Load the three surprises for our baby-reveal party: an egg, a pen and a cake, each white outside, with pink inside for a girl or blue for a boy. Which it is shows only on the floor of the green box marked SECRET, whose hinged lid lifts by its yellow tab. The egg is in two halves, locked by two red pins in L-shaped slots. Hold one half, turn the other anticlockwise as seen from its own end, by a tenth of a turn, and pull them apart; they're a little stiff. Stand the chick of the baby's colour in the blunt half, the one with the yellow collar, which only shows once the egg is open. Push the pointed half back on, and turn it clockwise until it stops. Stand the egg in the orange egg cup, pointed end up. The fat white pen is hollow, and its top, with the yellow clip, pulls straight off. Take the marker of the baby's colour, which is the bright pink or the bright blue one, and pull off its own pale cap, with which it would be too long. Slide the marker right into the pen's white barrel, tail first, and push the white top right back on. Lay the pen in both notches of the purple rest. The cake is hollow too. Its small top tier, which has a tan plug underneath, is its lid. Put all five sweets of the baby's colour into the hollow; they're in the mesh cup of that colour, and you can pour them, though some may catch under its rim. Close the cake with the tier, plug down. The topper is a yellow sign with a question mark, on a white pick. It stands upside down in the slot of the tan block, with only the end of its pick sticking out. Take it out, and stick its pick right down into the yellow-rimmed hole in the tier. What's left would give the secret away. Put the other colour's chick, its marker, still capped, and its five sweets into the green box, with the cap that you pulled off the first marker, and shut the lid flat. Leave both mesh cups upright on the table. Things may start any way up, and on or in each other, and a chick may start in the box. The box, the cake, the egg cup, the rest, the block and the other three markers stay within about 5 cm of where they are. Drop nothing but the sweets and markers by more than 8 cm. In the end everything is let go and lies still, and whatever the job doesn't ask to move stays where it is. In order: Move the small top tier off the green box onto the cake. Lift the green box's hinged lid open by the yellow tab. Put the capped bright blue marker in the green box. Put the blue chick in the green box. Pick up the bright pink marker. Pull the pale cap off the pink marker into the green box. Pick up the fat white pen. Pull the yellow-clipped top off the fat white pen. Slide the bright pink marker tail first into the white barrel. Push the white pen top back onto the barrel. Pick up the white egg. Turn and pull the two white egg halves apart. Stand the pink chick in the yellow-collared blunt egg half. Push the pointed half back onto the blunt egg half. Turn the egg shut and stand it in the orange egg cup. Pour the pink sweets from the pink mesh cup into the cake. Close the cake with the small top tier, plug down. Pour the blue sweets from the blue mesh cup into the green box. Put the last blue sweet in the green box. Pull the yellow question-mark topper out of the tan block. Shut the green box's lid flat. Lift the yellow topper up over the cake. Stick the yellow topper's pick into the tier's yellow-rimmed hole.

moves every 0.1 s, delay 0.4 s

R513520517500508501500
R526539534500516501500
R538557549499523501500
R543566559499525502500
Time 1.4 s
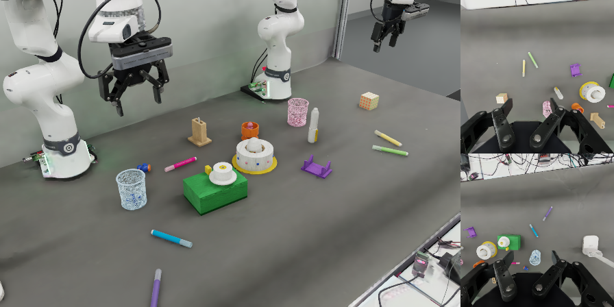C532 R453599454503600504419505441085e369539538 L639611603499600509420504440085e574539697

R540567562499526502500
R536564559498527502500
R535562555497527501500
R536562552497527501500
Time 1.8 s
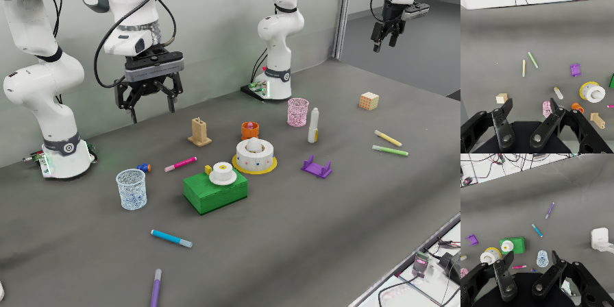C532 R463613465502600505410504458085e370539539 L639611603499600509420504440085e574539697

R538563551497527502500
R539564551497527502500
R541564551497527502500
R543565551498527501500
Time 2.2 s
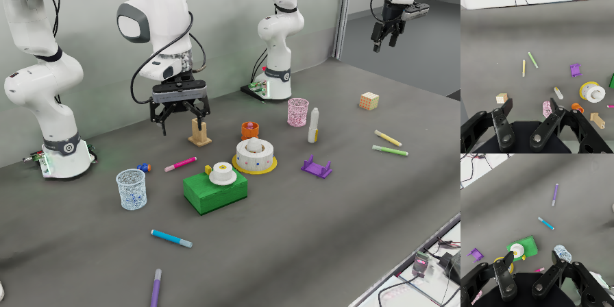C532 R475632484502600504401502484085e374539541 L639611603499600509420504440085e574539697

R540560546498525501500
R537554541498523501500
R529541529498518501500
R524528520498514500500
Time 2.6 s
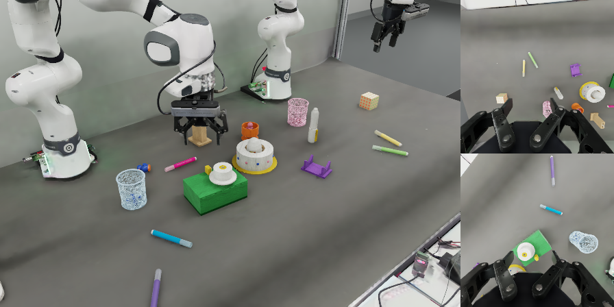C532 R487652501501600502401500512085e382542540 L639611603499600509420504440085e574539697

R517512508498508500500
R513501500498505499500
R510496496498502499500
R508495496
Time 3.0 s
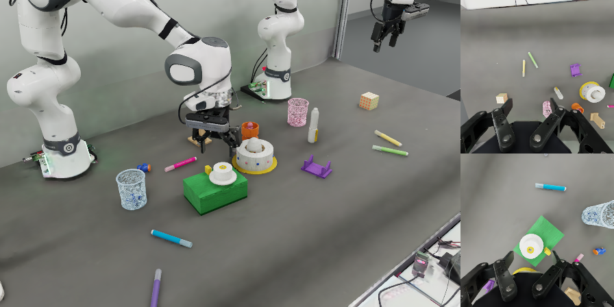C532 R495668514499600502405499531085e391545539 L639611603499600509420504440085e574539697

R507496496
R506496496
R505497497
R504499498
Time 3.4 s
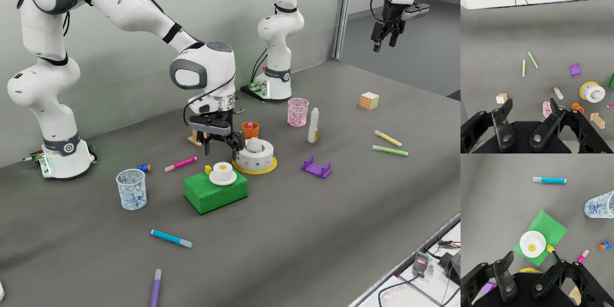C532 R497669515500600502406499534085e394547539 L639611603499600509420504440085e574539697

R502500500
hold
hold
hold
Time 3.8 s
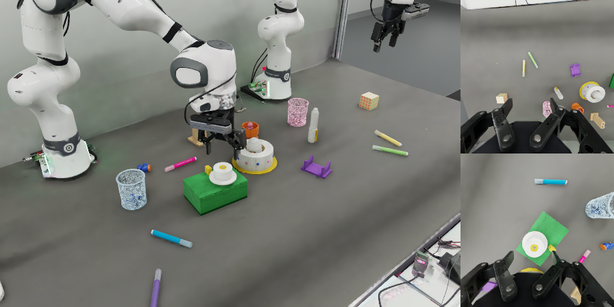C532 R498668514500600500406500535085e394547539 L639611603499600509420504440085e574539697

hold
hold
hold
hold
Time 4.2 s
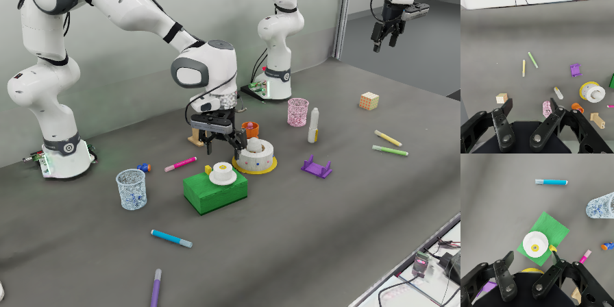C532 R498668514500600500406500535085e395547539 L639611603499600509420504440085e574539697

R499512500
R498525500
R498533500
R499538500
R498533500
R497525500
R496515499
R496508499
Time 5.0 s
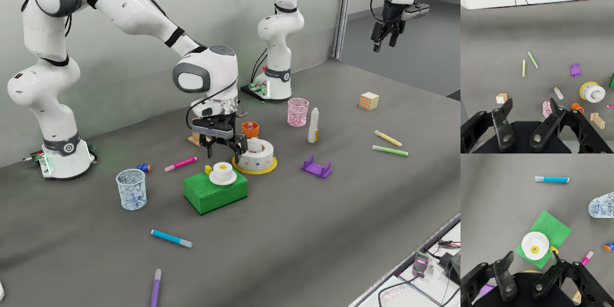C532 R499675514499600501406499535085e397549538 L639611603499600509420504440085e574539697

R495503499
R495501499
R495501499
R495501499
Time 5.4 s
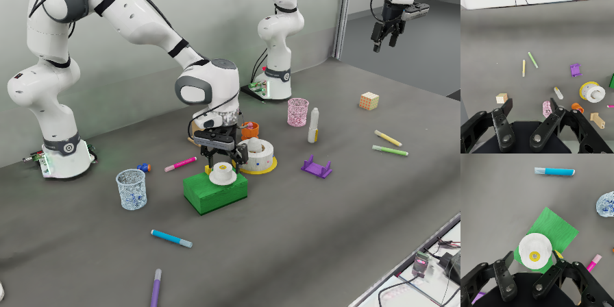C532 R499682514499600501406499535085e401551536 L639611603499600509420504440085e574539697

R495501499499501499460
R495501499499501499460
R495500500499500500460
R496498500500500500460
R496497500500500500460
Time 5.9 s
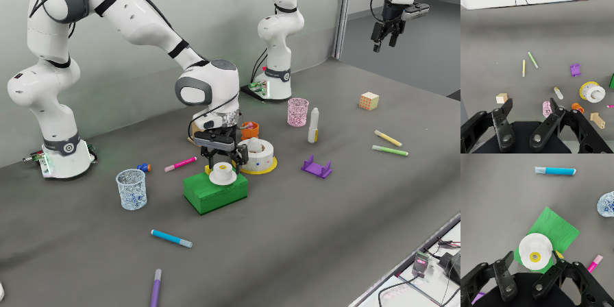C532 R499682514500600501406499535077e401552536 L639611603499600509420504440085e574539697

R496497500500500500460
R496497501500500500460
R497497501
R499498501
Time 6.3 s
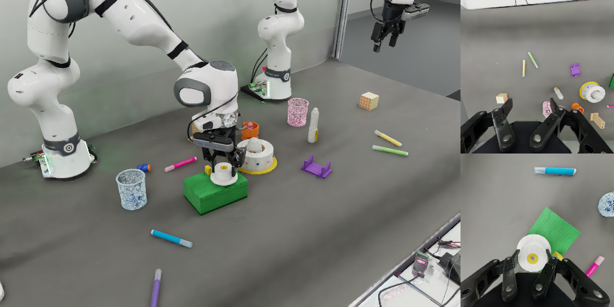C532 R499683514500600500406500535061e401551536 L639611603499600509420504440085e574539697

R501498500
R502499500
R509490503
R516481506
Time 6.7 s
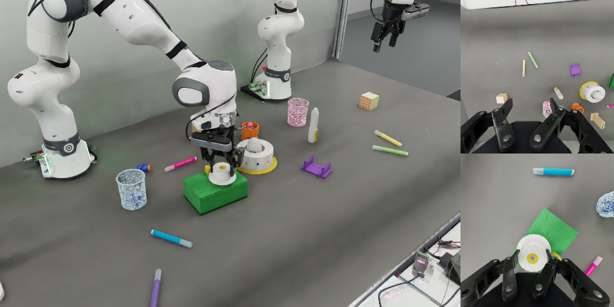C532 R497682514500600500406500535061e400551537 L639611603499600509420504440085e574539697

R533479512
R547480518
R564491525
R578504529
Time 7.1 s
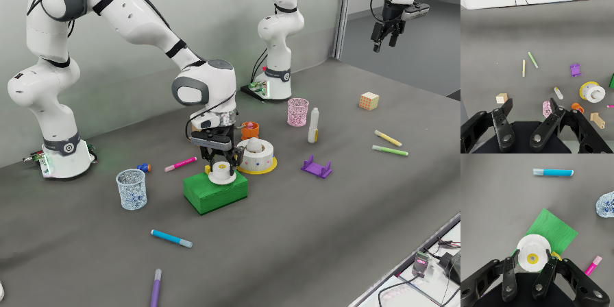C532 R499680515501600500406501535061e400551538 L639611603499600509420504440085e574539697

R584524529502500503490
R585539526502500503490
R574550519501501504490
R563554513501501503490
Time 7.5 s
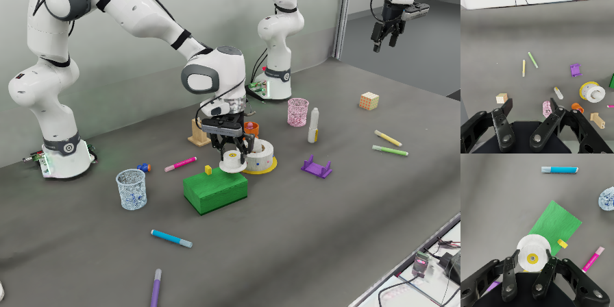C532 R510673521503600499406503535061e404554539 L639611603499600509420504440085e574539697

R546547506501501503490
R532539501
R520524497
R513513496
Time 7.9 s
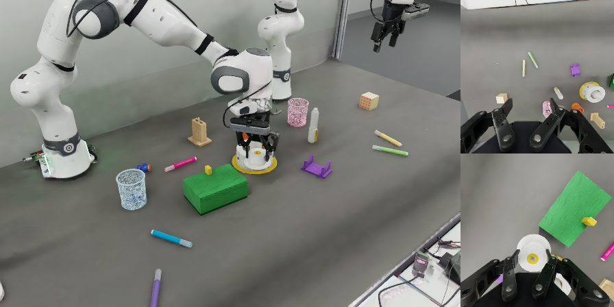C532 R532683530502600500406502535061e419567540 L639611603499600509420504440085e574539697

R508506496
R506504497
R504505497
R504507498
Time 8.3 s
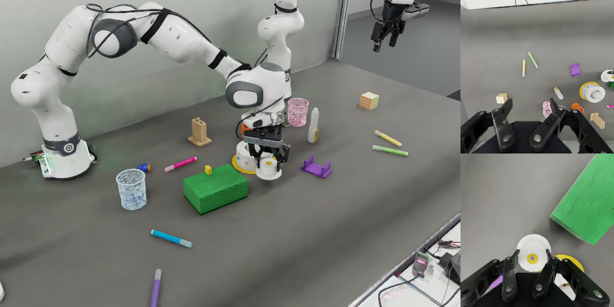C532 R537690531502600501406502535061e425576540 L639611603499600509420504440085e574539697

R505507498
R507505498
R507502498
R505499499
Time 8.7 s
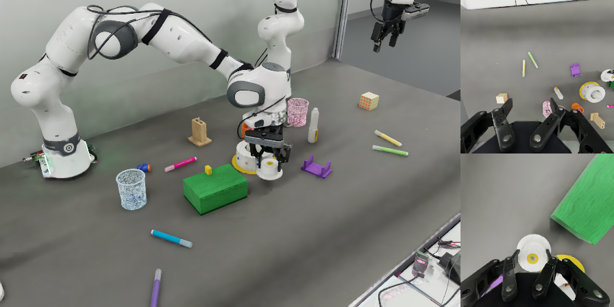C532 R536690531500600501406500535061e426577540 L639611603499600509420504440085e574539697

R503497500
R500496501
R499497501
R498498501
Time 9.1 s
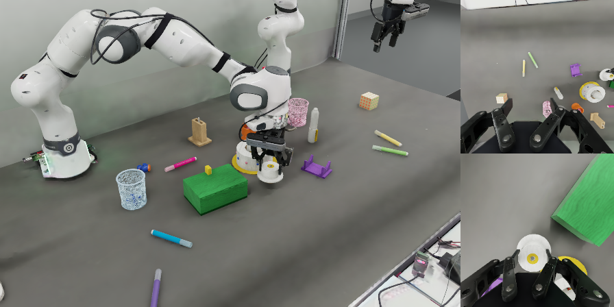C532 R538692530500600500407499536061e427579540 L639611603499600509420504440085e574539697

R497499501
R497499501
R497499501
R497499501
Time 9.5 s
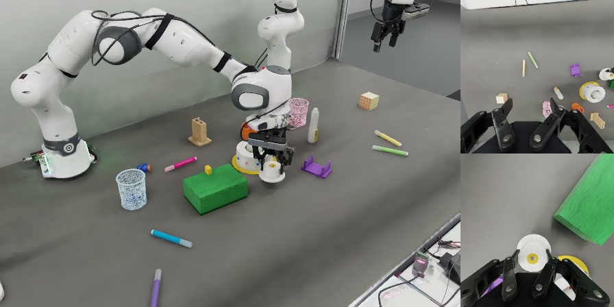C532 R539692530500600500406500535061e427580540 L639611603499600509420504440085e574539697

R497499501
R497499501
R497499501
R497499501
R497499501
R497499501
R497499500
R498499500
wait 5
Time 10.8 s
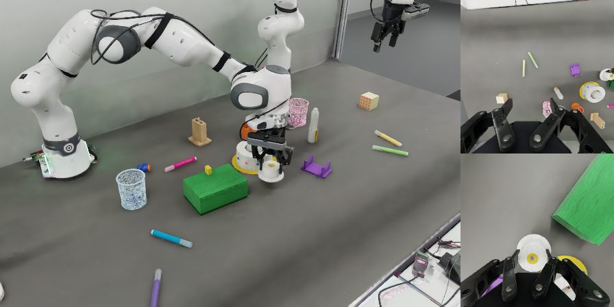C532 R538691530499600500406499535060e427579540 L639611603499600509420504440085e574539697

R502510500
R502519500
R502524500
R504527499
R506525498
R507521498
R508516497
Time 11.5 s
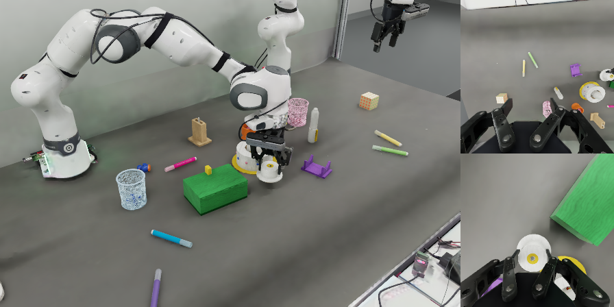C532 R536694531498600501406498535060e427580540 L639611603499600509420504440085e574539697

R508512497
R508509496
R509507496
R509507496499500498519
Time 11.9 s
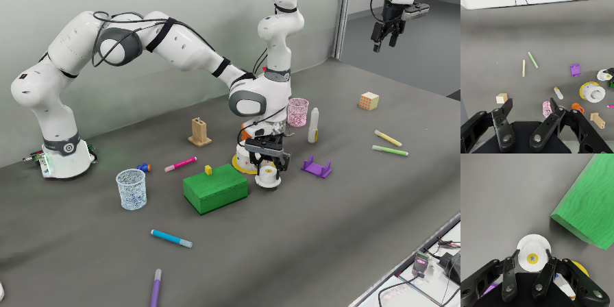C532 R536698531498600501406498535060e428581540 L639611603499600509420504440085e574539697

R509507496499500498519
R508507496499500499519
R506505497499500499515
R506503497
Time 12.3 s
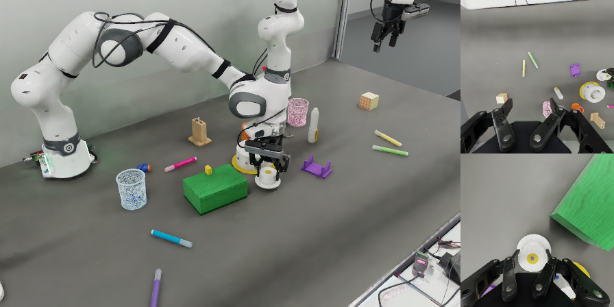C532 R536699531499600501406498535060e428582539 L639611603499600509420504440085e574539697

R505501499
R503499500
R502499500
R500499501
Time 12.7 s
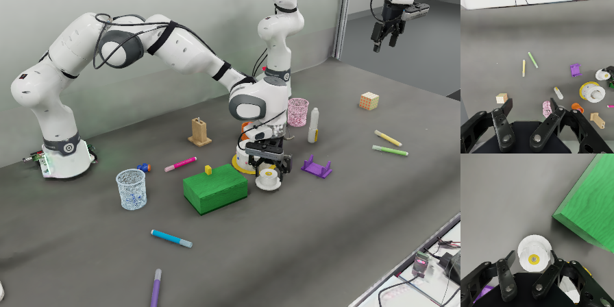C532 R537701530500600501406500535080e429583539 L639611603499600509420504440085e574539697

hold
R498500501
R498500501
R497482500
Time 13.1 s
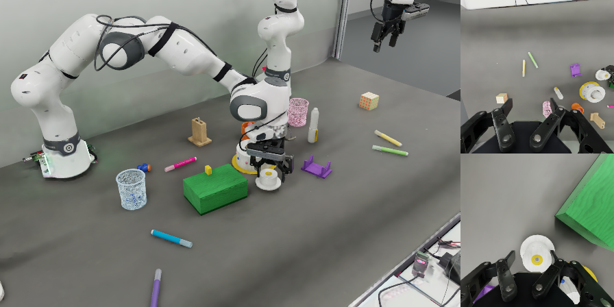C532 R539701530501600500407500535080e429584539 L639611603499600509420504440085e574539697

R497464500
R490450500498496500500
R481440500496493499500
R464441501491486498500
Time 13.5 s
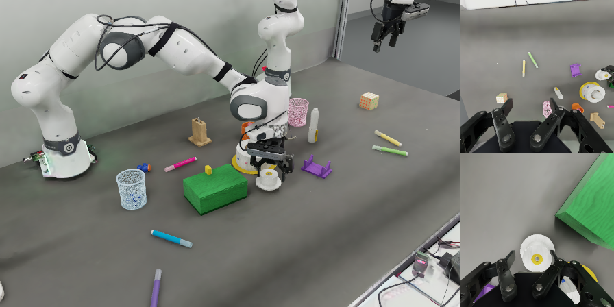C532 R539701531501600500406501535080e429583540 L639611603499600509420504440085e574539697

R446447502488480497500
R426457503484474497460
R412464504481470496460
R399471505478466496460
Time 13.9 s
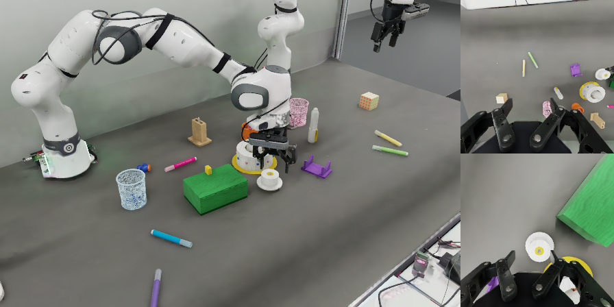C532 R539685529504600494404506529080e423574542 L639611603499600509420504440085e574539697

R390476506476464497474
R386484508475464499489
R385490509475466501500
R396497511478469502500
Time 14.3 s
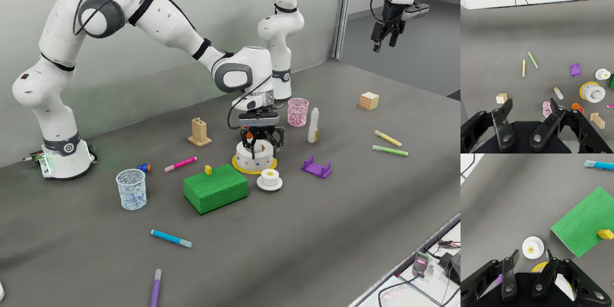C532 R524675528514595474401514497044e409557546 L639611603499600509420504440085e574539697

R407502511480473503500
R428504510486479503500
R444504509490485503500
R462502506494491502500
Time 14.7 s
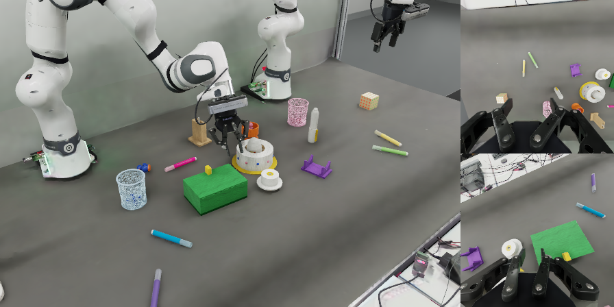C532 R501673527525585455407509464038e393546550 L639611603499600509420504440085e574539697

R474499504497495501500
R480497502
R483497502
R483497502
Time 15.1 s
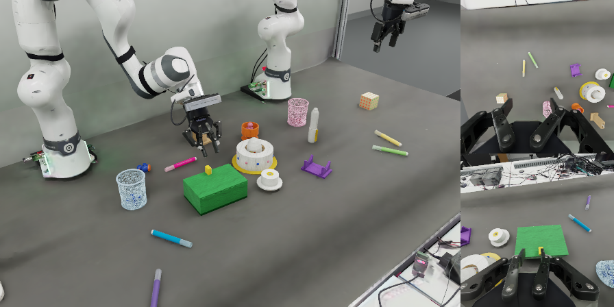C532 R486675529533579449415501447038e383541550 L639611603499600509420504440085e574539697

R483497502
R483497502
R486497502
R491497501
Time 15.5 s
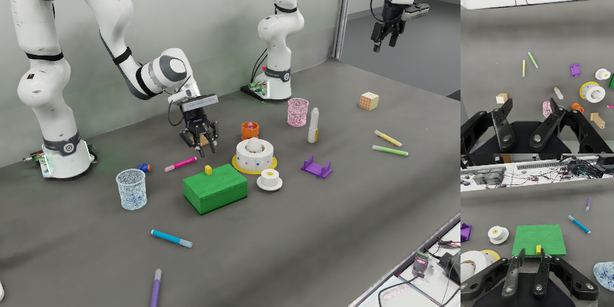C532 R486675529533579448416500446038e382541551 L639611603499600509420504440085e574539697

R497498500
hold
R503502499
R503503500
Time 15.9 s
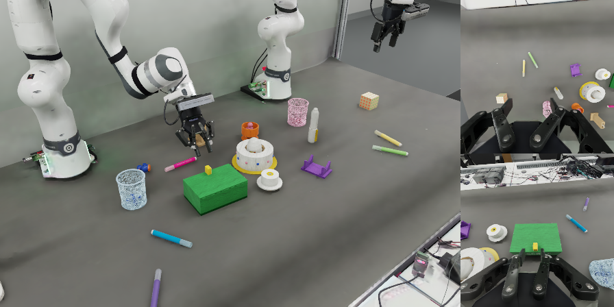C532 R481674530533579448416500446038e379540550 L639611603499600509420504440085e574539697

R503503500
R503503500
R503503500
R503503500
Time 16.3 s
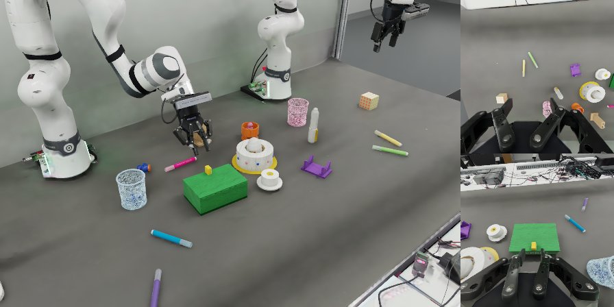C532 R480674530533579448416500446038e378539550 L639611603499600509420504440085e574539697

R503503500
R503503500
R503502500
R504502500
R504501500
R503500500
R502500500
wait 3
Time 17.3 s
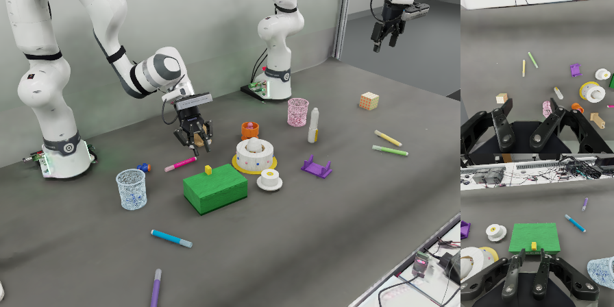C532 R481674530533579448416500446038e378540550 L639611603499600509420504440085e574539697

hold
R504511494
R508522488
R511530484
R513535484
R512532487
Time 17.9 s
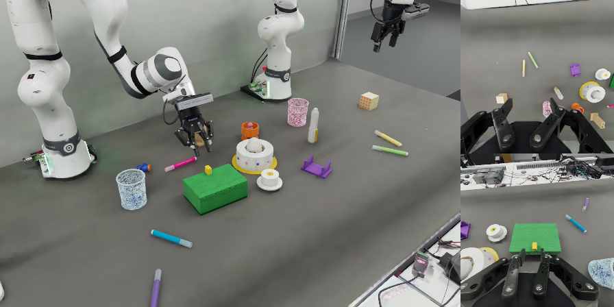C532 R482674529534578448416500445038e381540550 L639611603499600509420504440085e574539697

R511526490503499501500
R509518494503499500500
R507511497503499500500
R504505499503500499500
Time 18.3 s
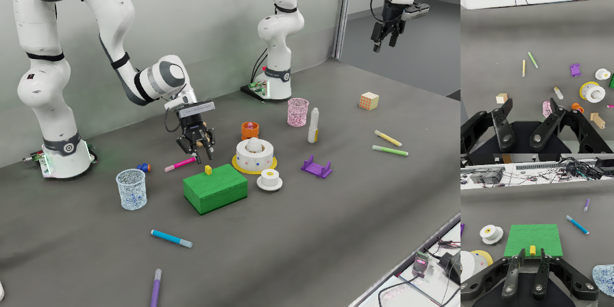C532 R484682524533578446416498446038e387543550 L639611603499600509420504440085e574539697

R502502500503500499500
R501501501503500499500
R500502501503499499500
R500502501503499499462
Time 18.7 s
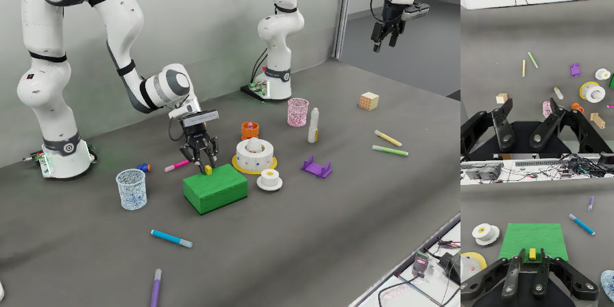C532 R486686523533578446416498446038e392545550 L639611603499600509420504440085e574539697

R499502500502500500462
R498501500502500500463
R498501501501500500479
R499501502501500500485
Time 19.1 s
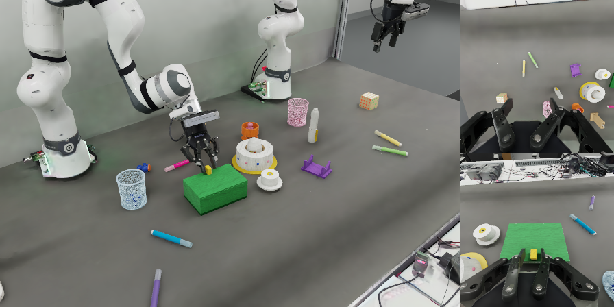C532 R487686523534578447416499445037e392545550 L639611603499600509420504440085e574539697

R499501502501500500485
R499501502501500500485
R499501502
R499501502
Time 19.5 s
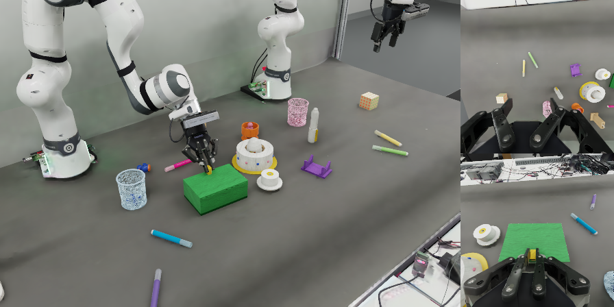C532 R486686523534579448416500445015e392545549 L639611603499600509420504440085e574539697

R499501502
R499501502
R499496500506500504490
R500490499511500507490
R501484497517500511490
R503478495520499513490
R504474492519499513490
R504476493515498510490
R504475492517498511490
R505474490521499514490
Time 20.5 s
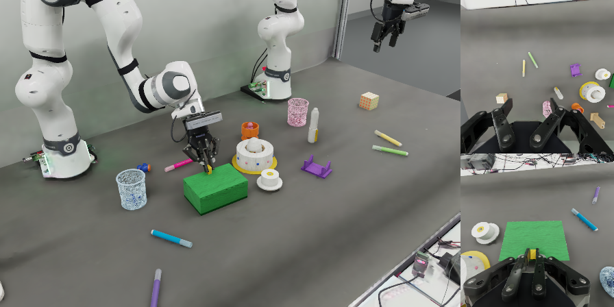C532 R487685522525588460416500446015e391544547 L639611603499600509420504440085e574539697

R506471488525499517490
R508470485527498519490
R510472484528498520490
R512477486527498518490
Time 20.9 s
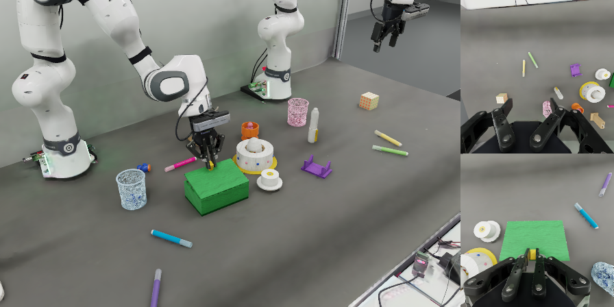C532 R488678520513597481416501446015e389544544 L639611603499600509420504440085e574539697

R515482490527498517490
R516487496524497514490
R515490499521497512490
R513493502517497509490
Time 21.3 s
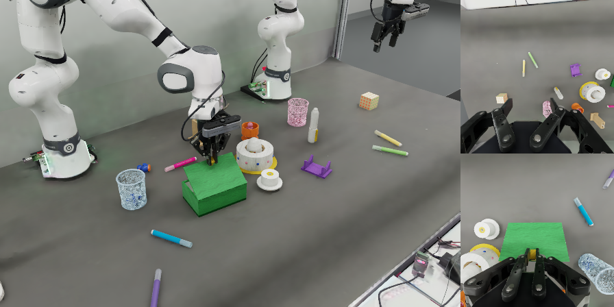C532 R489671513495600506415499447015e392546539 L639611603499600509420504440085e574539697

R511495505513497506490
R509497508510498504490
R508498511507498502490
R507499512506498501490
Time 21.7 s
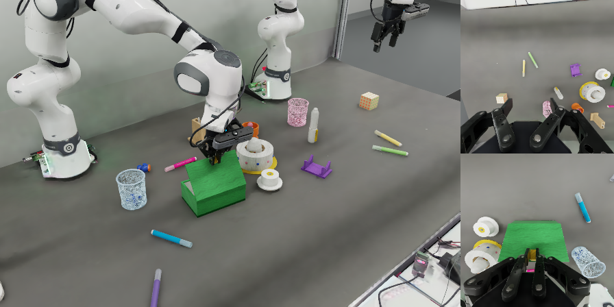C532 R492668509484597521415498447015e399551534 L639611603499600509420504440085e574539697

R507499513505498500490
R507500513505498500520
R507500513505498500521
R506500513505498499520
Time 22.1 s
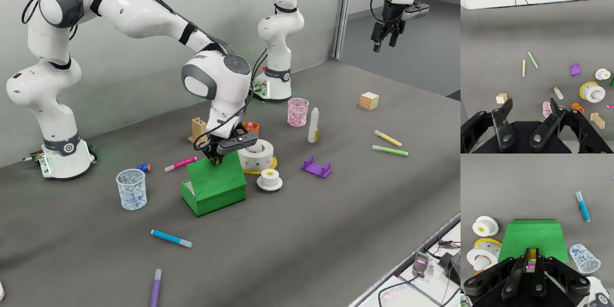C532 R492667508481595525415497447015e403554531 L639611603499600509420504440085e574539697

R503499510503499500513
R499498505
R500497502
R500497502
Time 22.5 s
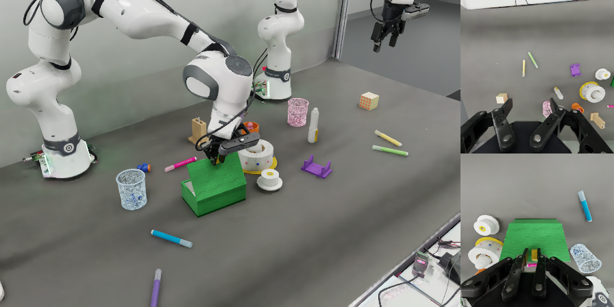C532 R494668510481594528416499445036e404555531 L639611603499600509420504440085e574539697

R500497502
R500497502
R500497502
R500497501
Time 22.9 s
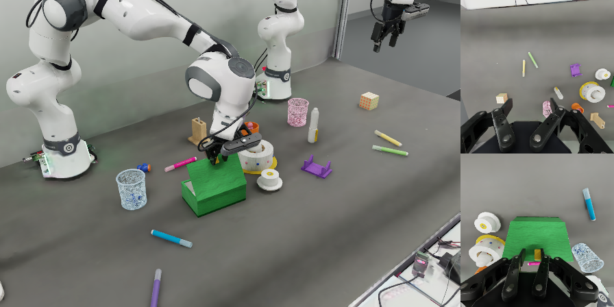C532 R494668511480594529416499445036e404555531 L639611603499600509420504440085e574539697

R496486506496500497500
R492475511492500495500
R484474522484500489500
R474477532477501486500
R464491538472501484500
R456505541470500484500
R458521529475500487500
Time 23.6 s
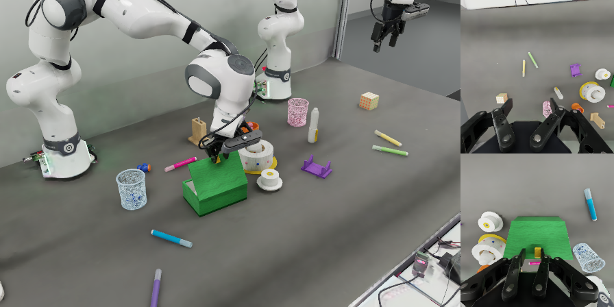C532 R496665512484595526417501445036e400552533 L639611603499600509420504440085e574539697

R462533514481499490500
R474534493489499495500
R487531478493500498500
R500516468495500499500
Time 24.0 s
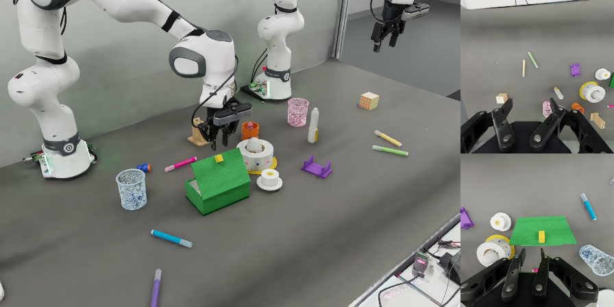C532 R492663525501600501416501446036e389544542 L639611603499600509420504440085e574539697

R509504461495500499500
R515496457496499500500
R519490456496498500500
R519491455496498501500
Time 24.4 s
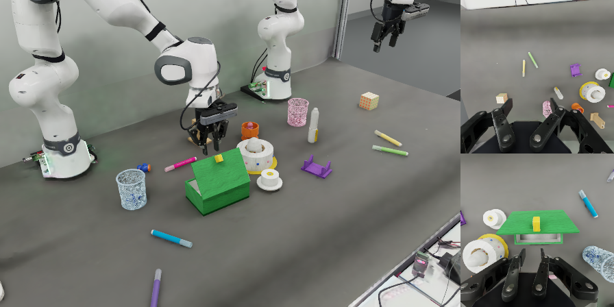C532 R487671526505600495416501446036e385542545 L639611603499600509420504440085e574539697

R518493456497498502500
R517498457497498503500
R516502458498498503500
R513505463498498503500
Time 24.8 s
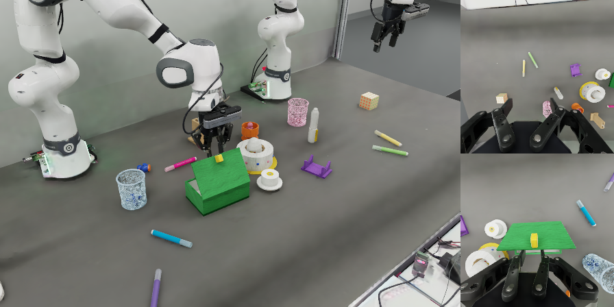C532 R493668516508600494416503446036e387543542 L639611603499600509420504440085e574539697

R511507468498499503500
R506507475498499503500
R503507481498499503500
R499505485498498503500
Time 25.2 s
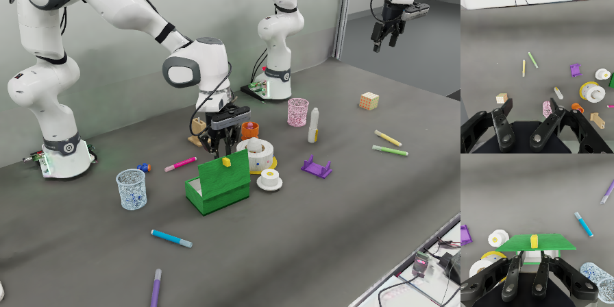C532 R499666507508599493416503446036e391545540 L639611603499600509420504440085e574539697

R497505488498498502500
R483499508498498502500
R469494528498499502500
R460490543498499502500
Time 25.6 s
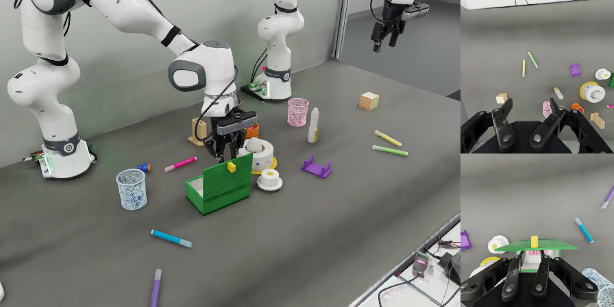C532 R502666503507599493416502446036e394547538 L639611603499600509420504440085e574539697

R451486552
R452485544
R456487531
R465492514
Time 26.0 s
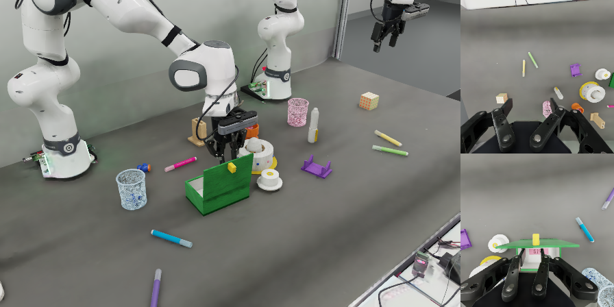C532 R500666510506600494416502445036e391545540 L639611603499600509420504440085e574539697

R473497503
R479500497
R483502496
R486501495
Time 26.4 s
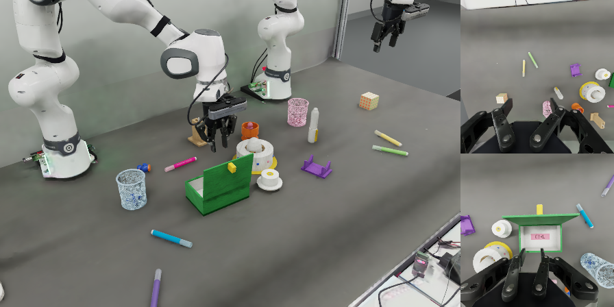C532 R492662521507600493417502445036e384542544 L639611603499600509420504440085e574539697

R491499495
R496498496
R499498498
R502499500
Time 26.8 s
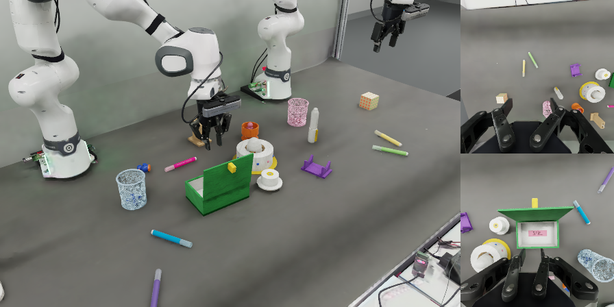C532 R489663521505600493416501446036e381541545 L639611603499600509420504440085e574539697

R503500500
R503501500
R503501499
R502501499
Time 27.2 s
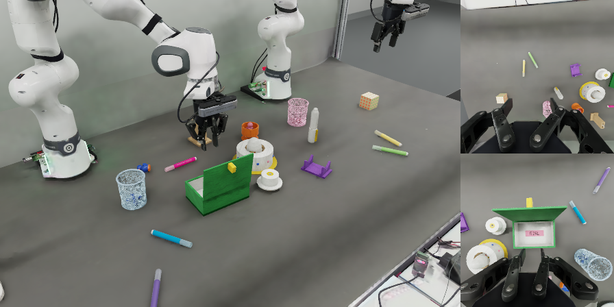C532 R487662521505599491416499445036e380540546 L639611603499600509420504440085e574539697

R502502499
R502502500
R501502500
R501502500
R501502500
R501502500
R501502500
R501502500
R501502500
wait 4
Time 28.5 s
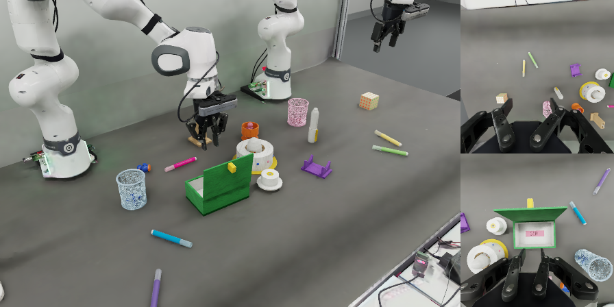C532 R487662520506599491416500445036e380540546 L639611603499600509420504440085e574539697

hold
hold
R492488481501493501500
R483476463502487502500
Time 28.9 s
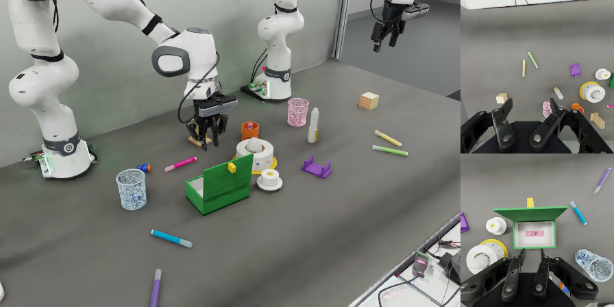C532 R487662521506599491416500445036e380540545 L639611603499600509420504440085e574539697

R473478442502482503500
R464481431504481504500
R459497429505480504500
R459512432506480504500
R461528437506481504500
R463541441506481504500
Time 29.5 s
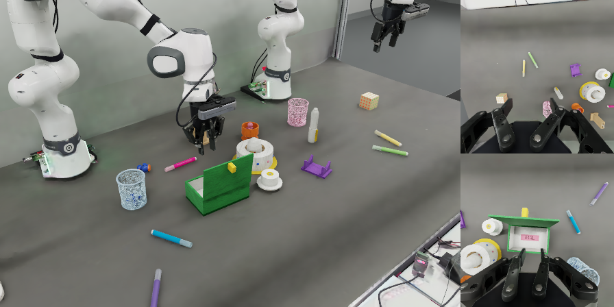C532 R481659502505599491427497432036e378540543 L639611603499600509420504440085e574539697

R469554446506482503500
R475562449505483502500
R481563458505485501500
R487560465505487501500
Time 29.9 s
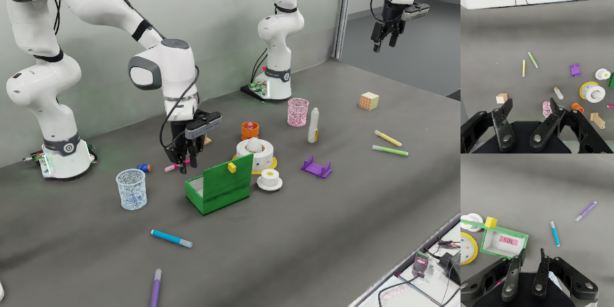C532 R469666481501600494442496419036e380542537 L639611603499600509420504440085e574539697

R495547476504490500500
R502534483504493499500
R506518491503496498500
R508506496503498498500
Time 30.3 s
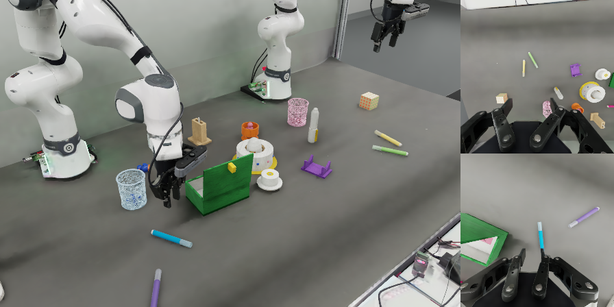C532 R460684467498600497455497411036e387546529 L639611603499600509420504440085e574539697

R507499499503499498500
R507496501503499498500
R505496502503499498500
R504497503503500498500
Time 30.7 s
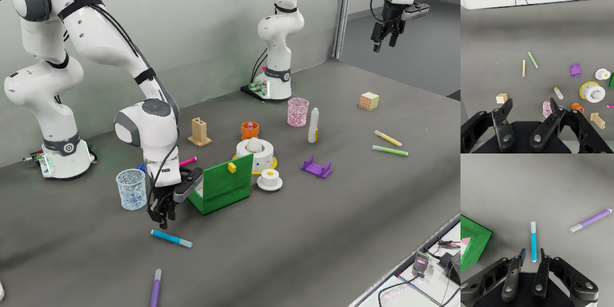C532 R460692464498600498459497409036e392550524 L639611603499600509420504440085e574539697

R503498502
R502498502
hold
hold
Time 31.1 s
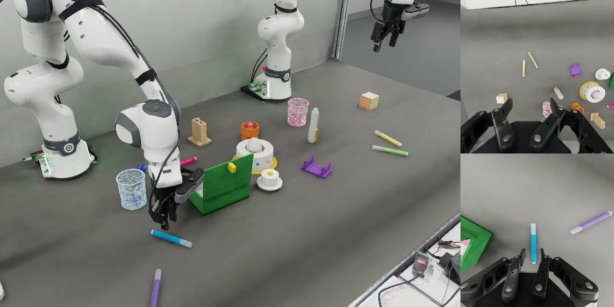C532 R461691464499600499460498409036e392550524 L639611603499600509420504440085e574539697

hold
hold
hold
hold
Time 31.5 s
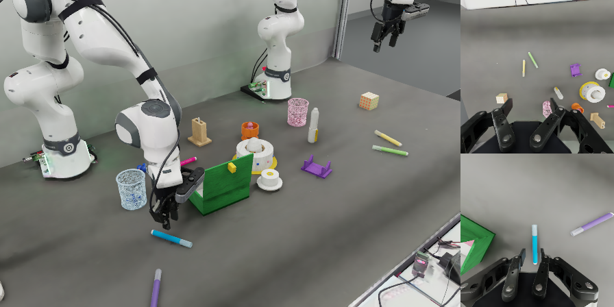C532 R461691464500600500459500409036e392550524 L639611603499600509420504440085e574539697

hold
R499513501
R498526501
R497535501
R498541500
R500537498
R501531498
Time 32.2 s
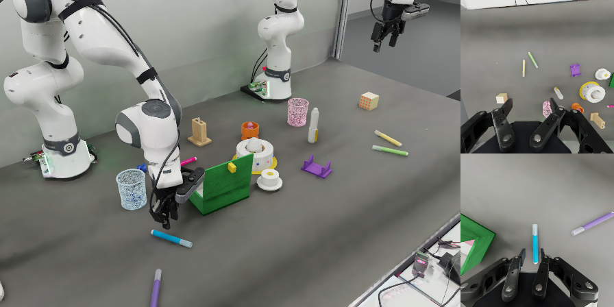C532 R461692465499600501459500409036e393551523 L639611603499600509420504440085e574539697

R502521497
R504513496
R504508496
R504505496
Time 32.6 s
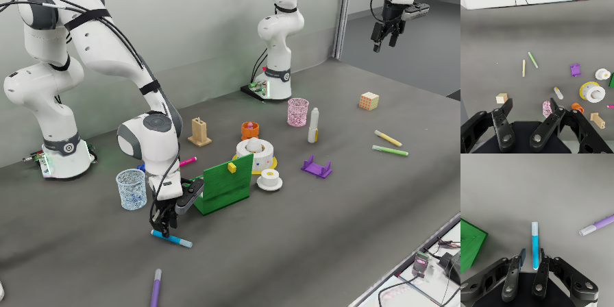C532 R459703466498600502459501409036e397555520 L639611603499600509420504440085e574539697

R504504496
R504504496
R504504496
R503504497
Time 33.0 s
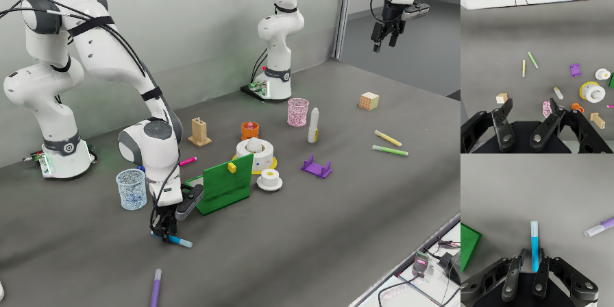C532 R459705466498600502459501409036e398556519 L639611603499600509420504440085e574539697

R501504499499499499464
R500502500500499500464
R500501500500500500464
R500500501500500500480
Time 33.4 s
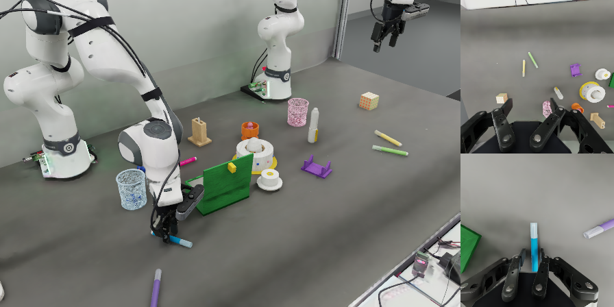C532 R460705465499600501459500409036e399556519 L639611603499600509420504440085e574539697

R500500502500500500485
R500500502500500500485
R500500502500500500485
hold
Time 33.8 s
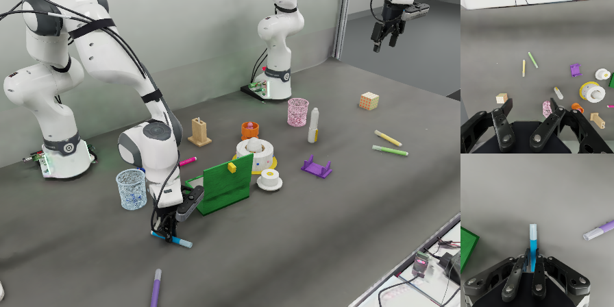C532 R460706464500600500460500408015e399557519 L639611603499600509420504440085e574539697

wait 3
R499483501
R499466501
R500444502500498501490
R499425505500497501490
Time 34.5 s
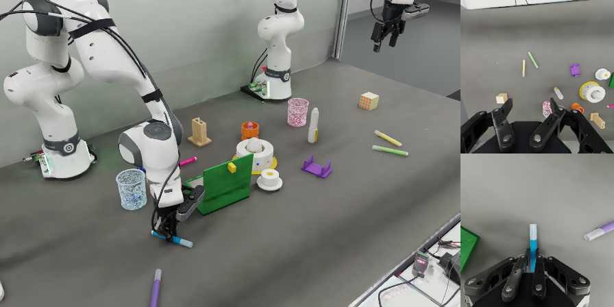C532 R461706464500600500460500408015e398556519 L639611603499600509420504440085e574539697

R500408510500494501490
R500399513500490501490
R501397521499486502490
R503399526498483503490
R508407535498479503490
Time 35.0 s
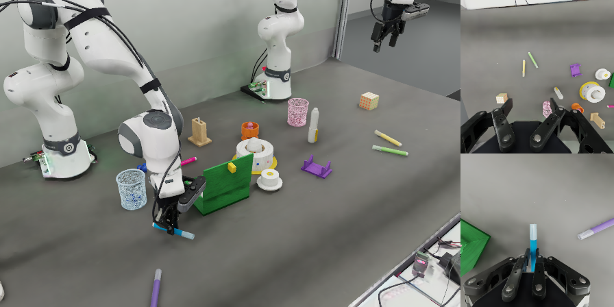C532 R463692465501600501461501408015e393551524 L639611603499600509420504440085e574539697

R513414541498476503490
R519428550498472503490
R524439555497470503490
R528462560497467503490
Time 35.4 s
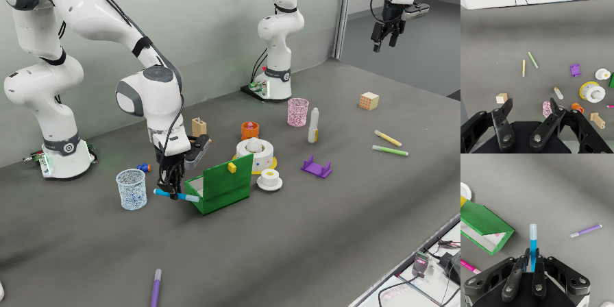C532 R468661475502600502479502402015e380542535 L639611603499600509420504440085e574539697

R530479563497465503490
R528507559497466503490
R526527553497467503490
R522552540497472503490
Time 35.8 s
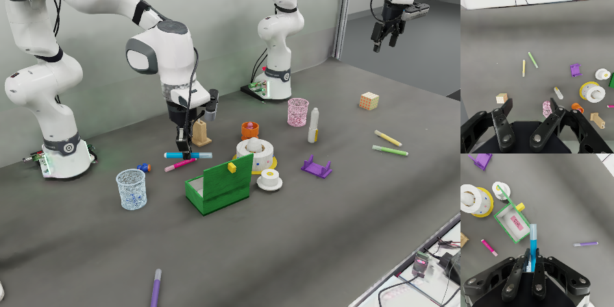C532 R478645494503600502510502400015e375539541 L639611603499600509420504440085e574539697

R520571528496475502490
R513578515496481502490
R508577507496485502490
R504559499496490501490
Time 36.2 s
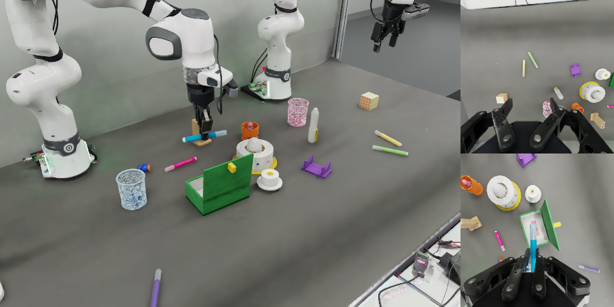C532 R486649512501600503538502408015e379540543 L639611603499600509420504440085e574539697

R502541495497493501490
R500519493497495500490
R499504493496497500490
R499495492496498500490
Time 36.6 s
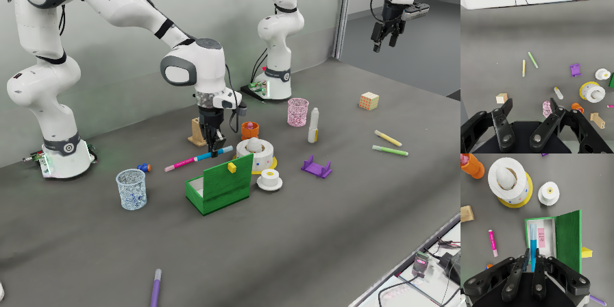C532 R490675519500600503553502415015e390545540 L639611603499600509420504440085e574539697

R499493492496498500490
R498493492496498500490
R498493492496498500490
R498493493497499500490
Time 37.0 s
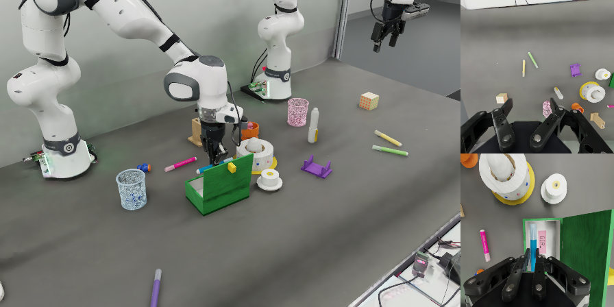C532 R491680519500600503555503417015e394547538 L639611603499600509420504440085e574539697

R498494495
R498495496
R497497498
R496500499
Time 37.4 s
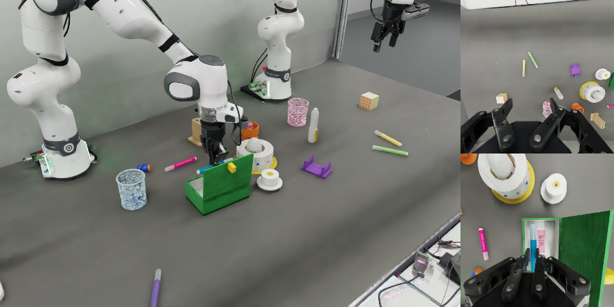C532 R491679518500600501557501418015e394547538 L639611603499600509420504440085e574539697

R496501501
R496502502
R497501502
R497501502
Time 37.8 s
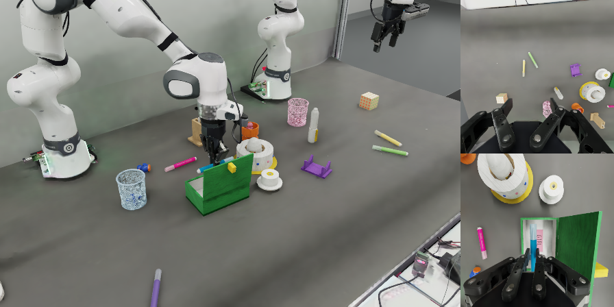C532 R491678517501600500557499418015e393547539 L639611603499600509420504440085e574539697

R498500501
hold
hold
hold
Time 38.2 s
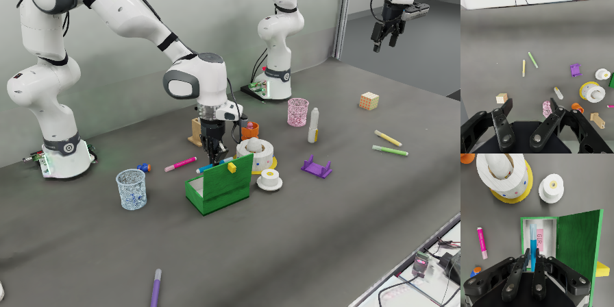C532 R491678517500600500556500417015e393547539 L639611603499600509420504440085e574539697

R500512500
R500525500
R501536500
R504545499
R508546499
R509544499
R510535499
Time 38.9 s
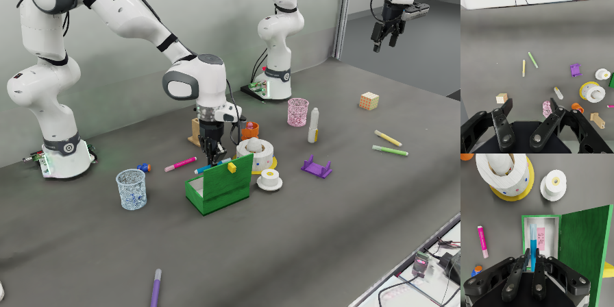C532 R488682517498600500556501417015e395548538 L639611603499600509420504440085e574539697

R511526499
R511516499
R512510499
R512507499500500498514
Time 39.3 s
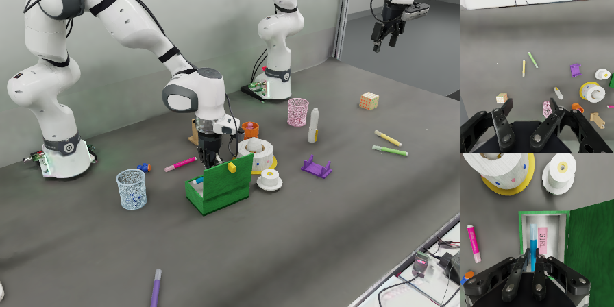C532 R487692518498600500556501417015e399550537 L639611603499600509420504440085e574539697

R512507498500500498513
R512507498500500498513
R512507498500500498506
R510507499
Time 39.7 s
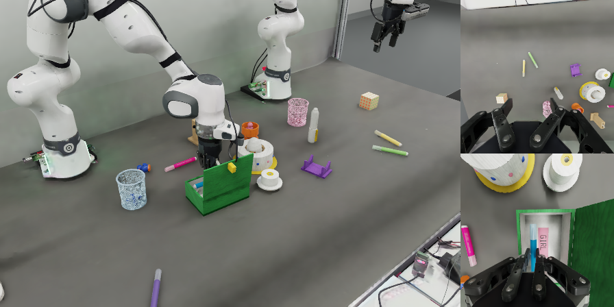C532 R487694518498600500557501418018e401551536 L639611603499600509420504440085e574539697

R509507500
R506506500
R504503500
hold
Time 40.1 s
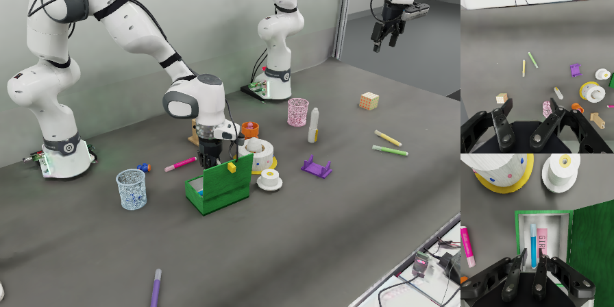C532 R489694517499600500557500418028e401552536 L639611603499600509420504440085e574539697

hold
R499497500
R498479500
R498462500
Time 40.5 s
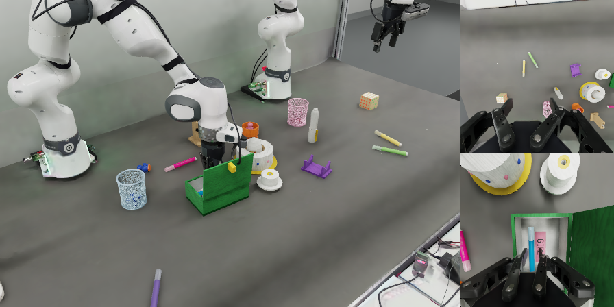C532 R491696517499600500557500418028e403553535 L639611603499600509420504440085e574539697

R492449503500502501500
R484441507500503503500
R467451518501509507500
R453464527502513511500
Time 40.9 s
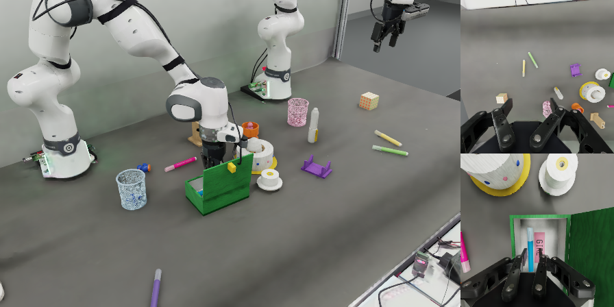C532 R492693516500600499556499417028e401552536 L639611603499600509420504440085e574539697

R433487539501519516526
R419504548501523519526
R409514553500526522525
R405517554499526523513
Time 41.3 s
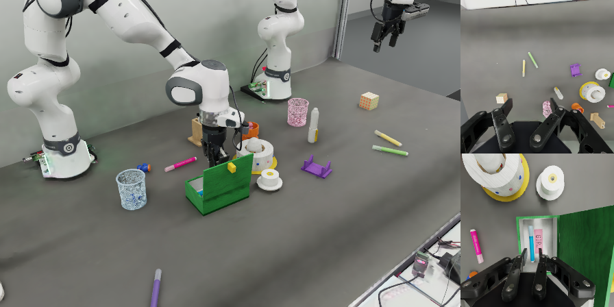C532 R489681518496600498551501414028e396548539 L639611603499600509420504440085e574539697

R405516553497527523500
R406514553496527522500
R413510550495525520500
R419508547495523519500
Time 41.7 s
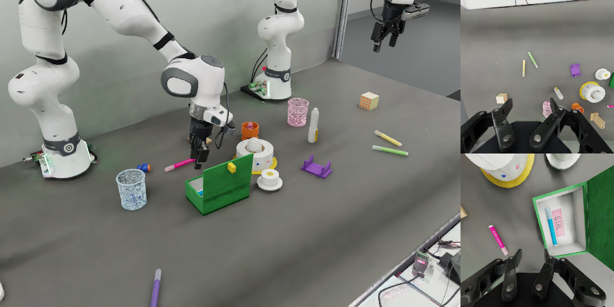C532 R465685532472596500524507403053e392545543 L639611603499600509420504440085e574539697

R436503537496518515500
R450499529498513511500
R467496519500508506500
R478493513502505504500
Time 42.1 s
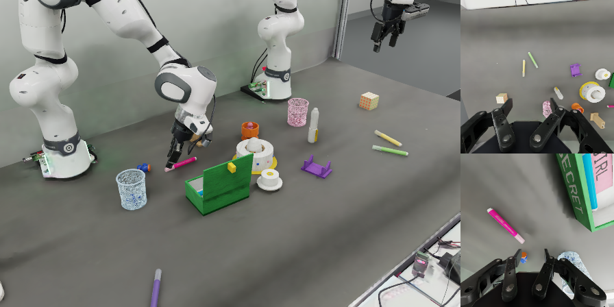C532 R444691544455589502501502400053e391545545 L639611603499600509420504440085e574539697

R484492510502504502500
R486491509503503502500
R487492509503503501500
R487492509503502501500
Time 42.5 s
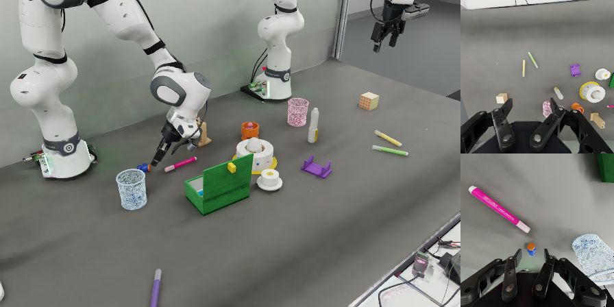C532 R435693548448585502492498400053e391545547 L639611603499600509420504440085e574539697

R489492507
R491493504
R495495502
R498497501
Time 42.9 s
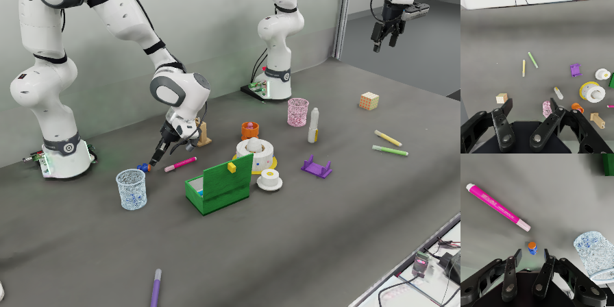C532 R434693550447585504489499401053e391544547 L639611603499600509420504440085e574539697

R500500500
R501502499
R501503499
R502503499
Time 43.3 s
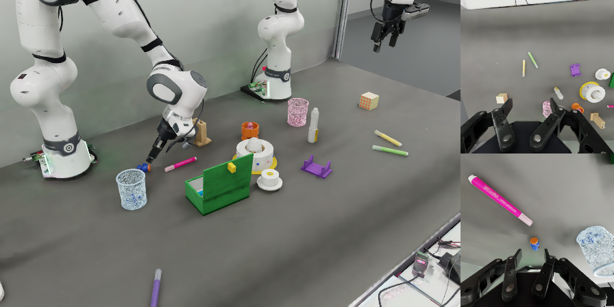C532 R432690551447585505489500401053e388543547 L639611603499600509420504440085e574539697

R502503499
R502503500
R502503500
R502503501
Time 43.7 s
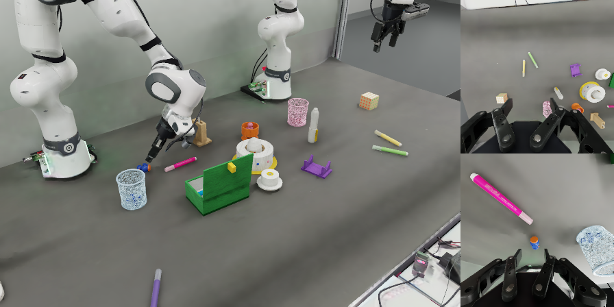C532 R431690551447585505490500401053e387543548 L639611603499600509420504440085e574539697

R502503501
R502503500
R502502500
R502502500
R503501500
R504501500
R504500500
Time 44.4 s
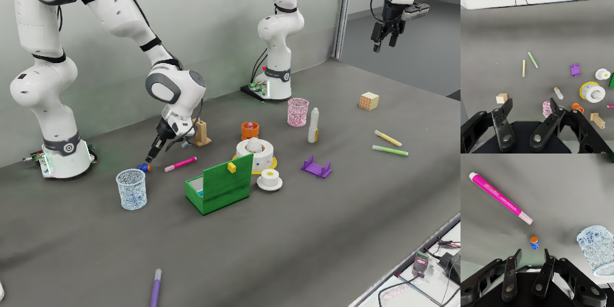C532 R431691551447584506490500401053e388543547 L639611603499600509420504440085e574539697

R503500500
R502500500
hold
hold
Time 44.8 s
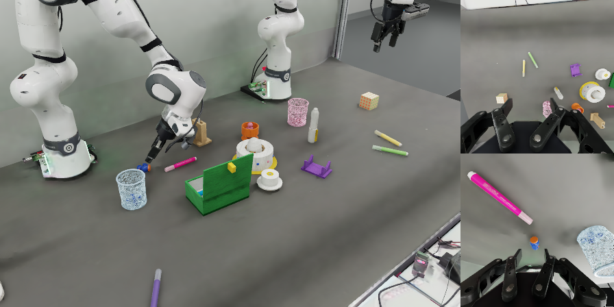C532 R431691551447585506490500401053e388543547 L639611603499600509420504440085e574539697

hold
R493512501
R487523502
R481531502
R476534503
R477529501
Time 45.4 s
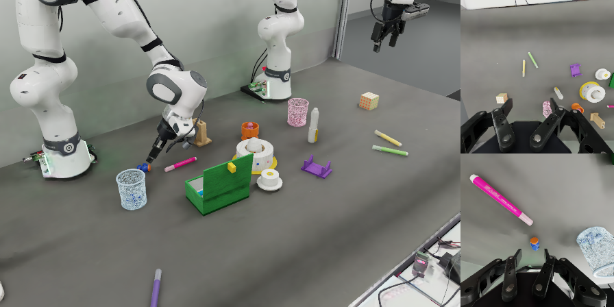C532 R432691551447585506490500401053e389544547 L639611603499600509420504440085e574539697

R480522500
R485513498
R489507497
R491503496
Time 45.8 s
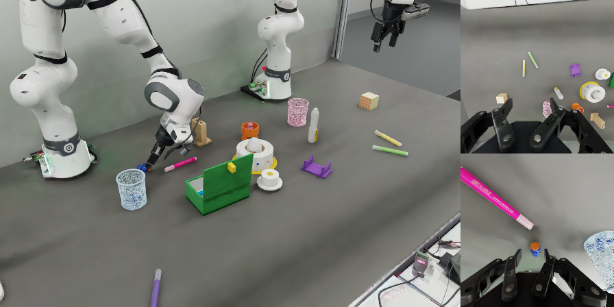C532 R428700552447585507489502401053e393545546 L639611603499600509420504440085e574539697

R492500496
R492500496
R492500496
R492500496497499500460
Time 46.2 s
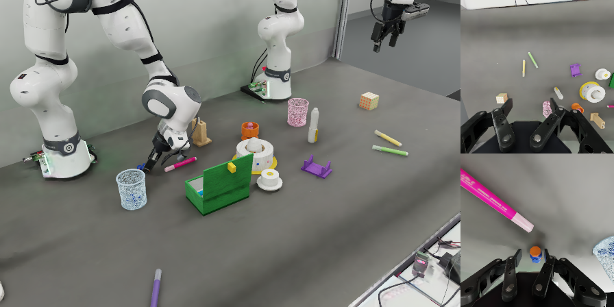C532 R426704553447584508489502401053e396547546 L639611603499600509420504440085e574539697

R493499495497499500460
R495498496498499499460
R498497497499499499463
R499497498499499499471
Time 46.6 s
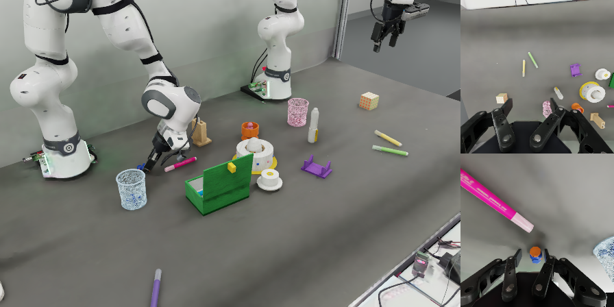C532 R425704553446584507489501401045e396547546 L639611603499600509420504440085e574539697

R499497498499499499471
R500497499499500500471
R500497499
R501497500
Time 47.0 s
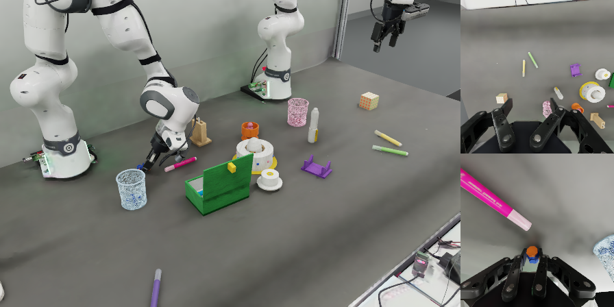C532 R424704552447584506490501401029e396547546 L639611603499600509420504440085e574539697

hold
hold
R500485500500499500490
R501471499
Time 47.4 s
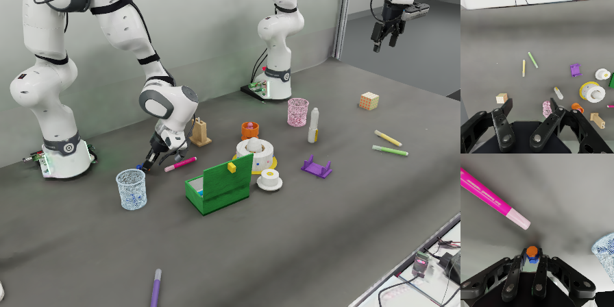C532 R424704552447585505490500401029e395546546 L639611603499600509420504440085e574539697

R508462493501493498490
R515458488502487496490
R528463479504477494490
R538470472505469493490
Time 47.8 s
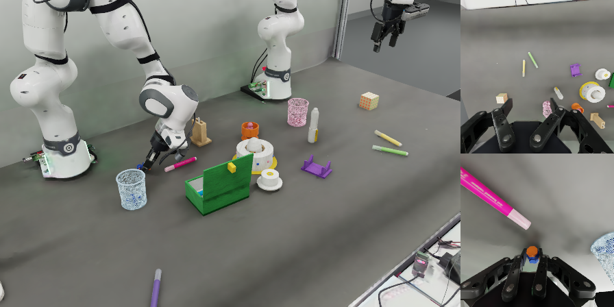C532 R425702552447585505490499400029e392545547 L639611603499600509420504440085e574539697

R549479466505461492490
R556485462505457493490
R561489459504455495490
R565492457503454495490
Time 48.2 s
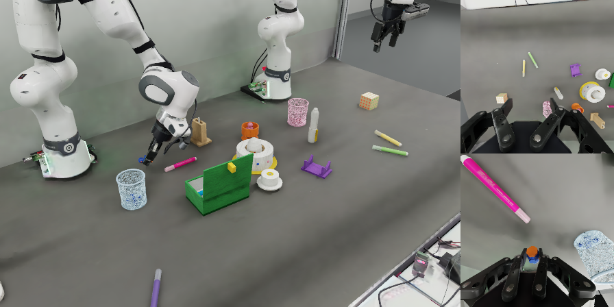C532 R431691546453588496508500400029e385542548 L639611603499600509420504440085e574539697

R566494456502454497490
R567497456500453499490
R567500456498453501490
R568502456497453503490
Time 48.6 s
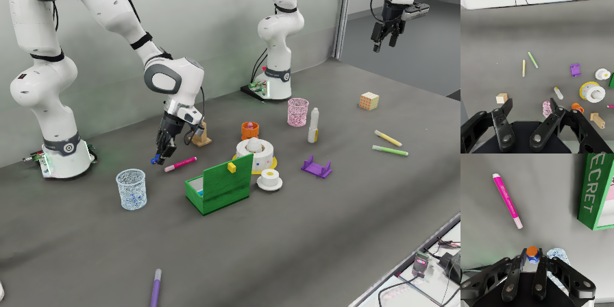C532 R448684533468592476556498417029e382541548 L639611603499600509420504440085e574539697

R569504457496454505490
R569504456494455507490
R564505459493459507490
R559507463493464507490
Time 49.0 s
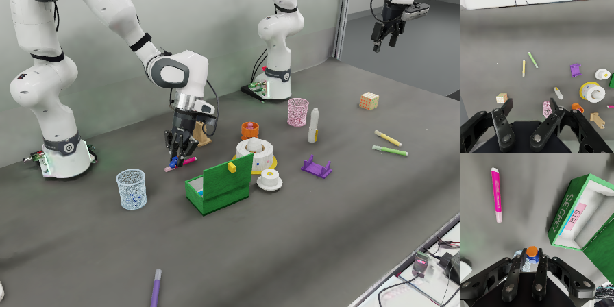C532 R465679520485590460588494453029e385542547 L639611603499600509420504440085e574539697

R547509472495472507490
R537511478497479506490
R526512486499487505490
R519513490500493503490
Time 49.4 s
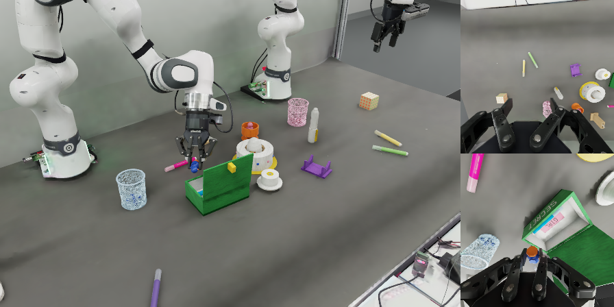C532 R481676509500586448600495493029e389544545 L639611603499600509420504440085e574539697

R514513493501496502490
R512513494501497502490
R511513494502498502490
R511513494502498502490
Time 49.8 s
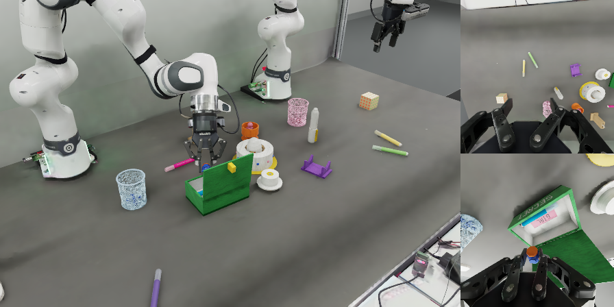C532 R486676506504584446600498505029e392545544 L639611603499600509420504440085e574539697

R510513495
R507511496
R504508499
R502503501
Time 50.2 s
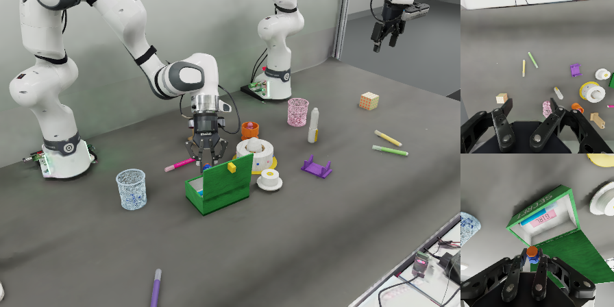C532 R488677505505584446600499507029e394546543 L639611603499600509420504440085e574539697

R500499503
R499496503
R498496503
R497496502
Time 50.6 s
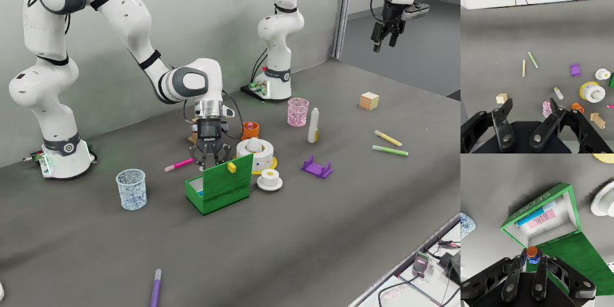C532 R490680504504585447600500507029e396548542 L639611603499600509420504440085e574539697

R496496501
R496496500
R496496500
R496497500
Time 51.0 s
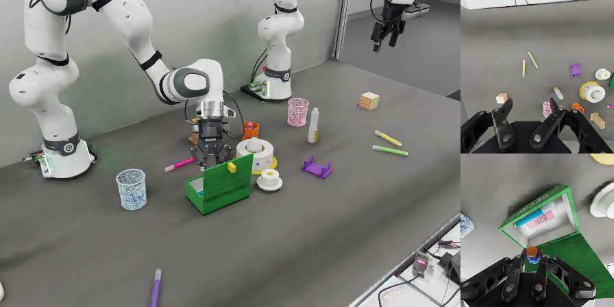C532 R490680505504585447600500508029e397548542 L639611603499600509420504440085e574539697

R495498500
R495499500
R494500501
R495500501
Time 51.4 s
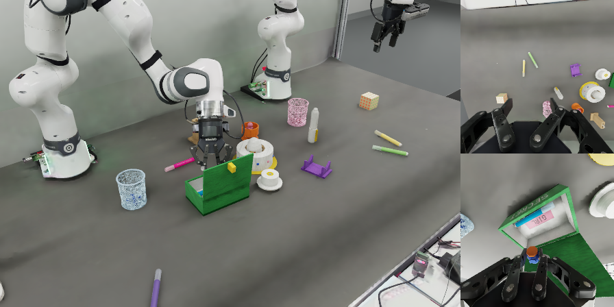C532 R491679505505585447600499508029e396548542 L639611603499600509420504440085e574539697

R496500501
R498500501
hold
hold
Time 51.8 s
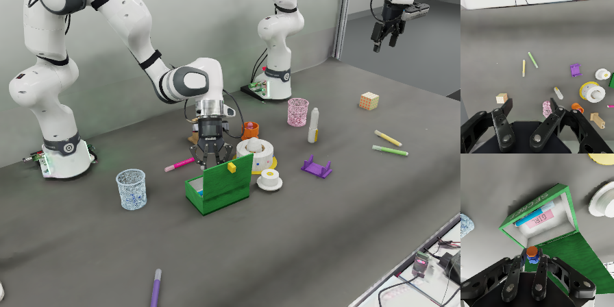C532 R490679505504585447600500508029e396547542 L639611603499600509420504440085e574539697

hold
hold
R500513500
R500525500
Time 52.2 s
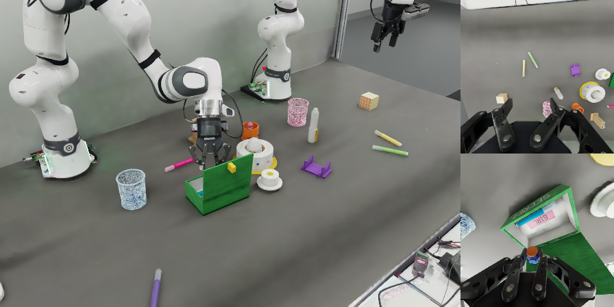C532 R489680505504585447600500508029e396548542 L639611603499600509420504440085e574539697

R501537500
R503546499
R507548499
R510546498
R512536497
R515527495
R517517495499498498490
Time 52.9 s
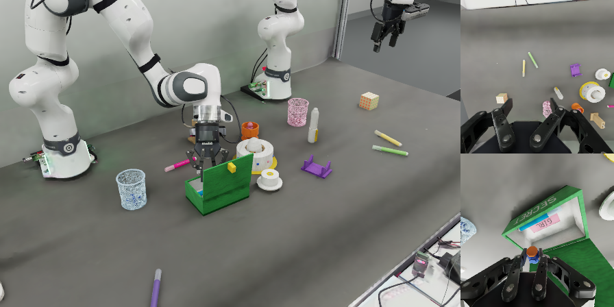C532 R486689506502585447600502506029e400550541 L639611603499600509420504440085e574539697

R517512495499498498490
R516509496499498497515
R515509496499498498515
R514510496499498498515
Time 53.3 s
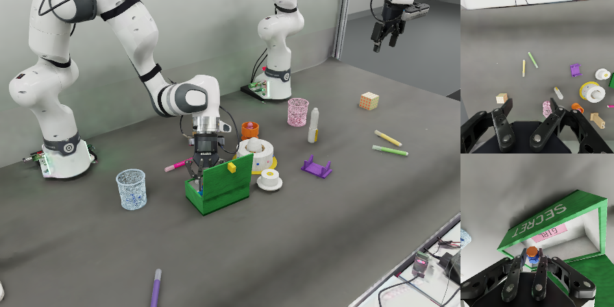C532 R485694506501585448600502506029e403552540 L639611603499600509420504440085e574539697

R514510496499498498509
R513510497
R509509498
R506506500
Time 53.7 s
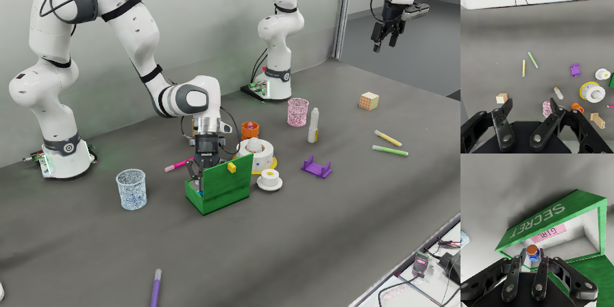C532 R486694506501585448600502506044e404553539 L639611603499600509420504440085e574539697

R503501501
R500498501
R499496500
R497496499
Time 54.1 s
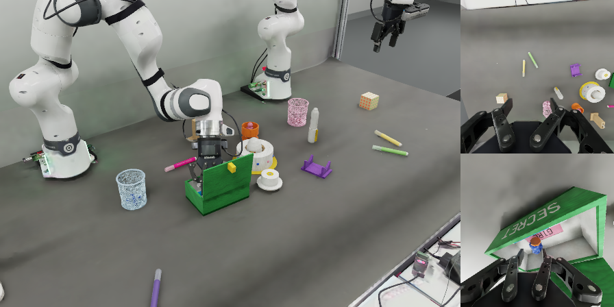C532 R489698505503585447600501507044e407555539 L639611603499600509420504440085e574539697

R497478499
R497461500
R495448504501502499500
R489442509503504499500
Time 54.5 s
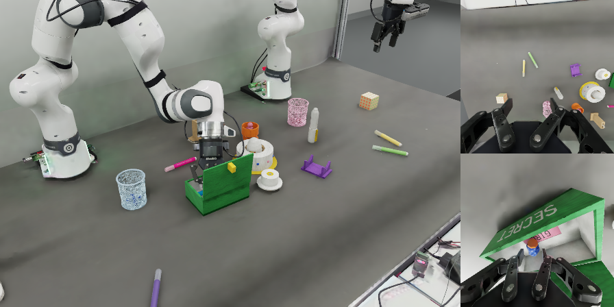C532 R490698505503585447600501507044e407555539 L639611603499600509420504440085e574539697

R476452525507510498500
R465466539511515497500
R452486558516522494490
R445501570520528492490
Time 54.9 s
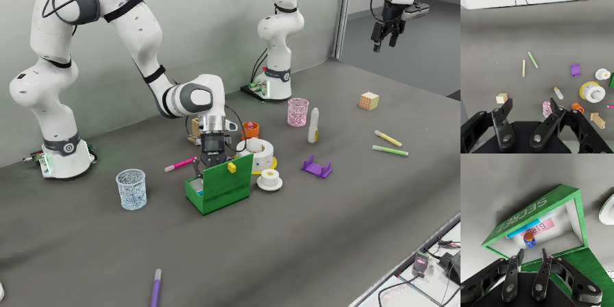C532 R493686505506585448600496505044e401551541 L639611603499600509420504440085e574539697

R441511578522534491490
R441515582523536491500
R442515581523538492500
R444514581523539494500
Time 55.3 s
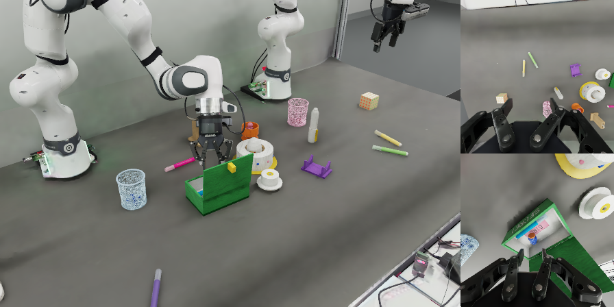C532 R487681518504591458599490486034e394546544 L639611603499600509420504440085e574539697

R448511574521536496500
R453509566518533497500
R462505549513526498500
R469502535510520499500
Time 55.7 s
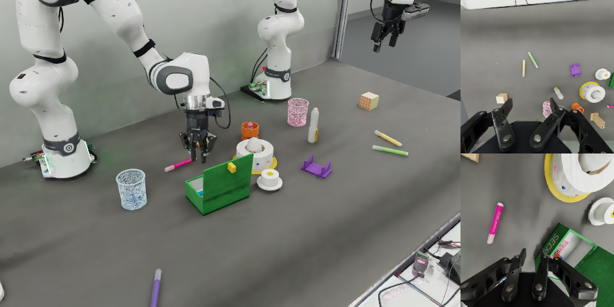C532 R473688543500598481585490448034e388543548 L639611603499600509420504440085e574539697

R478498519506512499500
R484496509503507499500
R488495503501504499500
R489495503
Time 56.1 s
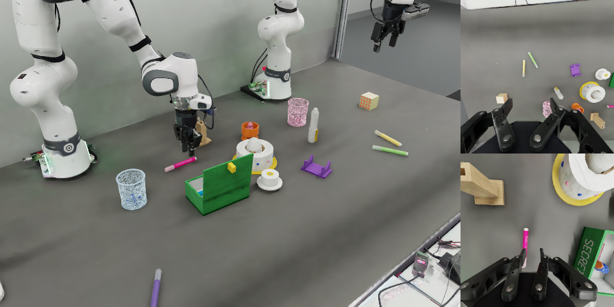C532 R464692560499600497567498426034e385542550 L639611603499600509420504440085e574539697

R490495503
R490494503
R491494502
R493495501
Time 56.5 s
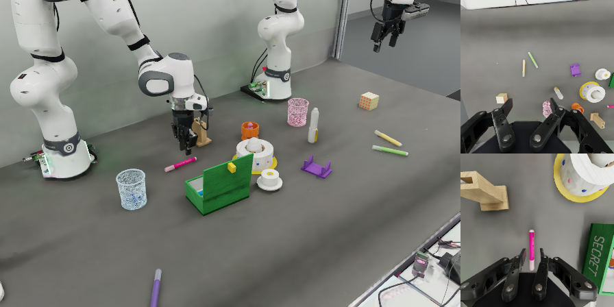C532 R462692562500600499563500423034e383541551 L639611603499600509420504440085e574539697

R496497499
R498499498
R500501498
R502502499
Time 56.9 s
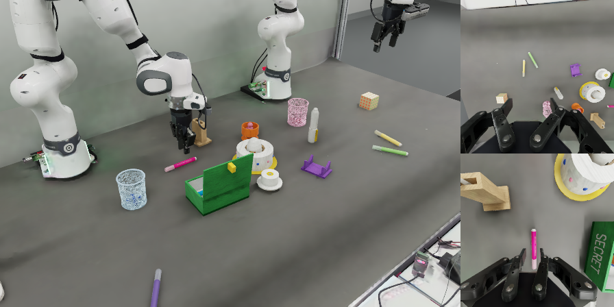C532 R460691563500600500562500422034e381541552 L639611603499600509420504440085e574539697

R502502499
R502502500
R502502501
R502502501
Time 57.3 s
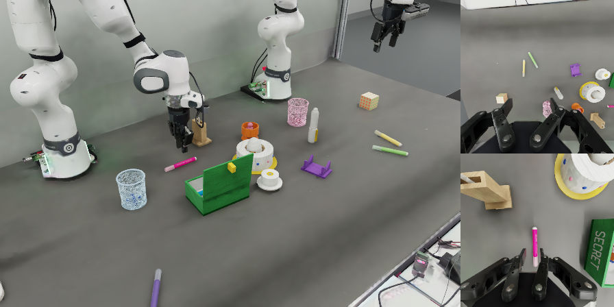C532 R459690562500600499562499421034e379540552 L639611603499600509420504440085e574539697

R502502501
R502502501
R502502501
R502502501
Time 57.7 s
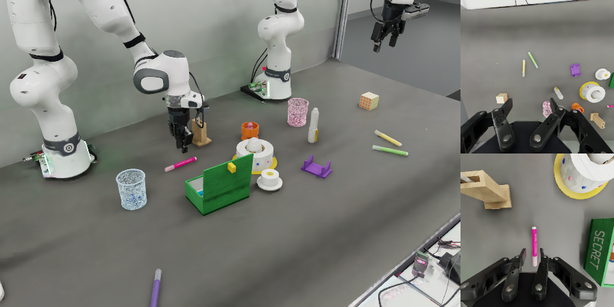C532 R459690562500600499562499421034e379540552 L639611603499600509420504440085e574539697

R502502501
R502502501
R503502501
R503501501
R503501501
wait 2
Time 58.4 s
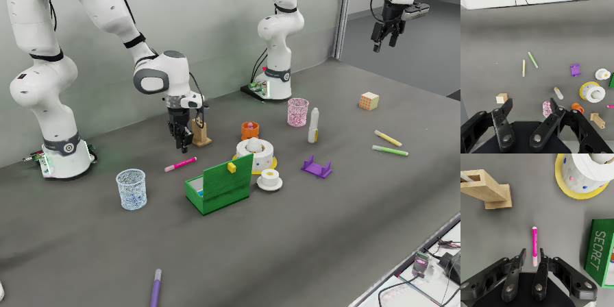C532 R459691562500600499562500422034e380540552 L639611603499600509420504440085e574539697

hold
hold
hold
R500512500 L476507490492507503500
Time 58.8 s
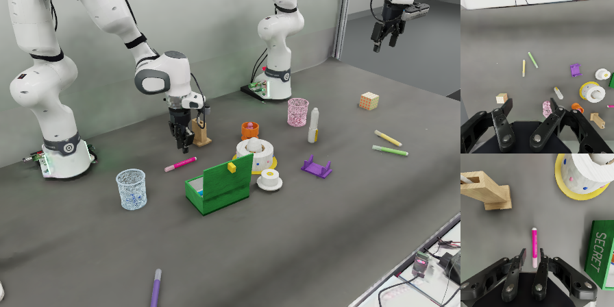C532 R460691563500600500562500422034e381540552 L639611603499600509420504440085e574539697

R501525501 L452514480483515505500
R501535501 L430521473476521506500
R500540500 L418524478473524506500
R500536499 L413525484471524504460
R502529499 L414524487470524502460
R503519500 L417525487469522500460
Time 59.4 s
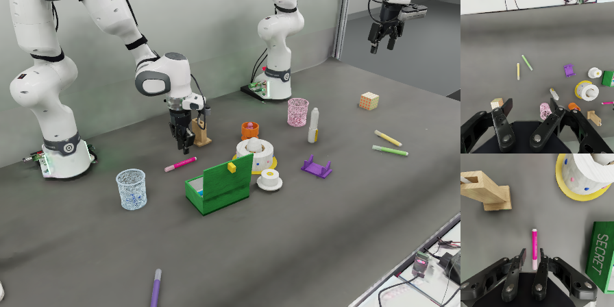C532 R460696564501600500563500422034e386542551 L628615593493600493413490452085e570538701

R503511501 L419525487469521498465
R502506501 L422525487469520496480
R501503500 L424525487470519495490
L429523488471517494500
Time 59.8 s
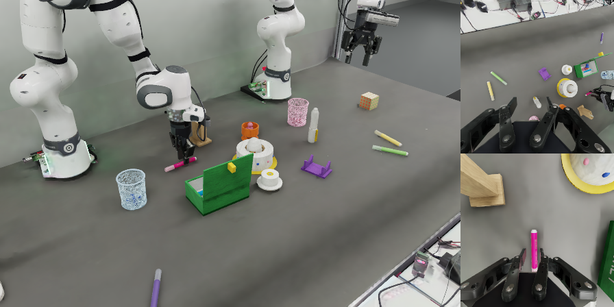C532 R460704563499600501562501422034e393545548 L606620584483594470405476478054e562536708

L434521488472515493500
L442519489474513492500
L449518490476511491500
R500500501499500500466 L457518488479509491500
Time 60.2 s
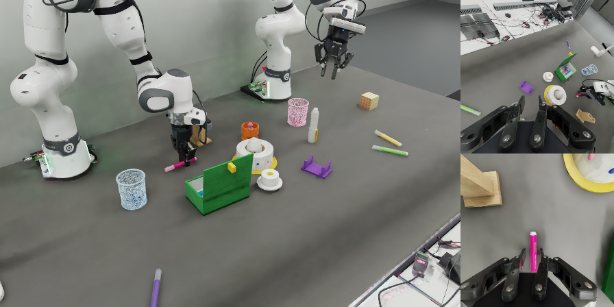C532 R460706563499600501562502422034e396547548 L581627575475580445403475507033e557536715

R500500501499500500466 L461520486481508491500
R500500500500500500467 L468520485484506492500
R500500500 L500500500500500500500
R500500500500500500504 L500500500500500500500
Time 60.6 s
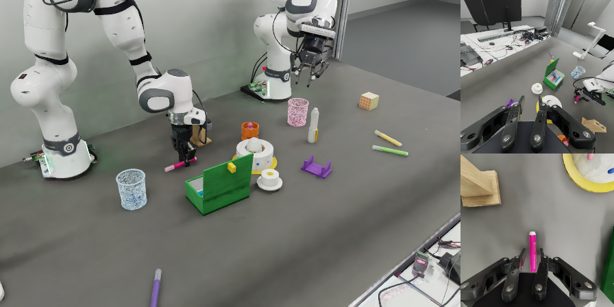C532 R460706563500600500562500422033e396547548 L560630571471563428405485526033e557536714

L507496503
L506497504
L505498505
L505498505
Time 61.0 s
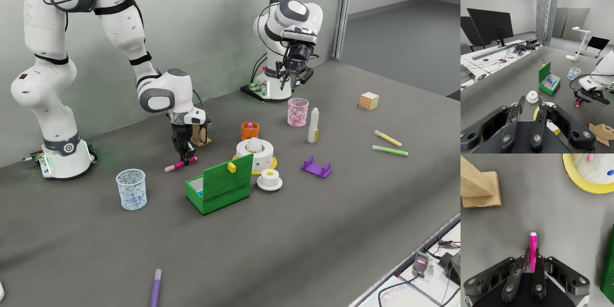C532 R461706563500600500562500422015e396547549 L552633568468556423406492533033e557536711

R499500499500500500481 L497506499496500497500
R498501499500500500481 L488513493490501494500
R498501499500500500482 L489513493491501494500
R498501499500500500485 L491513494495501495500
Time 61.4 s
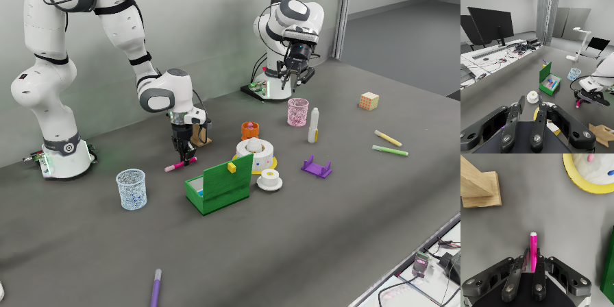C532 R461706563500600500562500422019e396547549 L552633568468556423406492533033e557536711

R499485499500501500485 L498511494
R500470499500502500485 L503507494
R507458497502508500490 L504507495
R511448495503514500490 L504507496
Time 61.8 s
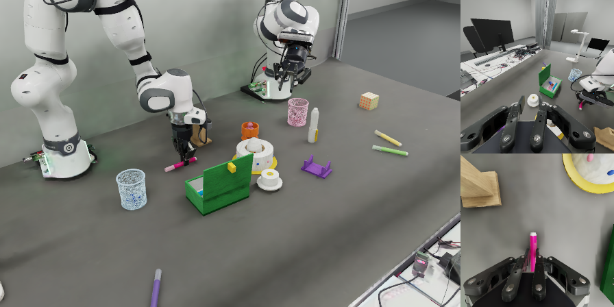C532 R461706563500600500562500422015e395546549 L549634568469551420406499535033e557536710

R521447490504524500490 L504507497
R529450488506532500490 L503506498
R536457488508539501490 L502503499
R541463489511544502490
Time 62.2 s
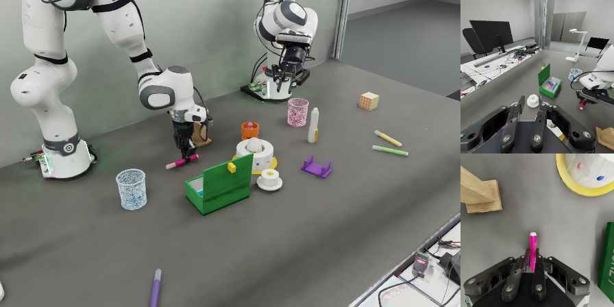C532 R464700564501600502556501417015e392545549 L549635567470550419406499535033e557536708

R544466489512546504490
R546468489513547505490
R548470490514548506490
R550472492516548506490
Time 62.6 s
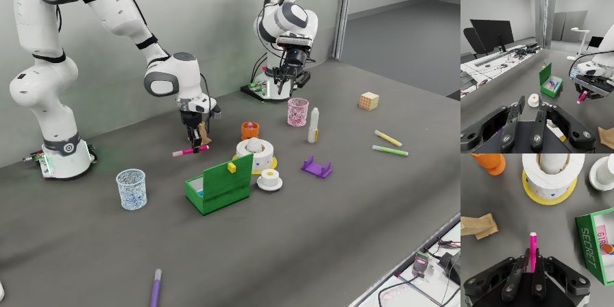C532 R475688560505600507524505403015e387542549 L550636566470551419406500534033e557536707

R552474493517547507490
R552474493517547508490
R553473493518546510490
R554472494518546510490
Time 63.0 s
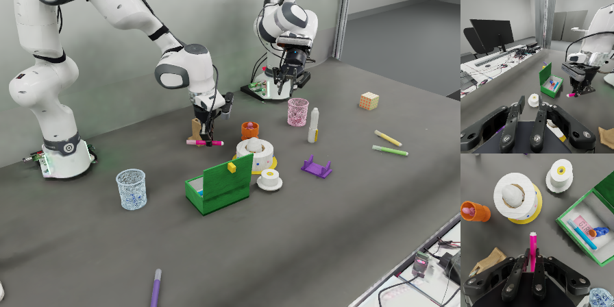C532 R488678555508599514475516405015e388543547 L550636566470551419406500534033e557536707

R555471495519545511490 L499498501
R556471495519545512490 L499498501
R556471496520544513490 L499498501
R557470496521544513490
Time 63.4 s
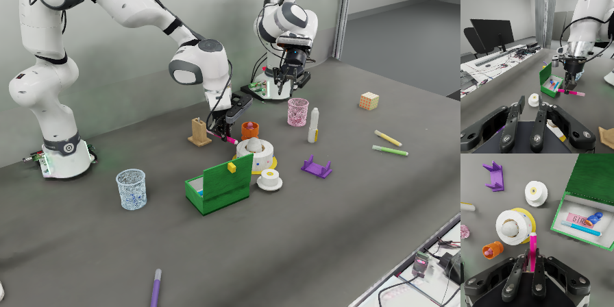C532 R505669551511596524428524436015e395547544 L550636566471551419406500534033e557536707

R557470496521543514490
R558469497521543514490
R554471498520538514490
R550472500519534513490
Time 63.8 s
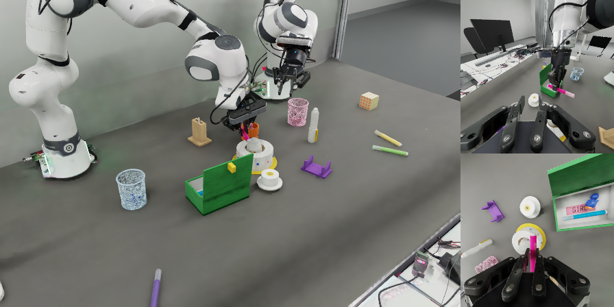C532 R518663548513594532406522474015e401551542 L550636566471551419406500534033e557536707

R540477503516525510490
R532481505513518507490
R521486507510510504490
R512489508508505502490
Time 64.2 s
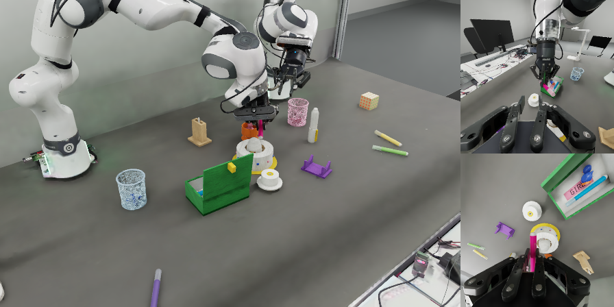C532 R532655544516590539402509519015e408557539 L550636566471551419406500534033e557536707

R507490509507502501490
R504489509506500500490
R503489509506499500490
R503489509505499500490
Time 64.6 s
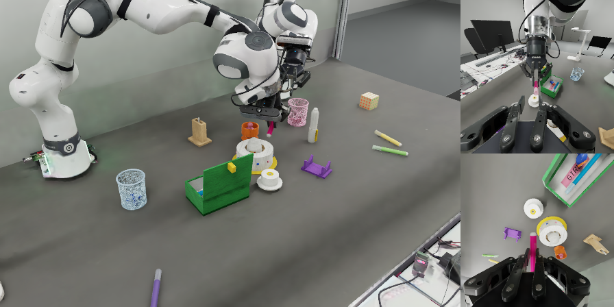C532 R539653543518589542406502535015e413561537 L550636566471551419406500534033e557536707

R503491506504499500490
R502494503
R502498502
R501501500
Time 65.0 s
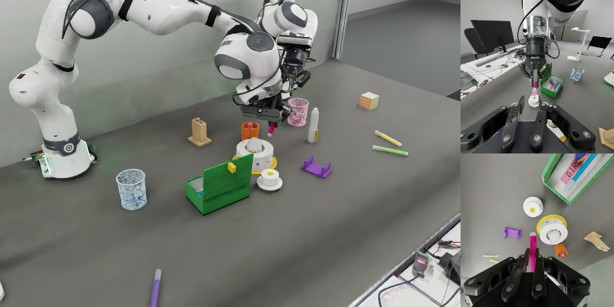C532 R540652545517587545407500536015e414562537 L550636566471551419406500534033e557536707

R500502500
hold
hold
hold
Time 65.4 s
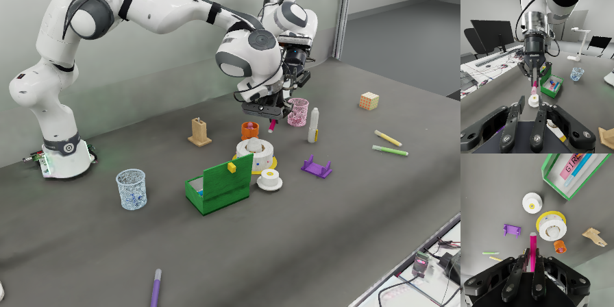C532 R540650545517587547407499536015e414562537 L550636566471551419406500534033e557536707

hold
hold
hold
L498505492
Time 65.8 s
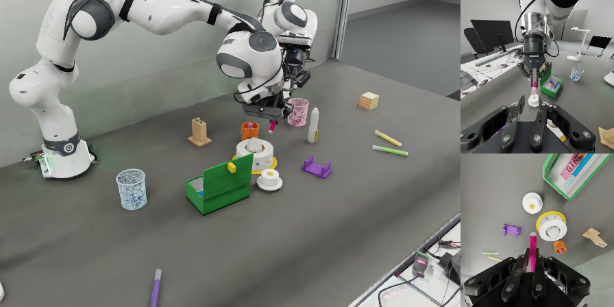C532 R540651545517587547406499535015e414563537 L549636566471551419406500534033e557536707

L495510483500501501500
L493513478
L492516472
L492517470
L494518470
L496516473
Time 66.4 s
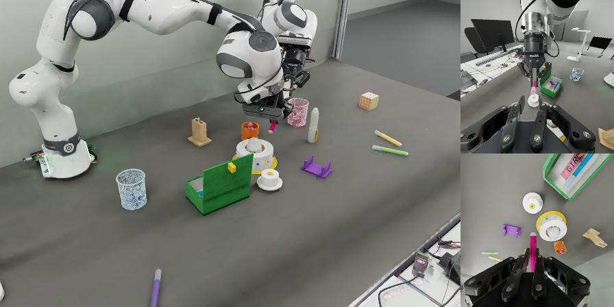C532 R540651545517587547406499535015e414563537 L549636566470551419406499534033e557536706

L498514477
L499511481
L499509483
L500508485
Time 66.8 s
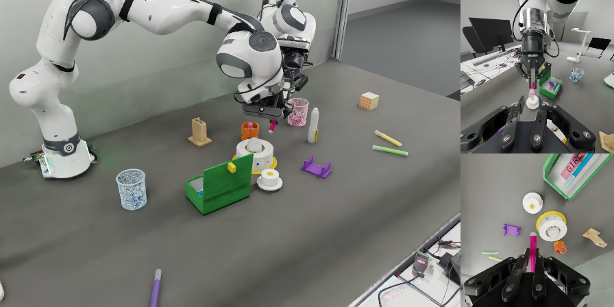C532 R540651545517587547406499535015e414563537 L547639562470551419406498534033e558537702

L500508486
L500509487501501499466
L501508490501501499466
L501506494501500499467
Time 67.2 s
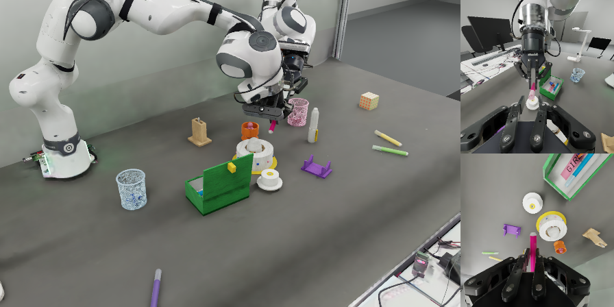C532 R540651545517587547406500535015e414563537 L546639560470550419406498534033e558537699

L502503498501500499482
R499500504 L502502501501500499483
R500500505 L502502503501500499483
R500499505 L502502503
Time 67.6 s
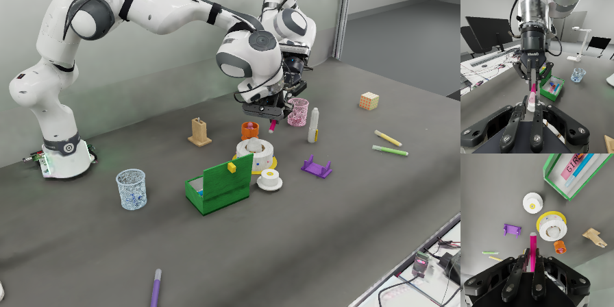C532 R540651544517587547407500536015e414562537 L546641557469550419406499535017e559538696

R500499505 L503501503
R500499505 L503501503
R500499504 L503501502
R500498504 L503501502
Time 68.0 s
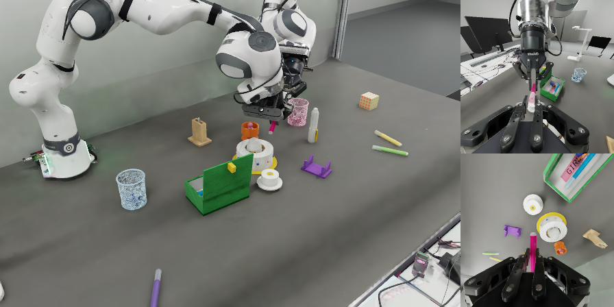C532 R540651544517587546407500536015e414562537 L546641557469551420406499535017e559538695

R500498504 L503500502
R501498504 L503500502
R501498504 L503500502
R501498504 L503500502
R500498504 L503500502
R498502498 L506495509
R496506491 L509491516
R493509487 L511487522
R492511483 L513484527
R490513479 L514482530
R489513477 L513482528
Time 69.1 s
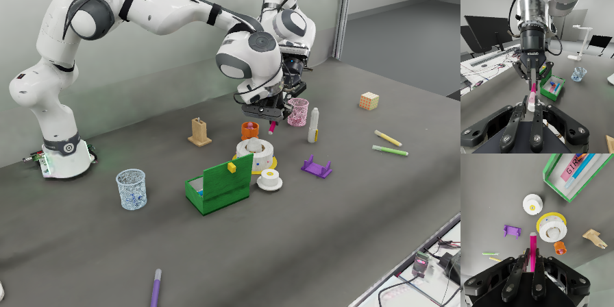C532 R540651545517587547407500536015e414562537 L546641557469552420407500536017e559538696

R488516472 L513482528
R486518467 L514482528
R485520463497500501490 L514481528
R484521460497500501490 L515480529
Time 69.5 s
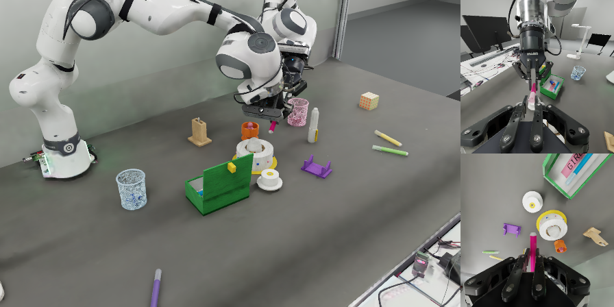C532 R541651547518585549407500536015e414562537 L547640560469553421407500536017e559538698

R483522459496500501490 L514481529
R485518466497499501490 L512482528
R488513475497499501490 L509484525
R492509481497499501490 L504486521
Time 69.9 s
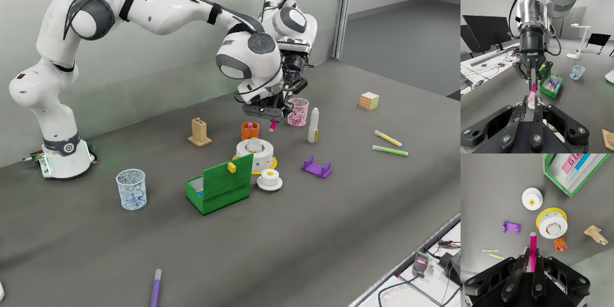C532 R540652544519585549407500536015e414562536 L548639562470553421407501536017e558537701

R493508483497500501490 L500487518499501503490
R493507483497500501490 L499489516499501503490
R493507483497500501490 L498489515499501503490
R494507483497500501490 L498489515499501503490
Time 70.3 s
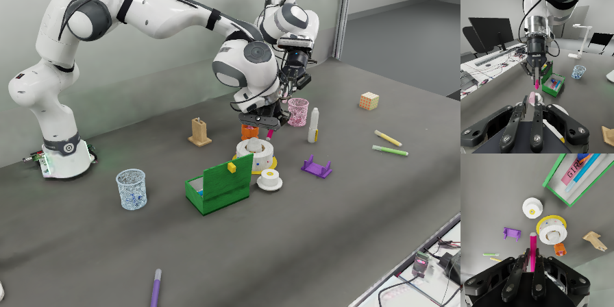C532 R538655541518585549407500536015e414562535 L551637565471553420406501534017e558536704

R494507483497500501490 L498489514499501503490
R494507484497500501490 L498489513498501503490
R495505487 L498489511498501502490
R497503493 L498491507
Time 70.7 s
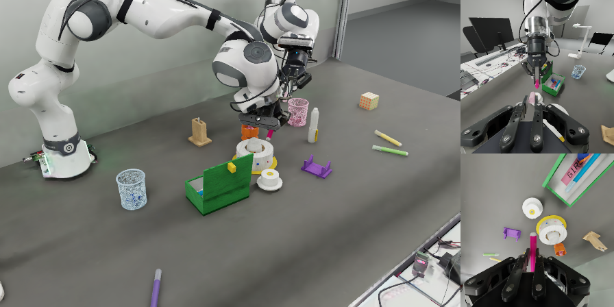C532 R538655540518585549407500536015e414562535 L551637565471553420406501534017e557536706

R499501498 L498493503
L499497499
R501499502 L499500497
R501499502 L499503496
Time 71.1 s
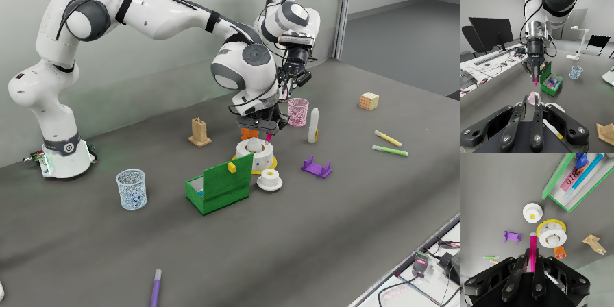C532 R536657536518586547407500536015e414562534 L551635569469551420406499535017e557536710

R501500502 L499503496
R501500502 L499503496
R501501502 L500503496
L500503496
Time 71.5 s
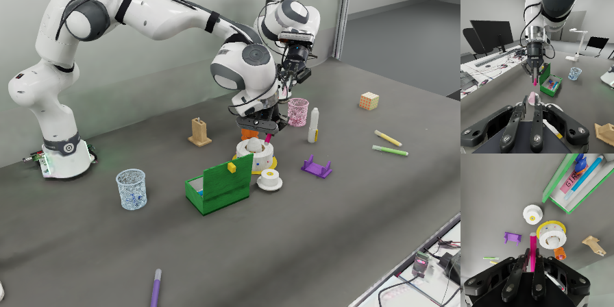C532 R536656536518587547406500535015e413562534 L551634570469551420407499536017e557536712

L501503496
L501503496
L501503496
L501502496
L500501496
L500500497
hold
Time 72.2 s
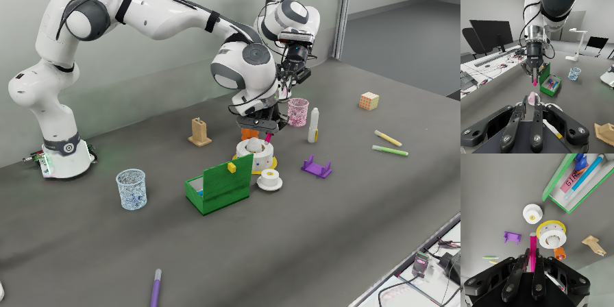C532 R537656537518587547406500535015e413562534 L551634570469551420407499536017e557536711

hold
hold
hold
hold
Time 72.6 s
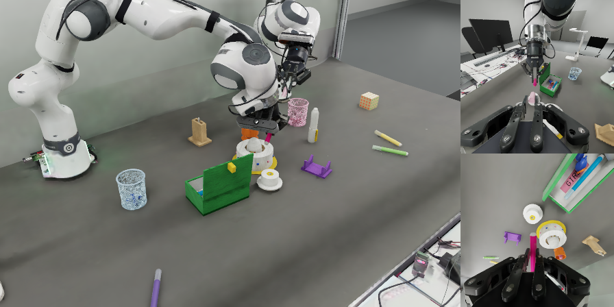C532 R537656536518587547406500535015e413562534 L551634568469551420407499536017e557536710

R476513503495496500490
R452526507490491500490
R430537512485487499490
R415539516483484499490
R408537517482483500490 L484514486503504497490
R405534516483483500490 L468528471507508494490
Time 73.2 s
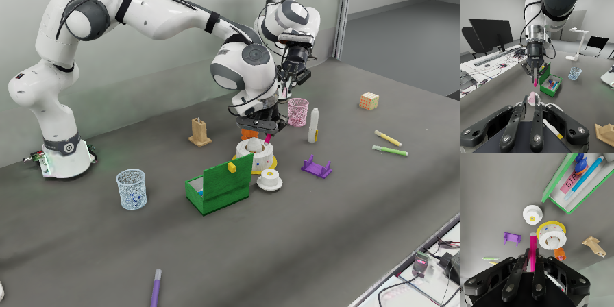C532 R532662536516589543405502532015e410559536 L551635568469551420406499535017e557536710

R405534514483483501490 L453542456510511492490
R407534512483483501490 L446553446512512492490
R409535511484482502490 L445559440513512493490
R411535511484482502490 L447560439513511494490
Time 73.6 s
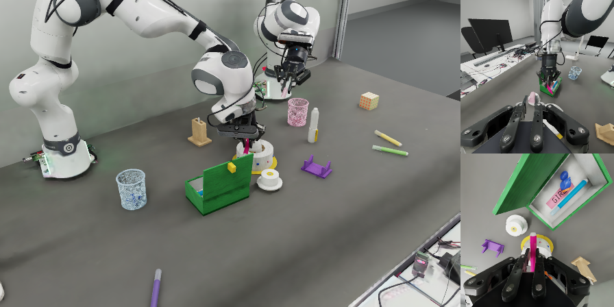C532 R509675541510595528402505516015e402551541 L546637566468555423408502540017e557537703

R417535510485483502490 L449558440512511495490
R422534510486485503490 L449554441511510495490
R437532508489488502490 L449551443511511496490
R451530506492491502490 L449550444510511496490
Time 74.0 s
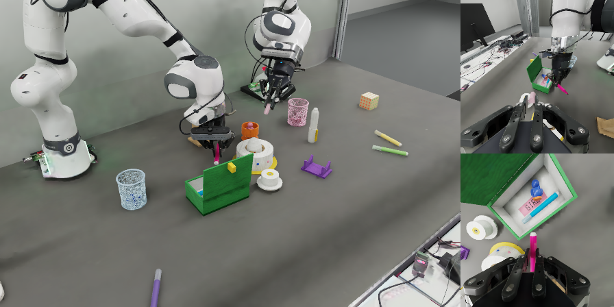C532 R483688545504599513400504498015e393546546 L530652552463567436416505554017e557543684

R471525502495495501490 L451550447510511496490
R485522499497497501490 L453550449510511497490
R497518497 L460549456509509498490
R502517497 L468548462507508499490
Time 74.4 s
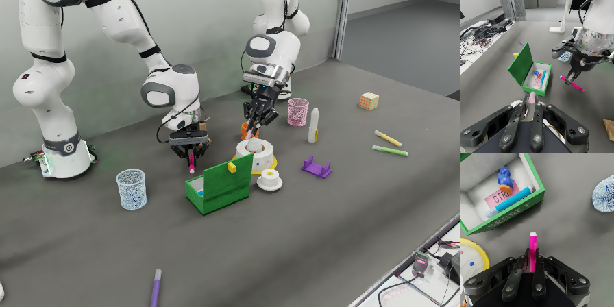C532 R465699548500600502401501485015e391544549 L517664539461575447423505564017e554554666

R504514497 L480545473505505500490
R504511498 L489542482504503501490
R505508498 L495534490504501501490
R506505498 L498526495503500502490
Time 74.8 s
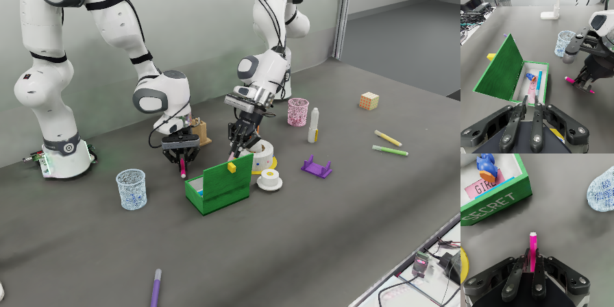C532 R461703548500600500402500483015e392545549 L504678527459581458431503573017e548568653

R506504497499501500519 L498516498503500502490
R506503497499501500519 L498510499502500502490
R506503497500501500519 L498505499
R506504498500500500511 L498502499
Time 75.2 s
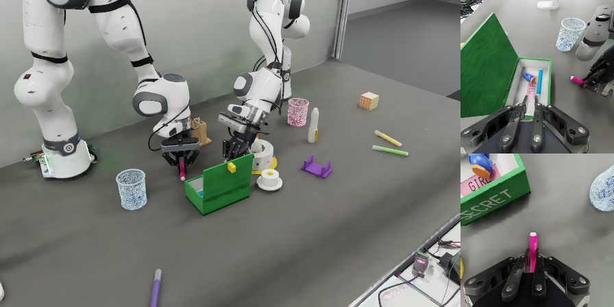C532 R460705548500600500402500482015e394546549 L501690523459582460433503574017e545578647

R505503499 L498502499502500502515
R504503499 L498502500502500502515
R502502499 L498502500502500502515
L498503500502500502508
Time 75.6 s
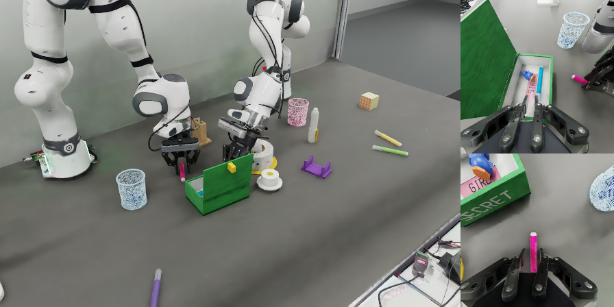C532 R461705548500600500401500483034e395546549 L501692522459583461433502574017e545580646

L498503501
L499502500
hold
hold
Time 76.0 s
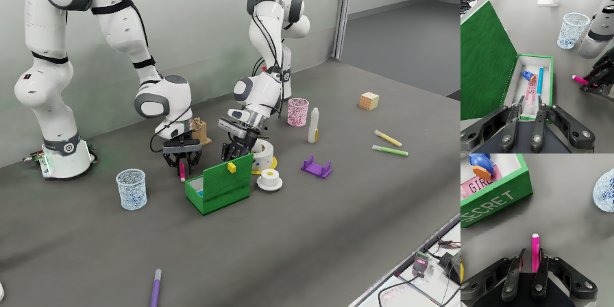C532 R462706548500600500401500483034e396547549 L501692522459583461433502574031e545580645

hold
hold
hold
R499483500
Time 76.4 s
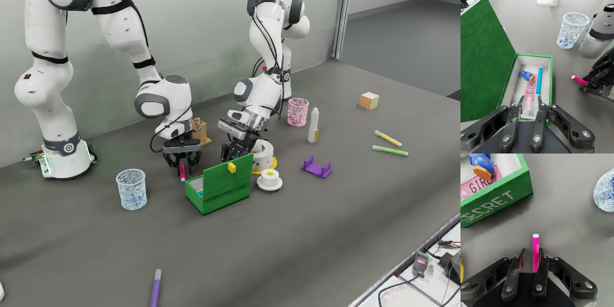C532 R462706548500600500401500483034e396547549 L501693522458582462433500574031e545581645

R499467500
R499457500 L501482502
R497450501 L502465503501500499500
R495454501 L512456513505500495500
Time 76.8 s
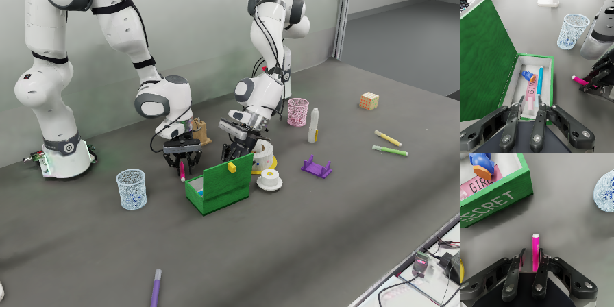C532 R462706547500600500402500483034e394546549 L501692522458582462433500574031e546581645

R493462503 L522451524509500491500
R491475504 L541461543517499484500
R489486505 L555472559523498478500
R488493505 L567484573527497473528
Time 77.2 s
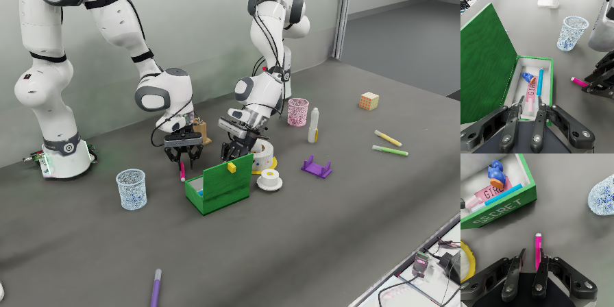C532 R464697547501600499402501482034e389543549 L500688521458583463433499574031e546578646

R488495505 L572490579529497471528
R489495505 L572493581529497470527
R490494505 L571494580529497470515
R491494504 L569494578529498470500
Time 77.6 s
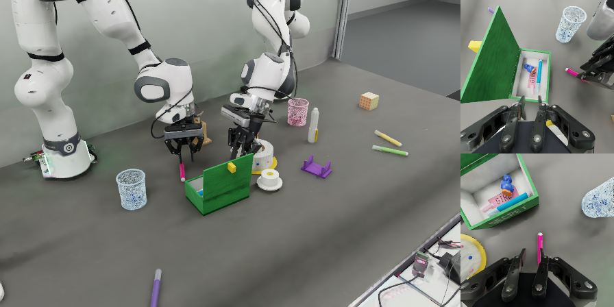C532 R464692546502600499402501482034e383541550 L516680535479597486433496574038e544570652

R493493502 L568494576529498470500
R495494500 L566492572528498469500
R498496499 L565492568528499469500
R500499498 L564495565528499469500
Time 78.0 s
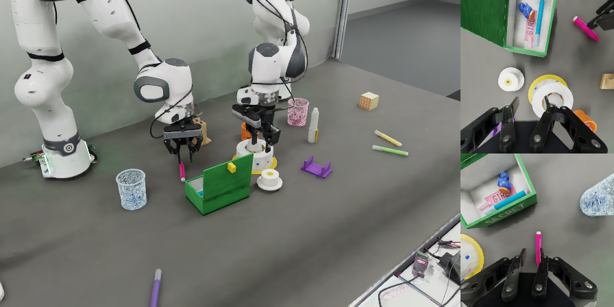C532 R462692548500600500402500483034e382541550 L539680558511598518430495571059e542566655

R501501498 L564498563528500468500
R501503499 L559500556526500470500
R502503500 L553500551524500473500
R502503501 L539500539518500479500
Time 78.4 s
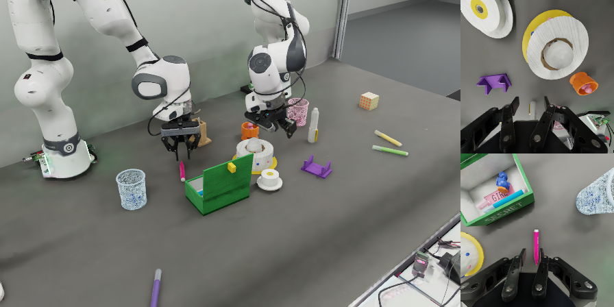C532 R461690548500600500401500483034e380540550 L560677581540579546427497568059e540569654

R502503501 L528498529513501485500
R502503500 L515496517507501492500
R502503500 L505493510504501496500
R502503500 L500492506
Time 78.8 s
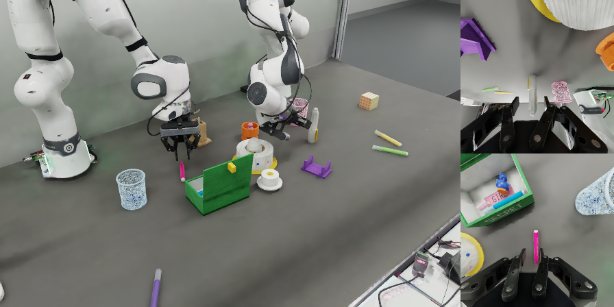C532 R461690548500600500402500483034e380540550 L577678596558553562426500568059e537575651

R502503500 L498492505
R502503500 L498493504
R502502500 L498494504
R503501500 L498495504
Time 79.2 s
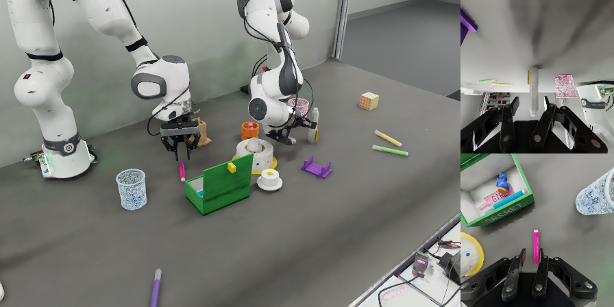C532 R461690548500600500402500483034e380540550 L580679598561547564427502568059e536578650

R504500500 L498497504
R504500500 L498499504
R504500500 L499500505
R503500500 L499501505
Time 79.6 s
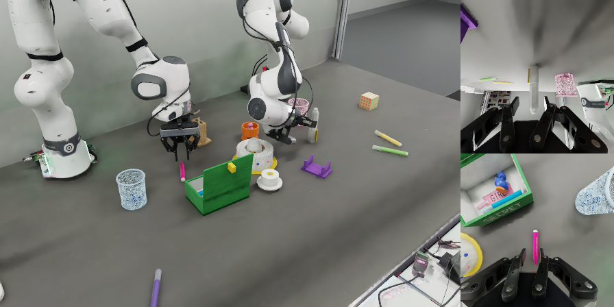C532 R461691548500600500402500483034e380540550 L580677598562546564427503568059e535578650

R502500500 L499501504
L498500503
L498500501
hold
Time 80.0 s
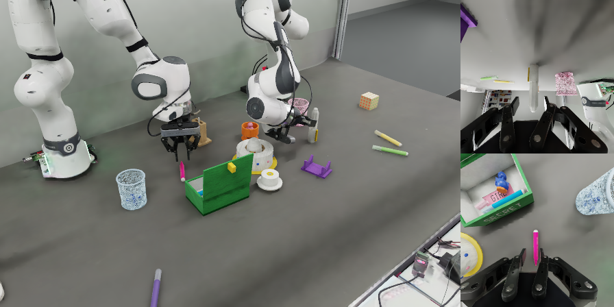C532 R461691548500600500402500483034e380540550 L580677599562545564428502569059e534577650

hold
hold
L500503499
L500503499
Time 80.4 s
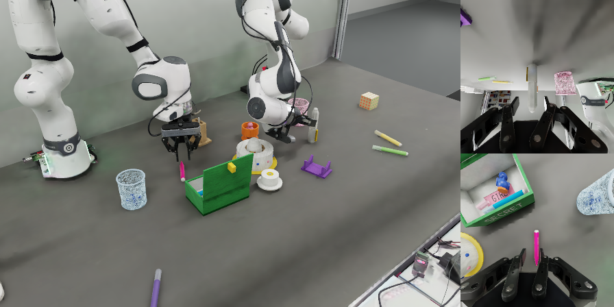C532 R462691548500600500402500483034e381540550 L579677600561545565427501568059e534577651

L500502499
hold
hold
hold
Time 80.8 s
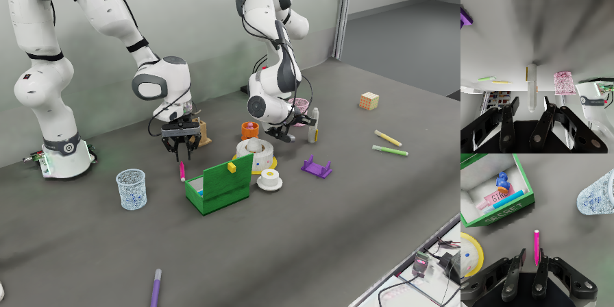C532 R462691548500600500402500483034e381540550 L579677600561546565427501568059e535576651

R516481492505495493500 L508506506
R532461484510490486500 L516512513500498500500
R544443476513486480518 L522515519
R548431470513484477518 L526515523
R548425470512483475517 L524512522
R547424473512483475505 L521509520499498499500
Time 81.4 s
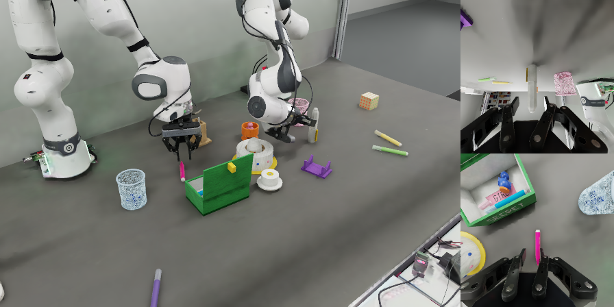C532 R467687547507600507403508478034e379540549 L581679601561546565427500568059e535576651

R546425477512483475500 L515504515
R547426479513483474500 L512501511498499498500
R548427479512483473500 L509499507498500497500
R549428478511483473500 L507498504498500497500
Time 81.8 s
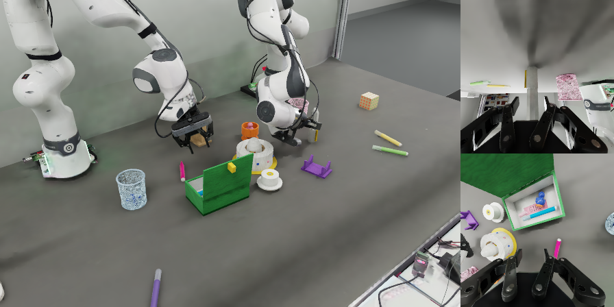C532 R481671538527594519411532468052e374539548 L587684606559546566426498567059e537575651

R545434480509485475500 L506496502498500497500
R542442481508487477500 L505496500498501497500
R533458486506490482500 L505495499498501497500
R526472490504492487500 L505495499498501497500
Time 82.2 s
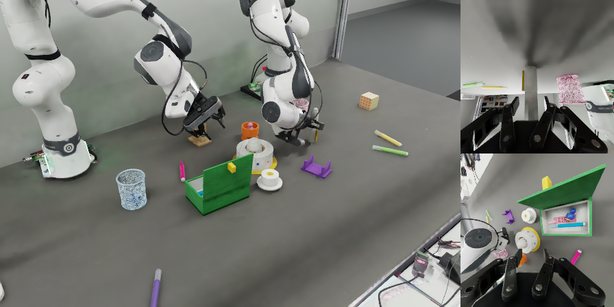C532 R496651531547581536429558461052e371538546 L589686609558547567425498566059e538574651

R517485495503495492500 L505495499499501497460
R511492498502496496500 L505495499499501497460
R506495500501497497500 L504497499499501498460
R503495500501497498500 L502498500500501498460
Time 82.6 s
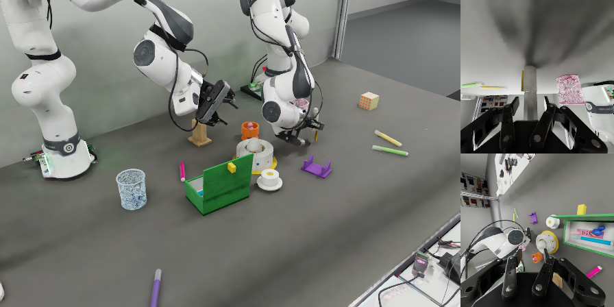C532 R506635526558567546446574460052e372539544 L589686610557547567425499566059e538574651

R502495500501498498500 L501500500500500499470
R502494500502498498500 L500500500500500500470
R502495500 L499500500500500500470
R501497499
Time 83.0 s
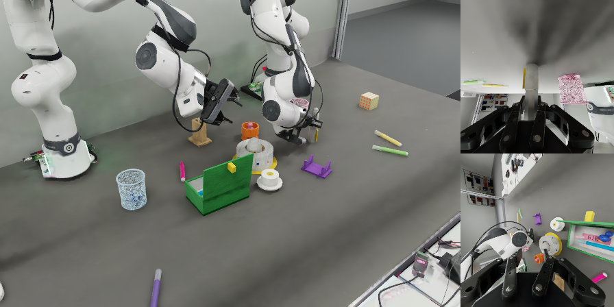C532 R508635525559566547448575459052e374539543 L590685610559547566425501566029e538573652

hold
hold
hold
hold
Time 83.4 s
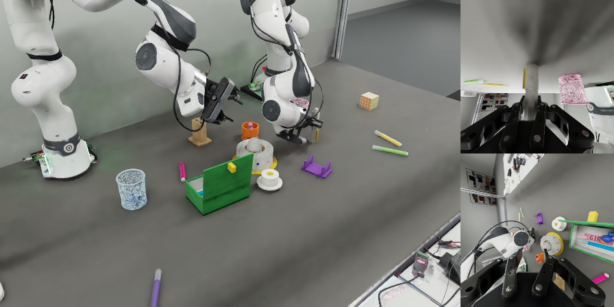C532 R508633526559564548450577460052e374539543 L590685610559546566425501566029e538573652

hold
hold
hold
hold
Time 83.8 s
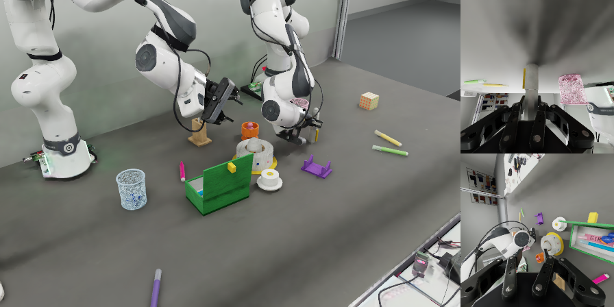C532 R508634525559564549450577460052e375539543 L590685610559547566425501566029e539572652

hold
L500486500
L500473500
L500466500
L499464501
L499470503
L500478504
L486485489494500513490
L471488472486499525490
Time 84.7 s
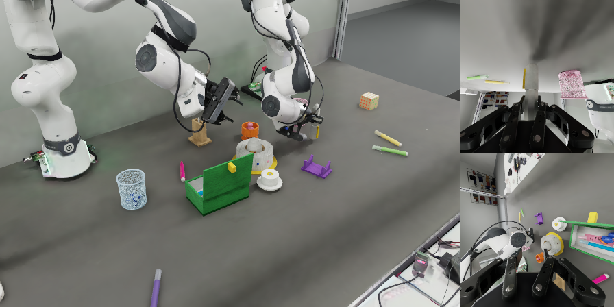C532 R508634525559564549450577460052e375539543 L590677609560547565425503566029e539569654

L457488458478499536490
L450485452473497542490
L448482450471498544490
L448483451470499544490
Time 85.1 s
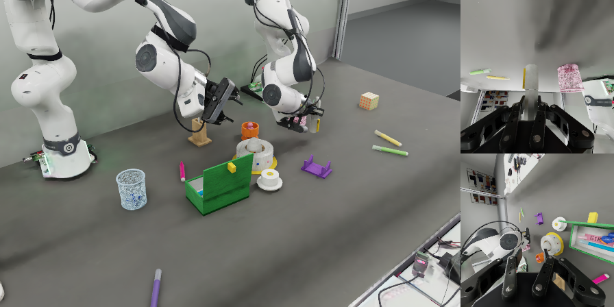C532 R508634525559564549450577460052e375539543 L586672604554558561425500566029e544562659

L447487453469500543490
L446489453469500542490
L446490453468501540490
L447490452467501538490
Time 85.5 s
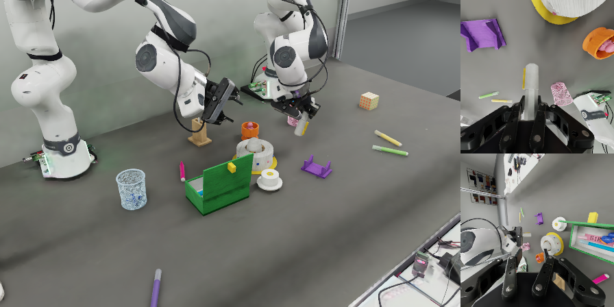C532 R508634525559564549450577460052e375539543 L574667589527587542425491566029e550554667

L448489451466501537490
L450488451466501535490
L453487451466500533490
L456487451465499531490
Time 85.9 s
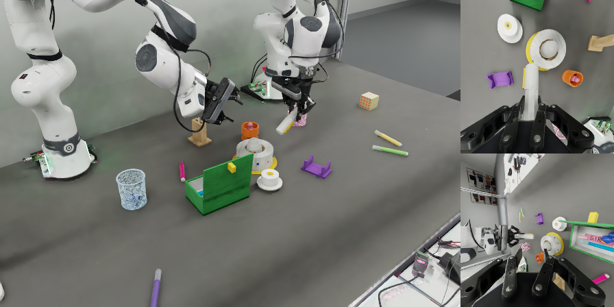C532 R508634525559564549450577460052e375539543 L558663573487599509430485570029e557547675

L458487450465498530490
L460487449465498529490
L466491450468497526490
L471495449470497523490
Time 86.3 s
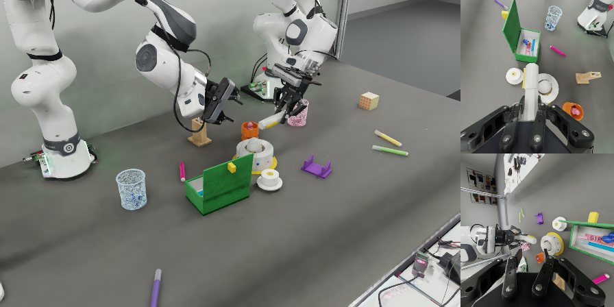C532 R508634525559564549450577460052e375539543 L542658559453584475436486576029e560545678

L479499455477497518490
L485499459482497514490
L494500465488498510490
L499500471492498506490
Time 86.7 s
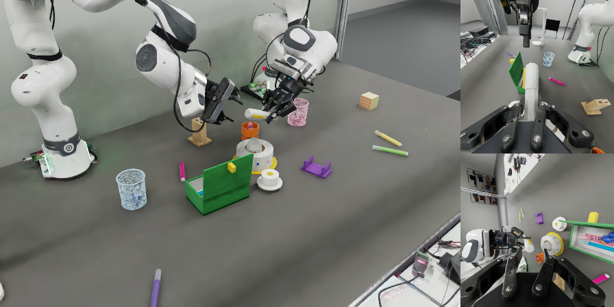C532 R508634525559564549450577460052e375539543 L529652548433556450437495578029e562546676

L502501476494498504490
L503502478495498503490
L502503480496498503490
L502503480496498503490
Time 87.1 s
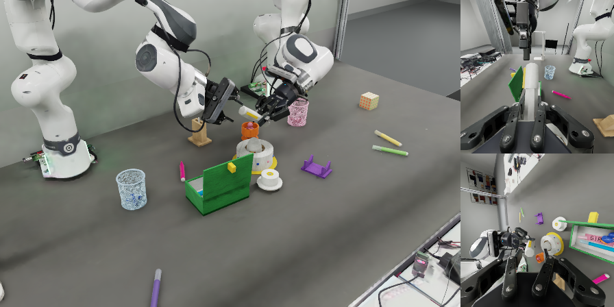C532 R508634525559564549450577460052e375539543 L524652543429543444437498578029e563549672

L503505483497498503490
L502506487498499502490
L501506493
L500503497
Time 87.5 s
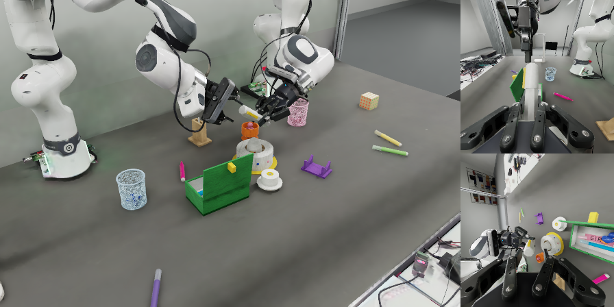C532 R508634525559564549450577460052e375539543 L524650541429540442437499577029e563550670

hold
L500496502
L500496503
L499497504
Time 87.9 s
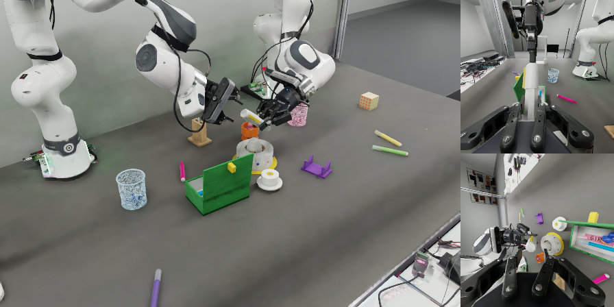C532 R508634525559564549450577460052e375539543 L525653537429538441436499577029e564552667

L499497504
L499497504
L500497504
L500497504
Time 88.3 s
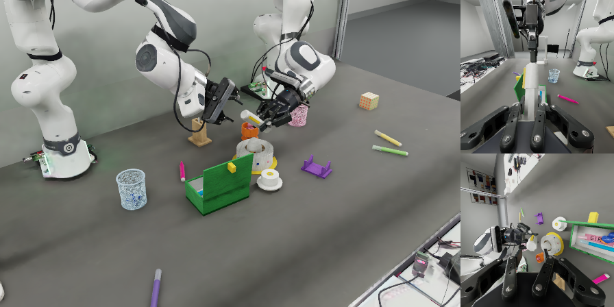C532 R508634525559564549450577460052e375539543 L525653537429538441436500577029e564553667

L500498504
L500499505
L500501505
L500501505
L500501504
L500501502
hold
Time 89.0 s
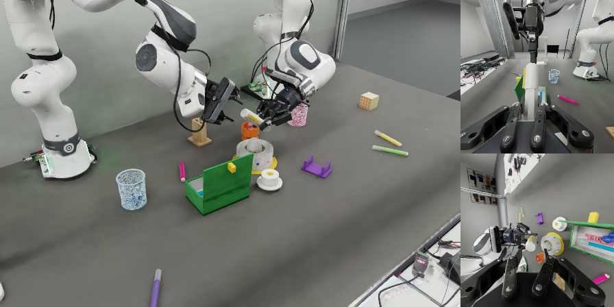C532 R508633525559564549450577460052e375539543 L525652537429538441436500577029e564552667

hold
hold
hold
R509507507
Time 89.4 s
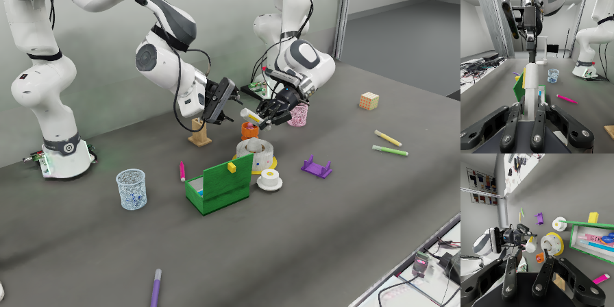C532 R509633525559564549450577460052e375539543 L525652538429538441436500577029e564552668

R517514514501501500500
R523520518
R526527519
R524528513
R523525507
R520518501
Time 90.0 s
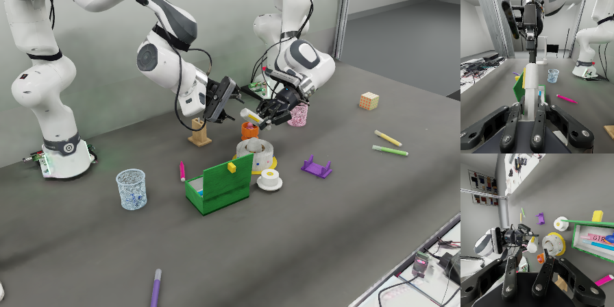C532 R511634529561563549450578462052e376539543 L525652538429538441436500577029e564552668

R517513498
R514509496
R511507496
R510506496
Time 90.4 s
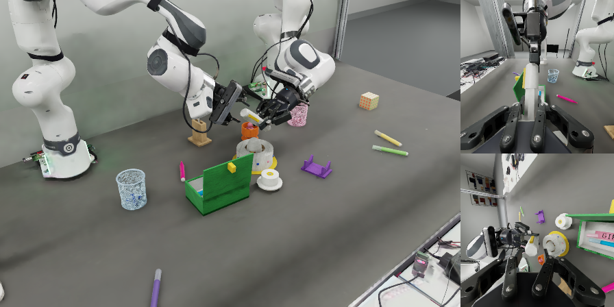C532 R515640534560564549448577463052e381541544 L525652538429538441436500577029e564552668

R509506497
R509507497499499499460
R509507497499499500460
R507506497499499500460
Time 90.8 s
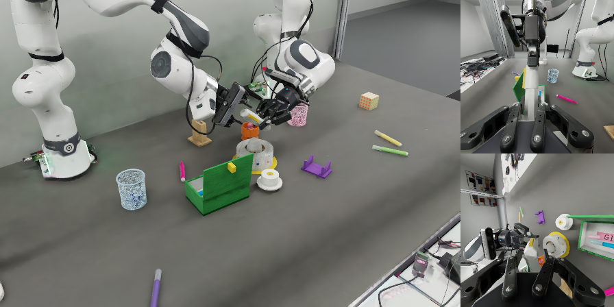C532 R516640534560564549449577463052e382541544 L525652538429538441436499577029e564552668

R504504498499500500465
R501503499500500500468 L497498499
R499502499500500500468 L495498500
R498502499500500500468 L494498500
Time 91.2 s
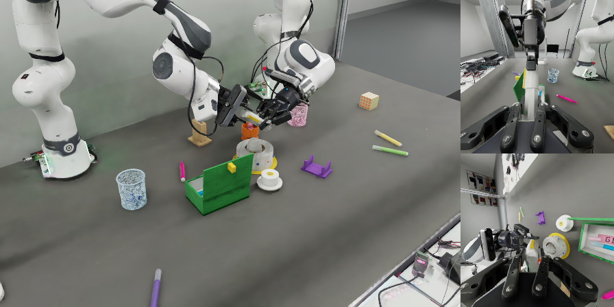C532 R518641533560564549450577461032e384542544 L526652538429539441436500576029e564552668

R498502499 L494498500
R498502499 L494498500
R498502499 L494498500
R498502499 L494498500
R498502499 L494498500
R498502499 L494498500
R498502500 L494498500
R498502500 L494498500
R498502500 L494498500
R498502500 L494498500
R493497496 L497500502
R489493493 L499503504
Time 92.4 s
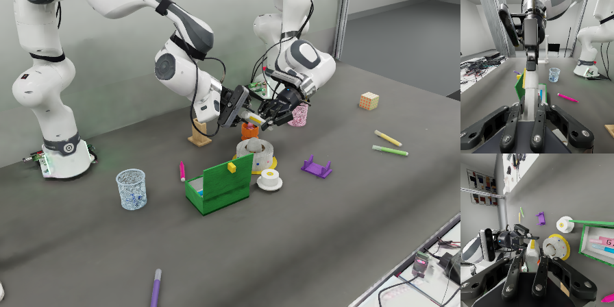C532 R518641533560563549450577461032e385542544 L526653538430539440435500576029e564552668

R486489490 L501505505
R484487488 L502506506
R482485487 L503507506
R481484485 L505508507
R480483484 L506510508
R480483484 L507511508
R479482482 L509513509
R478481481 L510514509
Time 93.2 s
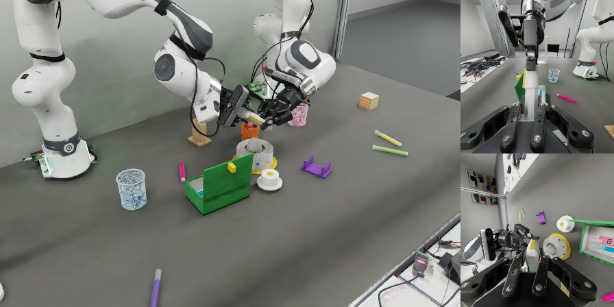C532 R518641533560563550451578461032e384542543 L525652538429538441436499577029e564552668

R479482482 L510514509
R481484484 L510514509
R482487487 L509514509
R483489492 L509513508
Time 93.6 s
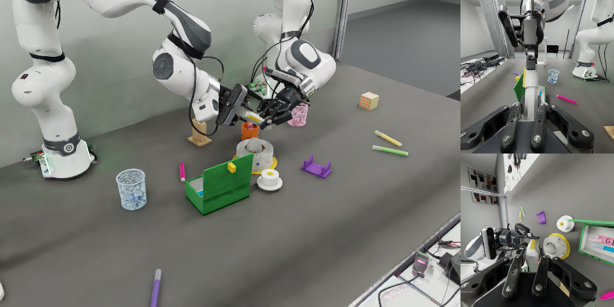C532 R517639532560563550451578461032e383542543 L525652538428537441436499577029e564552668

R484490499 L511511505
R484490503 L510506501
R485490504 L508502498
R488492504 L504500497
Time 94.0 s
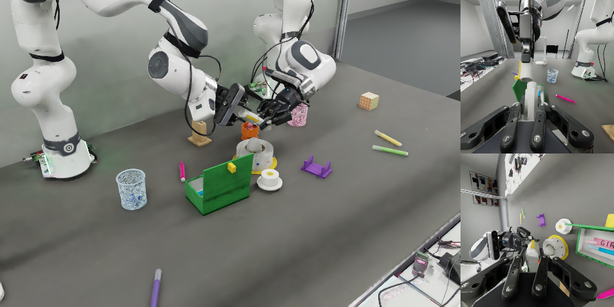C532 R516638527561563548451578461032e381541543 L526654541428538442437498577029e564552668

R491495504 L500499497
R496498504 L498499498
R500501503 L498499498
R502503501 L498499498
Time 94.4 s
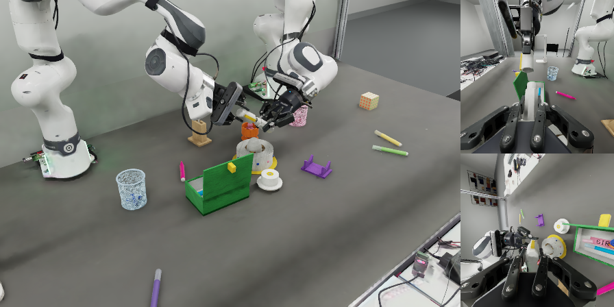C532 R513636527560564548450577461032e379540543 L528655541429538441436499577029e565552668

R504503500 L498499498
R504502499 L498499498
R504502498 L499500498
R504502498 L500500498
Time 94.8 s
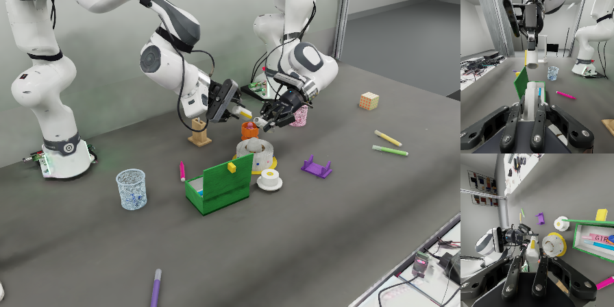C532 R511635529560563549450577461032e377540543 L528655541429538441436499577029e565552668

R504502498 L501500497
R504502498 L501500498
R504502498 L501500498
R504501498
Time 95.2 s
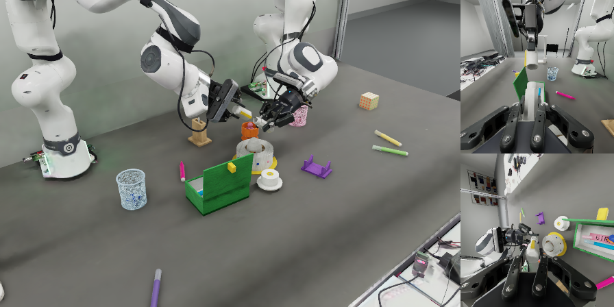C532 R511635529560563549450577461032e377540543 L528655541428538441436499577029e565552668

R504500498
R504499498
R503499499
hold
hold
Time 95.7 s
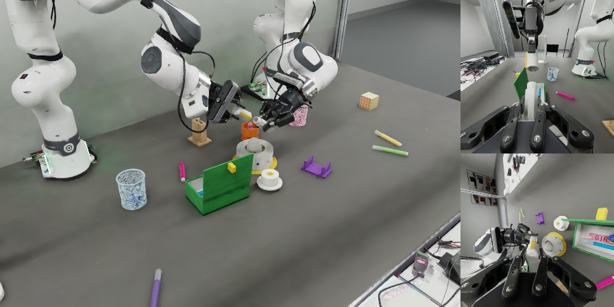C532 R512636528560564549450577461032e377540543 L528655541428538441436499577029e565552668

hold
hold
R500481489499504508490
R501463478498508516490
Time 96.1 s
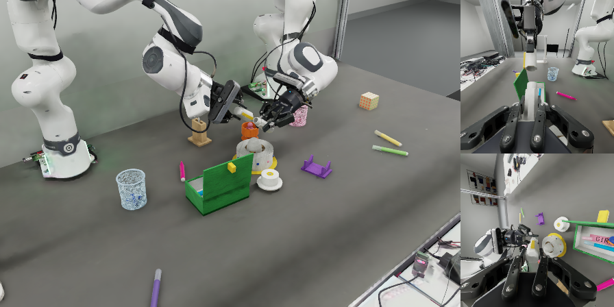C532 R512636528560564548450577461032e378540543 L528655541429538441436499577029e565552667

R504461463496514523490
R506464454495518525490
R505492445494520527490
R506519439493522529490
R509547436492521528490
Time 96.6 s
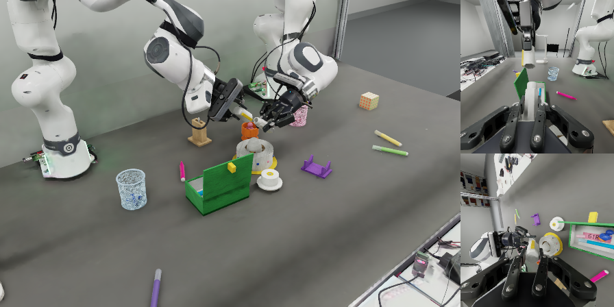C532 R513629521551576541433565463032e379540543 L528655540429538441436499577029e565552667

R514565437491521527490
R516575443491519524490
R516578448491518522490
R515578455491517519490
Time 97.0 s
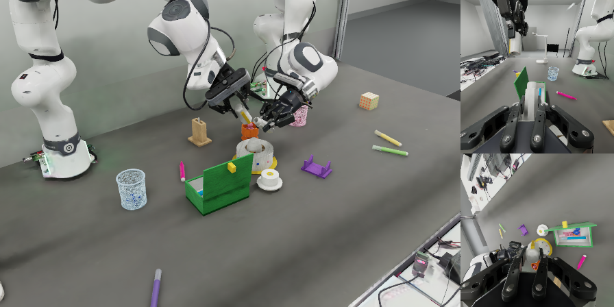C532 R511630506536589527413543474032e384543541 L528655540429538441436499577029e565552667

R513576459490515516490
R512576467491514514490
R512576472491512512490
R512572479492510508490
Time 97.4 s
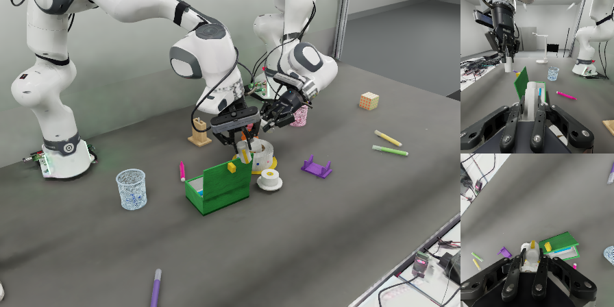C532 R514657488515598511402516492032e403553537 L528655540429538441436499577029e565552667

R512568483492508506490
R511555488494505503490
R510543492495503501490
R509528494497501500490
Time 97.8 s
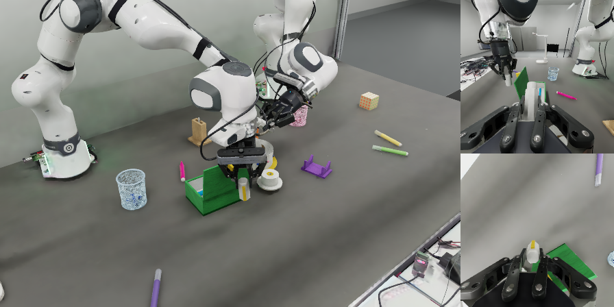C532 R514680481502600502400501504032e416566535 L528655540429538441436499577029e565552667

R508517496
R507509497
R507506497
R506504497499501497490
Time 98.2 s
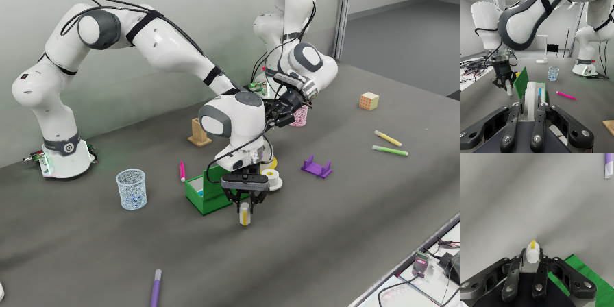C532 R515694479498600499400498507032e423574534 L528655540429538441436499577029e565552667

R506504498
R505504498
R505504498
R504504499499500498520
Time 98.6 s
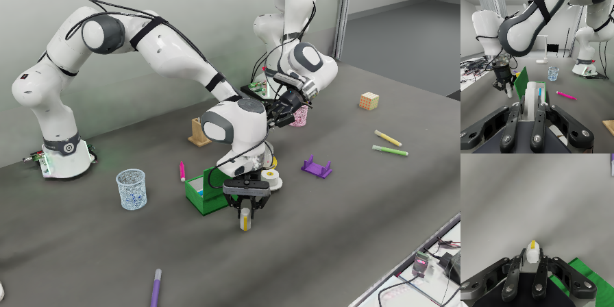C532 R515697479497600498400497507032e424576534 L528655540429538441436499577029e565552667

R504504499499500498520
R503504499500500498520
R502504500500500499515
R501502502
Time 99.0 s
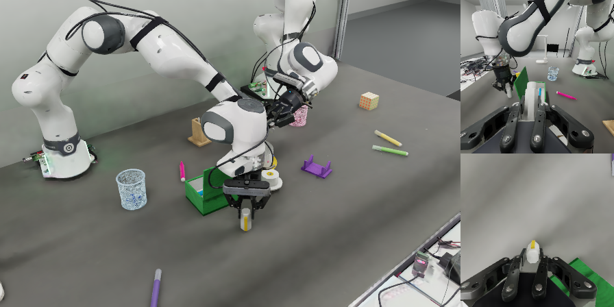C532 R516697478498600498400498507032e425577534 L528655540429538441436499577029e565552667

R501499502
R501497503
R501496503
R501496503
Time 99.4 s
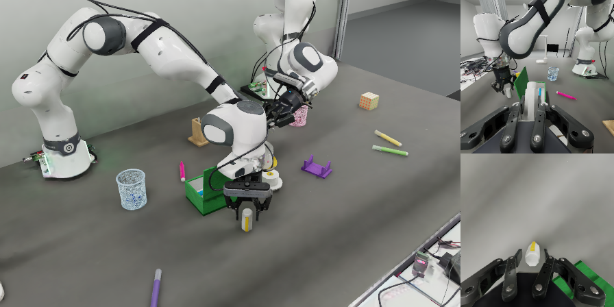C532 R516699478499600497400499507052e425577534 L528655540429538441436500577029e565552667

R501496503
R500497502
R500497502
R499480502
R499463502
R497444503
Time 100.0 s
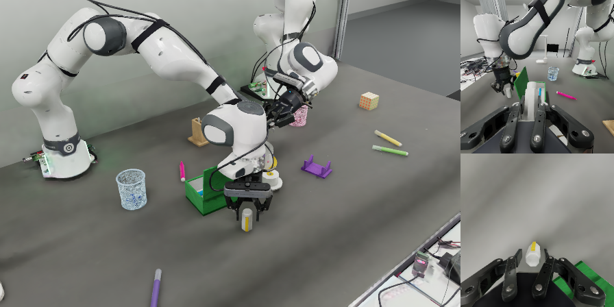C532 R517698478499600497400499507052e425577534 L528655540429538441436500577029e565552667

R493432504
R488424507499499502500
R483421509497499503500
R474422519495498503500
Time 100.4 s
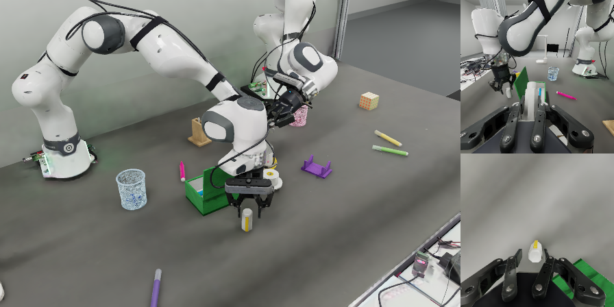C532 R518692478501600497400501507052e423574535 L528655540429538441436500577029e565552667

R467425529494497503500
R457434542493496503500
R448442552493496503500
R440455561492495503482
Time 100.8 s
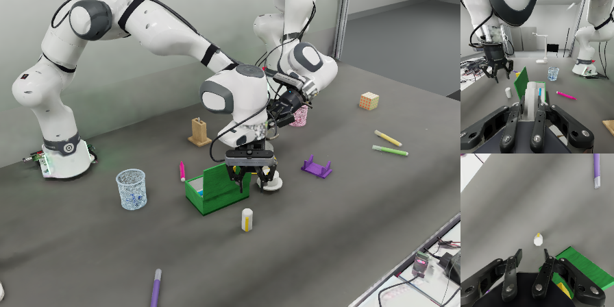C532 R519668480503600498400503506052e415564537 L528655540429538441436500577029e565552667

R434465567493495503482
R431479572493494502482
R430489573493494501500
R431501573492494501500
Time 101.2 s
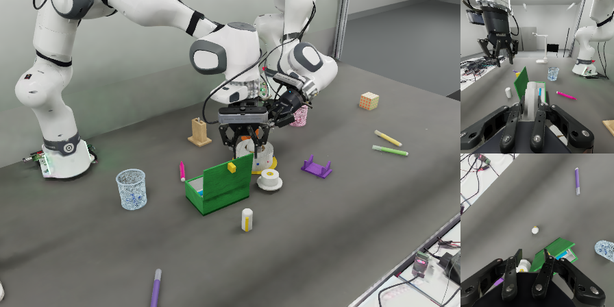C532 R512647493503600491400503503051e401551543 L528655540429538441436500577029e565552667

R434510574492493500500
R438521572492493499500
R441528570492493498500
R444538564492493498500
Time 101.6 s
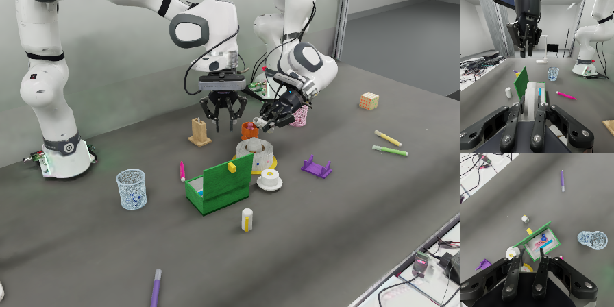C532 R495640515501599484400501498033e382541547 L528655540429538441436500577029e565552667

R447545560493493498500
R452555554493494499500
R457561548493494499500
R464569540494494499500
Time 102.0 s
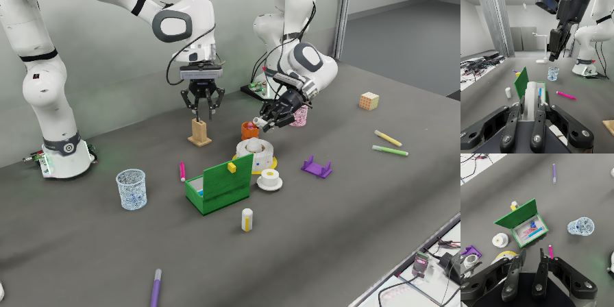C532 R477649540502597476400500493033e367537549 L528655540429538441436500577029e565552667

R471576533494494499500
R479577524495495500500
R485576517496496501500
R492562511497497501500
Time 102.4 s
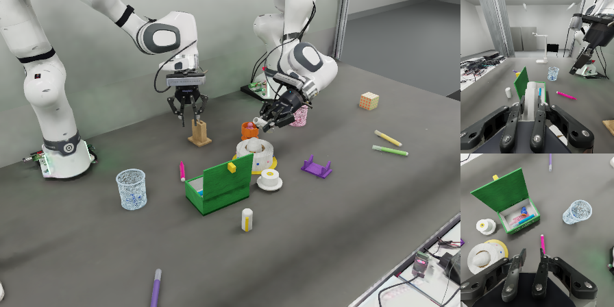C532 R465665555504596471401501488033e366537551 L528655540429538441436500577029e565552667

R497549507497497501500
R500530503498498501500
R503515502
R505505501
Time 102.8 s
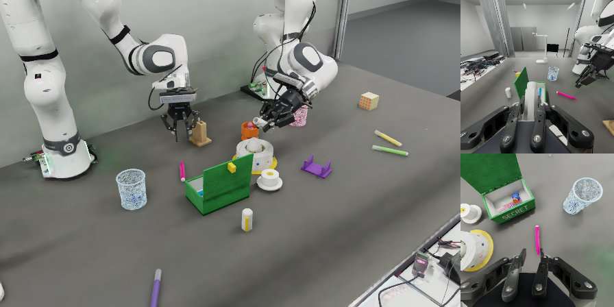C532 R460683560505595468401501486033e373539554 L528655540429538441436500577029e565552667

R506502501499497499500
R504502500499497499500
R503503500499497499500
R502503500
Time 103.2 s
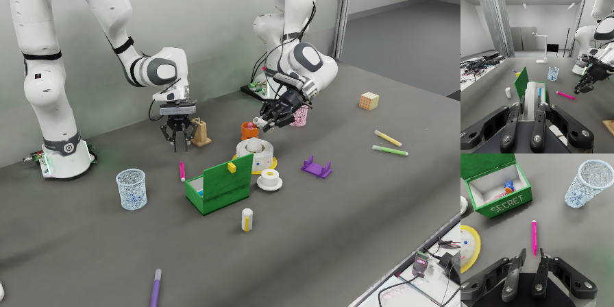C532 R459690561504595467401499486033e381541557 L528655540429538441436500577029e565552667

R501503500
R500503500
R500503500
hold
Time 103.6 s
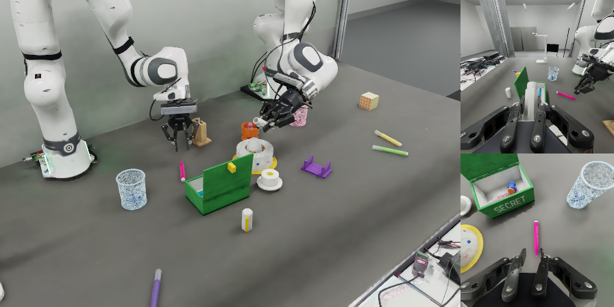C532 R460690561505594467401500484033e381541557 L528655540429538441436500577029e565552667

hold
hold
hold
hold
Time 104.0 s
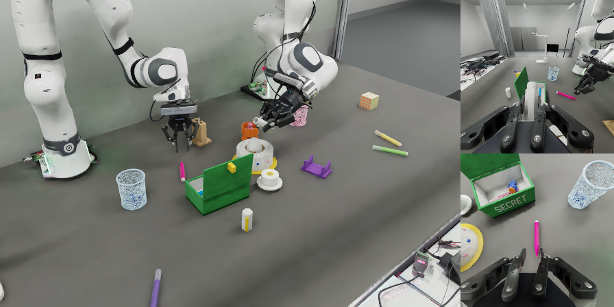C532 R459691561505594467401500483033e382541557 L528655540429538441436500577029e565552667

R500511495 L495499523500515500490
R499523490 L491498546500530500490
R497532488 L490497560501538501490
R496537487 L496496563502538502490
R496533489 L499496550502530502490
R498526491 L498497537502523502490
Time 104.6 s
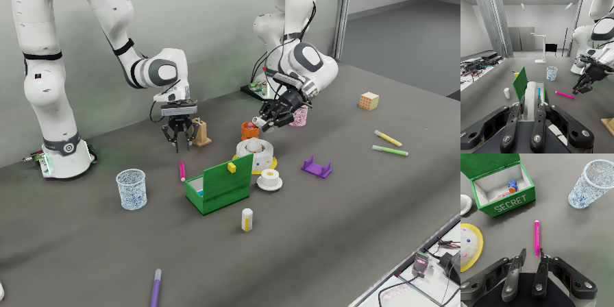C532 R460692560507594466401501483033e384542557 L525655544423538449445501584029e566552668

R501517493 L497500520502514501490
R503510495 L497502510502509501490
R503505496 L499504505502506501490
R502502497 L500505503502504501490
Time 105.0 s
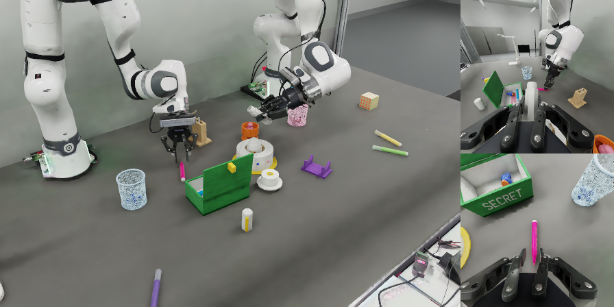C532 R458703557505594467401500483033e391545558 L524653561410537478477501597029e569552668

R501501497 L501505502502504501490
R500501498 L501505502502504501490
R500501498 L501505501502503501490
R500501498 L502504499
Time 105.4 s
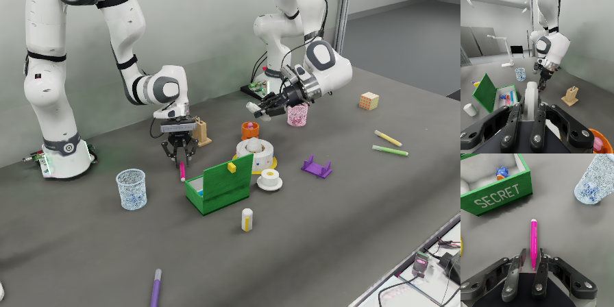C532 R459705556505594466401500483033e394546559 L523653563409537481480501598029e569552668

R500501499500500500467 L501503498
R499500500500500500466
R499500501500500500467
R499500501500500500483 L499498501
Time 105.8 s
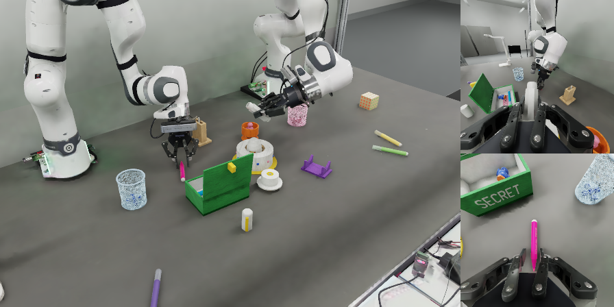C532 R459705556506594467401500484033e394546559 L523654564409537484483499598029e570553667

R499500501500500500485 L499498501
R499500501500500500485 L500498502
R499500501500500500485 L501498502
L501499502
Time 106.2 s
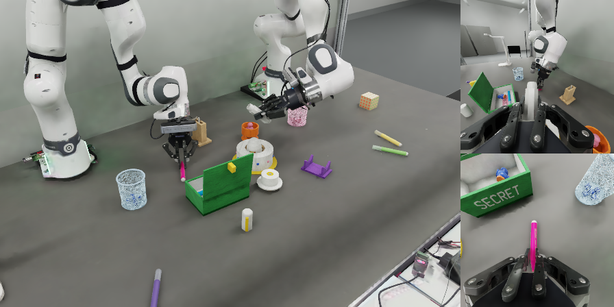C532 R459705556506594467401500484014e394546558 L523654563408536485483499599029e571554666

L501499502
L500499502
L500499502
R499486501 L500499502
R499473501 L500499502
R499465501 L500499502
R498458498 L500499502
R495461496 L500499502
R492467495 L500499502
R496464496507494505490
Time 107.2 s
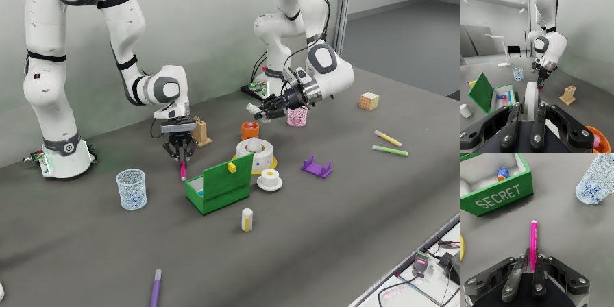C532 R461702557507594467401501484014e392545558 L523654563408536485483499599029e571554666

R501460497514489508490 L500500502
R502464496513489507490
R508458496516487506490
R505466499513490504490
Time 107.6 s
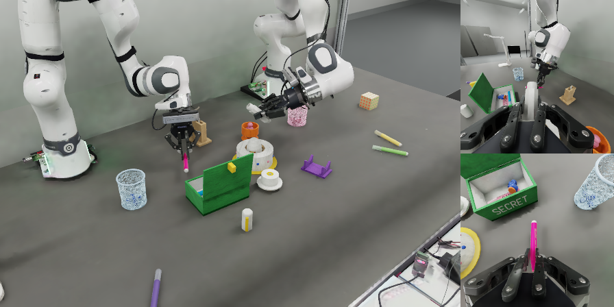C532 R462694557506595470402500481014e385542556 L523654563408536485483499599029e571554666

R507463502517487505490
R505469502513489505490
R511461502517486505490
R509467501514489504490
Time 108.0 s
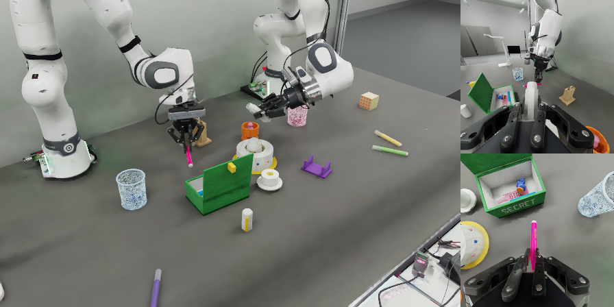C532 R466685556503599485405499470014e379540553 L523654564408536485483499599029e570554666

R515457502520484504490
R521446503527479504490
R528434504534474503490
R535425504539472500490
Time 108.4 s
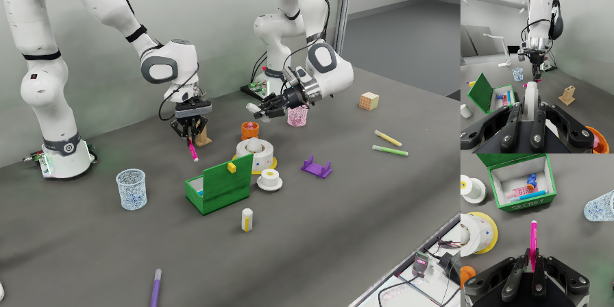C532 R469677556500600499409500459014e376539551 L523654564408537485483499599029e570554666

R540421505542472497490
R544423506544472494490
R547428507544472491490
R550438507542474489490
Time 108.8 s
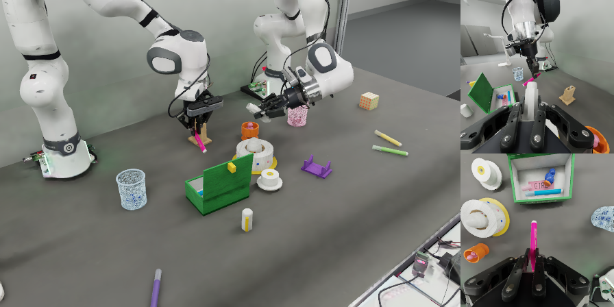C532 R475660556494596529420513441014e377539549 L523654563408537484483499599029e570554666

R552445507539476488490
R548460508532481490490
R544470508526485491490
R535482509518490493490
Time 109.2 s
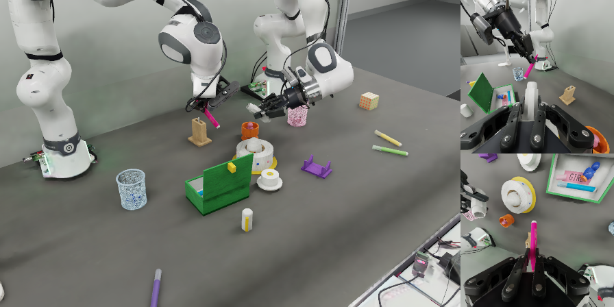C532 R485639557488577563438544435014e386543545 L523654563408537484483499599029e570554666

R527487510512493494490
R518488509508495495490
R511485509506496495490
R507483508506497495490
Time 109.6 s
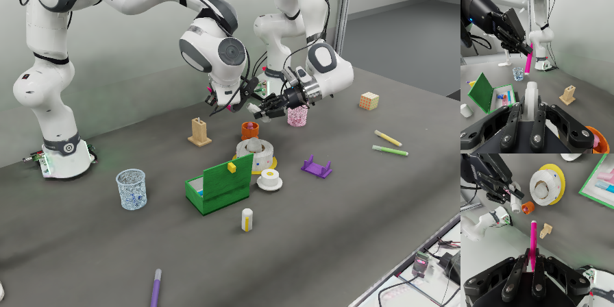C532 R494633557484563576447560440014e398549542 L523654563408537484483499599029e570554666

R506482507506497496490
R505483507506498496490
R505484507506498496490
R505488505505498496490
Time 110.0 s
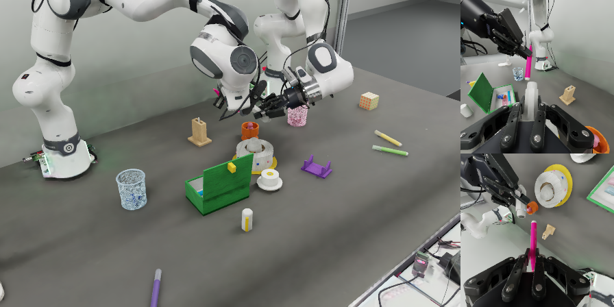C532 R497634557482561577449561439014e404552540 L523654563408537484483499599029e570554666

R503493503503499498490
R502497501
hold
R501502500
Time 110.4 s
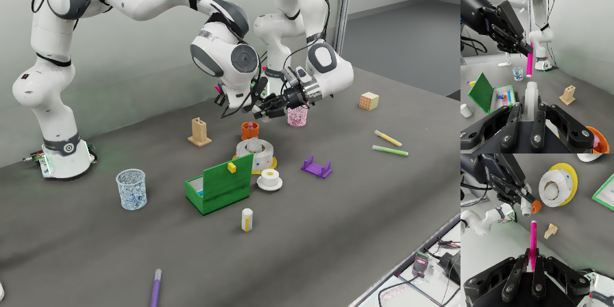C532 R498631559483558579452566441014e404553540 L523654563408537484483499599029e570554666

R500502499
hold
hold
hold
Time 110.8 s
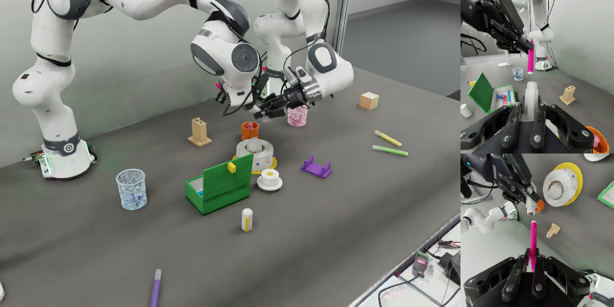C532 R499630559483558580453566442014e404553540 L523654563408537484483499599029e570554666

hold
R503501501
R506502503500499500490
R508503504
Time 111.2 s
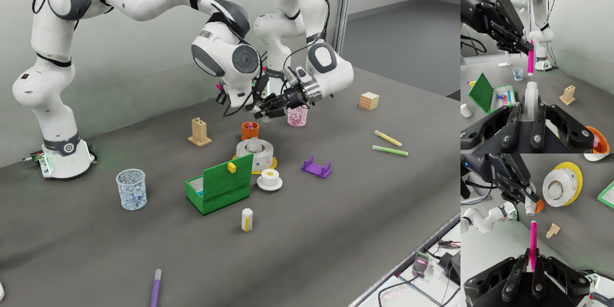C532 R499630559483558580453566442014e405553540 L523654563408537484483499599029e570554666

R510505505
R511506506
R510505507
R508504507
R507503507500499500490
R505502506
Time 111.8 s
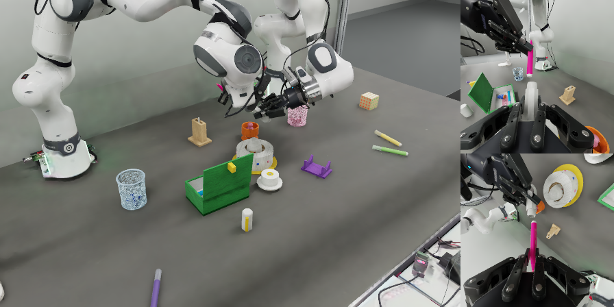C532 R501631559483557580453567442014e406554540 L523654563408537484483499599029e570554666

R503501506
R502501505
R501500505
R501500505
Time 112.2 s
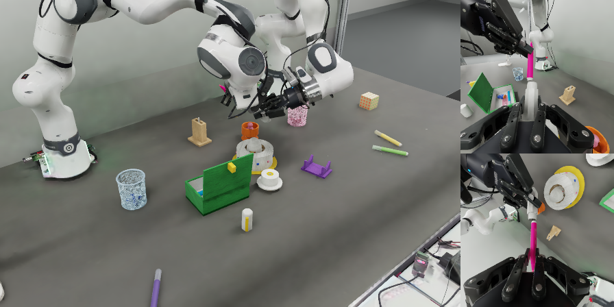C532 R503632560482557580454567442014e408556540 L523654564408537484483499599029e570554666

R501500505
R501500504
R501501503
hold
hold
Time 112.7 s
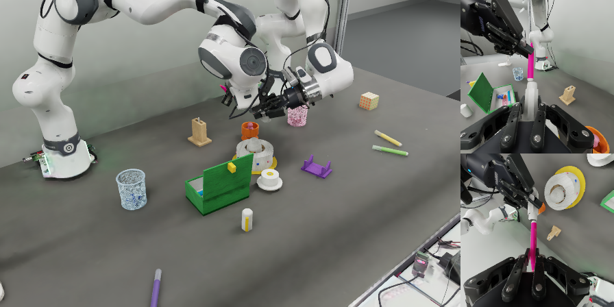C532 R503632560482557580454567442014e408556540 L523654564408537484483499599029e570554666

hold
hold
hold
hold
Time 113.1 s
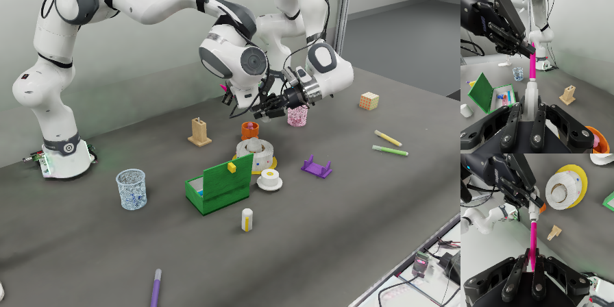C532 R503632561482557580454567442014e408556540 L523654563408537484483499599029e570554666

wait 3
R502501499
R502501499
R505504500
R508506500
R512509501
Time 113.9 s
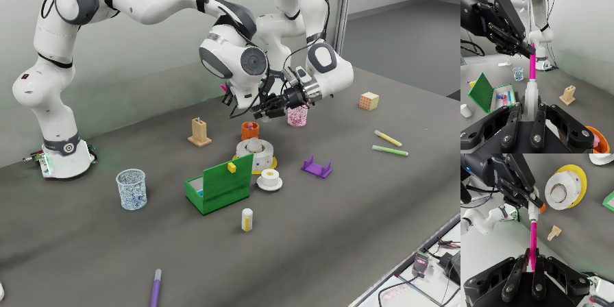C532 R503632561482557580454567442014e408556540 L523654563408537484483499599029e570554666

R515511502
R514511502
R512509502
R508505501
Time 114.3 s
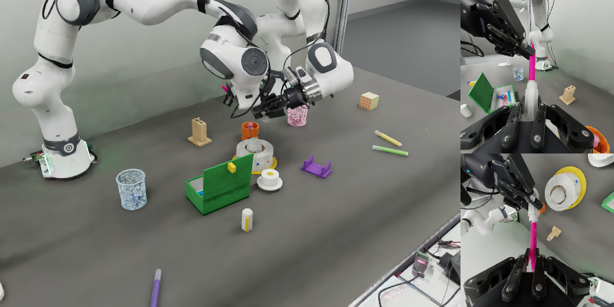C532 R504633561482558580454567442014e409557540 L524654563408537484483499598029e570554666

R505502500
R503500500
R502499500
R501498500
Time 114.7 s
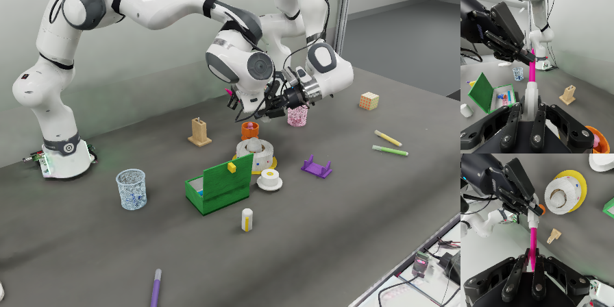C532 R508637562482558580454566441014e412560540 L523654563408537484483499599029e570554666

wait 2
R508505501
R516511502
R521516503
R523519503
R520516503
R516511502
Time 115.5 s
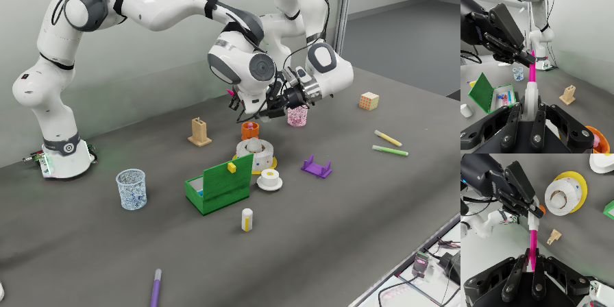C532 R509637562482558580454566441014e414562540 L523654563408537484483499598029e570554666

R509505500
R505501499
R502499499501500501521
R500498499501500501521
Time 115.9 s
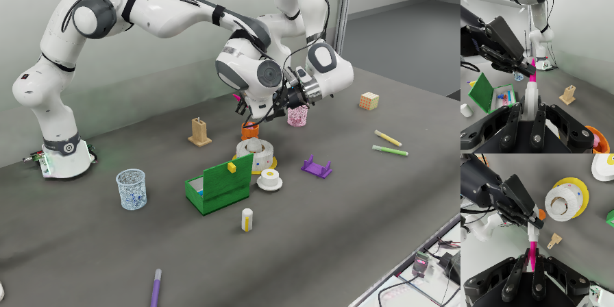C532 R515643563482558580454567442014e418566539 L523654563408537484483499599029e570554666

R499498499501500501521
R499498499501500500513
R498498499
R498499499
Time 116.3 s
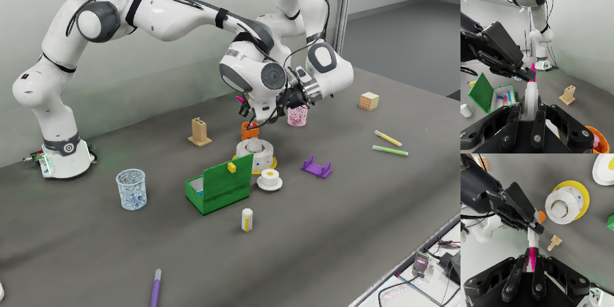C532 R516643563482558580453566441022e419568539 L523654563408537484483499599029e570554666

R498499500
R498499501
R498500501
R498500501
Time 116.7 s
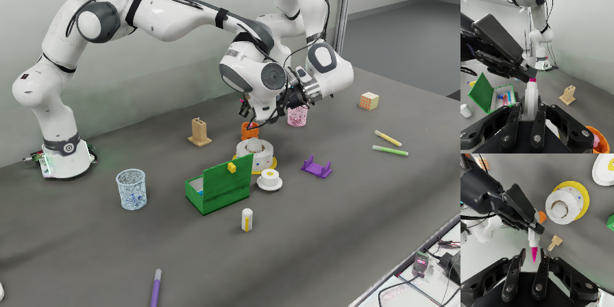C532 R517643563483557580453567442035e419568539 L523654563408537484483499599029e570554666

hold
hold
hold
hold
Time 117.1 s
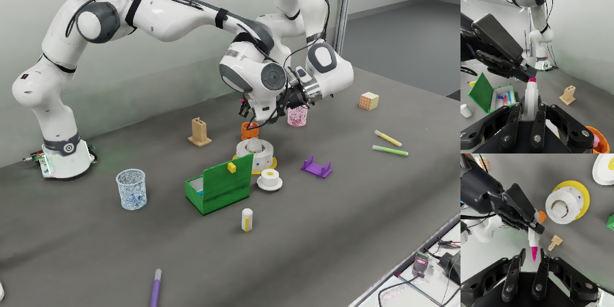C532 R516643563482557580453567442035e419568538 L523654563408537484483499599029e570554666

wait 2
R497491491
R494482483
R493477479
R493475477
R494479481
R494484486
R496488470488507507500
R497490451478514514500
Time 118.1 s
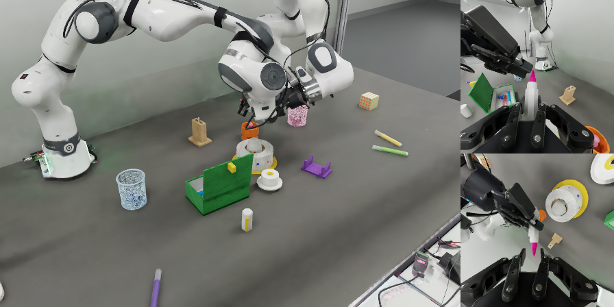C532 R515639559482556581453568443035e419568537 L523654563408537484483499599029e570554666

R498495432469521519516
R500498421465524519516
R502507417464527518516
R504517417464528516500
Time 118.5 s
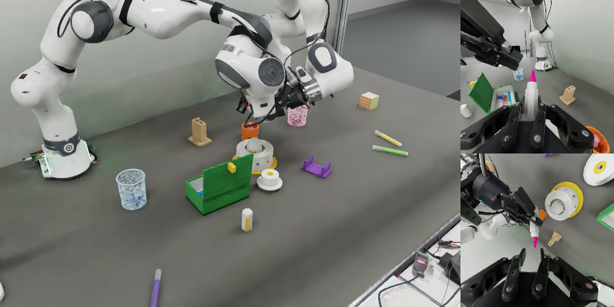C532 R515635552484559579447562443035e417566535 L523654563408537484483499599029e570554666

R504527417465529514500
R504534418466530512500
R503541420468530510500
R502548422470530508500
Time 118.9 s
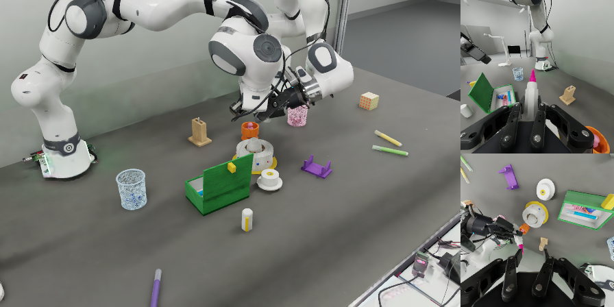C532 R515636528488578561423531445051e416565535 L523654563408537484483499599029e570554666

R500555426472529506500
R498560430473528505500
R497566439474526503500
R496569447476524502500
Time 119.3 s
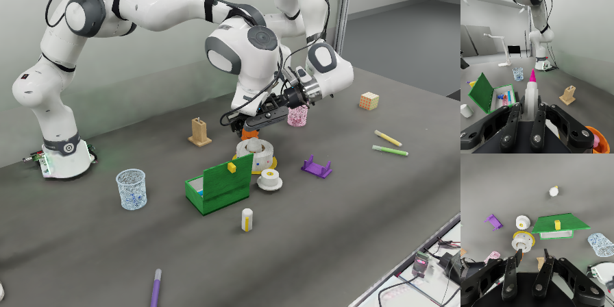C532 R517646505494592538406508466051e417566535 L523654563408537484483499599029e570554666

R495565459479520501500
R494559467482517501500
R494543476486512501500
R495530482488508501500
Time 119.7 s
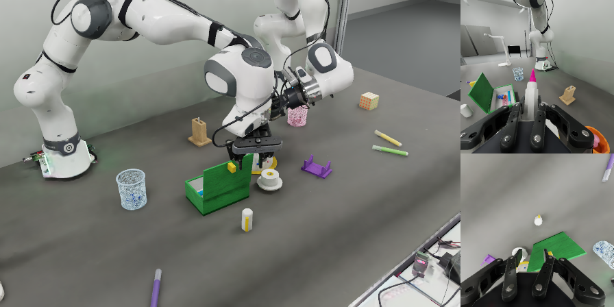C532 R518665486499598518400500493051e420569537 L523654563408537484483499599029e570554666

R496513487491504500500
R497501490493502500500
R497495491494501500500
R496493492495500500500
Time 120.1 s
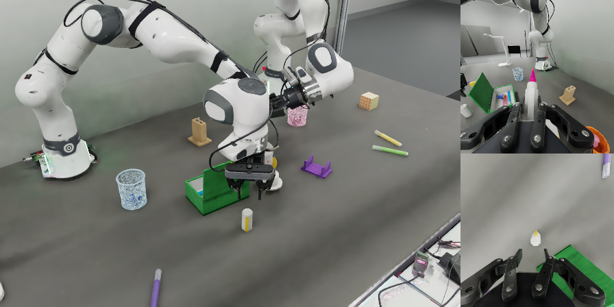C532 R518684480500600506400499509051e424574539 L523654563408537484483499599029e570554666

R496493493495500500500
R497493494495500500500
R496494495495499500500
R496496499497499500500
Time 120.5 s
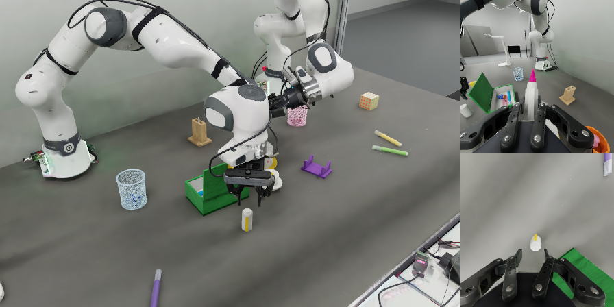C532 R518685479500600505401499510051e425575540 L523654563408537484483499599029e570554666

R496498501
R496498502
R497497500
R498498500
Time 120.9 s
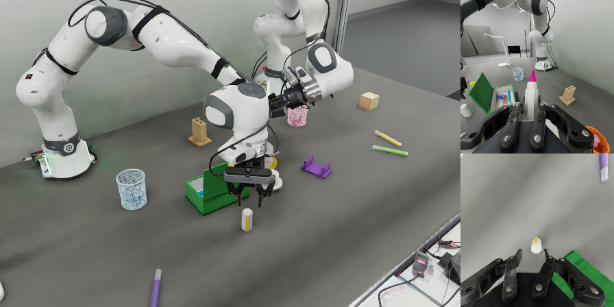C532 R518684477500600500400500510051e425575541 L523654563408537484483499599029e570554666

hold
hold
hold
R502501500
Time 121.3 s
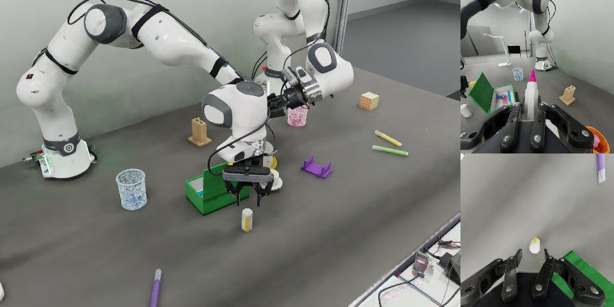C532 R517684478500600500400500510051e424574541 L523654563408537484483499599029e570554666

R502501500
R502501500
R502501500
R502501500
R502501500
R502501500
R502501499
R501501498
R501501498
R501501498
R501501498
hold
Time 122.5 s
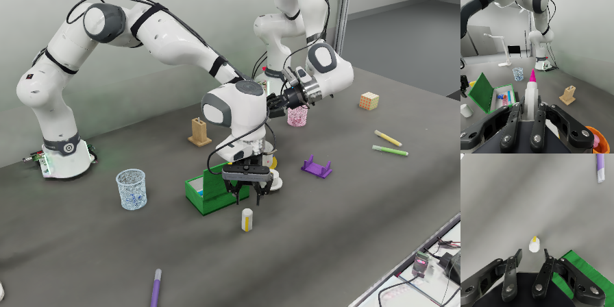C532 R517684478500600500400500510051e424573541 L523654563408537484483499599029e570554666

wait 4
R502513500 L509501479498500510490
R501527500500499501500 L519501458496500521490
R501536499 L525504446495501525490
R501541499500498501500 L529511440494501526490
R502535498 L523515449494502521490
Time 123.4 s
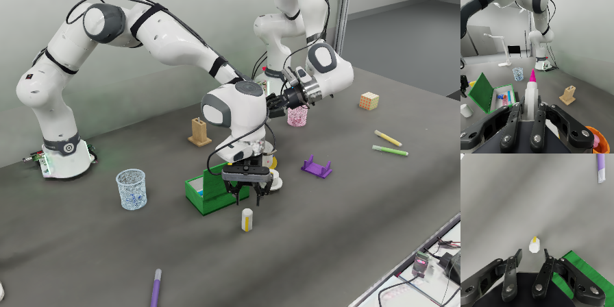C532 R517684478500600501400500509051e425575541 L523653562407533484482498598029e573557663

R503527499 L515512460495502516490
R504517500 L505507474495502509490
R504509500 L500501484496502504490
R504504501 L497497491497502501490
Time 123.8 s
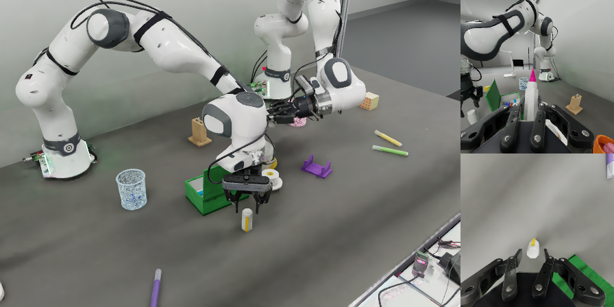C532 R516694478499600500400499507051e426578540 L531653550402512482482497598029e579567655

R504501501 L497495495
R504501502 L498497497
R504501502 L499500498
R503502502501501498460
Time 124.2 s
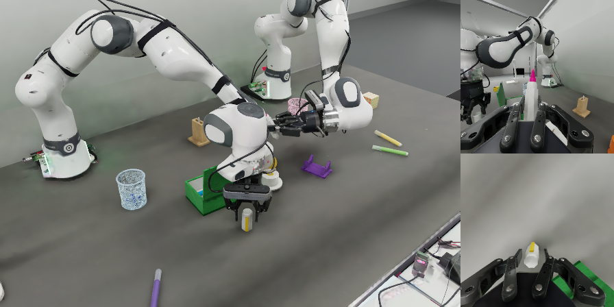C532 R516699477498600499400498507051e428580539 L533655544402503483483498598029e584578649

R502502501501501499460 L499502500
R501502500500500499460 L499503500
R500501500500500500465 L499504500
R500501500500500500468 L499503501
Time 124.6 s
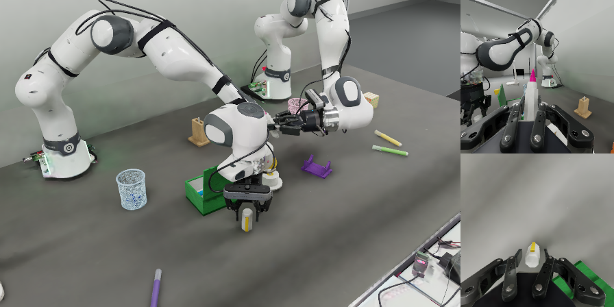C532 R517698477499600500400499507051e428581539 L533654544401503483483499599029e584579648

R499501500500500500468 L499503501
R499501500500500500468 L499502501
hold
hold
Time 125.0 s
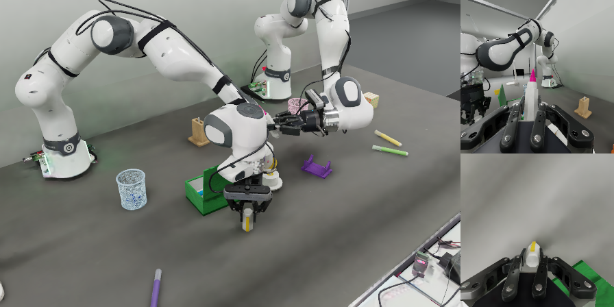C532 R517699478500600501400500507032e428581539 L532654544401502483483499599029e584579648

hold
L501501502
R499488500
R499474500
R499466500
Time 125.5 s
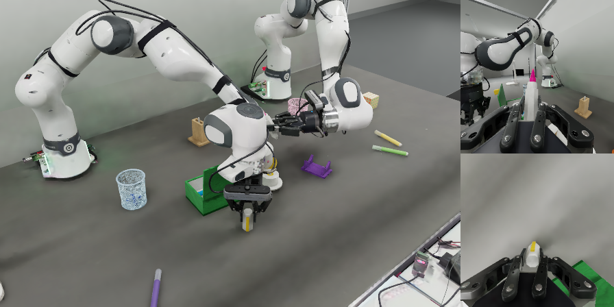C532 R517699478500600501400500507032e428581539 L532655543401503484484499599029e584580648

R498459501
R495461504
R493466506
R492451515500489500490
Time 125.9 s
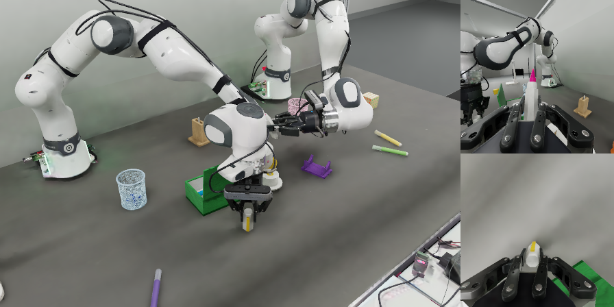C532 R518696476501600500400501507032e427580539 L532655544401503484484499599029e584580648

R491434525499479497490
R489419537499470495490
R484410547499465493490
R481410557499462492490
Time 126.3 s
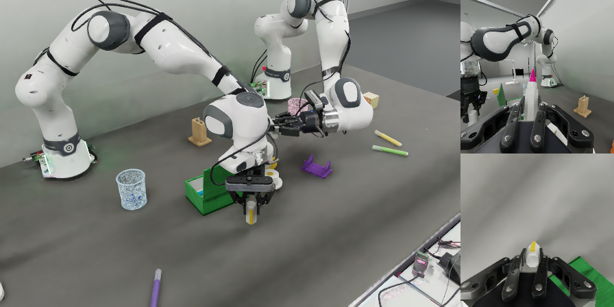C532 R521687477504600500400504503032e424574540 L532655544401503484484499599029e584580648

R479415562498461491490
R479422567496459490490
R480428569494458489490
R481433571492457488490
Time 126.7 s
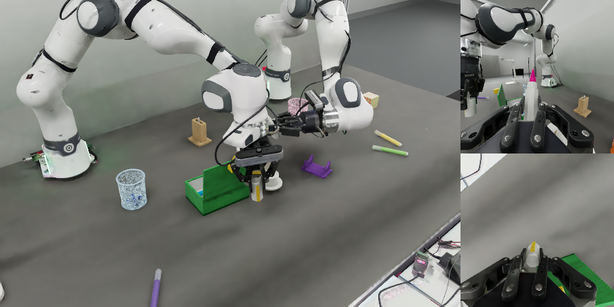C532 R523667485511599500404511473032e417564543 L532655544401503484484499599029e584580648

R481436571491457487490
R481440570489456487490
R481443569487456486490
R482452567485456486490
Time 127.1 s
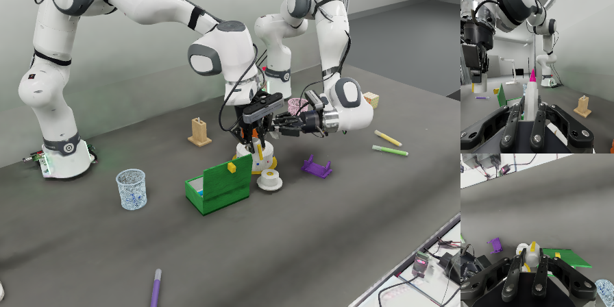C532 R523642505524597504429520432032e399550546 L532655544401503484484499599029e584580648

R482460565484457485490
R484477558483460486490
R485491551483462487490
R486505539485470489490
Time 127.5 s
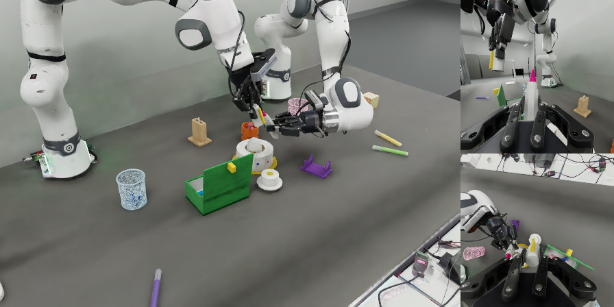C532 R523627524537593506468519407032e386542548 L532655544401503484484499599029e584580648

R488513530487476492490
R490513520492485495490
R491509515495490497490
R493501511498494498490
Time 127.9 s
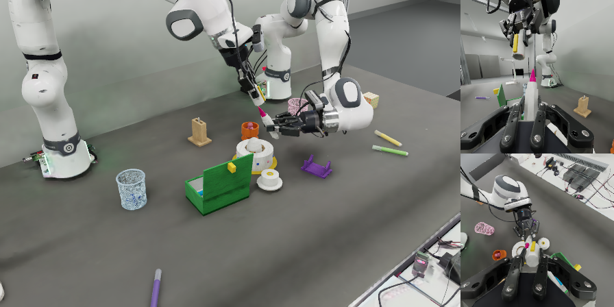C532 R523624537546589508502508400032e380540549 L532655544401503484484499599029e584580648

R494497509499497498490
R494495509
R494495509
R493496509
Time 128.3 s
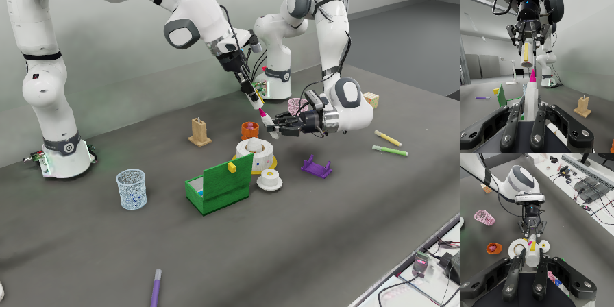C532 R523629540548587507514500401032e379540550 L532655544401503484484499599029e584580648

R493496510
R493496509
R493496507
R493495503
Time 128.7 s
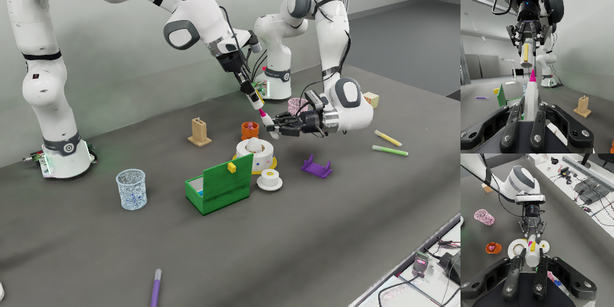C532 R523628540549587507514500401032e379540550 L532655544401503484484499599029e584580648

R495496500
R497497498
R499500498
R500502498
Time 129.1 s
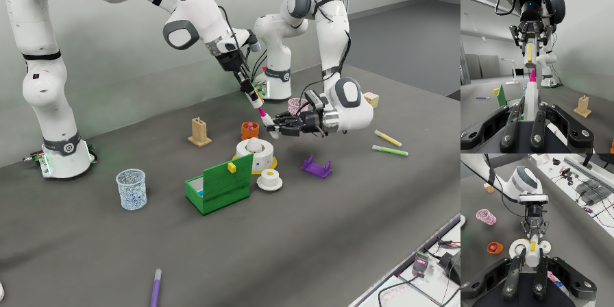C532 R522628542549587508516500401032e377539550 L532655544401503484484500599029e584579648

R501503498
R502502498
R502501498
R502501498
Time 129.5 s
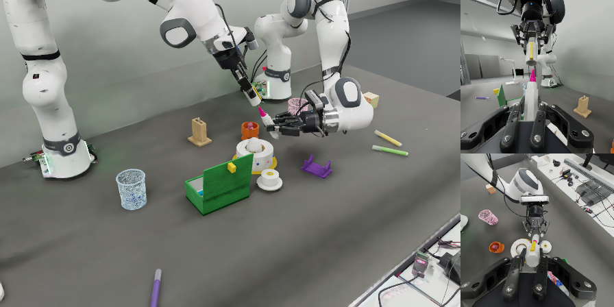C532 R521627542550586508516500401032e376539549 L532655544401503484484499599029e584579648

R502501498
R502501498
R502501498
R502501498
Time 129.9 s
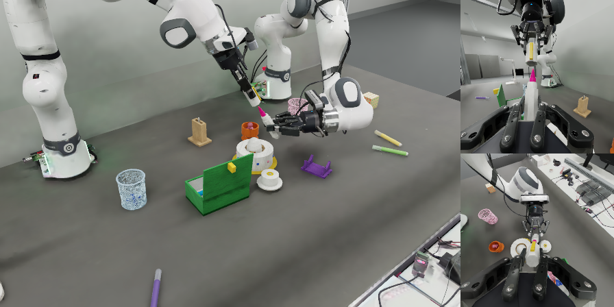C532 R521627542549587508516500401032e376539549 L532655544401503484484499599029e584579648

R502501498
R502501498
R502501499
R502501499
R502500500
R502500500
R503499500
R503499500
R502499500
hold
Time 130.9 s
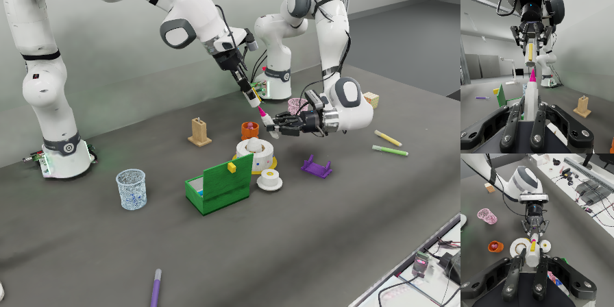C532 R521628542549587507516500401032e376539549 L532655544401503484484499599029e584579648

hold
hold
hold
R502504501
R504508502
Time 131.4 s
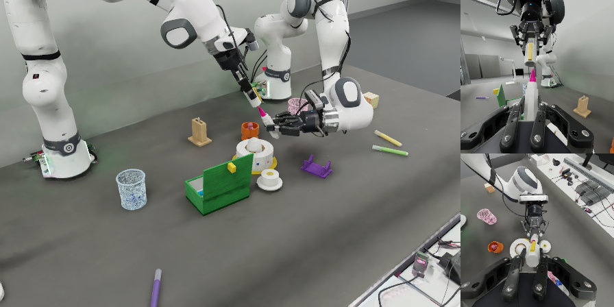C532 R521628542549587507516499401032e377539550 L532655544401503484484499599029e584579648

R507511503
R509513503
R511513504
R511513505
R509509506
R509507507502499498490
R508506507502499498490
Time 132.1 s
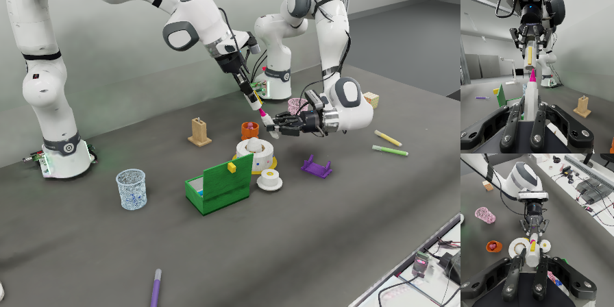C532 R522631542548588506516499401032e379540550 L532655544401503484484499599029e584579648

R508507507502499498490 L498498499
R508510507502499498490 L498497499
R509512507502499498490 L497497499
R508512507501498498490 L497496499
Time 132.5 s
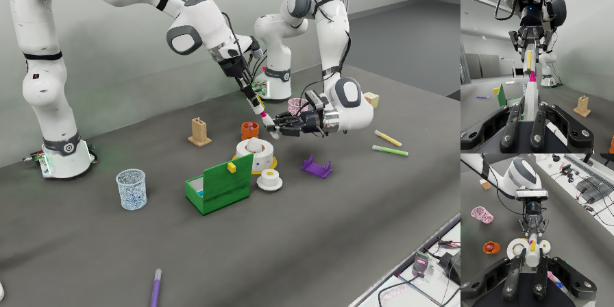C532 R524634542548588506515499401032e382541551 L533655544401504484484499599029e584579648

R508512507 L496496499
R508512507 L495495499
R507512508 L495495499
R507511508 L494494499
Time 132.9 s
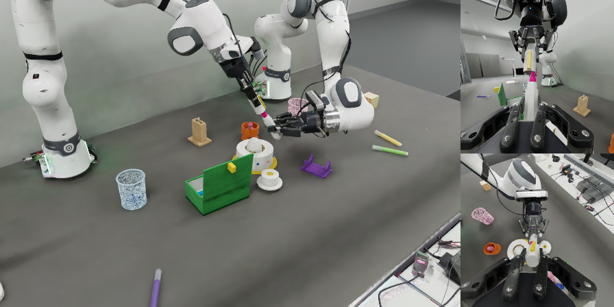C532 R525634542548587507515500401032e383541551 L533656544401504483483499599029e584579648

R507511508 L494494499
R507511507 L494494498
R507511507 L494494498
R507511507 L494494498
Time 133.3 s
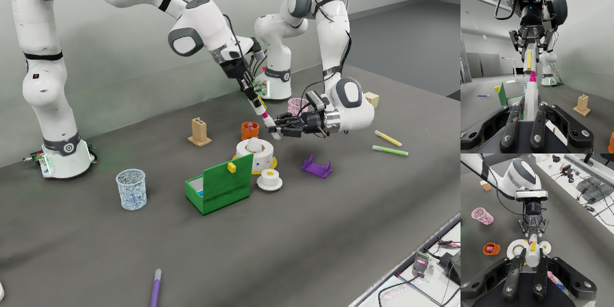C532 R525634542548587507515499401032e383541551 L534656544402504483483499599029e584579648

R506511507 L494494498
R506511507 L494493498
R503504507 L494493498
R500497506502499498490 L494493498
R497492506 L494493498
R495488505 L494494498
R493487505 L495494498
R492489505502500499490 L497496498
R492493505
R492497505 L502501500
R492499505 L503503500
R492499505 L503504500
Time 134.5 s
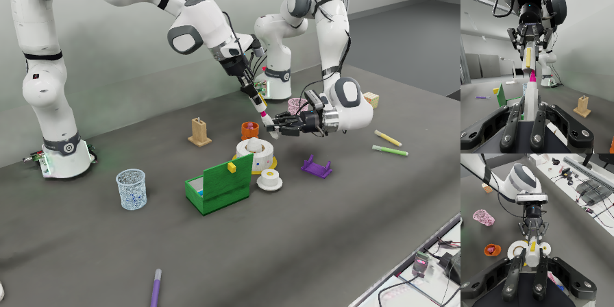C532 R526631542550586507515500401032e382541551 L532654544401503484484500599029e584579648

R492499505 L503504500
R492500505 L503504500
R492500503 L503504499
R494500501 L503504499
R496499499 L503505499
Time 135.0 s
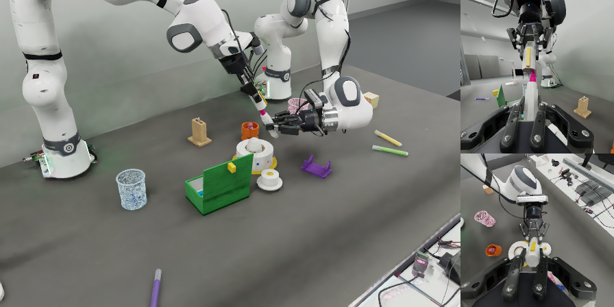C532 R525630542550586507515500401032e381540550 L531654544401503485485500599029e584579648

R498498498 L503504499
R500498499 L503504499
L502504499
L500503499
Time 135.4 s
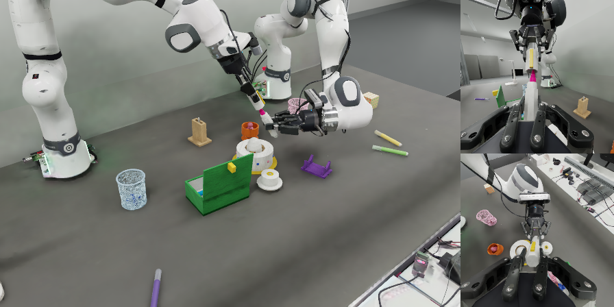C532 R524631543549587508515501401032e380540550 L532654544401503485485500599029e584579648

L499503499
L499502499
hold
hold
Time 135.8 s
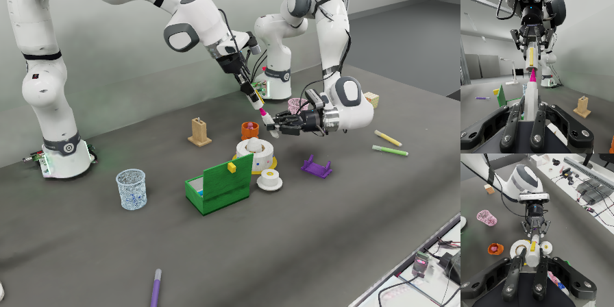C532 R523630543550586508515501401032e379540550 L532654544401503484484499599029e584579648

hold
hold
hold
hold
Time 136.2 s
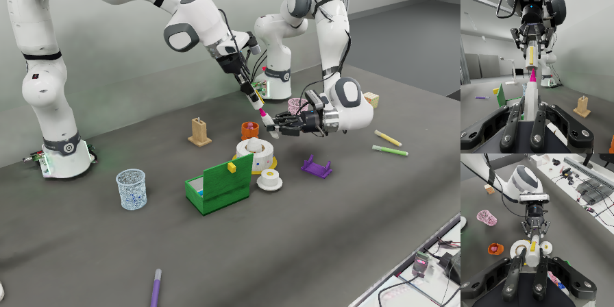C532 R523630543550586508515501401032e379540550 L532655544401503484484499599029e584579648

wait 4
R504504500
R506508501
R508511501
R510514501
R511511500
R512509500
R513508500
R514507500
R514508500
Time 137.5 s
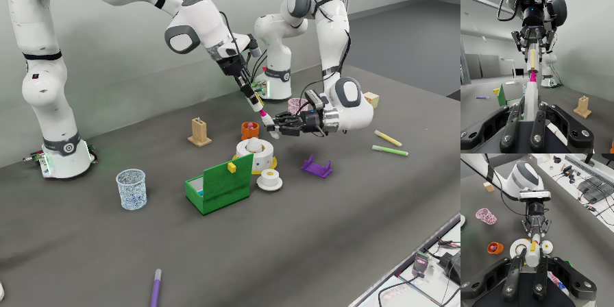C532 R523633544548587508515501401032e380540550 L532655544401503484484499599029e584579648

R514509499
R514509499
R513507498
R512505498
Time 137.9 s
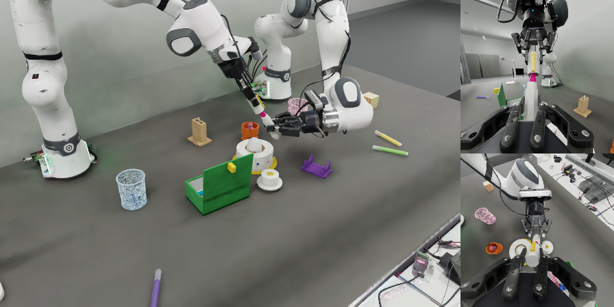C532 R524635544549587508516501401032e382541551 L532655544401503484484499599029e584579648

R510502498
R510502498 L500499501
R509502498 L500498501
R509502498 L500498501
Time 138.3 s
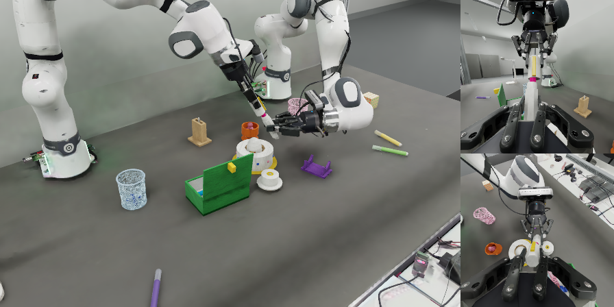C532 R525637544549587508516501401032e384541551 L532655543401504484484499599029e584579648

R509502498 L500498501
R508502498 L499498502
R507502498 L498498502
R504502499 L497498502
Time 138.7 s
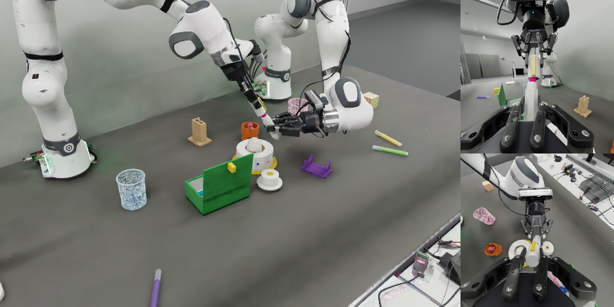C532 R526637544549587509515501401032e385542551 L533655543401504484483499599029e584579648

R501502500 L497499501
hold
R498496500
R498495500
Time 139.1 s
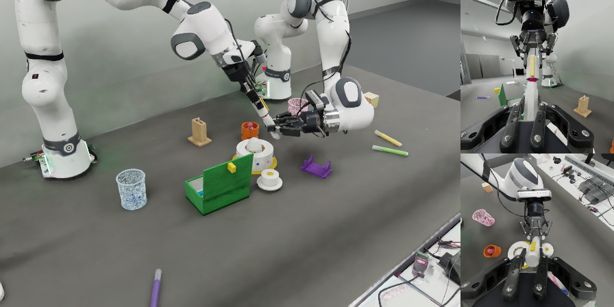C532 R528638544550586508515501401032e386542552 L532655544401503484484499599029e584579648

R498495500 L501502501
R498495500 L501502501
R498495500 L501502501
R498495500
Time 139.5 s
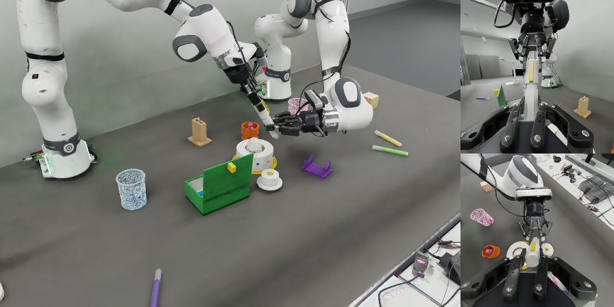C532 R528639544550586508515501401032e387543552 L532654544401503484484499599029e584579648

R498495500
R497497500
R497499500
R496502501
R496503501
R496503501
R496503501
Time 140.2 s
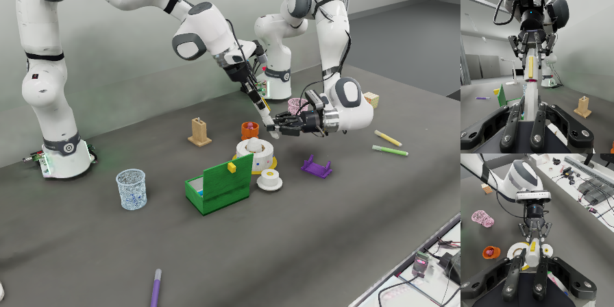C532 R529637544550586508515501401032e386542552 L532654544401503484484499599029e584579648

R496503501
R495503501500500502490
R495503501
R495503501
R496502500
R497501500
R498500500
hold
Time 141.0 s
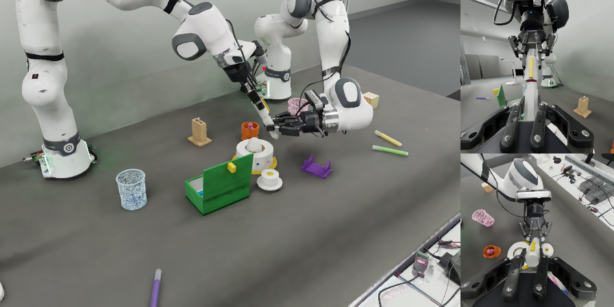C532 R528637544549587509515501401032e386542552 L532655544401503484484499599029e584579648

hold
hold
hold
R503507500
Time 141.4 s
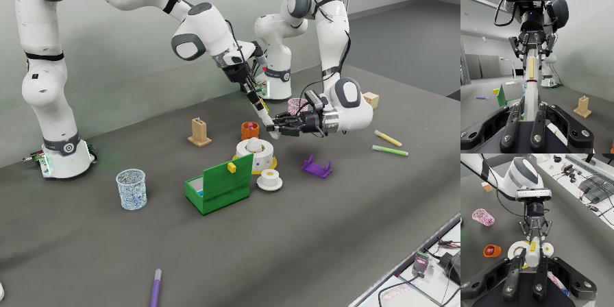C532 R527638544549587509515501401032e386542552 L532655544401503484484499599029e584579648

R507513501
R511519501
R515524502
R519525501
R521526501 L501497500
R521525500 L499494500
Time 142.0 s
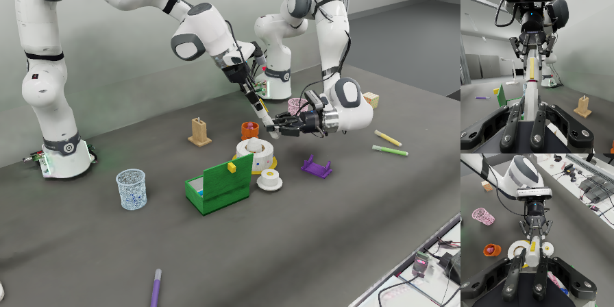C532 R527639544548587509516501401032e386542552 L532655544401503484484499599029e584579648

R520524500 L498492499
R519522500 L496490499
R518522500 L495490499
R517522500 L494490499
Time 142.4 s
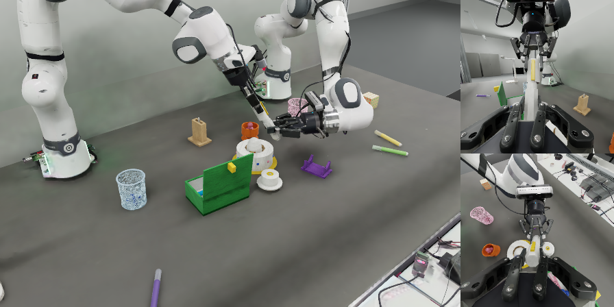C532 R528641545549587508515501401032e388543552 L533657544402505483483499599029e584579648

R517522500 L494490499
R517522500 L494490499
R517522500 L495490499
R517522500 L495490499
R517522500 L495490499
R514516499 L495490499
R511509499 L495490499
R508503498 L495490499
R505498498 L495490499
R502493497 L495491499
R498490497 L496493499
R497490496 L497496498
R495489496 L503503497
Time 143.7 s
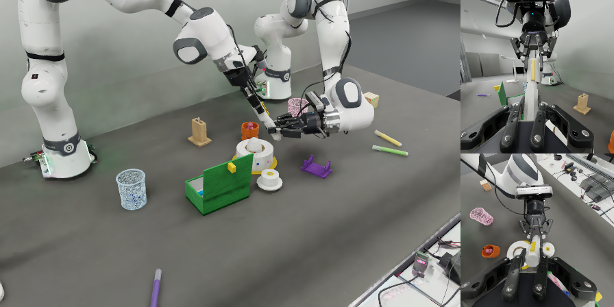C532 R528640545549587509515501401032e387543552 L533656544401505484484499599029e584579648

R496490495 L507508497502497499490
R496491496500502500490 L508510498502497499490
R498495496 L507510498502498499490
R498498497 L505509499
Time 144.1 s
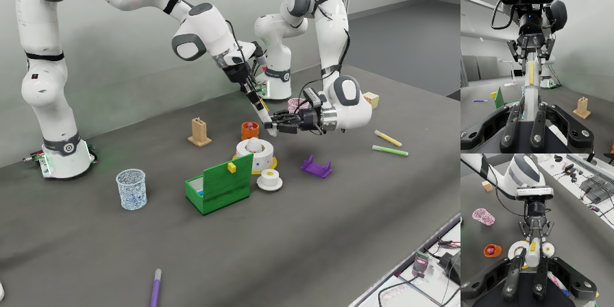C532 R527638545549587509516501401032e386542552 L530652544401502486486501599029e584578648

R499500497 L502508500
R500501497 L500506500
R500501497 L499503500
R501501497
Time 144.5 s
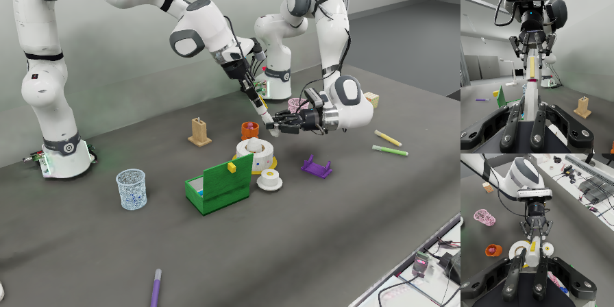C532 R526635545549587508515501401032e384541551 L532654544401503484484500599029e584579648

R501500497
L499499499
L499499499
hold
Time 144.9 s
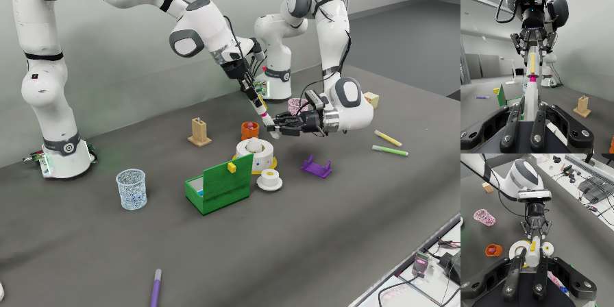C532 R526635544549587508514501401032e384541551 L533655544401503484484499599029e584579648

R501500502
R501500502
hold
hold
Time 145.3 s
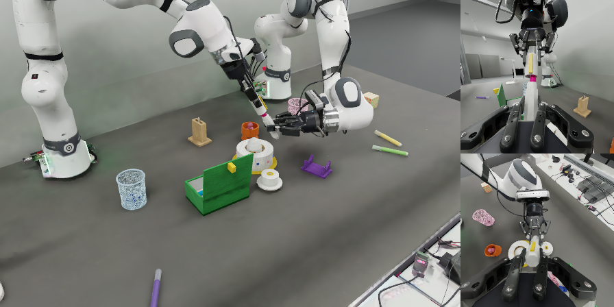C532 R526635544549587508514501401032e384541551 L533655544401503484484499599029e584579648

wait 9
R502502500
R503504500
R504506500
R506508500
R507510501
R508511501
R509511501
R511510501
R511510501
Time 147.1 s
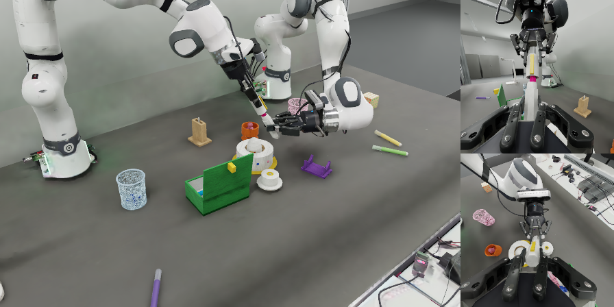C532 R526636544548587508514501401032e384542551 L532655544401503484484499599029e584579648

R512509501
R512509501
R511508501
R511507501
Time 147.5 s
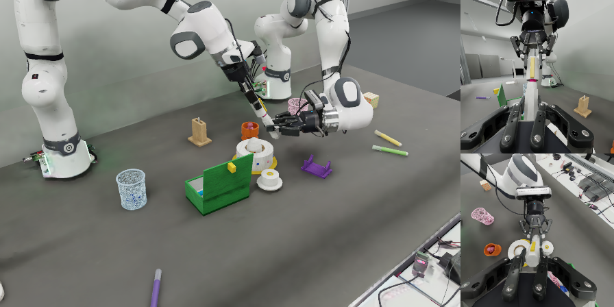C532 R526638544548588507514501401032e385542551 L532655544401504484484500599029e584579648

R510506501
R510505501
R510505501
R509505501
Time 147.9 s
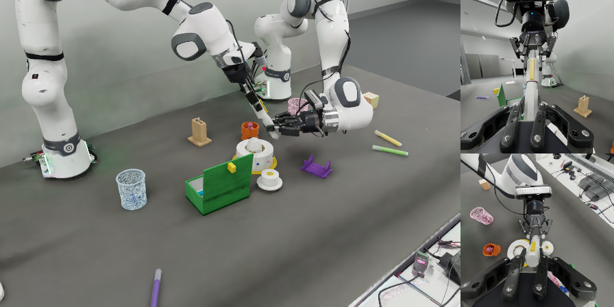C532 R526639544548588507514501401032e386542552 L532655544401504484484500599029e584579648

R508504501
R506503501 L497498501
R503502501 L495497501
R502501501 L494496501
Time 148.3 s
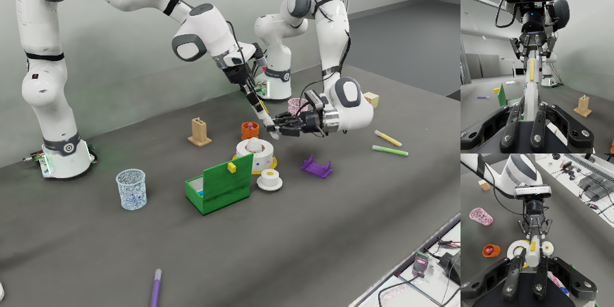C532 R528639544549587508513501401032e387543552 L533655544401504483483499599029e584579648

R500501500 L495496501
hold
R499496499
R499496499
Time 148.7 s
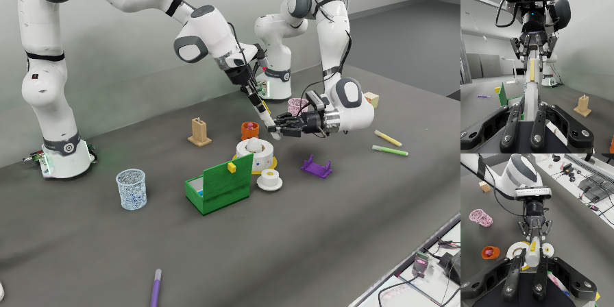C532 R529641544549587508514501401032e388543552 L532655544401503484484499599029e584580648

R499496499
R499497500
R498497500
R498497500
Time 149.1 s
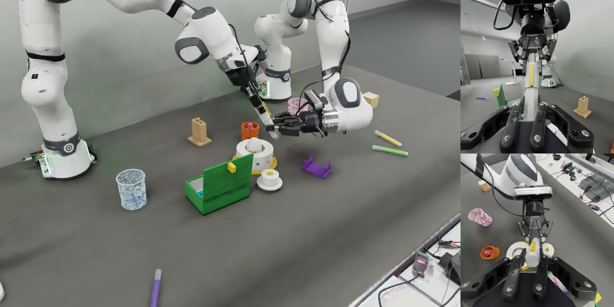C532 R529641544549587508514501401032e389543552 L532654544401503484484500599029e584579648

R498497500
R498497500
R498497500
R498498500 L501501501
R498498500 L501502501
R498499501 L501502501
R498499501 L501503502
R498499501 L501503502
R501505501 L501503502
R505511502 L501503502
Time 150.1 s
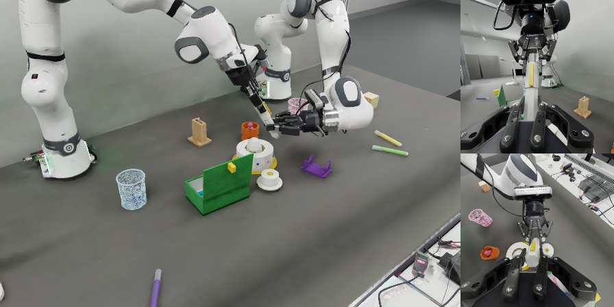C532 R529640544549587508514501401032e389543552 L532654543401503484484500599029e584579648

R507515502 L500503502
R509519502 L500503501
R510519502
R511519501
R510517500 L499497499
R509516500 L498496498
R509515500 L498496498
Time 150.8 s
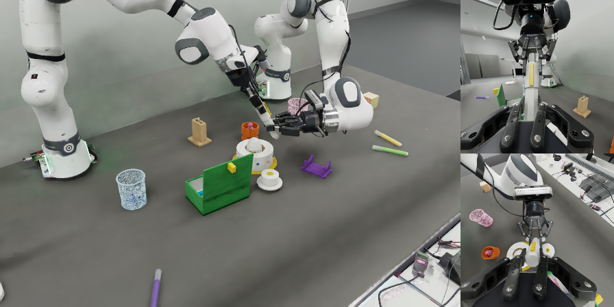C532 R530642545549587509514502401032e390544552 L533655544401504484484498599029e584579648

R509514500 L498496498
R508513500 L499496498
R507511501 L497494499
R506510501 L496493500
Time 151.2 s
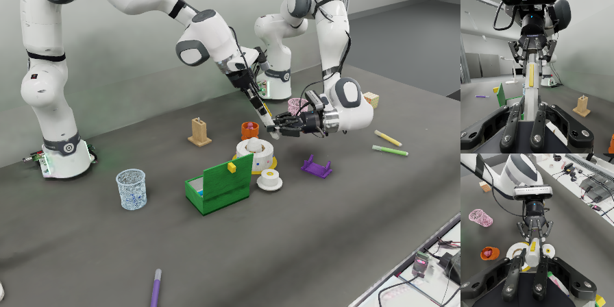C532 R530643545549586509514502401032e391544552 L533656544401504484484498599029e584579648

R505510501 L495493500
R505510502 L495493500
R502505501 L495493500
R499500500 L495493500
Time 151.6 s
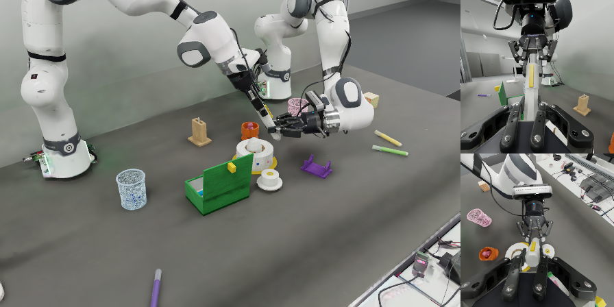C532 R531643544550586508514501401032e391544552 L533656544402505483483499599029e584579648

R498498500 L495493500
R497496500 L495493500
R497496500 L495493500
R497497500 L495494500
R497498500499500502526 L495495501
R496499500499500502526 L495496501
R496499500499500502526 L495496501
R496499500499500502520 L497498500
R496499500499500502507 L503503500
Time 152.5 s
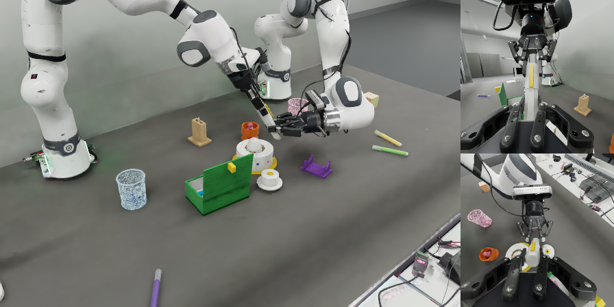C532 R531643544550586508514501401032e391544552 L534656544402505483483499599029e584579648

R497499500 L508506500
R497499500 L508506500
R498498499 L507506500
R498499499 L504505501
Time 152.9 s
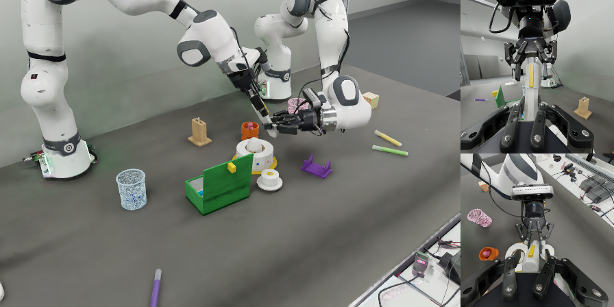C532 R531643545549587508515501401058e391544552 L530653544401503485485500599029e583578648

R498499499 L501504501
R498499499 L499503501
R498499500 L499502501
hold
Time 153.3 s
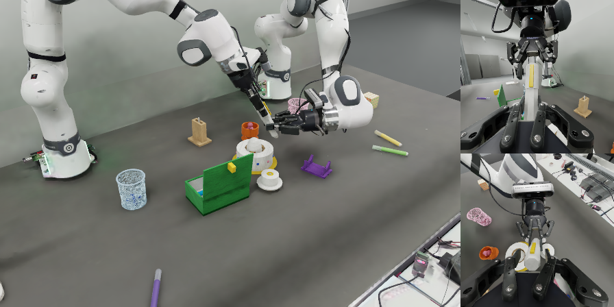C532 R531643545548587508514501401058e391544552 L532654544401504484484500599029e584579648

hold
hold
hold
R491487499
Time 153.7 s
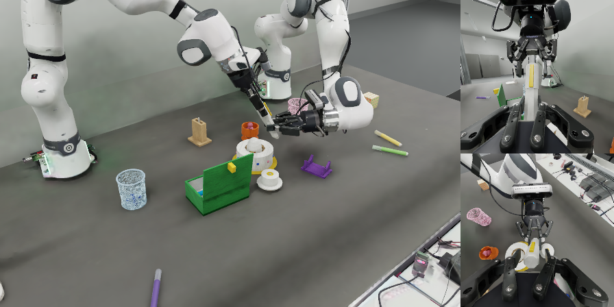C532 R531642544548587507514501401058e391544552 L532655544401503484484499599029e584579648

R483473497
R478465497
R475463498
R477472499
R481481500
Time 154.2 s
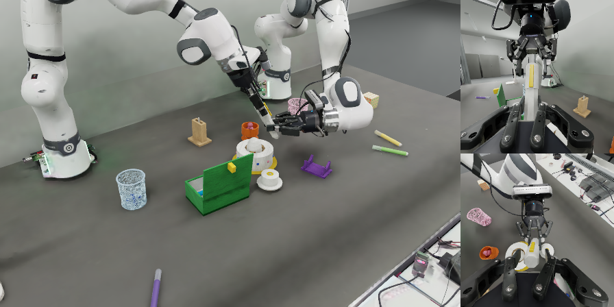C532 R530641544548587507514500401058e389543552 L532655544401503484484499599029e584579648

R488493501
R493500501
R497503502 L509508501512494493490
R499504501 L518515503524488485490
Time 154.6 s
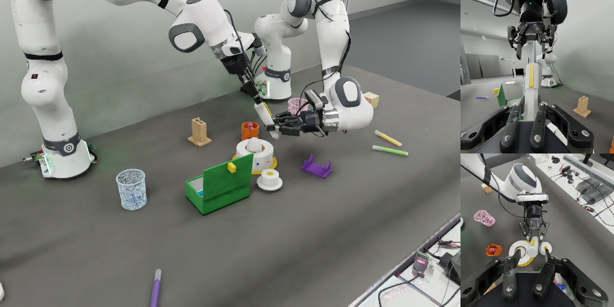C532 R525630543548587508514501401058e381541550 L532655544401503484484499599029e584579648

R499503501 L526521506534482478490
R500502501 L530520513539479474490
L530516519540475474490
L530515522539472474490
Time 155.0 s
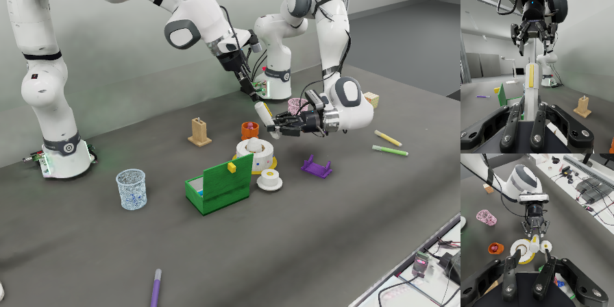C532 R523629543548587508514501401058e379540550 L535658542403511479478489597029e583576650

L530516524537468476490
L531518526535466477490
L533519526533463478490
L535520525531461479490
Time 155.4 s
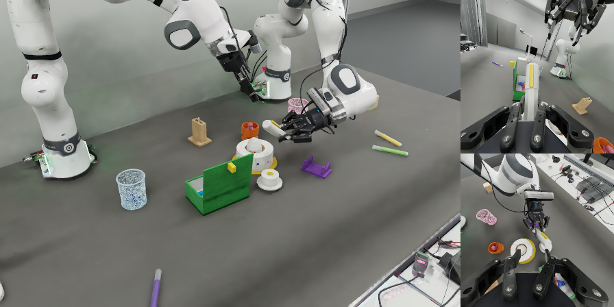C532 R523630543548588508514501401058e379540550 L544665541413539470455465582029e578567655

L536518524527458480490
L536517523524457480490
L537516523520455481490
L537515522517454481490
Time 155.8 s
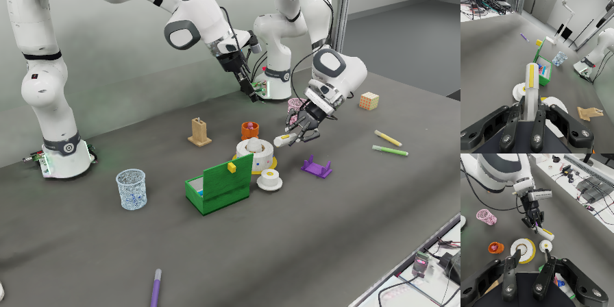C532 R523629543548587508514501401058e379540550 L554673544441571462420456541029e568557662

L538514521513453481490
L535512520509457482490
L530507516505465486490
L531509514502463485490
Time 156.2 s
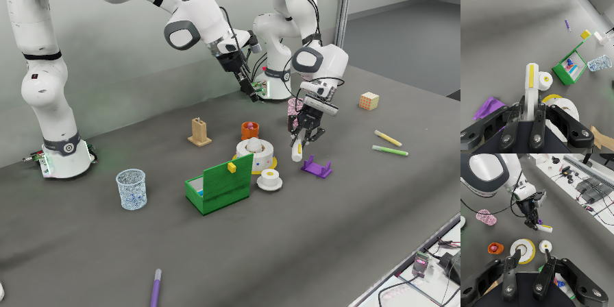C532 R523629543548587507514501401058e379540550 L562680547470587461405468499029e560555664

L535513512500460483490
L538514510498459481490
L536514507496460479490
L530509503495468481490
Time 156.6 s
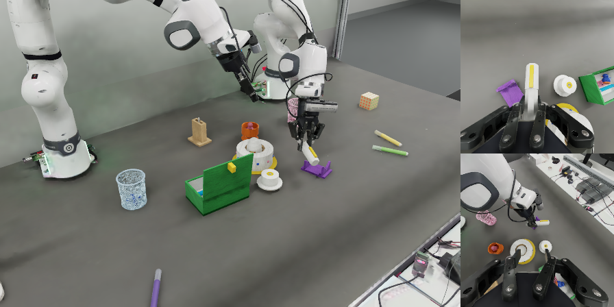C532 R523629543548587507514501401058e379540550 L569683551498594465410484461029e548556665

L525505500495476484490
L520499497496486490490
L518493495497492494490
L516489495497495497490
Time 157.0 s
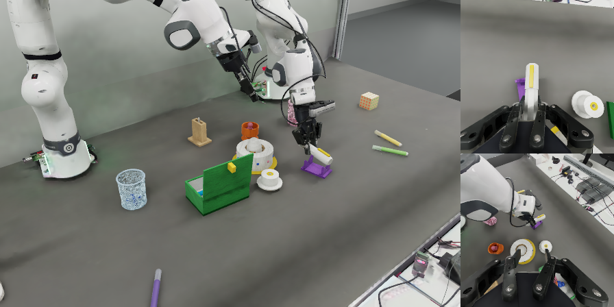C532 R523629543548587508514501401058e379540550 L577690556529591471432498427029e530564664

L513487496498497499490
L510487497498497499490
L508488498498497500490
L506490499
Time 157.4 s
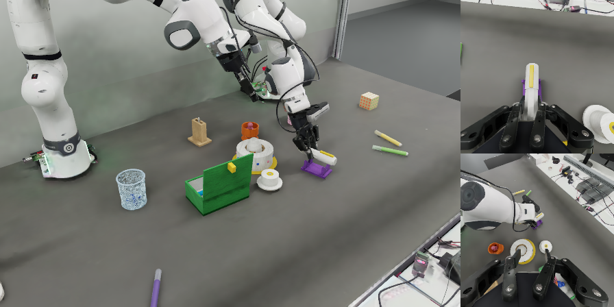C532 R523629543548587508514501401058e379540550 L579692556537589472437502422029e521570663

L502493500
L499496502
L496498502
L496499502
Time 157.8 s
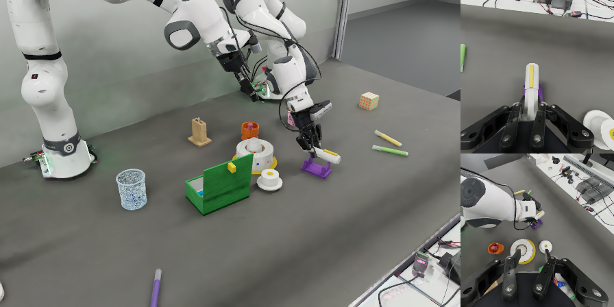C532 R523629543548587508514501401058e379540550 L582690555538588472439501421029e521570663

L498500503
L500500503
L501500503
L501500503
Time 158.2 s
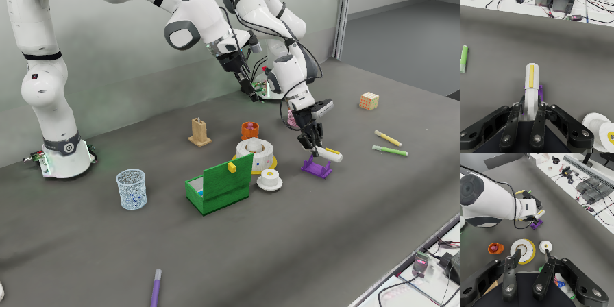C532 R523629543548587508514501401058e379540550 L582689554538588472440500420029e521570663

L501500503
L500500503
L500500502
hold
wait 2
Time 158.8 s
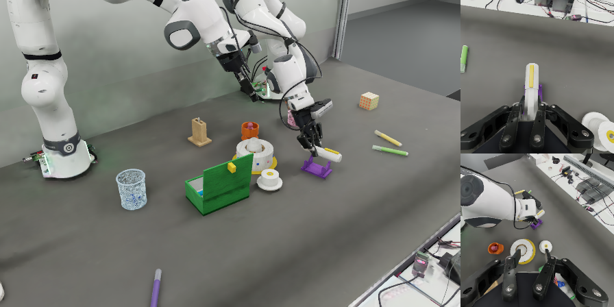C532 R523629543548587508514501401058e379540550 L582689555538588472440501420029e521570663

hold
hold
hold
hold
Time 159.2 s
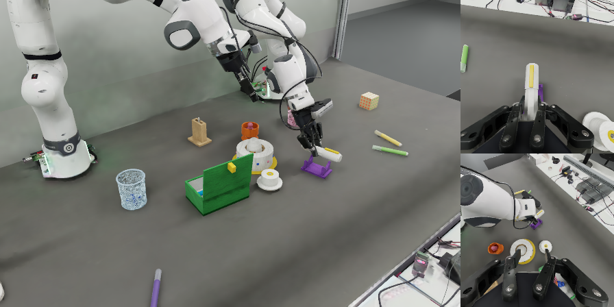C532 R523629543548587507514501401058e379540550 L582689555538588472440500420029e521570664

hold
R491501499503496495524 L500511499
R483503497506491489524 L501520499
R473504496509487485523 L501526498
R464504495509486483510 L504529496
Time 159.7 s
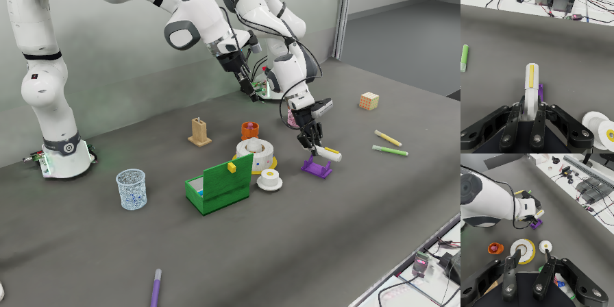C532 R523629543549587508514501401058e379540550 L582689555538588472440500420029e521569663

R459500496509486482500 L506526495
R466496499507489485500 L508520494499500497490
R466494500507488484500 L508518493499499497490
R464495502510486480500 L508516492498500497490
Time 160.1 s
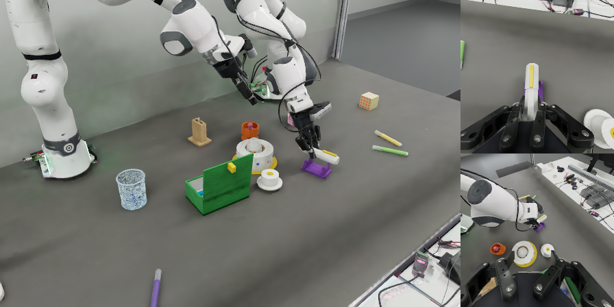C532 R519633542558579520526506404082e375539549 L580694556535589473439500420029e522570662

R459496504512483476500 L507517491498499497490
R454496502514481471500 L508516491498499497490
R450494500515481467500 L508515492499499497490
R453491500514483467500 L508512491498499497490
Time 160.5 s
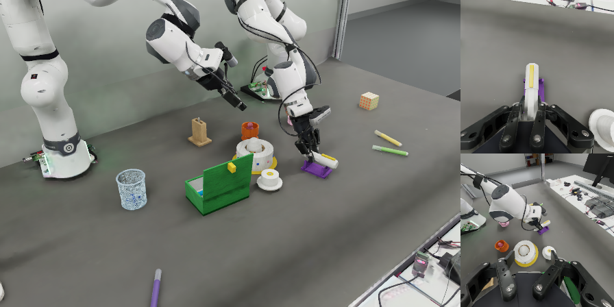C532 R510634539567567532537507408081e368538546 L580697557535589473439500421029e523571661

R458489499513486469500 L507511491498499498490
R469487500510491474500 L507510490498499498517
R480487501508494479500 L507510491498499498517
R493488501505497486500 L506510491499499498517
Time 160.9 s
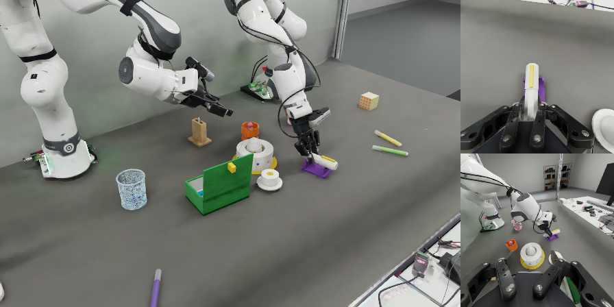C532 R497637538573546552555506417081e363537542 L580698557536589473439500421029e523572660

R501490501503499491500 L505509493499499498511
R506492500501500494500 L503491495
R507493499501501495500 L501472498
R507493499501501495500 L500458500
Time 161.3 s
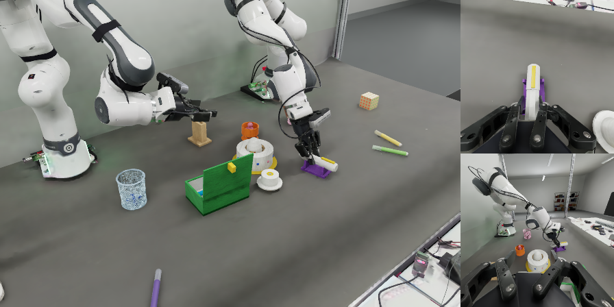C532 R487636538574525562564502423081e361538539 L581699556537589472440500420045e522574659

R507493499501501495500 L498452505
R506495498501501496500 L494459510503500502500
R505498498 L492468514503500503500
R504500498 L471475522512513504500
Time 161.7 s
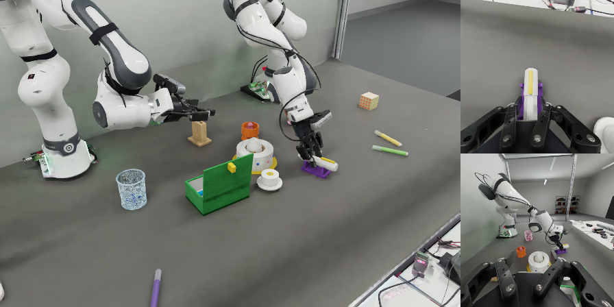C532 R487635538574524562564501423081e361538539 L583696552539587470440500420045e521575659

R503500499 L450479529520526504500
R503500500 L432479535526537505537
R503499500 L420476536528543507537
R502499500 L417475537527546509536
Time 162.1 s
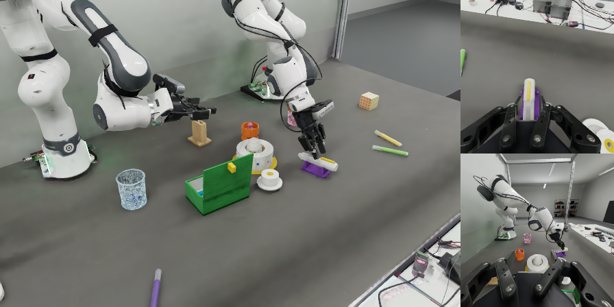C532 R488634538576521562563500422081e362538539 L581687551539587470436502423045e520570663

L419474536526548510524
L423474535523549511512
L426473533521549512500
L435474530518546511500
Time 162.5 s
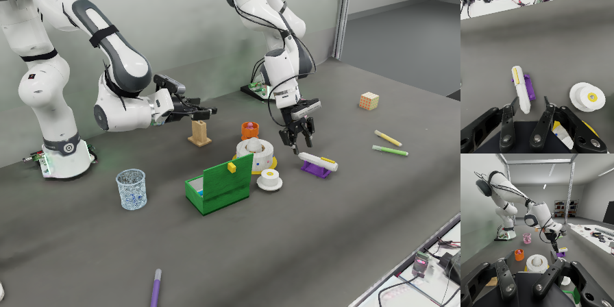C532 R489634538576521562563499423081e363538539 L559684557526595480411515457076e525562668

L442475529516543510500
L457478524512533507500
L469482521509526505500
L484485517506516503500
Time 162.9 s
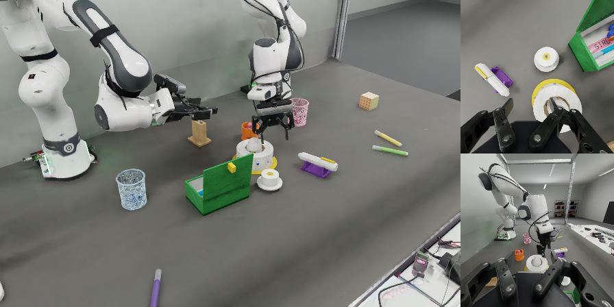C532 R489634538576521562563499423081e363538539 L538680562510599490400510499082e530556671

L494487515505510502500
L500488514504506501500
L502488514503504501500
L502488514503503501500
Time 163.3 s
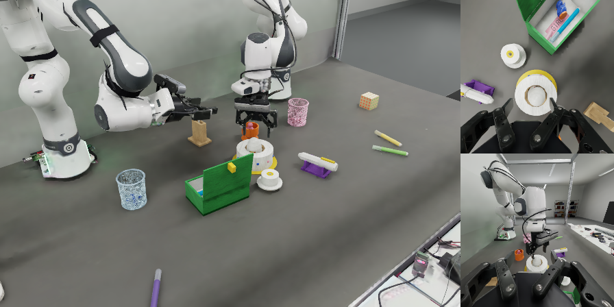C532 R489634538576521562563499423081e363538539 L526678565502600497404502527082e533555672

L501489514503503501500
L501489513502503501500
L501491510
L502496508
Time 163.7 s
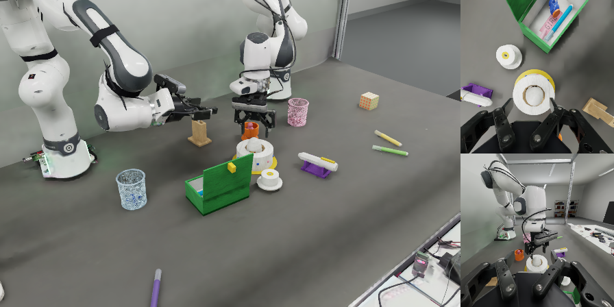C532 R489634538576521562563499423081e363538539 L526677565501600498405501530082e534554672

L502500507
L502503505
L501504502
L500503498
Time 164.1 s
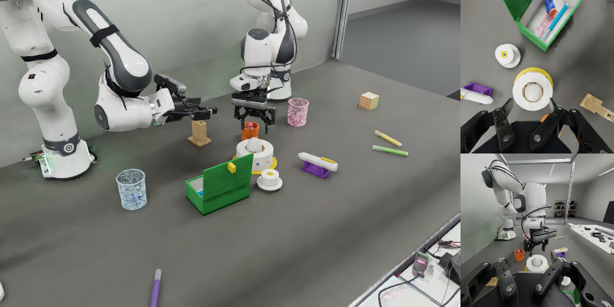C532 R489634538576521562563500423081e363538539 L525674567500600500405500532082e536553673

L500501496
L500501495
L500501496
L500501497
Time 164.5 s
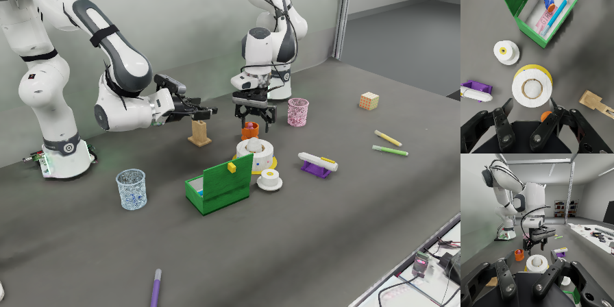C532 R489634538576521562563500423081e363538539 L526675569500600501405499532082e536552674

L500501498
L500501498
L500501499
L500501499
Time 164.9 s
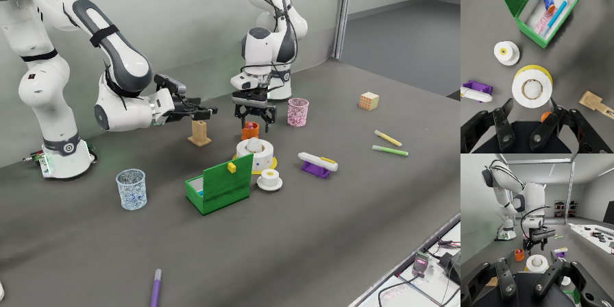C532 R489634538576521562563500423081e363538539 L526674569500600500405500532082e536552674

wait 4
L501513498
L501524498
L501533498
L501538498
L501536498
L499531498
L498523498
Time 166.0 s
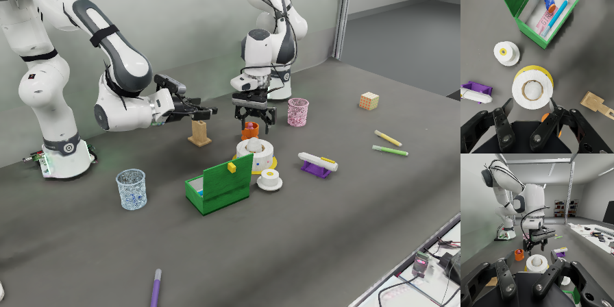C532 R489634538576521562563500423081e363538539 L526678568501600499405501533082e536553672

L497516498
L497510497
L496507497
L496505497
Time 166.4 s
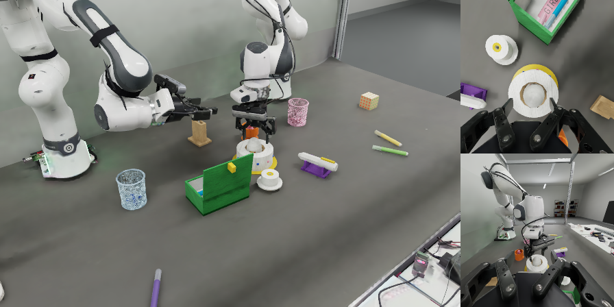C532 R489634538576521562563500423081e363538539 L527688568503600500406503533082e534557669

L496504497
L496503497
L497503497
L498503497
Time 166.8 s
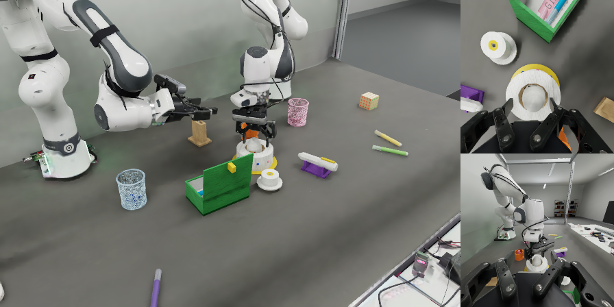C532 R489634538576521562563500423081e363538539 L527690568503600500406503533082e533558668

L499502498
L499501498
L498500498
L498499498
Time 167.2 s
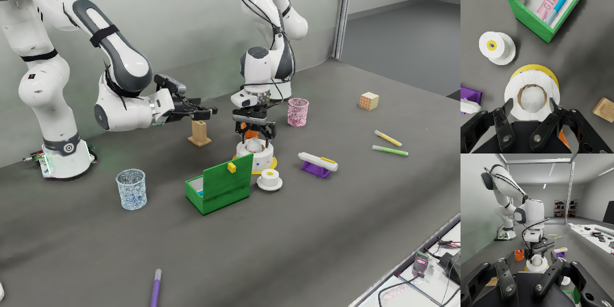C532 R489634538576521562563500423081e363538539 L527690568500600500405500532082e533558667

L499499498
hold
hold
hold
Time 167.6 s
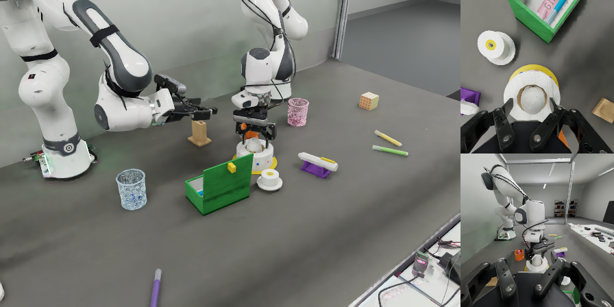C532 R489634538576521562563500423081e363538539 L526691568500600500405500532082e533558667

hold
L500500501501500499460
L500500501501500499460
L500500501501500499460
L500500501501500499460
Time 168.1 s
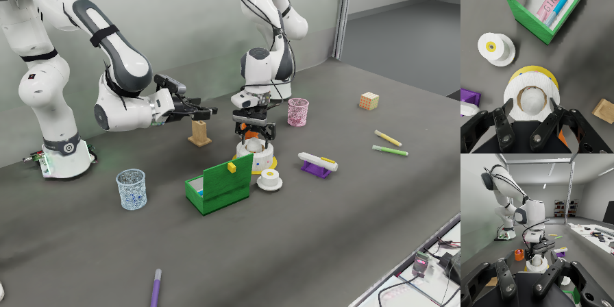C532 R489634538576521562563500423081e363538539 L526691568500600499405500532082e533559667

L501500502501500499460
L501500501501499499460
L501500501500499499460
hold
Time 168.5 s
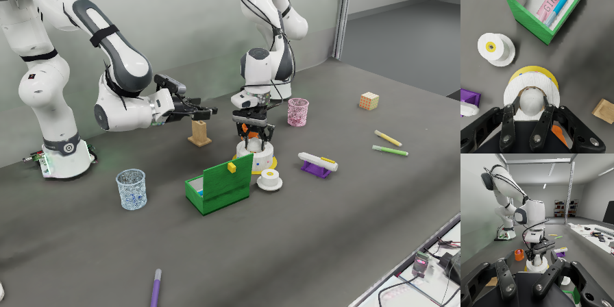C532 R489634538576521562563500423081e363538539 L526691567500600500405500532055e533559667

hold
hold
hold
hold
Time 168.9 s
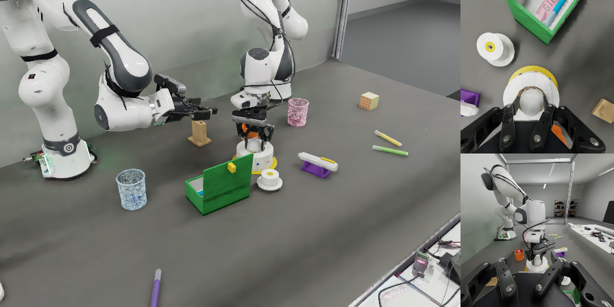C532 R489634538576521562563500423081e363538539 L526691568500600500405500532055e533559667

hold
hold
hold
hold
hold
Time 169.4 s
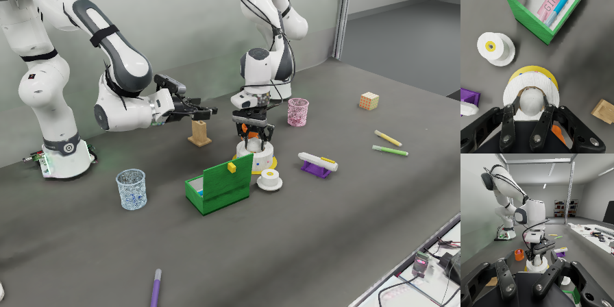C532 R489634538576521562563500423081e363538539 L526691568500600500405500531055e533559667

L502485501
L502471501
L499455501
L495440500
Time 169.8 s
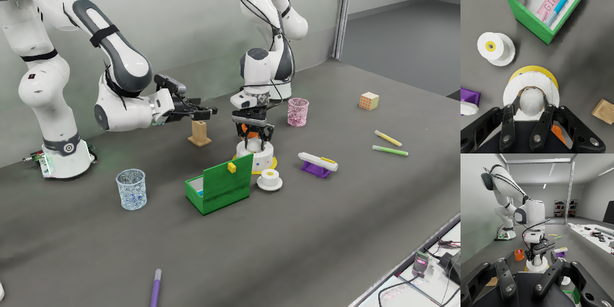C532 R489634538576521562563500423081e363538539 L526691568501600500405501532055e533559667

L491425498
L488416496500501503490
R519504516 L483407494500501504490
R539509531 L479402491500501504490
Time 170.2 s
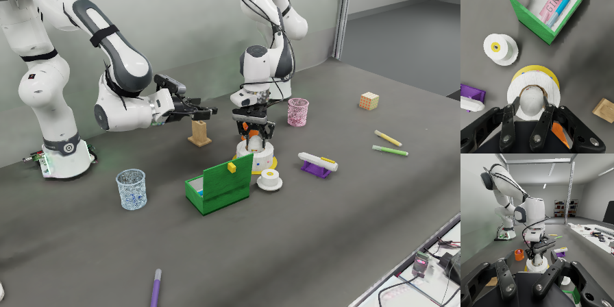C532 R489634538576521562563500423081e363538539 L527685567504600500405503532055e534557669

R551512540 L478406490500501503490
R558519542 L479413489
R553522531 L482432491
R546522520497500501500 L485450493
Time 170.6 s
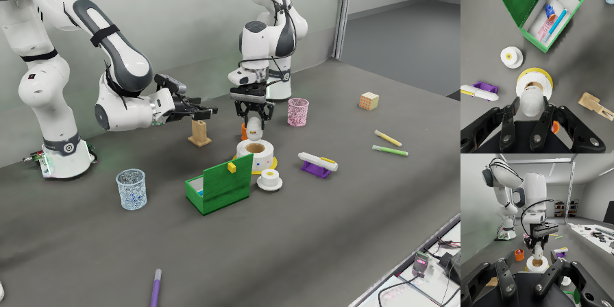C532 R491633541576520562563500422081e365538540 L524662565502600500405502532055e538551674

R534518507 L489470496
R525513500 L492483499
R519509497 L494490500
R516506496 L495493500
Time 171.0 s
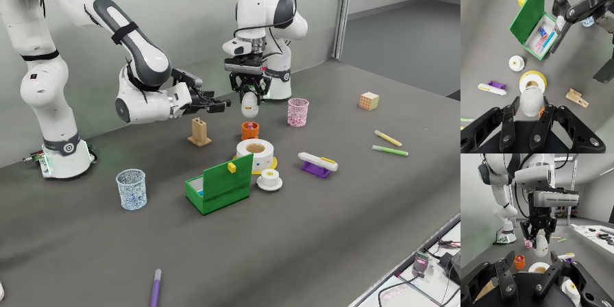C532 R502636554575521563564502423081e372539543 L520639561502600500405502532055e540549677

R514506497 L495493500
R514506497 L495493500
R513507498 L496493499
R510508500 L498494499
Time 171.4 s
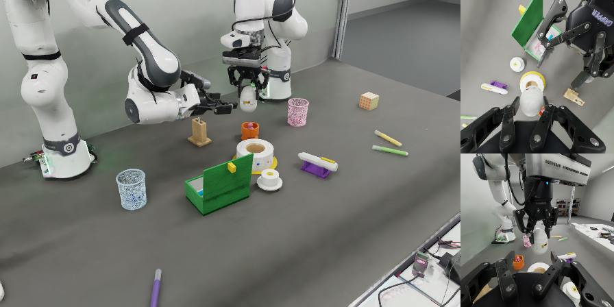C532 R504637554575521563564501423081e376539544 L519638561502600500405502532055e540549677

R506506500 L499495500
R503503499 L500497500
R500499498
R498496498
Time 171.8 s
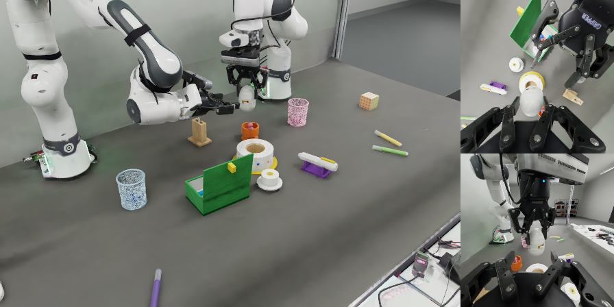C532 R508638554576521562563500423081e379540545 L518636561501600500405501533055e540549677

R497495499 L499500502
R496495501
R496495502
R496495503
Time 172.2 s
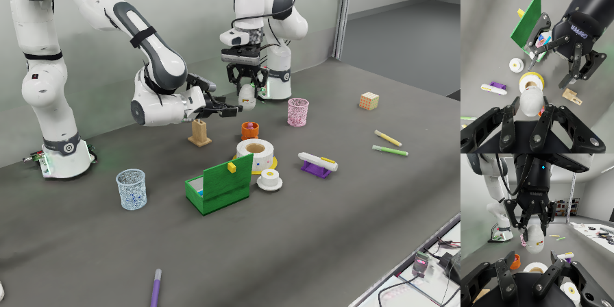C532 R509640553576522561563499422081e381541545 L518636561501600500405501532055e541549677

R496495503
R496496502
R496496502
R496498501
R496499501
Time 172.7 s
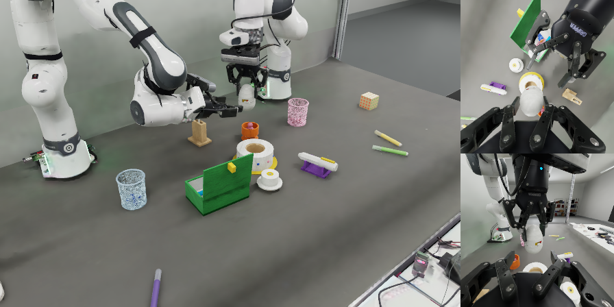C532 R509639553576522561563499422081e381541545 L518636561501600500405501533055e541549677

R496501501
R497501501
hold
hold
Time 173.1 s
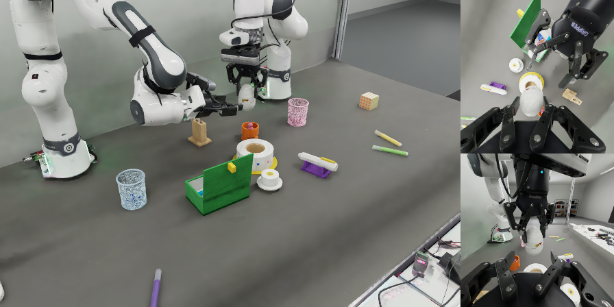C532 R508638553576521562563499422081e380540545 L518636561501600500405501533055e541549677

hold
hold
hold
hold
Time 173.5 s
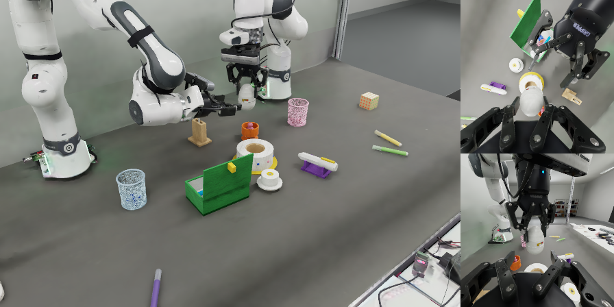C532 R508638553576521562563500422081e379540545 L518636561501600500405500533055e541549677

hold
hold
hold
hold
hold
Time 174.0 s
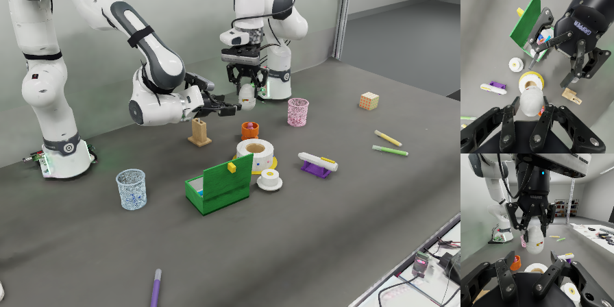C532 R508638554576521562563500423081e380540545 L518636561500600500406500533055e541548677

hold
R510504508
R519508516
R527511522
R534514525
R536519523
R536521519
R531521514498501502500
R527519509498501502500
R522516505498502502500
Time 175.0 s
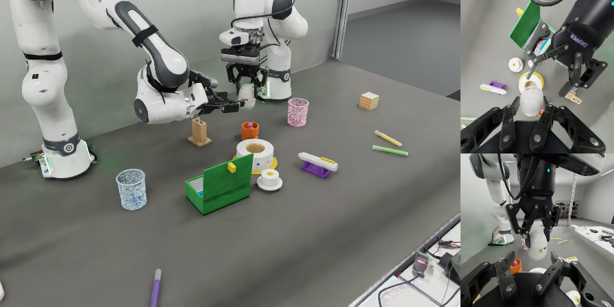C532 R513638561575519563564500423081e383541547 L518636561500600500406500533055e541548677

R519513503498502502500
R516511502499502502500
R514511501499502502500
R513511500499502502500
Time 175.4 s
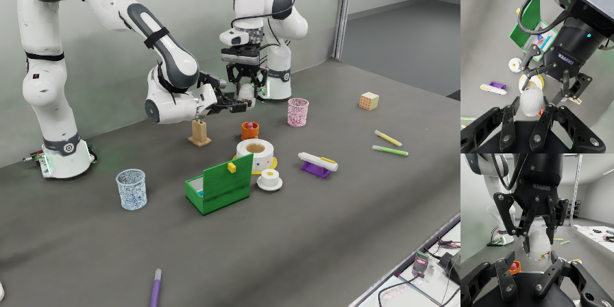C532 R517641564575519564565500424081e387543549 L518636561500600500406500533055e541548677

R513512500499502502500
R513512500499502502460
R512511501499502502460
R509509502499501502460
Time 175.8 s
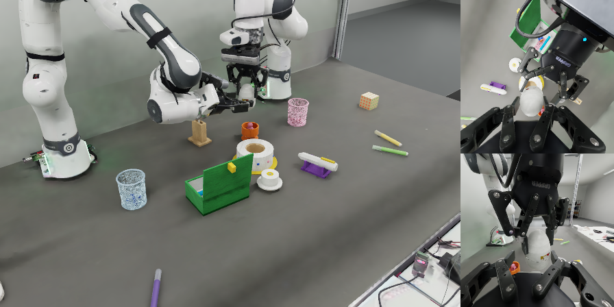C532 R518641565575519563565500424081e389543549 L518636561500600500406500533055e541548677

R505505502499500501460
R501502503500500501460 L499498498
R499501502500500501460 L497497497
R499501502500500501460 L496497497
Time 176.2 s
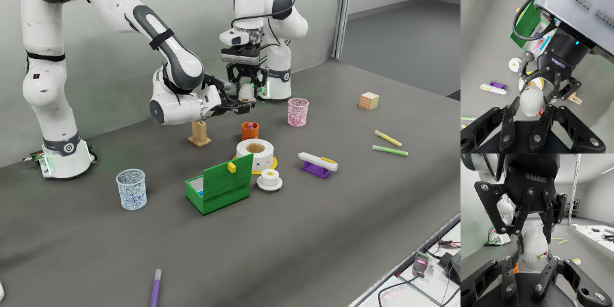C532 R520643564576521562563500422059e391544550 L518636562501600501406500533055e541548677

R498501502 L496497497
R498501502 L496497497
R498500502 L496497497
R498501502 L496497497
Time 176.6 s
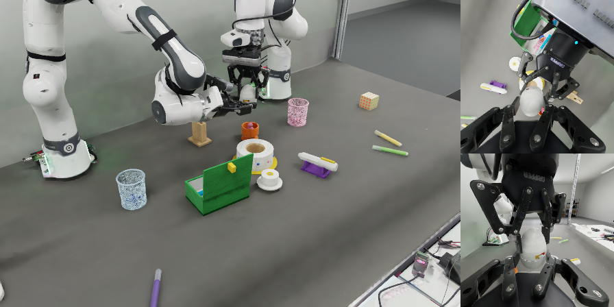C532 R521643564576521562563500422059e392545550 L519637562501600501405500533055e541548677

R498500502 L496497497
R498500502 L496497497
R498501502 L496497497
R498501502 L496497497
R498500502 L496497497
R498500502 L496497497
R498501502 L497497497499495501490
R498501502 L497497497499489501490
R498501502 L497497497499484501490
R498501502 L497497498499481501490
R498501502 L498497498499480501490
R498501502 L498497498499478501490
R498501502 L498497499499477501490
R497501502 L498498499499477501490
R497502503 L498498499499478501490
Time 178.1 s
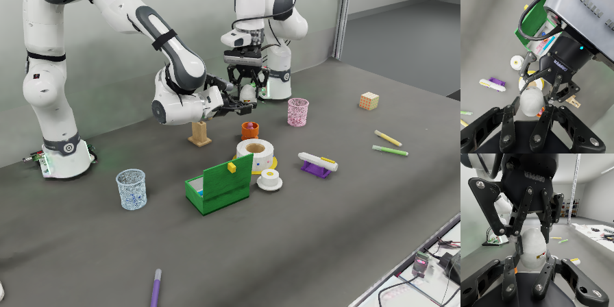C532 R521643564576521562563500422059e392545550 L519637562501600501402501518055e541548677

R497502503 L498498499499478501490
R497502502 L498498499499478501490
R497502502 L498498499500477501490
R497502502 L498498499500475501490
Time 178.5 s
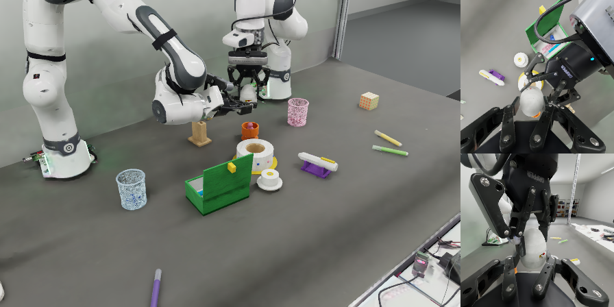C532 R522643564576521562563499422059e392545550 L519636562501600501400501500055e541548677

R497502502 L499498500500473501490
R496502502 L499498500500477501490
R497500503 L498499501500481501490
R497498503 L498501501500487501490
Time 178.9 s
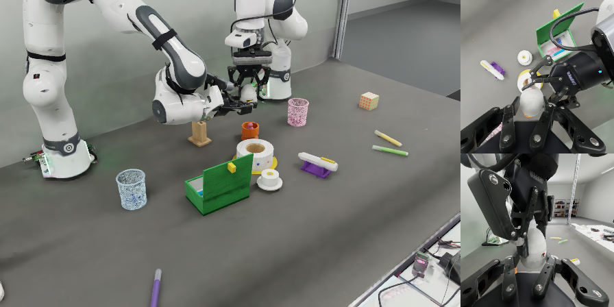C532 R522643564576521561563499422059e392545551 L519636562501600500402501480055e540548678

R497498503 L499501501500488501490
R497498502 L499495501500494501490
R497498502 L499489500500498501490
R497498502 L499480500500500501490
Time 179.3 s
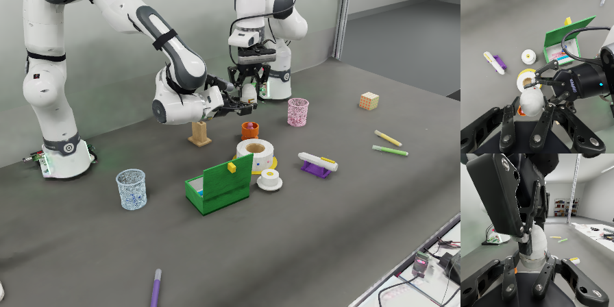C532 R522644564576522561563499422059e392545551 L519636562501600500405501469055e540548678

R497498502 L499474500500502501490
R497498502 L499472501
R497497500 L502479505503502500490
R497497497 L506488508504501499490
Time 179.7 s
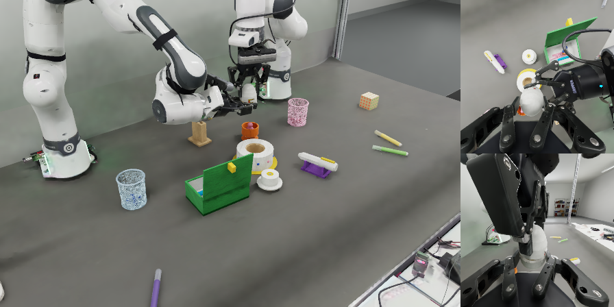C532 R522644565576522561563499422059e392545551 L518634561501600499405500469055e541548679

R497497496 L507494507505501498490
R497497496 L508497507505500498490
R497497496 L509498507505500498490
R497497496 L509498506504500498490
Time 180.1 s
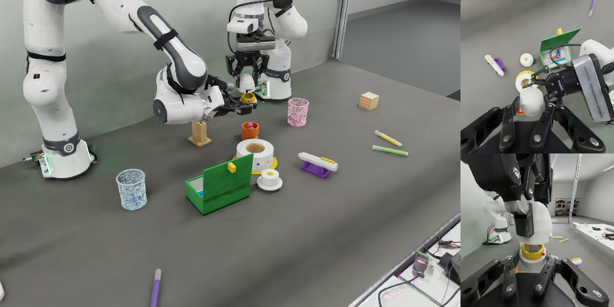C532 R521644566575522562563500423059e392545551 L517625560498600496404497471055e542547680

R497497497 L510497506504500498490
R497497498 L510498506505500498490
R497497500 L511501507505500498490
R497496502 L511503506505499497490
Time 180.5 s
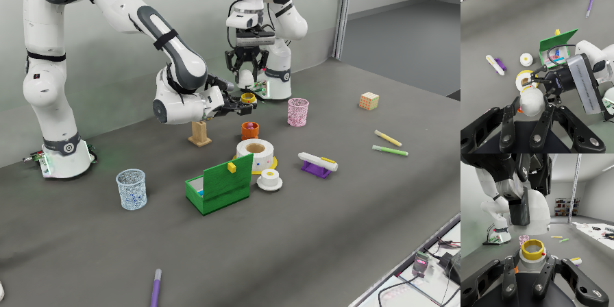C532 R521644565576522562563500422059e392545551 L516623560498600496404497471055e542547680

R497496502 L511505505504499497490
R498496502 L511506505504499497490
R498497502 L511507505504499497490
R499498501 L510506504504499498490
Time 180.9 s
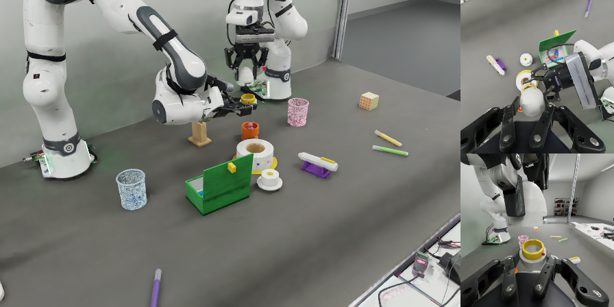C532 R521644564576522561563500422059e392545551 L516621560498600497404497472055e542547680

L507505501
L504503499
L501502497
L499502497
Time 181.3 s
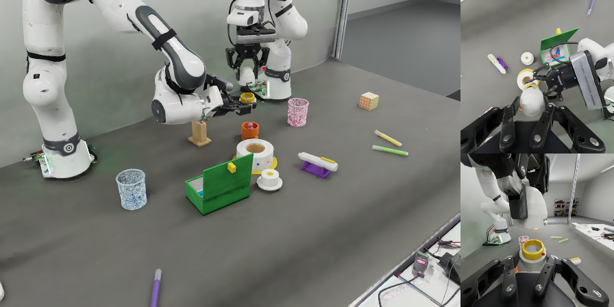C532 R521643565576521562563501422059e391544550 L518621562499600500404499471055e542547680

L498502497
L499502498
L500501498
hold
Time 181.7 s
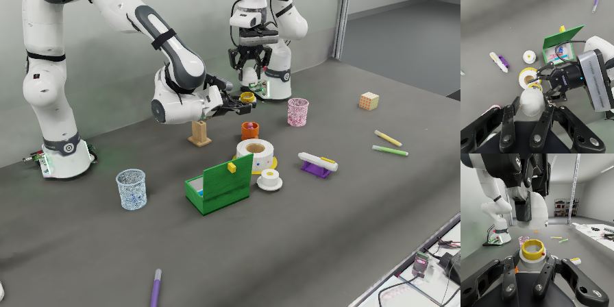C532 R521643565576521562563501422059e391544550 L519622562500600501404500471055e542547679

hold
hold
hold
hold
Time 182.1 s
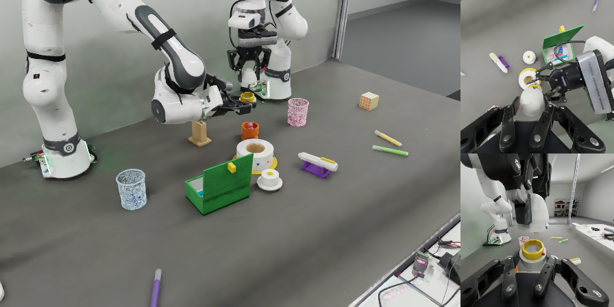C532 R521643565576521562563500422059e391544550 L518622561500600501404500471055e542547678

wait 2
L510502509499514500490
L521505516499528500490
L532521525499538500490
L538535533500542502490
L540553539500541503490
L538564544499540503490
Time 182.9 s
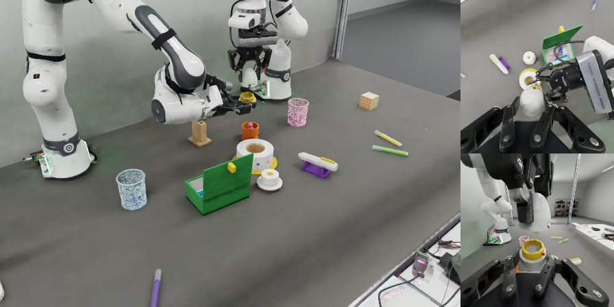C532 R521643565576521562563500422059e391544550 L521623561502600501402502481055e543547679

L536572545499538503490
L533574547499537503490
L532574546499536503490
L532572544498535503490
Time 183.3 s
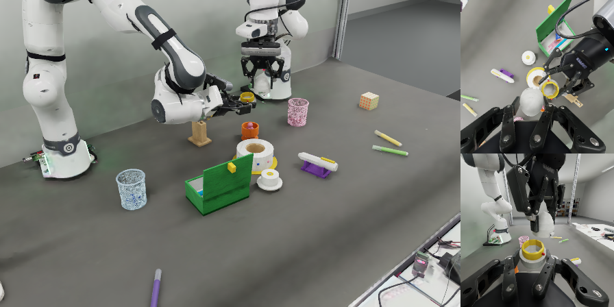C532 R521643565576521562563500422059e391544550 L536638567503600501403503526055e547544682

L532571543498535503490
L532570542498535503490
L531570540498534503490
L530571537498534503490
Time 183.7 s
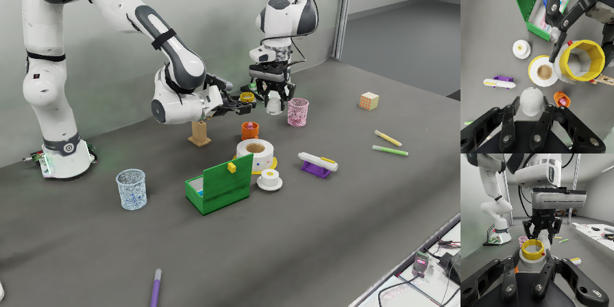C532 R521643565576521562563500422059e391544550 L547661576503600502419501559055e551543683

L526569532498530503490
L522567528499526503490
L514556521499518502490
L508546515499512502490
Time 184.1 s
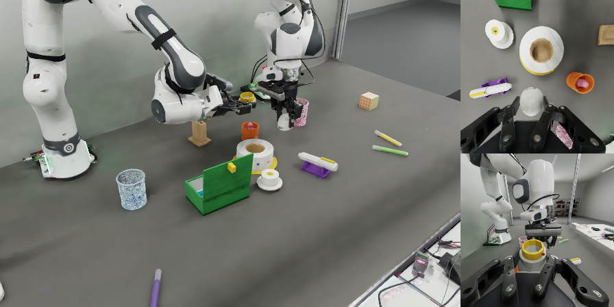C532 R521643565576521562563500422059e391544550 L559681586502600500445501584055e552545680

L501533509498506502490
L497524506498503502490
L496516505
L497511504
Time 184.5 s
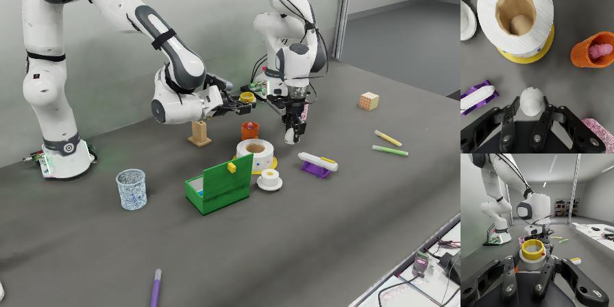C532 R521643565576521562563500422059e391544550 L565698591502600501463500593055e553548673

L498507503
L498505503
L498505503
L498505503
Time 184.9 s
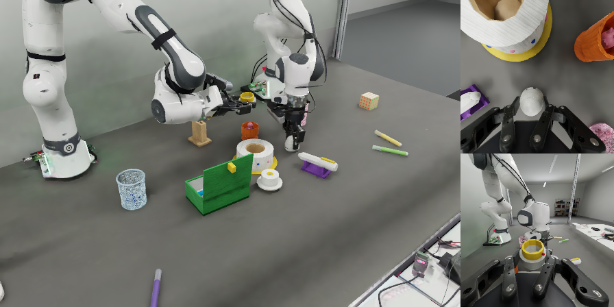C532 R521643565576521562563500422059e391544550 L564703592501600501465499594055e552551670

L498505503498499501524
L498505503498499501524
L499505504498499501524
L500504506499500500519
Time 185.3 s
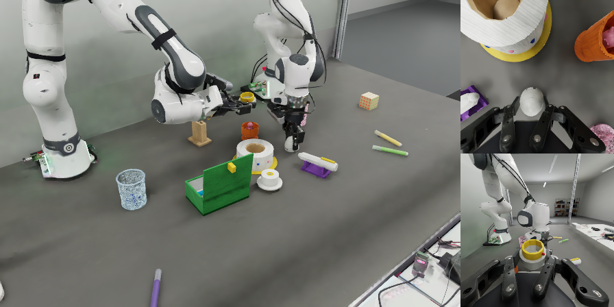C532 R521643565576521562563500422059e391544550 L564703592501600501465499594055e552551669

L500502506500500500507
L500498504
L500496501
L500495500
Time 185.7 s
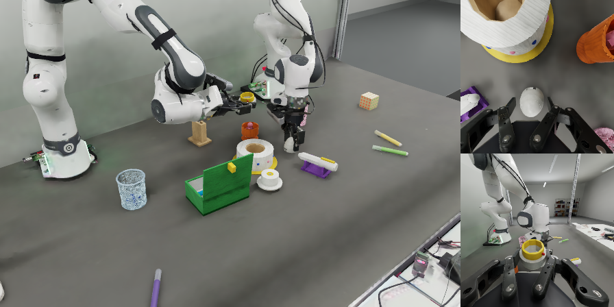C532 R521643565576521562563500422059e391544550 L564705592500600499464501593079e552552669

L499495500
L499495500
L500495500
L499495500
L499478500
L499462501
L494451507500495500500
L489446512501491500500
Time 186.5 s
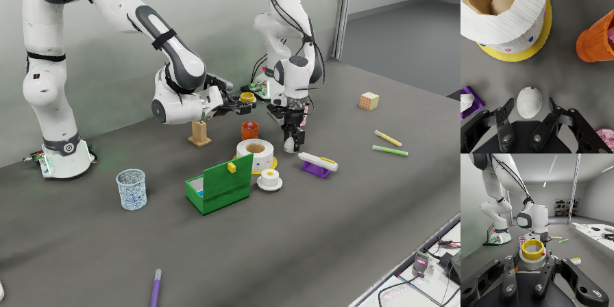C532 R521643565576522562563500423059e391544550 L564705592501600499464501593079e552551669

L474452522501481499500
L462461530502473499500
L449472537502463499462
L441479542502457499462
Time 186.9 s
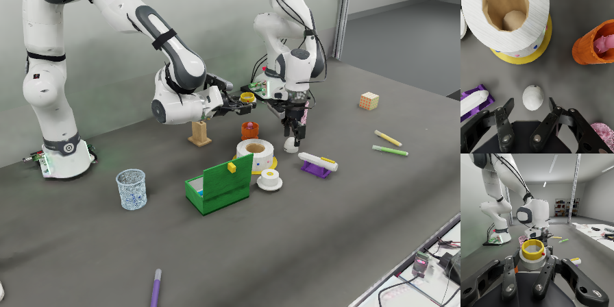C532 R521643565576522562563500423059e391544550 L562693591499600498460502592079e554546677

L438482543502454498463
L438483544502453498478
L444483539502456498493
L450484535501460499500
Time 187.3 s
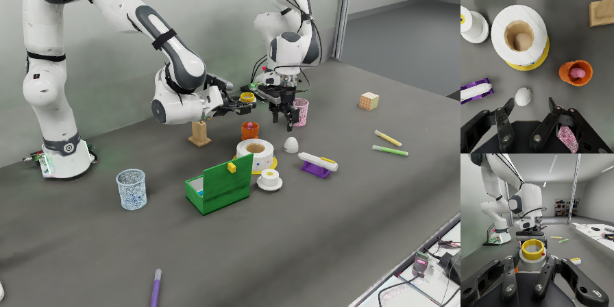C532 R521643565576522562563500423059e391544550 L547683599499600498430500571056e555541689

L465487526501469498500
L477491520501477498500
L490494512501486498500
L498497507501492497500
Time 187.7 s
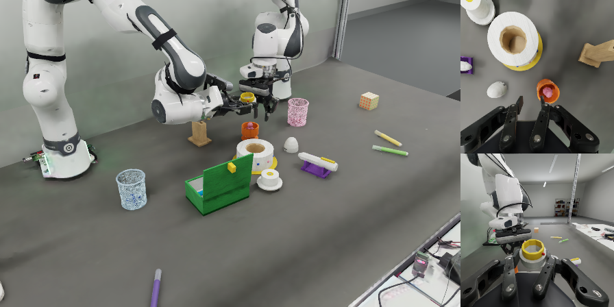C532 R521643565576522562563500423059e391544550 L528679610499600499406499535042e555538697

L502498504500495497500
L502499504500497497500
L502499503500498497500
L502499503500498497500
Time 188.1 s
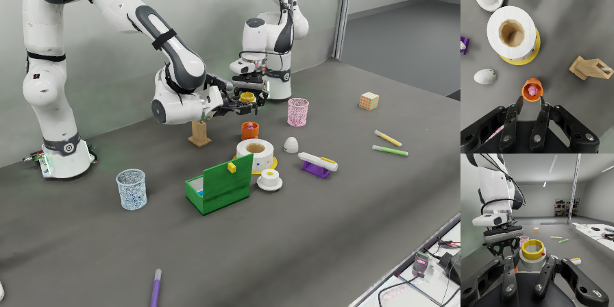C532 R521643565576522562563500423059e391544550 L523677613498600500402498521042e555537700

L501498503
L500498502
L499499502
hold
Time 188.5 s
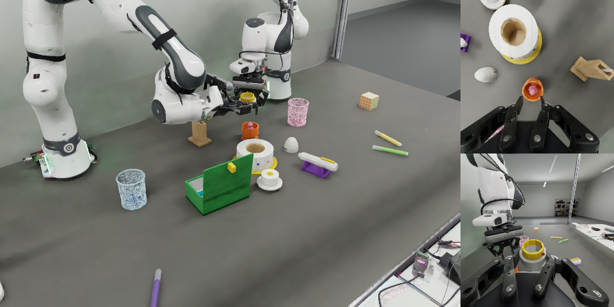C532 R521643565576522562563500423059e391544550 L524678614500600500402500520042e556537700

hold
hold
hold
hold
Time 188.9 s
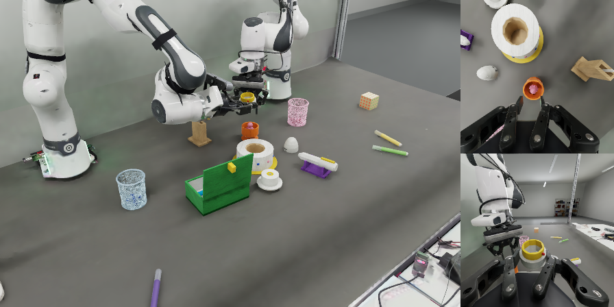C532 R521643565576522562563500423059e391544550 L524677614501600500402501519042e556537701

R499515498497500503490 L501513499500500500494
R498530495493500507490 L501526499500500501494
R498535494492500508490 L502535498500500501494
R499535494492500508490 L501542495
R501524497495500505490 L500540493
R503515498496500504490 L499536492
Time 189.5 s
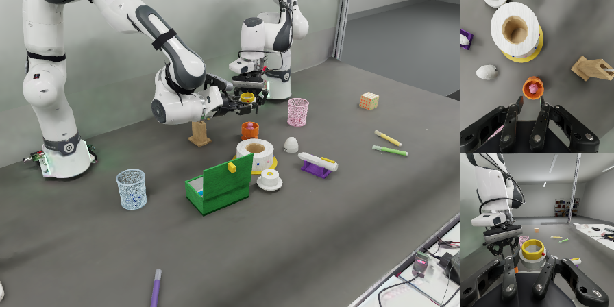C532 R520645565575523562564500423059e392545551 L524678615501600500402501519036e555537700

R503508499497500503490 L498528491
R503505499498501502490 L498522491
R502504499 L498515491
R501504500 L498512490
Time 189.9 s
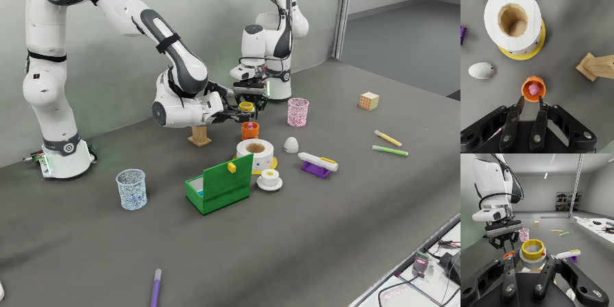C532 R519653563573530561564499423059e394546551 L525687616501600500402501518036e553539696

R501504500 L498510490
R501502502 L498510490
R501501502 L498510490500501501464
R501500502 L498510490500501501464
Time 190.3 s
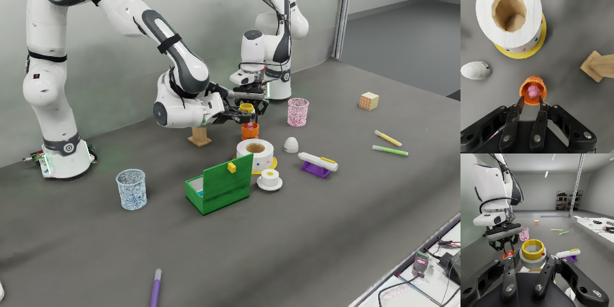C532 R520653563573531561564499423059e395546551 L525689617502600500402502518036e551539694

L499510491500501501465
L499508492500501500480
L501508494500501500482
L501508495500500500482
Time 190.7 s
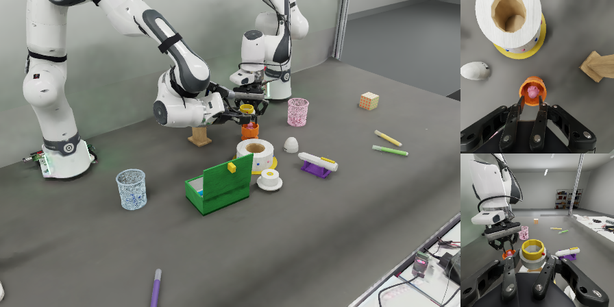C532 R520654563573532560564499423059e395546551 L525689616501600500402501518019e551539693

L501508495500500500482
L501508495
L501508495
L501508495
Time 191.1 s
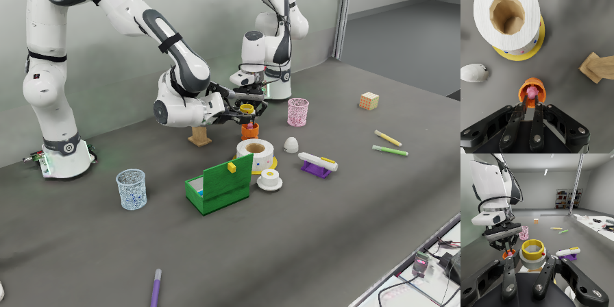C532 R520654563573532560564499423059e395546552 L524689615500600500402500519017e550540693

L501508495
L501493495
L501479495
L501470496
L502462498
L503462501
L505465504
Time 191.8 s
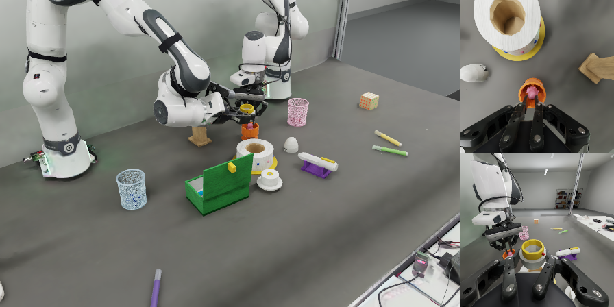C532 R520654563573532560564499423059e395546552 L524689614499600500402500519017e551540693

L504453491500506498490
L502440477500511498490
L500429461500517498490
L500423452499520498490
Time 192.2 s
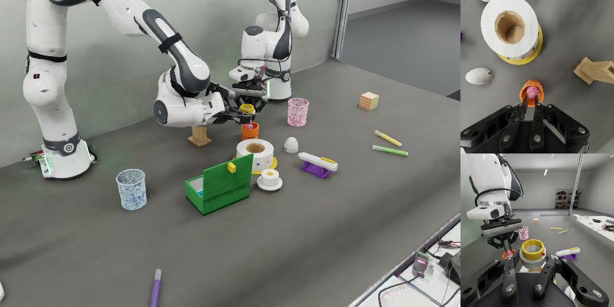C532 R520654563573532560563499423059e395546552 L523682612499600500402499520017e553539696

L501425447499521498490
L501429445500521497490
L501434441500522496490
L500440437501523496490
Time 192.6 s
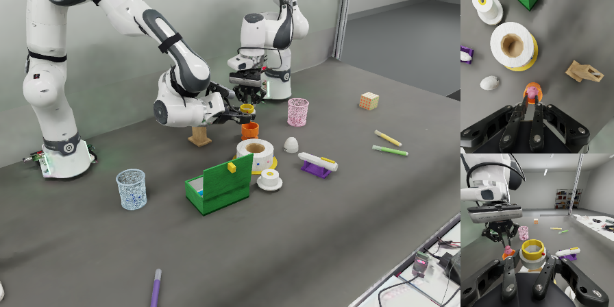C532 R520654563573532560563500423059e395546552 L521666603498600500405498532017e555538699

L499450431501524496490
L498458428501524496490
L496472433502522496490
L495483440502519497490
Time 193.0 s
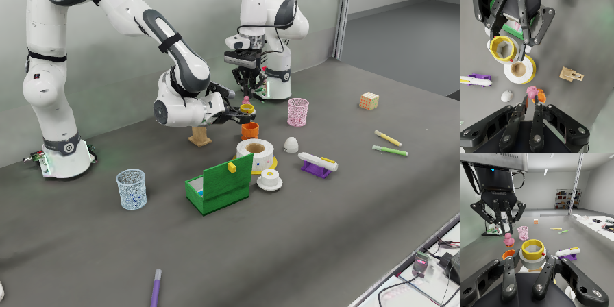C532 R520654563573532560563499423059e395546552 L520643586497600498417498555017e553539695

L495496455502514498490
L497503467502510498490
L500506481502506499490
L502505490502503499490
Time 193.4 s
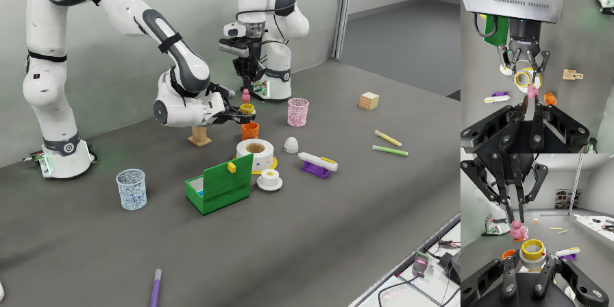C532 R520654563573532560563499423059e395546552 L518634568499600498432501573017e549543684

R501496502 L503502496
R501494502 L503500499
R501493502 L504499499
R501493502 L504499499
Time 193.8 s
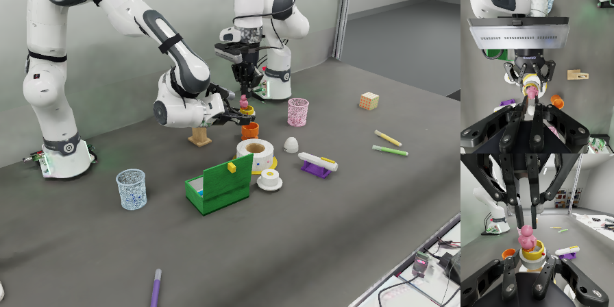C532 R520655562573533559563500422059e395547552 L517637561500600499437501578017e546547677

R501493501 L503499499
R500494501 L503500498
R499495501 L502501499
R499496501 L501502499
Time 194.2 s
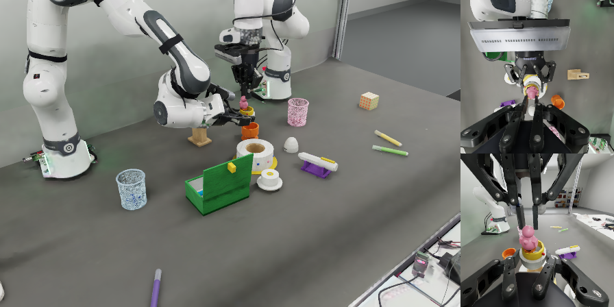C532 R520655563573533559563500422059e396547552 L517636562500600499437500578017e546547677

R499496501 L501502500
R499496501 L501502500
R499496501 L501502500
R499496501 L501499500
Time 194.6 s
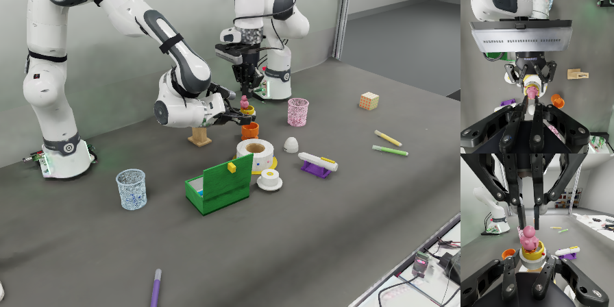C532 R520655563573533560563499423059e396547552 L518636561500600500437500578017e546548676

R499497500 L501497500
R499497500 L502495501
R498498499 L503495501
R498500499 L504495501
R498502499 L505495502
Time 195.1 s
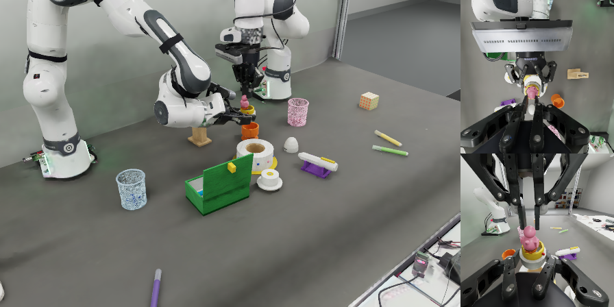C532 R520654563573532560563499423059e396547552 L518635561500600500437500578017e546548676

R497503499 L505496503
R497504499 L506496504
R497504499 L506496505
R498504499 L505496505
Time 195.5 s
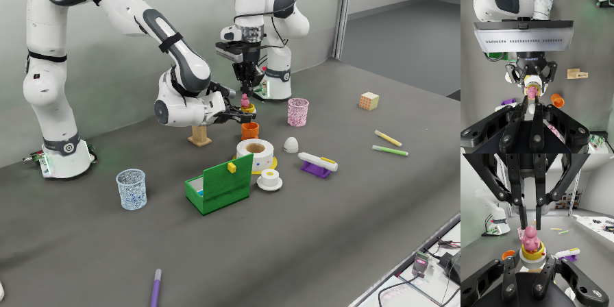C532 R521653563573532560563499423059e395546552 L518634561500600500437500578017e546548676

R498504499 L504496505
R499504498 L503496506
R499504498 L502496506
R500504498 L502496506
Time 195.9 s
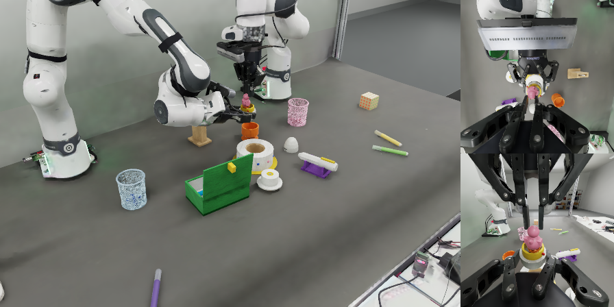C532 R520653563573531560564499423059e395546552 L519634561500600500437500577017e547548676

R500504499 L501496505
R500503500 L501496505
R500503501 L501496505
R500503501 L501496505
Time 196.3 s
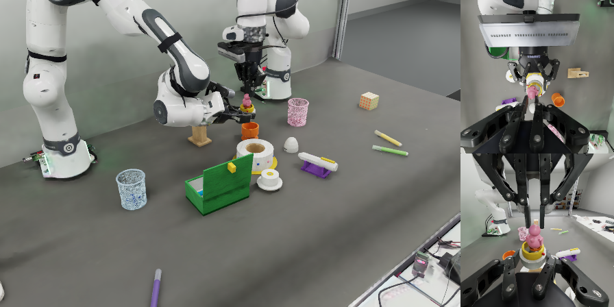C532 R520653563574531560563499423059e395546552 L520634561500600501437500577017e547548676

R501502501 L501496505
R501502501 L501497504
R501502501 L501498503
R501502500
R501502500
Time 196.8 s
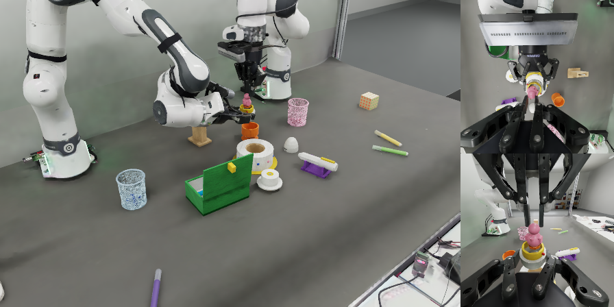C532 R520653563574532560563499423059e395546551 L520634561500600501437500577017e547547677

R501502499 L501501498
R501502499 L500501498
R501502499 L500501497
R501502499 L499501497
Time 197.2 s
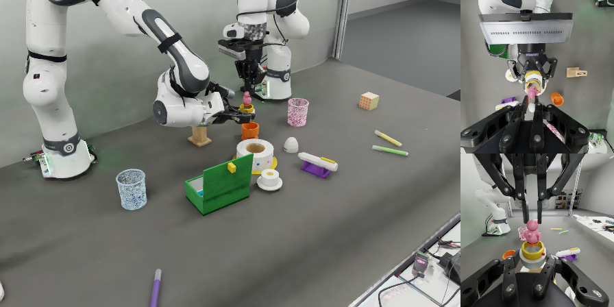C532 R520653563573532560563499423059e395546551 L520633563500600501437500578017e547547678

R501502499 L499501497
R501502499 L500501497
R501502499 L500501497
L500501498
L500501498
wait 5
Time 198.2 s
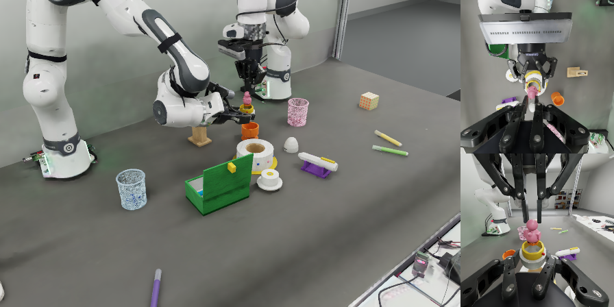C532 R520654563573532560563499423059e395546551 L520633562500600500437500578017e547547678

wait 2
L500504498
L499506498
L499509498
L498511498
L499513499
L499514500
L499515501
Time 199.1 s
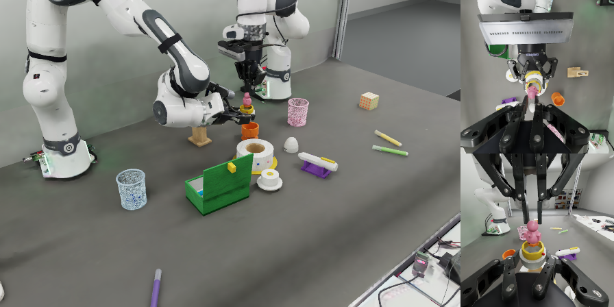C532 R520654563573532560563499423059e395546552 L520635562501600500437500578017e547547677

L498514502
L498513501
R500498502 L498511501
R500499502 L498508501
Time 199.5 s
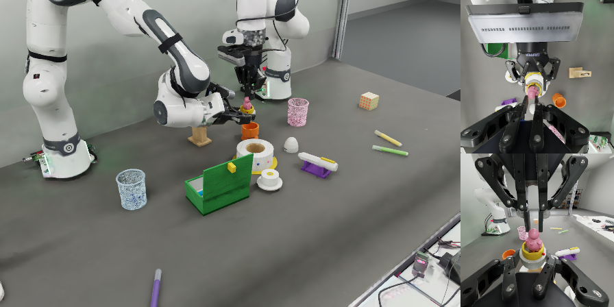C532 R520654563574532560563499423059e395546552 L520639561501600500437501578017e547548676

R499499502 L497506501
L497503501
L497501500
L497500500
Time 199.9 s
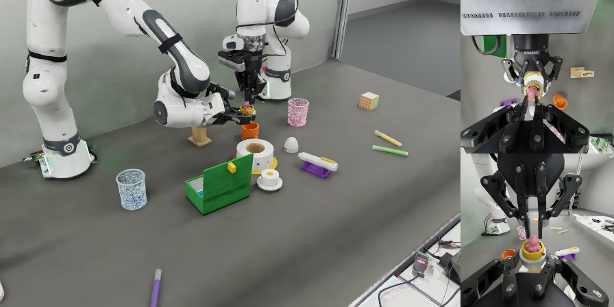C532 R520654563574532560563499423059e395546552 L520642561501600500437501578017e546548675

L497500500
L497500500
L497500500
L498500500
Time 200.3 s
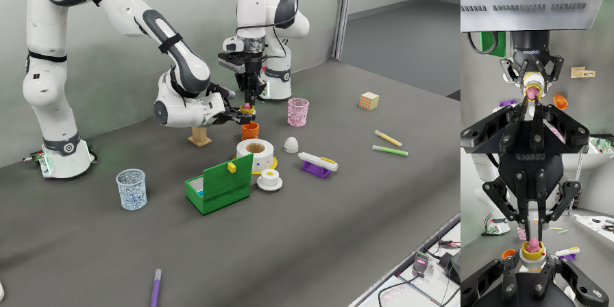C532 R520654563573532560563499423059e395546552 L520643562501600500437501578017e546548675

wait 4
L500499500500500501518
L500499500500500501518
L500499500500500501518
L500500501500500501511
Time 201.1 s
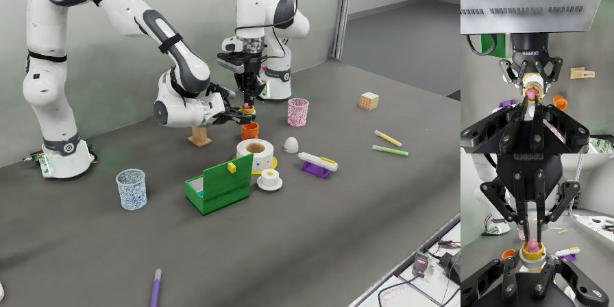C532 R520654563573532560563499423059e395546552 L520643562501600500437501578017e546548675

R499499498 L499500503
R499499497 L498500503
R499499497 L498500503
R499499497 L499500503
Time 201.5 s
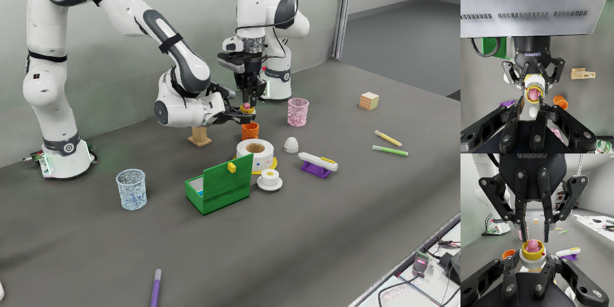C532 R520654564573532560564499423059e395546552 L520643561501600499437501577035e546548675

R499499497 L500500503
R499499497 L500499502
R499499498 L500499502
L501498501
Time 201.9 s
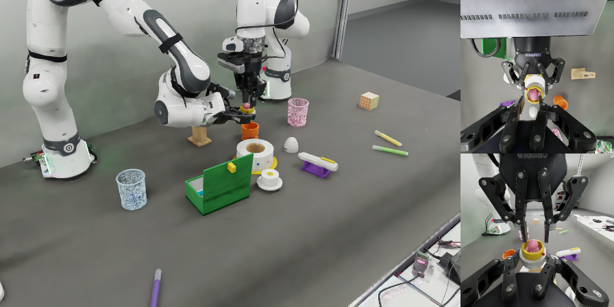C532 R520654564573532560564499423059e395546552 L520643561500600499437501578035e546548675

L501498501
L501498501
L501498501
L501486501
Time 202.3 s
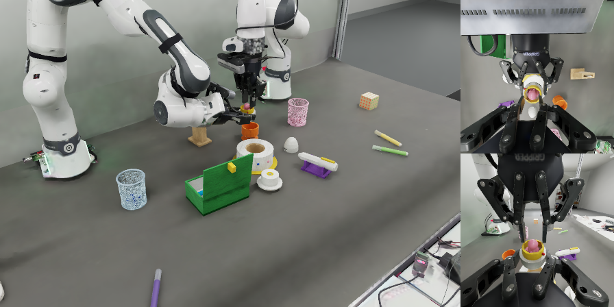C532 R520654563573532560563499423059e395546552 L519643561500600500437500577035e547548675

L501475501
L501469502
L501467501
L500473499
L500481497
L515509506501500498500
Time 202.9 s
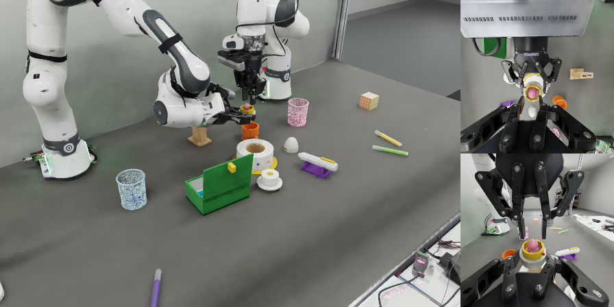C532 R520654563573532560563499423059e395546552 L520638562499600499437500577035e547547677

L531534516501499498500
L545553526501498498540
L554563534501498498540
L557563539500499499540
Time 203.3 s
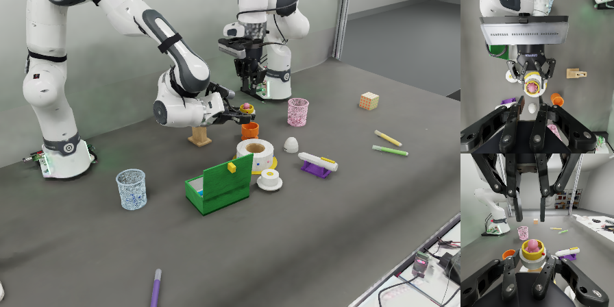C532 R520654563574532560563499423059e395546551 L520632563499600499437500577035e549545679

L556560541499499499535
L554558541499499499523
L552557541499499499510
L550557539
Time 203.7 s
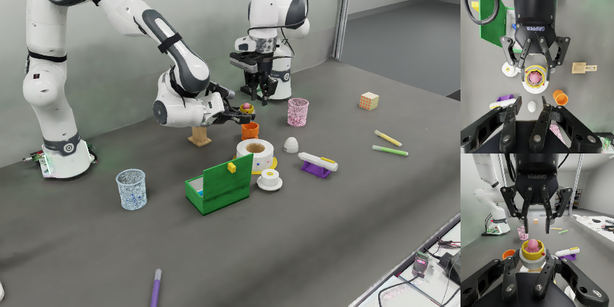C532 R520654563574532560563499423059e395546551 L535652571499600501434499575066e552544682

L549556537499499499500
L544551532
L539545528499499500500
L529534519
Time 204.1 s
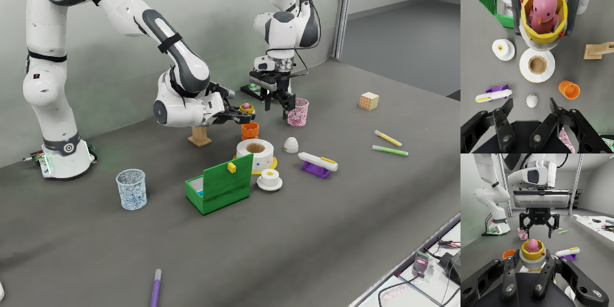C532 R520654563573532560563499423059e395546552 L551671583500600501433499574082e556542684

L522526511
L512516502
L506510496
L503506492
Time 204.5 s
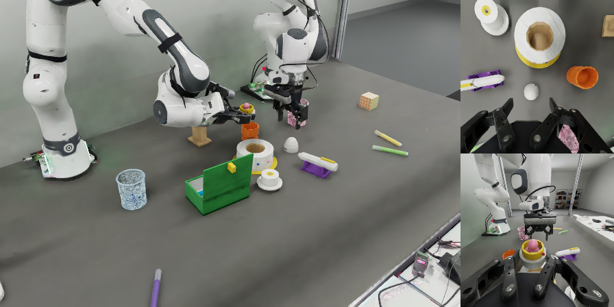C532 R520654563573532560563499423059e395546552 L562684593500600501432499573082e558542684

L502505491
L502505492
L502505492
L502504493
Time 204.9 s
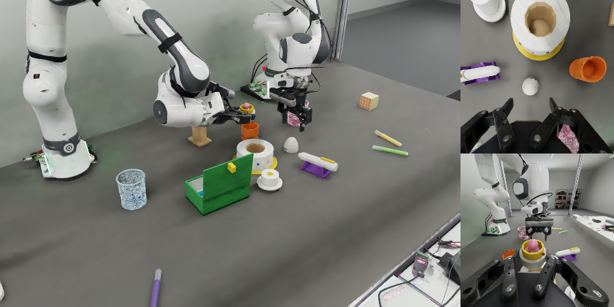C532 R520654563573532560563499423059e395546552 L564686595500600500431499573082e559542684

L501503493
L500501495
L499500497
hold
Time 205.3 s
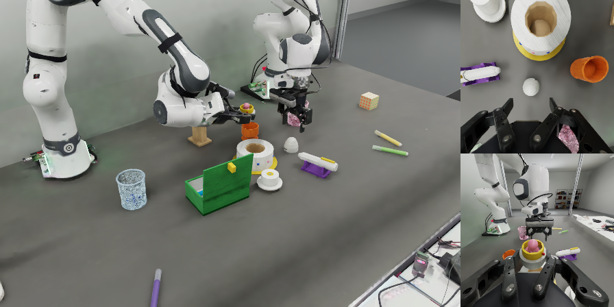C532 R520654563573532560563499423059e395546552 L565687594500600500432500573082e558543682

L499498501
L499498502
L499498502
L499499502
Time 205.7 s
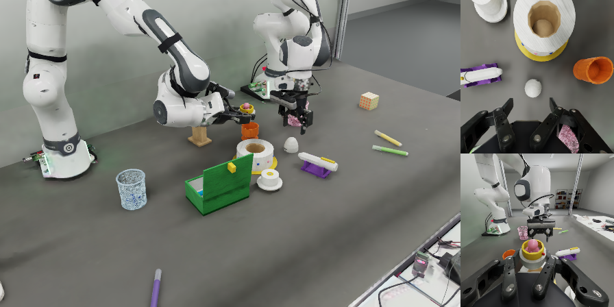C532 R520654563573532560563499423059e395546552 L565687592500600500432500573082e558544681

L499499502
L500499502
L500499502
L500499502
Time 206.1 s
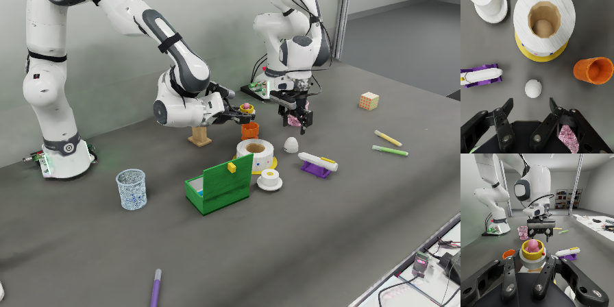C532 R520654563573532560563499423059e395546552 L565687593500600500432500573082e558544681

L500499502
L500499502
L500498502
L500498501
L500498501
L500498501
L500510500
L499522498
L499533497
L499542495
L499545494
L500543493
L500535492
L501527491
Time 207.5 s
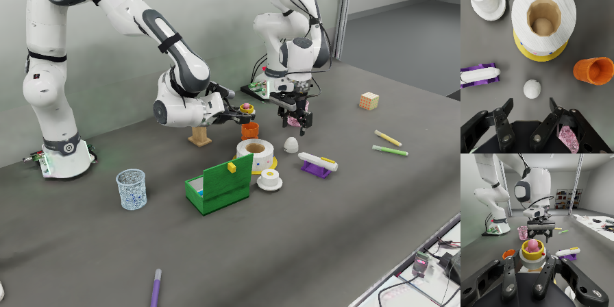C532 R520654563573532560563499423059e395546552 L564693593500600501432499573082e557546677

L501519490
L501515491
L501511491
L501510492
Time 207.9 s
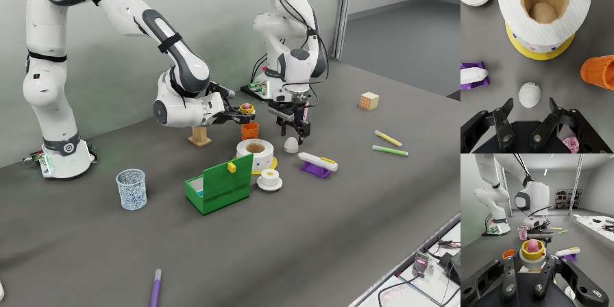C532 R520654563573532560563499423059e395546552 L564701594500600501432499573082e556549672

L501509493
L500509493
L500509493
L500509493
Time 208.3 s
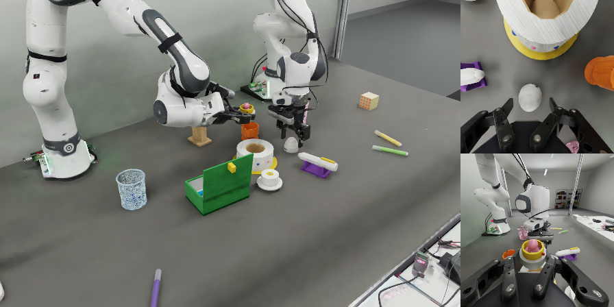C532 R520654563573532560563499423059e395546552 L564702593500600501432499573082e556550670

L501509494
L501507496
L501505497
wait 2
L499497500
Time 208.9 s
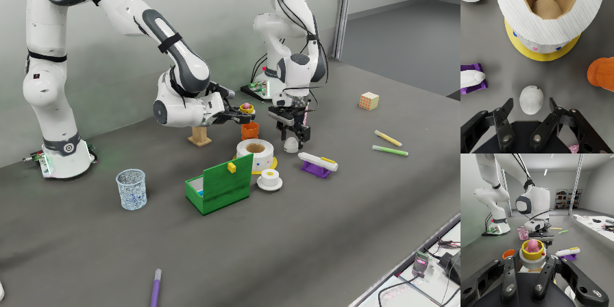C532 R520654563573532560563499423059e395546552 L564704592500600500432500573082e557551669

L499497501
L499497502
L499498502
L499498502
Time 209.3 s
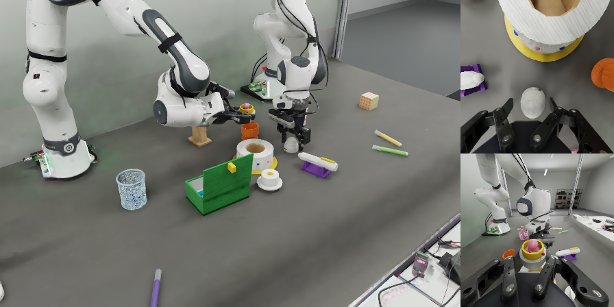C532 R520654563573532560563499423059e395546552 L565705591500600500432500573082e557552668

L499498502
L499498502
L499498502
L500498502
L500498502
L500498502
L500498502
L500498502
L500498502
L500497503500493500500
R501501500 L500497503500487500500
L500497504500486500500
L500498504500487499500
L500498504500491499500
L501499504500494499500
L501499503500496499500
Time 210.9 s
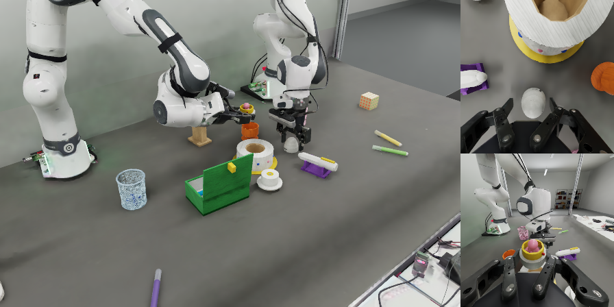C532 R520654563573532560563499423059e395546552 L564704590499600499427500568082e557552668

L502500503500497499500
L502500503500497499460
L501500503500498499460
L500500502500499499460
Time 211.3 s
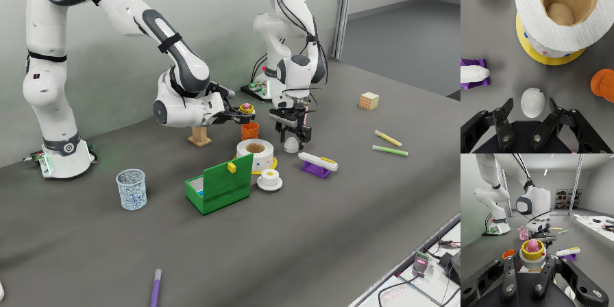C532 R520654563573532560563499423059e395546552 L564704591499600499423500564082e556551668

L500499501500500500460
L500500500500500500460
L501500499500500500460
L501500499500500500460
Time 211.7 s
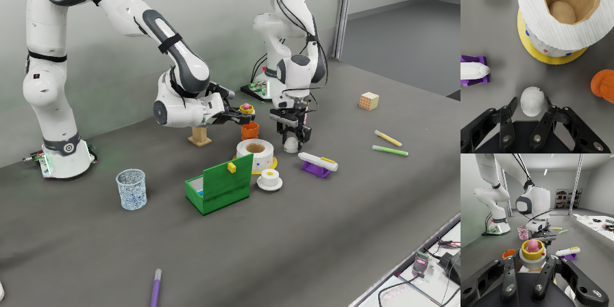C532 R520654563573532560563499423059e395546552 L564704592500600500422500562055e556551669

hold
hold
hold
hold
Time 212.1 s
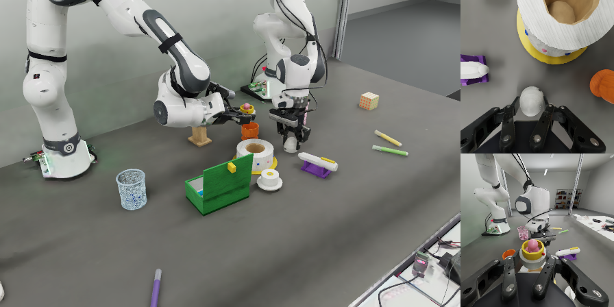C532 R520654563573532560563499423059e395546552 L564704592500600500422500562055e556550670

L501486499
L501473499
L501466499
L501463501
L501470503
L500478505
L488466498502489499490
L475450490502477499490
L463434481502468499490
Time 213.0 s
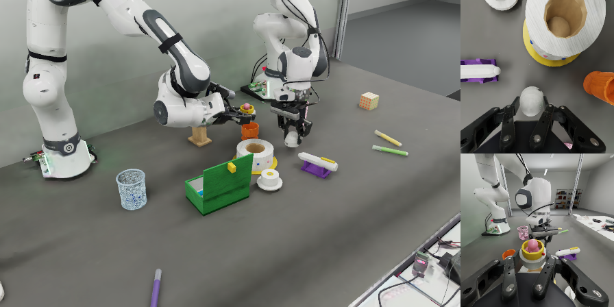C532 R520654563573532560563499423059e395546552 L564693590499600498421500562055e557547676

L456423472501464499490
L454421468501461498490
L456425466501460498490
L455431464501459498490
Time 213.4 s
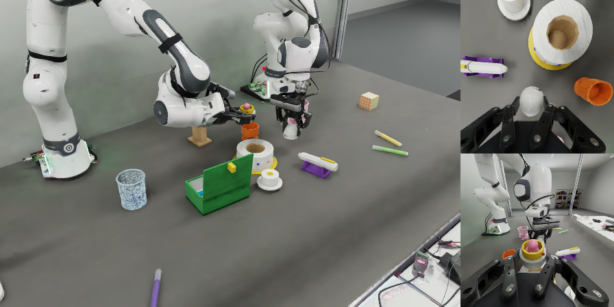C532 R520654563573532560563499423059e395546552 L557680588499600499409499541055e557543683

L454435462502458498490
L452440460502456498490
L449444458502455497490
L451455457502456497490
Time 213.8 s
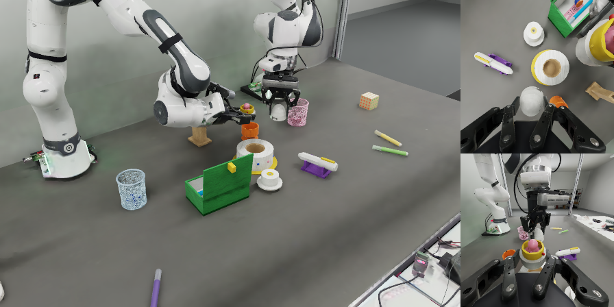C532 R520654563573532560563499423059e395546552 L544659581498600499400498505055e556540689

L452467456502458497490
L461488459503465497490
L468505463503472497490
L479521471503482497490
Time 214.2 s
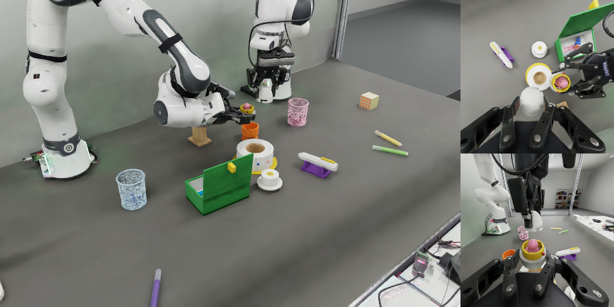C532 R520654563573532560563499423059e395546552 L530638574497600498409497459055e553541688

L486529477503489497490
L491528484502495498490
L493524486501498498490
L493516487
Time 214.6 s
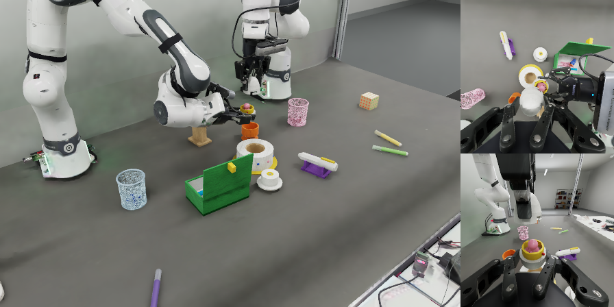C532 R520654563573532560563499423059e395546552 L520633566498600498427498431055e550544683

L493511488
L493509489
L493508489
L494508489
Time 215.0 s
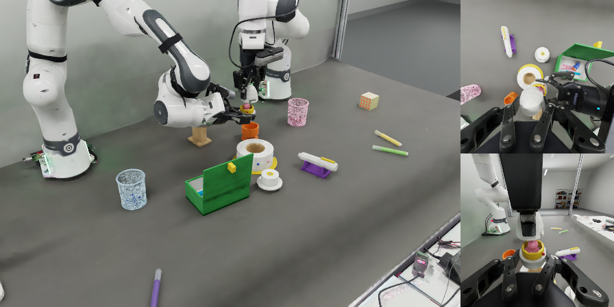C532 R520654563573532560563499423059e395546552 L520639565500600500430500428055e548546679

L496506490
L498504493
L500501496
L502498499
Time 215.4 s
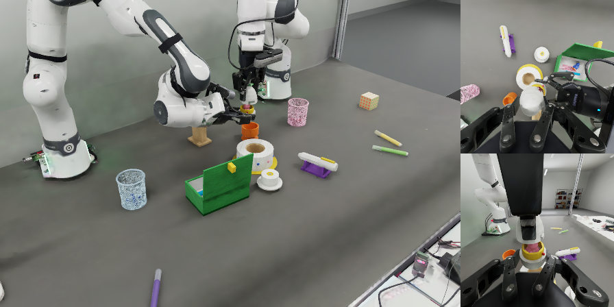C532 R520654563573532560563499423059e395546552 L518640564500600500430500428055e547547678

L502497502
L503497503
L503498504
L503498504
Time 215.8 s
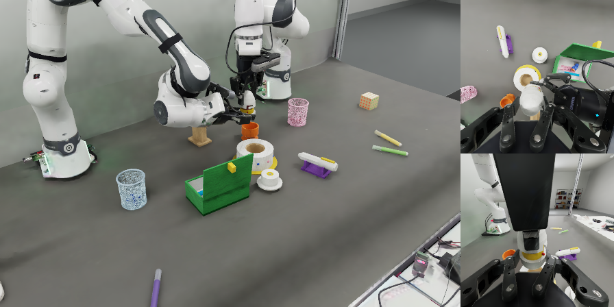C532 R520654563573532560563499423059e395546552 L517642561500600500430500428055e546548676

L503498504
L503498504
L502498504
L502498504
L501498504
L501499503
L500500503
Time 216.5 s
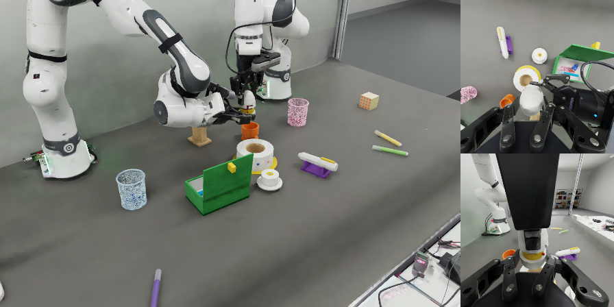C532 R520654563573532560563499423059e395546552 L518641561501600500430501428055e546548675

L500501503
L500502502
L500502502
L500501502
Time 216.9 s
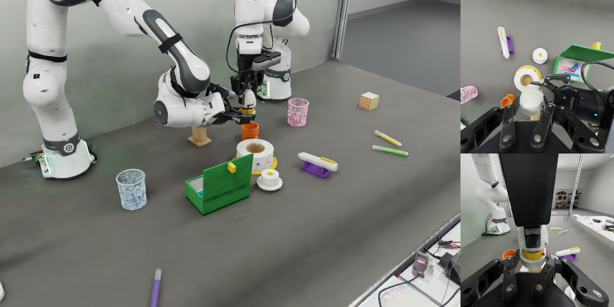C532 R520654563573532560563499423059e395546552 L518641561501600500430501428055e546548676

hold
hold
hold
hold
hold
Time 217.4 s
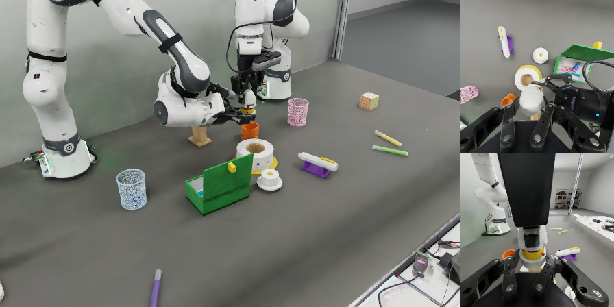C532 R520654563573532560563499423059e395546552 L518641562501600501430501428055e546548676

L499501498
L500501498
L499504497500500501490
L499507497
L499507497500500502490
L498507497
L497507496
L497505496
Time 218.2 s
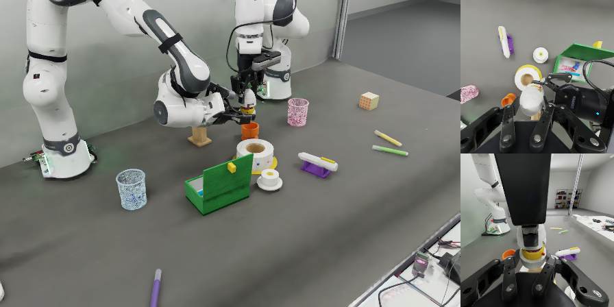C532 R520654563573532560563499423059e395546552 L518641562501600500430501428055e546548676

L496504496
L496504496
L497504496
L497504497
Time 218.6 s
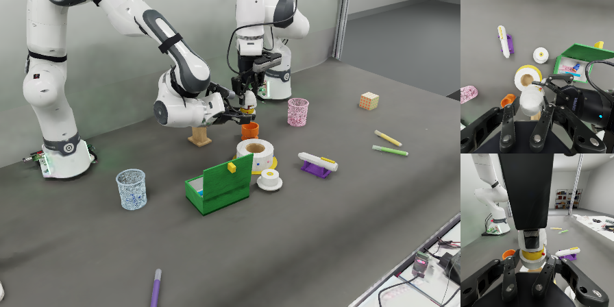C532 R520654563573532560563499423059e395546552 L518642562500600500431500428055e546548676

L497504497
L497503497
L497503497
L498501497
L499499498
L499498498
L499497498
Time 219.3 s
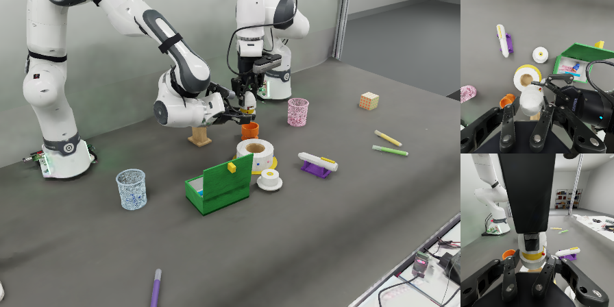C532 R520654563573532560563499423059e395546552 L518643562499600500431500428055e546548676

L499498498
L500498499
hold
hold
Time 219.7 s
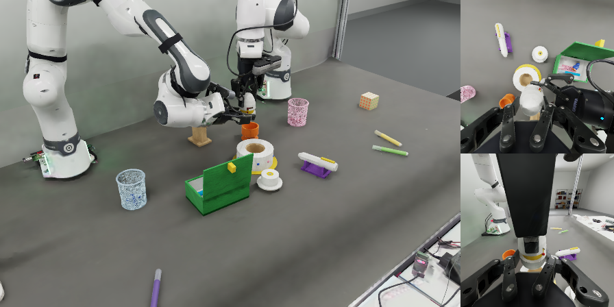C532 R520654563573532560563499423059e395546552 L518644562499600500430499428055e546548675

hold
hold
hold
hold
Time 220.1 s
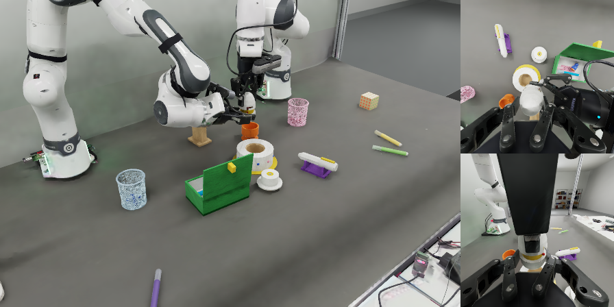C532 R520654563573532560563499423059e395546552 L517643561499600500430499428055e546548675

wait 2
L500503500
L500506500
L500511500
L500514500
L500518499
L499520499
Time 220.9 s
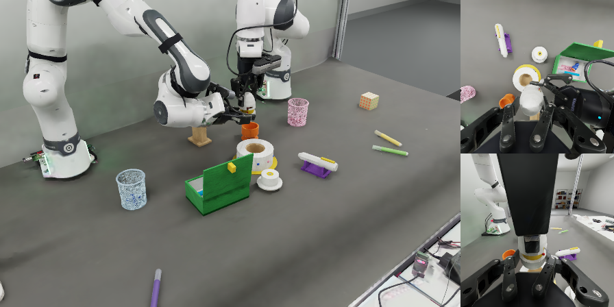C532 R520654563573532560563499423059e395546552 L517643562499600501430500428055e546548675

L499522499
L500522500
R501496501 L500521500
R501493502 L501520501
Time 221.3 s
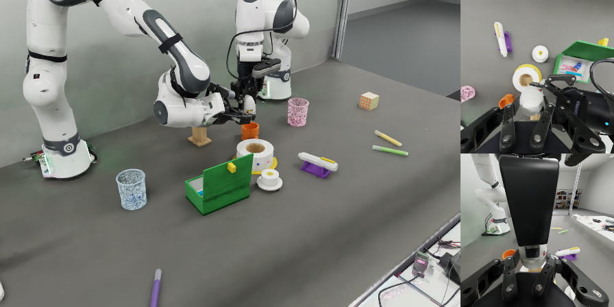C532 R520655563573533560563500423059e396547552 L517647561499600502430501428055e545549674

R502490502 L501518502
R502489503 L502516502
R502489503 L502516502
R502489503 L502516502
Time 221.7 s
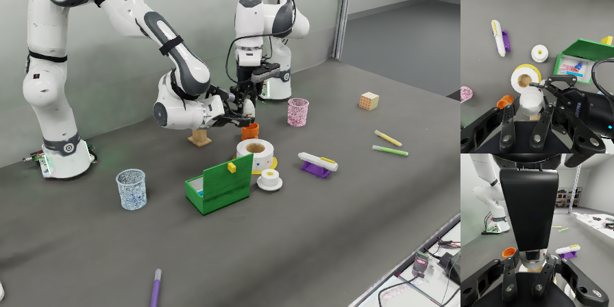C532 R520657562573534559563500422059e396547552 L517650561499600502430501428055e545550673

R502489503 L502516502
R502489503 L502516502
R502489503 L502516502
R502489503 L502516502
R502490503 L502517502
R502490503 L501517502
R502491503 L501518503
R502491503 L501518503
R502491503 L501517503499508501490
R502491503 L501516503499516501490
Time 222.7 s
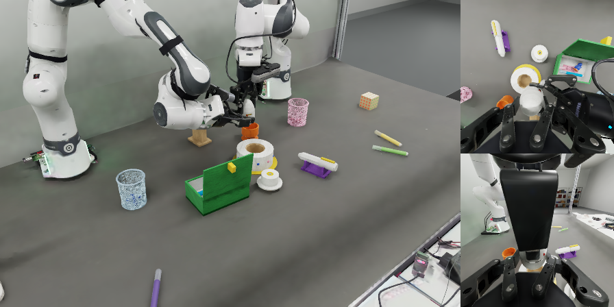C532 R520656562573533559563500422059e396547552 L517649561499600501430500429055e545550673

R501491504 L501516503499519501490
R501492504 L500516503499520501490
R501492505 L500516504499516500490
R501493505 L500516504499513500490
R501494505 L500517504499508499490
R500495505 L499518504499506499490
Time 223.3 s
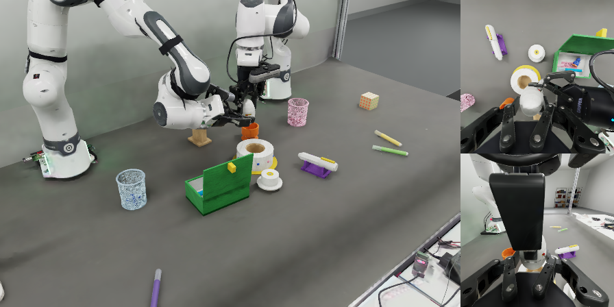C532 R520656562574533559563499422059e396547552 L517649561498600501420500440055e546550673

R500495505 L499518503499504499490
R500495505 L499518504499503499490
R500495505 L499518504
R500495505 L499518504
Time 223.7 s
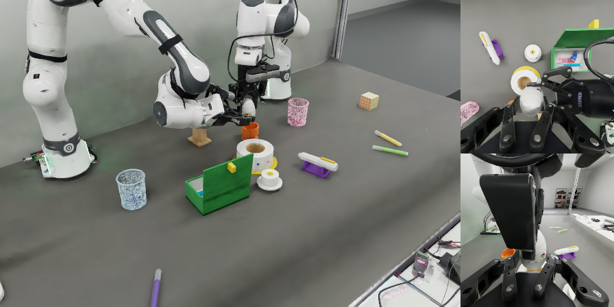C532 R520655562574533559563499422059e396547552 L518649561498600501415499447055e546550673

R500495505 L499518504
R500495505 L499518504
R500495505 L499516504499507499490
R500495505 L499514504499512499490
R500495505 L499512504499516499490
R500496505 L499511504499517499490
R500496505 L499510504499518499490
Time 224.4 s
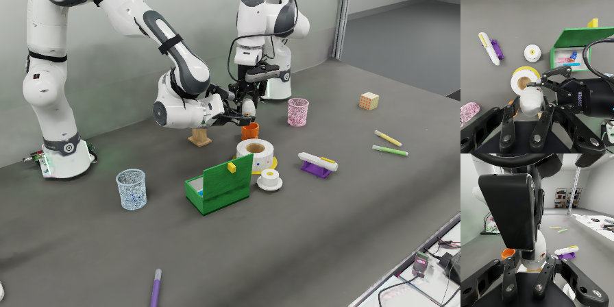C532 R520655562574533559563499422059e396547552 L518649561498600501414499449055e547550673

R500497504 L498509503499518498490
R500499504 L498508503499518498490
R499500504 L498508503499518498490
R499501504 L497507503499520498490
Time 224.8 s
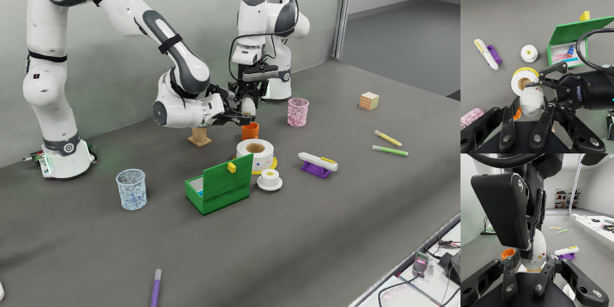C532 R520654562574533559563498422059e395546551 L518648561497600502407498463055e547549673

R499502503 L497506503498522498490
R499503503 L497506502498520498490
R499504502 L497506502498518498490
R498505503 L497507502498515497490
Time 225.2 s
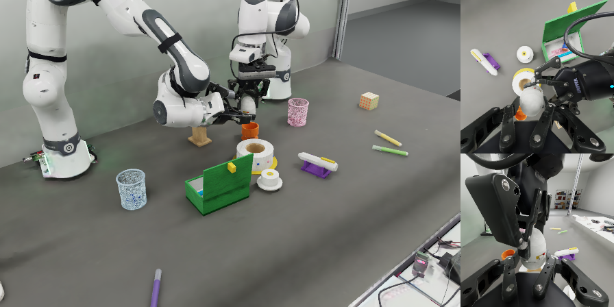C532 R520653562574532559563498422059e395546551 L518647561497600502403498477055e548549673

R498506503 L496508503498512497490
R498507503 L496509503498509497490
R498507503 L496509503498508497490
R498507503 L496510503498507497490
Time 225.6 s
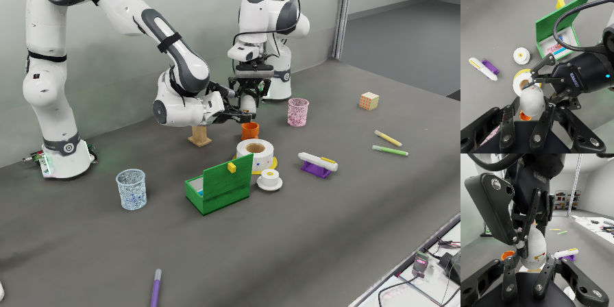C532 R521652562574531559563498422059e394546551 L518646561497600502401497489056e548549673

R498508503 L496510503498507497490
R498508503 L496510503498507498490
R498508503 L496510503498507498490
R498508503 L496507503499505498490
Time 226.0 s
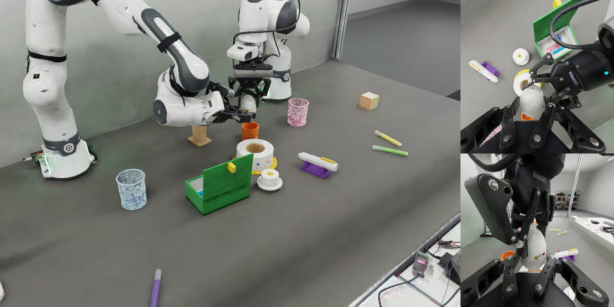C532 R521652562574531559563498422059e394546551 L518646561497600502400497491055e548549673

R498508503 L496505503499503498490
R498508503 L496505503499502498490
R497508503 L496504503498501498490
R497509502500499502527 L495505503498501498490
R497510502500499502527 L495506503498502498490
R497511502500499503527 L495507502498502498490
R497514500499499503521 L496507502498501498490
R494526492497501506509 L499505501498501497490
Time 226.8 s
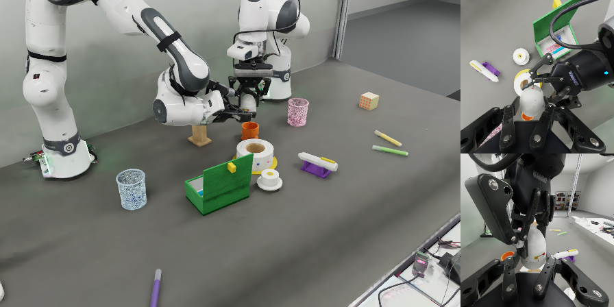C532 R521651563574530560563498422061e394546551 L519645561497600502400497491055e548549673

R493531489497502507500 L503502501498500497490
R494530489497501506500 L504500501
R496524492497501505500 L503498501
R498515494498500503500 L501497502
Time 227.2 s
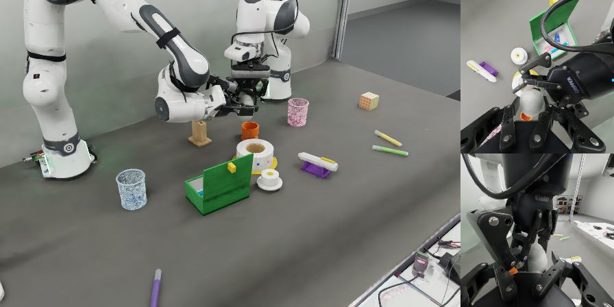C532 R521647566574527561564498423085e393545551 L517647561498600502400498492055e548550672

R500506496 L500497503
R502499497 L500497503
R503495498 L501497503
R503495499 L501497503
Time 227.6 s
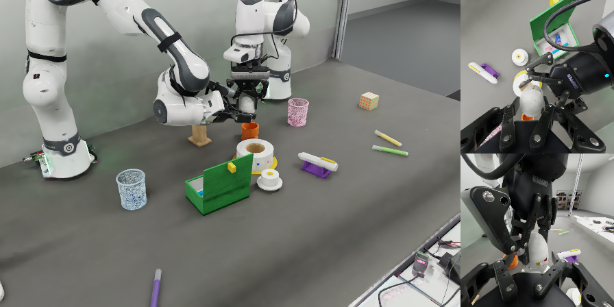C532 R519655564573532560563500423085e395546552 L517647561499600501400499492055e548550672

R503495500 L502497503
R501497501 L502498502
R500498501 L501499501
R487493491
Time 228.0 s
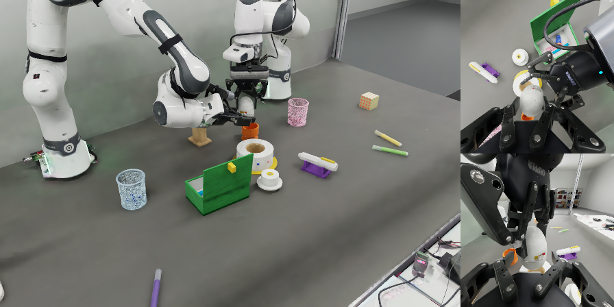C532 R520655563573533560563499423085e395546552 L517647561500600501400500492055e548549673

R474488481
R467484475
R461480474
R464480483502501498500
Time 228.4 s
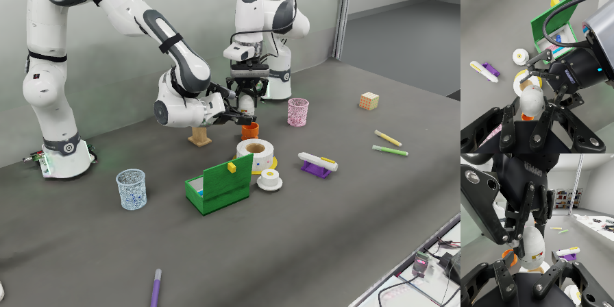C532 R520654563573533560564499423085e395546551 L517646562500600501400500492055e548549674

R468482491503500498500
R476487500503499498500 L503515525500489500490
R482491505503499499500 L507528551500477500490
R487494507503499499500 L510540575500468500490
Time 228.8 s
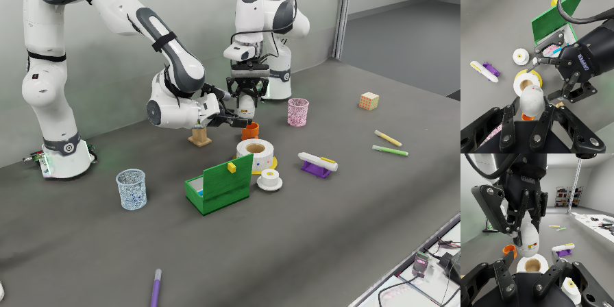C532 R514652553573535559563498422085e391544549 L517646562500600501400500492055e548549674

R489495507503499499500 L513543591500464500490
R490495507 L515541598500463500490
R490495507 L516539599500463501490
R491495505 L516535591499465501490
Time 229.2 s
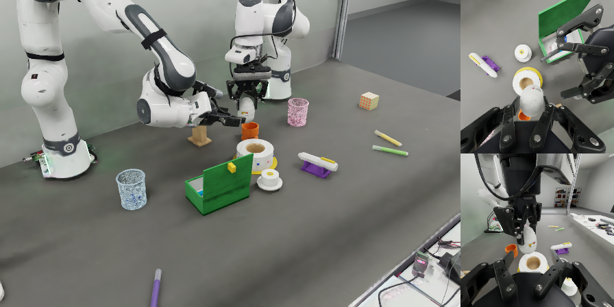C532 R511650552573534559563498422085e386542547 L518653569500600501403500474055e549546678

R493495503 L515531582499467501490
R496495501 L510522562499475501490
R499497499 L506514545498481501490
L501504524498489501490
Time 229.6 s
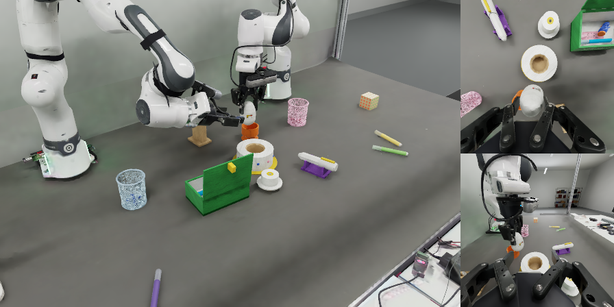C532 R509650553573533560564500423085e385542547 L521668596500600503420502440055e552540691

R501501499 L499498510498494501490
R501503499 L497494502498497501490
R501503499 L497493498
R501503500 L497493498
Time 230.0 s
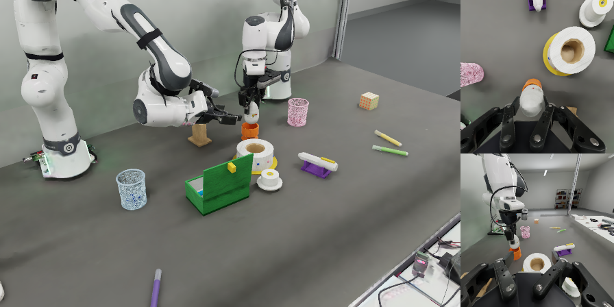C532 R508648554573532560563500423085e384541546 L525676613500600503435502424055e555537700

R502503500 L497494499
R502503500 L497494499
R502502500 L499496500
R502502500 L501498500
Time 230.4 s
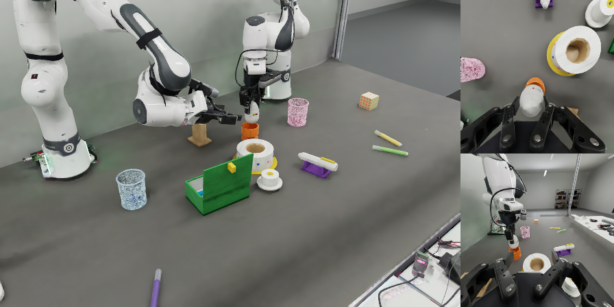C532 R508648553573532560563500423085e383541546 L524676614500600502437501423055e556537702

R502502500 L502500501
R502502500 L502501501
R502502500
R502502500
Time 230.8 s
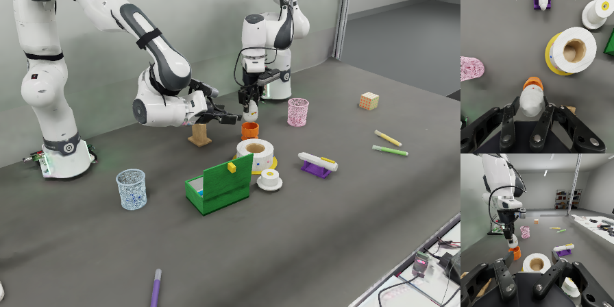C532 R508648553573532560564500423085e383541546 L523674614499600501437500422055e556537703

R502502500
R502502500
R502501500
R502500499
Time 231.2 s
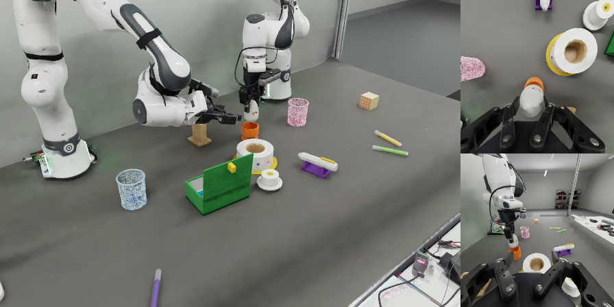C532 R508648553573532560564500423085e384541546 L524674614499600501437500422055e556537703

R502499499
R502499499
R502499499
R502499499
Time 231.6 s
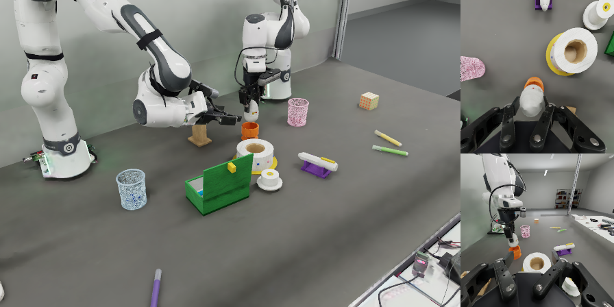C532 R508649554573532560564500423085e384542546 L524674614499600501437500422055e556537703

hold
hold
hold
hold
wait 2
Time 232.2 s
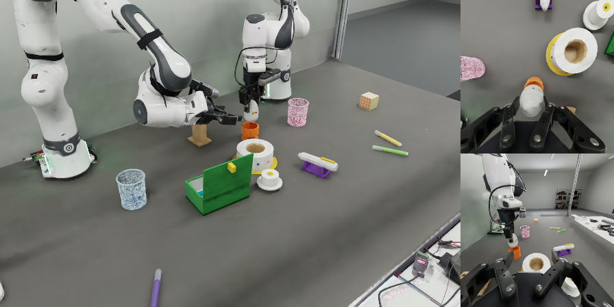C532 R508649553573532560564499423085e384542546 L524674614499600501437500422055e556537703

hold
L499509500
L499519501
L498527501
L498534502
L499534501
L499533500
L499528499
L499523499
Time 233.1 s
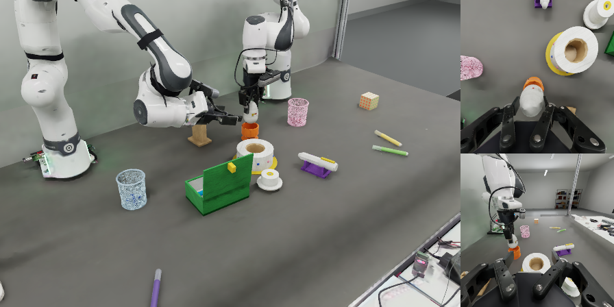C532 R508649553573532560564499423085e384542546 L523677615498600500437499422055e555537701

L499519499
L500516499
L500514499
L500513499
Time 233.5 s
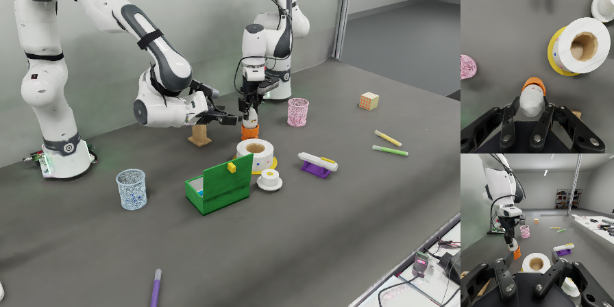C532 R508649553573532560564499423085e384542546 L523685615499600500437499422055e553538696

L500512500
L500511499
L500510499502500499520
L500509499502500499520
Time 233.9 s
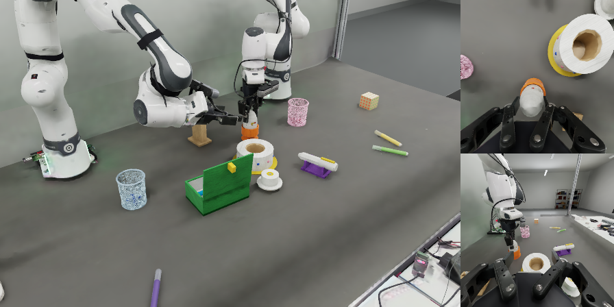C532 R508649553573532560564499423085e384542546 L523686615499600500437499422055e552539695

L500509499502500499520
L500508499502500500515
L499506498
L499504497
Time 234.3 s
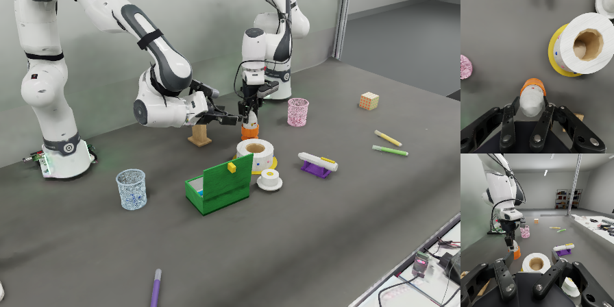C532 R508649553573532560564499423085e384542546 L523687615499600500437499422060e552539694

L499501496
L500500498
hold
hold
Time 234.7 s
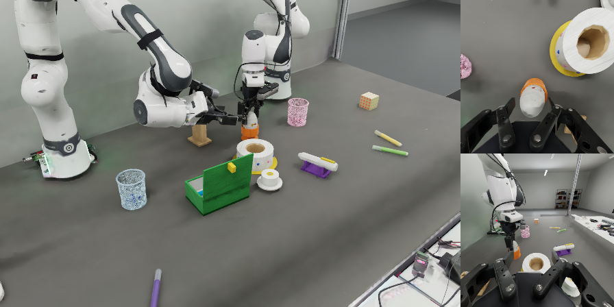C532 R508649553573532560564499423085e384542546 L523689615499600502438501422075e551540692

L500498502
L500498502
L500480502
L501462501
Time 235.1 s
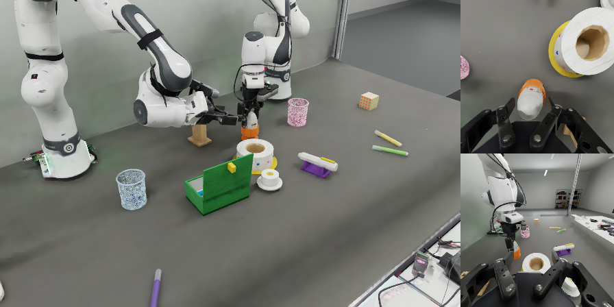C532 R508649553573532560564500423085e384542546 L523689614499600502437501422075e551540692

L508449505502501502500
L516442509505502504500
L535450518511504511500
L552462525517505516500
L571479531523506522460
L582491534528507526460
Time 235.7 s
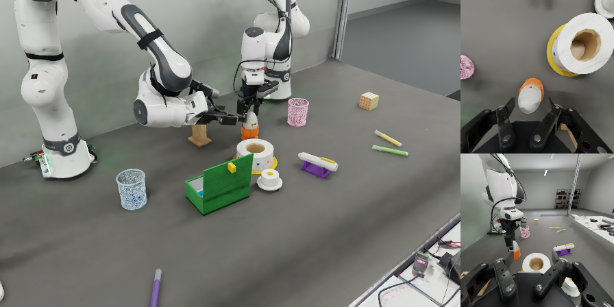C532 R508649553573532560564500423085e384542546 L523681614497600505437502423075e554539696

L586499534530508529461
L586504531531508530476
L579510524530507528491
L571514519528507526500
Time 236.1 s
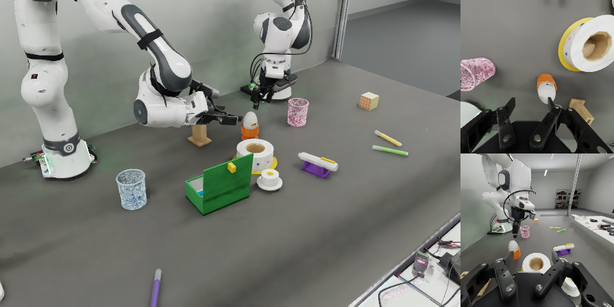C532 R508649553573532560564500423085e384542546 L541672623479594526431504428059e560538699

L554515512523506519500
L540513507518505514500
L523508502512503507500
L512501500508502502500
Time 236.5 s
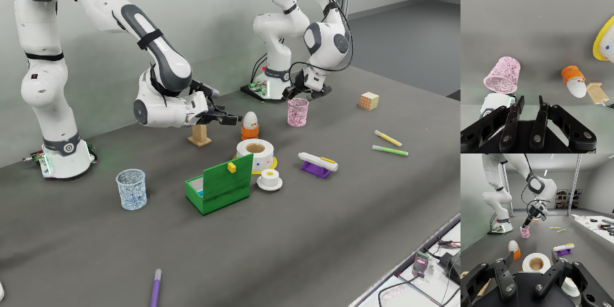C532 R508649553573532560564500423085e384542546 L568671635452570554424499435035e567544683

L506496500505501499500
L504493501503501498500
L503494502502501498500
L503495504502500498500
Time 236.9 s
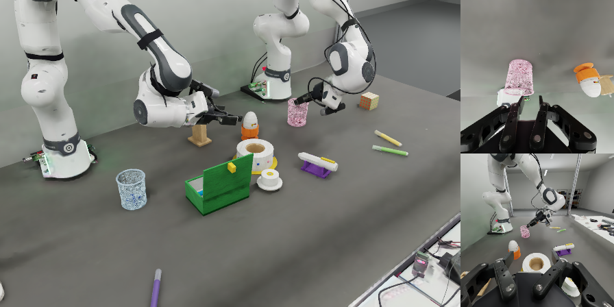C532 R508649553573532560564500423085e384542546 L574675636447558562423498437035e571552669

L503497504502500498500
L503498504502500497500
L503498503502500497500
L503499503502501497500
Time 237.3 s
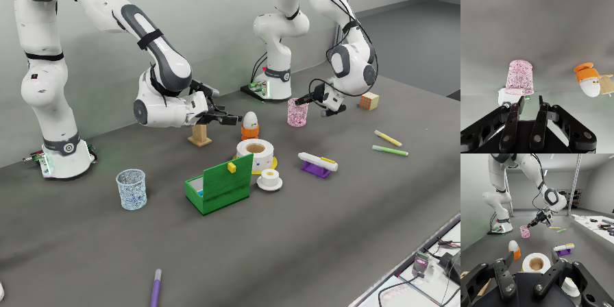C532 R508649553573532560564500423085e384542546 L574674635447557563422497437035e571553668

L502499503
L502499502
L502499501
L502499501
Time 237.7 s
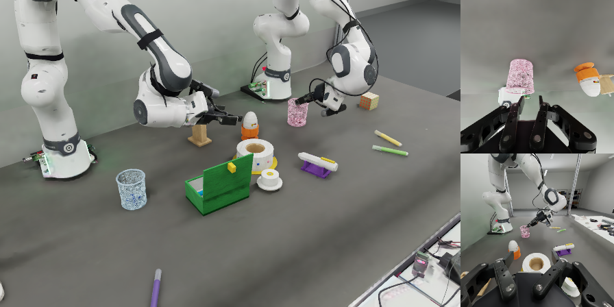C532 R508649553573532560564500423085e384542546 L575674636448557564423499437035e571553668

hold
hold
hold
hold
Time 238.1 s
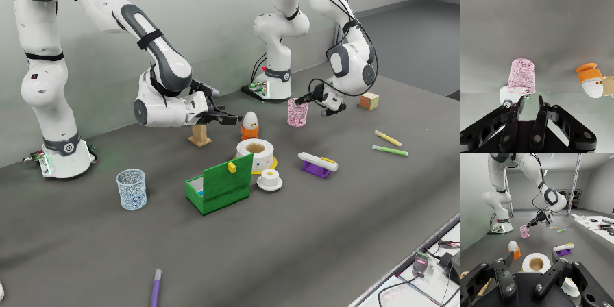C532 R508649553573532560564500423085e384542546 L575674636449557565422501438035e571553668

R483505490508501511500 L492506508
R467509480517501523500 L484513516
R451514471524502533500 L479518522499499501500
R441513466527502536500 L475522526
R436512465527504538460 L476520523
R433512469527504540460 L478516519497498501500
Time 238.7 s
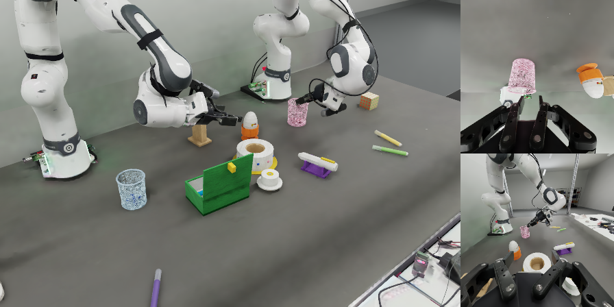C532 R505651551569536562561515423085e384542545 L575675638449556565422502438035e570552668

R433512472525505541460 L481511512496498501500
R434512474524506542467 L484508507496498501500
R434513473522506543483 L487506503496497501500
R435514473520507544491 L488504501496497501500
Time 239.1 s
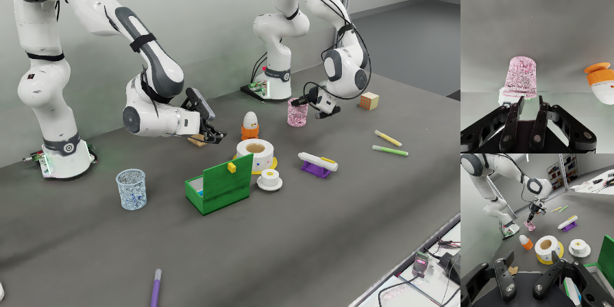C532 R489656539557543570542557430061e383542541 L571680644450555567421503439035e570552668

R436515471518507545500 L489504500497497501500
R439516468516507546500 L489504500497497502500
R440518467514508547500 L489504500497497502464
R441520465513508548500 L491504501497498501464
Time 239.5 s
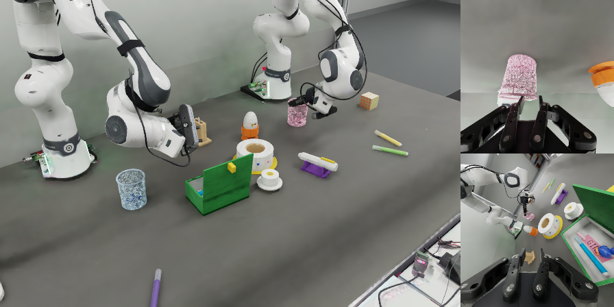C532 R473659531545548576511581442035e381542538 L570680645451556567421503439035e569551669

R440521464511508549500 L494502501498498501465
R439522464509508549500 L497500500498499501480
R439521463507508550500 L499499500499500501491
R438520463505509550500 L500499500500500501491
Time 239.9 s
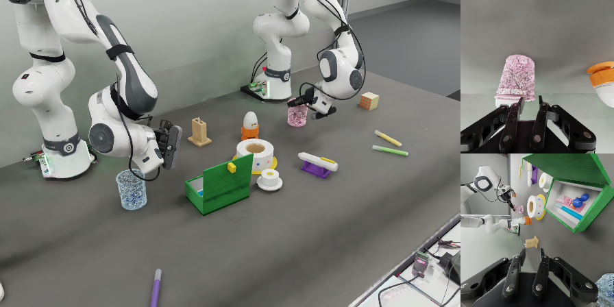C532 R455662521528553580461583459035e383543534 L567681645449557565422501438014e569551670

R438519463503509550500 L501500499500500501491
R437518462502510551500
R442516465500509547500 L501483499
R446514467499508543500 L502466499
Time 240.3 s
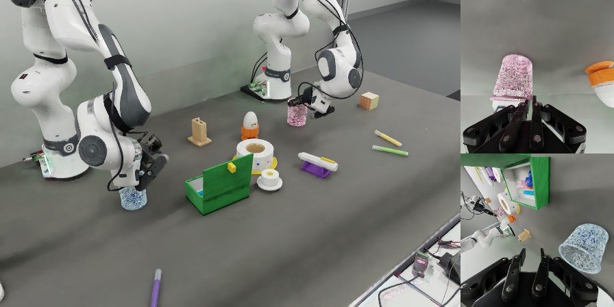C532 R438668511512556582423557472035e389546530 L567681646449558564422501437008e569550671

R456510474499505533500 L502454500
R465506480499503526500 L503447500
R475502487500500517500 L505454501
R482499491500499511500 L507464503502501497491
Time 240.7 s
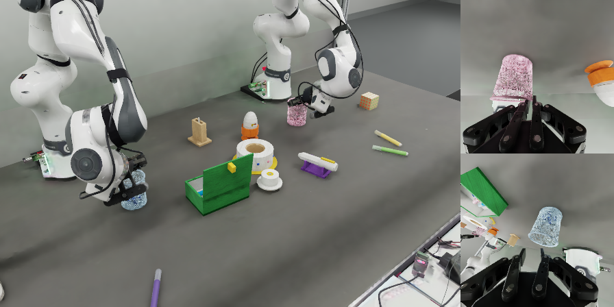C532 R426672503498558581404523482035e395550528 L566680645448557564422500437008e569549673

R486497494501498507500 L500479478500496489491
R487495495501498506500 L492491452498490482491
R487495496501497505500 L484498427496485477491
R486495496501497505500 L476499411494483476491
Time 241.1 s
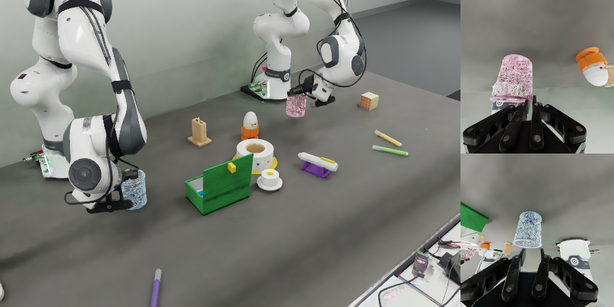C532 R420675499491558581401505486035e399553526 L565666643446558561423496436008e568545680

R489497496500498503500 L473499405493481477491
R493499497 L473500403493480477491
R497500499 L474502403493478479491
L475504403493478480491
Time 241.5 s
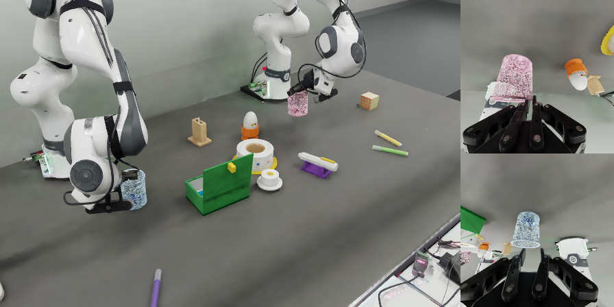C532 R418674498488557581401502485035e400554526 L560665625451572549434505425008e566543683

L475508402493477482491
L475511400492476483491
L474514402492477483491
L474515404492477483491
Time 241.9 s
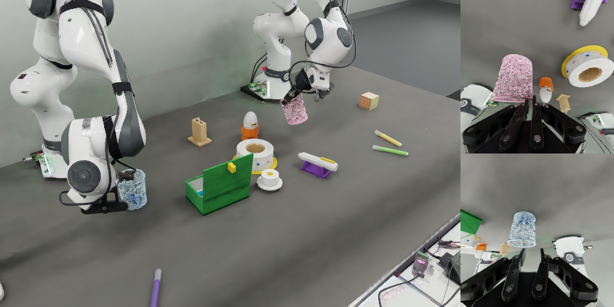C532 R417673497488557581401500485035e400554526 L553662602458585532451508413008e563544681

L475518418492481479491
L479522432493485475491
L483526453494491468491
L486528469495495464491
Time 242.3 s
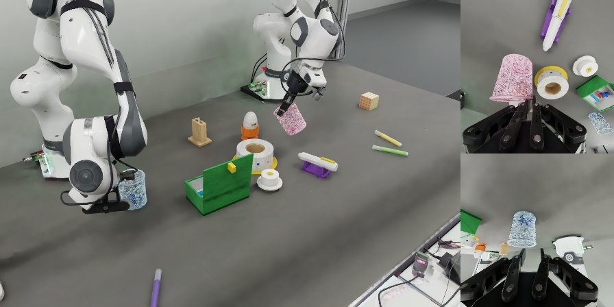C532 R417673498487557581401500484035e400554526 L546662575467594512476503403008e558547676

L488529480496498462491
L489529485496499461491
L492527486496499464491
L494525485496500467491
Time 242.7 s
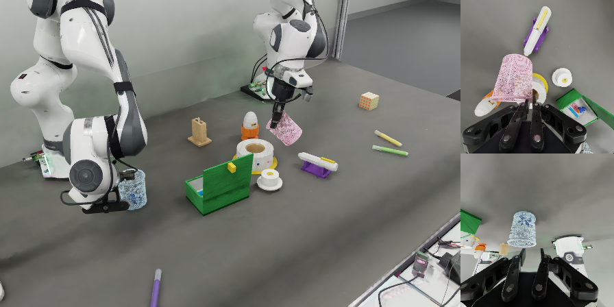C532 R417673497487557581401500484035e400554526 L539668561496600501489500401008e549551670

L498520484497500473491
L502515485498500478491
L506509485499500484491
L508504485499500488491
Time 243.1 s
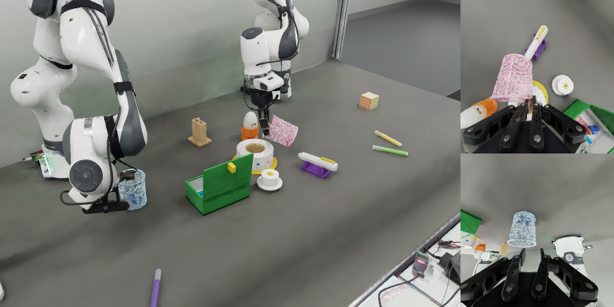C532 R417673497487557581401500484035e400554526 L534673562524597498490500401008e540554669

L509501486499500491491
L508500487499500492491
L506500489500500492491
L505501490500500492491
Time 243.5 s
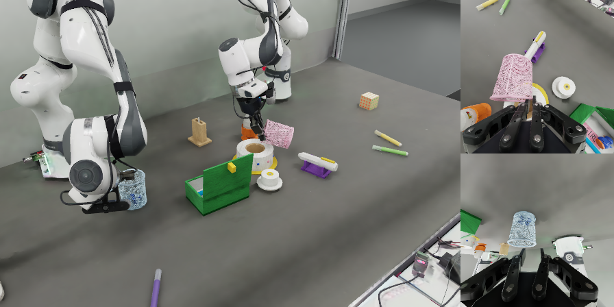C532 R417673497487557581401500484035e400554526 L533677561536593496489500401008e534558667

L502502490499500494491
L499502490499500496491
L499501493
L500499496
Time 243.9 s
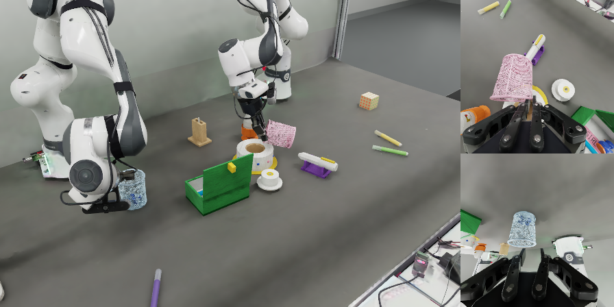C532 R417673497487557581401500484035e400554526 L535677560539592497490501401008e533559666

L501498499
L502497501
L501498503
L500498503
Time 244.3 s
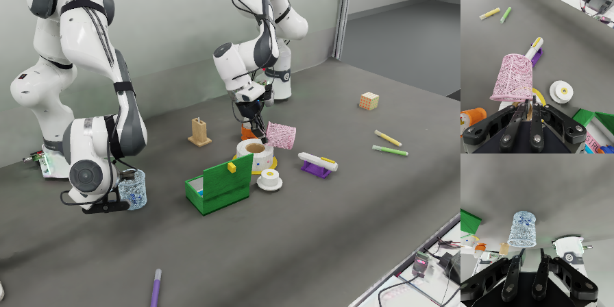C532 R417673497487557581401501484035e400554526 L535678557543590496490501401008e531562664

L499499503
L499499504
L499499504
L499499504
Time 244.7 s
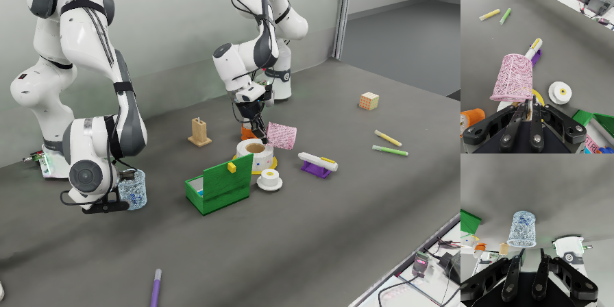C532 R417673498487557581401500484035e400554526 L535677557543590496490500401008e531562664

L499499504
L499499504
L499499504
L500499504
L500500504
L500500503
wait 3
L501501498
L501501498
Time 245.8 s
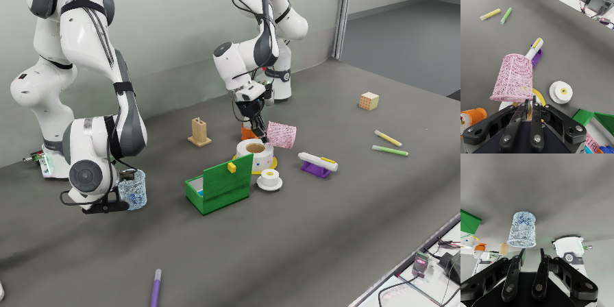C532 R417673498487557581401500484035e400554526 L535677558542591496490501401008e531561665

L500501498
L500501498
L499500498
L499500498
L495505498498500481491
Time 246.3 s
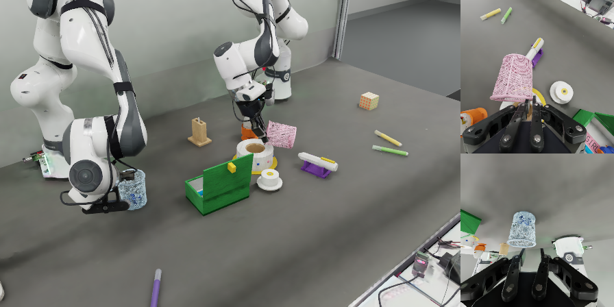C532 R417673498487557581401500484035e400554526 L535677558542591497490501400008e531561665

L490509499496500463491
L483513499494500448491
L473517493492501440491
L473517486490502441491
L477516481490502445491
L485512478491502457491
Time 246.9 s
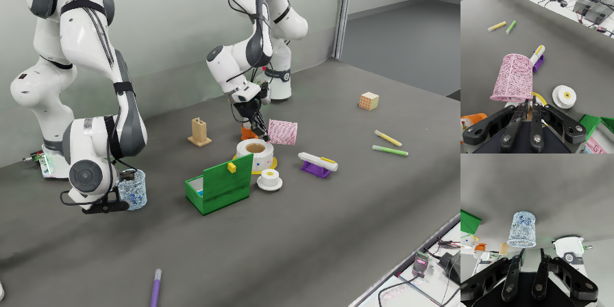C532 R417673498487557581401500484035e400554526 L536677562561579497490504401008e524568665

L491507478492501467491
L494502480494501480491
L495496484495500489491
L494493488496500495491
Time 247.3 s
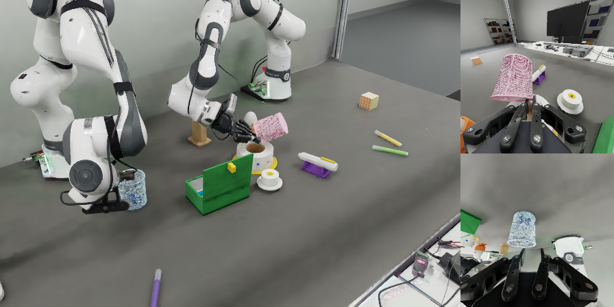C532 R417673498487557581401500484035e400554526 L529682563594532492490504401008e506593662

L494493491498501497491
L495494494
L495497496
L496499497
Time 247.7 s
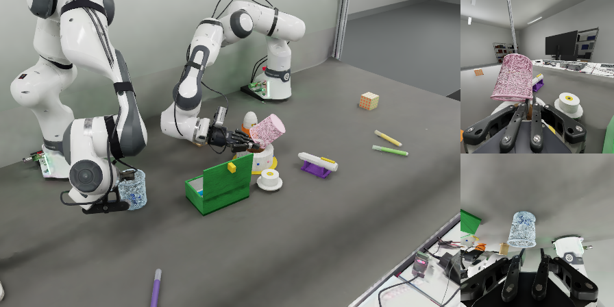C532 R417674498487557581401500484035e400554526 L529683560597521491491502400008e502607661

L496500498
L497501498
L498501499
hold
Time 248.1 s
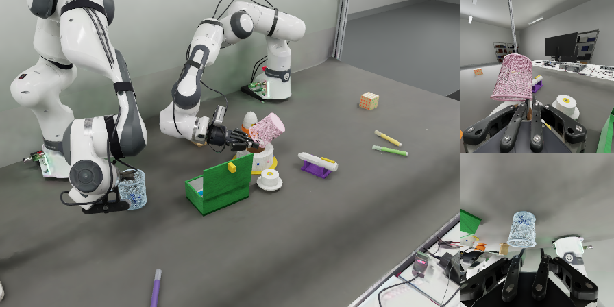C532 R417674498487557581401500484035e400554526 L529682559597521491491500400008e502608660

hold
L500498501
L501498501
L501499501
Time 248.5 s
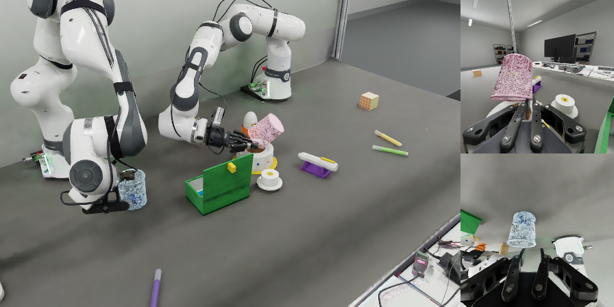C532 R417674498487557581401500484035e400554526 L528682558598518490489501401008e502610660

L501500502
L501500502
L501500502
L501500502
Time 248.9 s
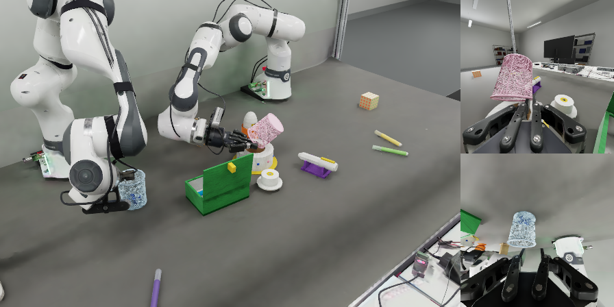C532 R417673498487557581401501484035e400554526 L528682558598518489489501401008e502611661

L501500502
L501500502
L501500502
L501501502
L501501502
L501501502
L501502503
L501502503
L501502502
L500502501
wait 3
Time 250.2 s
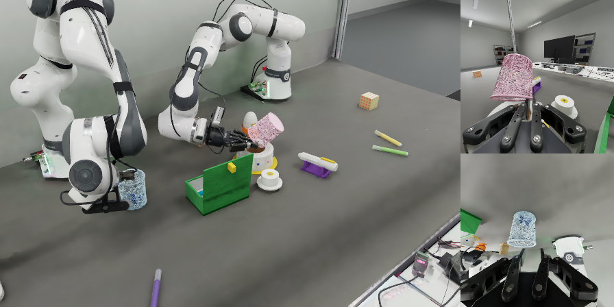C532 R417673498487557581401501484035e400554526 L528681558598518490490501401008e502610661

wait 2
L504494499501500515491
L507486498502500530491
L512478500504499542491
L516468505506498549491
L518467510507498552491
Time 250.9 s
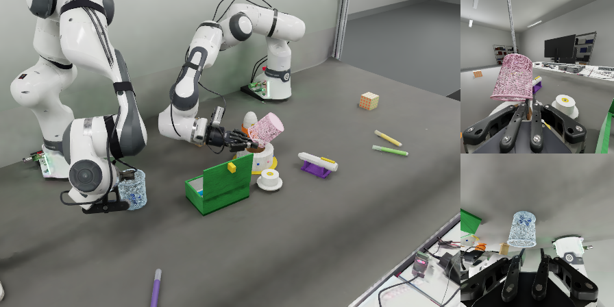C532 R417673498487557581401501484035e400554526 L528682558597520490489501401008e503605661

L517471513508499552491
L517477514507500551491
L516482513507501549491
L516486509506501548491
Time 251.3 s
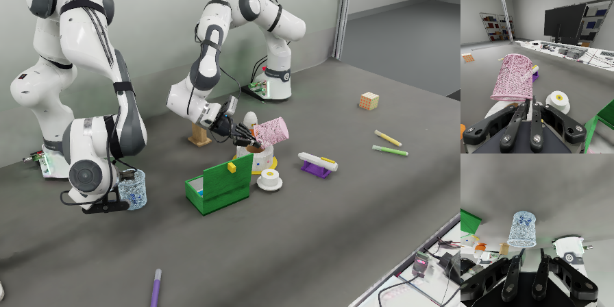C532 R417673498487557581401501484035e400554526 L531676554580560491490499401008e513583662

L517487506505501547492
L518488505505501546492
L519488506504501544492
L521492517505503540492
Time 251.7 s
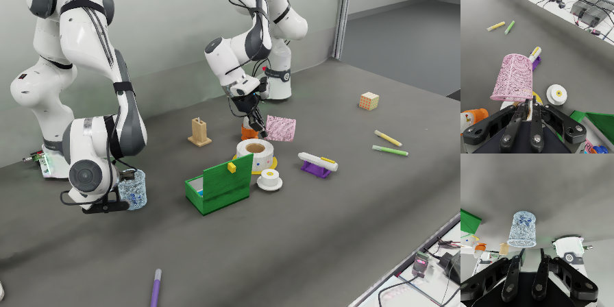C532 R417673498487557581401501484035e400554526 L536668557531595498491501400008e536559666

L522496528505504536492
L523502550506505530492
L524505566506506525492
L525507579506507522492
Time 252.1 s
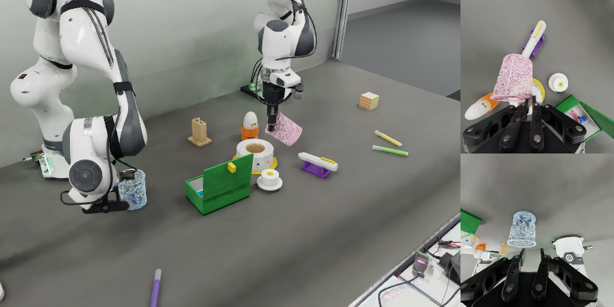C532 R417673498487557581401501484035e400554526 L542665560485599503489501401008e552552669

L525506586506508521492
L526505589506508521492
L527505589505507521492
L529505587504507521492
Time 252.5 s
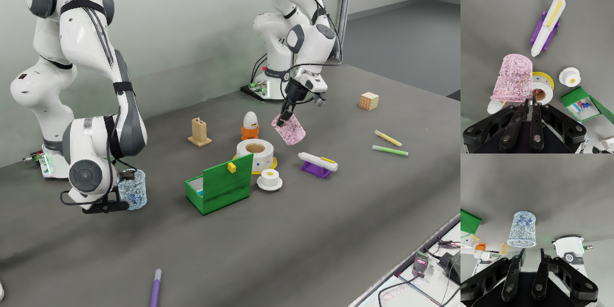C532 R417673498487557581401501484035e400554526 L549668578460591511483504402008e561548674

L530506585504506522492
L530505583504505522492
L530505581504505522492
L527504572503504520492
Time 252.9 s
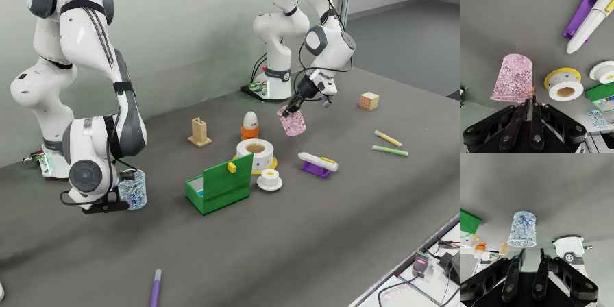C532 R417673498487557581401501484035e400554526 L557671605444580520473505404008e567544681

L525504565502504518492
L521503549502503513492
L519504537502504509492
L515503521502503505492
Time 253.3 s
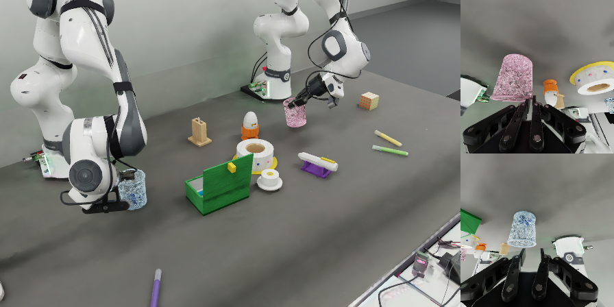C532 R417673498487557581401501484035e400554526 L565673629429565526467502406008e572543685

L512503511502503502492
L511503505502503501492
L511503504503503500492
L511503503503503500492
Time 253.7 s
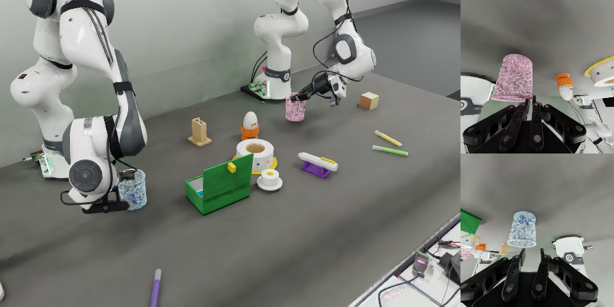C532 R417673498487557581401501484035e400554526 L567673640423558526466498406008e575543686

L511503503503503500492
L510503501
L509502498
L507502497
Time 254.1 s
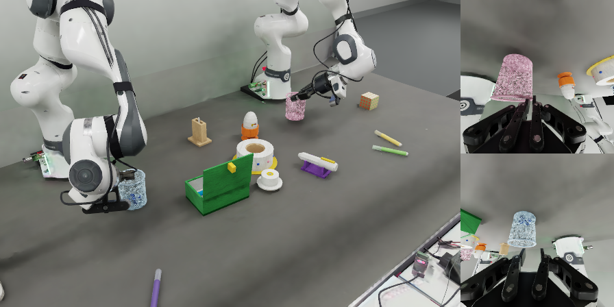C532 R417673498487557581401501484035e400554526 L568673641423558528465499406008e576543686

L504501497
L501500498
hold
hold
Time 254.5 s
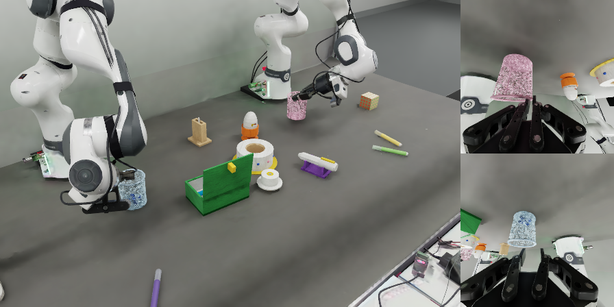C532 R417673498487557581401501484035e400554526 L570674642424557530464501407008e576544684

L499499501
L499499501
L499499501
L499499501
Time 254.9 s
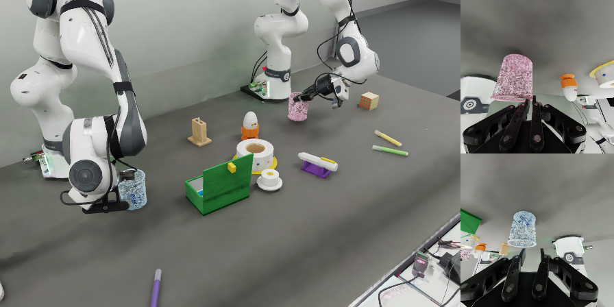C532 R417673498487557581401501484035e400554526 L570674641424557531463501407008e577545683

L499499501
L499499501
L499499501
L499499501
L499499501
L499499501
L499499501
L499499501
L499507501
L498515501
L499520501
L499523500
L499523498
L499522496
L499519495
L498517494
L498514493
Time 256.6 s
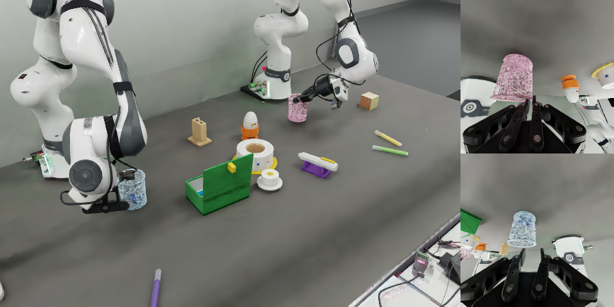C532 R417673498487557581401501484035e400554526 L570677642424558531463500407008e577545682

L499512492
L499510492499498501528
L499510492499497501528
L499509492499498501528
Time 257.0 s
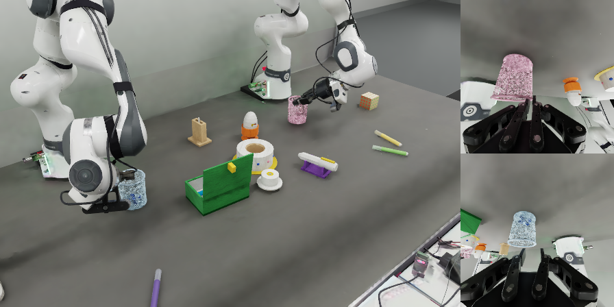C532 R417673498487557581401501484035e400554526 L570680643425558532462501407008e577546680

L499507494500498501518
L500504496500499501505
L502501496
L502499497
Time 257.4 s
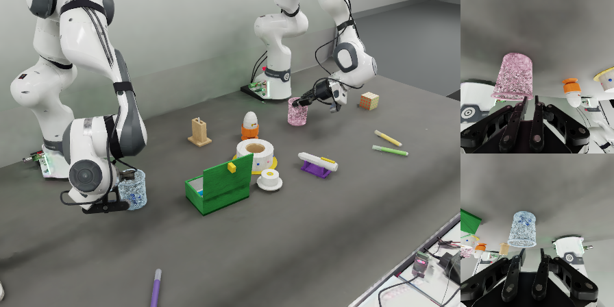C532 R417673498487557581401501484035e400554526 L570681642424558530463500407030e578546679

L502498498
L500498500
L499498501
L498498502
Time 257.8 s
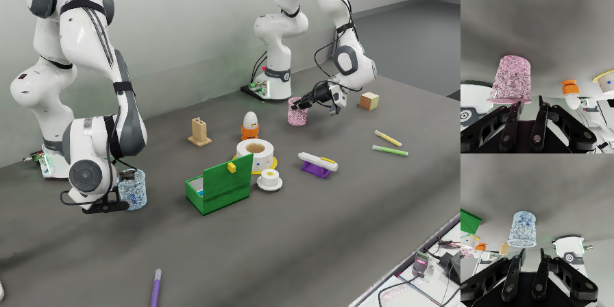C532 R417673498487557581401501484035e400554526 L570683641423557529464500407035e578548678

L498498502
L502482498
L506467495501500499500
L506461482502497495500
L504459472503495490500
L495470456506492483500
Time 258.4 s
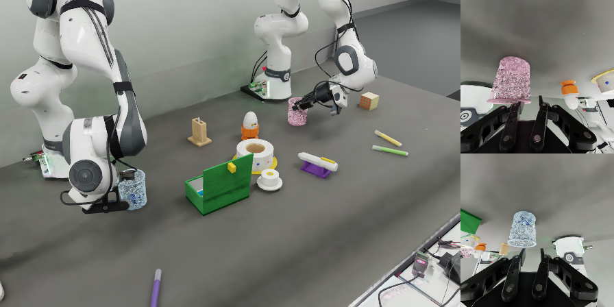C532 R417673498487557581401501484035e400554526 L570682641423557529464500407035e578547678

L484481444508490478500
L475495431509487474500
L469505422508485472500
L467510417507482472540
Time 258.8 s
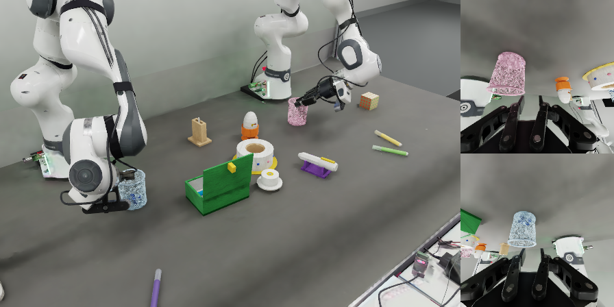C532 R417673498487557581401501484035e400554526 L572674633424560526469503405035e577546680

L468512415507481473540
L471514413506479474540
L474518412505479474533
L477521411504478474521
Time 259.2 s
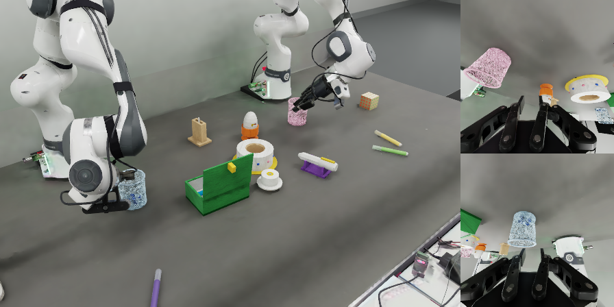C532 R417673498487557581401501484035e400554526 L562673608441578522487518402042e570545679

L478521411504478473509
L478520409502478473500
L477519407501478474500
L477518405499477474500
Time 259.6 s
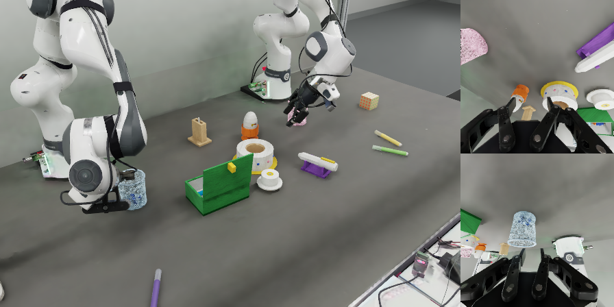C532 R417673498487557581401501484035e400554526 L552676583457589514514522403081e563549672

L479518404497476474500
L482517410496478476500
L483515416495480477500
L489512433496485481500
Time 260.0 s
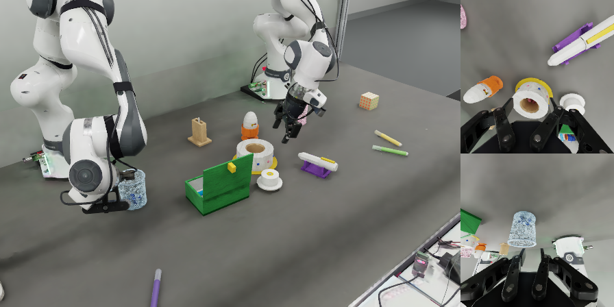C532 R417673498487557581401501484035e400554526 L544680562473596509537519409081e556558661

L494507448497489485500
L500502465498494489500
L504497478498496492500
L506494487499498493500
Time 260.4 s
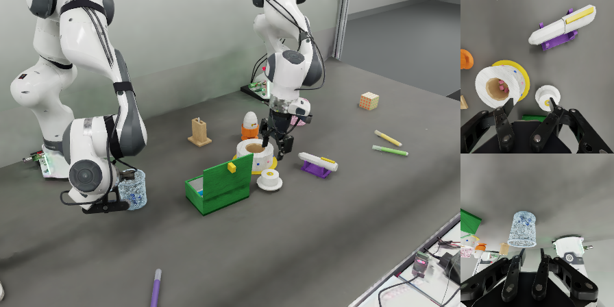C532 R417673498487557581401501484035e400554526 L536686539491600502559507420081e547573650

L506493492499499494500
L504493494499499494500
L504494494499499494500
L502495495499499495500
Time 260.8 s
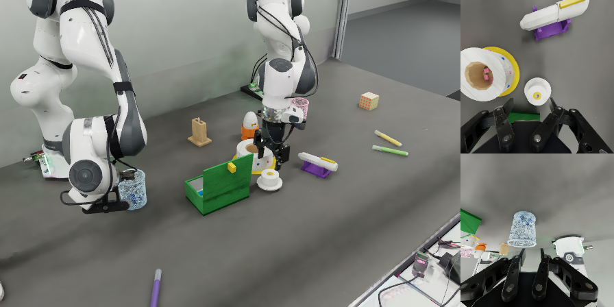C532 R417673498487557581401501484035e400554526 L536688533495600501562504422081e545580646

L500497497499500497500
hold
hold
L502502500
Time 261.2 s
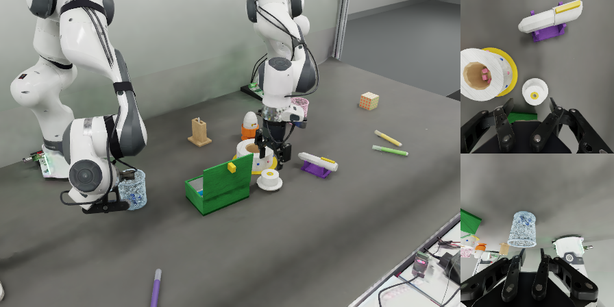C532 R417673498487557581401501484035e400554526 L537686532498600501563502422081e544580646

L502501500
hold
hold
hold
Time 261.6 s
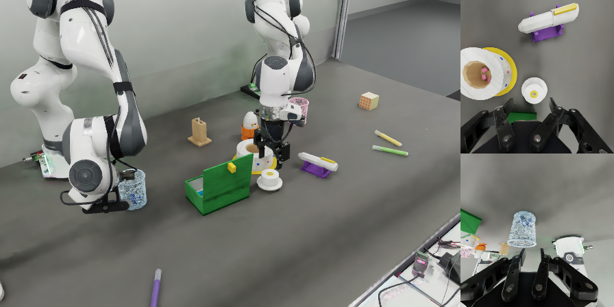C532 R417673498487557581401501484035e400554526 L537686532500600500563500422081e543581646

L498512499
L497524498
L497533497
L496537497
L495532496
L494524496
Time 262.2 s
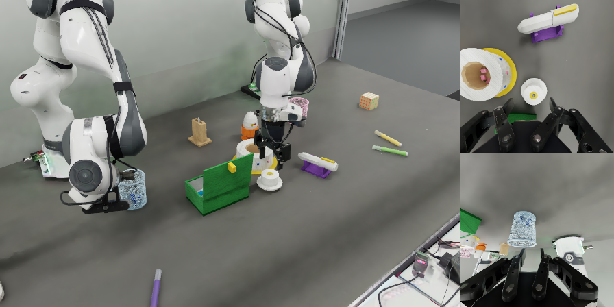C532 R417673498487557581401501484035e400554526 L537687532501600501563500422081e543582645

L495514495
L495507496
L495503496499499503500
L495501497499499503500
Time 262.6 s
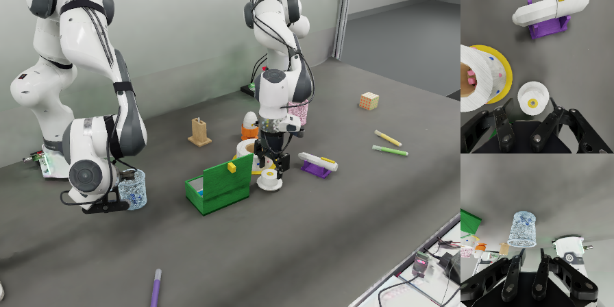C532 R417673498487557581401501484035e400554526 L537698532502600501562500422081e542586643

L495501497500499503500
L495501497500499503500
L496501498500499503460
L496501498500499503460
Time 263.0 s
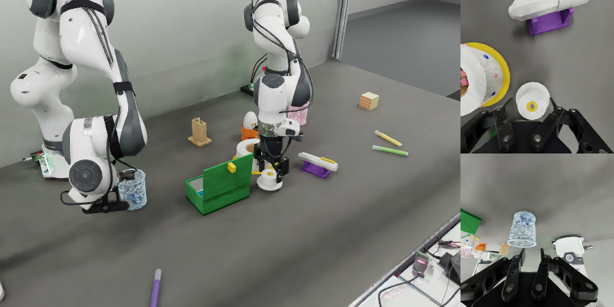C532 R417673498487557581401501484035e400554526 L537699531502600501562499422081e542588643

L496501499500499503460
L497501499500499502460
L497501500500499501460
L497501501500500501460
L497501501500500501460
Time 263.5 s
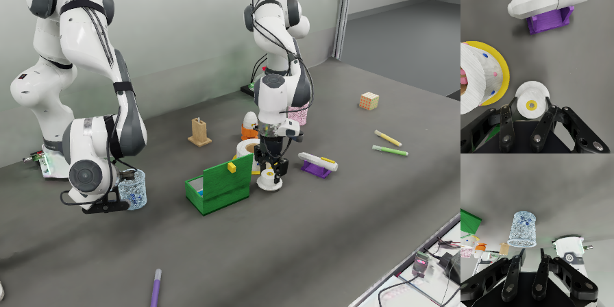C532 R417673498487557581401501484035e400554526 L537699531501600500563500422061e543588642

L498501501
L498501501
hold
hold
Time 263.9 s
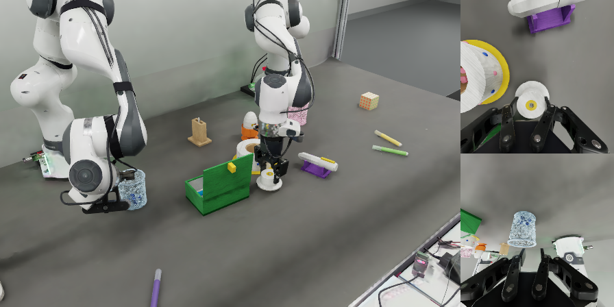C532 R417673498487557581401501484035e400554526 L536699531500600500563500423061e543588642

L499485501
L499469502
L498453509
L497439518
L494433538
L493434557
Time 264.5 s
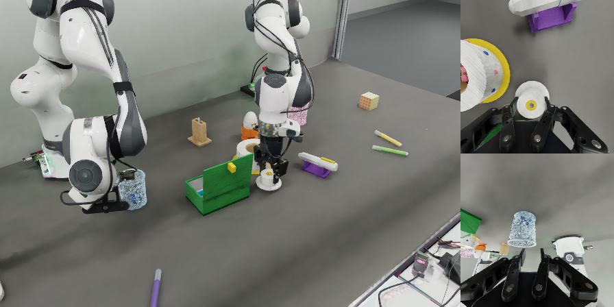C532 R417673498487557581401501484035e400554526 L536699530499600500563500423061e543587643

L492446581502500498490
L491458598502500497490
L493478601502499496490
L495493600501499496490
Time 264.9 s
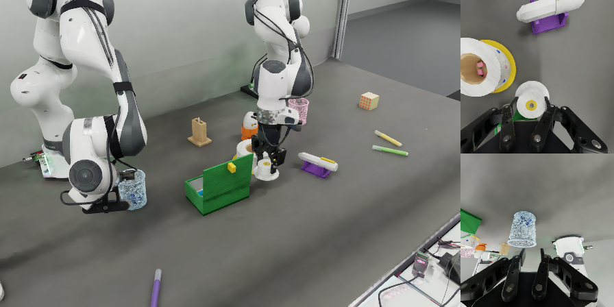C532 R417673498487557581401501484035e400554526 L531682533497600499563501422061e542576649

L500507582501500497490
L505514565500500497490
L510513543499500497490
L512509527499500497490
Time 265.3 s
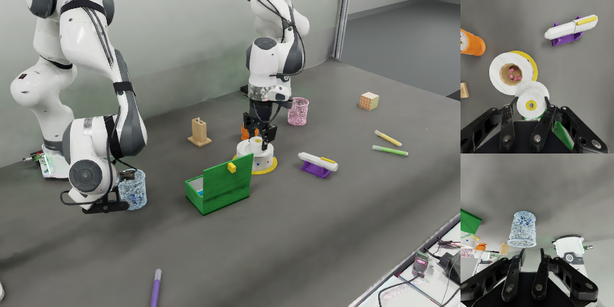C532 R417673498487557581401501484035e400554526 L524677555497600501563502422061e541561661

L510501518499500497490
L508494513
L507491511
L507491510
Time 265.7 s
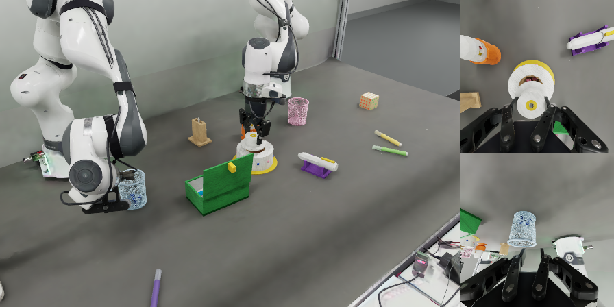C532 R417673498487557581401501484035e400554526 L524683566497600501563503423061e541555667

L507491510
L507491510
L506491511
L505493510
L504496507
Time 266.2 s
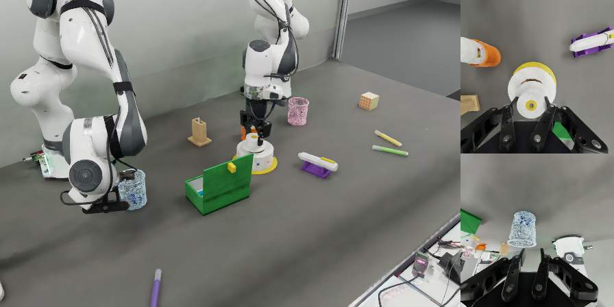C532 R417673498487557581401501484035e400554526 L524683566498600501563502423061e541555667

L503499504
L502501500
L501503498
L500503497
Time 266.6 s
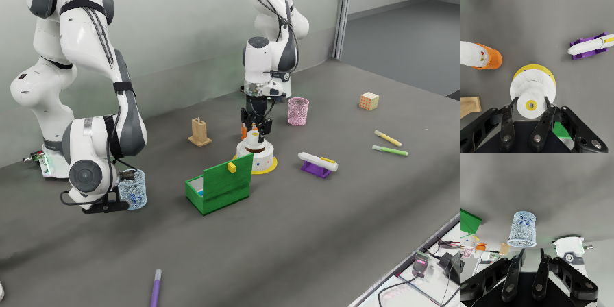C532 R417673498487557581401501484035e400554526 L525681569499600500563501422061e542553669

L499502496
L499502496
L500502497
L500502496
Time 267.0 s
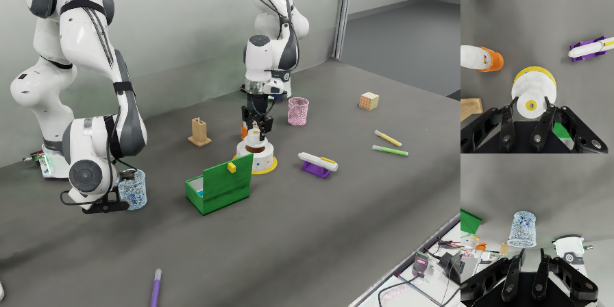C532 R417673498487557581401501484035e400554526 L526681570500600500563501423060e542552670

L500502496
L500502496
L499502497
L499502497
L499502497
L499501497
L499501497
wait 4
L500499502
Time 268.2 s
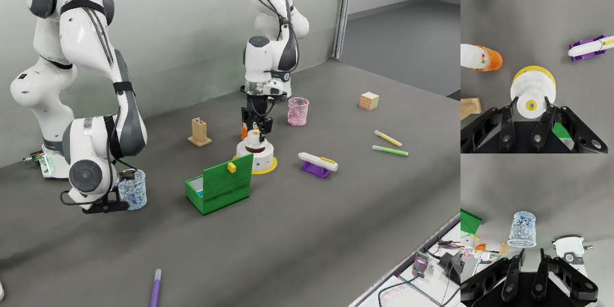C532 R417673498487557581401501484035e400554526 L526681568500600500563500422060e542553670

hold
L500500502
L500503502
L500505502
L500510502
L500514502
L499516501
L499517500
L498514500
L497511500
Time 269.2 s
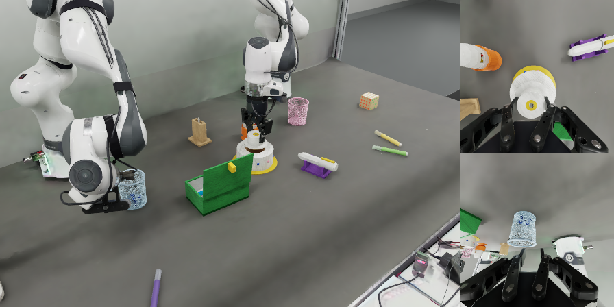C532 R417673498487557581401501484035e400554526 L526683569500600501563500422060e541554669

L498508501
L499507501
L499506502
L499506502
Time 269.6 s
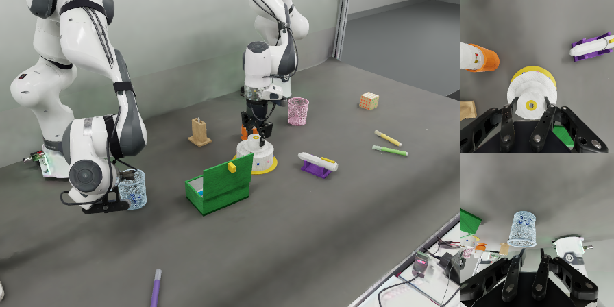C532 R417673498487557581401501484035e400554526 L526686569501600500563500422060e541555668

L499506502
L499506502
L499505502
L499503502
L499503502
R498508510 L499503502500500502519
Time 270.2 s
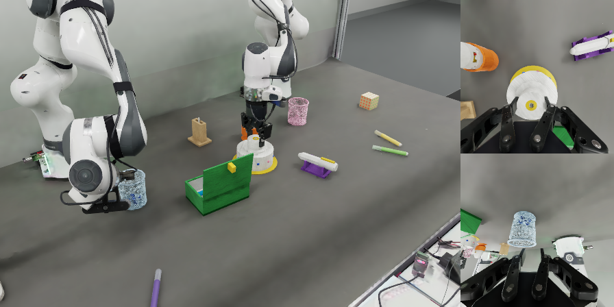C532 R417673498487557581401501484035e400554526 L526687568501600500563500422061e541555667

R496516520 L499503502500500502519
R495521527 L499503502500500502519
R494525532 L499503502500500502514
R496522530
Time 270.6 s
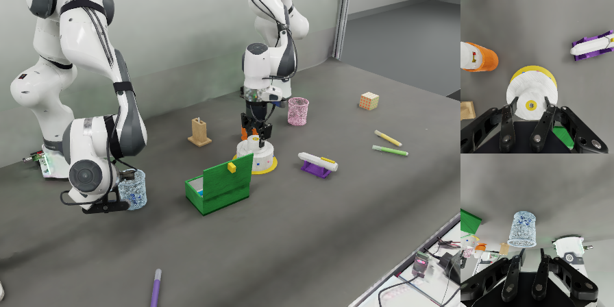C532 R417674498487557581401501484035e400554526 L526687568501600500563500422063e541555667

R498518526 L499498501
R499512519 L499482501
R500509514 L500467501
R501506510 L499458501
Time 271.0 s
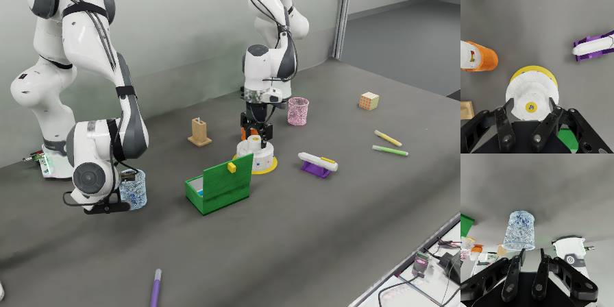C532 R415679504485556581401499483035e401554527 L526689569500600501564500423079e541556667

R502504509 L500453502
R502503508 L502458504
R502503508 L504466504
R502503508499501497464 L504468529501513497500
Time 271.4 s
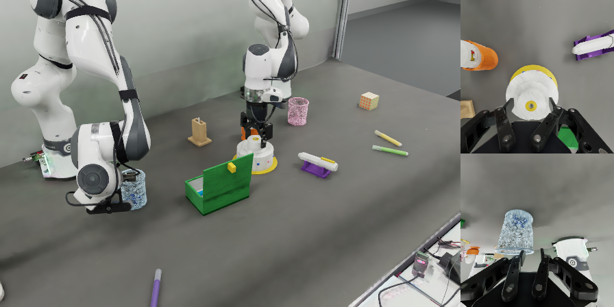C532 R414681507485556581401498483035e401554528 L525685568499600499564500423079e541554668

R502503508499501497464 L503466554501524496500
R501502507500501498465 L500461578501534497460
R501500506500500498480 L497455596501538498460
R501499503500500499492 L497451603500540498460
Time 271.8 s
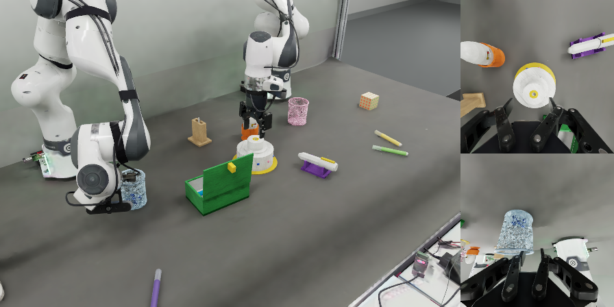C532 R415682507485557581401498483027e401554528 L524675569497600499559501420079e545549675

R501499501500500499492 L499451606500540498460
R500499500500500499492 L501453605500540498473
L502455602499540498483
R500482499 L503460592499537498500
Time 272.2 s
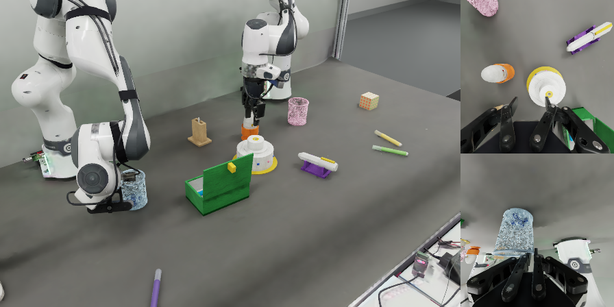C532 R415682509486557581401500484008e401554528 L522668587498600501531501405048e550542688

R500465499 L503464583498534498500
R500453499 L505472564498526498500
R497444500 L506478549498520498500
R495450501 L507486530498512498500
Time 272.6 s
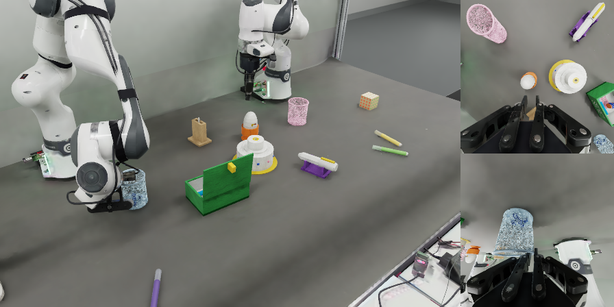C532 R415682509487557581401501484008e399552529 L519656614498600502492502400021e561536711

R493460501501500503492 L508492517499507498500
R517473503491509509492 L507495509499504497500
R541483504481518515492 L507496506500503497500
R563489504472526517492 L506495505500502497500
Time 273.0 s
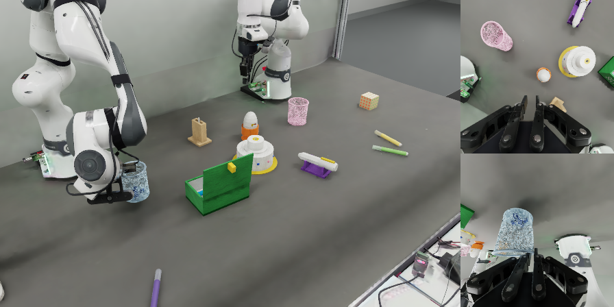C532 R417669508489558581401504484008e390547531 L519649630497600501470500405021e570537728

R575488507469530516492 L506495504500502497500
R578486508469533513492 L505494504
R577485507470535511492 L503494502
R573488504470535509492 L502495501
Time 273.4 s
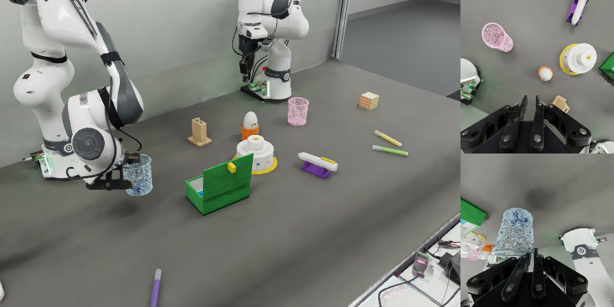C532 R427666508495568573400493500008e380542534 L519649631498600501468500405021e571537730

R569492501470535509492 L501496500
R558499501470528511492
R549506501470523514492
R535513501470514519492
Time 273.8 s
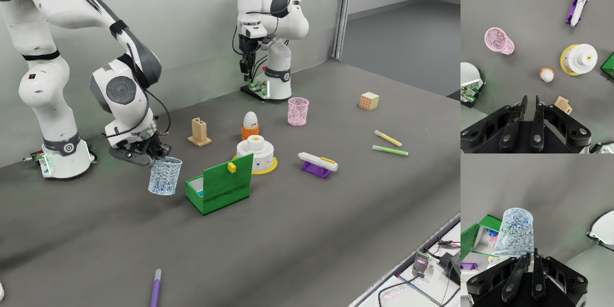C532 R453663511508588547409487539008e367538538 L520648632500600501466501406021e572538731

R526520498470508524492 L499502500
R522525494470504527492
R521528492471502529492
R520527490473501528492
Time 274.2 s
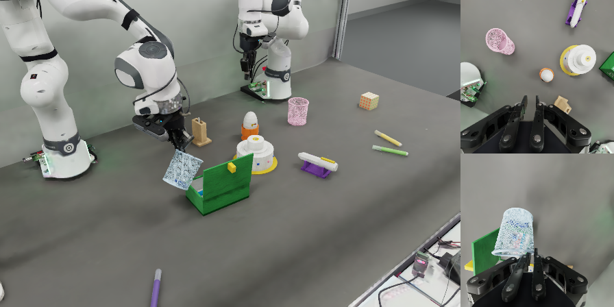C532 R468663516505599514424494565008e369538542 L520647632500600501467501406021e573538731

R519524490475500526492
R517519488479500521492
R514513487483500517492
R511507485488501512492
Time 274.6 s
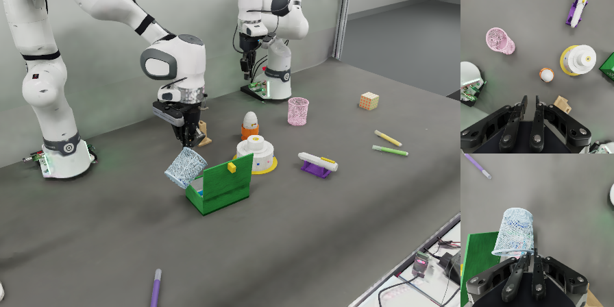C532 R471669519483598491427494568008e381541548 L520647632500600501467501406021e573538731

R507502484491501509492
R505499484493501507492
R503498485493500506492
R502498486494500506492
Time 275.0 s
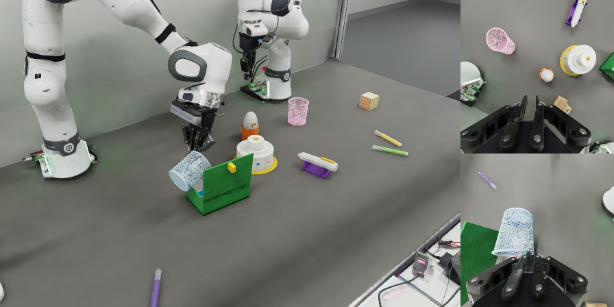C532 R474673520472594480428493569008e392545552 L520647632500600501467501406021e573538731

R502499486494500505492
R503500489495501504492
R505502492496500503492
R504502495
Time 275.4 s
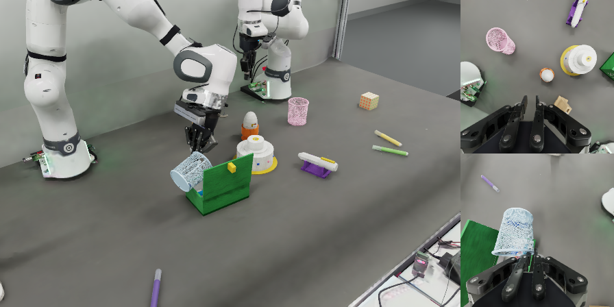C532 R474673519470593478428493569008e395546553 L520648632500600501467501406021e573538731

R503501498
hold
R500498501
R498497502 L499499498
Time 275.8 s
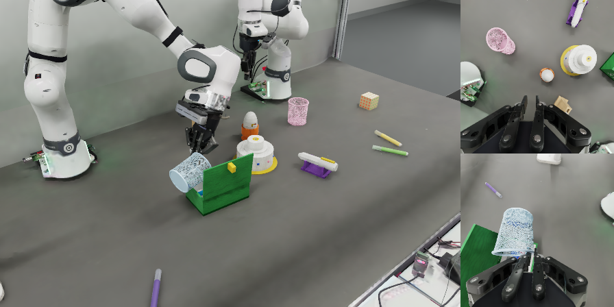C532 R475673516466591474428493569008e397548554 L520648632500600501467501406021e573538731

R498497502 L499499498
R498498502 L499499498
R498498502 L499499498
R498498502
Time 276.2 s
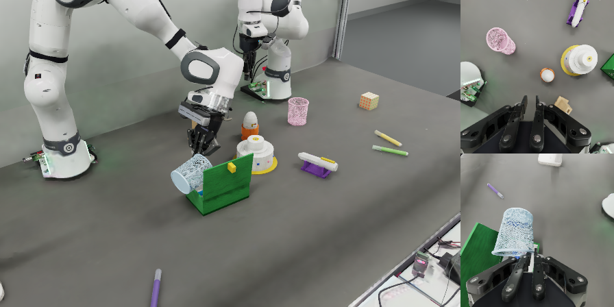C532 R476674516466590473428493569008e399548554 L520648632500600501467501406021e573538731

R497497501
R497498501
R497498501
R497500501
R497501501
R497502501
R498502501
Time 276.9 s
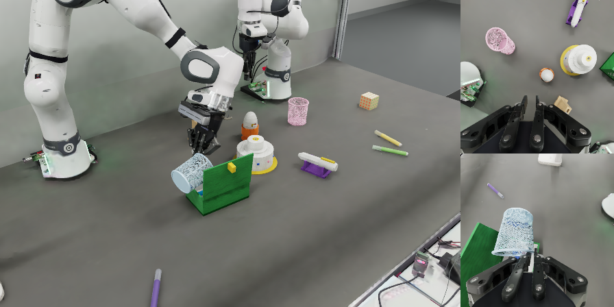C532 R476673516466590474428493569008e398548554 L520648632500600501467501406021e573538731

hold
hold
hold
hold
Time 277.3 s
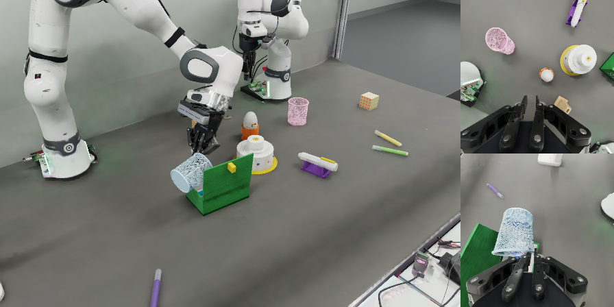C532 R475673516466590474428493569008e398548554 L520648632500600501467501406021e573538731

R505504503487500512492
R509507507474500525492
R515507512463501536492
R528510515457500542492
R535512514458499541492
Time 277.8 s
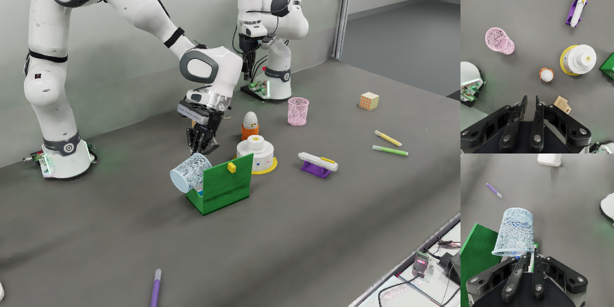C532 R473672516462588470428492569008e402551557 L520648632500600501467501406021e573538731

R536512511460499538492
R531510506469499529492
R525505504476500522492
R519501502487500513492
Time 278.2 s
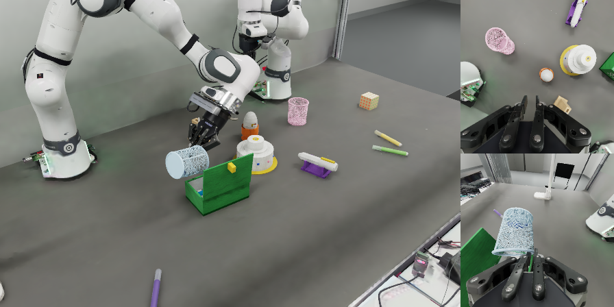C532 R473669520435551444431492572008e417569566 L520648632500600501467501406021e573538731

R515496502494500507492
R511496503498500503492
R508496503
R506498503
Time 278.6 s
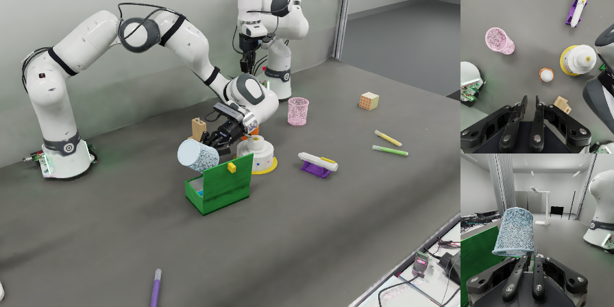C532 R478672521427523435432495574008e430590574 L520648632500600501467501406021e573538731

R504501503500500503492
R503503503500500503492
R502505503
R501506503
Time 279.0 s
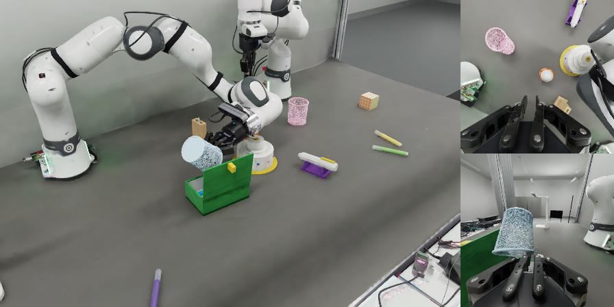C532 R480669521427521435433496574008e432596574 L520648632500600501467501406021e573538731

R500505503
R499503503
R499500502
R499498501
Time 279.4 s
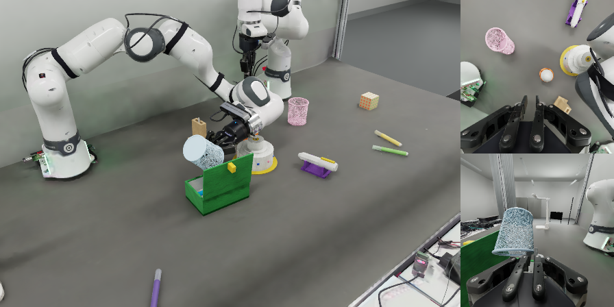C532 R481670521427519434432495573008e432598575 L520648632500600501467501406021e573538731

R499498500
R498499500
R498500500
R498500500
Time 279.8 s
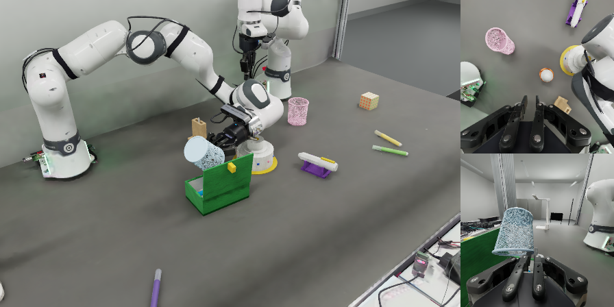C532 R481671521427519434433495574008e432600575 L520648632500600501467501406021e573538731

R498499500
R495497497511500490492
R492495494521500479492
R488492491530500470492
R481485490535501465492
R473483492537502463492
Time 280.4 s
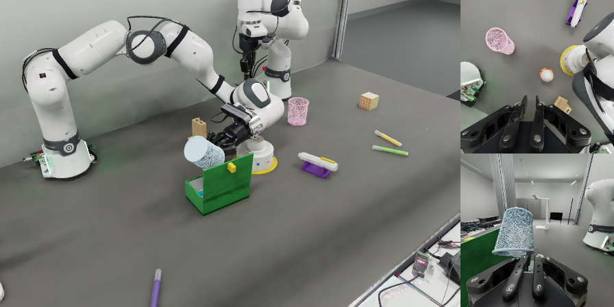C532 R481671522427520435433495574008e431595574 L520648632500600501467501406021e573538731

R468486495537502463492
R466490499537501463492 L476510489
R467493501536499464492 L452521477
R470493501536498464492 L428532466
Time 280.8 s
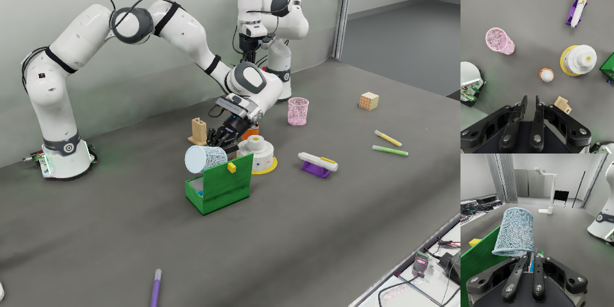C532 R484668517439558446430493571008e421574567 L520648632500600501467501406021e572538730

R473491500535498464492 L413541459
R473489499535498464492 L407547456
R474487498534497465492 L406549454
R465491498533492470492 L413544456
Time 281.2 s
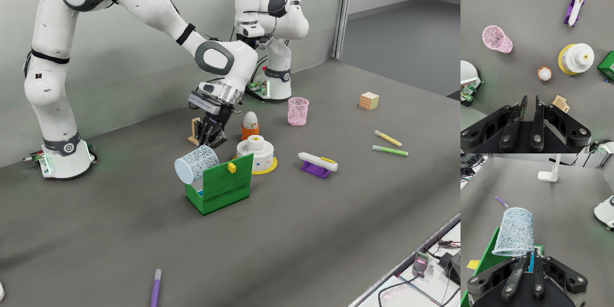C532 R478665513466591475429492570008e398549553 L513649628500600499467499406021e567537724

R458495499531488475492 L420539459
R446504501529480482492 L438528467
R437511502528473486492 L453519474
R428516504528468489492 L471510483
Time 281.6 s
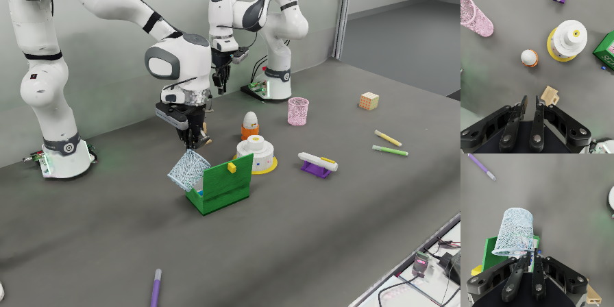C532 R469662510500598517424489564008e375539543 L486663616502600500466501406021e549538702

R425519503529466490492 L484503490
R424522500529466489492 L492499496
R424527496529466489492 L495498499
R432528493526470490492 L496499500
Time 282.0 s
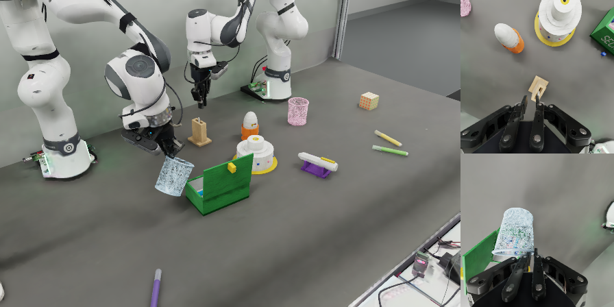C532 R449664510505587549408485537008e368539538 L473670609501600502466502406021e539543689

R440527490524473491492 L497499501
R457523490518479494492 L498500501
R469519491514484496492
R485512494508490499492
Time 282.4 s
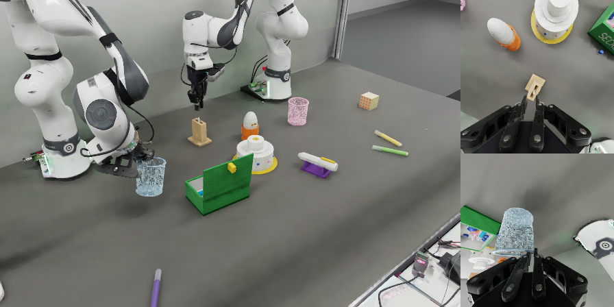C532 R427668511498570571400493505008e374541534 L472670608501600501466502406021e538544688

R496506497504494500492
R501502498502497501492
R503499498
R502499498
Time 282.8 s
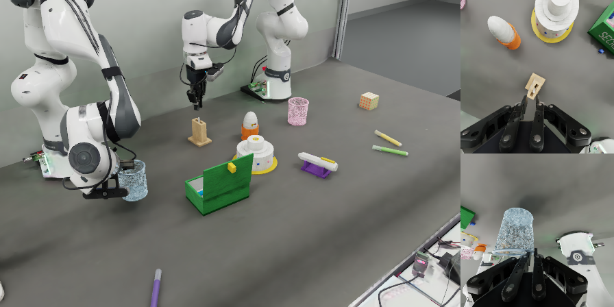C532 R415674509489558581401501486008e388546530 L471670609500600501467501406021e538544688

R501500498
hold
R499502499
R498502499
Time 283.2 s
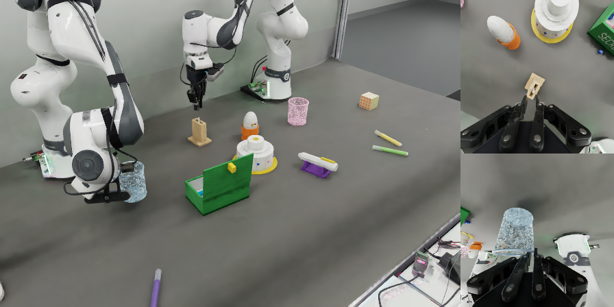C532 R415674509488557581401501484008e391548529 L471669608500600501467501405021e538544688

R498502499
hold
hold
hold
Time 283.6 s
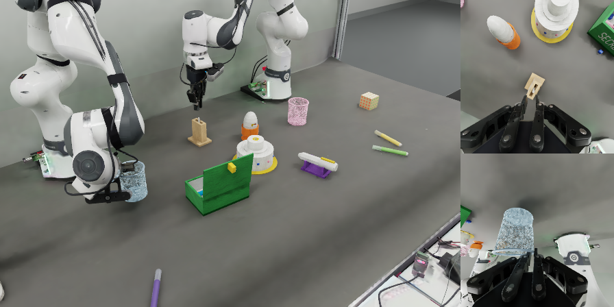C532 R415674509488557581401501484008e392548528 L471669608500600501467501405021e538544688

hold
hold
hold
R499507500
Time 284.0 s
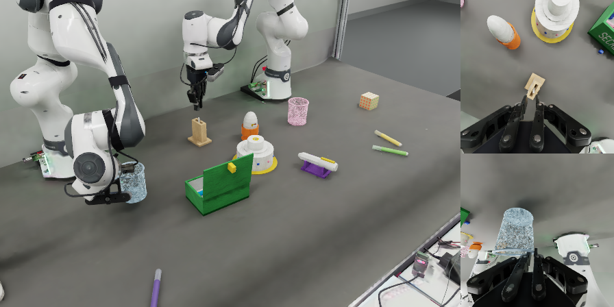C532 R415675509487556582401500484008e393549528 L471670608500600501467501405021e538544688

R499515501
R499520500
R500524500
R502523498
R503521497
R503516497498500498492
R504512497497501498492
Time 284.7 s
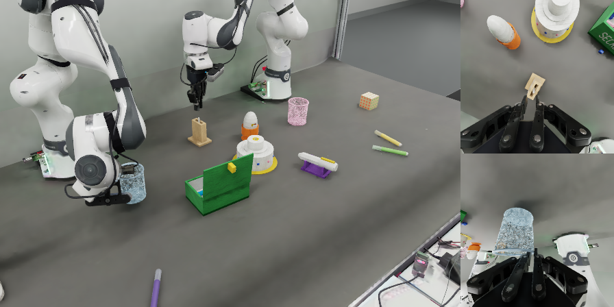C532 R414678509486555582401499483008e395551527 L471670608500600501467501406021e538544688

R504509497497501498492
R504507497498501497492
R504506498498501497528
R504506498498501497528
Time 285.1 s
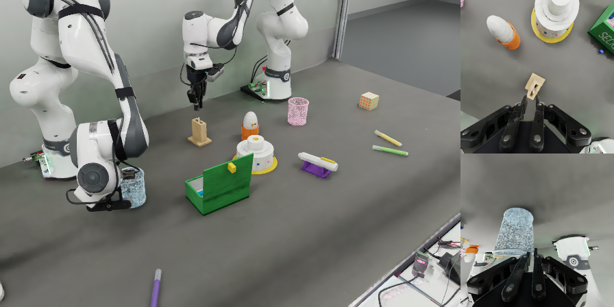C532 R414681509485555582402498483008e398552526 L471670608500600501467501406021e538544688

R502505498498501498528
R501504500499501499517
R499503501500500499505
R499502502
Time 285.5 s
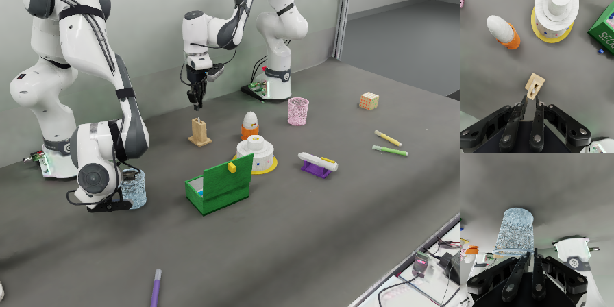C532 R415681509486556582401499483018e398553526 L471670608500600501467501406021e538544688

R498502502
R498501502
R499501502
hold
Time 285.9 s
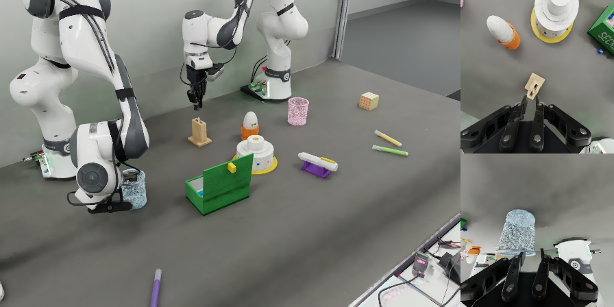C532 R415682508487557581401500484036e398553526 L471670608500600501467501406021e538544688

hold
hold
R502484496499500500500
R503468492
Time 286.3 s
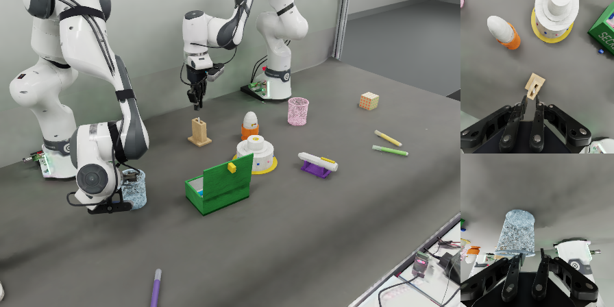C532 R415683509487557581401500483036e398553526 L471670609500600501467501406021e538544688

R512458493494499497500
R519450495489499495500
R532455505480497490500
R544465516472495486500
R554481532466493483500
R561492545463491481500
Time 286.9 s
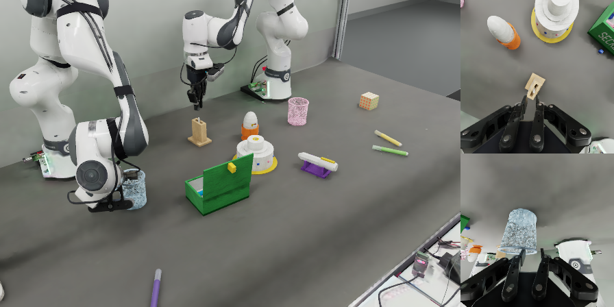C532 R419677506489562578401503483036e390548529 L471670609500600501467501406021e538544688

R564503550461490481500
R565511549460489482500
R562517544461489484500
R559522538463489487500
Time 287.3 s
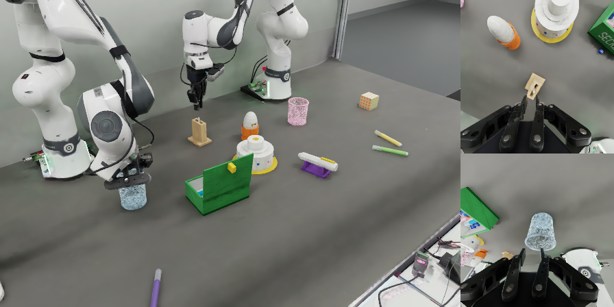C532 R438674511497586551404512474036e374540537 L471670609500600501467501406021e538544688

R554525532466490490500
R552528526469491492500
R547530520473492494500
R545532517475493495500
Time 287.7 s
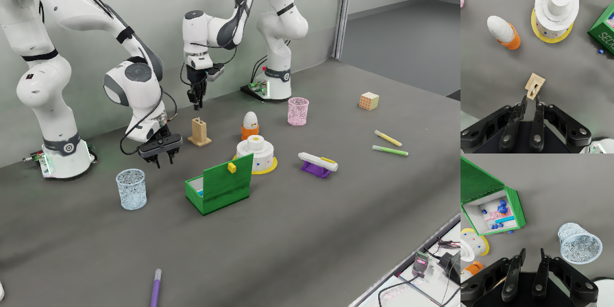C532 R457679524509599513410514458036e368538543 L471670609500600501467501406021e538544688

R540529512479494497500
R540524508480495497500
R536518504484496497500
R531512500487497498500
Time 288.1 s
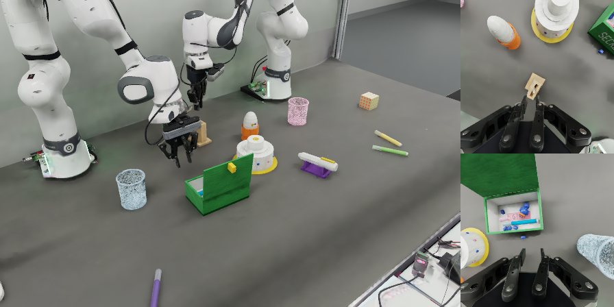C532 R467687532516598487415507448036e379540547 L471670609500600501467501406021e538544688

R522506495491498499500
R516500491493499499500
R512497489495500499500
R509495490495500499500
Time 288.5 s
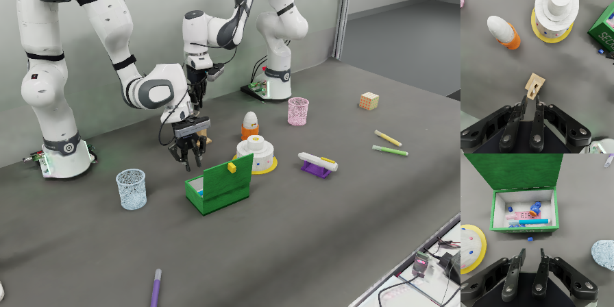C532 R474694536519595475417502444036e389543550 L471670609500600501467501406021e538544688

R508495491495500499500
R508495492496500499500
R507496494496501500500
R505497496
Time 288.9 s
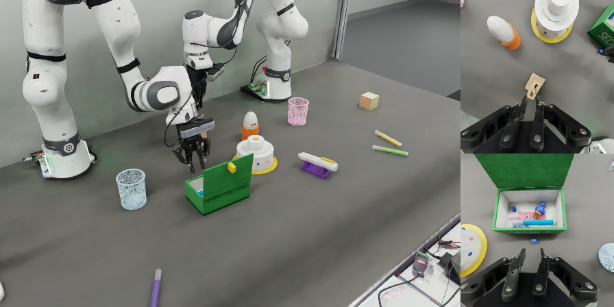C532 R476694535519595474418501443036e392545552 L471670609500600501467501406021e538544688

R503499499
hold
R499502500
R499502499
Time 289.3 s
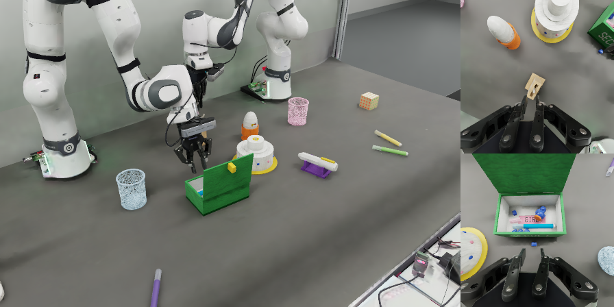C532 R477693533520594471417500444036e392545552 L471670609500600501467501406021e538544688

R499501499
hold
hold
hold
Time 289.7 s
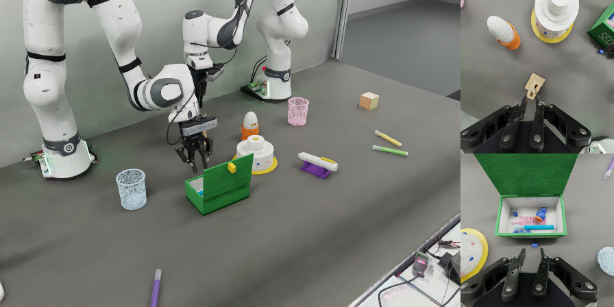C532 R478693534519593470417499444036e392545552 L471670608500600501467501406021e538544688

R503510497
R505520493
R507527491
R509531492
R509528494
R508523496
R507515498
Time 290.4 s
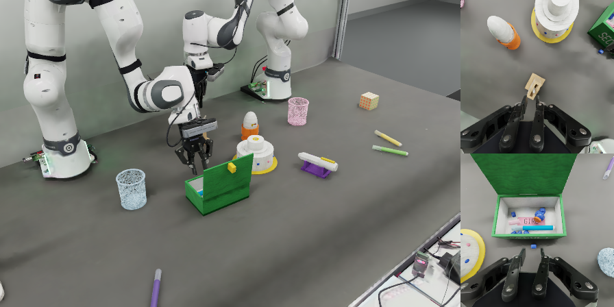C532 R478697531519593469417498444036e396547553 L471670608500600501467501406021e538544688

R506510500502499498500
R504505501502499498500
R503503502502499498500
R502501503
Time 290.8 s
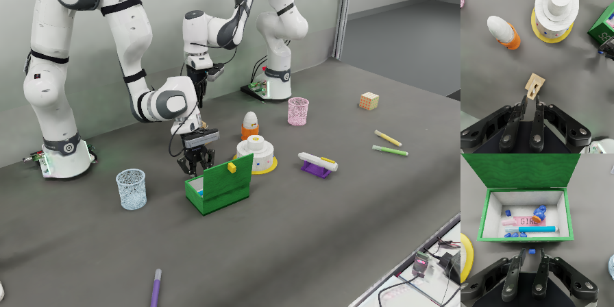C532 R479703529518593469417497444036e402551554 L471670608500600501467501406021e538544688

R502501504
R501501504
R501501504
R500501503502500499464
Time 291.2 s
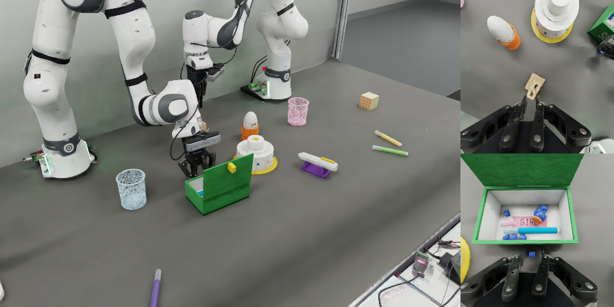C532 R480705529519593469417498444036e404552555 L471670608500600501467501406021e538544688

R500501502501500500464
R499501501501500500465
R499500501500500500480
R499500501500500500484
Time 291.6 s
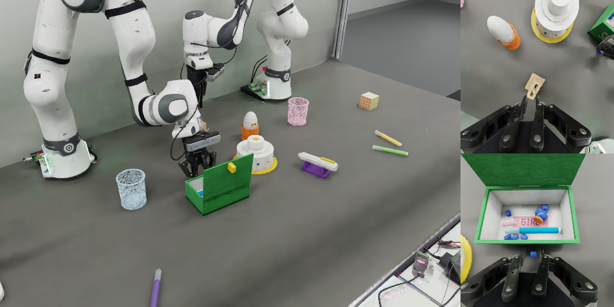C532 R481705529520593470417500444035e404552555 L471670608500600501467501406021e538544688

R499500500500500500484
R499500500500500500484
hold
hold
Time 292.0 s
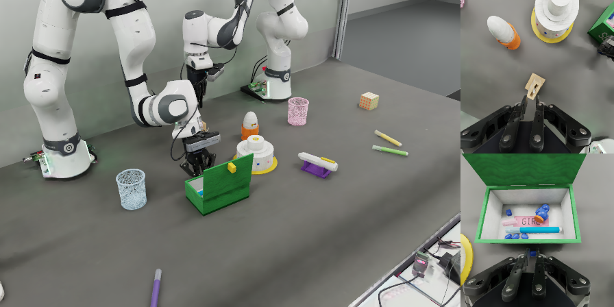C532 R481705530520593470418500443016e403551555 L471670609500600501467501406021e538544688

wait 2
R496485504
R494470508
R493455509
R490442509
R492440503502500503490
R494443497504500504490
R503455485506500506490
R511468476508500507490
R518484472508499508490
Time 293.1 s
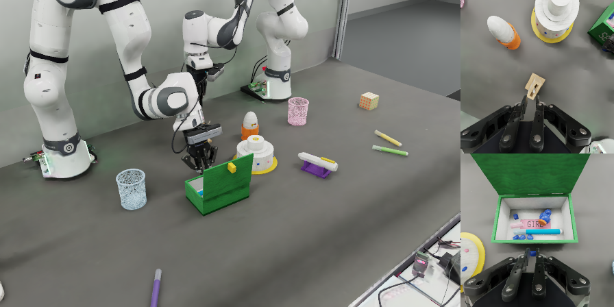C532 R483693532521593471417501444016e396547553 L471670609500600501467501406021e538544688

R525495470508499507490
R526507475507499506490
R525519479506499506490
R520527486504499505490
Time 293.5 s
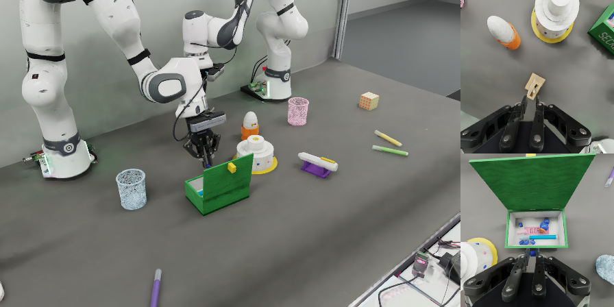C532 R487683525517596478417502444016e391544549 L471670609500600501467501406021e538544688

R516529491503499504490
R513524496502499503490
R511517499502499502490
R509508501503499501490
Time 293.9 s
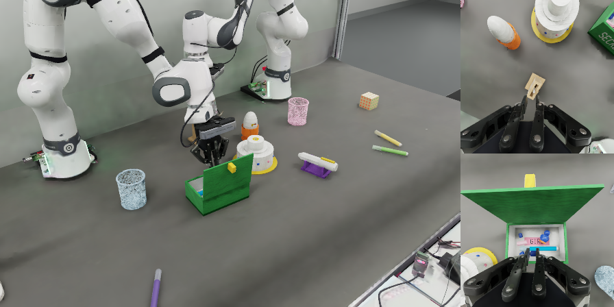C532 R492686518514597481417501444016e395547547 L471670609500600501467501406021e538544688

R508502502503499500490
R506499502503499500490
R505498502503499500490
R505498503503499500490
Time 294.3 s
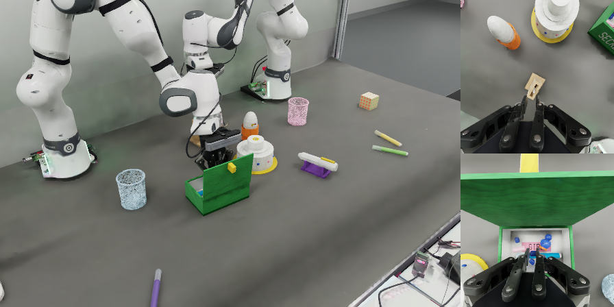C532 R494693516511597480417498444016e402550547 L471670609500600501467501406021e538544688

R505498503503499500490
R504498502
R502499501
hold
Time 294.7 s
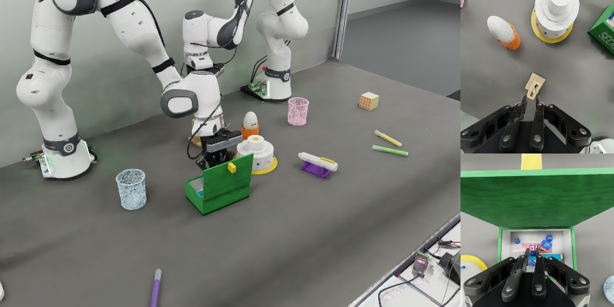C532 R494693516512598481417499444016e403551547 L471670609500600501467501406021e538544688

hold
hold
hold
hold
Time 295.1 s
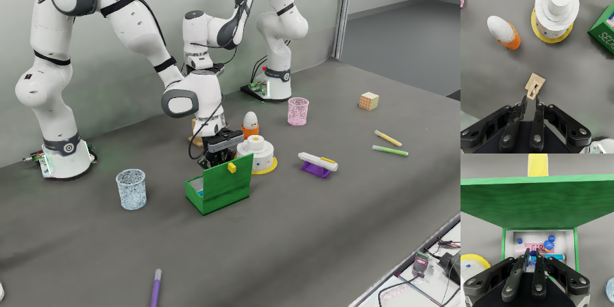C532 R496692517512598483417501444016e403551546 L471670609500600501467501406021e538544688

hold
hold
hold
hold
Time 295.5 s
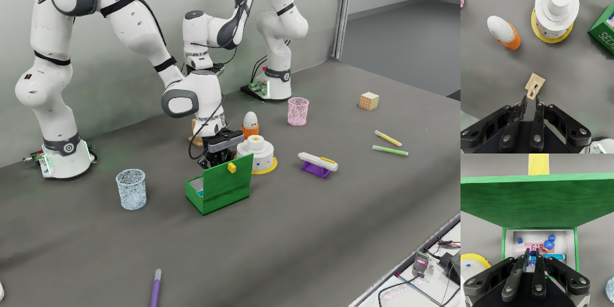C532 R495693517512598483418500443016e403551546 L471670609500600501467501406021e538544688

R500500500500500500516 L500509500
R500500500500500500516 L500519500499499500500
R500500500500500500516 L499527500
R500500500500500500509 L498533498
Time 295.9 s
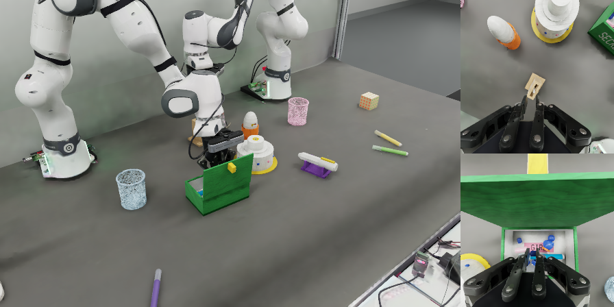C532 R495693517512598483417500444016e403551546 L471670609500600501467501406021e538544688

R499482502 L497533496
R497464503 L496531495
R496445503 L495525494
R493430502 L495520494
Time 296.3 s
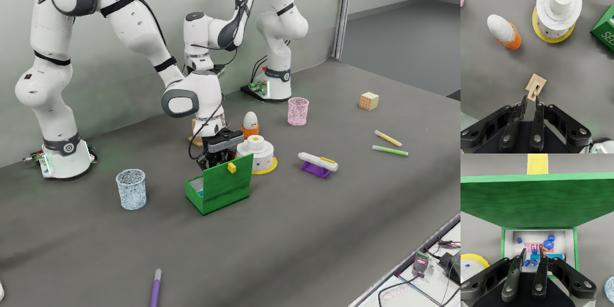C532 R495692517512598483417500444032e402551546 L472673610500600501467501406021e537544687

R491422497501500500500 L496516494
R490420491502500500500 L496513494
R492425478506500503500 L497513495
R495432465510500506500 L496513495
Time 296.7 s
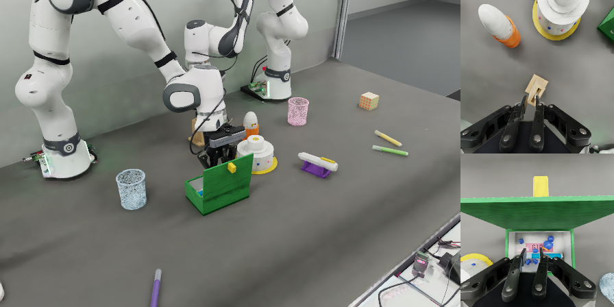C532 R496681516511598483417499444032e396547546 L472679610500600501467501406021e536546685

R501449448515500510468 L497513495
R508465436519500512468 L497513495
R513488434519500513469 L497513495
R518509434518500513485 L497512496
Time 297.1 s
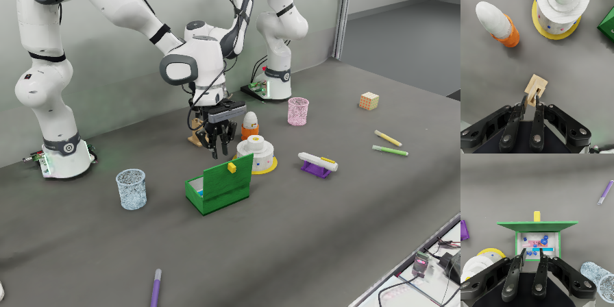C532 R495661513508599488417500444032e388543545 L472679610500600501467501406021e536546685

R520523447513501512500 L498508497
R519528460509501510500 L498502497
R515521474505501506500 L499497497
R510510485502500503500 L499495497
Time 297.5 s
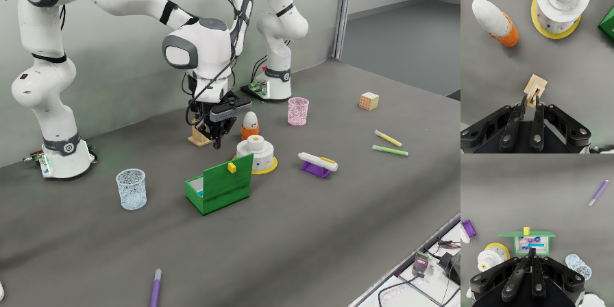C532 R494651496494599512418502443000e394548538 L472682609500600501467501405021e535547684

R505499490 L499495497
R501493492 L500496498
R499492493 L500497499
R498495493 L501498500
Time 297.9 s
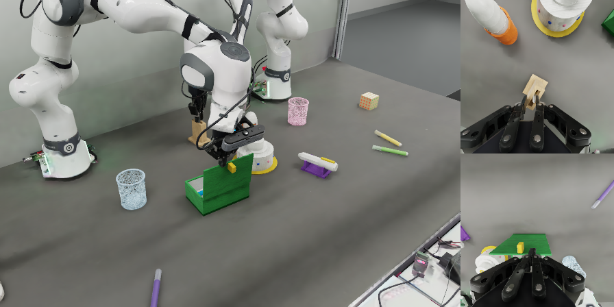C532 R499659489488597519418501443000e405555532 L471683609500600500468500405021e534548683

R496497493 L502499501
R496499494 L502499502
R496499496 L502499502
R498499498 L501499502
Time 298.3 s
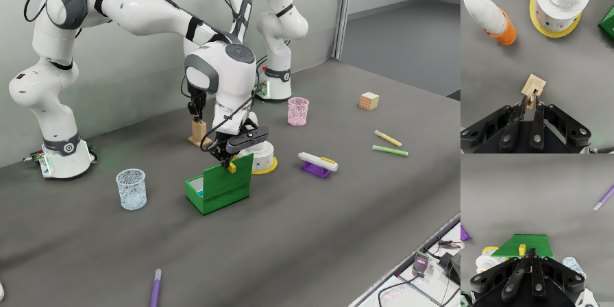C532 R500657489488597519418501442000e407557532 L471682608500600500468499405021e534548683

hold
hold
hold
hold
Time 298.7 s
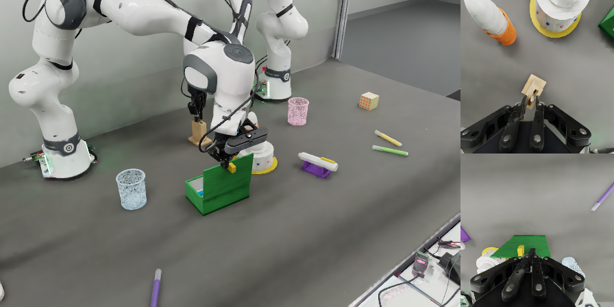C532 R499657487488597519418501443000e407557531 L471682608500600500468500405021e534548683

hold
R498513502 L500499499
R497526504498501501500
R494534508 L500499498
R493539511
R489533517497500499500
R486525521496500498500
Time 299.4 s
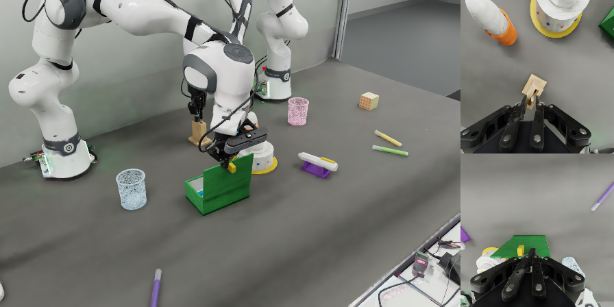C532 R498659488487597519417501444000e407557531 L471682608500600500468500405021e534548683

R481515527495500497500
R476506532494500496500
R471502537494500495500 L500501499500500500478
R468503539494500495500 L500501499500500500478
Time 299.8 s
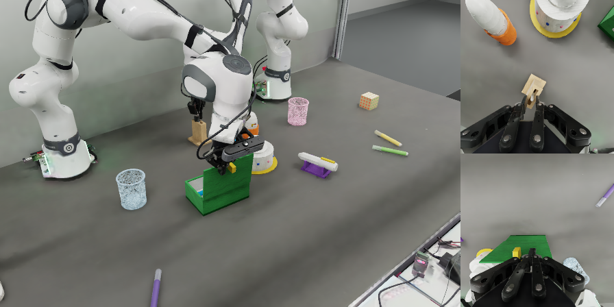C532 R497667491487597519417499444000e406556533 L471682608500600500468500405021e534548683

R468509539494499495500 L500501499500500500479
R468514538494499495500 L500501500500500500492
R470521535494499495500 L500501500500500500492
R472525532494500495500 L500501500500500500492
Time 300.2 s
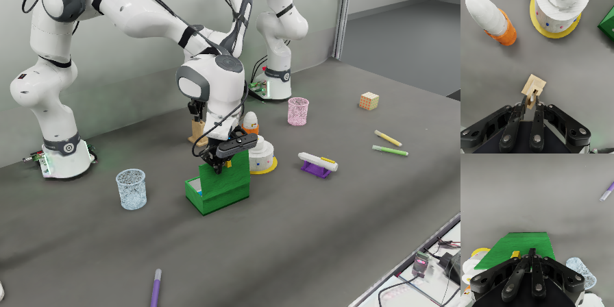C532 R492668499489599514417499444000e401552537 L471682608500600500468500405007e534548683

R475528528494500495500 L500488500
R477529524494500495500 L500476500
R481528520495499496500 L500464500
R484526516495499496500 L500455500
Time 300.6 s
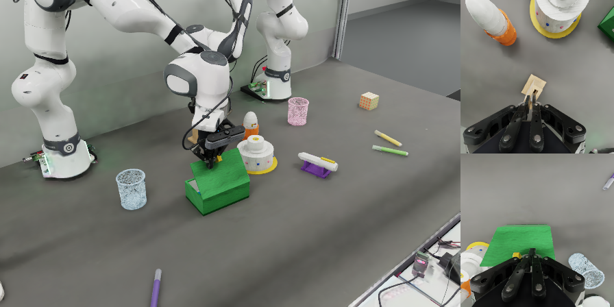C532 R486673509493599509417499444000e394547541 L471682608500600500468500405007e534547683

R487521512496499496500 L500451501
R490518508496500496500 L500450502
R493515506497500497500 L500452503
R494514505497500497500 L500454503
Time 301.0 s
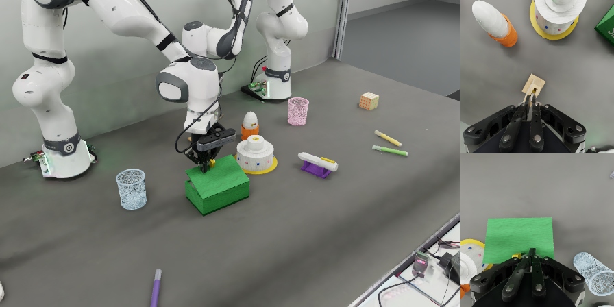C532 R481681515495600504417499444000e392545543 L471676607501600501468501405007e536546685

R496513504498499498500 L500459503
R497514503498499498500 L500463503
R498514503 L500471503
R498515502 L499478503
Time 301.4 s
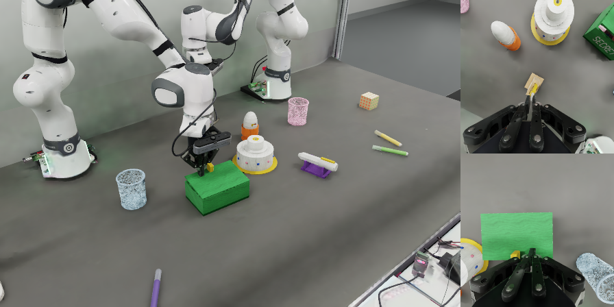C532 R479686517497600502417499444000e392545544 L471660607501600500468500405007e540543690

R499514502 L499487504
R499513502 L498494504
R499511501 L498497504
R499510501 L498498503
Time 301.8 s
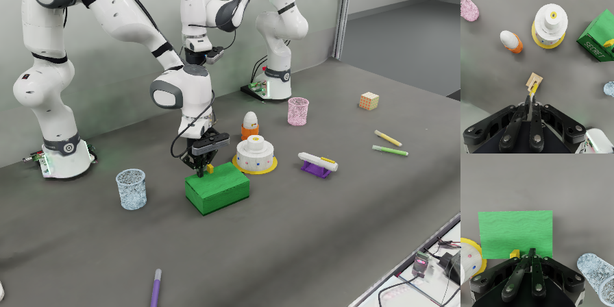C532 R478687517498600502417499444000e393546544 L471652607501600500468500405007e542541693

R499509501 L499498503
R500508501 L499498503
R499492501 L499498503
R499475501 L499498503
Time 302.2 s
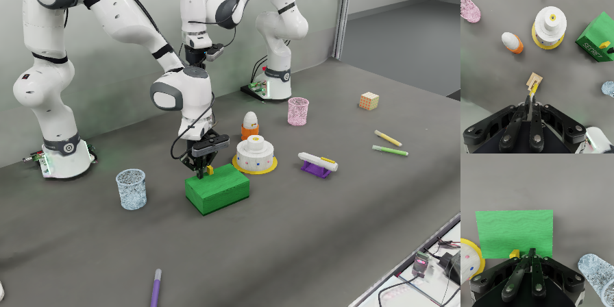C532 R478688517498600501417499444000e393546544 L471651607501600500468500405007e543541694

R499466501 L499498503
R499457502 L500498502
R496460503 L500499502
R495465503
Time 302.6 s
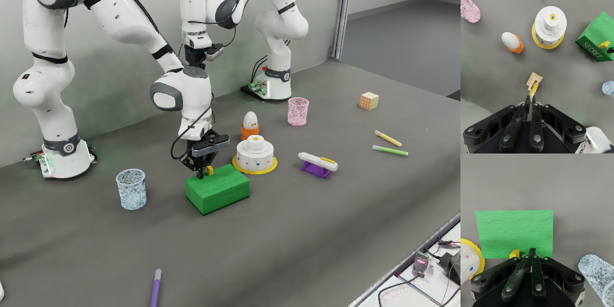C532 R479687517499600500417499444000e392545544 L471651607501600500468500405007e543541694

R495477502 L500501502
R495486501 L500501502
R495492501 L500501502
R495494501 L500501502
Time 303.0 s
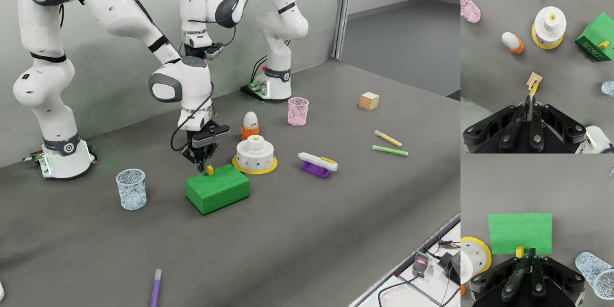C532 R480679517500600500417500444000e388543544 L471650607501600500468500405007e543541694

R495494501 L500501501
R496494501
R498494501
R499495500
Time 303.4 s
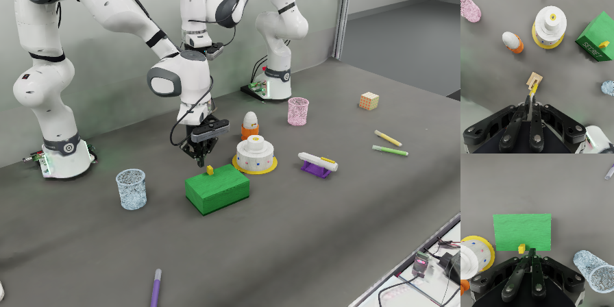C532 R479677517500600500417500444000e385542544 L471650608500600500468500405007e543541694

R499497500
hold
hold
R499502499
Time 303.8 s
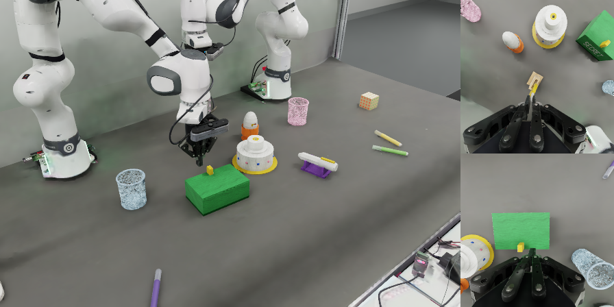C532 R478675518499600500417499444000e385542545 L471651608500600500468500405007e543541694

R499502499
R499502500
R500502500
R500502500
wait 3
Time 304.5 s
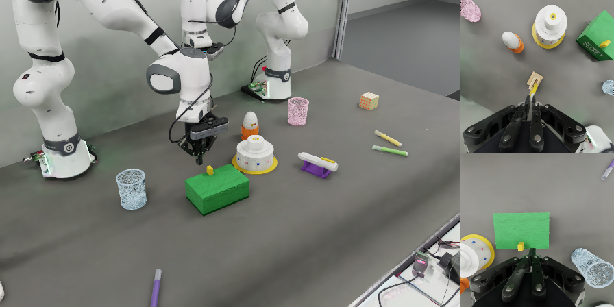C532 R478675518499600500417499444000e383541545 L471651608500600500468500405007e544540695

R506491505506501489500 L514497482497505513492
R511481511513501478500 L527495465495509525492
R509482510512501479500 L531495466494508523492
R505475508513500476532 L543494462492507523492
R500479505508501483532 L529494477494505515492
R505475508511500478531 L523493475493507519492
R503481506508501483518 L515495481495506515492
R507477508511501478506 L521495471493507520492
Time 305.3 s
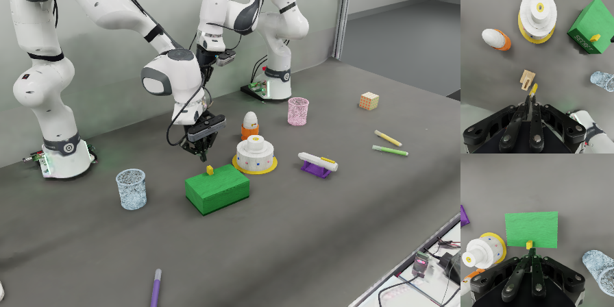C532 R482671521518598513419522446007e379540545 L479649597474596496461486409007e548539696

R504483504507501484500 L518497476494505515492
R507478506509501480500 L525495466492507520492
R509472508512502475500 L530495459490508525492
R508476506510501478500 L523497465492507521492
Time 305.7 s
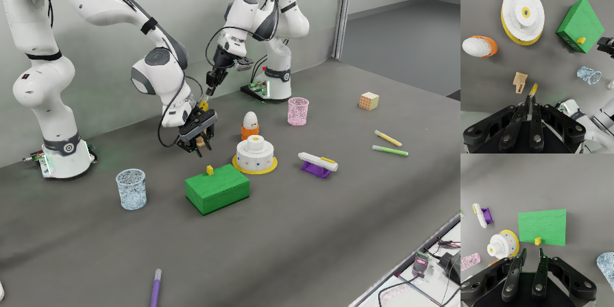C532 R483667524532592523423539450032e374539545 L484647591457590494460474412007e551538697

R507472508513501475500 L530499456490508524492
R510465512517501470500 L531497446488509529492
R514458516521501464500 L535494434484511536492
R514454515523502460500 L544496424481510539492
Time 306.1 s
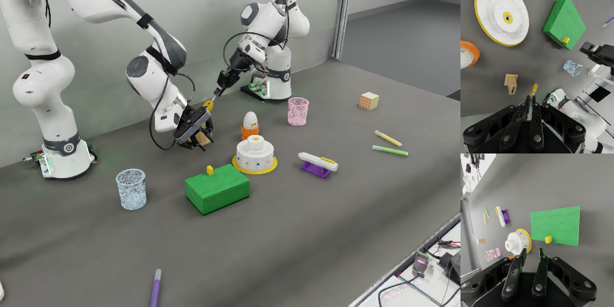C532 R486661527552579533434562457032e370538545 L495644582434574487463454419007e555539693

R514452512524503458500 L549500419480509540492
R513456508522504460500 L544504423481507537492
R513464503519505464500 L537508429482506534492
R512478498513505473500 L524510444487506526492
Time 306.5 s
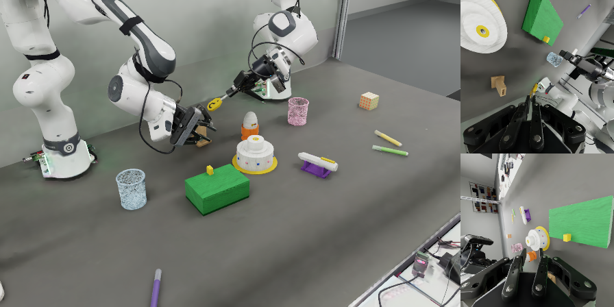C532 R490653533570553547455585472032e369538544 L505638571414548484476432431007e559544683

R513489495509505481500 L513510457490505519492
R512497492504505489500 L502509472495505511492
R510500489501505493500 L496507483498504505492
R509501487499505496500 L493506491500504502492
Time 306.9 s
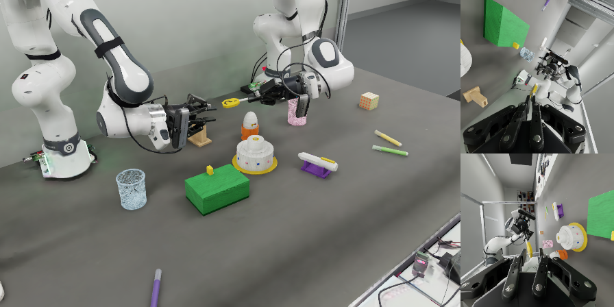C532 R492638539583510555490599496032e371539541 L520636553402510480502415447007e567557663

R508500486499505497500 L494506495501503501492
R508500486499505497500 L495508497501503501492
R508500486499505497500 L496510498502503501492
R507501488499503498500 L496511498502503501492
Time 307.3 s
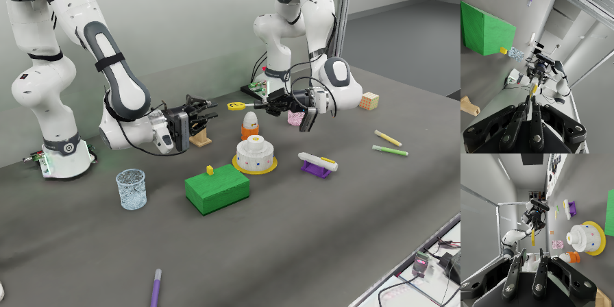C532 R493638541583502555497600501032e376540540 L522636547402500482509413452007e571566654

R505503493 L497510497502502500492
R504503497 L498507498
R504503500 L499503499
R503502502
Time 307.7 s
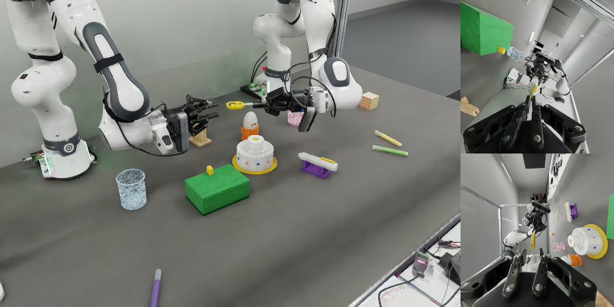C532 R494637537585500552500600501032e377540540 L521637546401499483509413452007e572567653

R501500502 L499498501
L499499502
R499498500 L499500503
R499498500 L500501503
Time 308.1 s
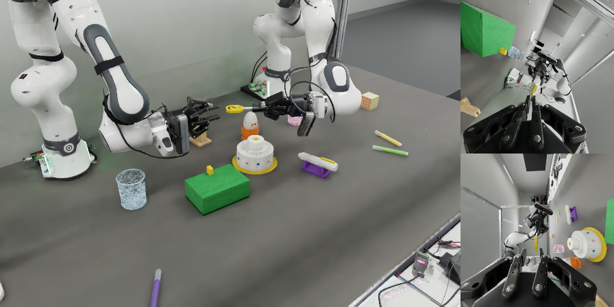C532 R495638537585500552500600500032e378540539 L521638545401499484509413451007e572569652

R499498500 L501501503
R499498500 L501500503
R499498500 L501500503
R499498500 L501499502
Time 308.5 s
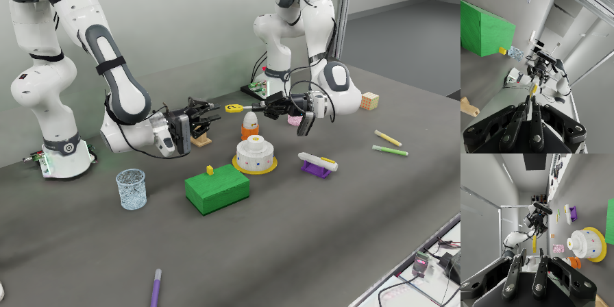C532 R495638537585500552500600500032e379541539 L521638545401499484509413451007e572569651

R499498500 L501499502
R499498500 L501499502
R499498500 L500499502
R499498500
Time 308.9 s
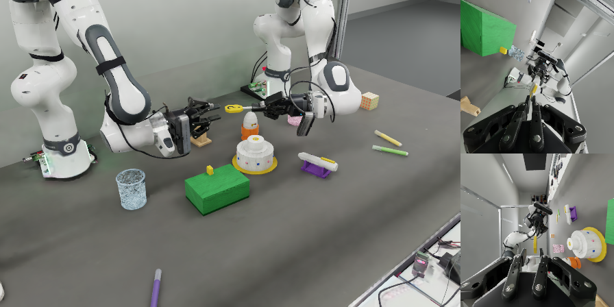C532 R495638537585500552500600500032e379541539 L521638546401500484508413451007e572569652

R499498500
R499498500
R499498500
R499499500
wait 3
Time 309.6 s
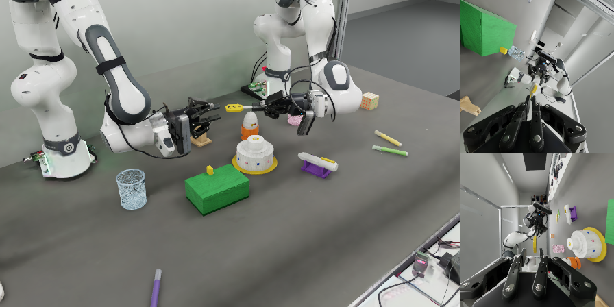C532 R495638537585500552500600500032e379541539 L521638546401500484508413451007e571568652

hold
hold
R509501507499499500500
R520502514499498499500
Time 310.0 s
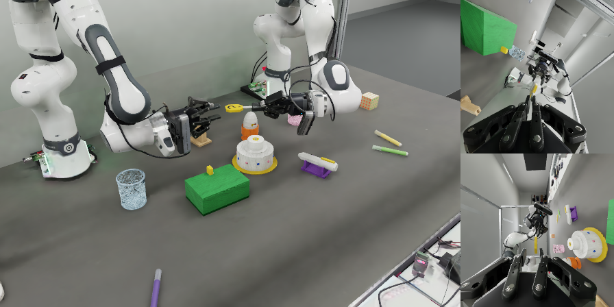C532 R495638537585500552500600500032e379541539 L521638546401500484508413450007e571568652

R528502519
R534504522498497499500
R532509520498498500500
R529514515498498501500
R525514512 L498499499
R523512513 L495498499
R521511513 L492497499
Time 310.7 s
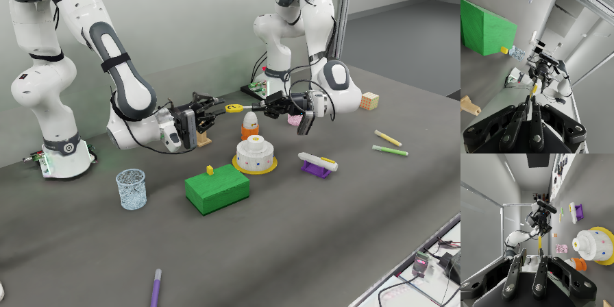C532 R500635542584498554502600500032e380541540 L521638546401501484508414450007e571568652

R519510513 L491496499
R518510513 L490496500
R518510513 L490496500
R518510513498498501468 L490496500
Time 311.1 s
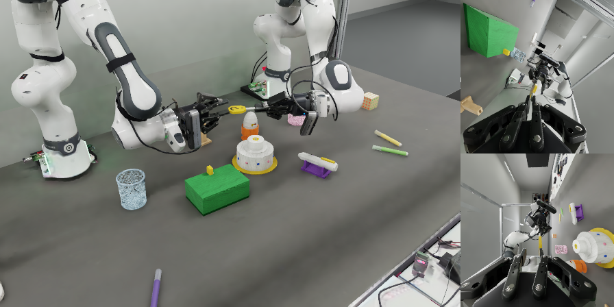C532 R502636541585498553502600500032e381541540 L523639546402502483507414450007e572568652

R518510513498498501468 L490496500
R518510513498498501469 L490496500
R518506513499498500485 L490498500
R519503512 L490501499
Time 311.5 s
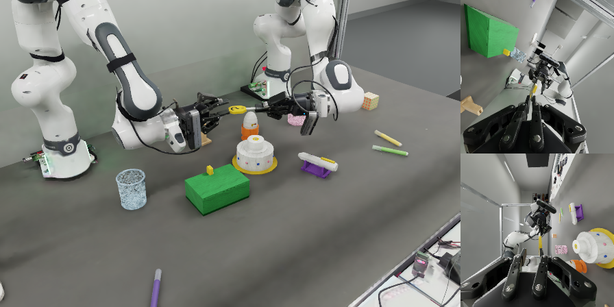C532 R502636541585499553501600500023e382541540 L523639546402502483507414450007e572568652

R518503512 L490502499
R518503512 L490502499
R518503512 L490502499
R518503512 L490502499
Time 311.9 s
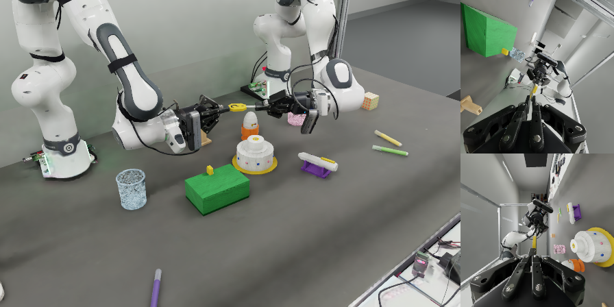C532 R502638542585500553500600499000e382542540 L523638546401501483507413451007e572567653

R518503512 L490502499
R518503512 L490502499
R518503512 L490502499
R518503511 L490501499
R518503511 L490501499
R518503511 L490501499
R518503511 L490501499
R518503511 L490501499
R518503511 L489501499
R518503511 L489501499
R510504506 L489501499
R502504500 L489501499
R495505496 L489501499
R489506493 L489501499
R487506492499498499540 L490501499
R486506494499498499540 L494501499
R489506498499498499540 L500502498
R491506502499498499537 L505502497
R493505504499498499524 L507502497
R494505505498498499511 L506502498
R494505504 L505501498
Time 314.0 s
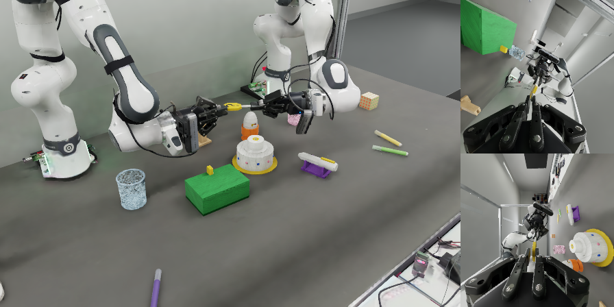C532 R500638538585500553501600500026e382542539 L519638547401501485507413451007e571567653

R494505504 L503500498
R495504503
R497503502 L499498499
R502503503 L499498499
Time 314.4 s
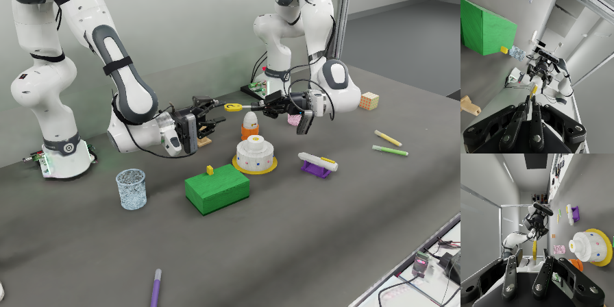C532 R499638539585500553501600499050e382542539 L521638546401501484507414450007e571568652

R507502505 L499498499
R511502507 L499498499
R514502509 L499498499
R518502510 L499499498
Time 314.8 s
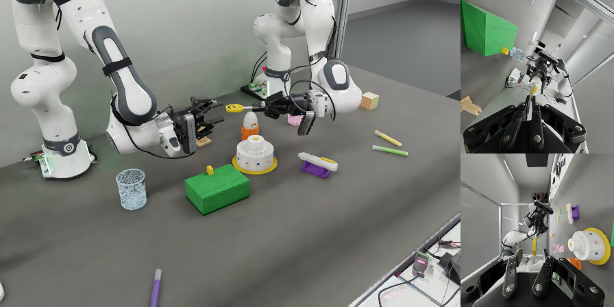C532 R498639539584499554502600498050e382542539 L521639546401501484507414450007e571568652

R521502510
R520502506
R522503504
R522505503
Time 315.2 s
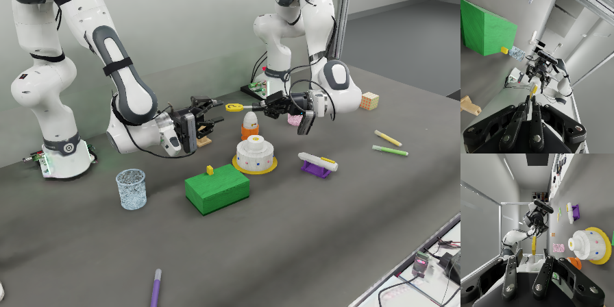C532 R498638541583499555502600498050e382542539 L521638546401500484508413451007e572568652

R523506503
R524507504
R525507504
R523507503
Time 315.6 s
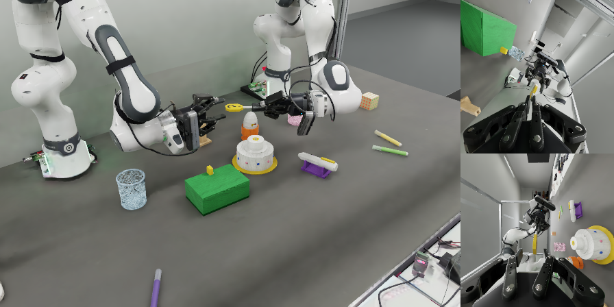C532 R500637543583498556503600498050e382542540 L521638546401500484508413451007e572568652

R522508502500502503500
R520508501500502503500
R519507499500502503500
R518507499500502502500
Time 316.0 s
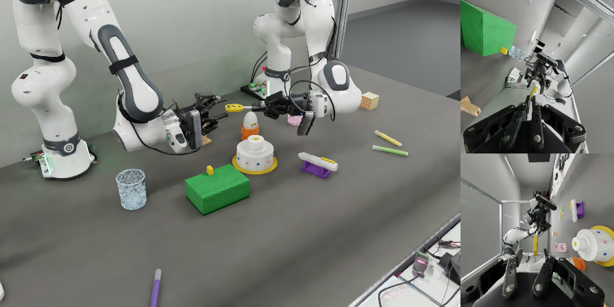C532 R502637545583498556504600499050e383542540 L521638546401500484508413451007e572568652

R517507499500503502500
R517507499500503503500
R516507499500502503500
R514506501
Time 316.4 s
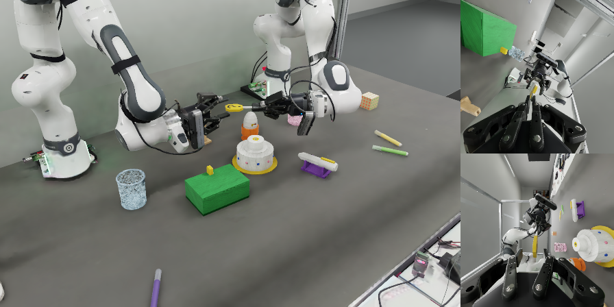C532 R502637545582498556504600498050e384542540 L521638546401500484508413451007e572568652

R511504500
R506502499
R502501498
R499499498
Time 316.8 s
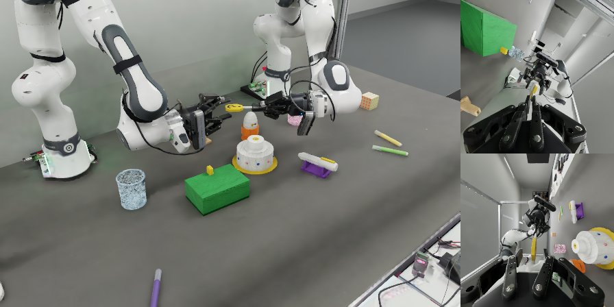C532 R506639545583500555502600498050e386543540 L521638546401500484508413451007e572568652

R498498499
R498498499
R497498499
R497498499
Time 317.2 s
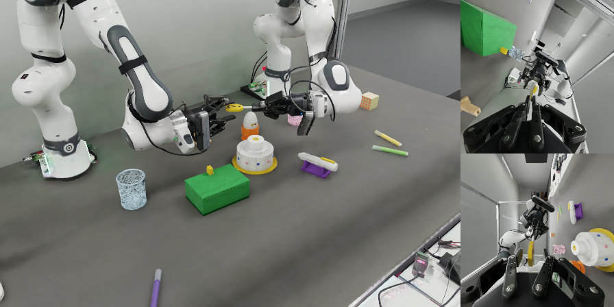C532 R507640545583500555501600498050e387543541 L521638546401500484508413451007e572568652

R497498499
R497498499
R497498499
R497498499
R497498499
R497498499
R497498500
R498498501
R498498501
R498498501
R498498501
R498499501
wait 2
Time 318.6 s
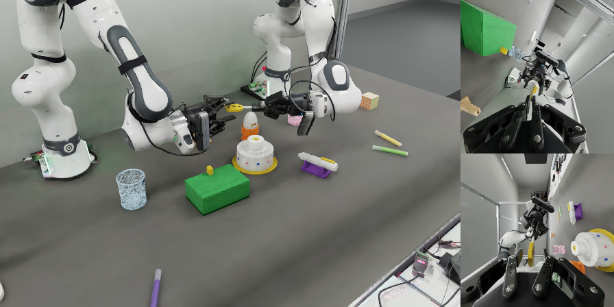C532 R507639545584500555501600498050e387543541 L521638546401500484508413451007e572568652

hold
hold
hold
R500500500
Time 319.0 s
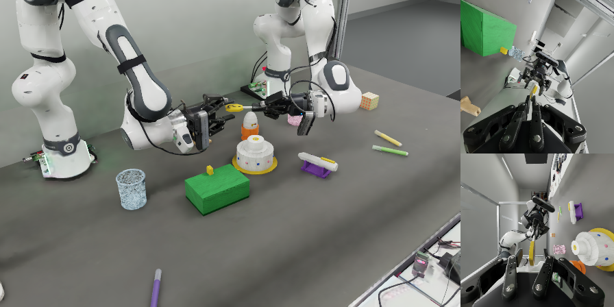C532 R507639545584500555501600498050e386543541 L521638546401500484508413451007e572568652

R500499501
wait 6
R500500501500500500460
R499500501500500500460
R499500501500500500460
R500500501500500500467
R500500500500500500482
R500500500500500500491
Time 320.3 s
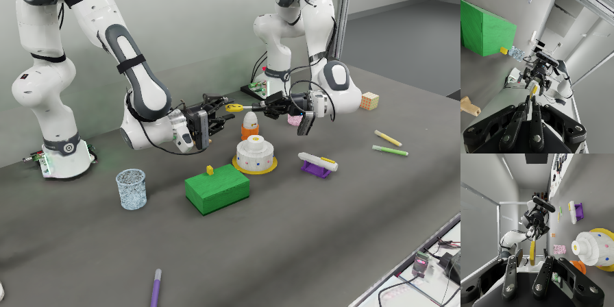C532 R507639545584500555501600498033e386543541 L521638546401500484508413451007e572568652

R500500500500500500492
R500500500500500500492
R500500500500500500492
hold
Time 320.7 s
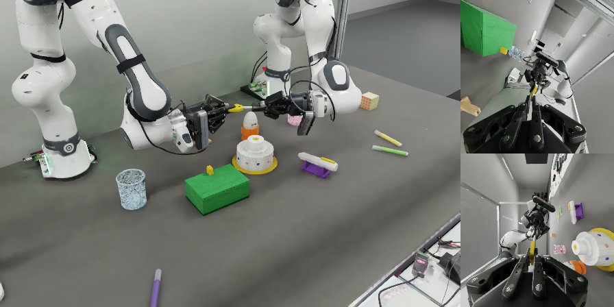C532 R506639545584500555501600498008e386543541 L521638546401500484508413451007e572568652

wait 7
L500500501500500500528
L500500501500500500528
L500500501500500500528
L500500501500500500518
L500500501500500500506
hold
hold
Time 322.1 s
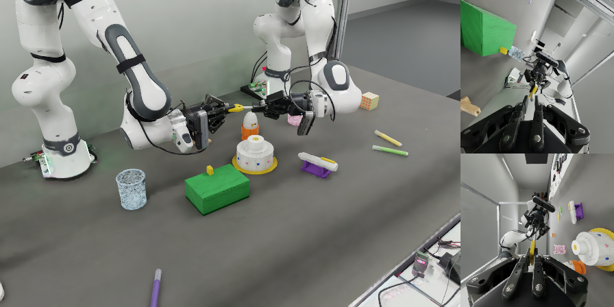C532 R506639545584500555501600499008e386543541 L521638546401500484508413451032e572568652

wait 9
L515501502
L529501504
L539501506
L544501508
L537503509
L526504507
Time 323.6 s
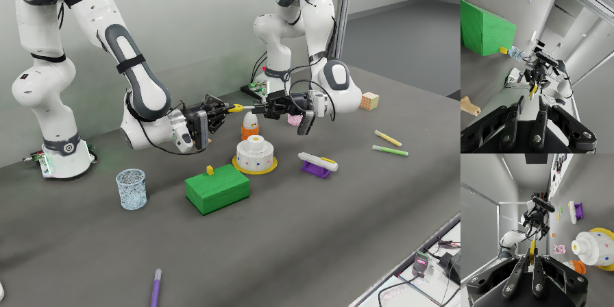C532 R506639545584500555501600499008e386543541 L524638546401500483509413451035e573568652

R507505508499497514492 L534509525501503492540
R514511517498494528492 L547513542503503484540
R520512525496491540492 L562514559503503479540
R526506530495491544492 L571510568503501476537
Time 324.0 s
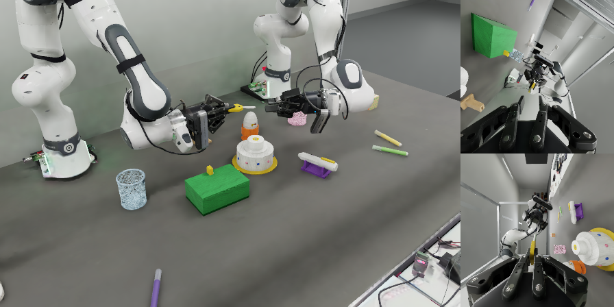C532 R506639545584501555500600499008e385542541 L535637548402499482510413451035e577567654

R528506530494493545492 L567507567503500477525
R528511529493495545492 L559507562503500478512
R526518526493498542492 L541507547502500483500
R522521518494500532492 L522507528501500489500
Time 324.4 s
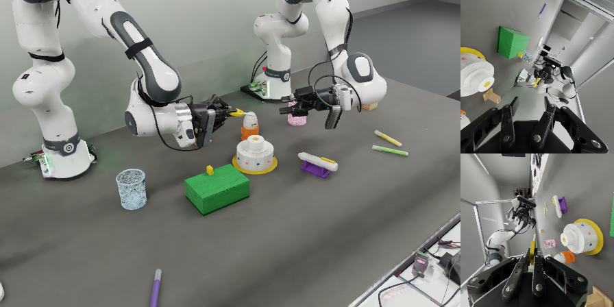C532 R509643551572534561461592494008e382541544 L553642563403518485492415448078e579561661

R524526517493501534492 L515509519501501491500
R524531517492501535492 L508510510501501493500
R522529513492501530492 L507510506501501495500
R526528519491501533492 L506507503500501496500
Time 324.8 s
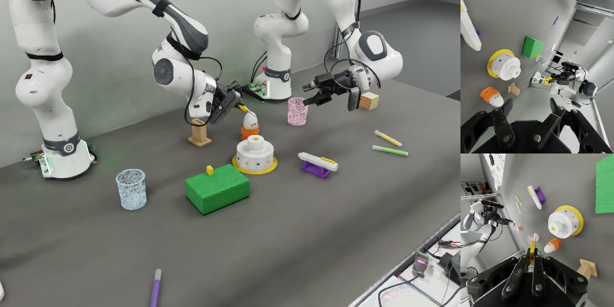C532 R513641558553561559431572487008e382541547 L565642576407532484481418446084e579553669

R525530521490502536492 L505506502500501496500
R524532521488503540492 L505505502500501496500
R525535517488503536492 L505504502500501496500
R523539512488502531492 L504503501500501497500
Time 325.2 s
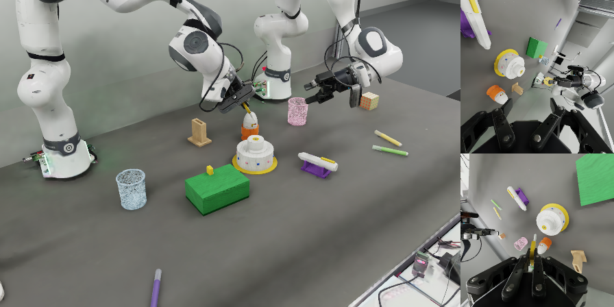C532 R517645562533579552413547484008e390544550 L566643578407534484479419445084e579551672

R518542505491500522492 L503501500
R512543500493500516492
R506537497496499511492
R500529495497499508492
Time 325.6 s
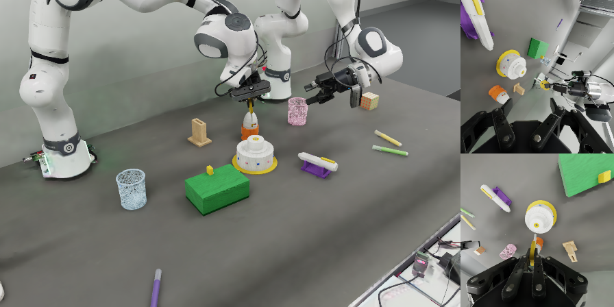C532 R522648569507590542402514485008e402551553 L567644578408536485477419445084e579551672

R498520496498498506492
R496515497498498506492
R496513498498498505492
R496513498498498506492
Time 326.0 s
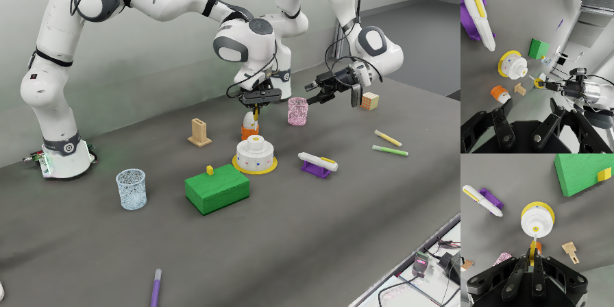C532 R526657570499592538401505486008e411558555 L567644579408537485476420445084e579551672

R495514498498498506492
R495514498498498506492
R497514498499499505492
R500511499499499503492
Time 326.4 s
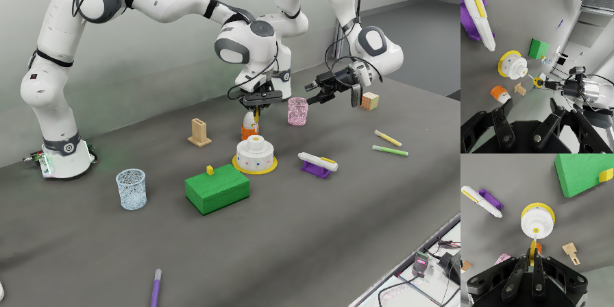C532 R526657570499592538401505485008e412559555 L567644579408537485476420445084e579551672

R501507499
R501502500
hold
R499496500
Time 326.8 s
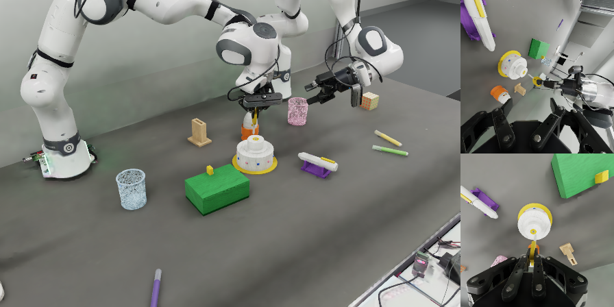C532 R525660569494593537401500484008e414560555 L567644578408537485476420446084e579551672

R499496500
R498498499
R497498500
R497499500
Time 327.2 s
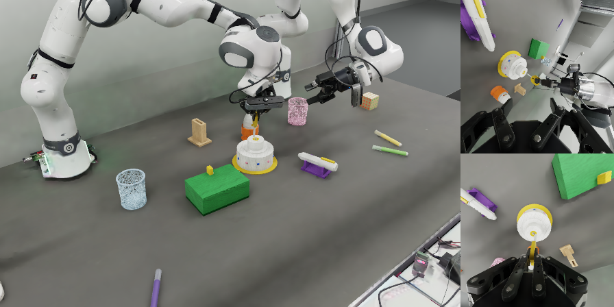C532 R525661570494593536401500484008e415562556 L567644578408537485476419446084e579551672

R497499500
R497499500
R497499500
R497499500
R497499500
R497499500
R497500500
R497500500
R498500500
hold
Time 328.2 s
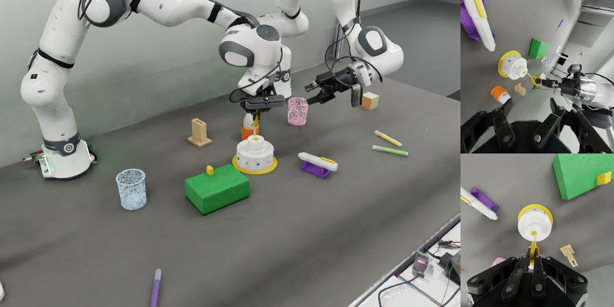C532 R526660569494593536401500484008e415562556 L567644578408537485476420446084e579551672

hold
hold
hold
R504503501502500499492
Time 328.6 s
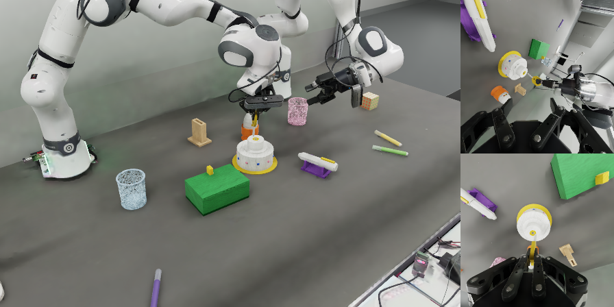C532 R524660569493593537401499484008e415561555 L568644578409538485476420446084e579551672

R507504501503500498492
R508505502504500498492
R510506503505500498492
R511507504505500497492
R511508505505500497492
R511508505505500497492
R511508505504500498492
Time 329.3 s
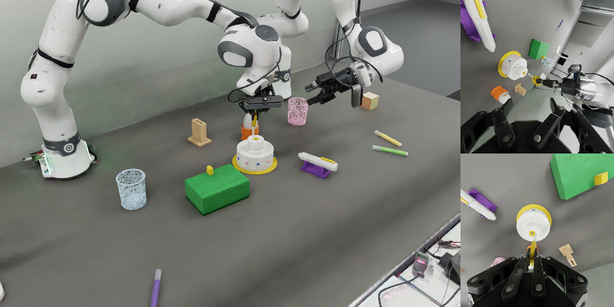C532 R524660569493593537401499484008e414561555 L568644578408537485476420446084e579551672

R512507505504500498492
R512507505504500497492
R512506505504500497492
R511506504503500498492
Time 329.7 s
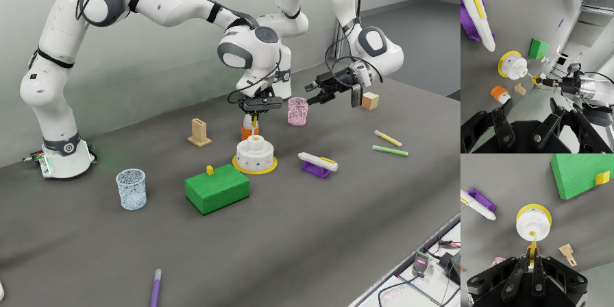C532 R524661569494592538401500484008e415561555 L567644578408537485476420446084e579551672

R508504502
R507501501
R506498501
R504497501
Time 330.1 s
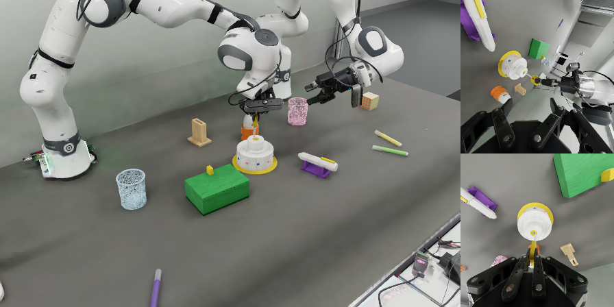C532 R526662570495591541401502484008e415562554 L567644578408537485476420446084e579551672

R502498500
hold
R498500500
R497500500
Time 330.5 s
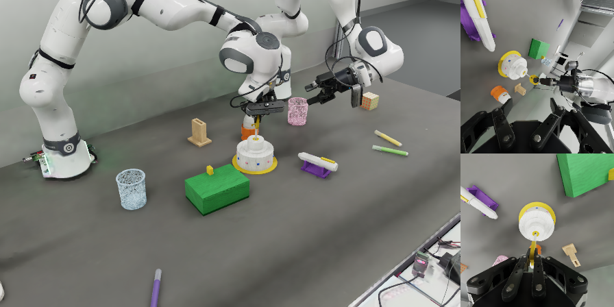C532 R528662570496591541401503484008e416563554 L567644578408537485476420446084e579551672

R497500500
R497500500
R497500500
R497500500
R498500500
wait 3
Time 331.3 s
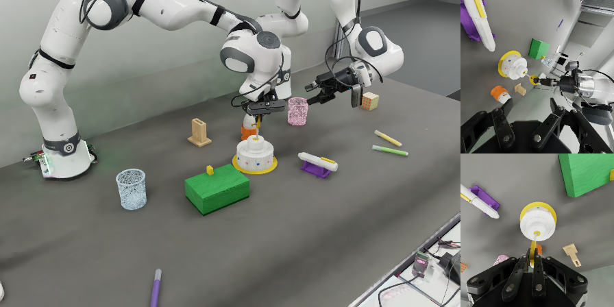C532 R528662570496591542401503484008e417563554 L567644578408537485476420445084e579551672

R499500499
R498500499
R498500499
R497501499
R497503499
R497505499
R497508499
R497510499
R498513499
R498516500
R499518500
R500518500
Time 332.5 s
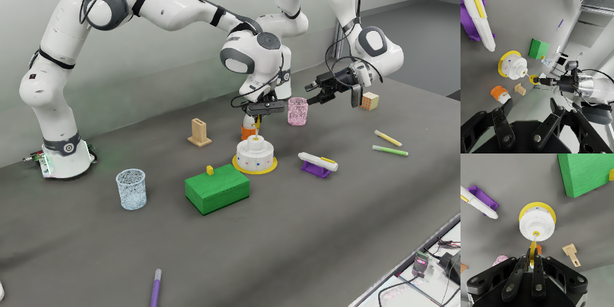C532 R527663570495591542401502484008e417564554 L567644578408537485476420445084e579551672

R501517500
R500515500
R500514500
R500513500500499497492
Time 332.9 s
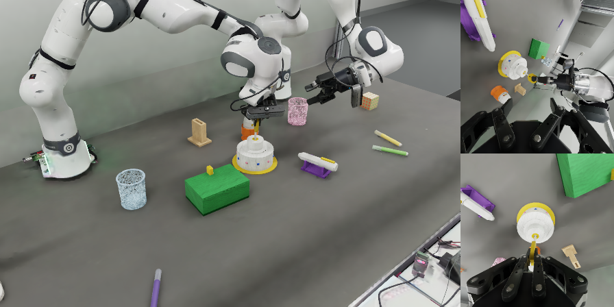C532 R527667570494591542401500485008e418565554 L567644578408537485476420445084e579551672

R500510500500499497492
R500511500500499497492
R500512500
R500511500
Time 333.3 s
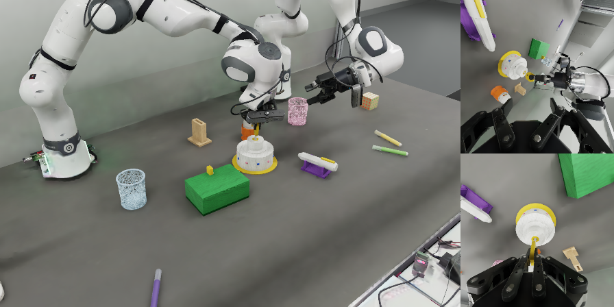C532 R527670570493591542401500484008e419566554 L567644578408537485476420445084e579551672

R500511500
R500510500
R500510500
R500510500
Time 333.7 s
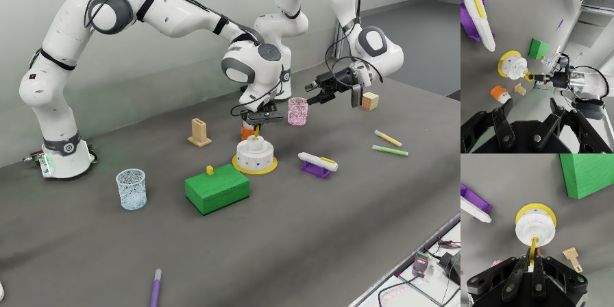C532 R527671570493591542401500484008e419566554 L567644578408537485476420445084e579551672

R500510500
R500510500
R500510500
R500507500499500498492
R499505500499500499492
R499504500
R499504500500500500492
R499504500
R499504500
R499504500500500500536
R499504500500500500536
R499504500500500500536
R499503500500500500525
R500500500500500499512
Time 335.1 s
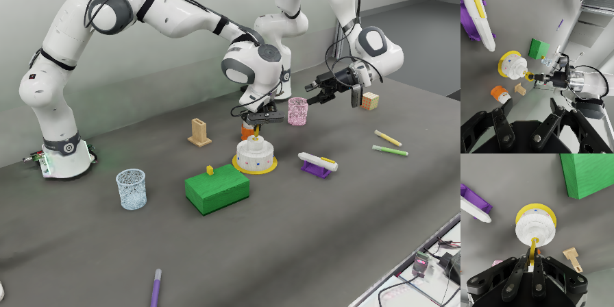C532 R527671570493590542401500484013e420567554 L567644578408537485476420445084e579551672

R501498500
R501497500
R500497500
R499497500
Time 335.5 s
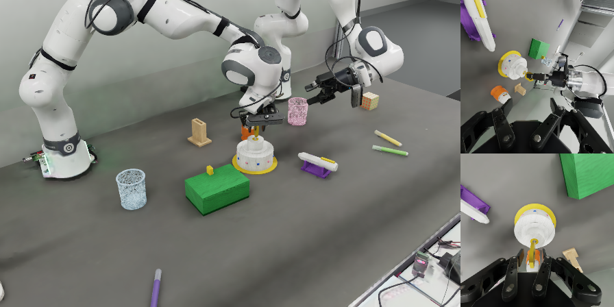C532 R526673570493590542401500484044e420567554 L567644578408537485476420445084e579551672

R499498500
R498498500
R498498500
R498484500
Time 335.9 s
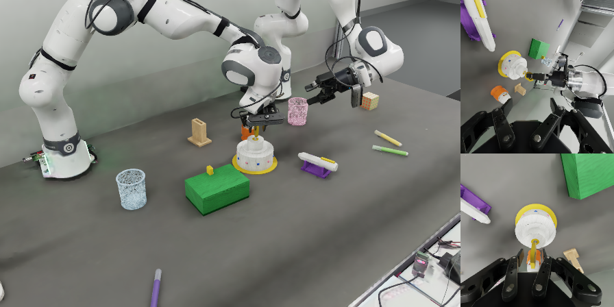C532 R527673569494591542401501484044e420567554 L567644578408537485476420445084e579551672

R498471501
R493462496
R487458492
R475462480499500503540
R465467469498500504540
R453475456498500504540
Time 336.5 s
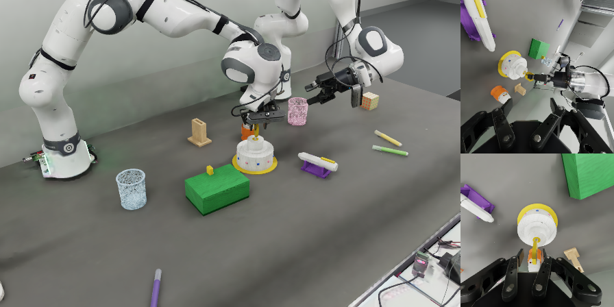C532 R528666570496590543401504484044e417564553 L567644578408537485476420445084e579551672

R444480447498500504528
R438482442498499503515
R434483441498499503500
R434482443498499503500
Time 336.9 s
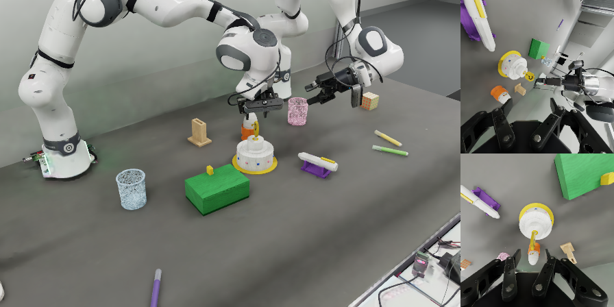C532 R523656564496590544401504484069e411558551 L567644578408537485476420445084e579551672

R434481445498499503500
R441482451498499503500
R447484456498499503500
R459488467498499503500
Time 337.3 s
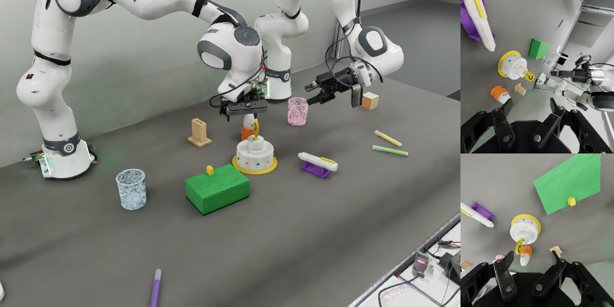C532 R506651544496590544401503485085e400549546 L567644578408537485476420445084e579551672

R468491475498498503500
R479495485498498503500
R486498491498498503500
R491499494498498503500
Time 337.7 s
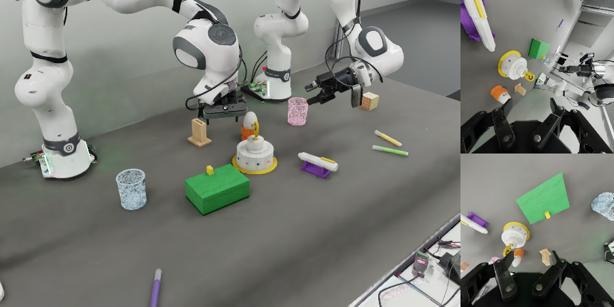C532 R494647533497590544401503486085e391545544 L567644578408537485476420445084e579551672

R493499494498499503500
R493498494498499503500
R494498494498499503500
R495497495498499503500
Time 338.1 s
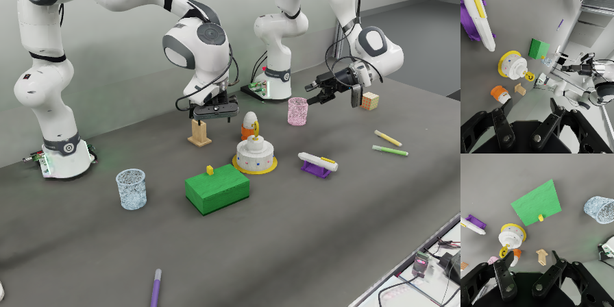C532 R490646531496590544401503485085e388543543 L567644578408537485476420445084e579551672

R497497496
R500497498
R503497500
R504498500
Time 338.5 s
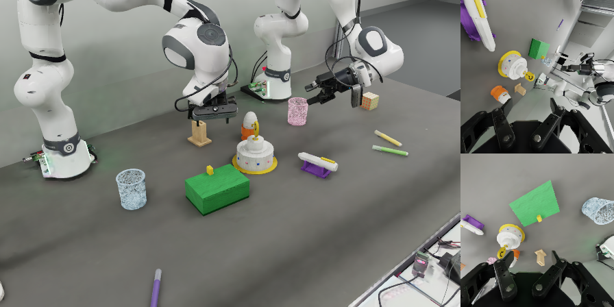C532 R489646529494590543401502484085e388543543 L567644578408537485476420445084e579551672

R503499500
R503501500
R502502499
R501502499
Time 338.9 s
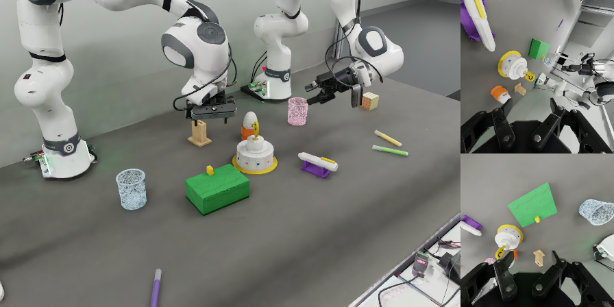C532 R488645529494590542401501483085e387543543 L567644578408537485476420445084e579551672

R501502499
R501502499
R501502499
R501502499
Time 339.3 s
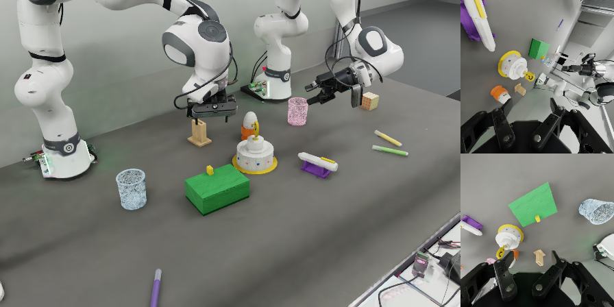C532 R488645529493591542401500484085e387543543 L567644578408537485476420445084e579551672

R501502499
R501502499
hold
hold
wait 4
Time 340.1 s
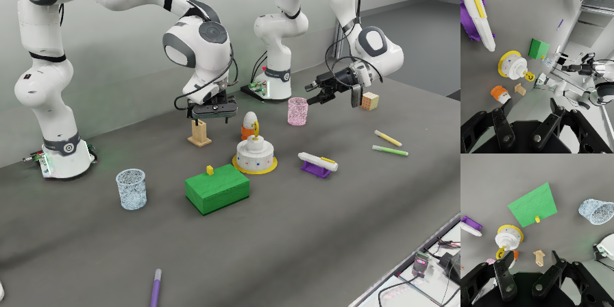C532 R489646529493591542401500484085e388543543 L567644578408537485476420445084e579551672

hold
hold
hold
hold
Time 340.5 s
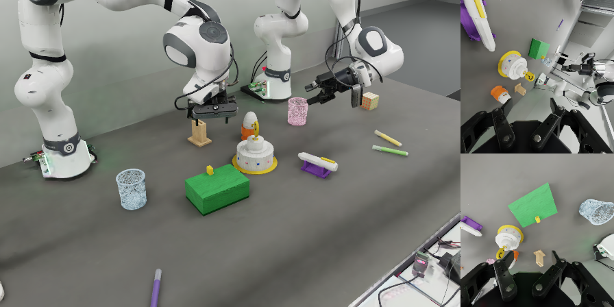C532 R489646529493591542401500484085e388543543 L567644578408537485476420445084e579551672

hold
hold
hold
hold
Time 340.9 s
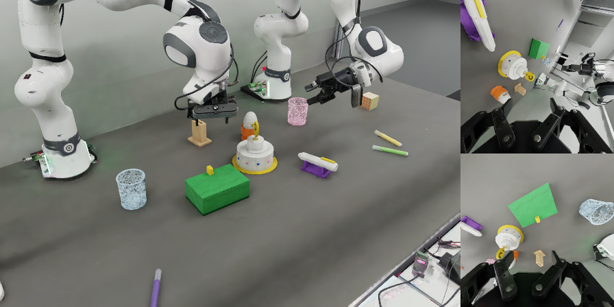C532 R489646529493591542401500484085e388543543 L567644578408537485476420445084e579551672

hold
hold
hold
hold
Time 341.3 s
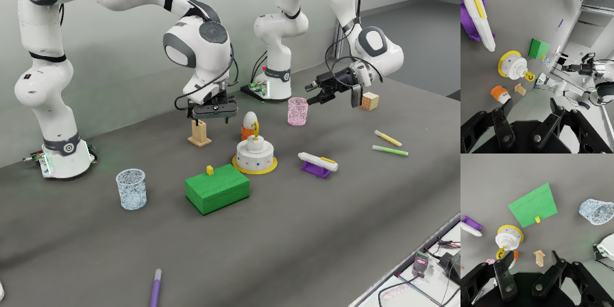C532 R489646529493591542401500484085e388543543 L567644578408537485476420445084e579551672

done
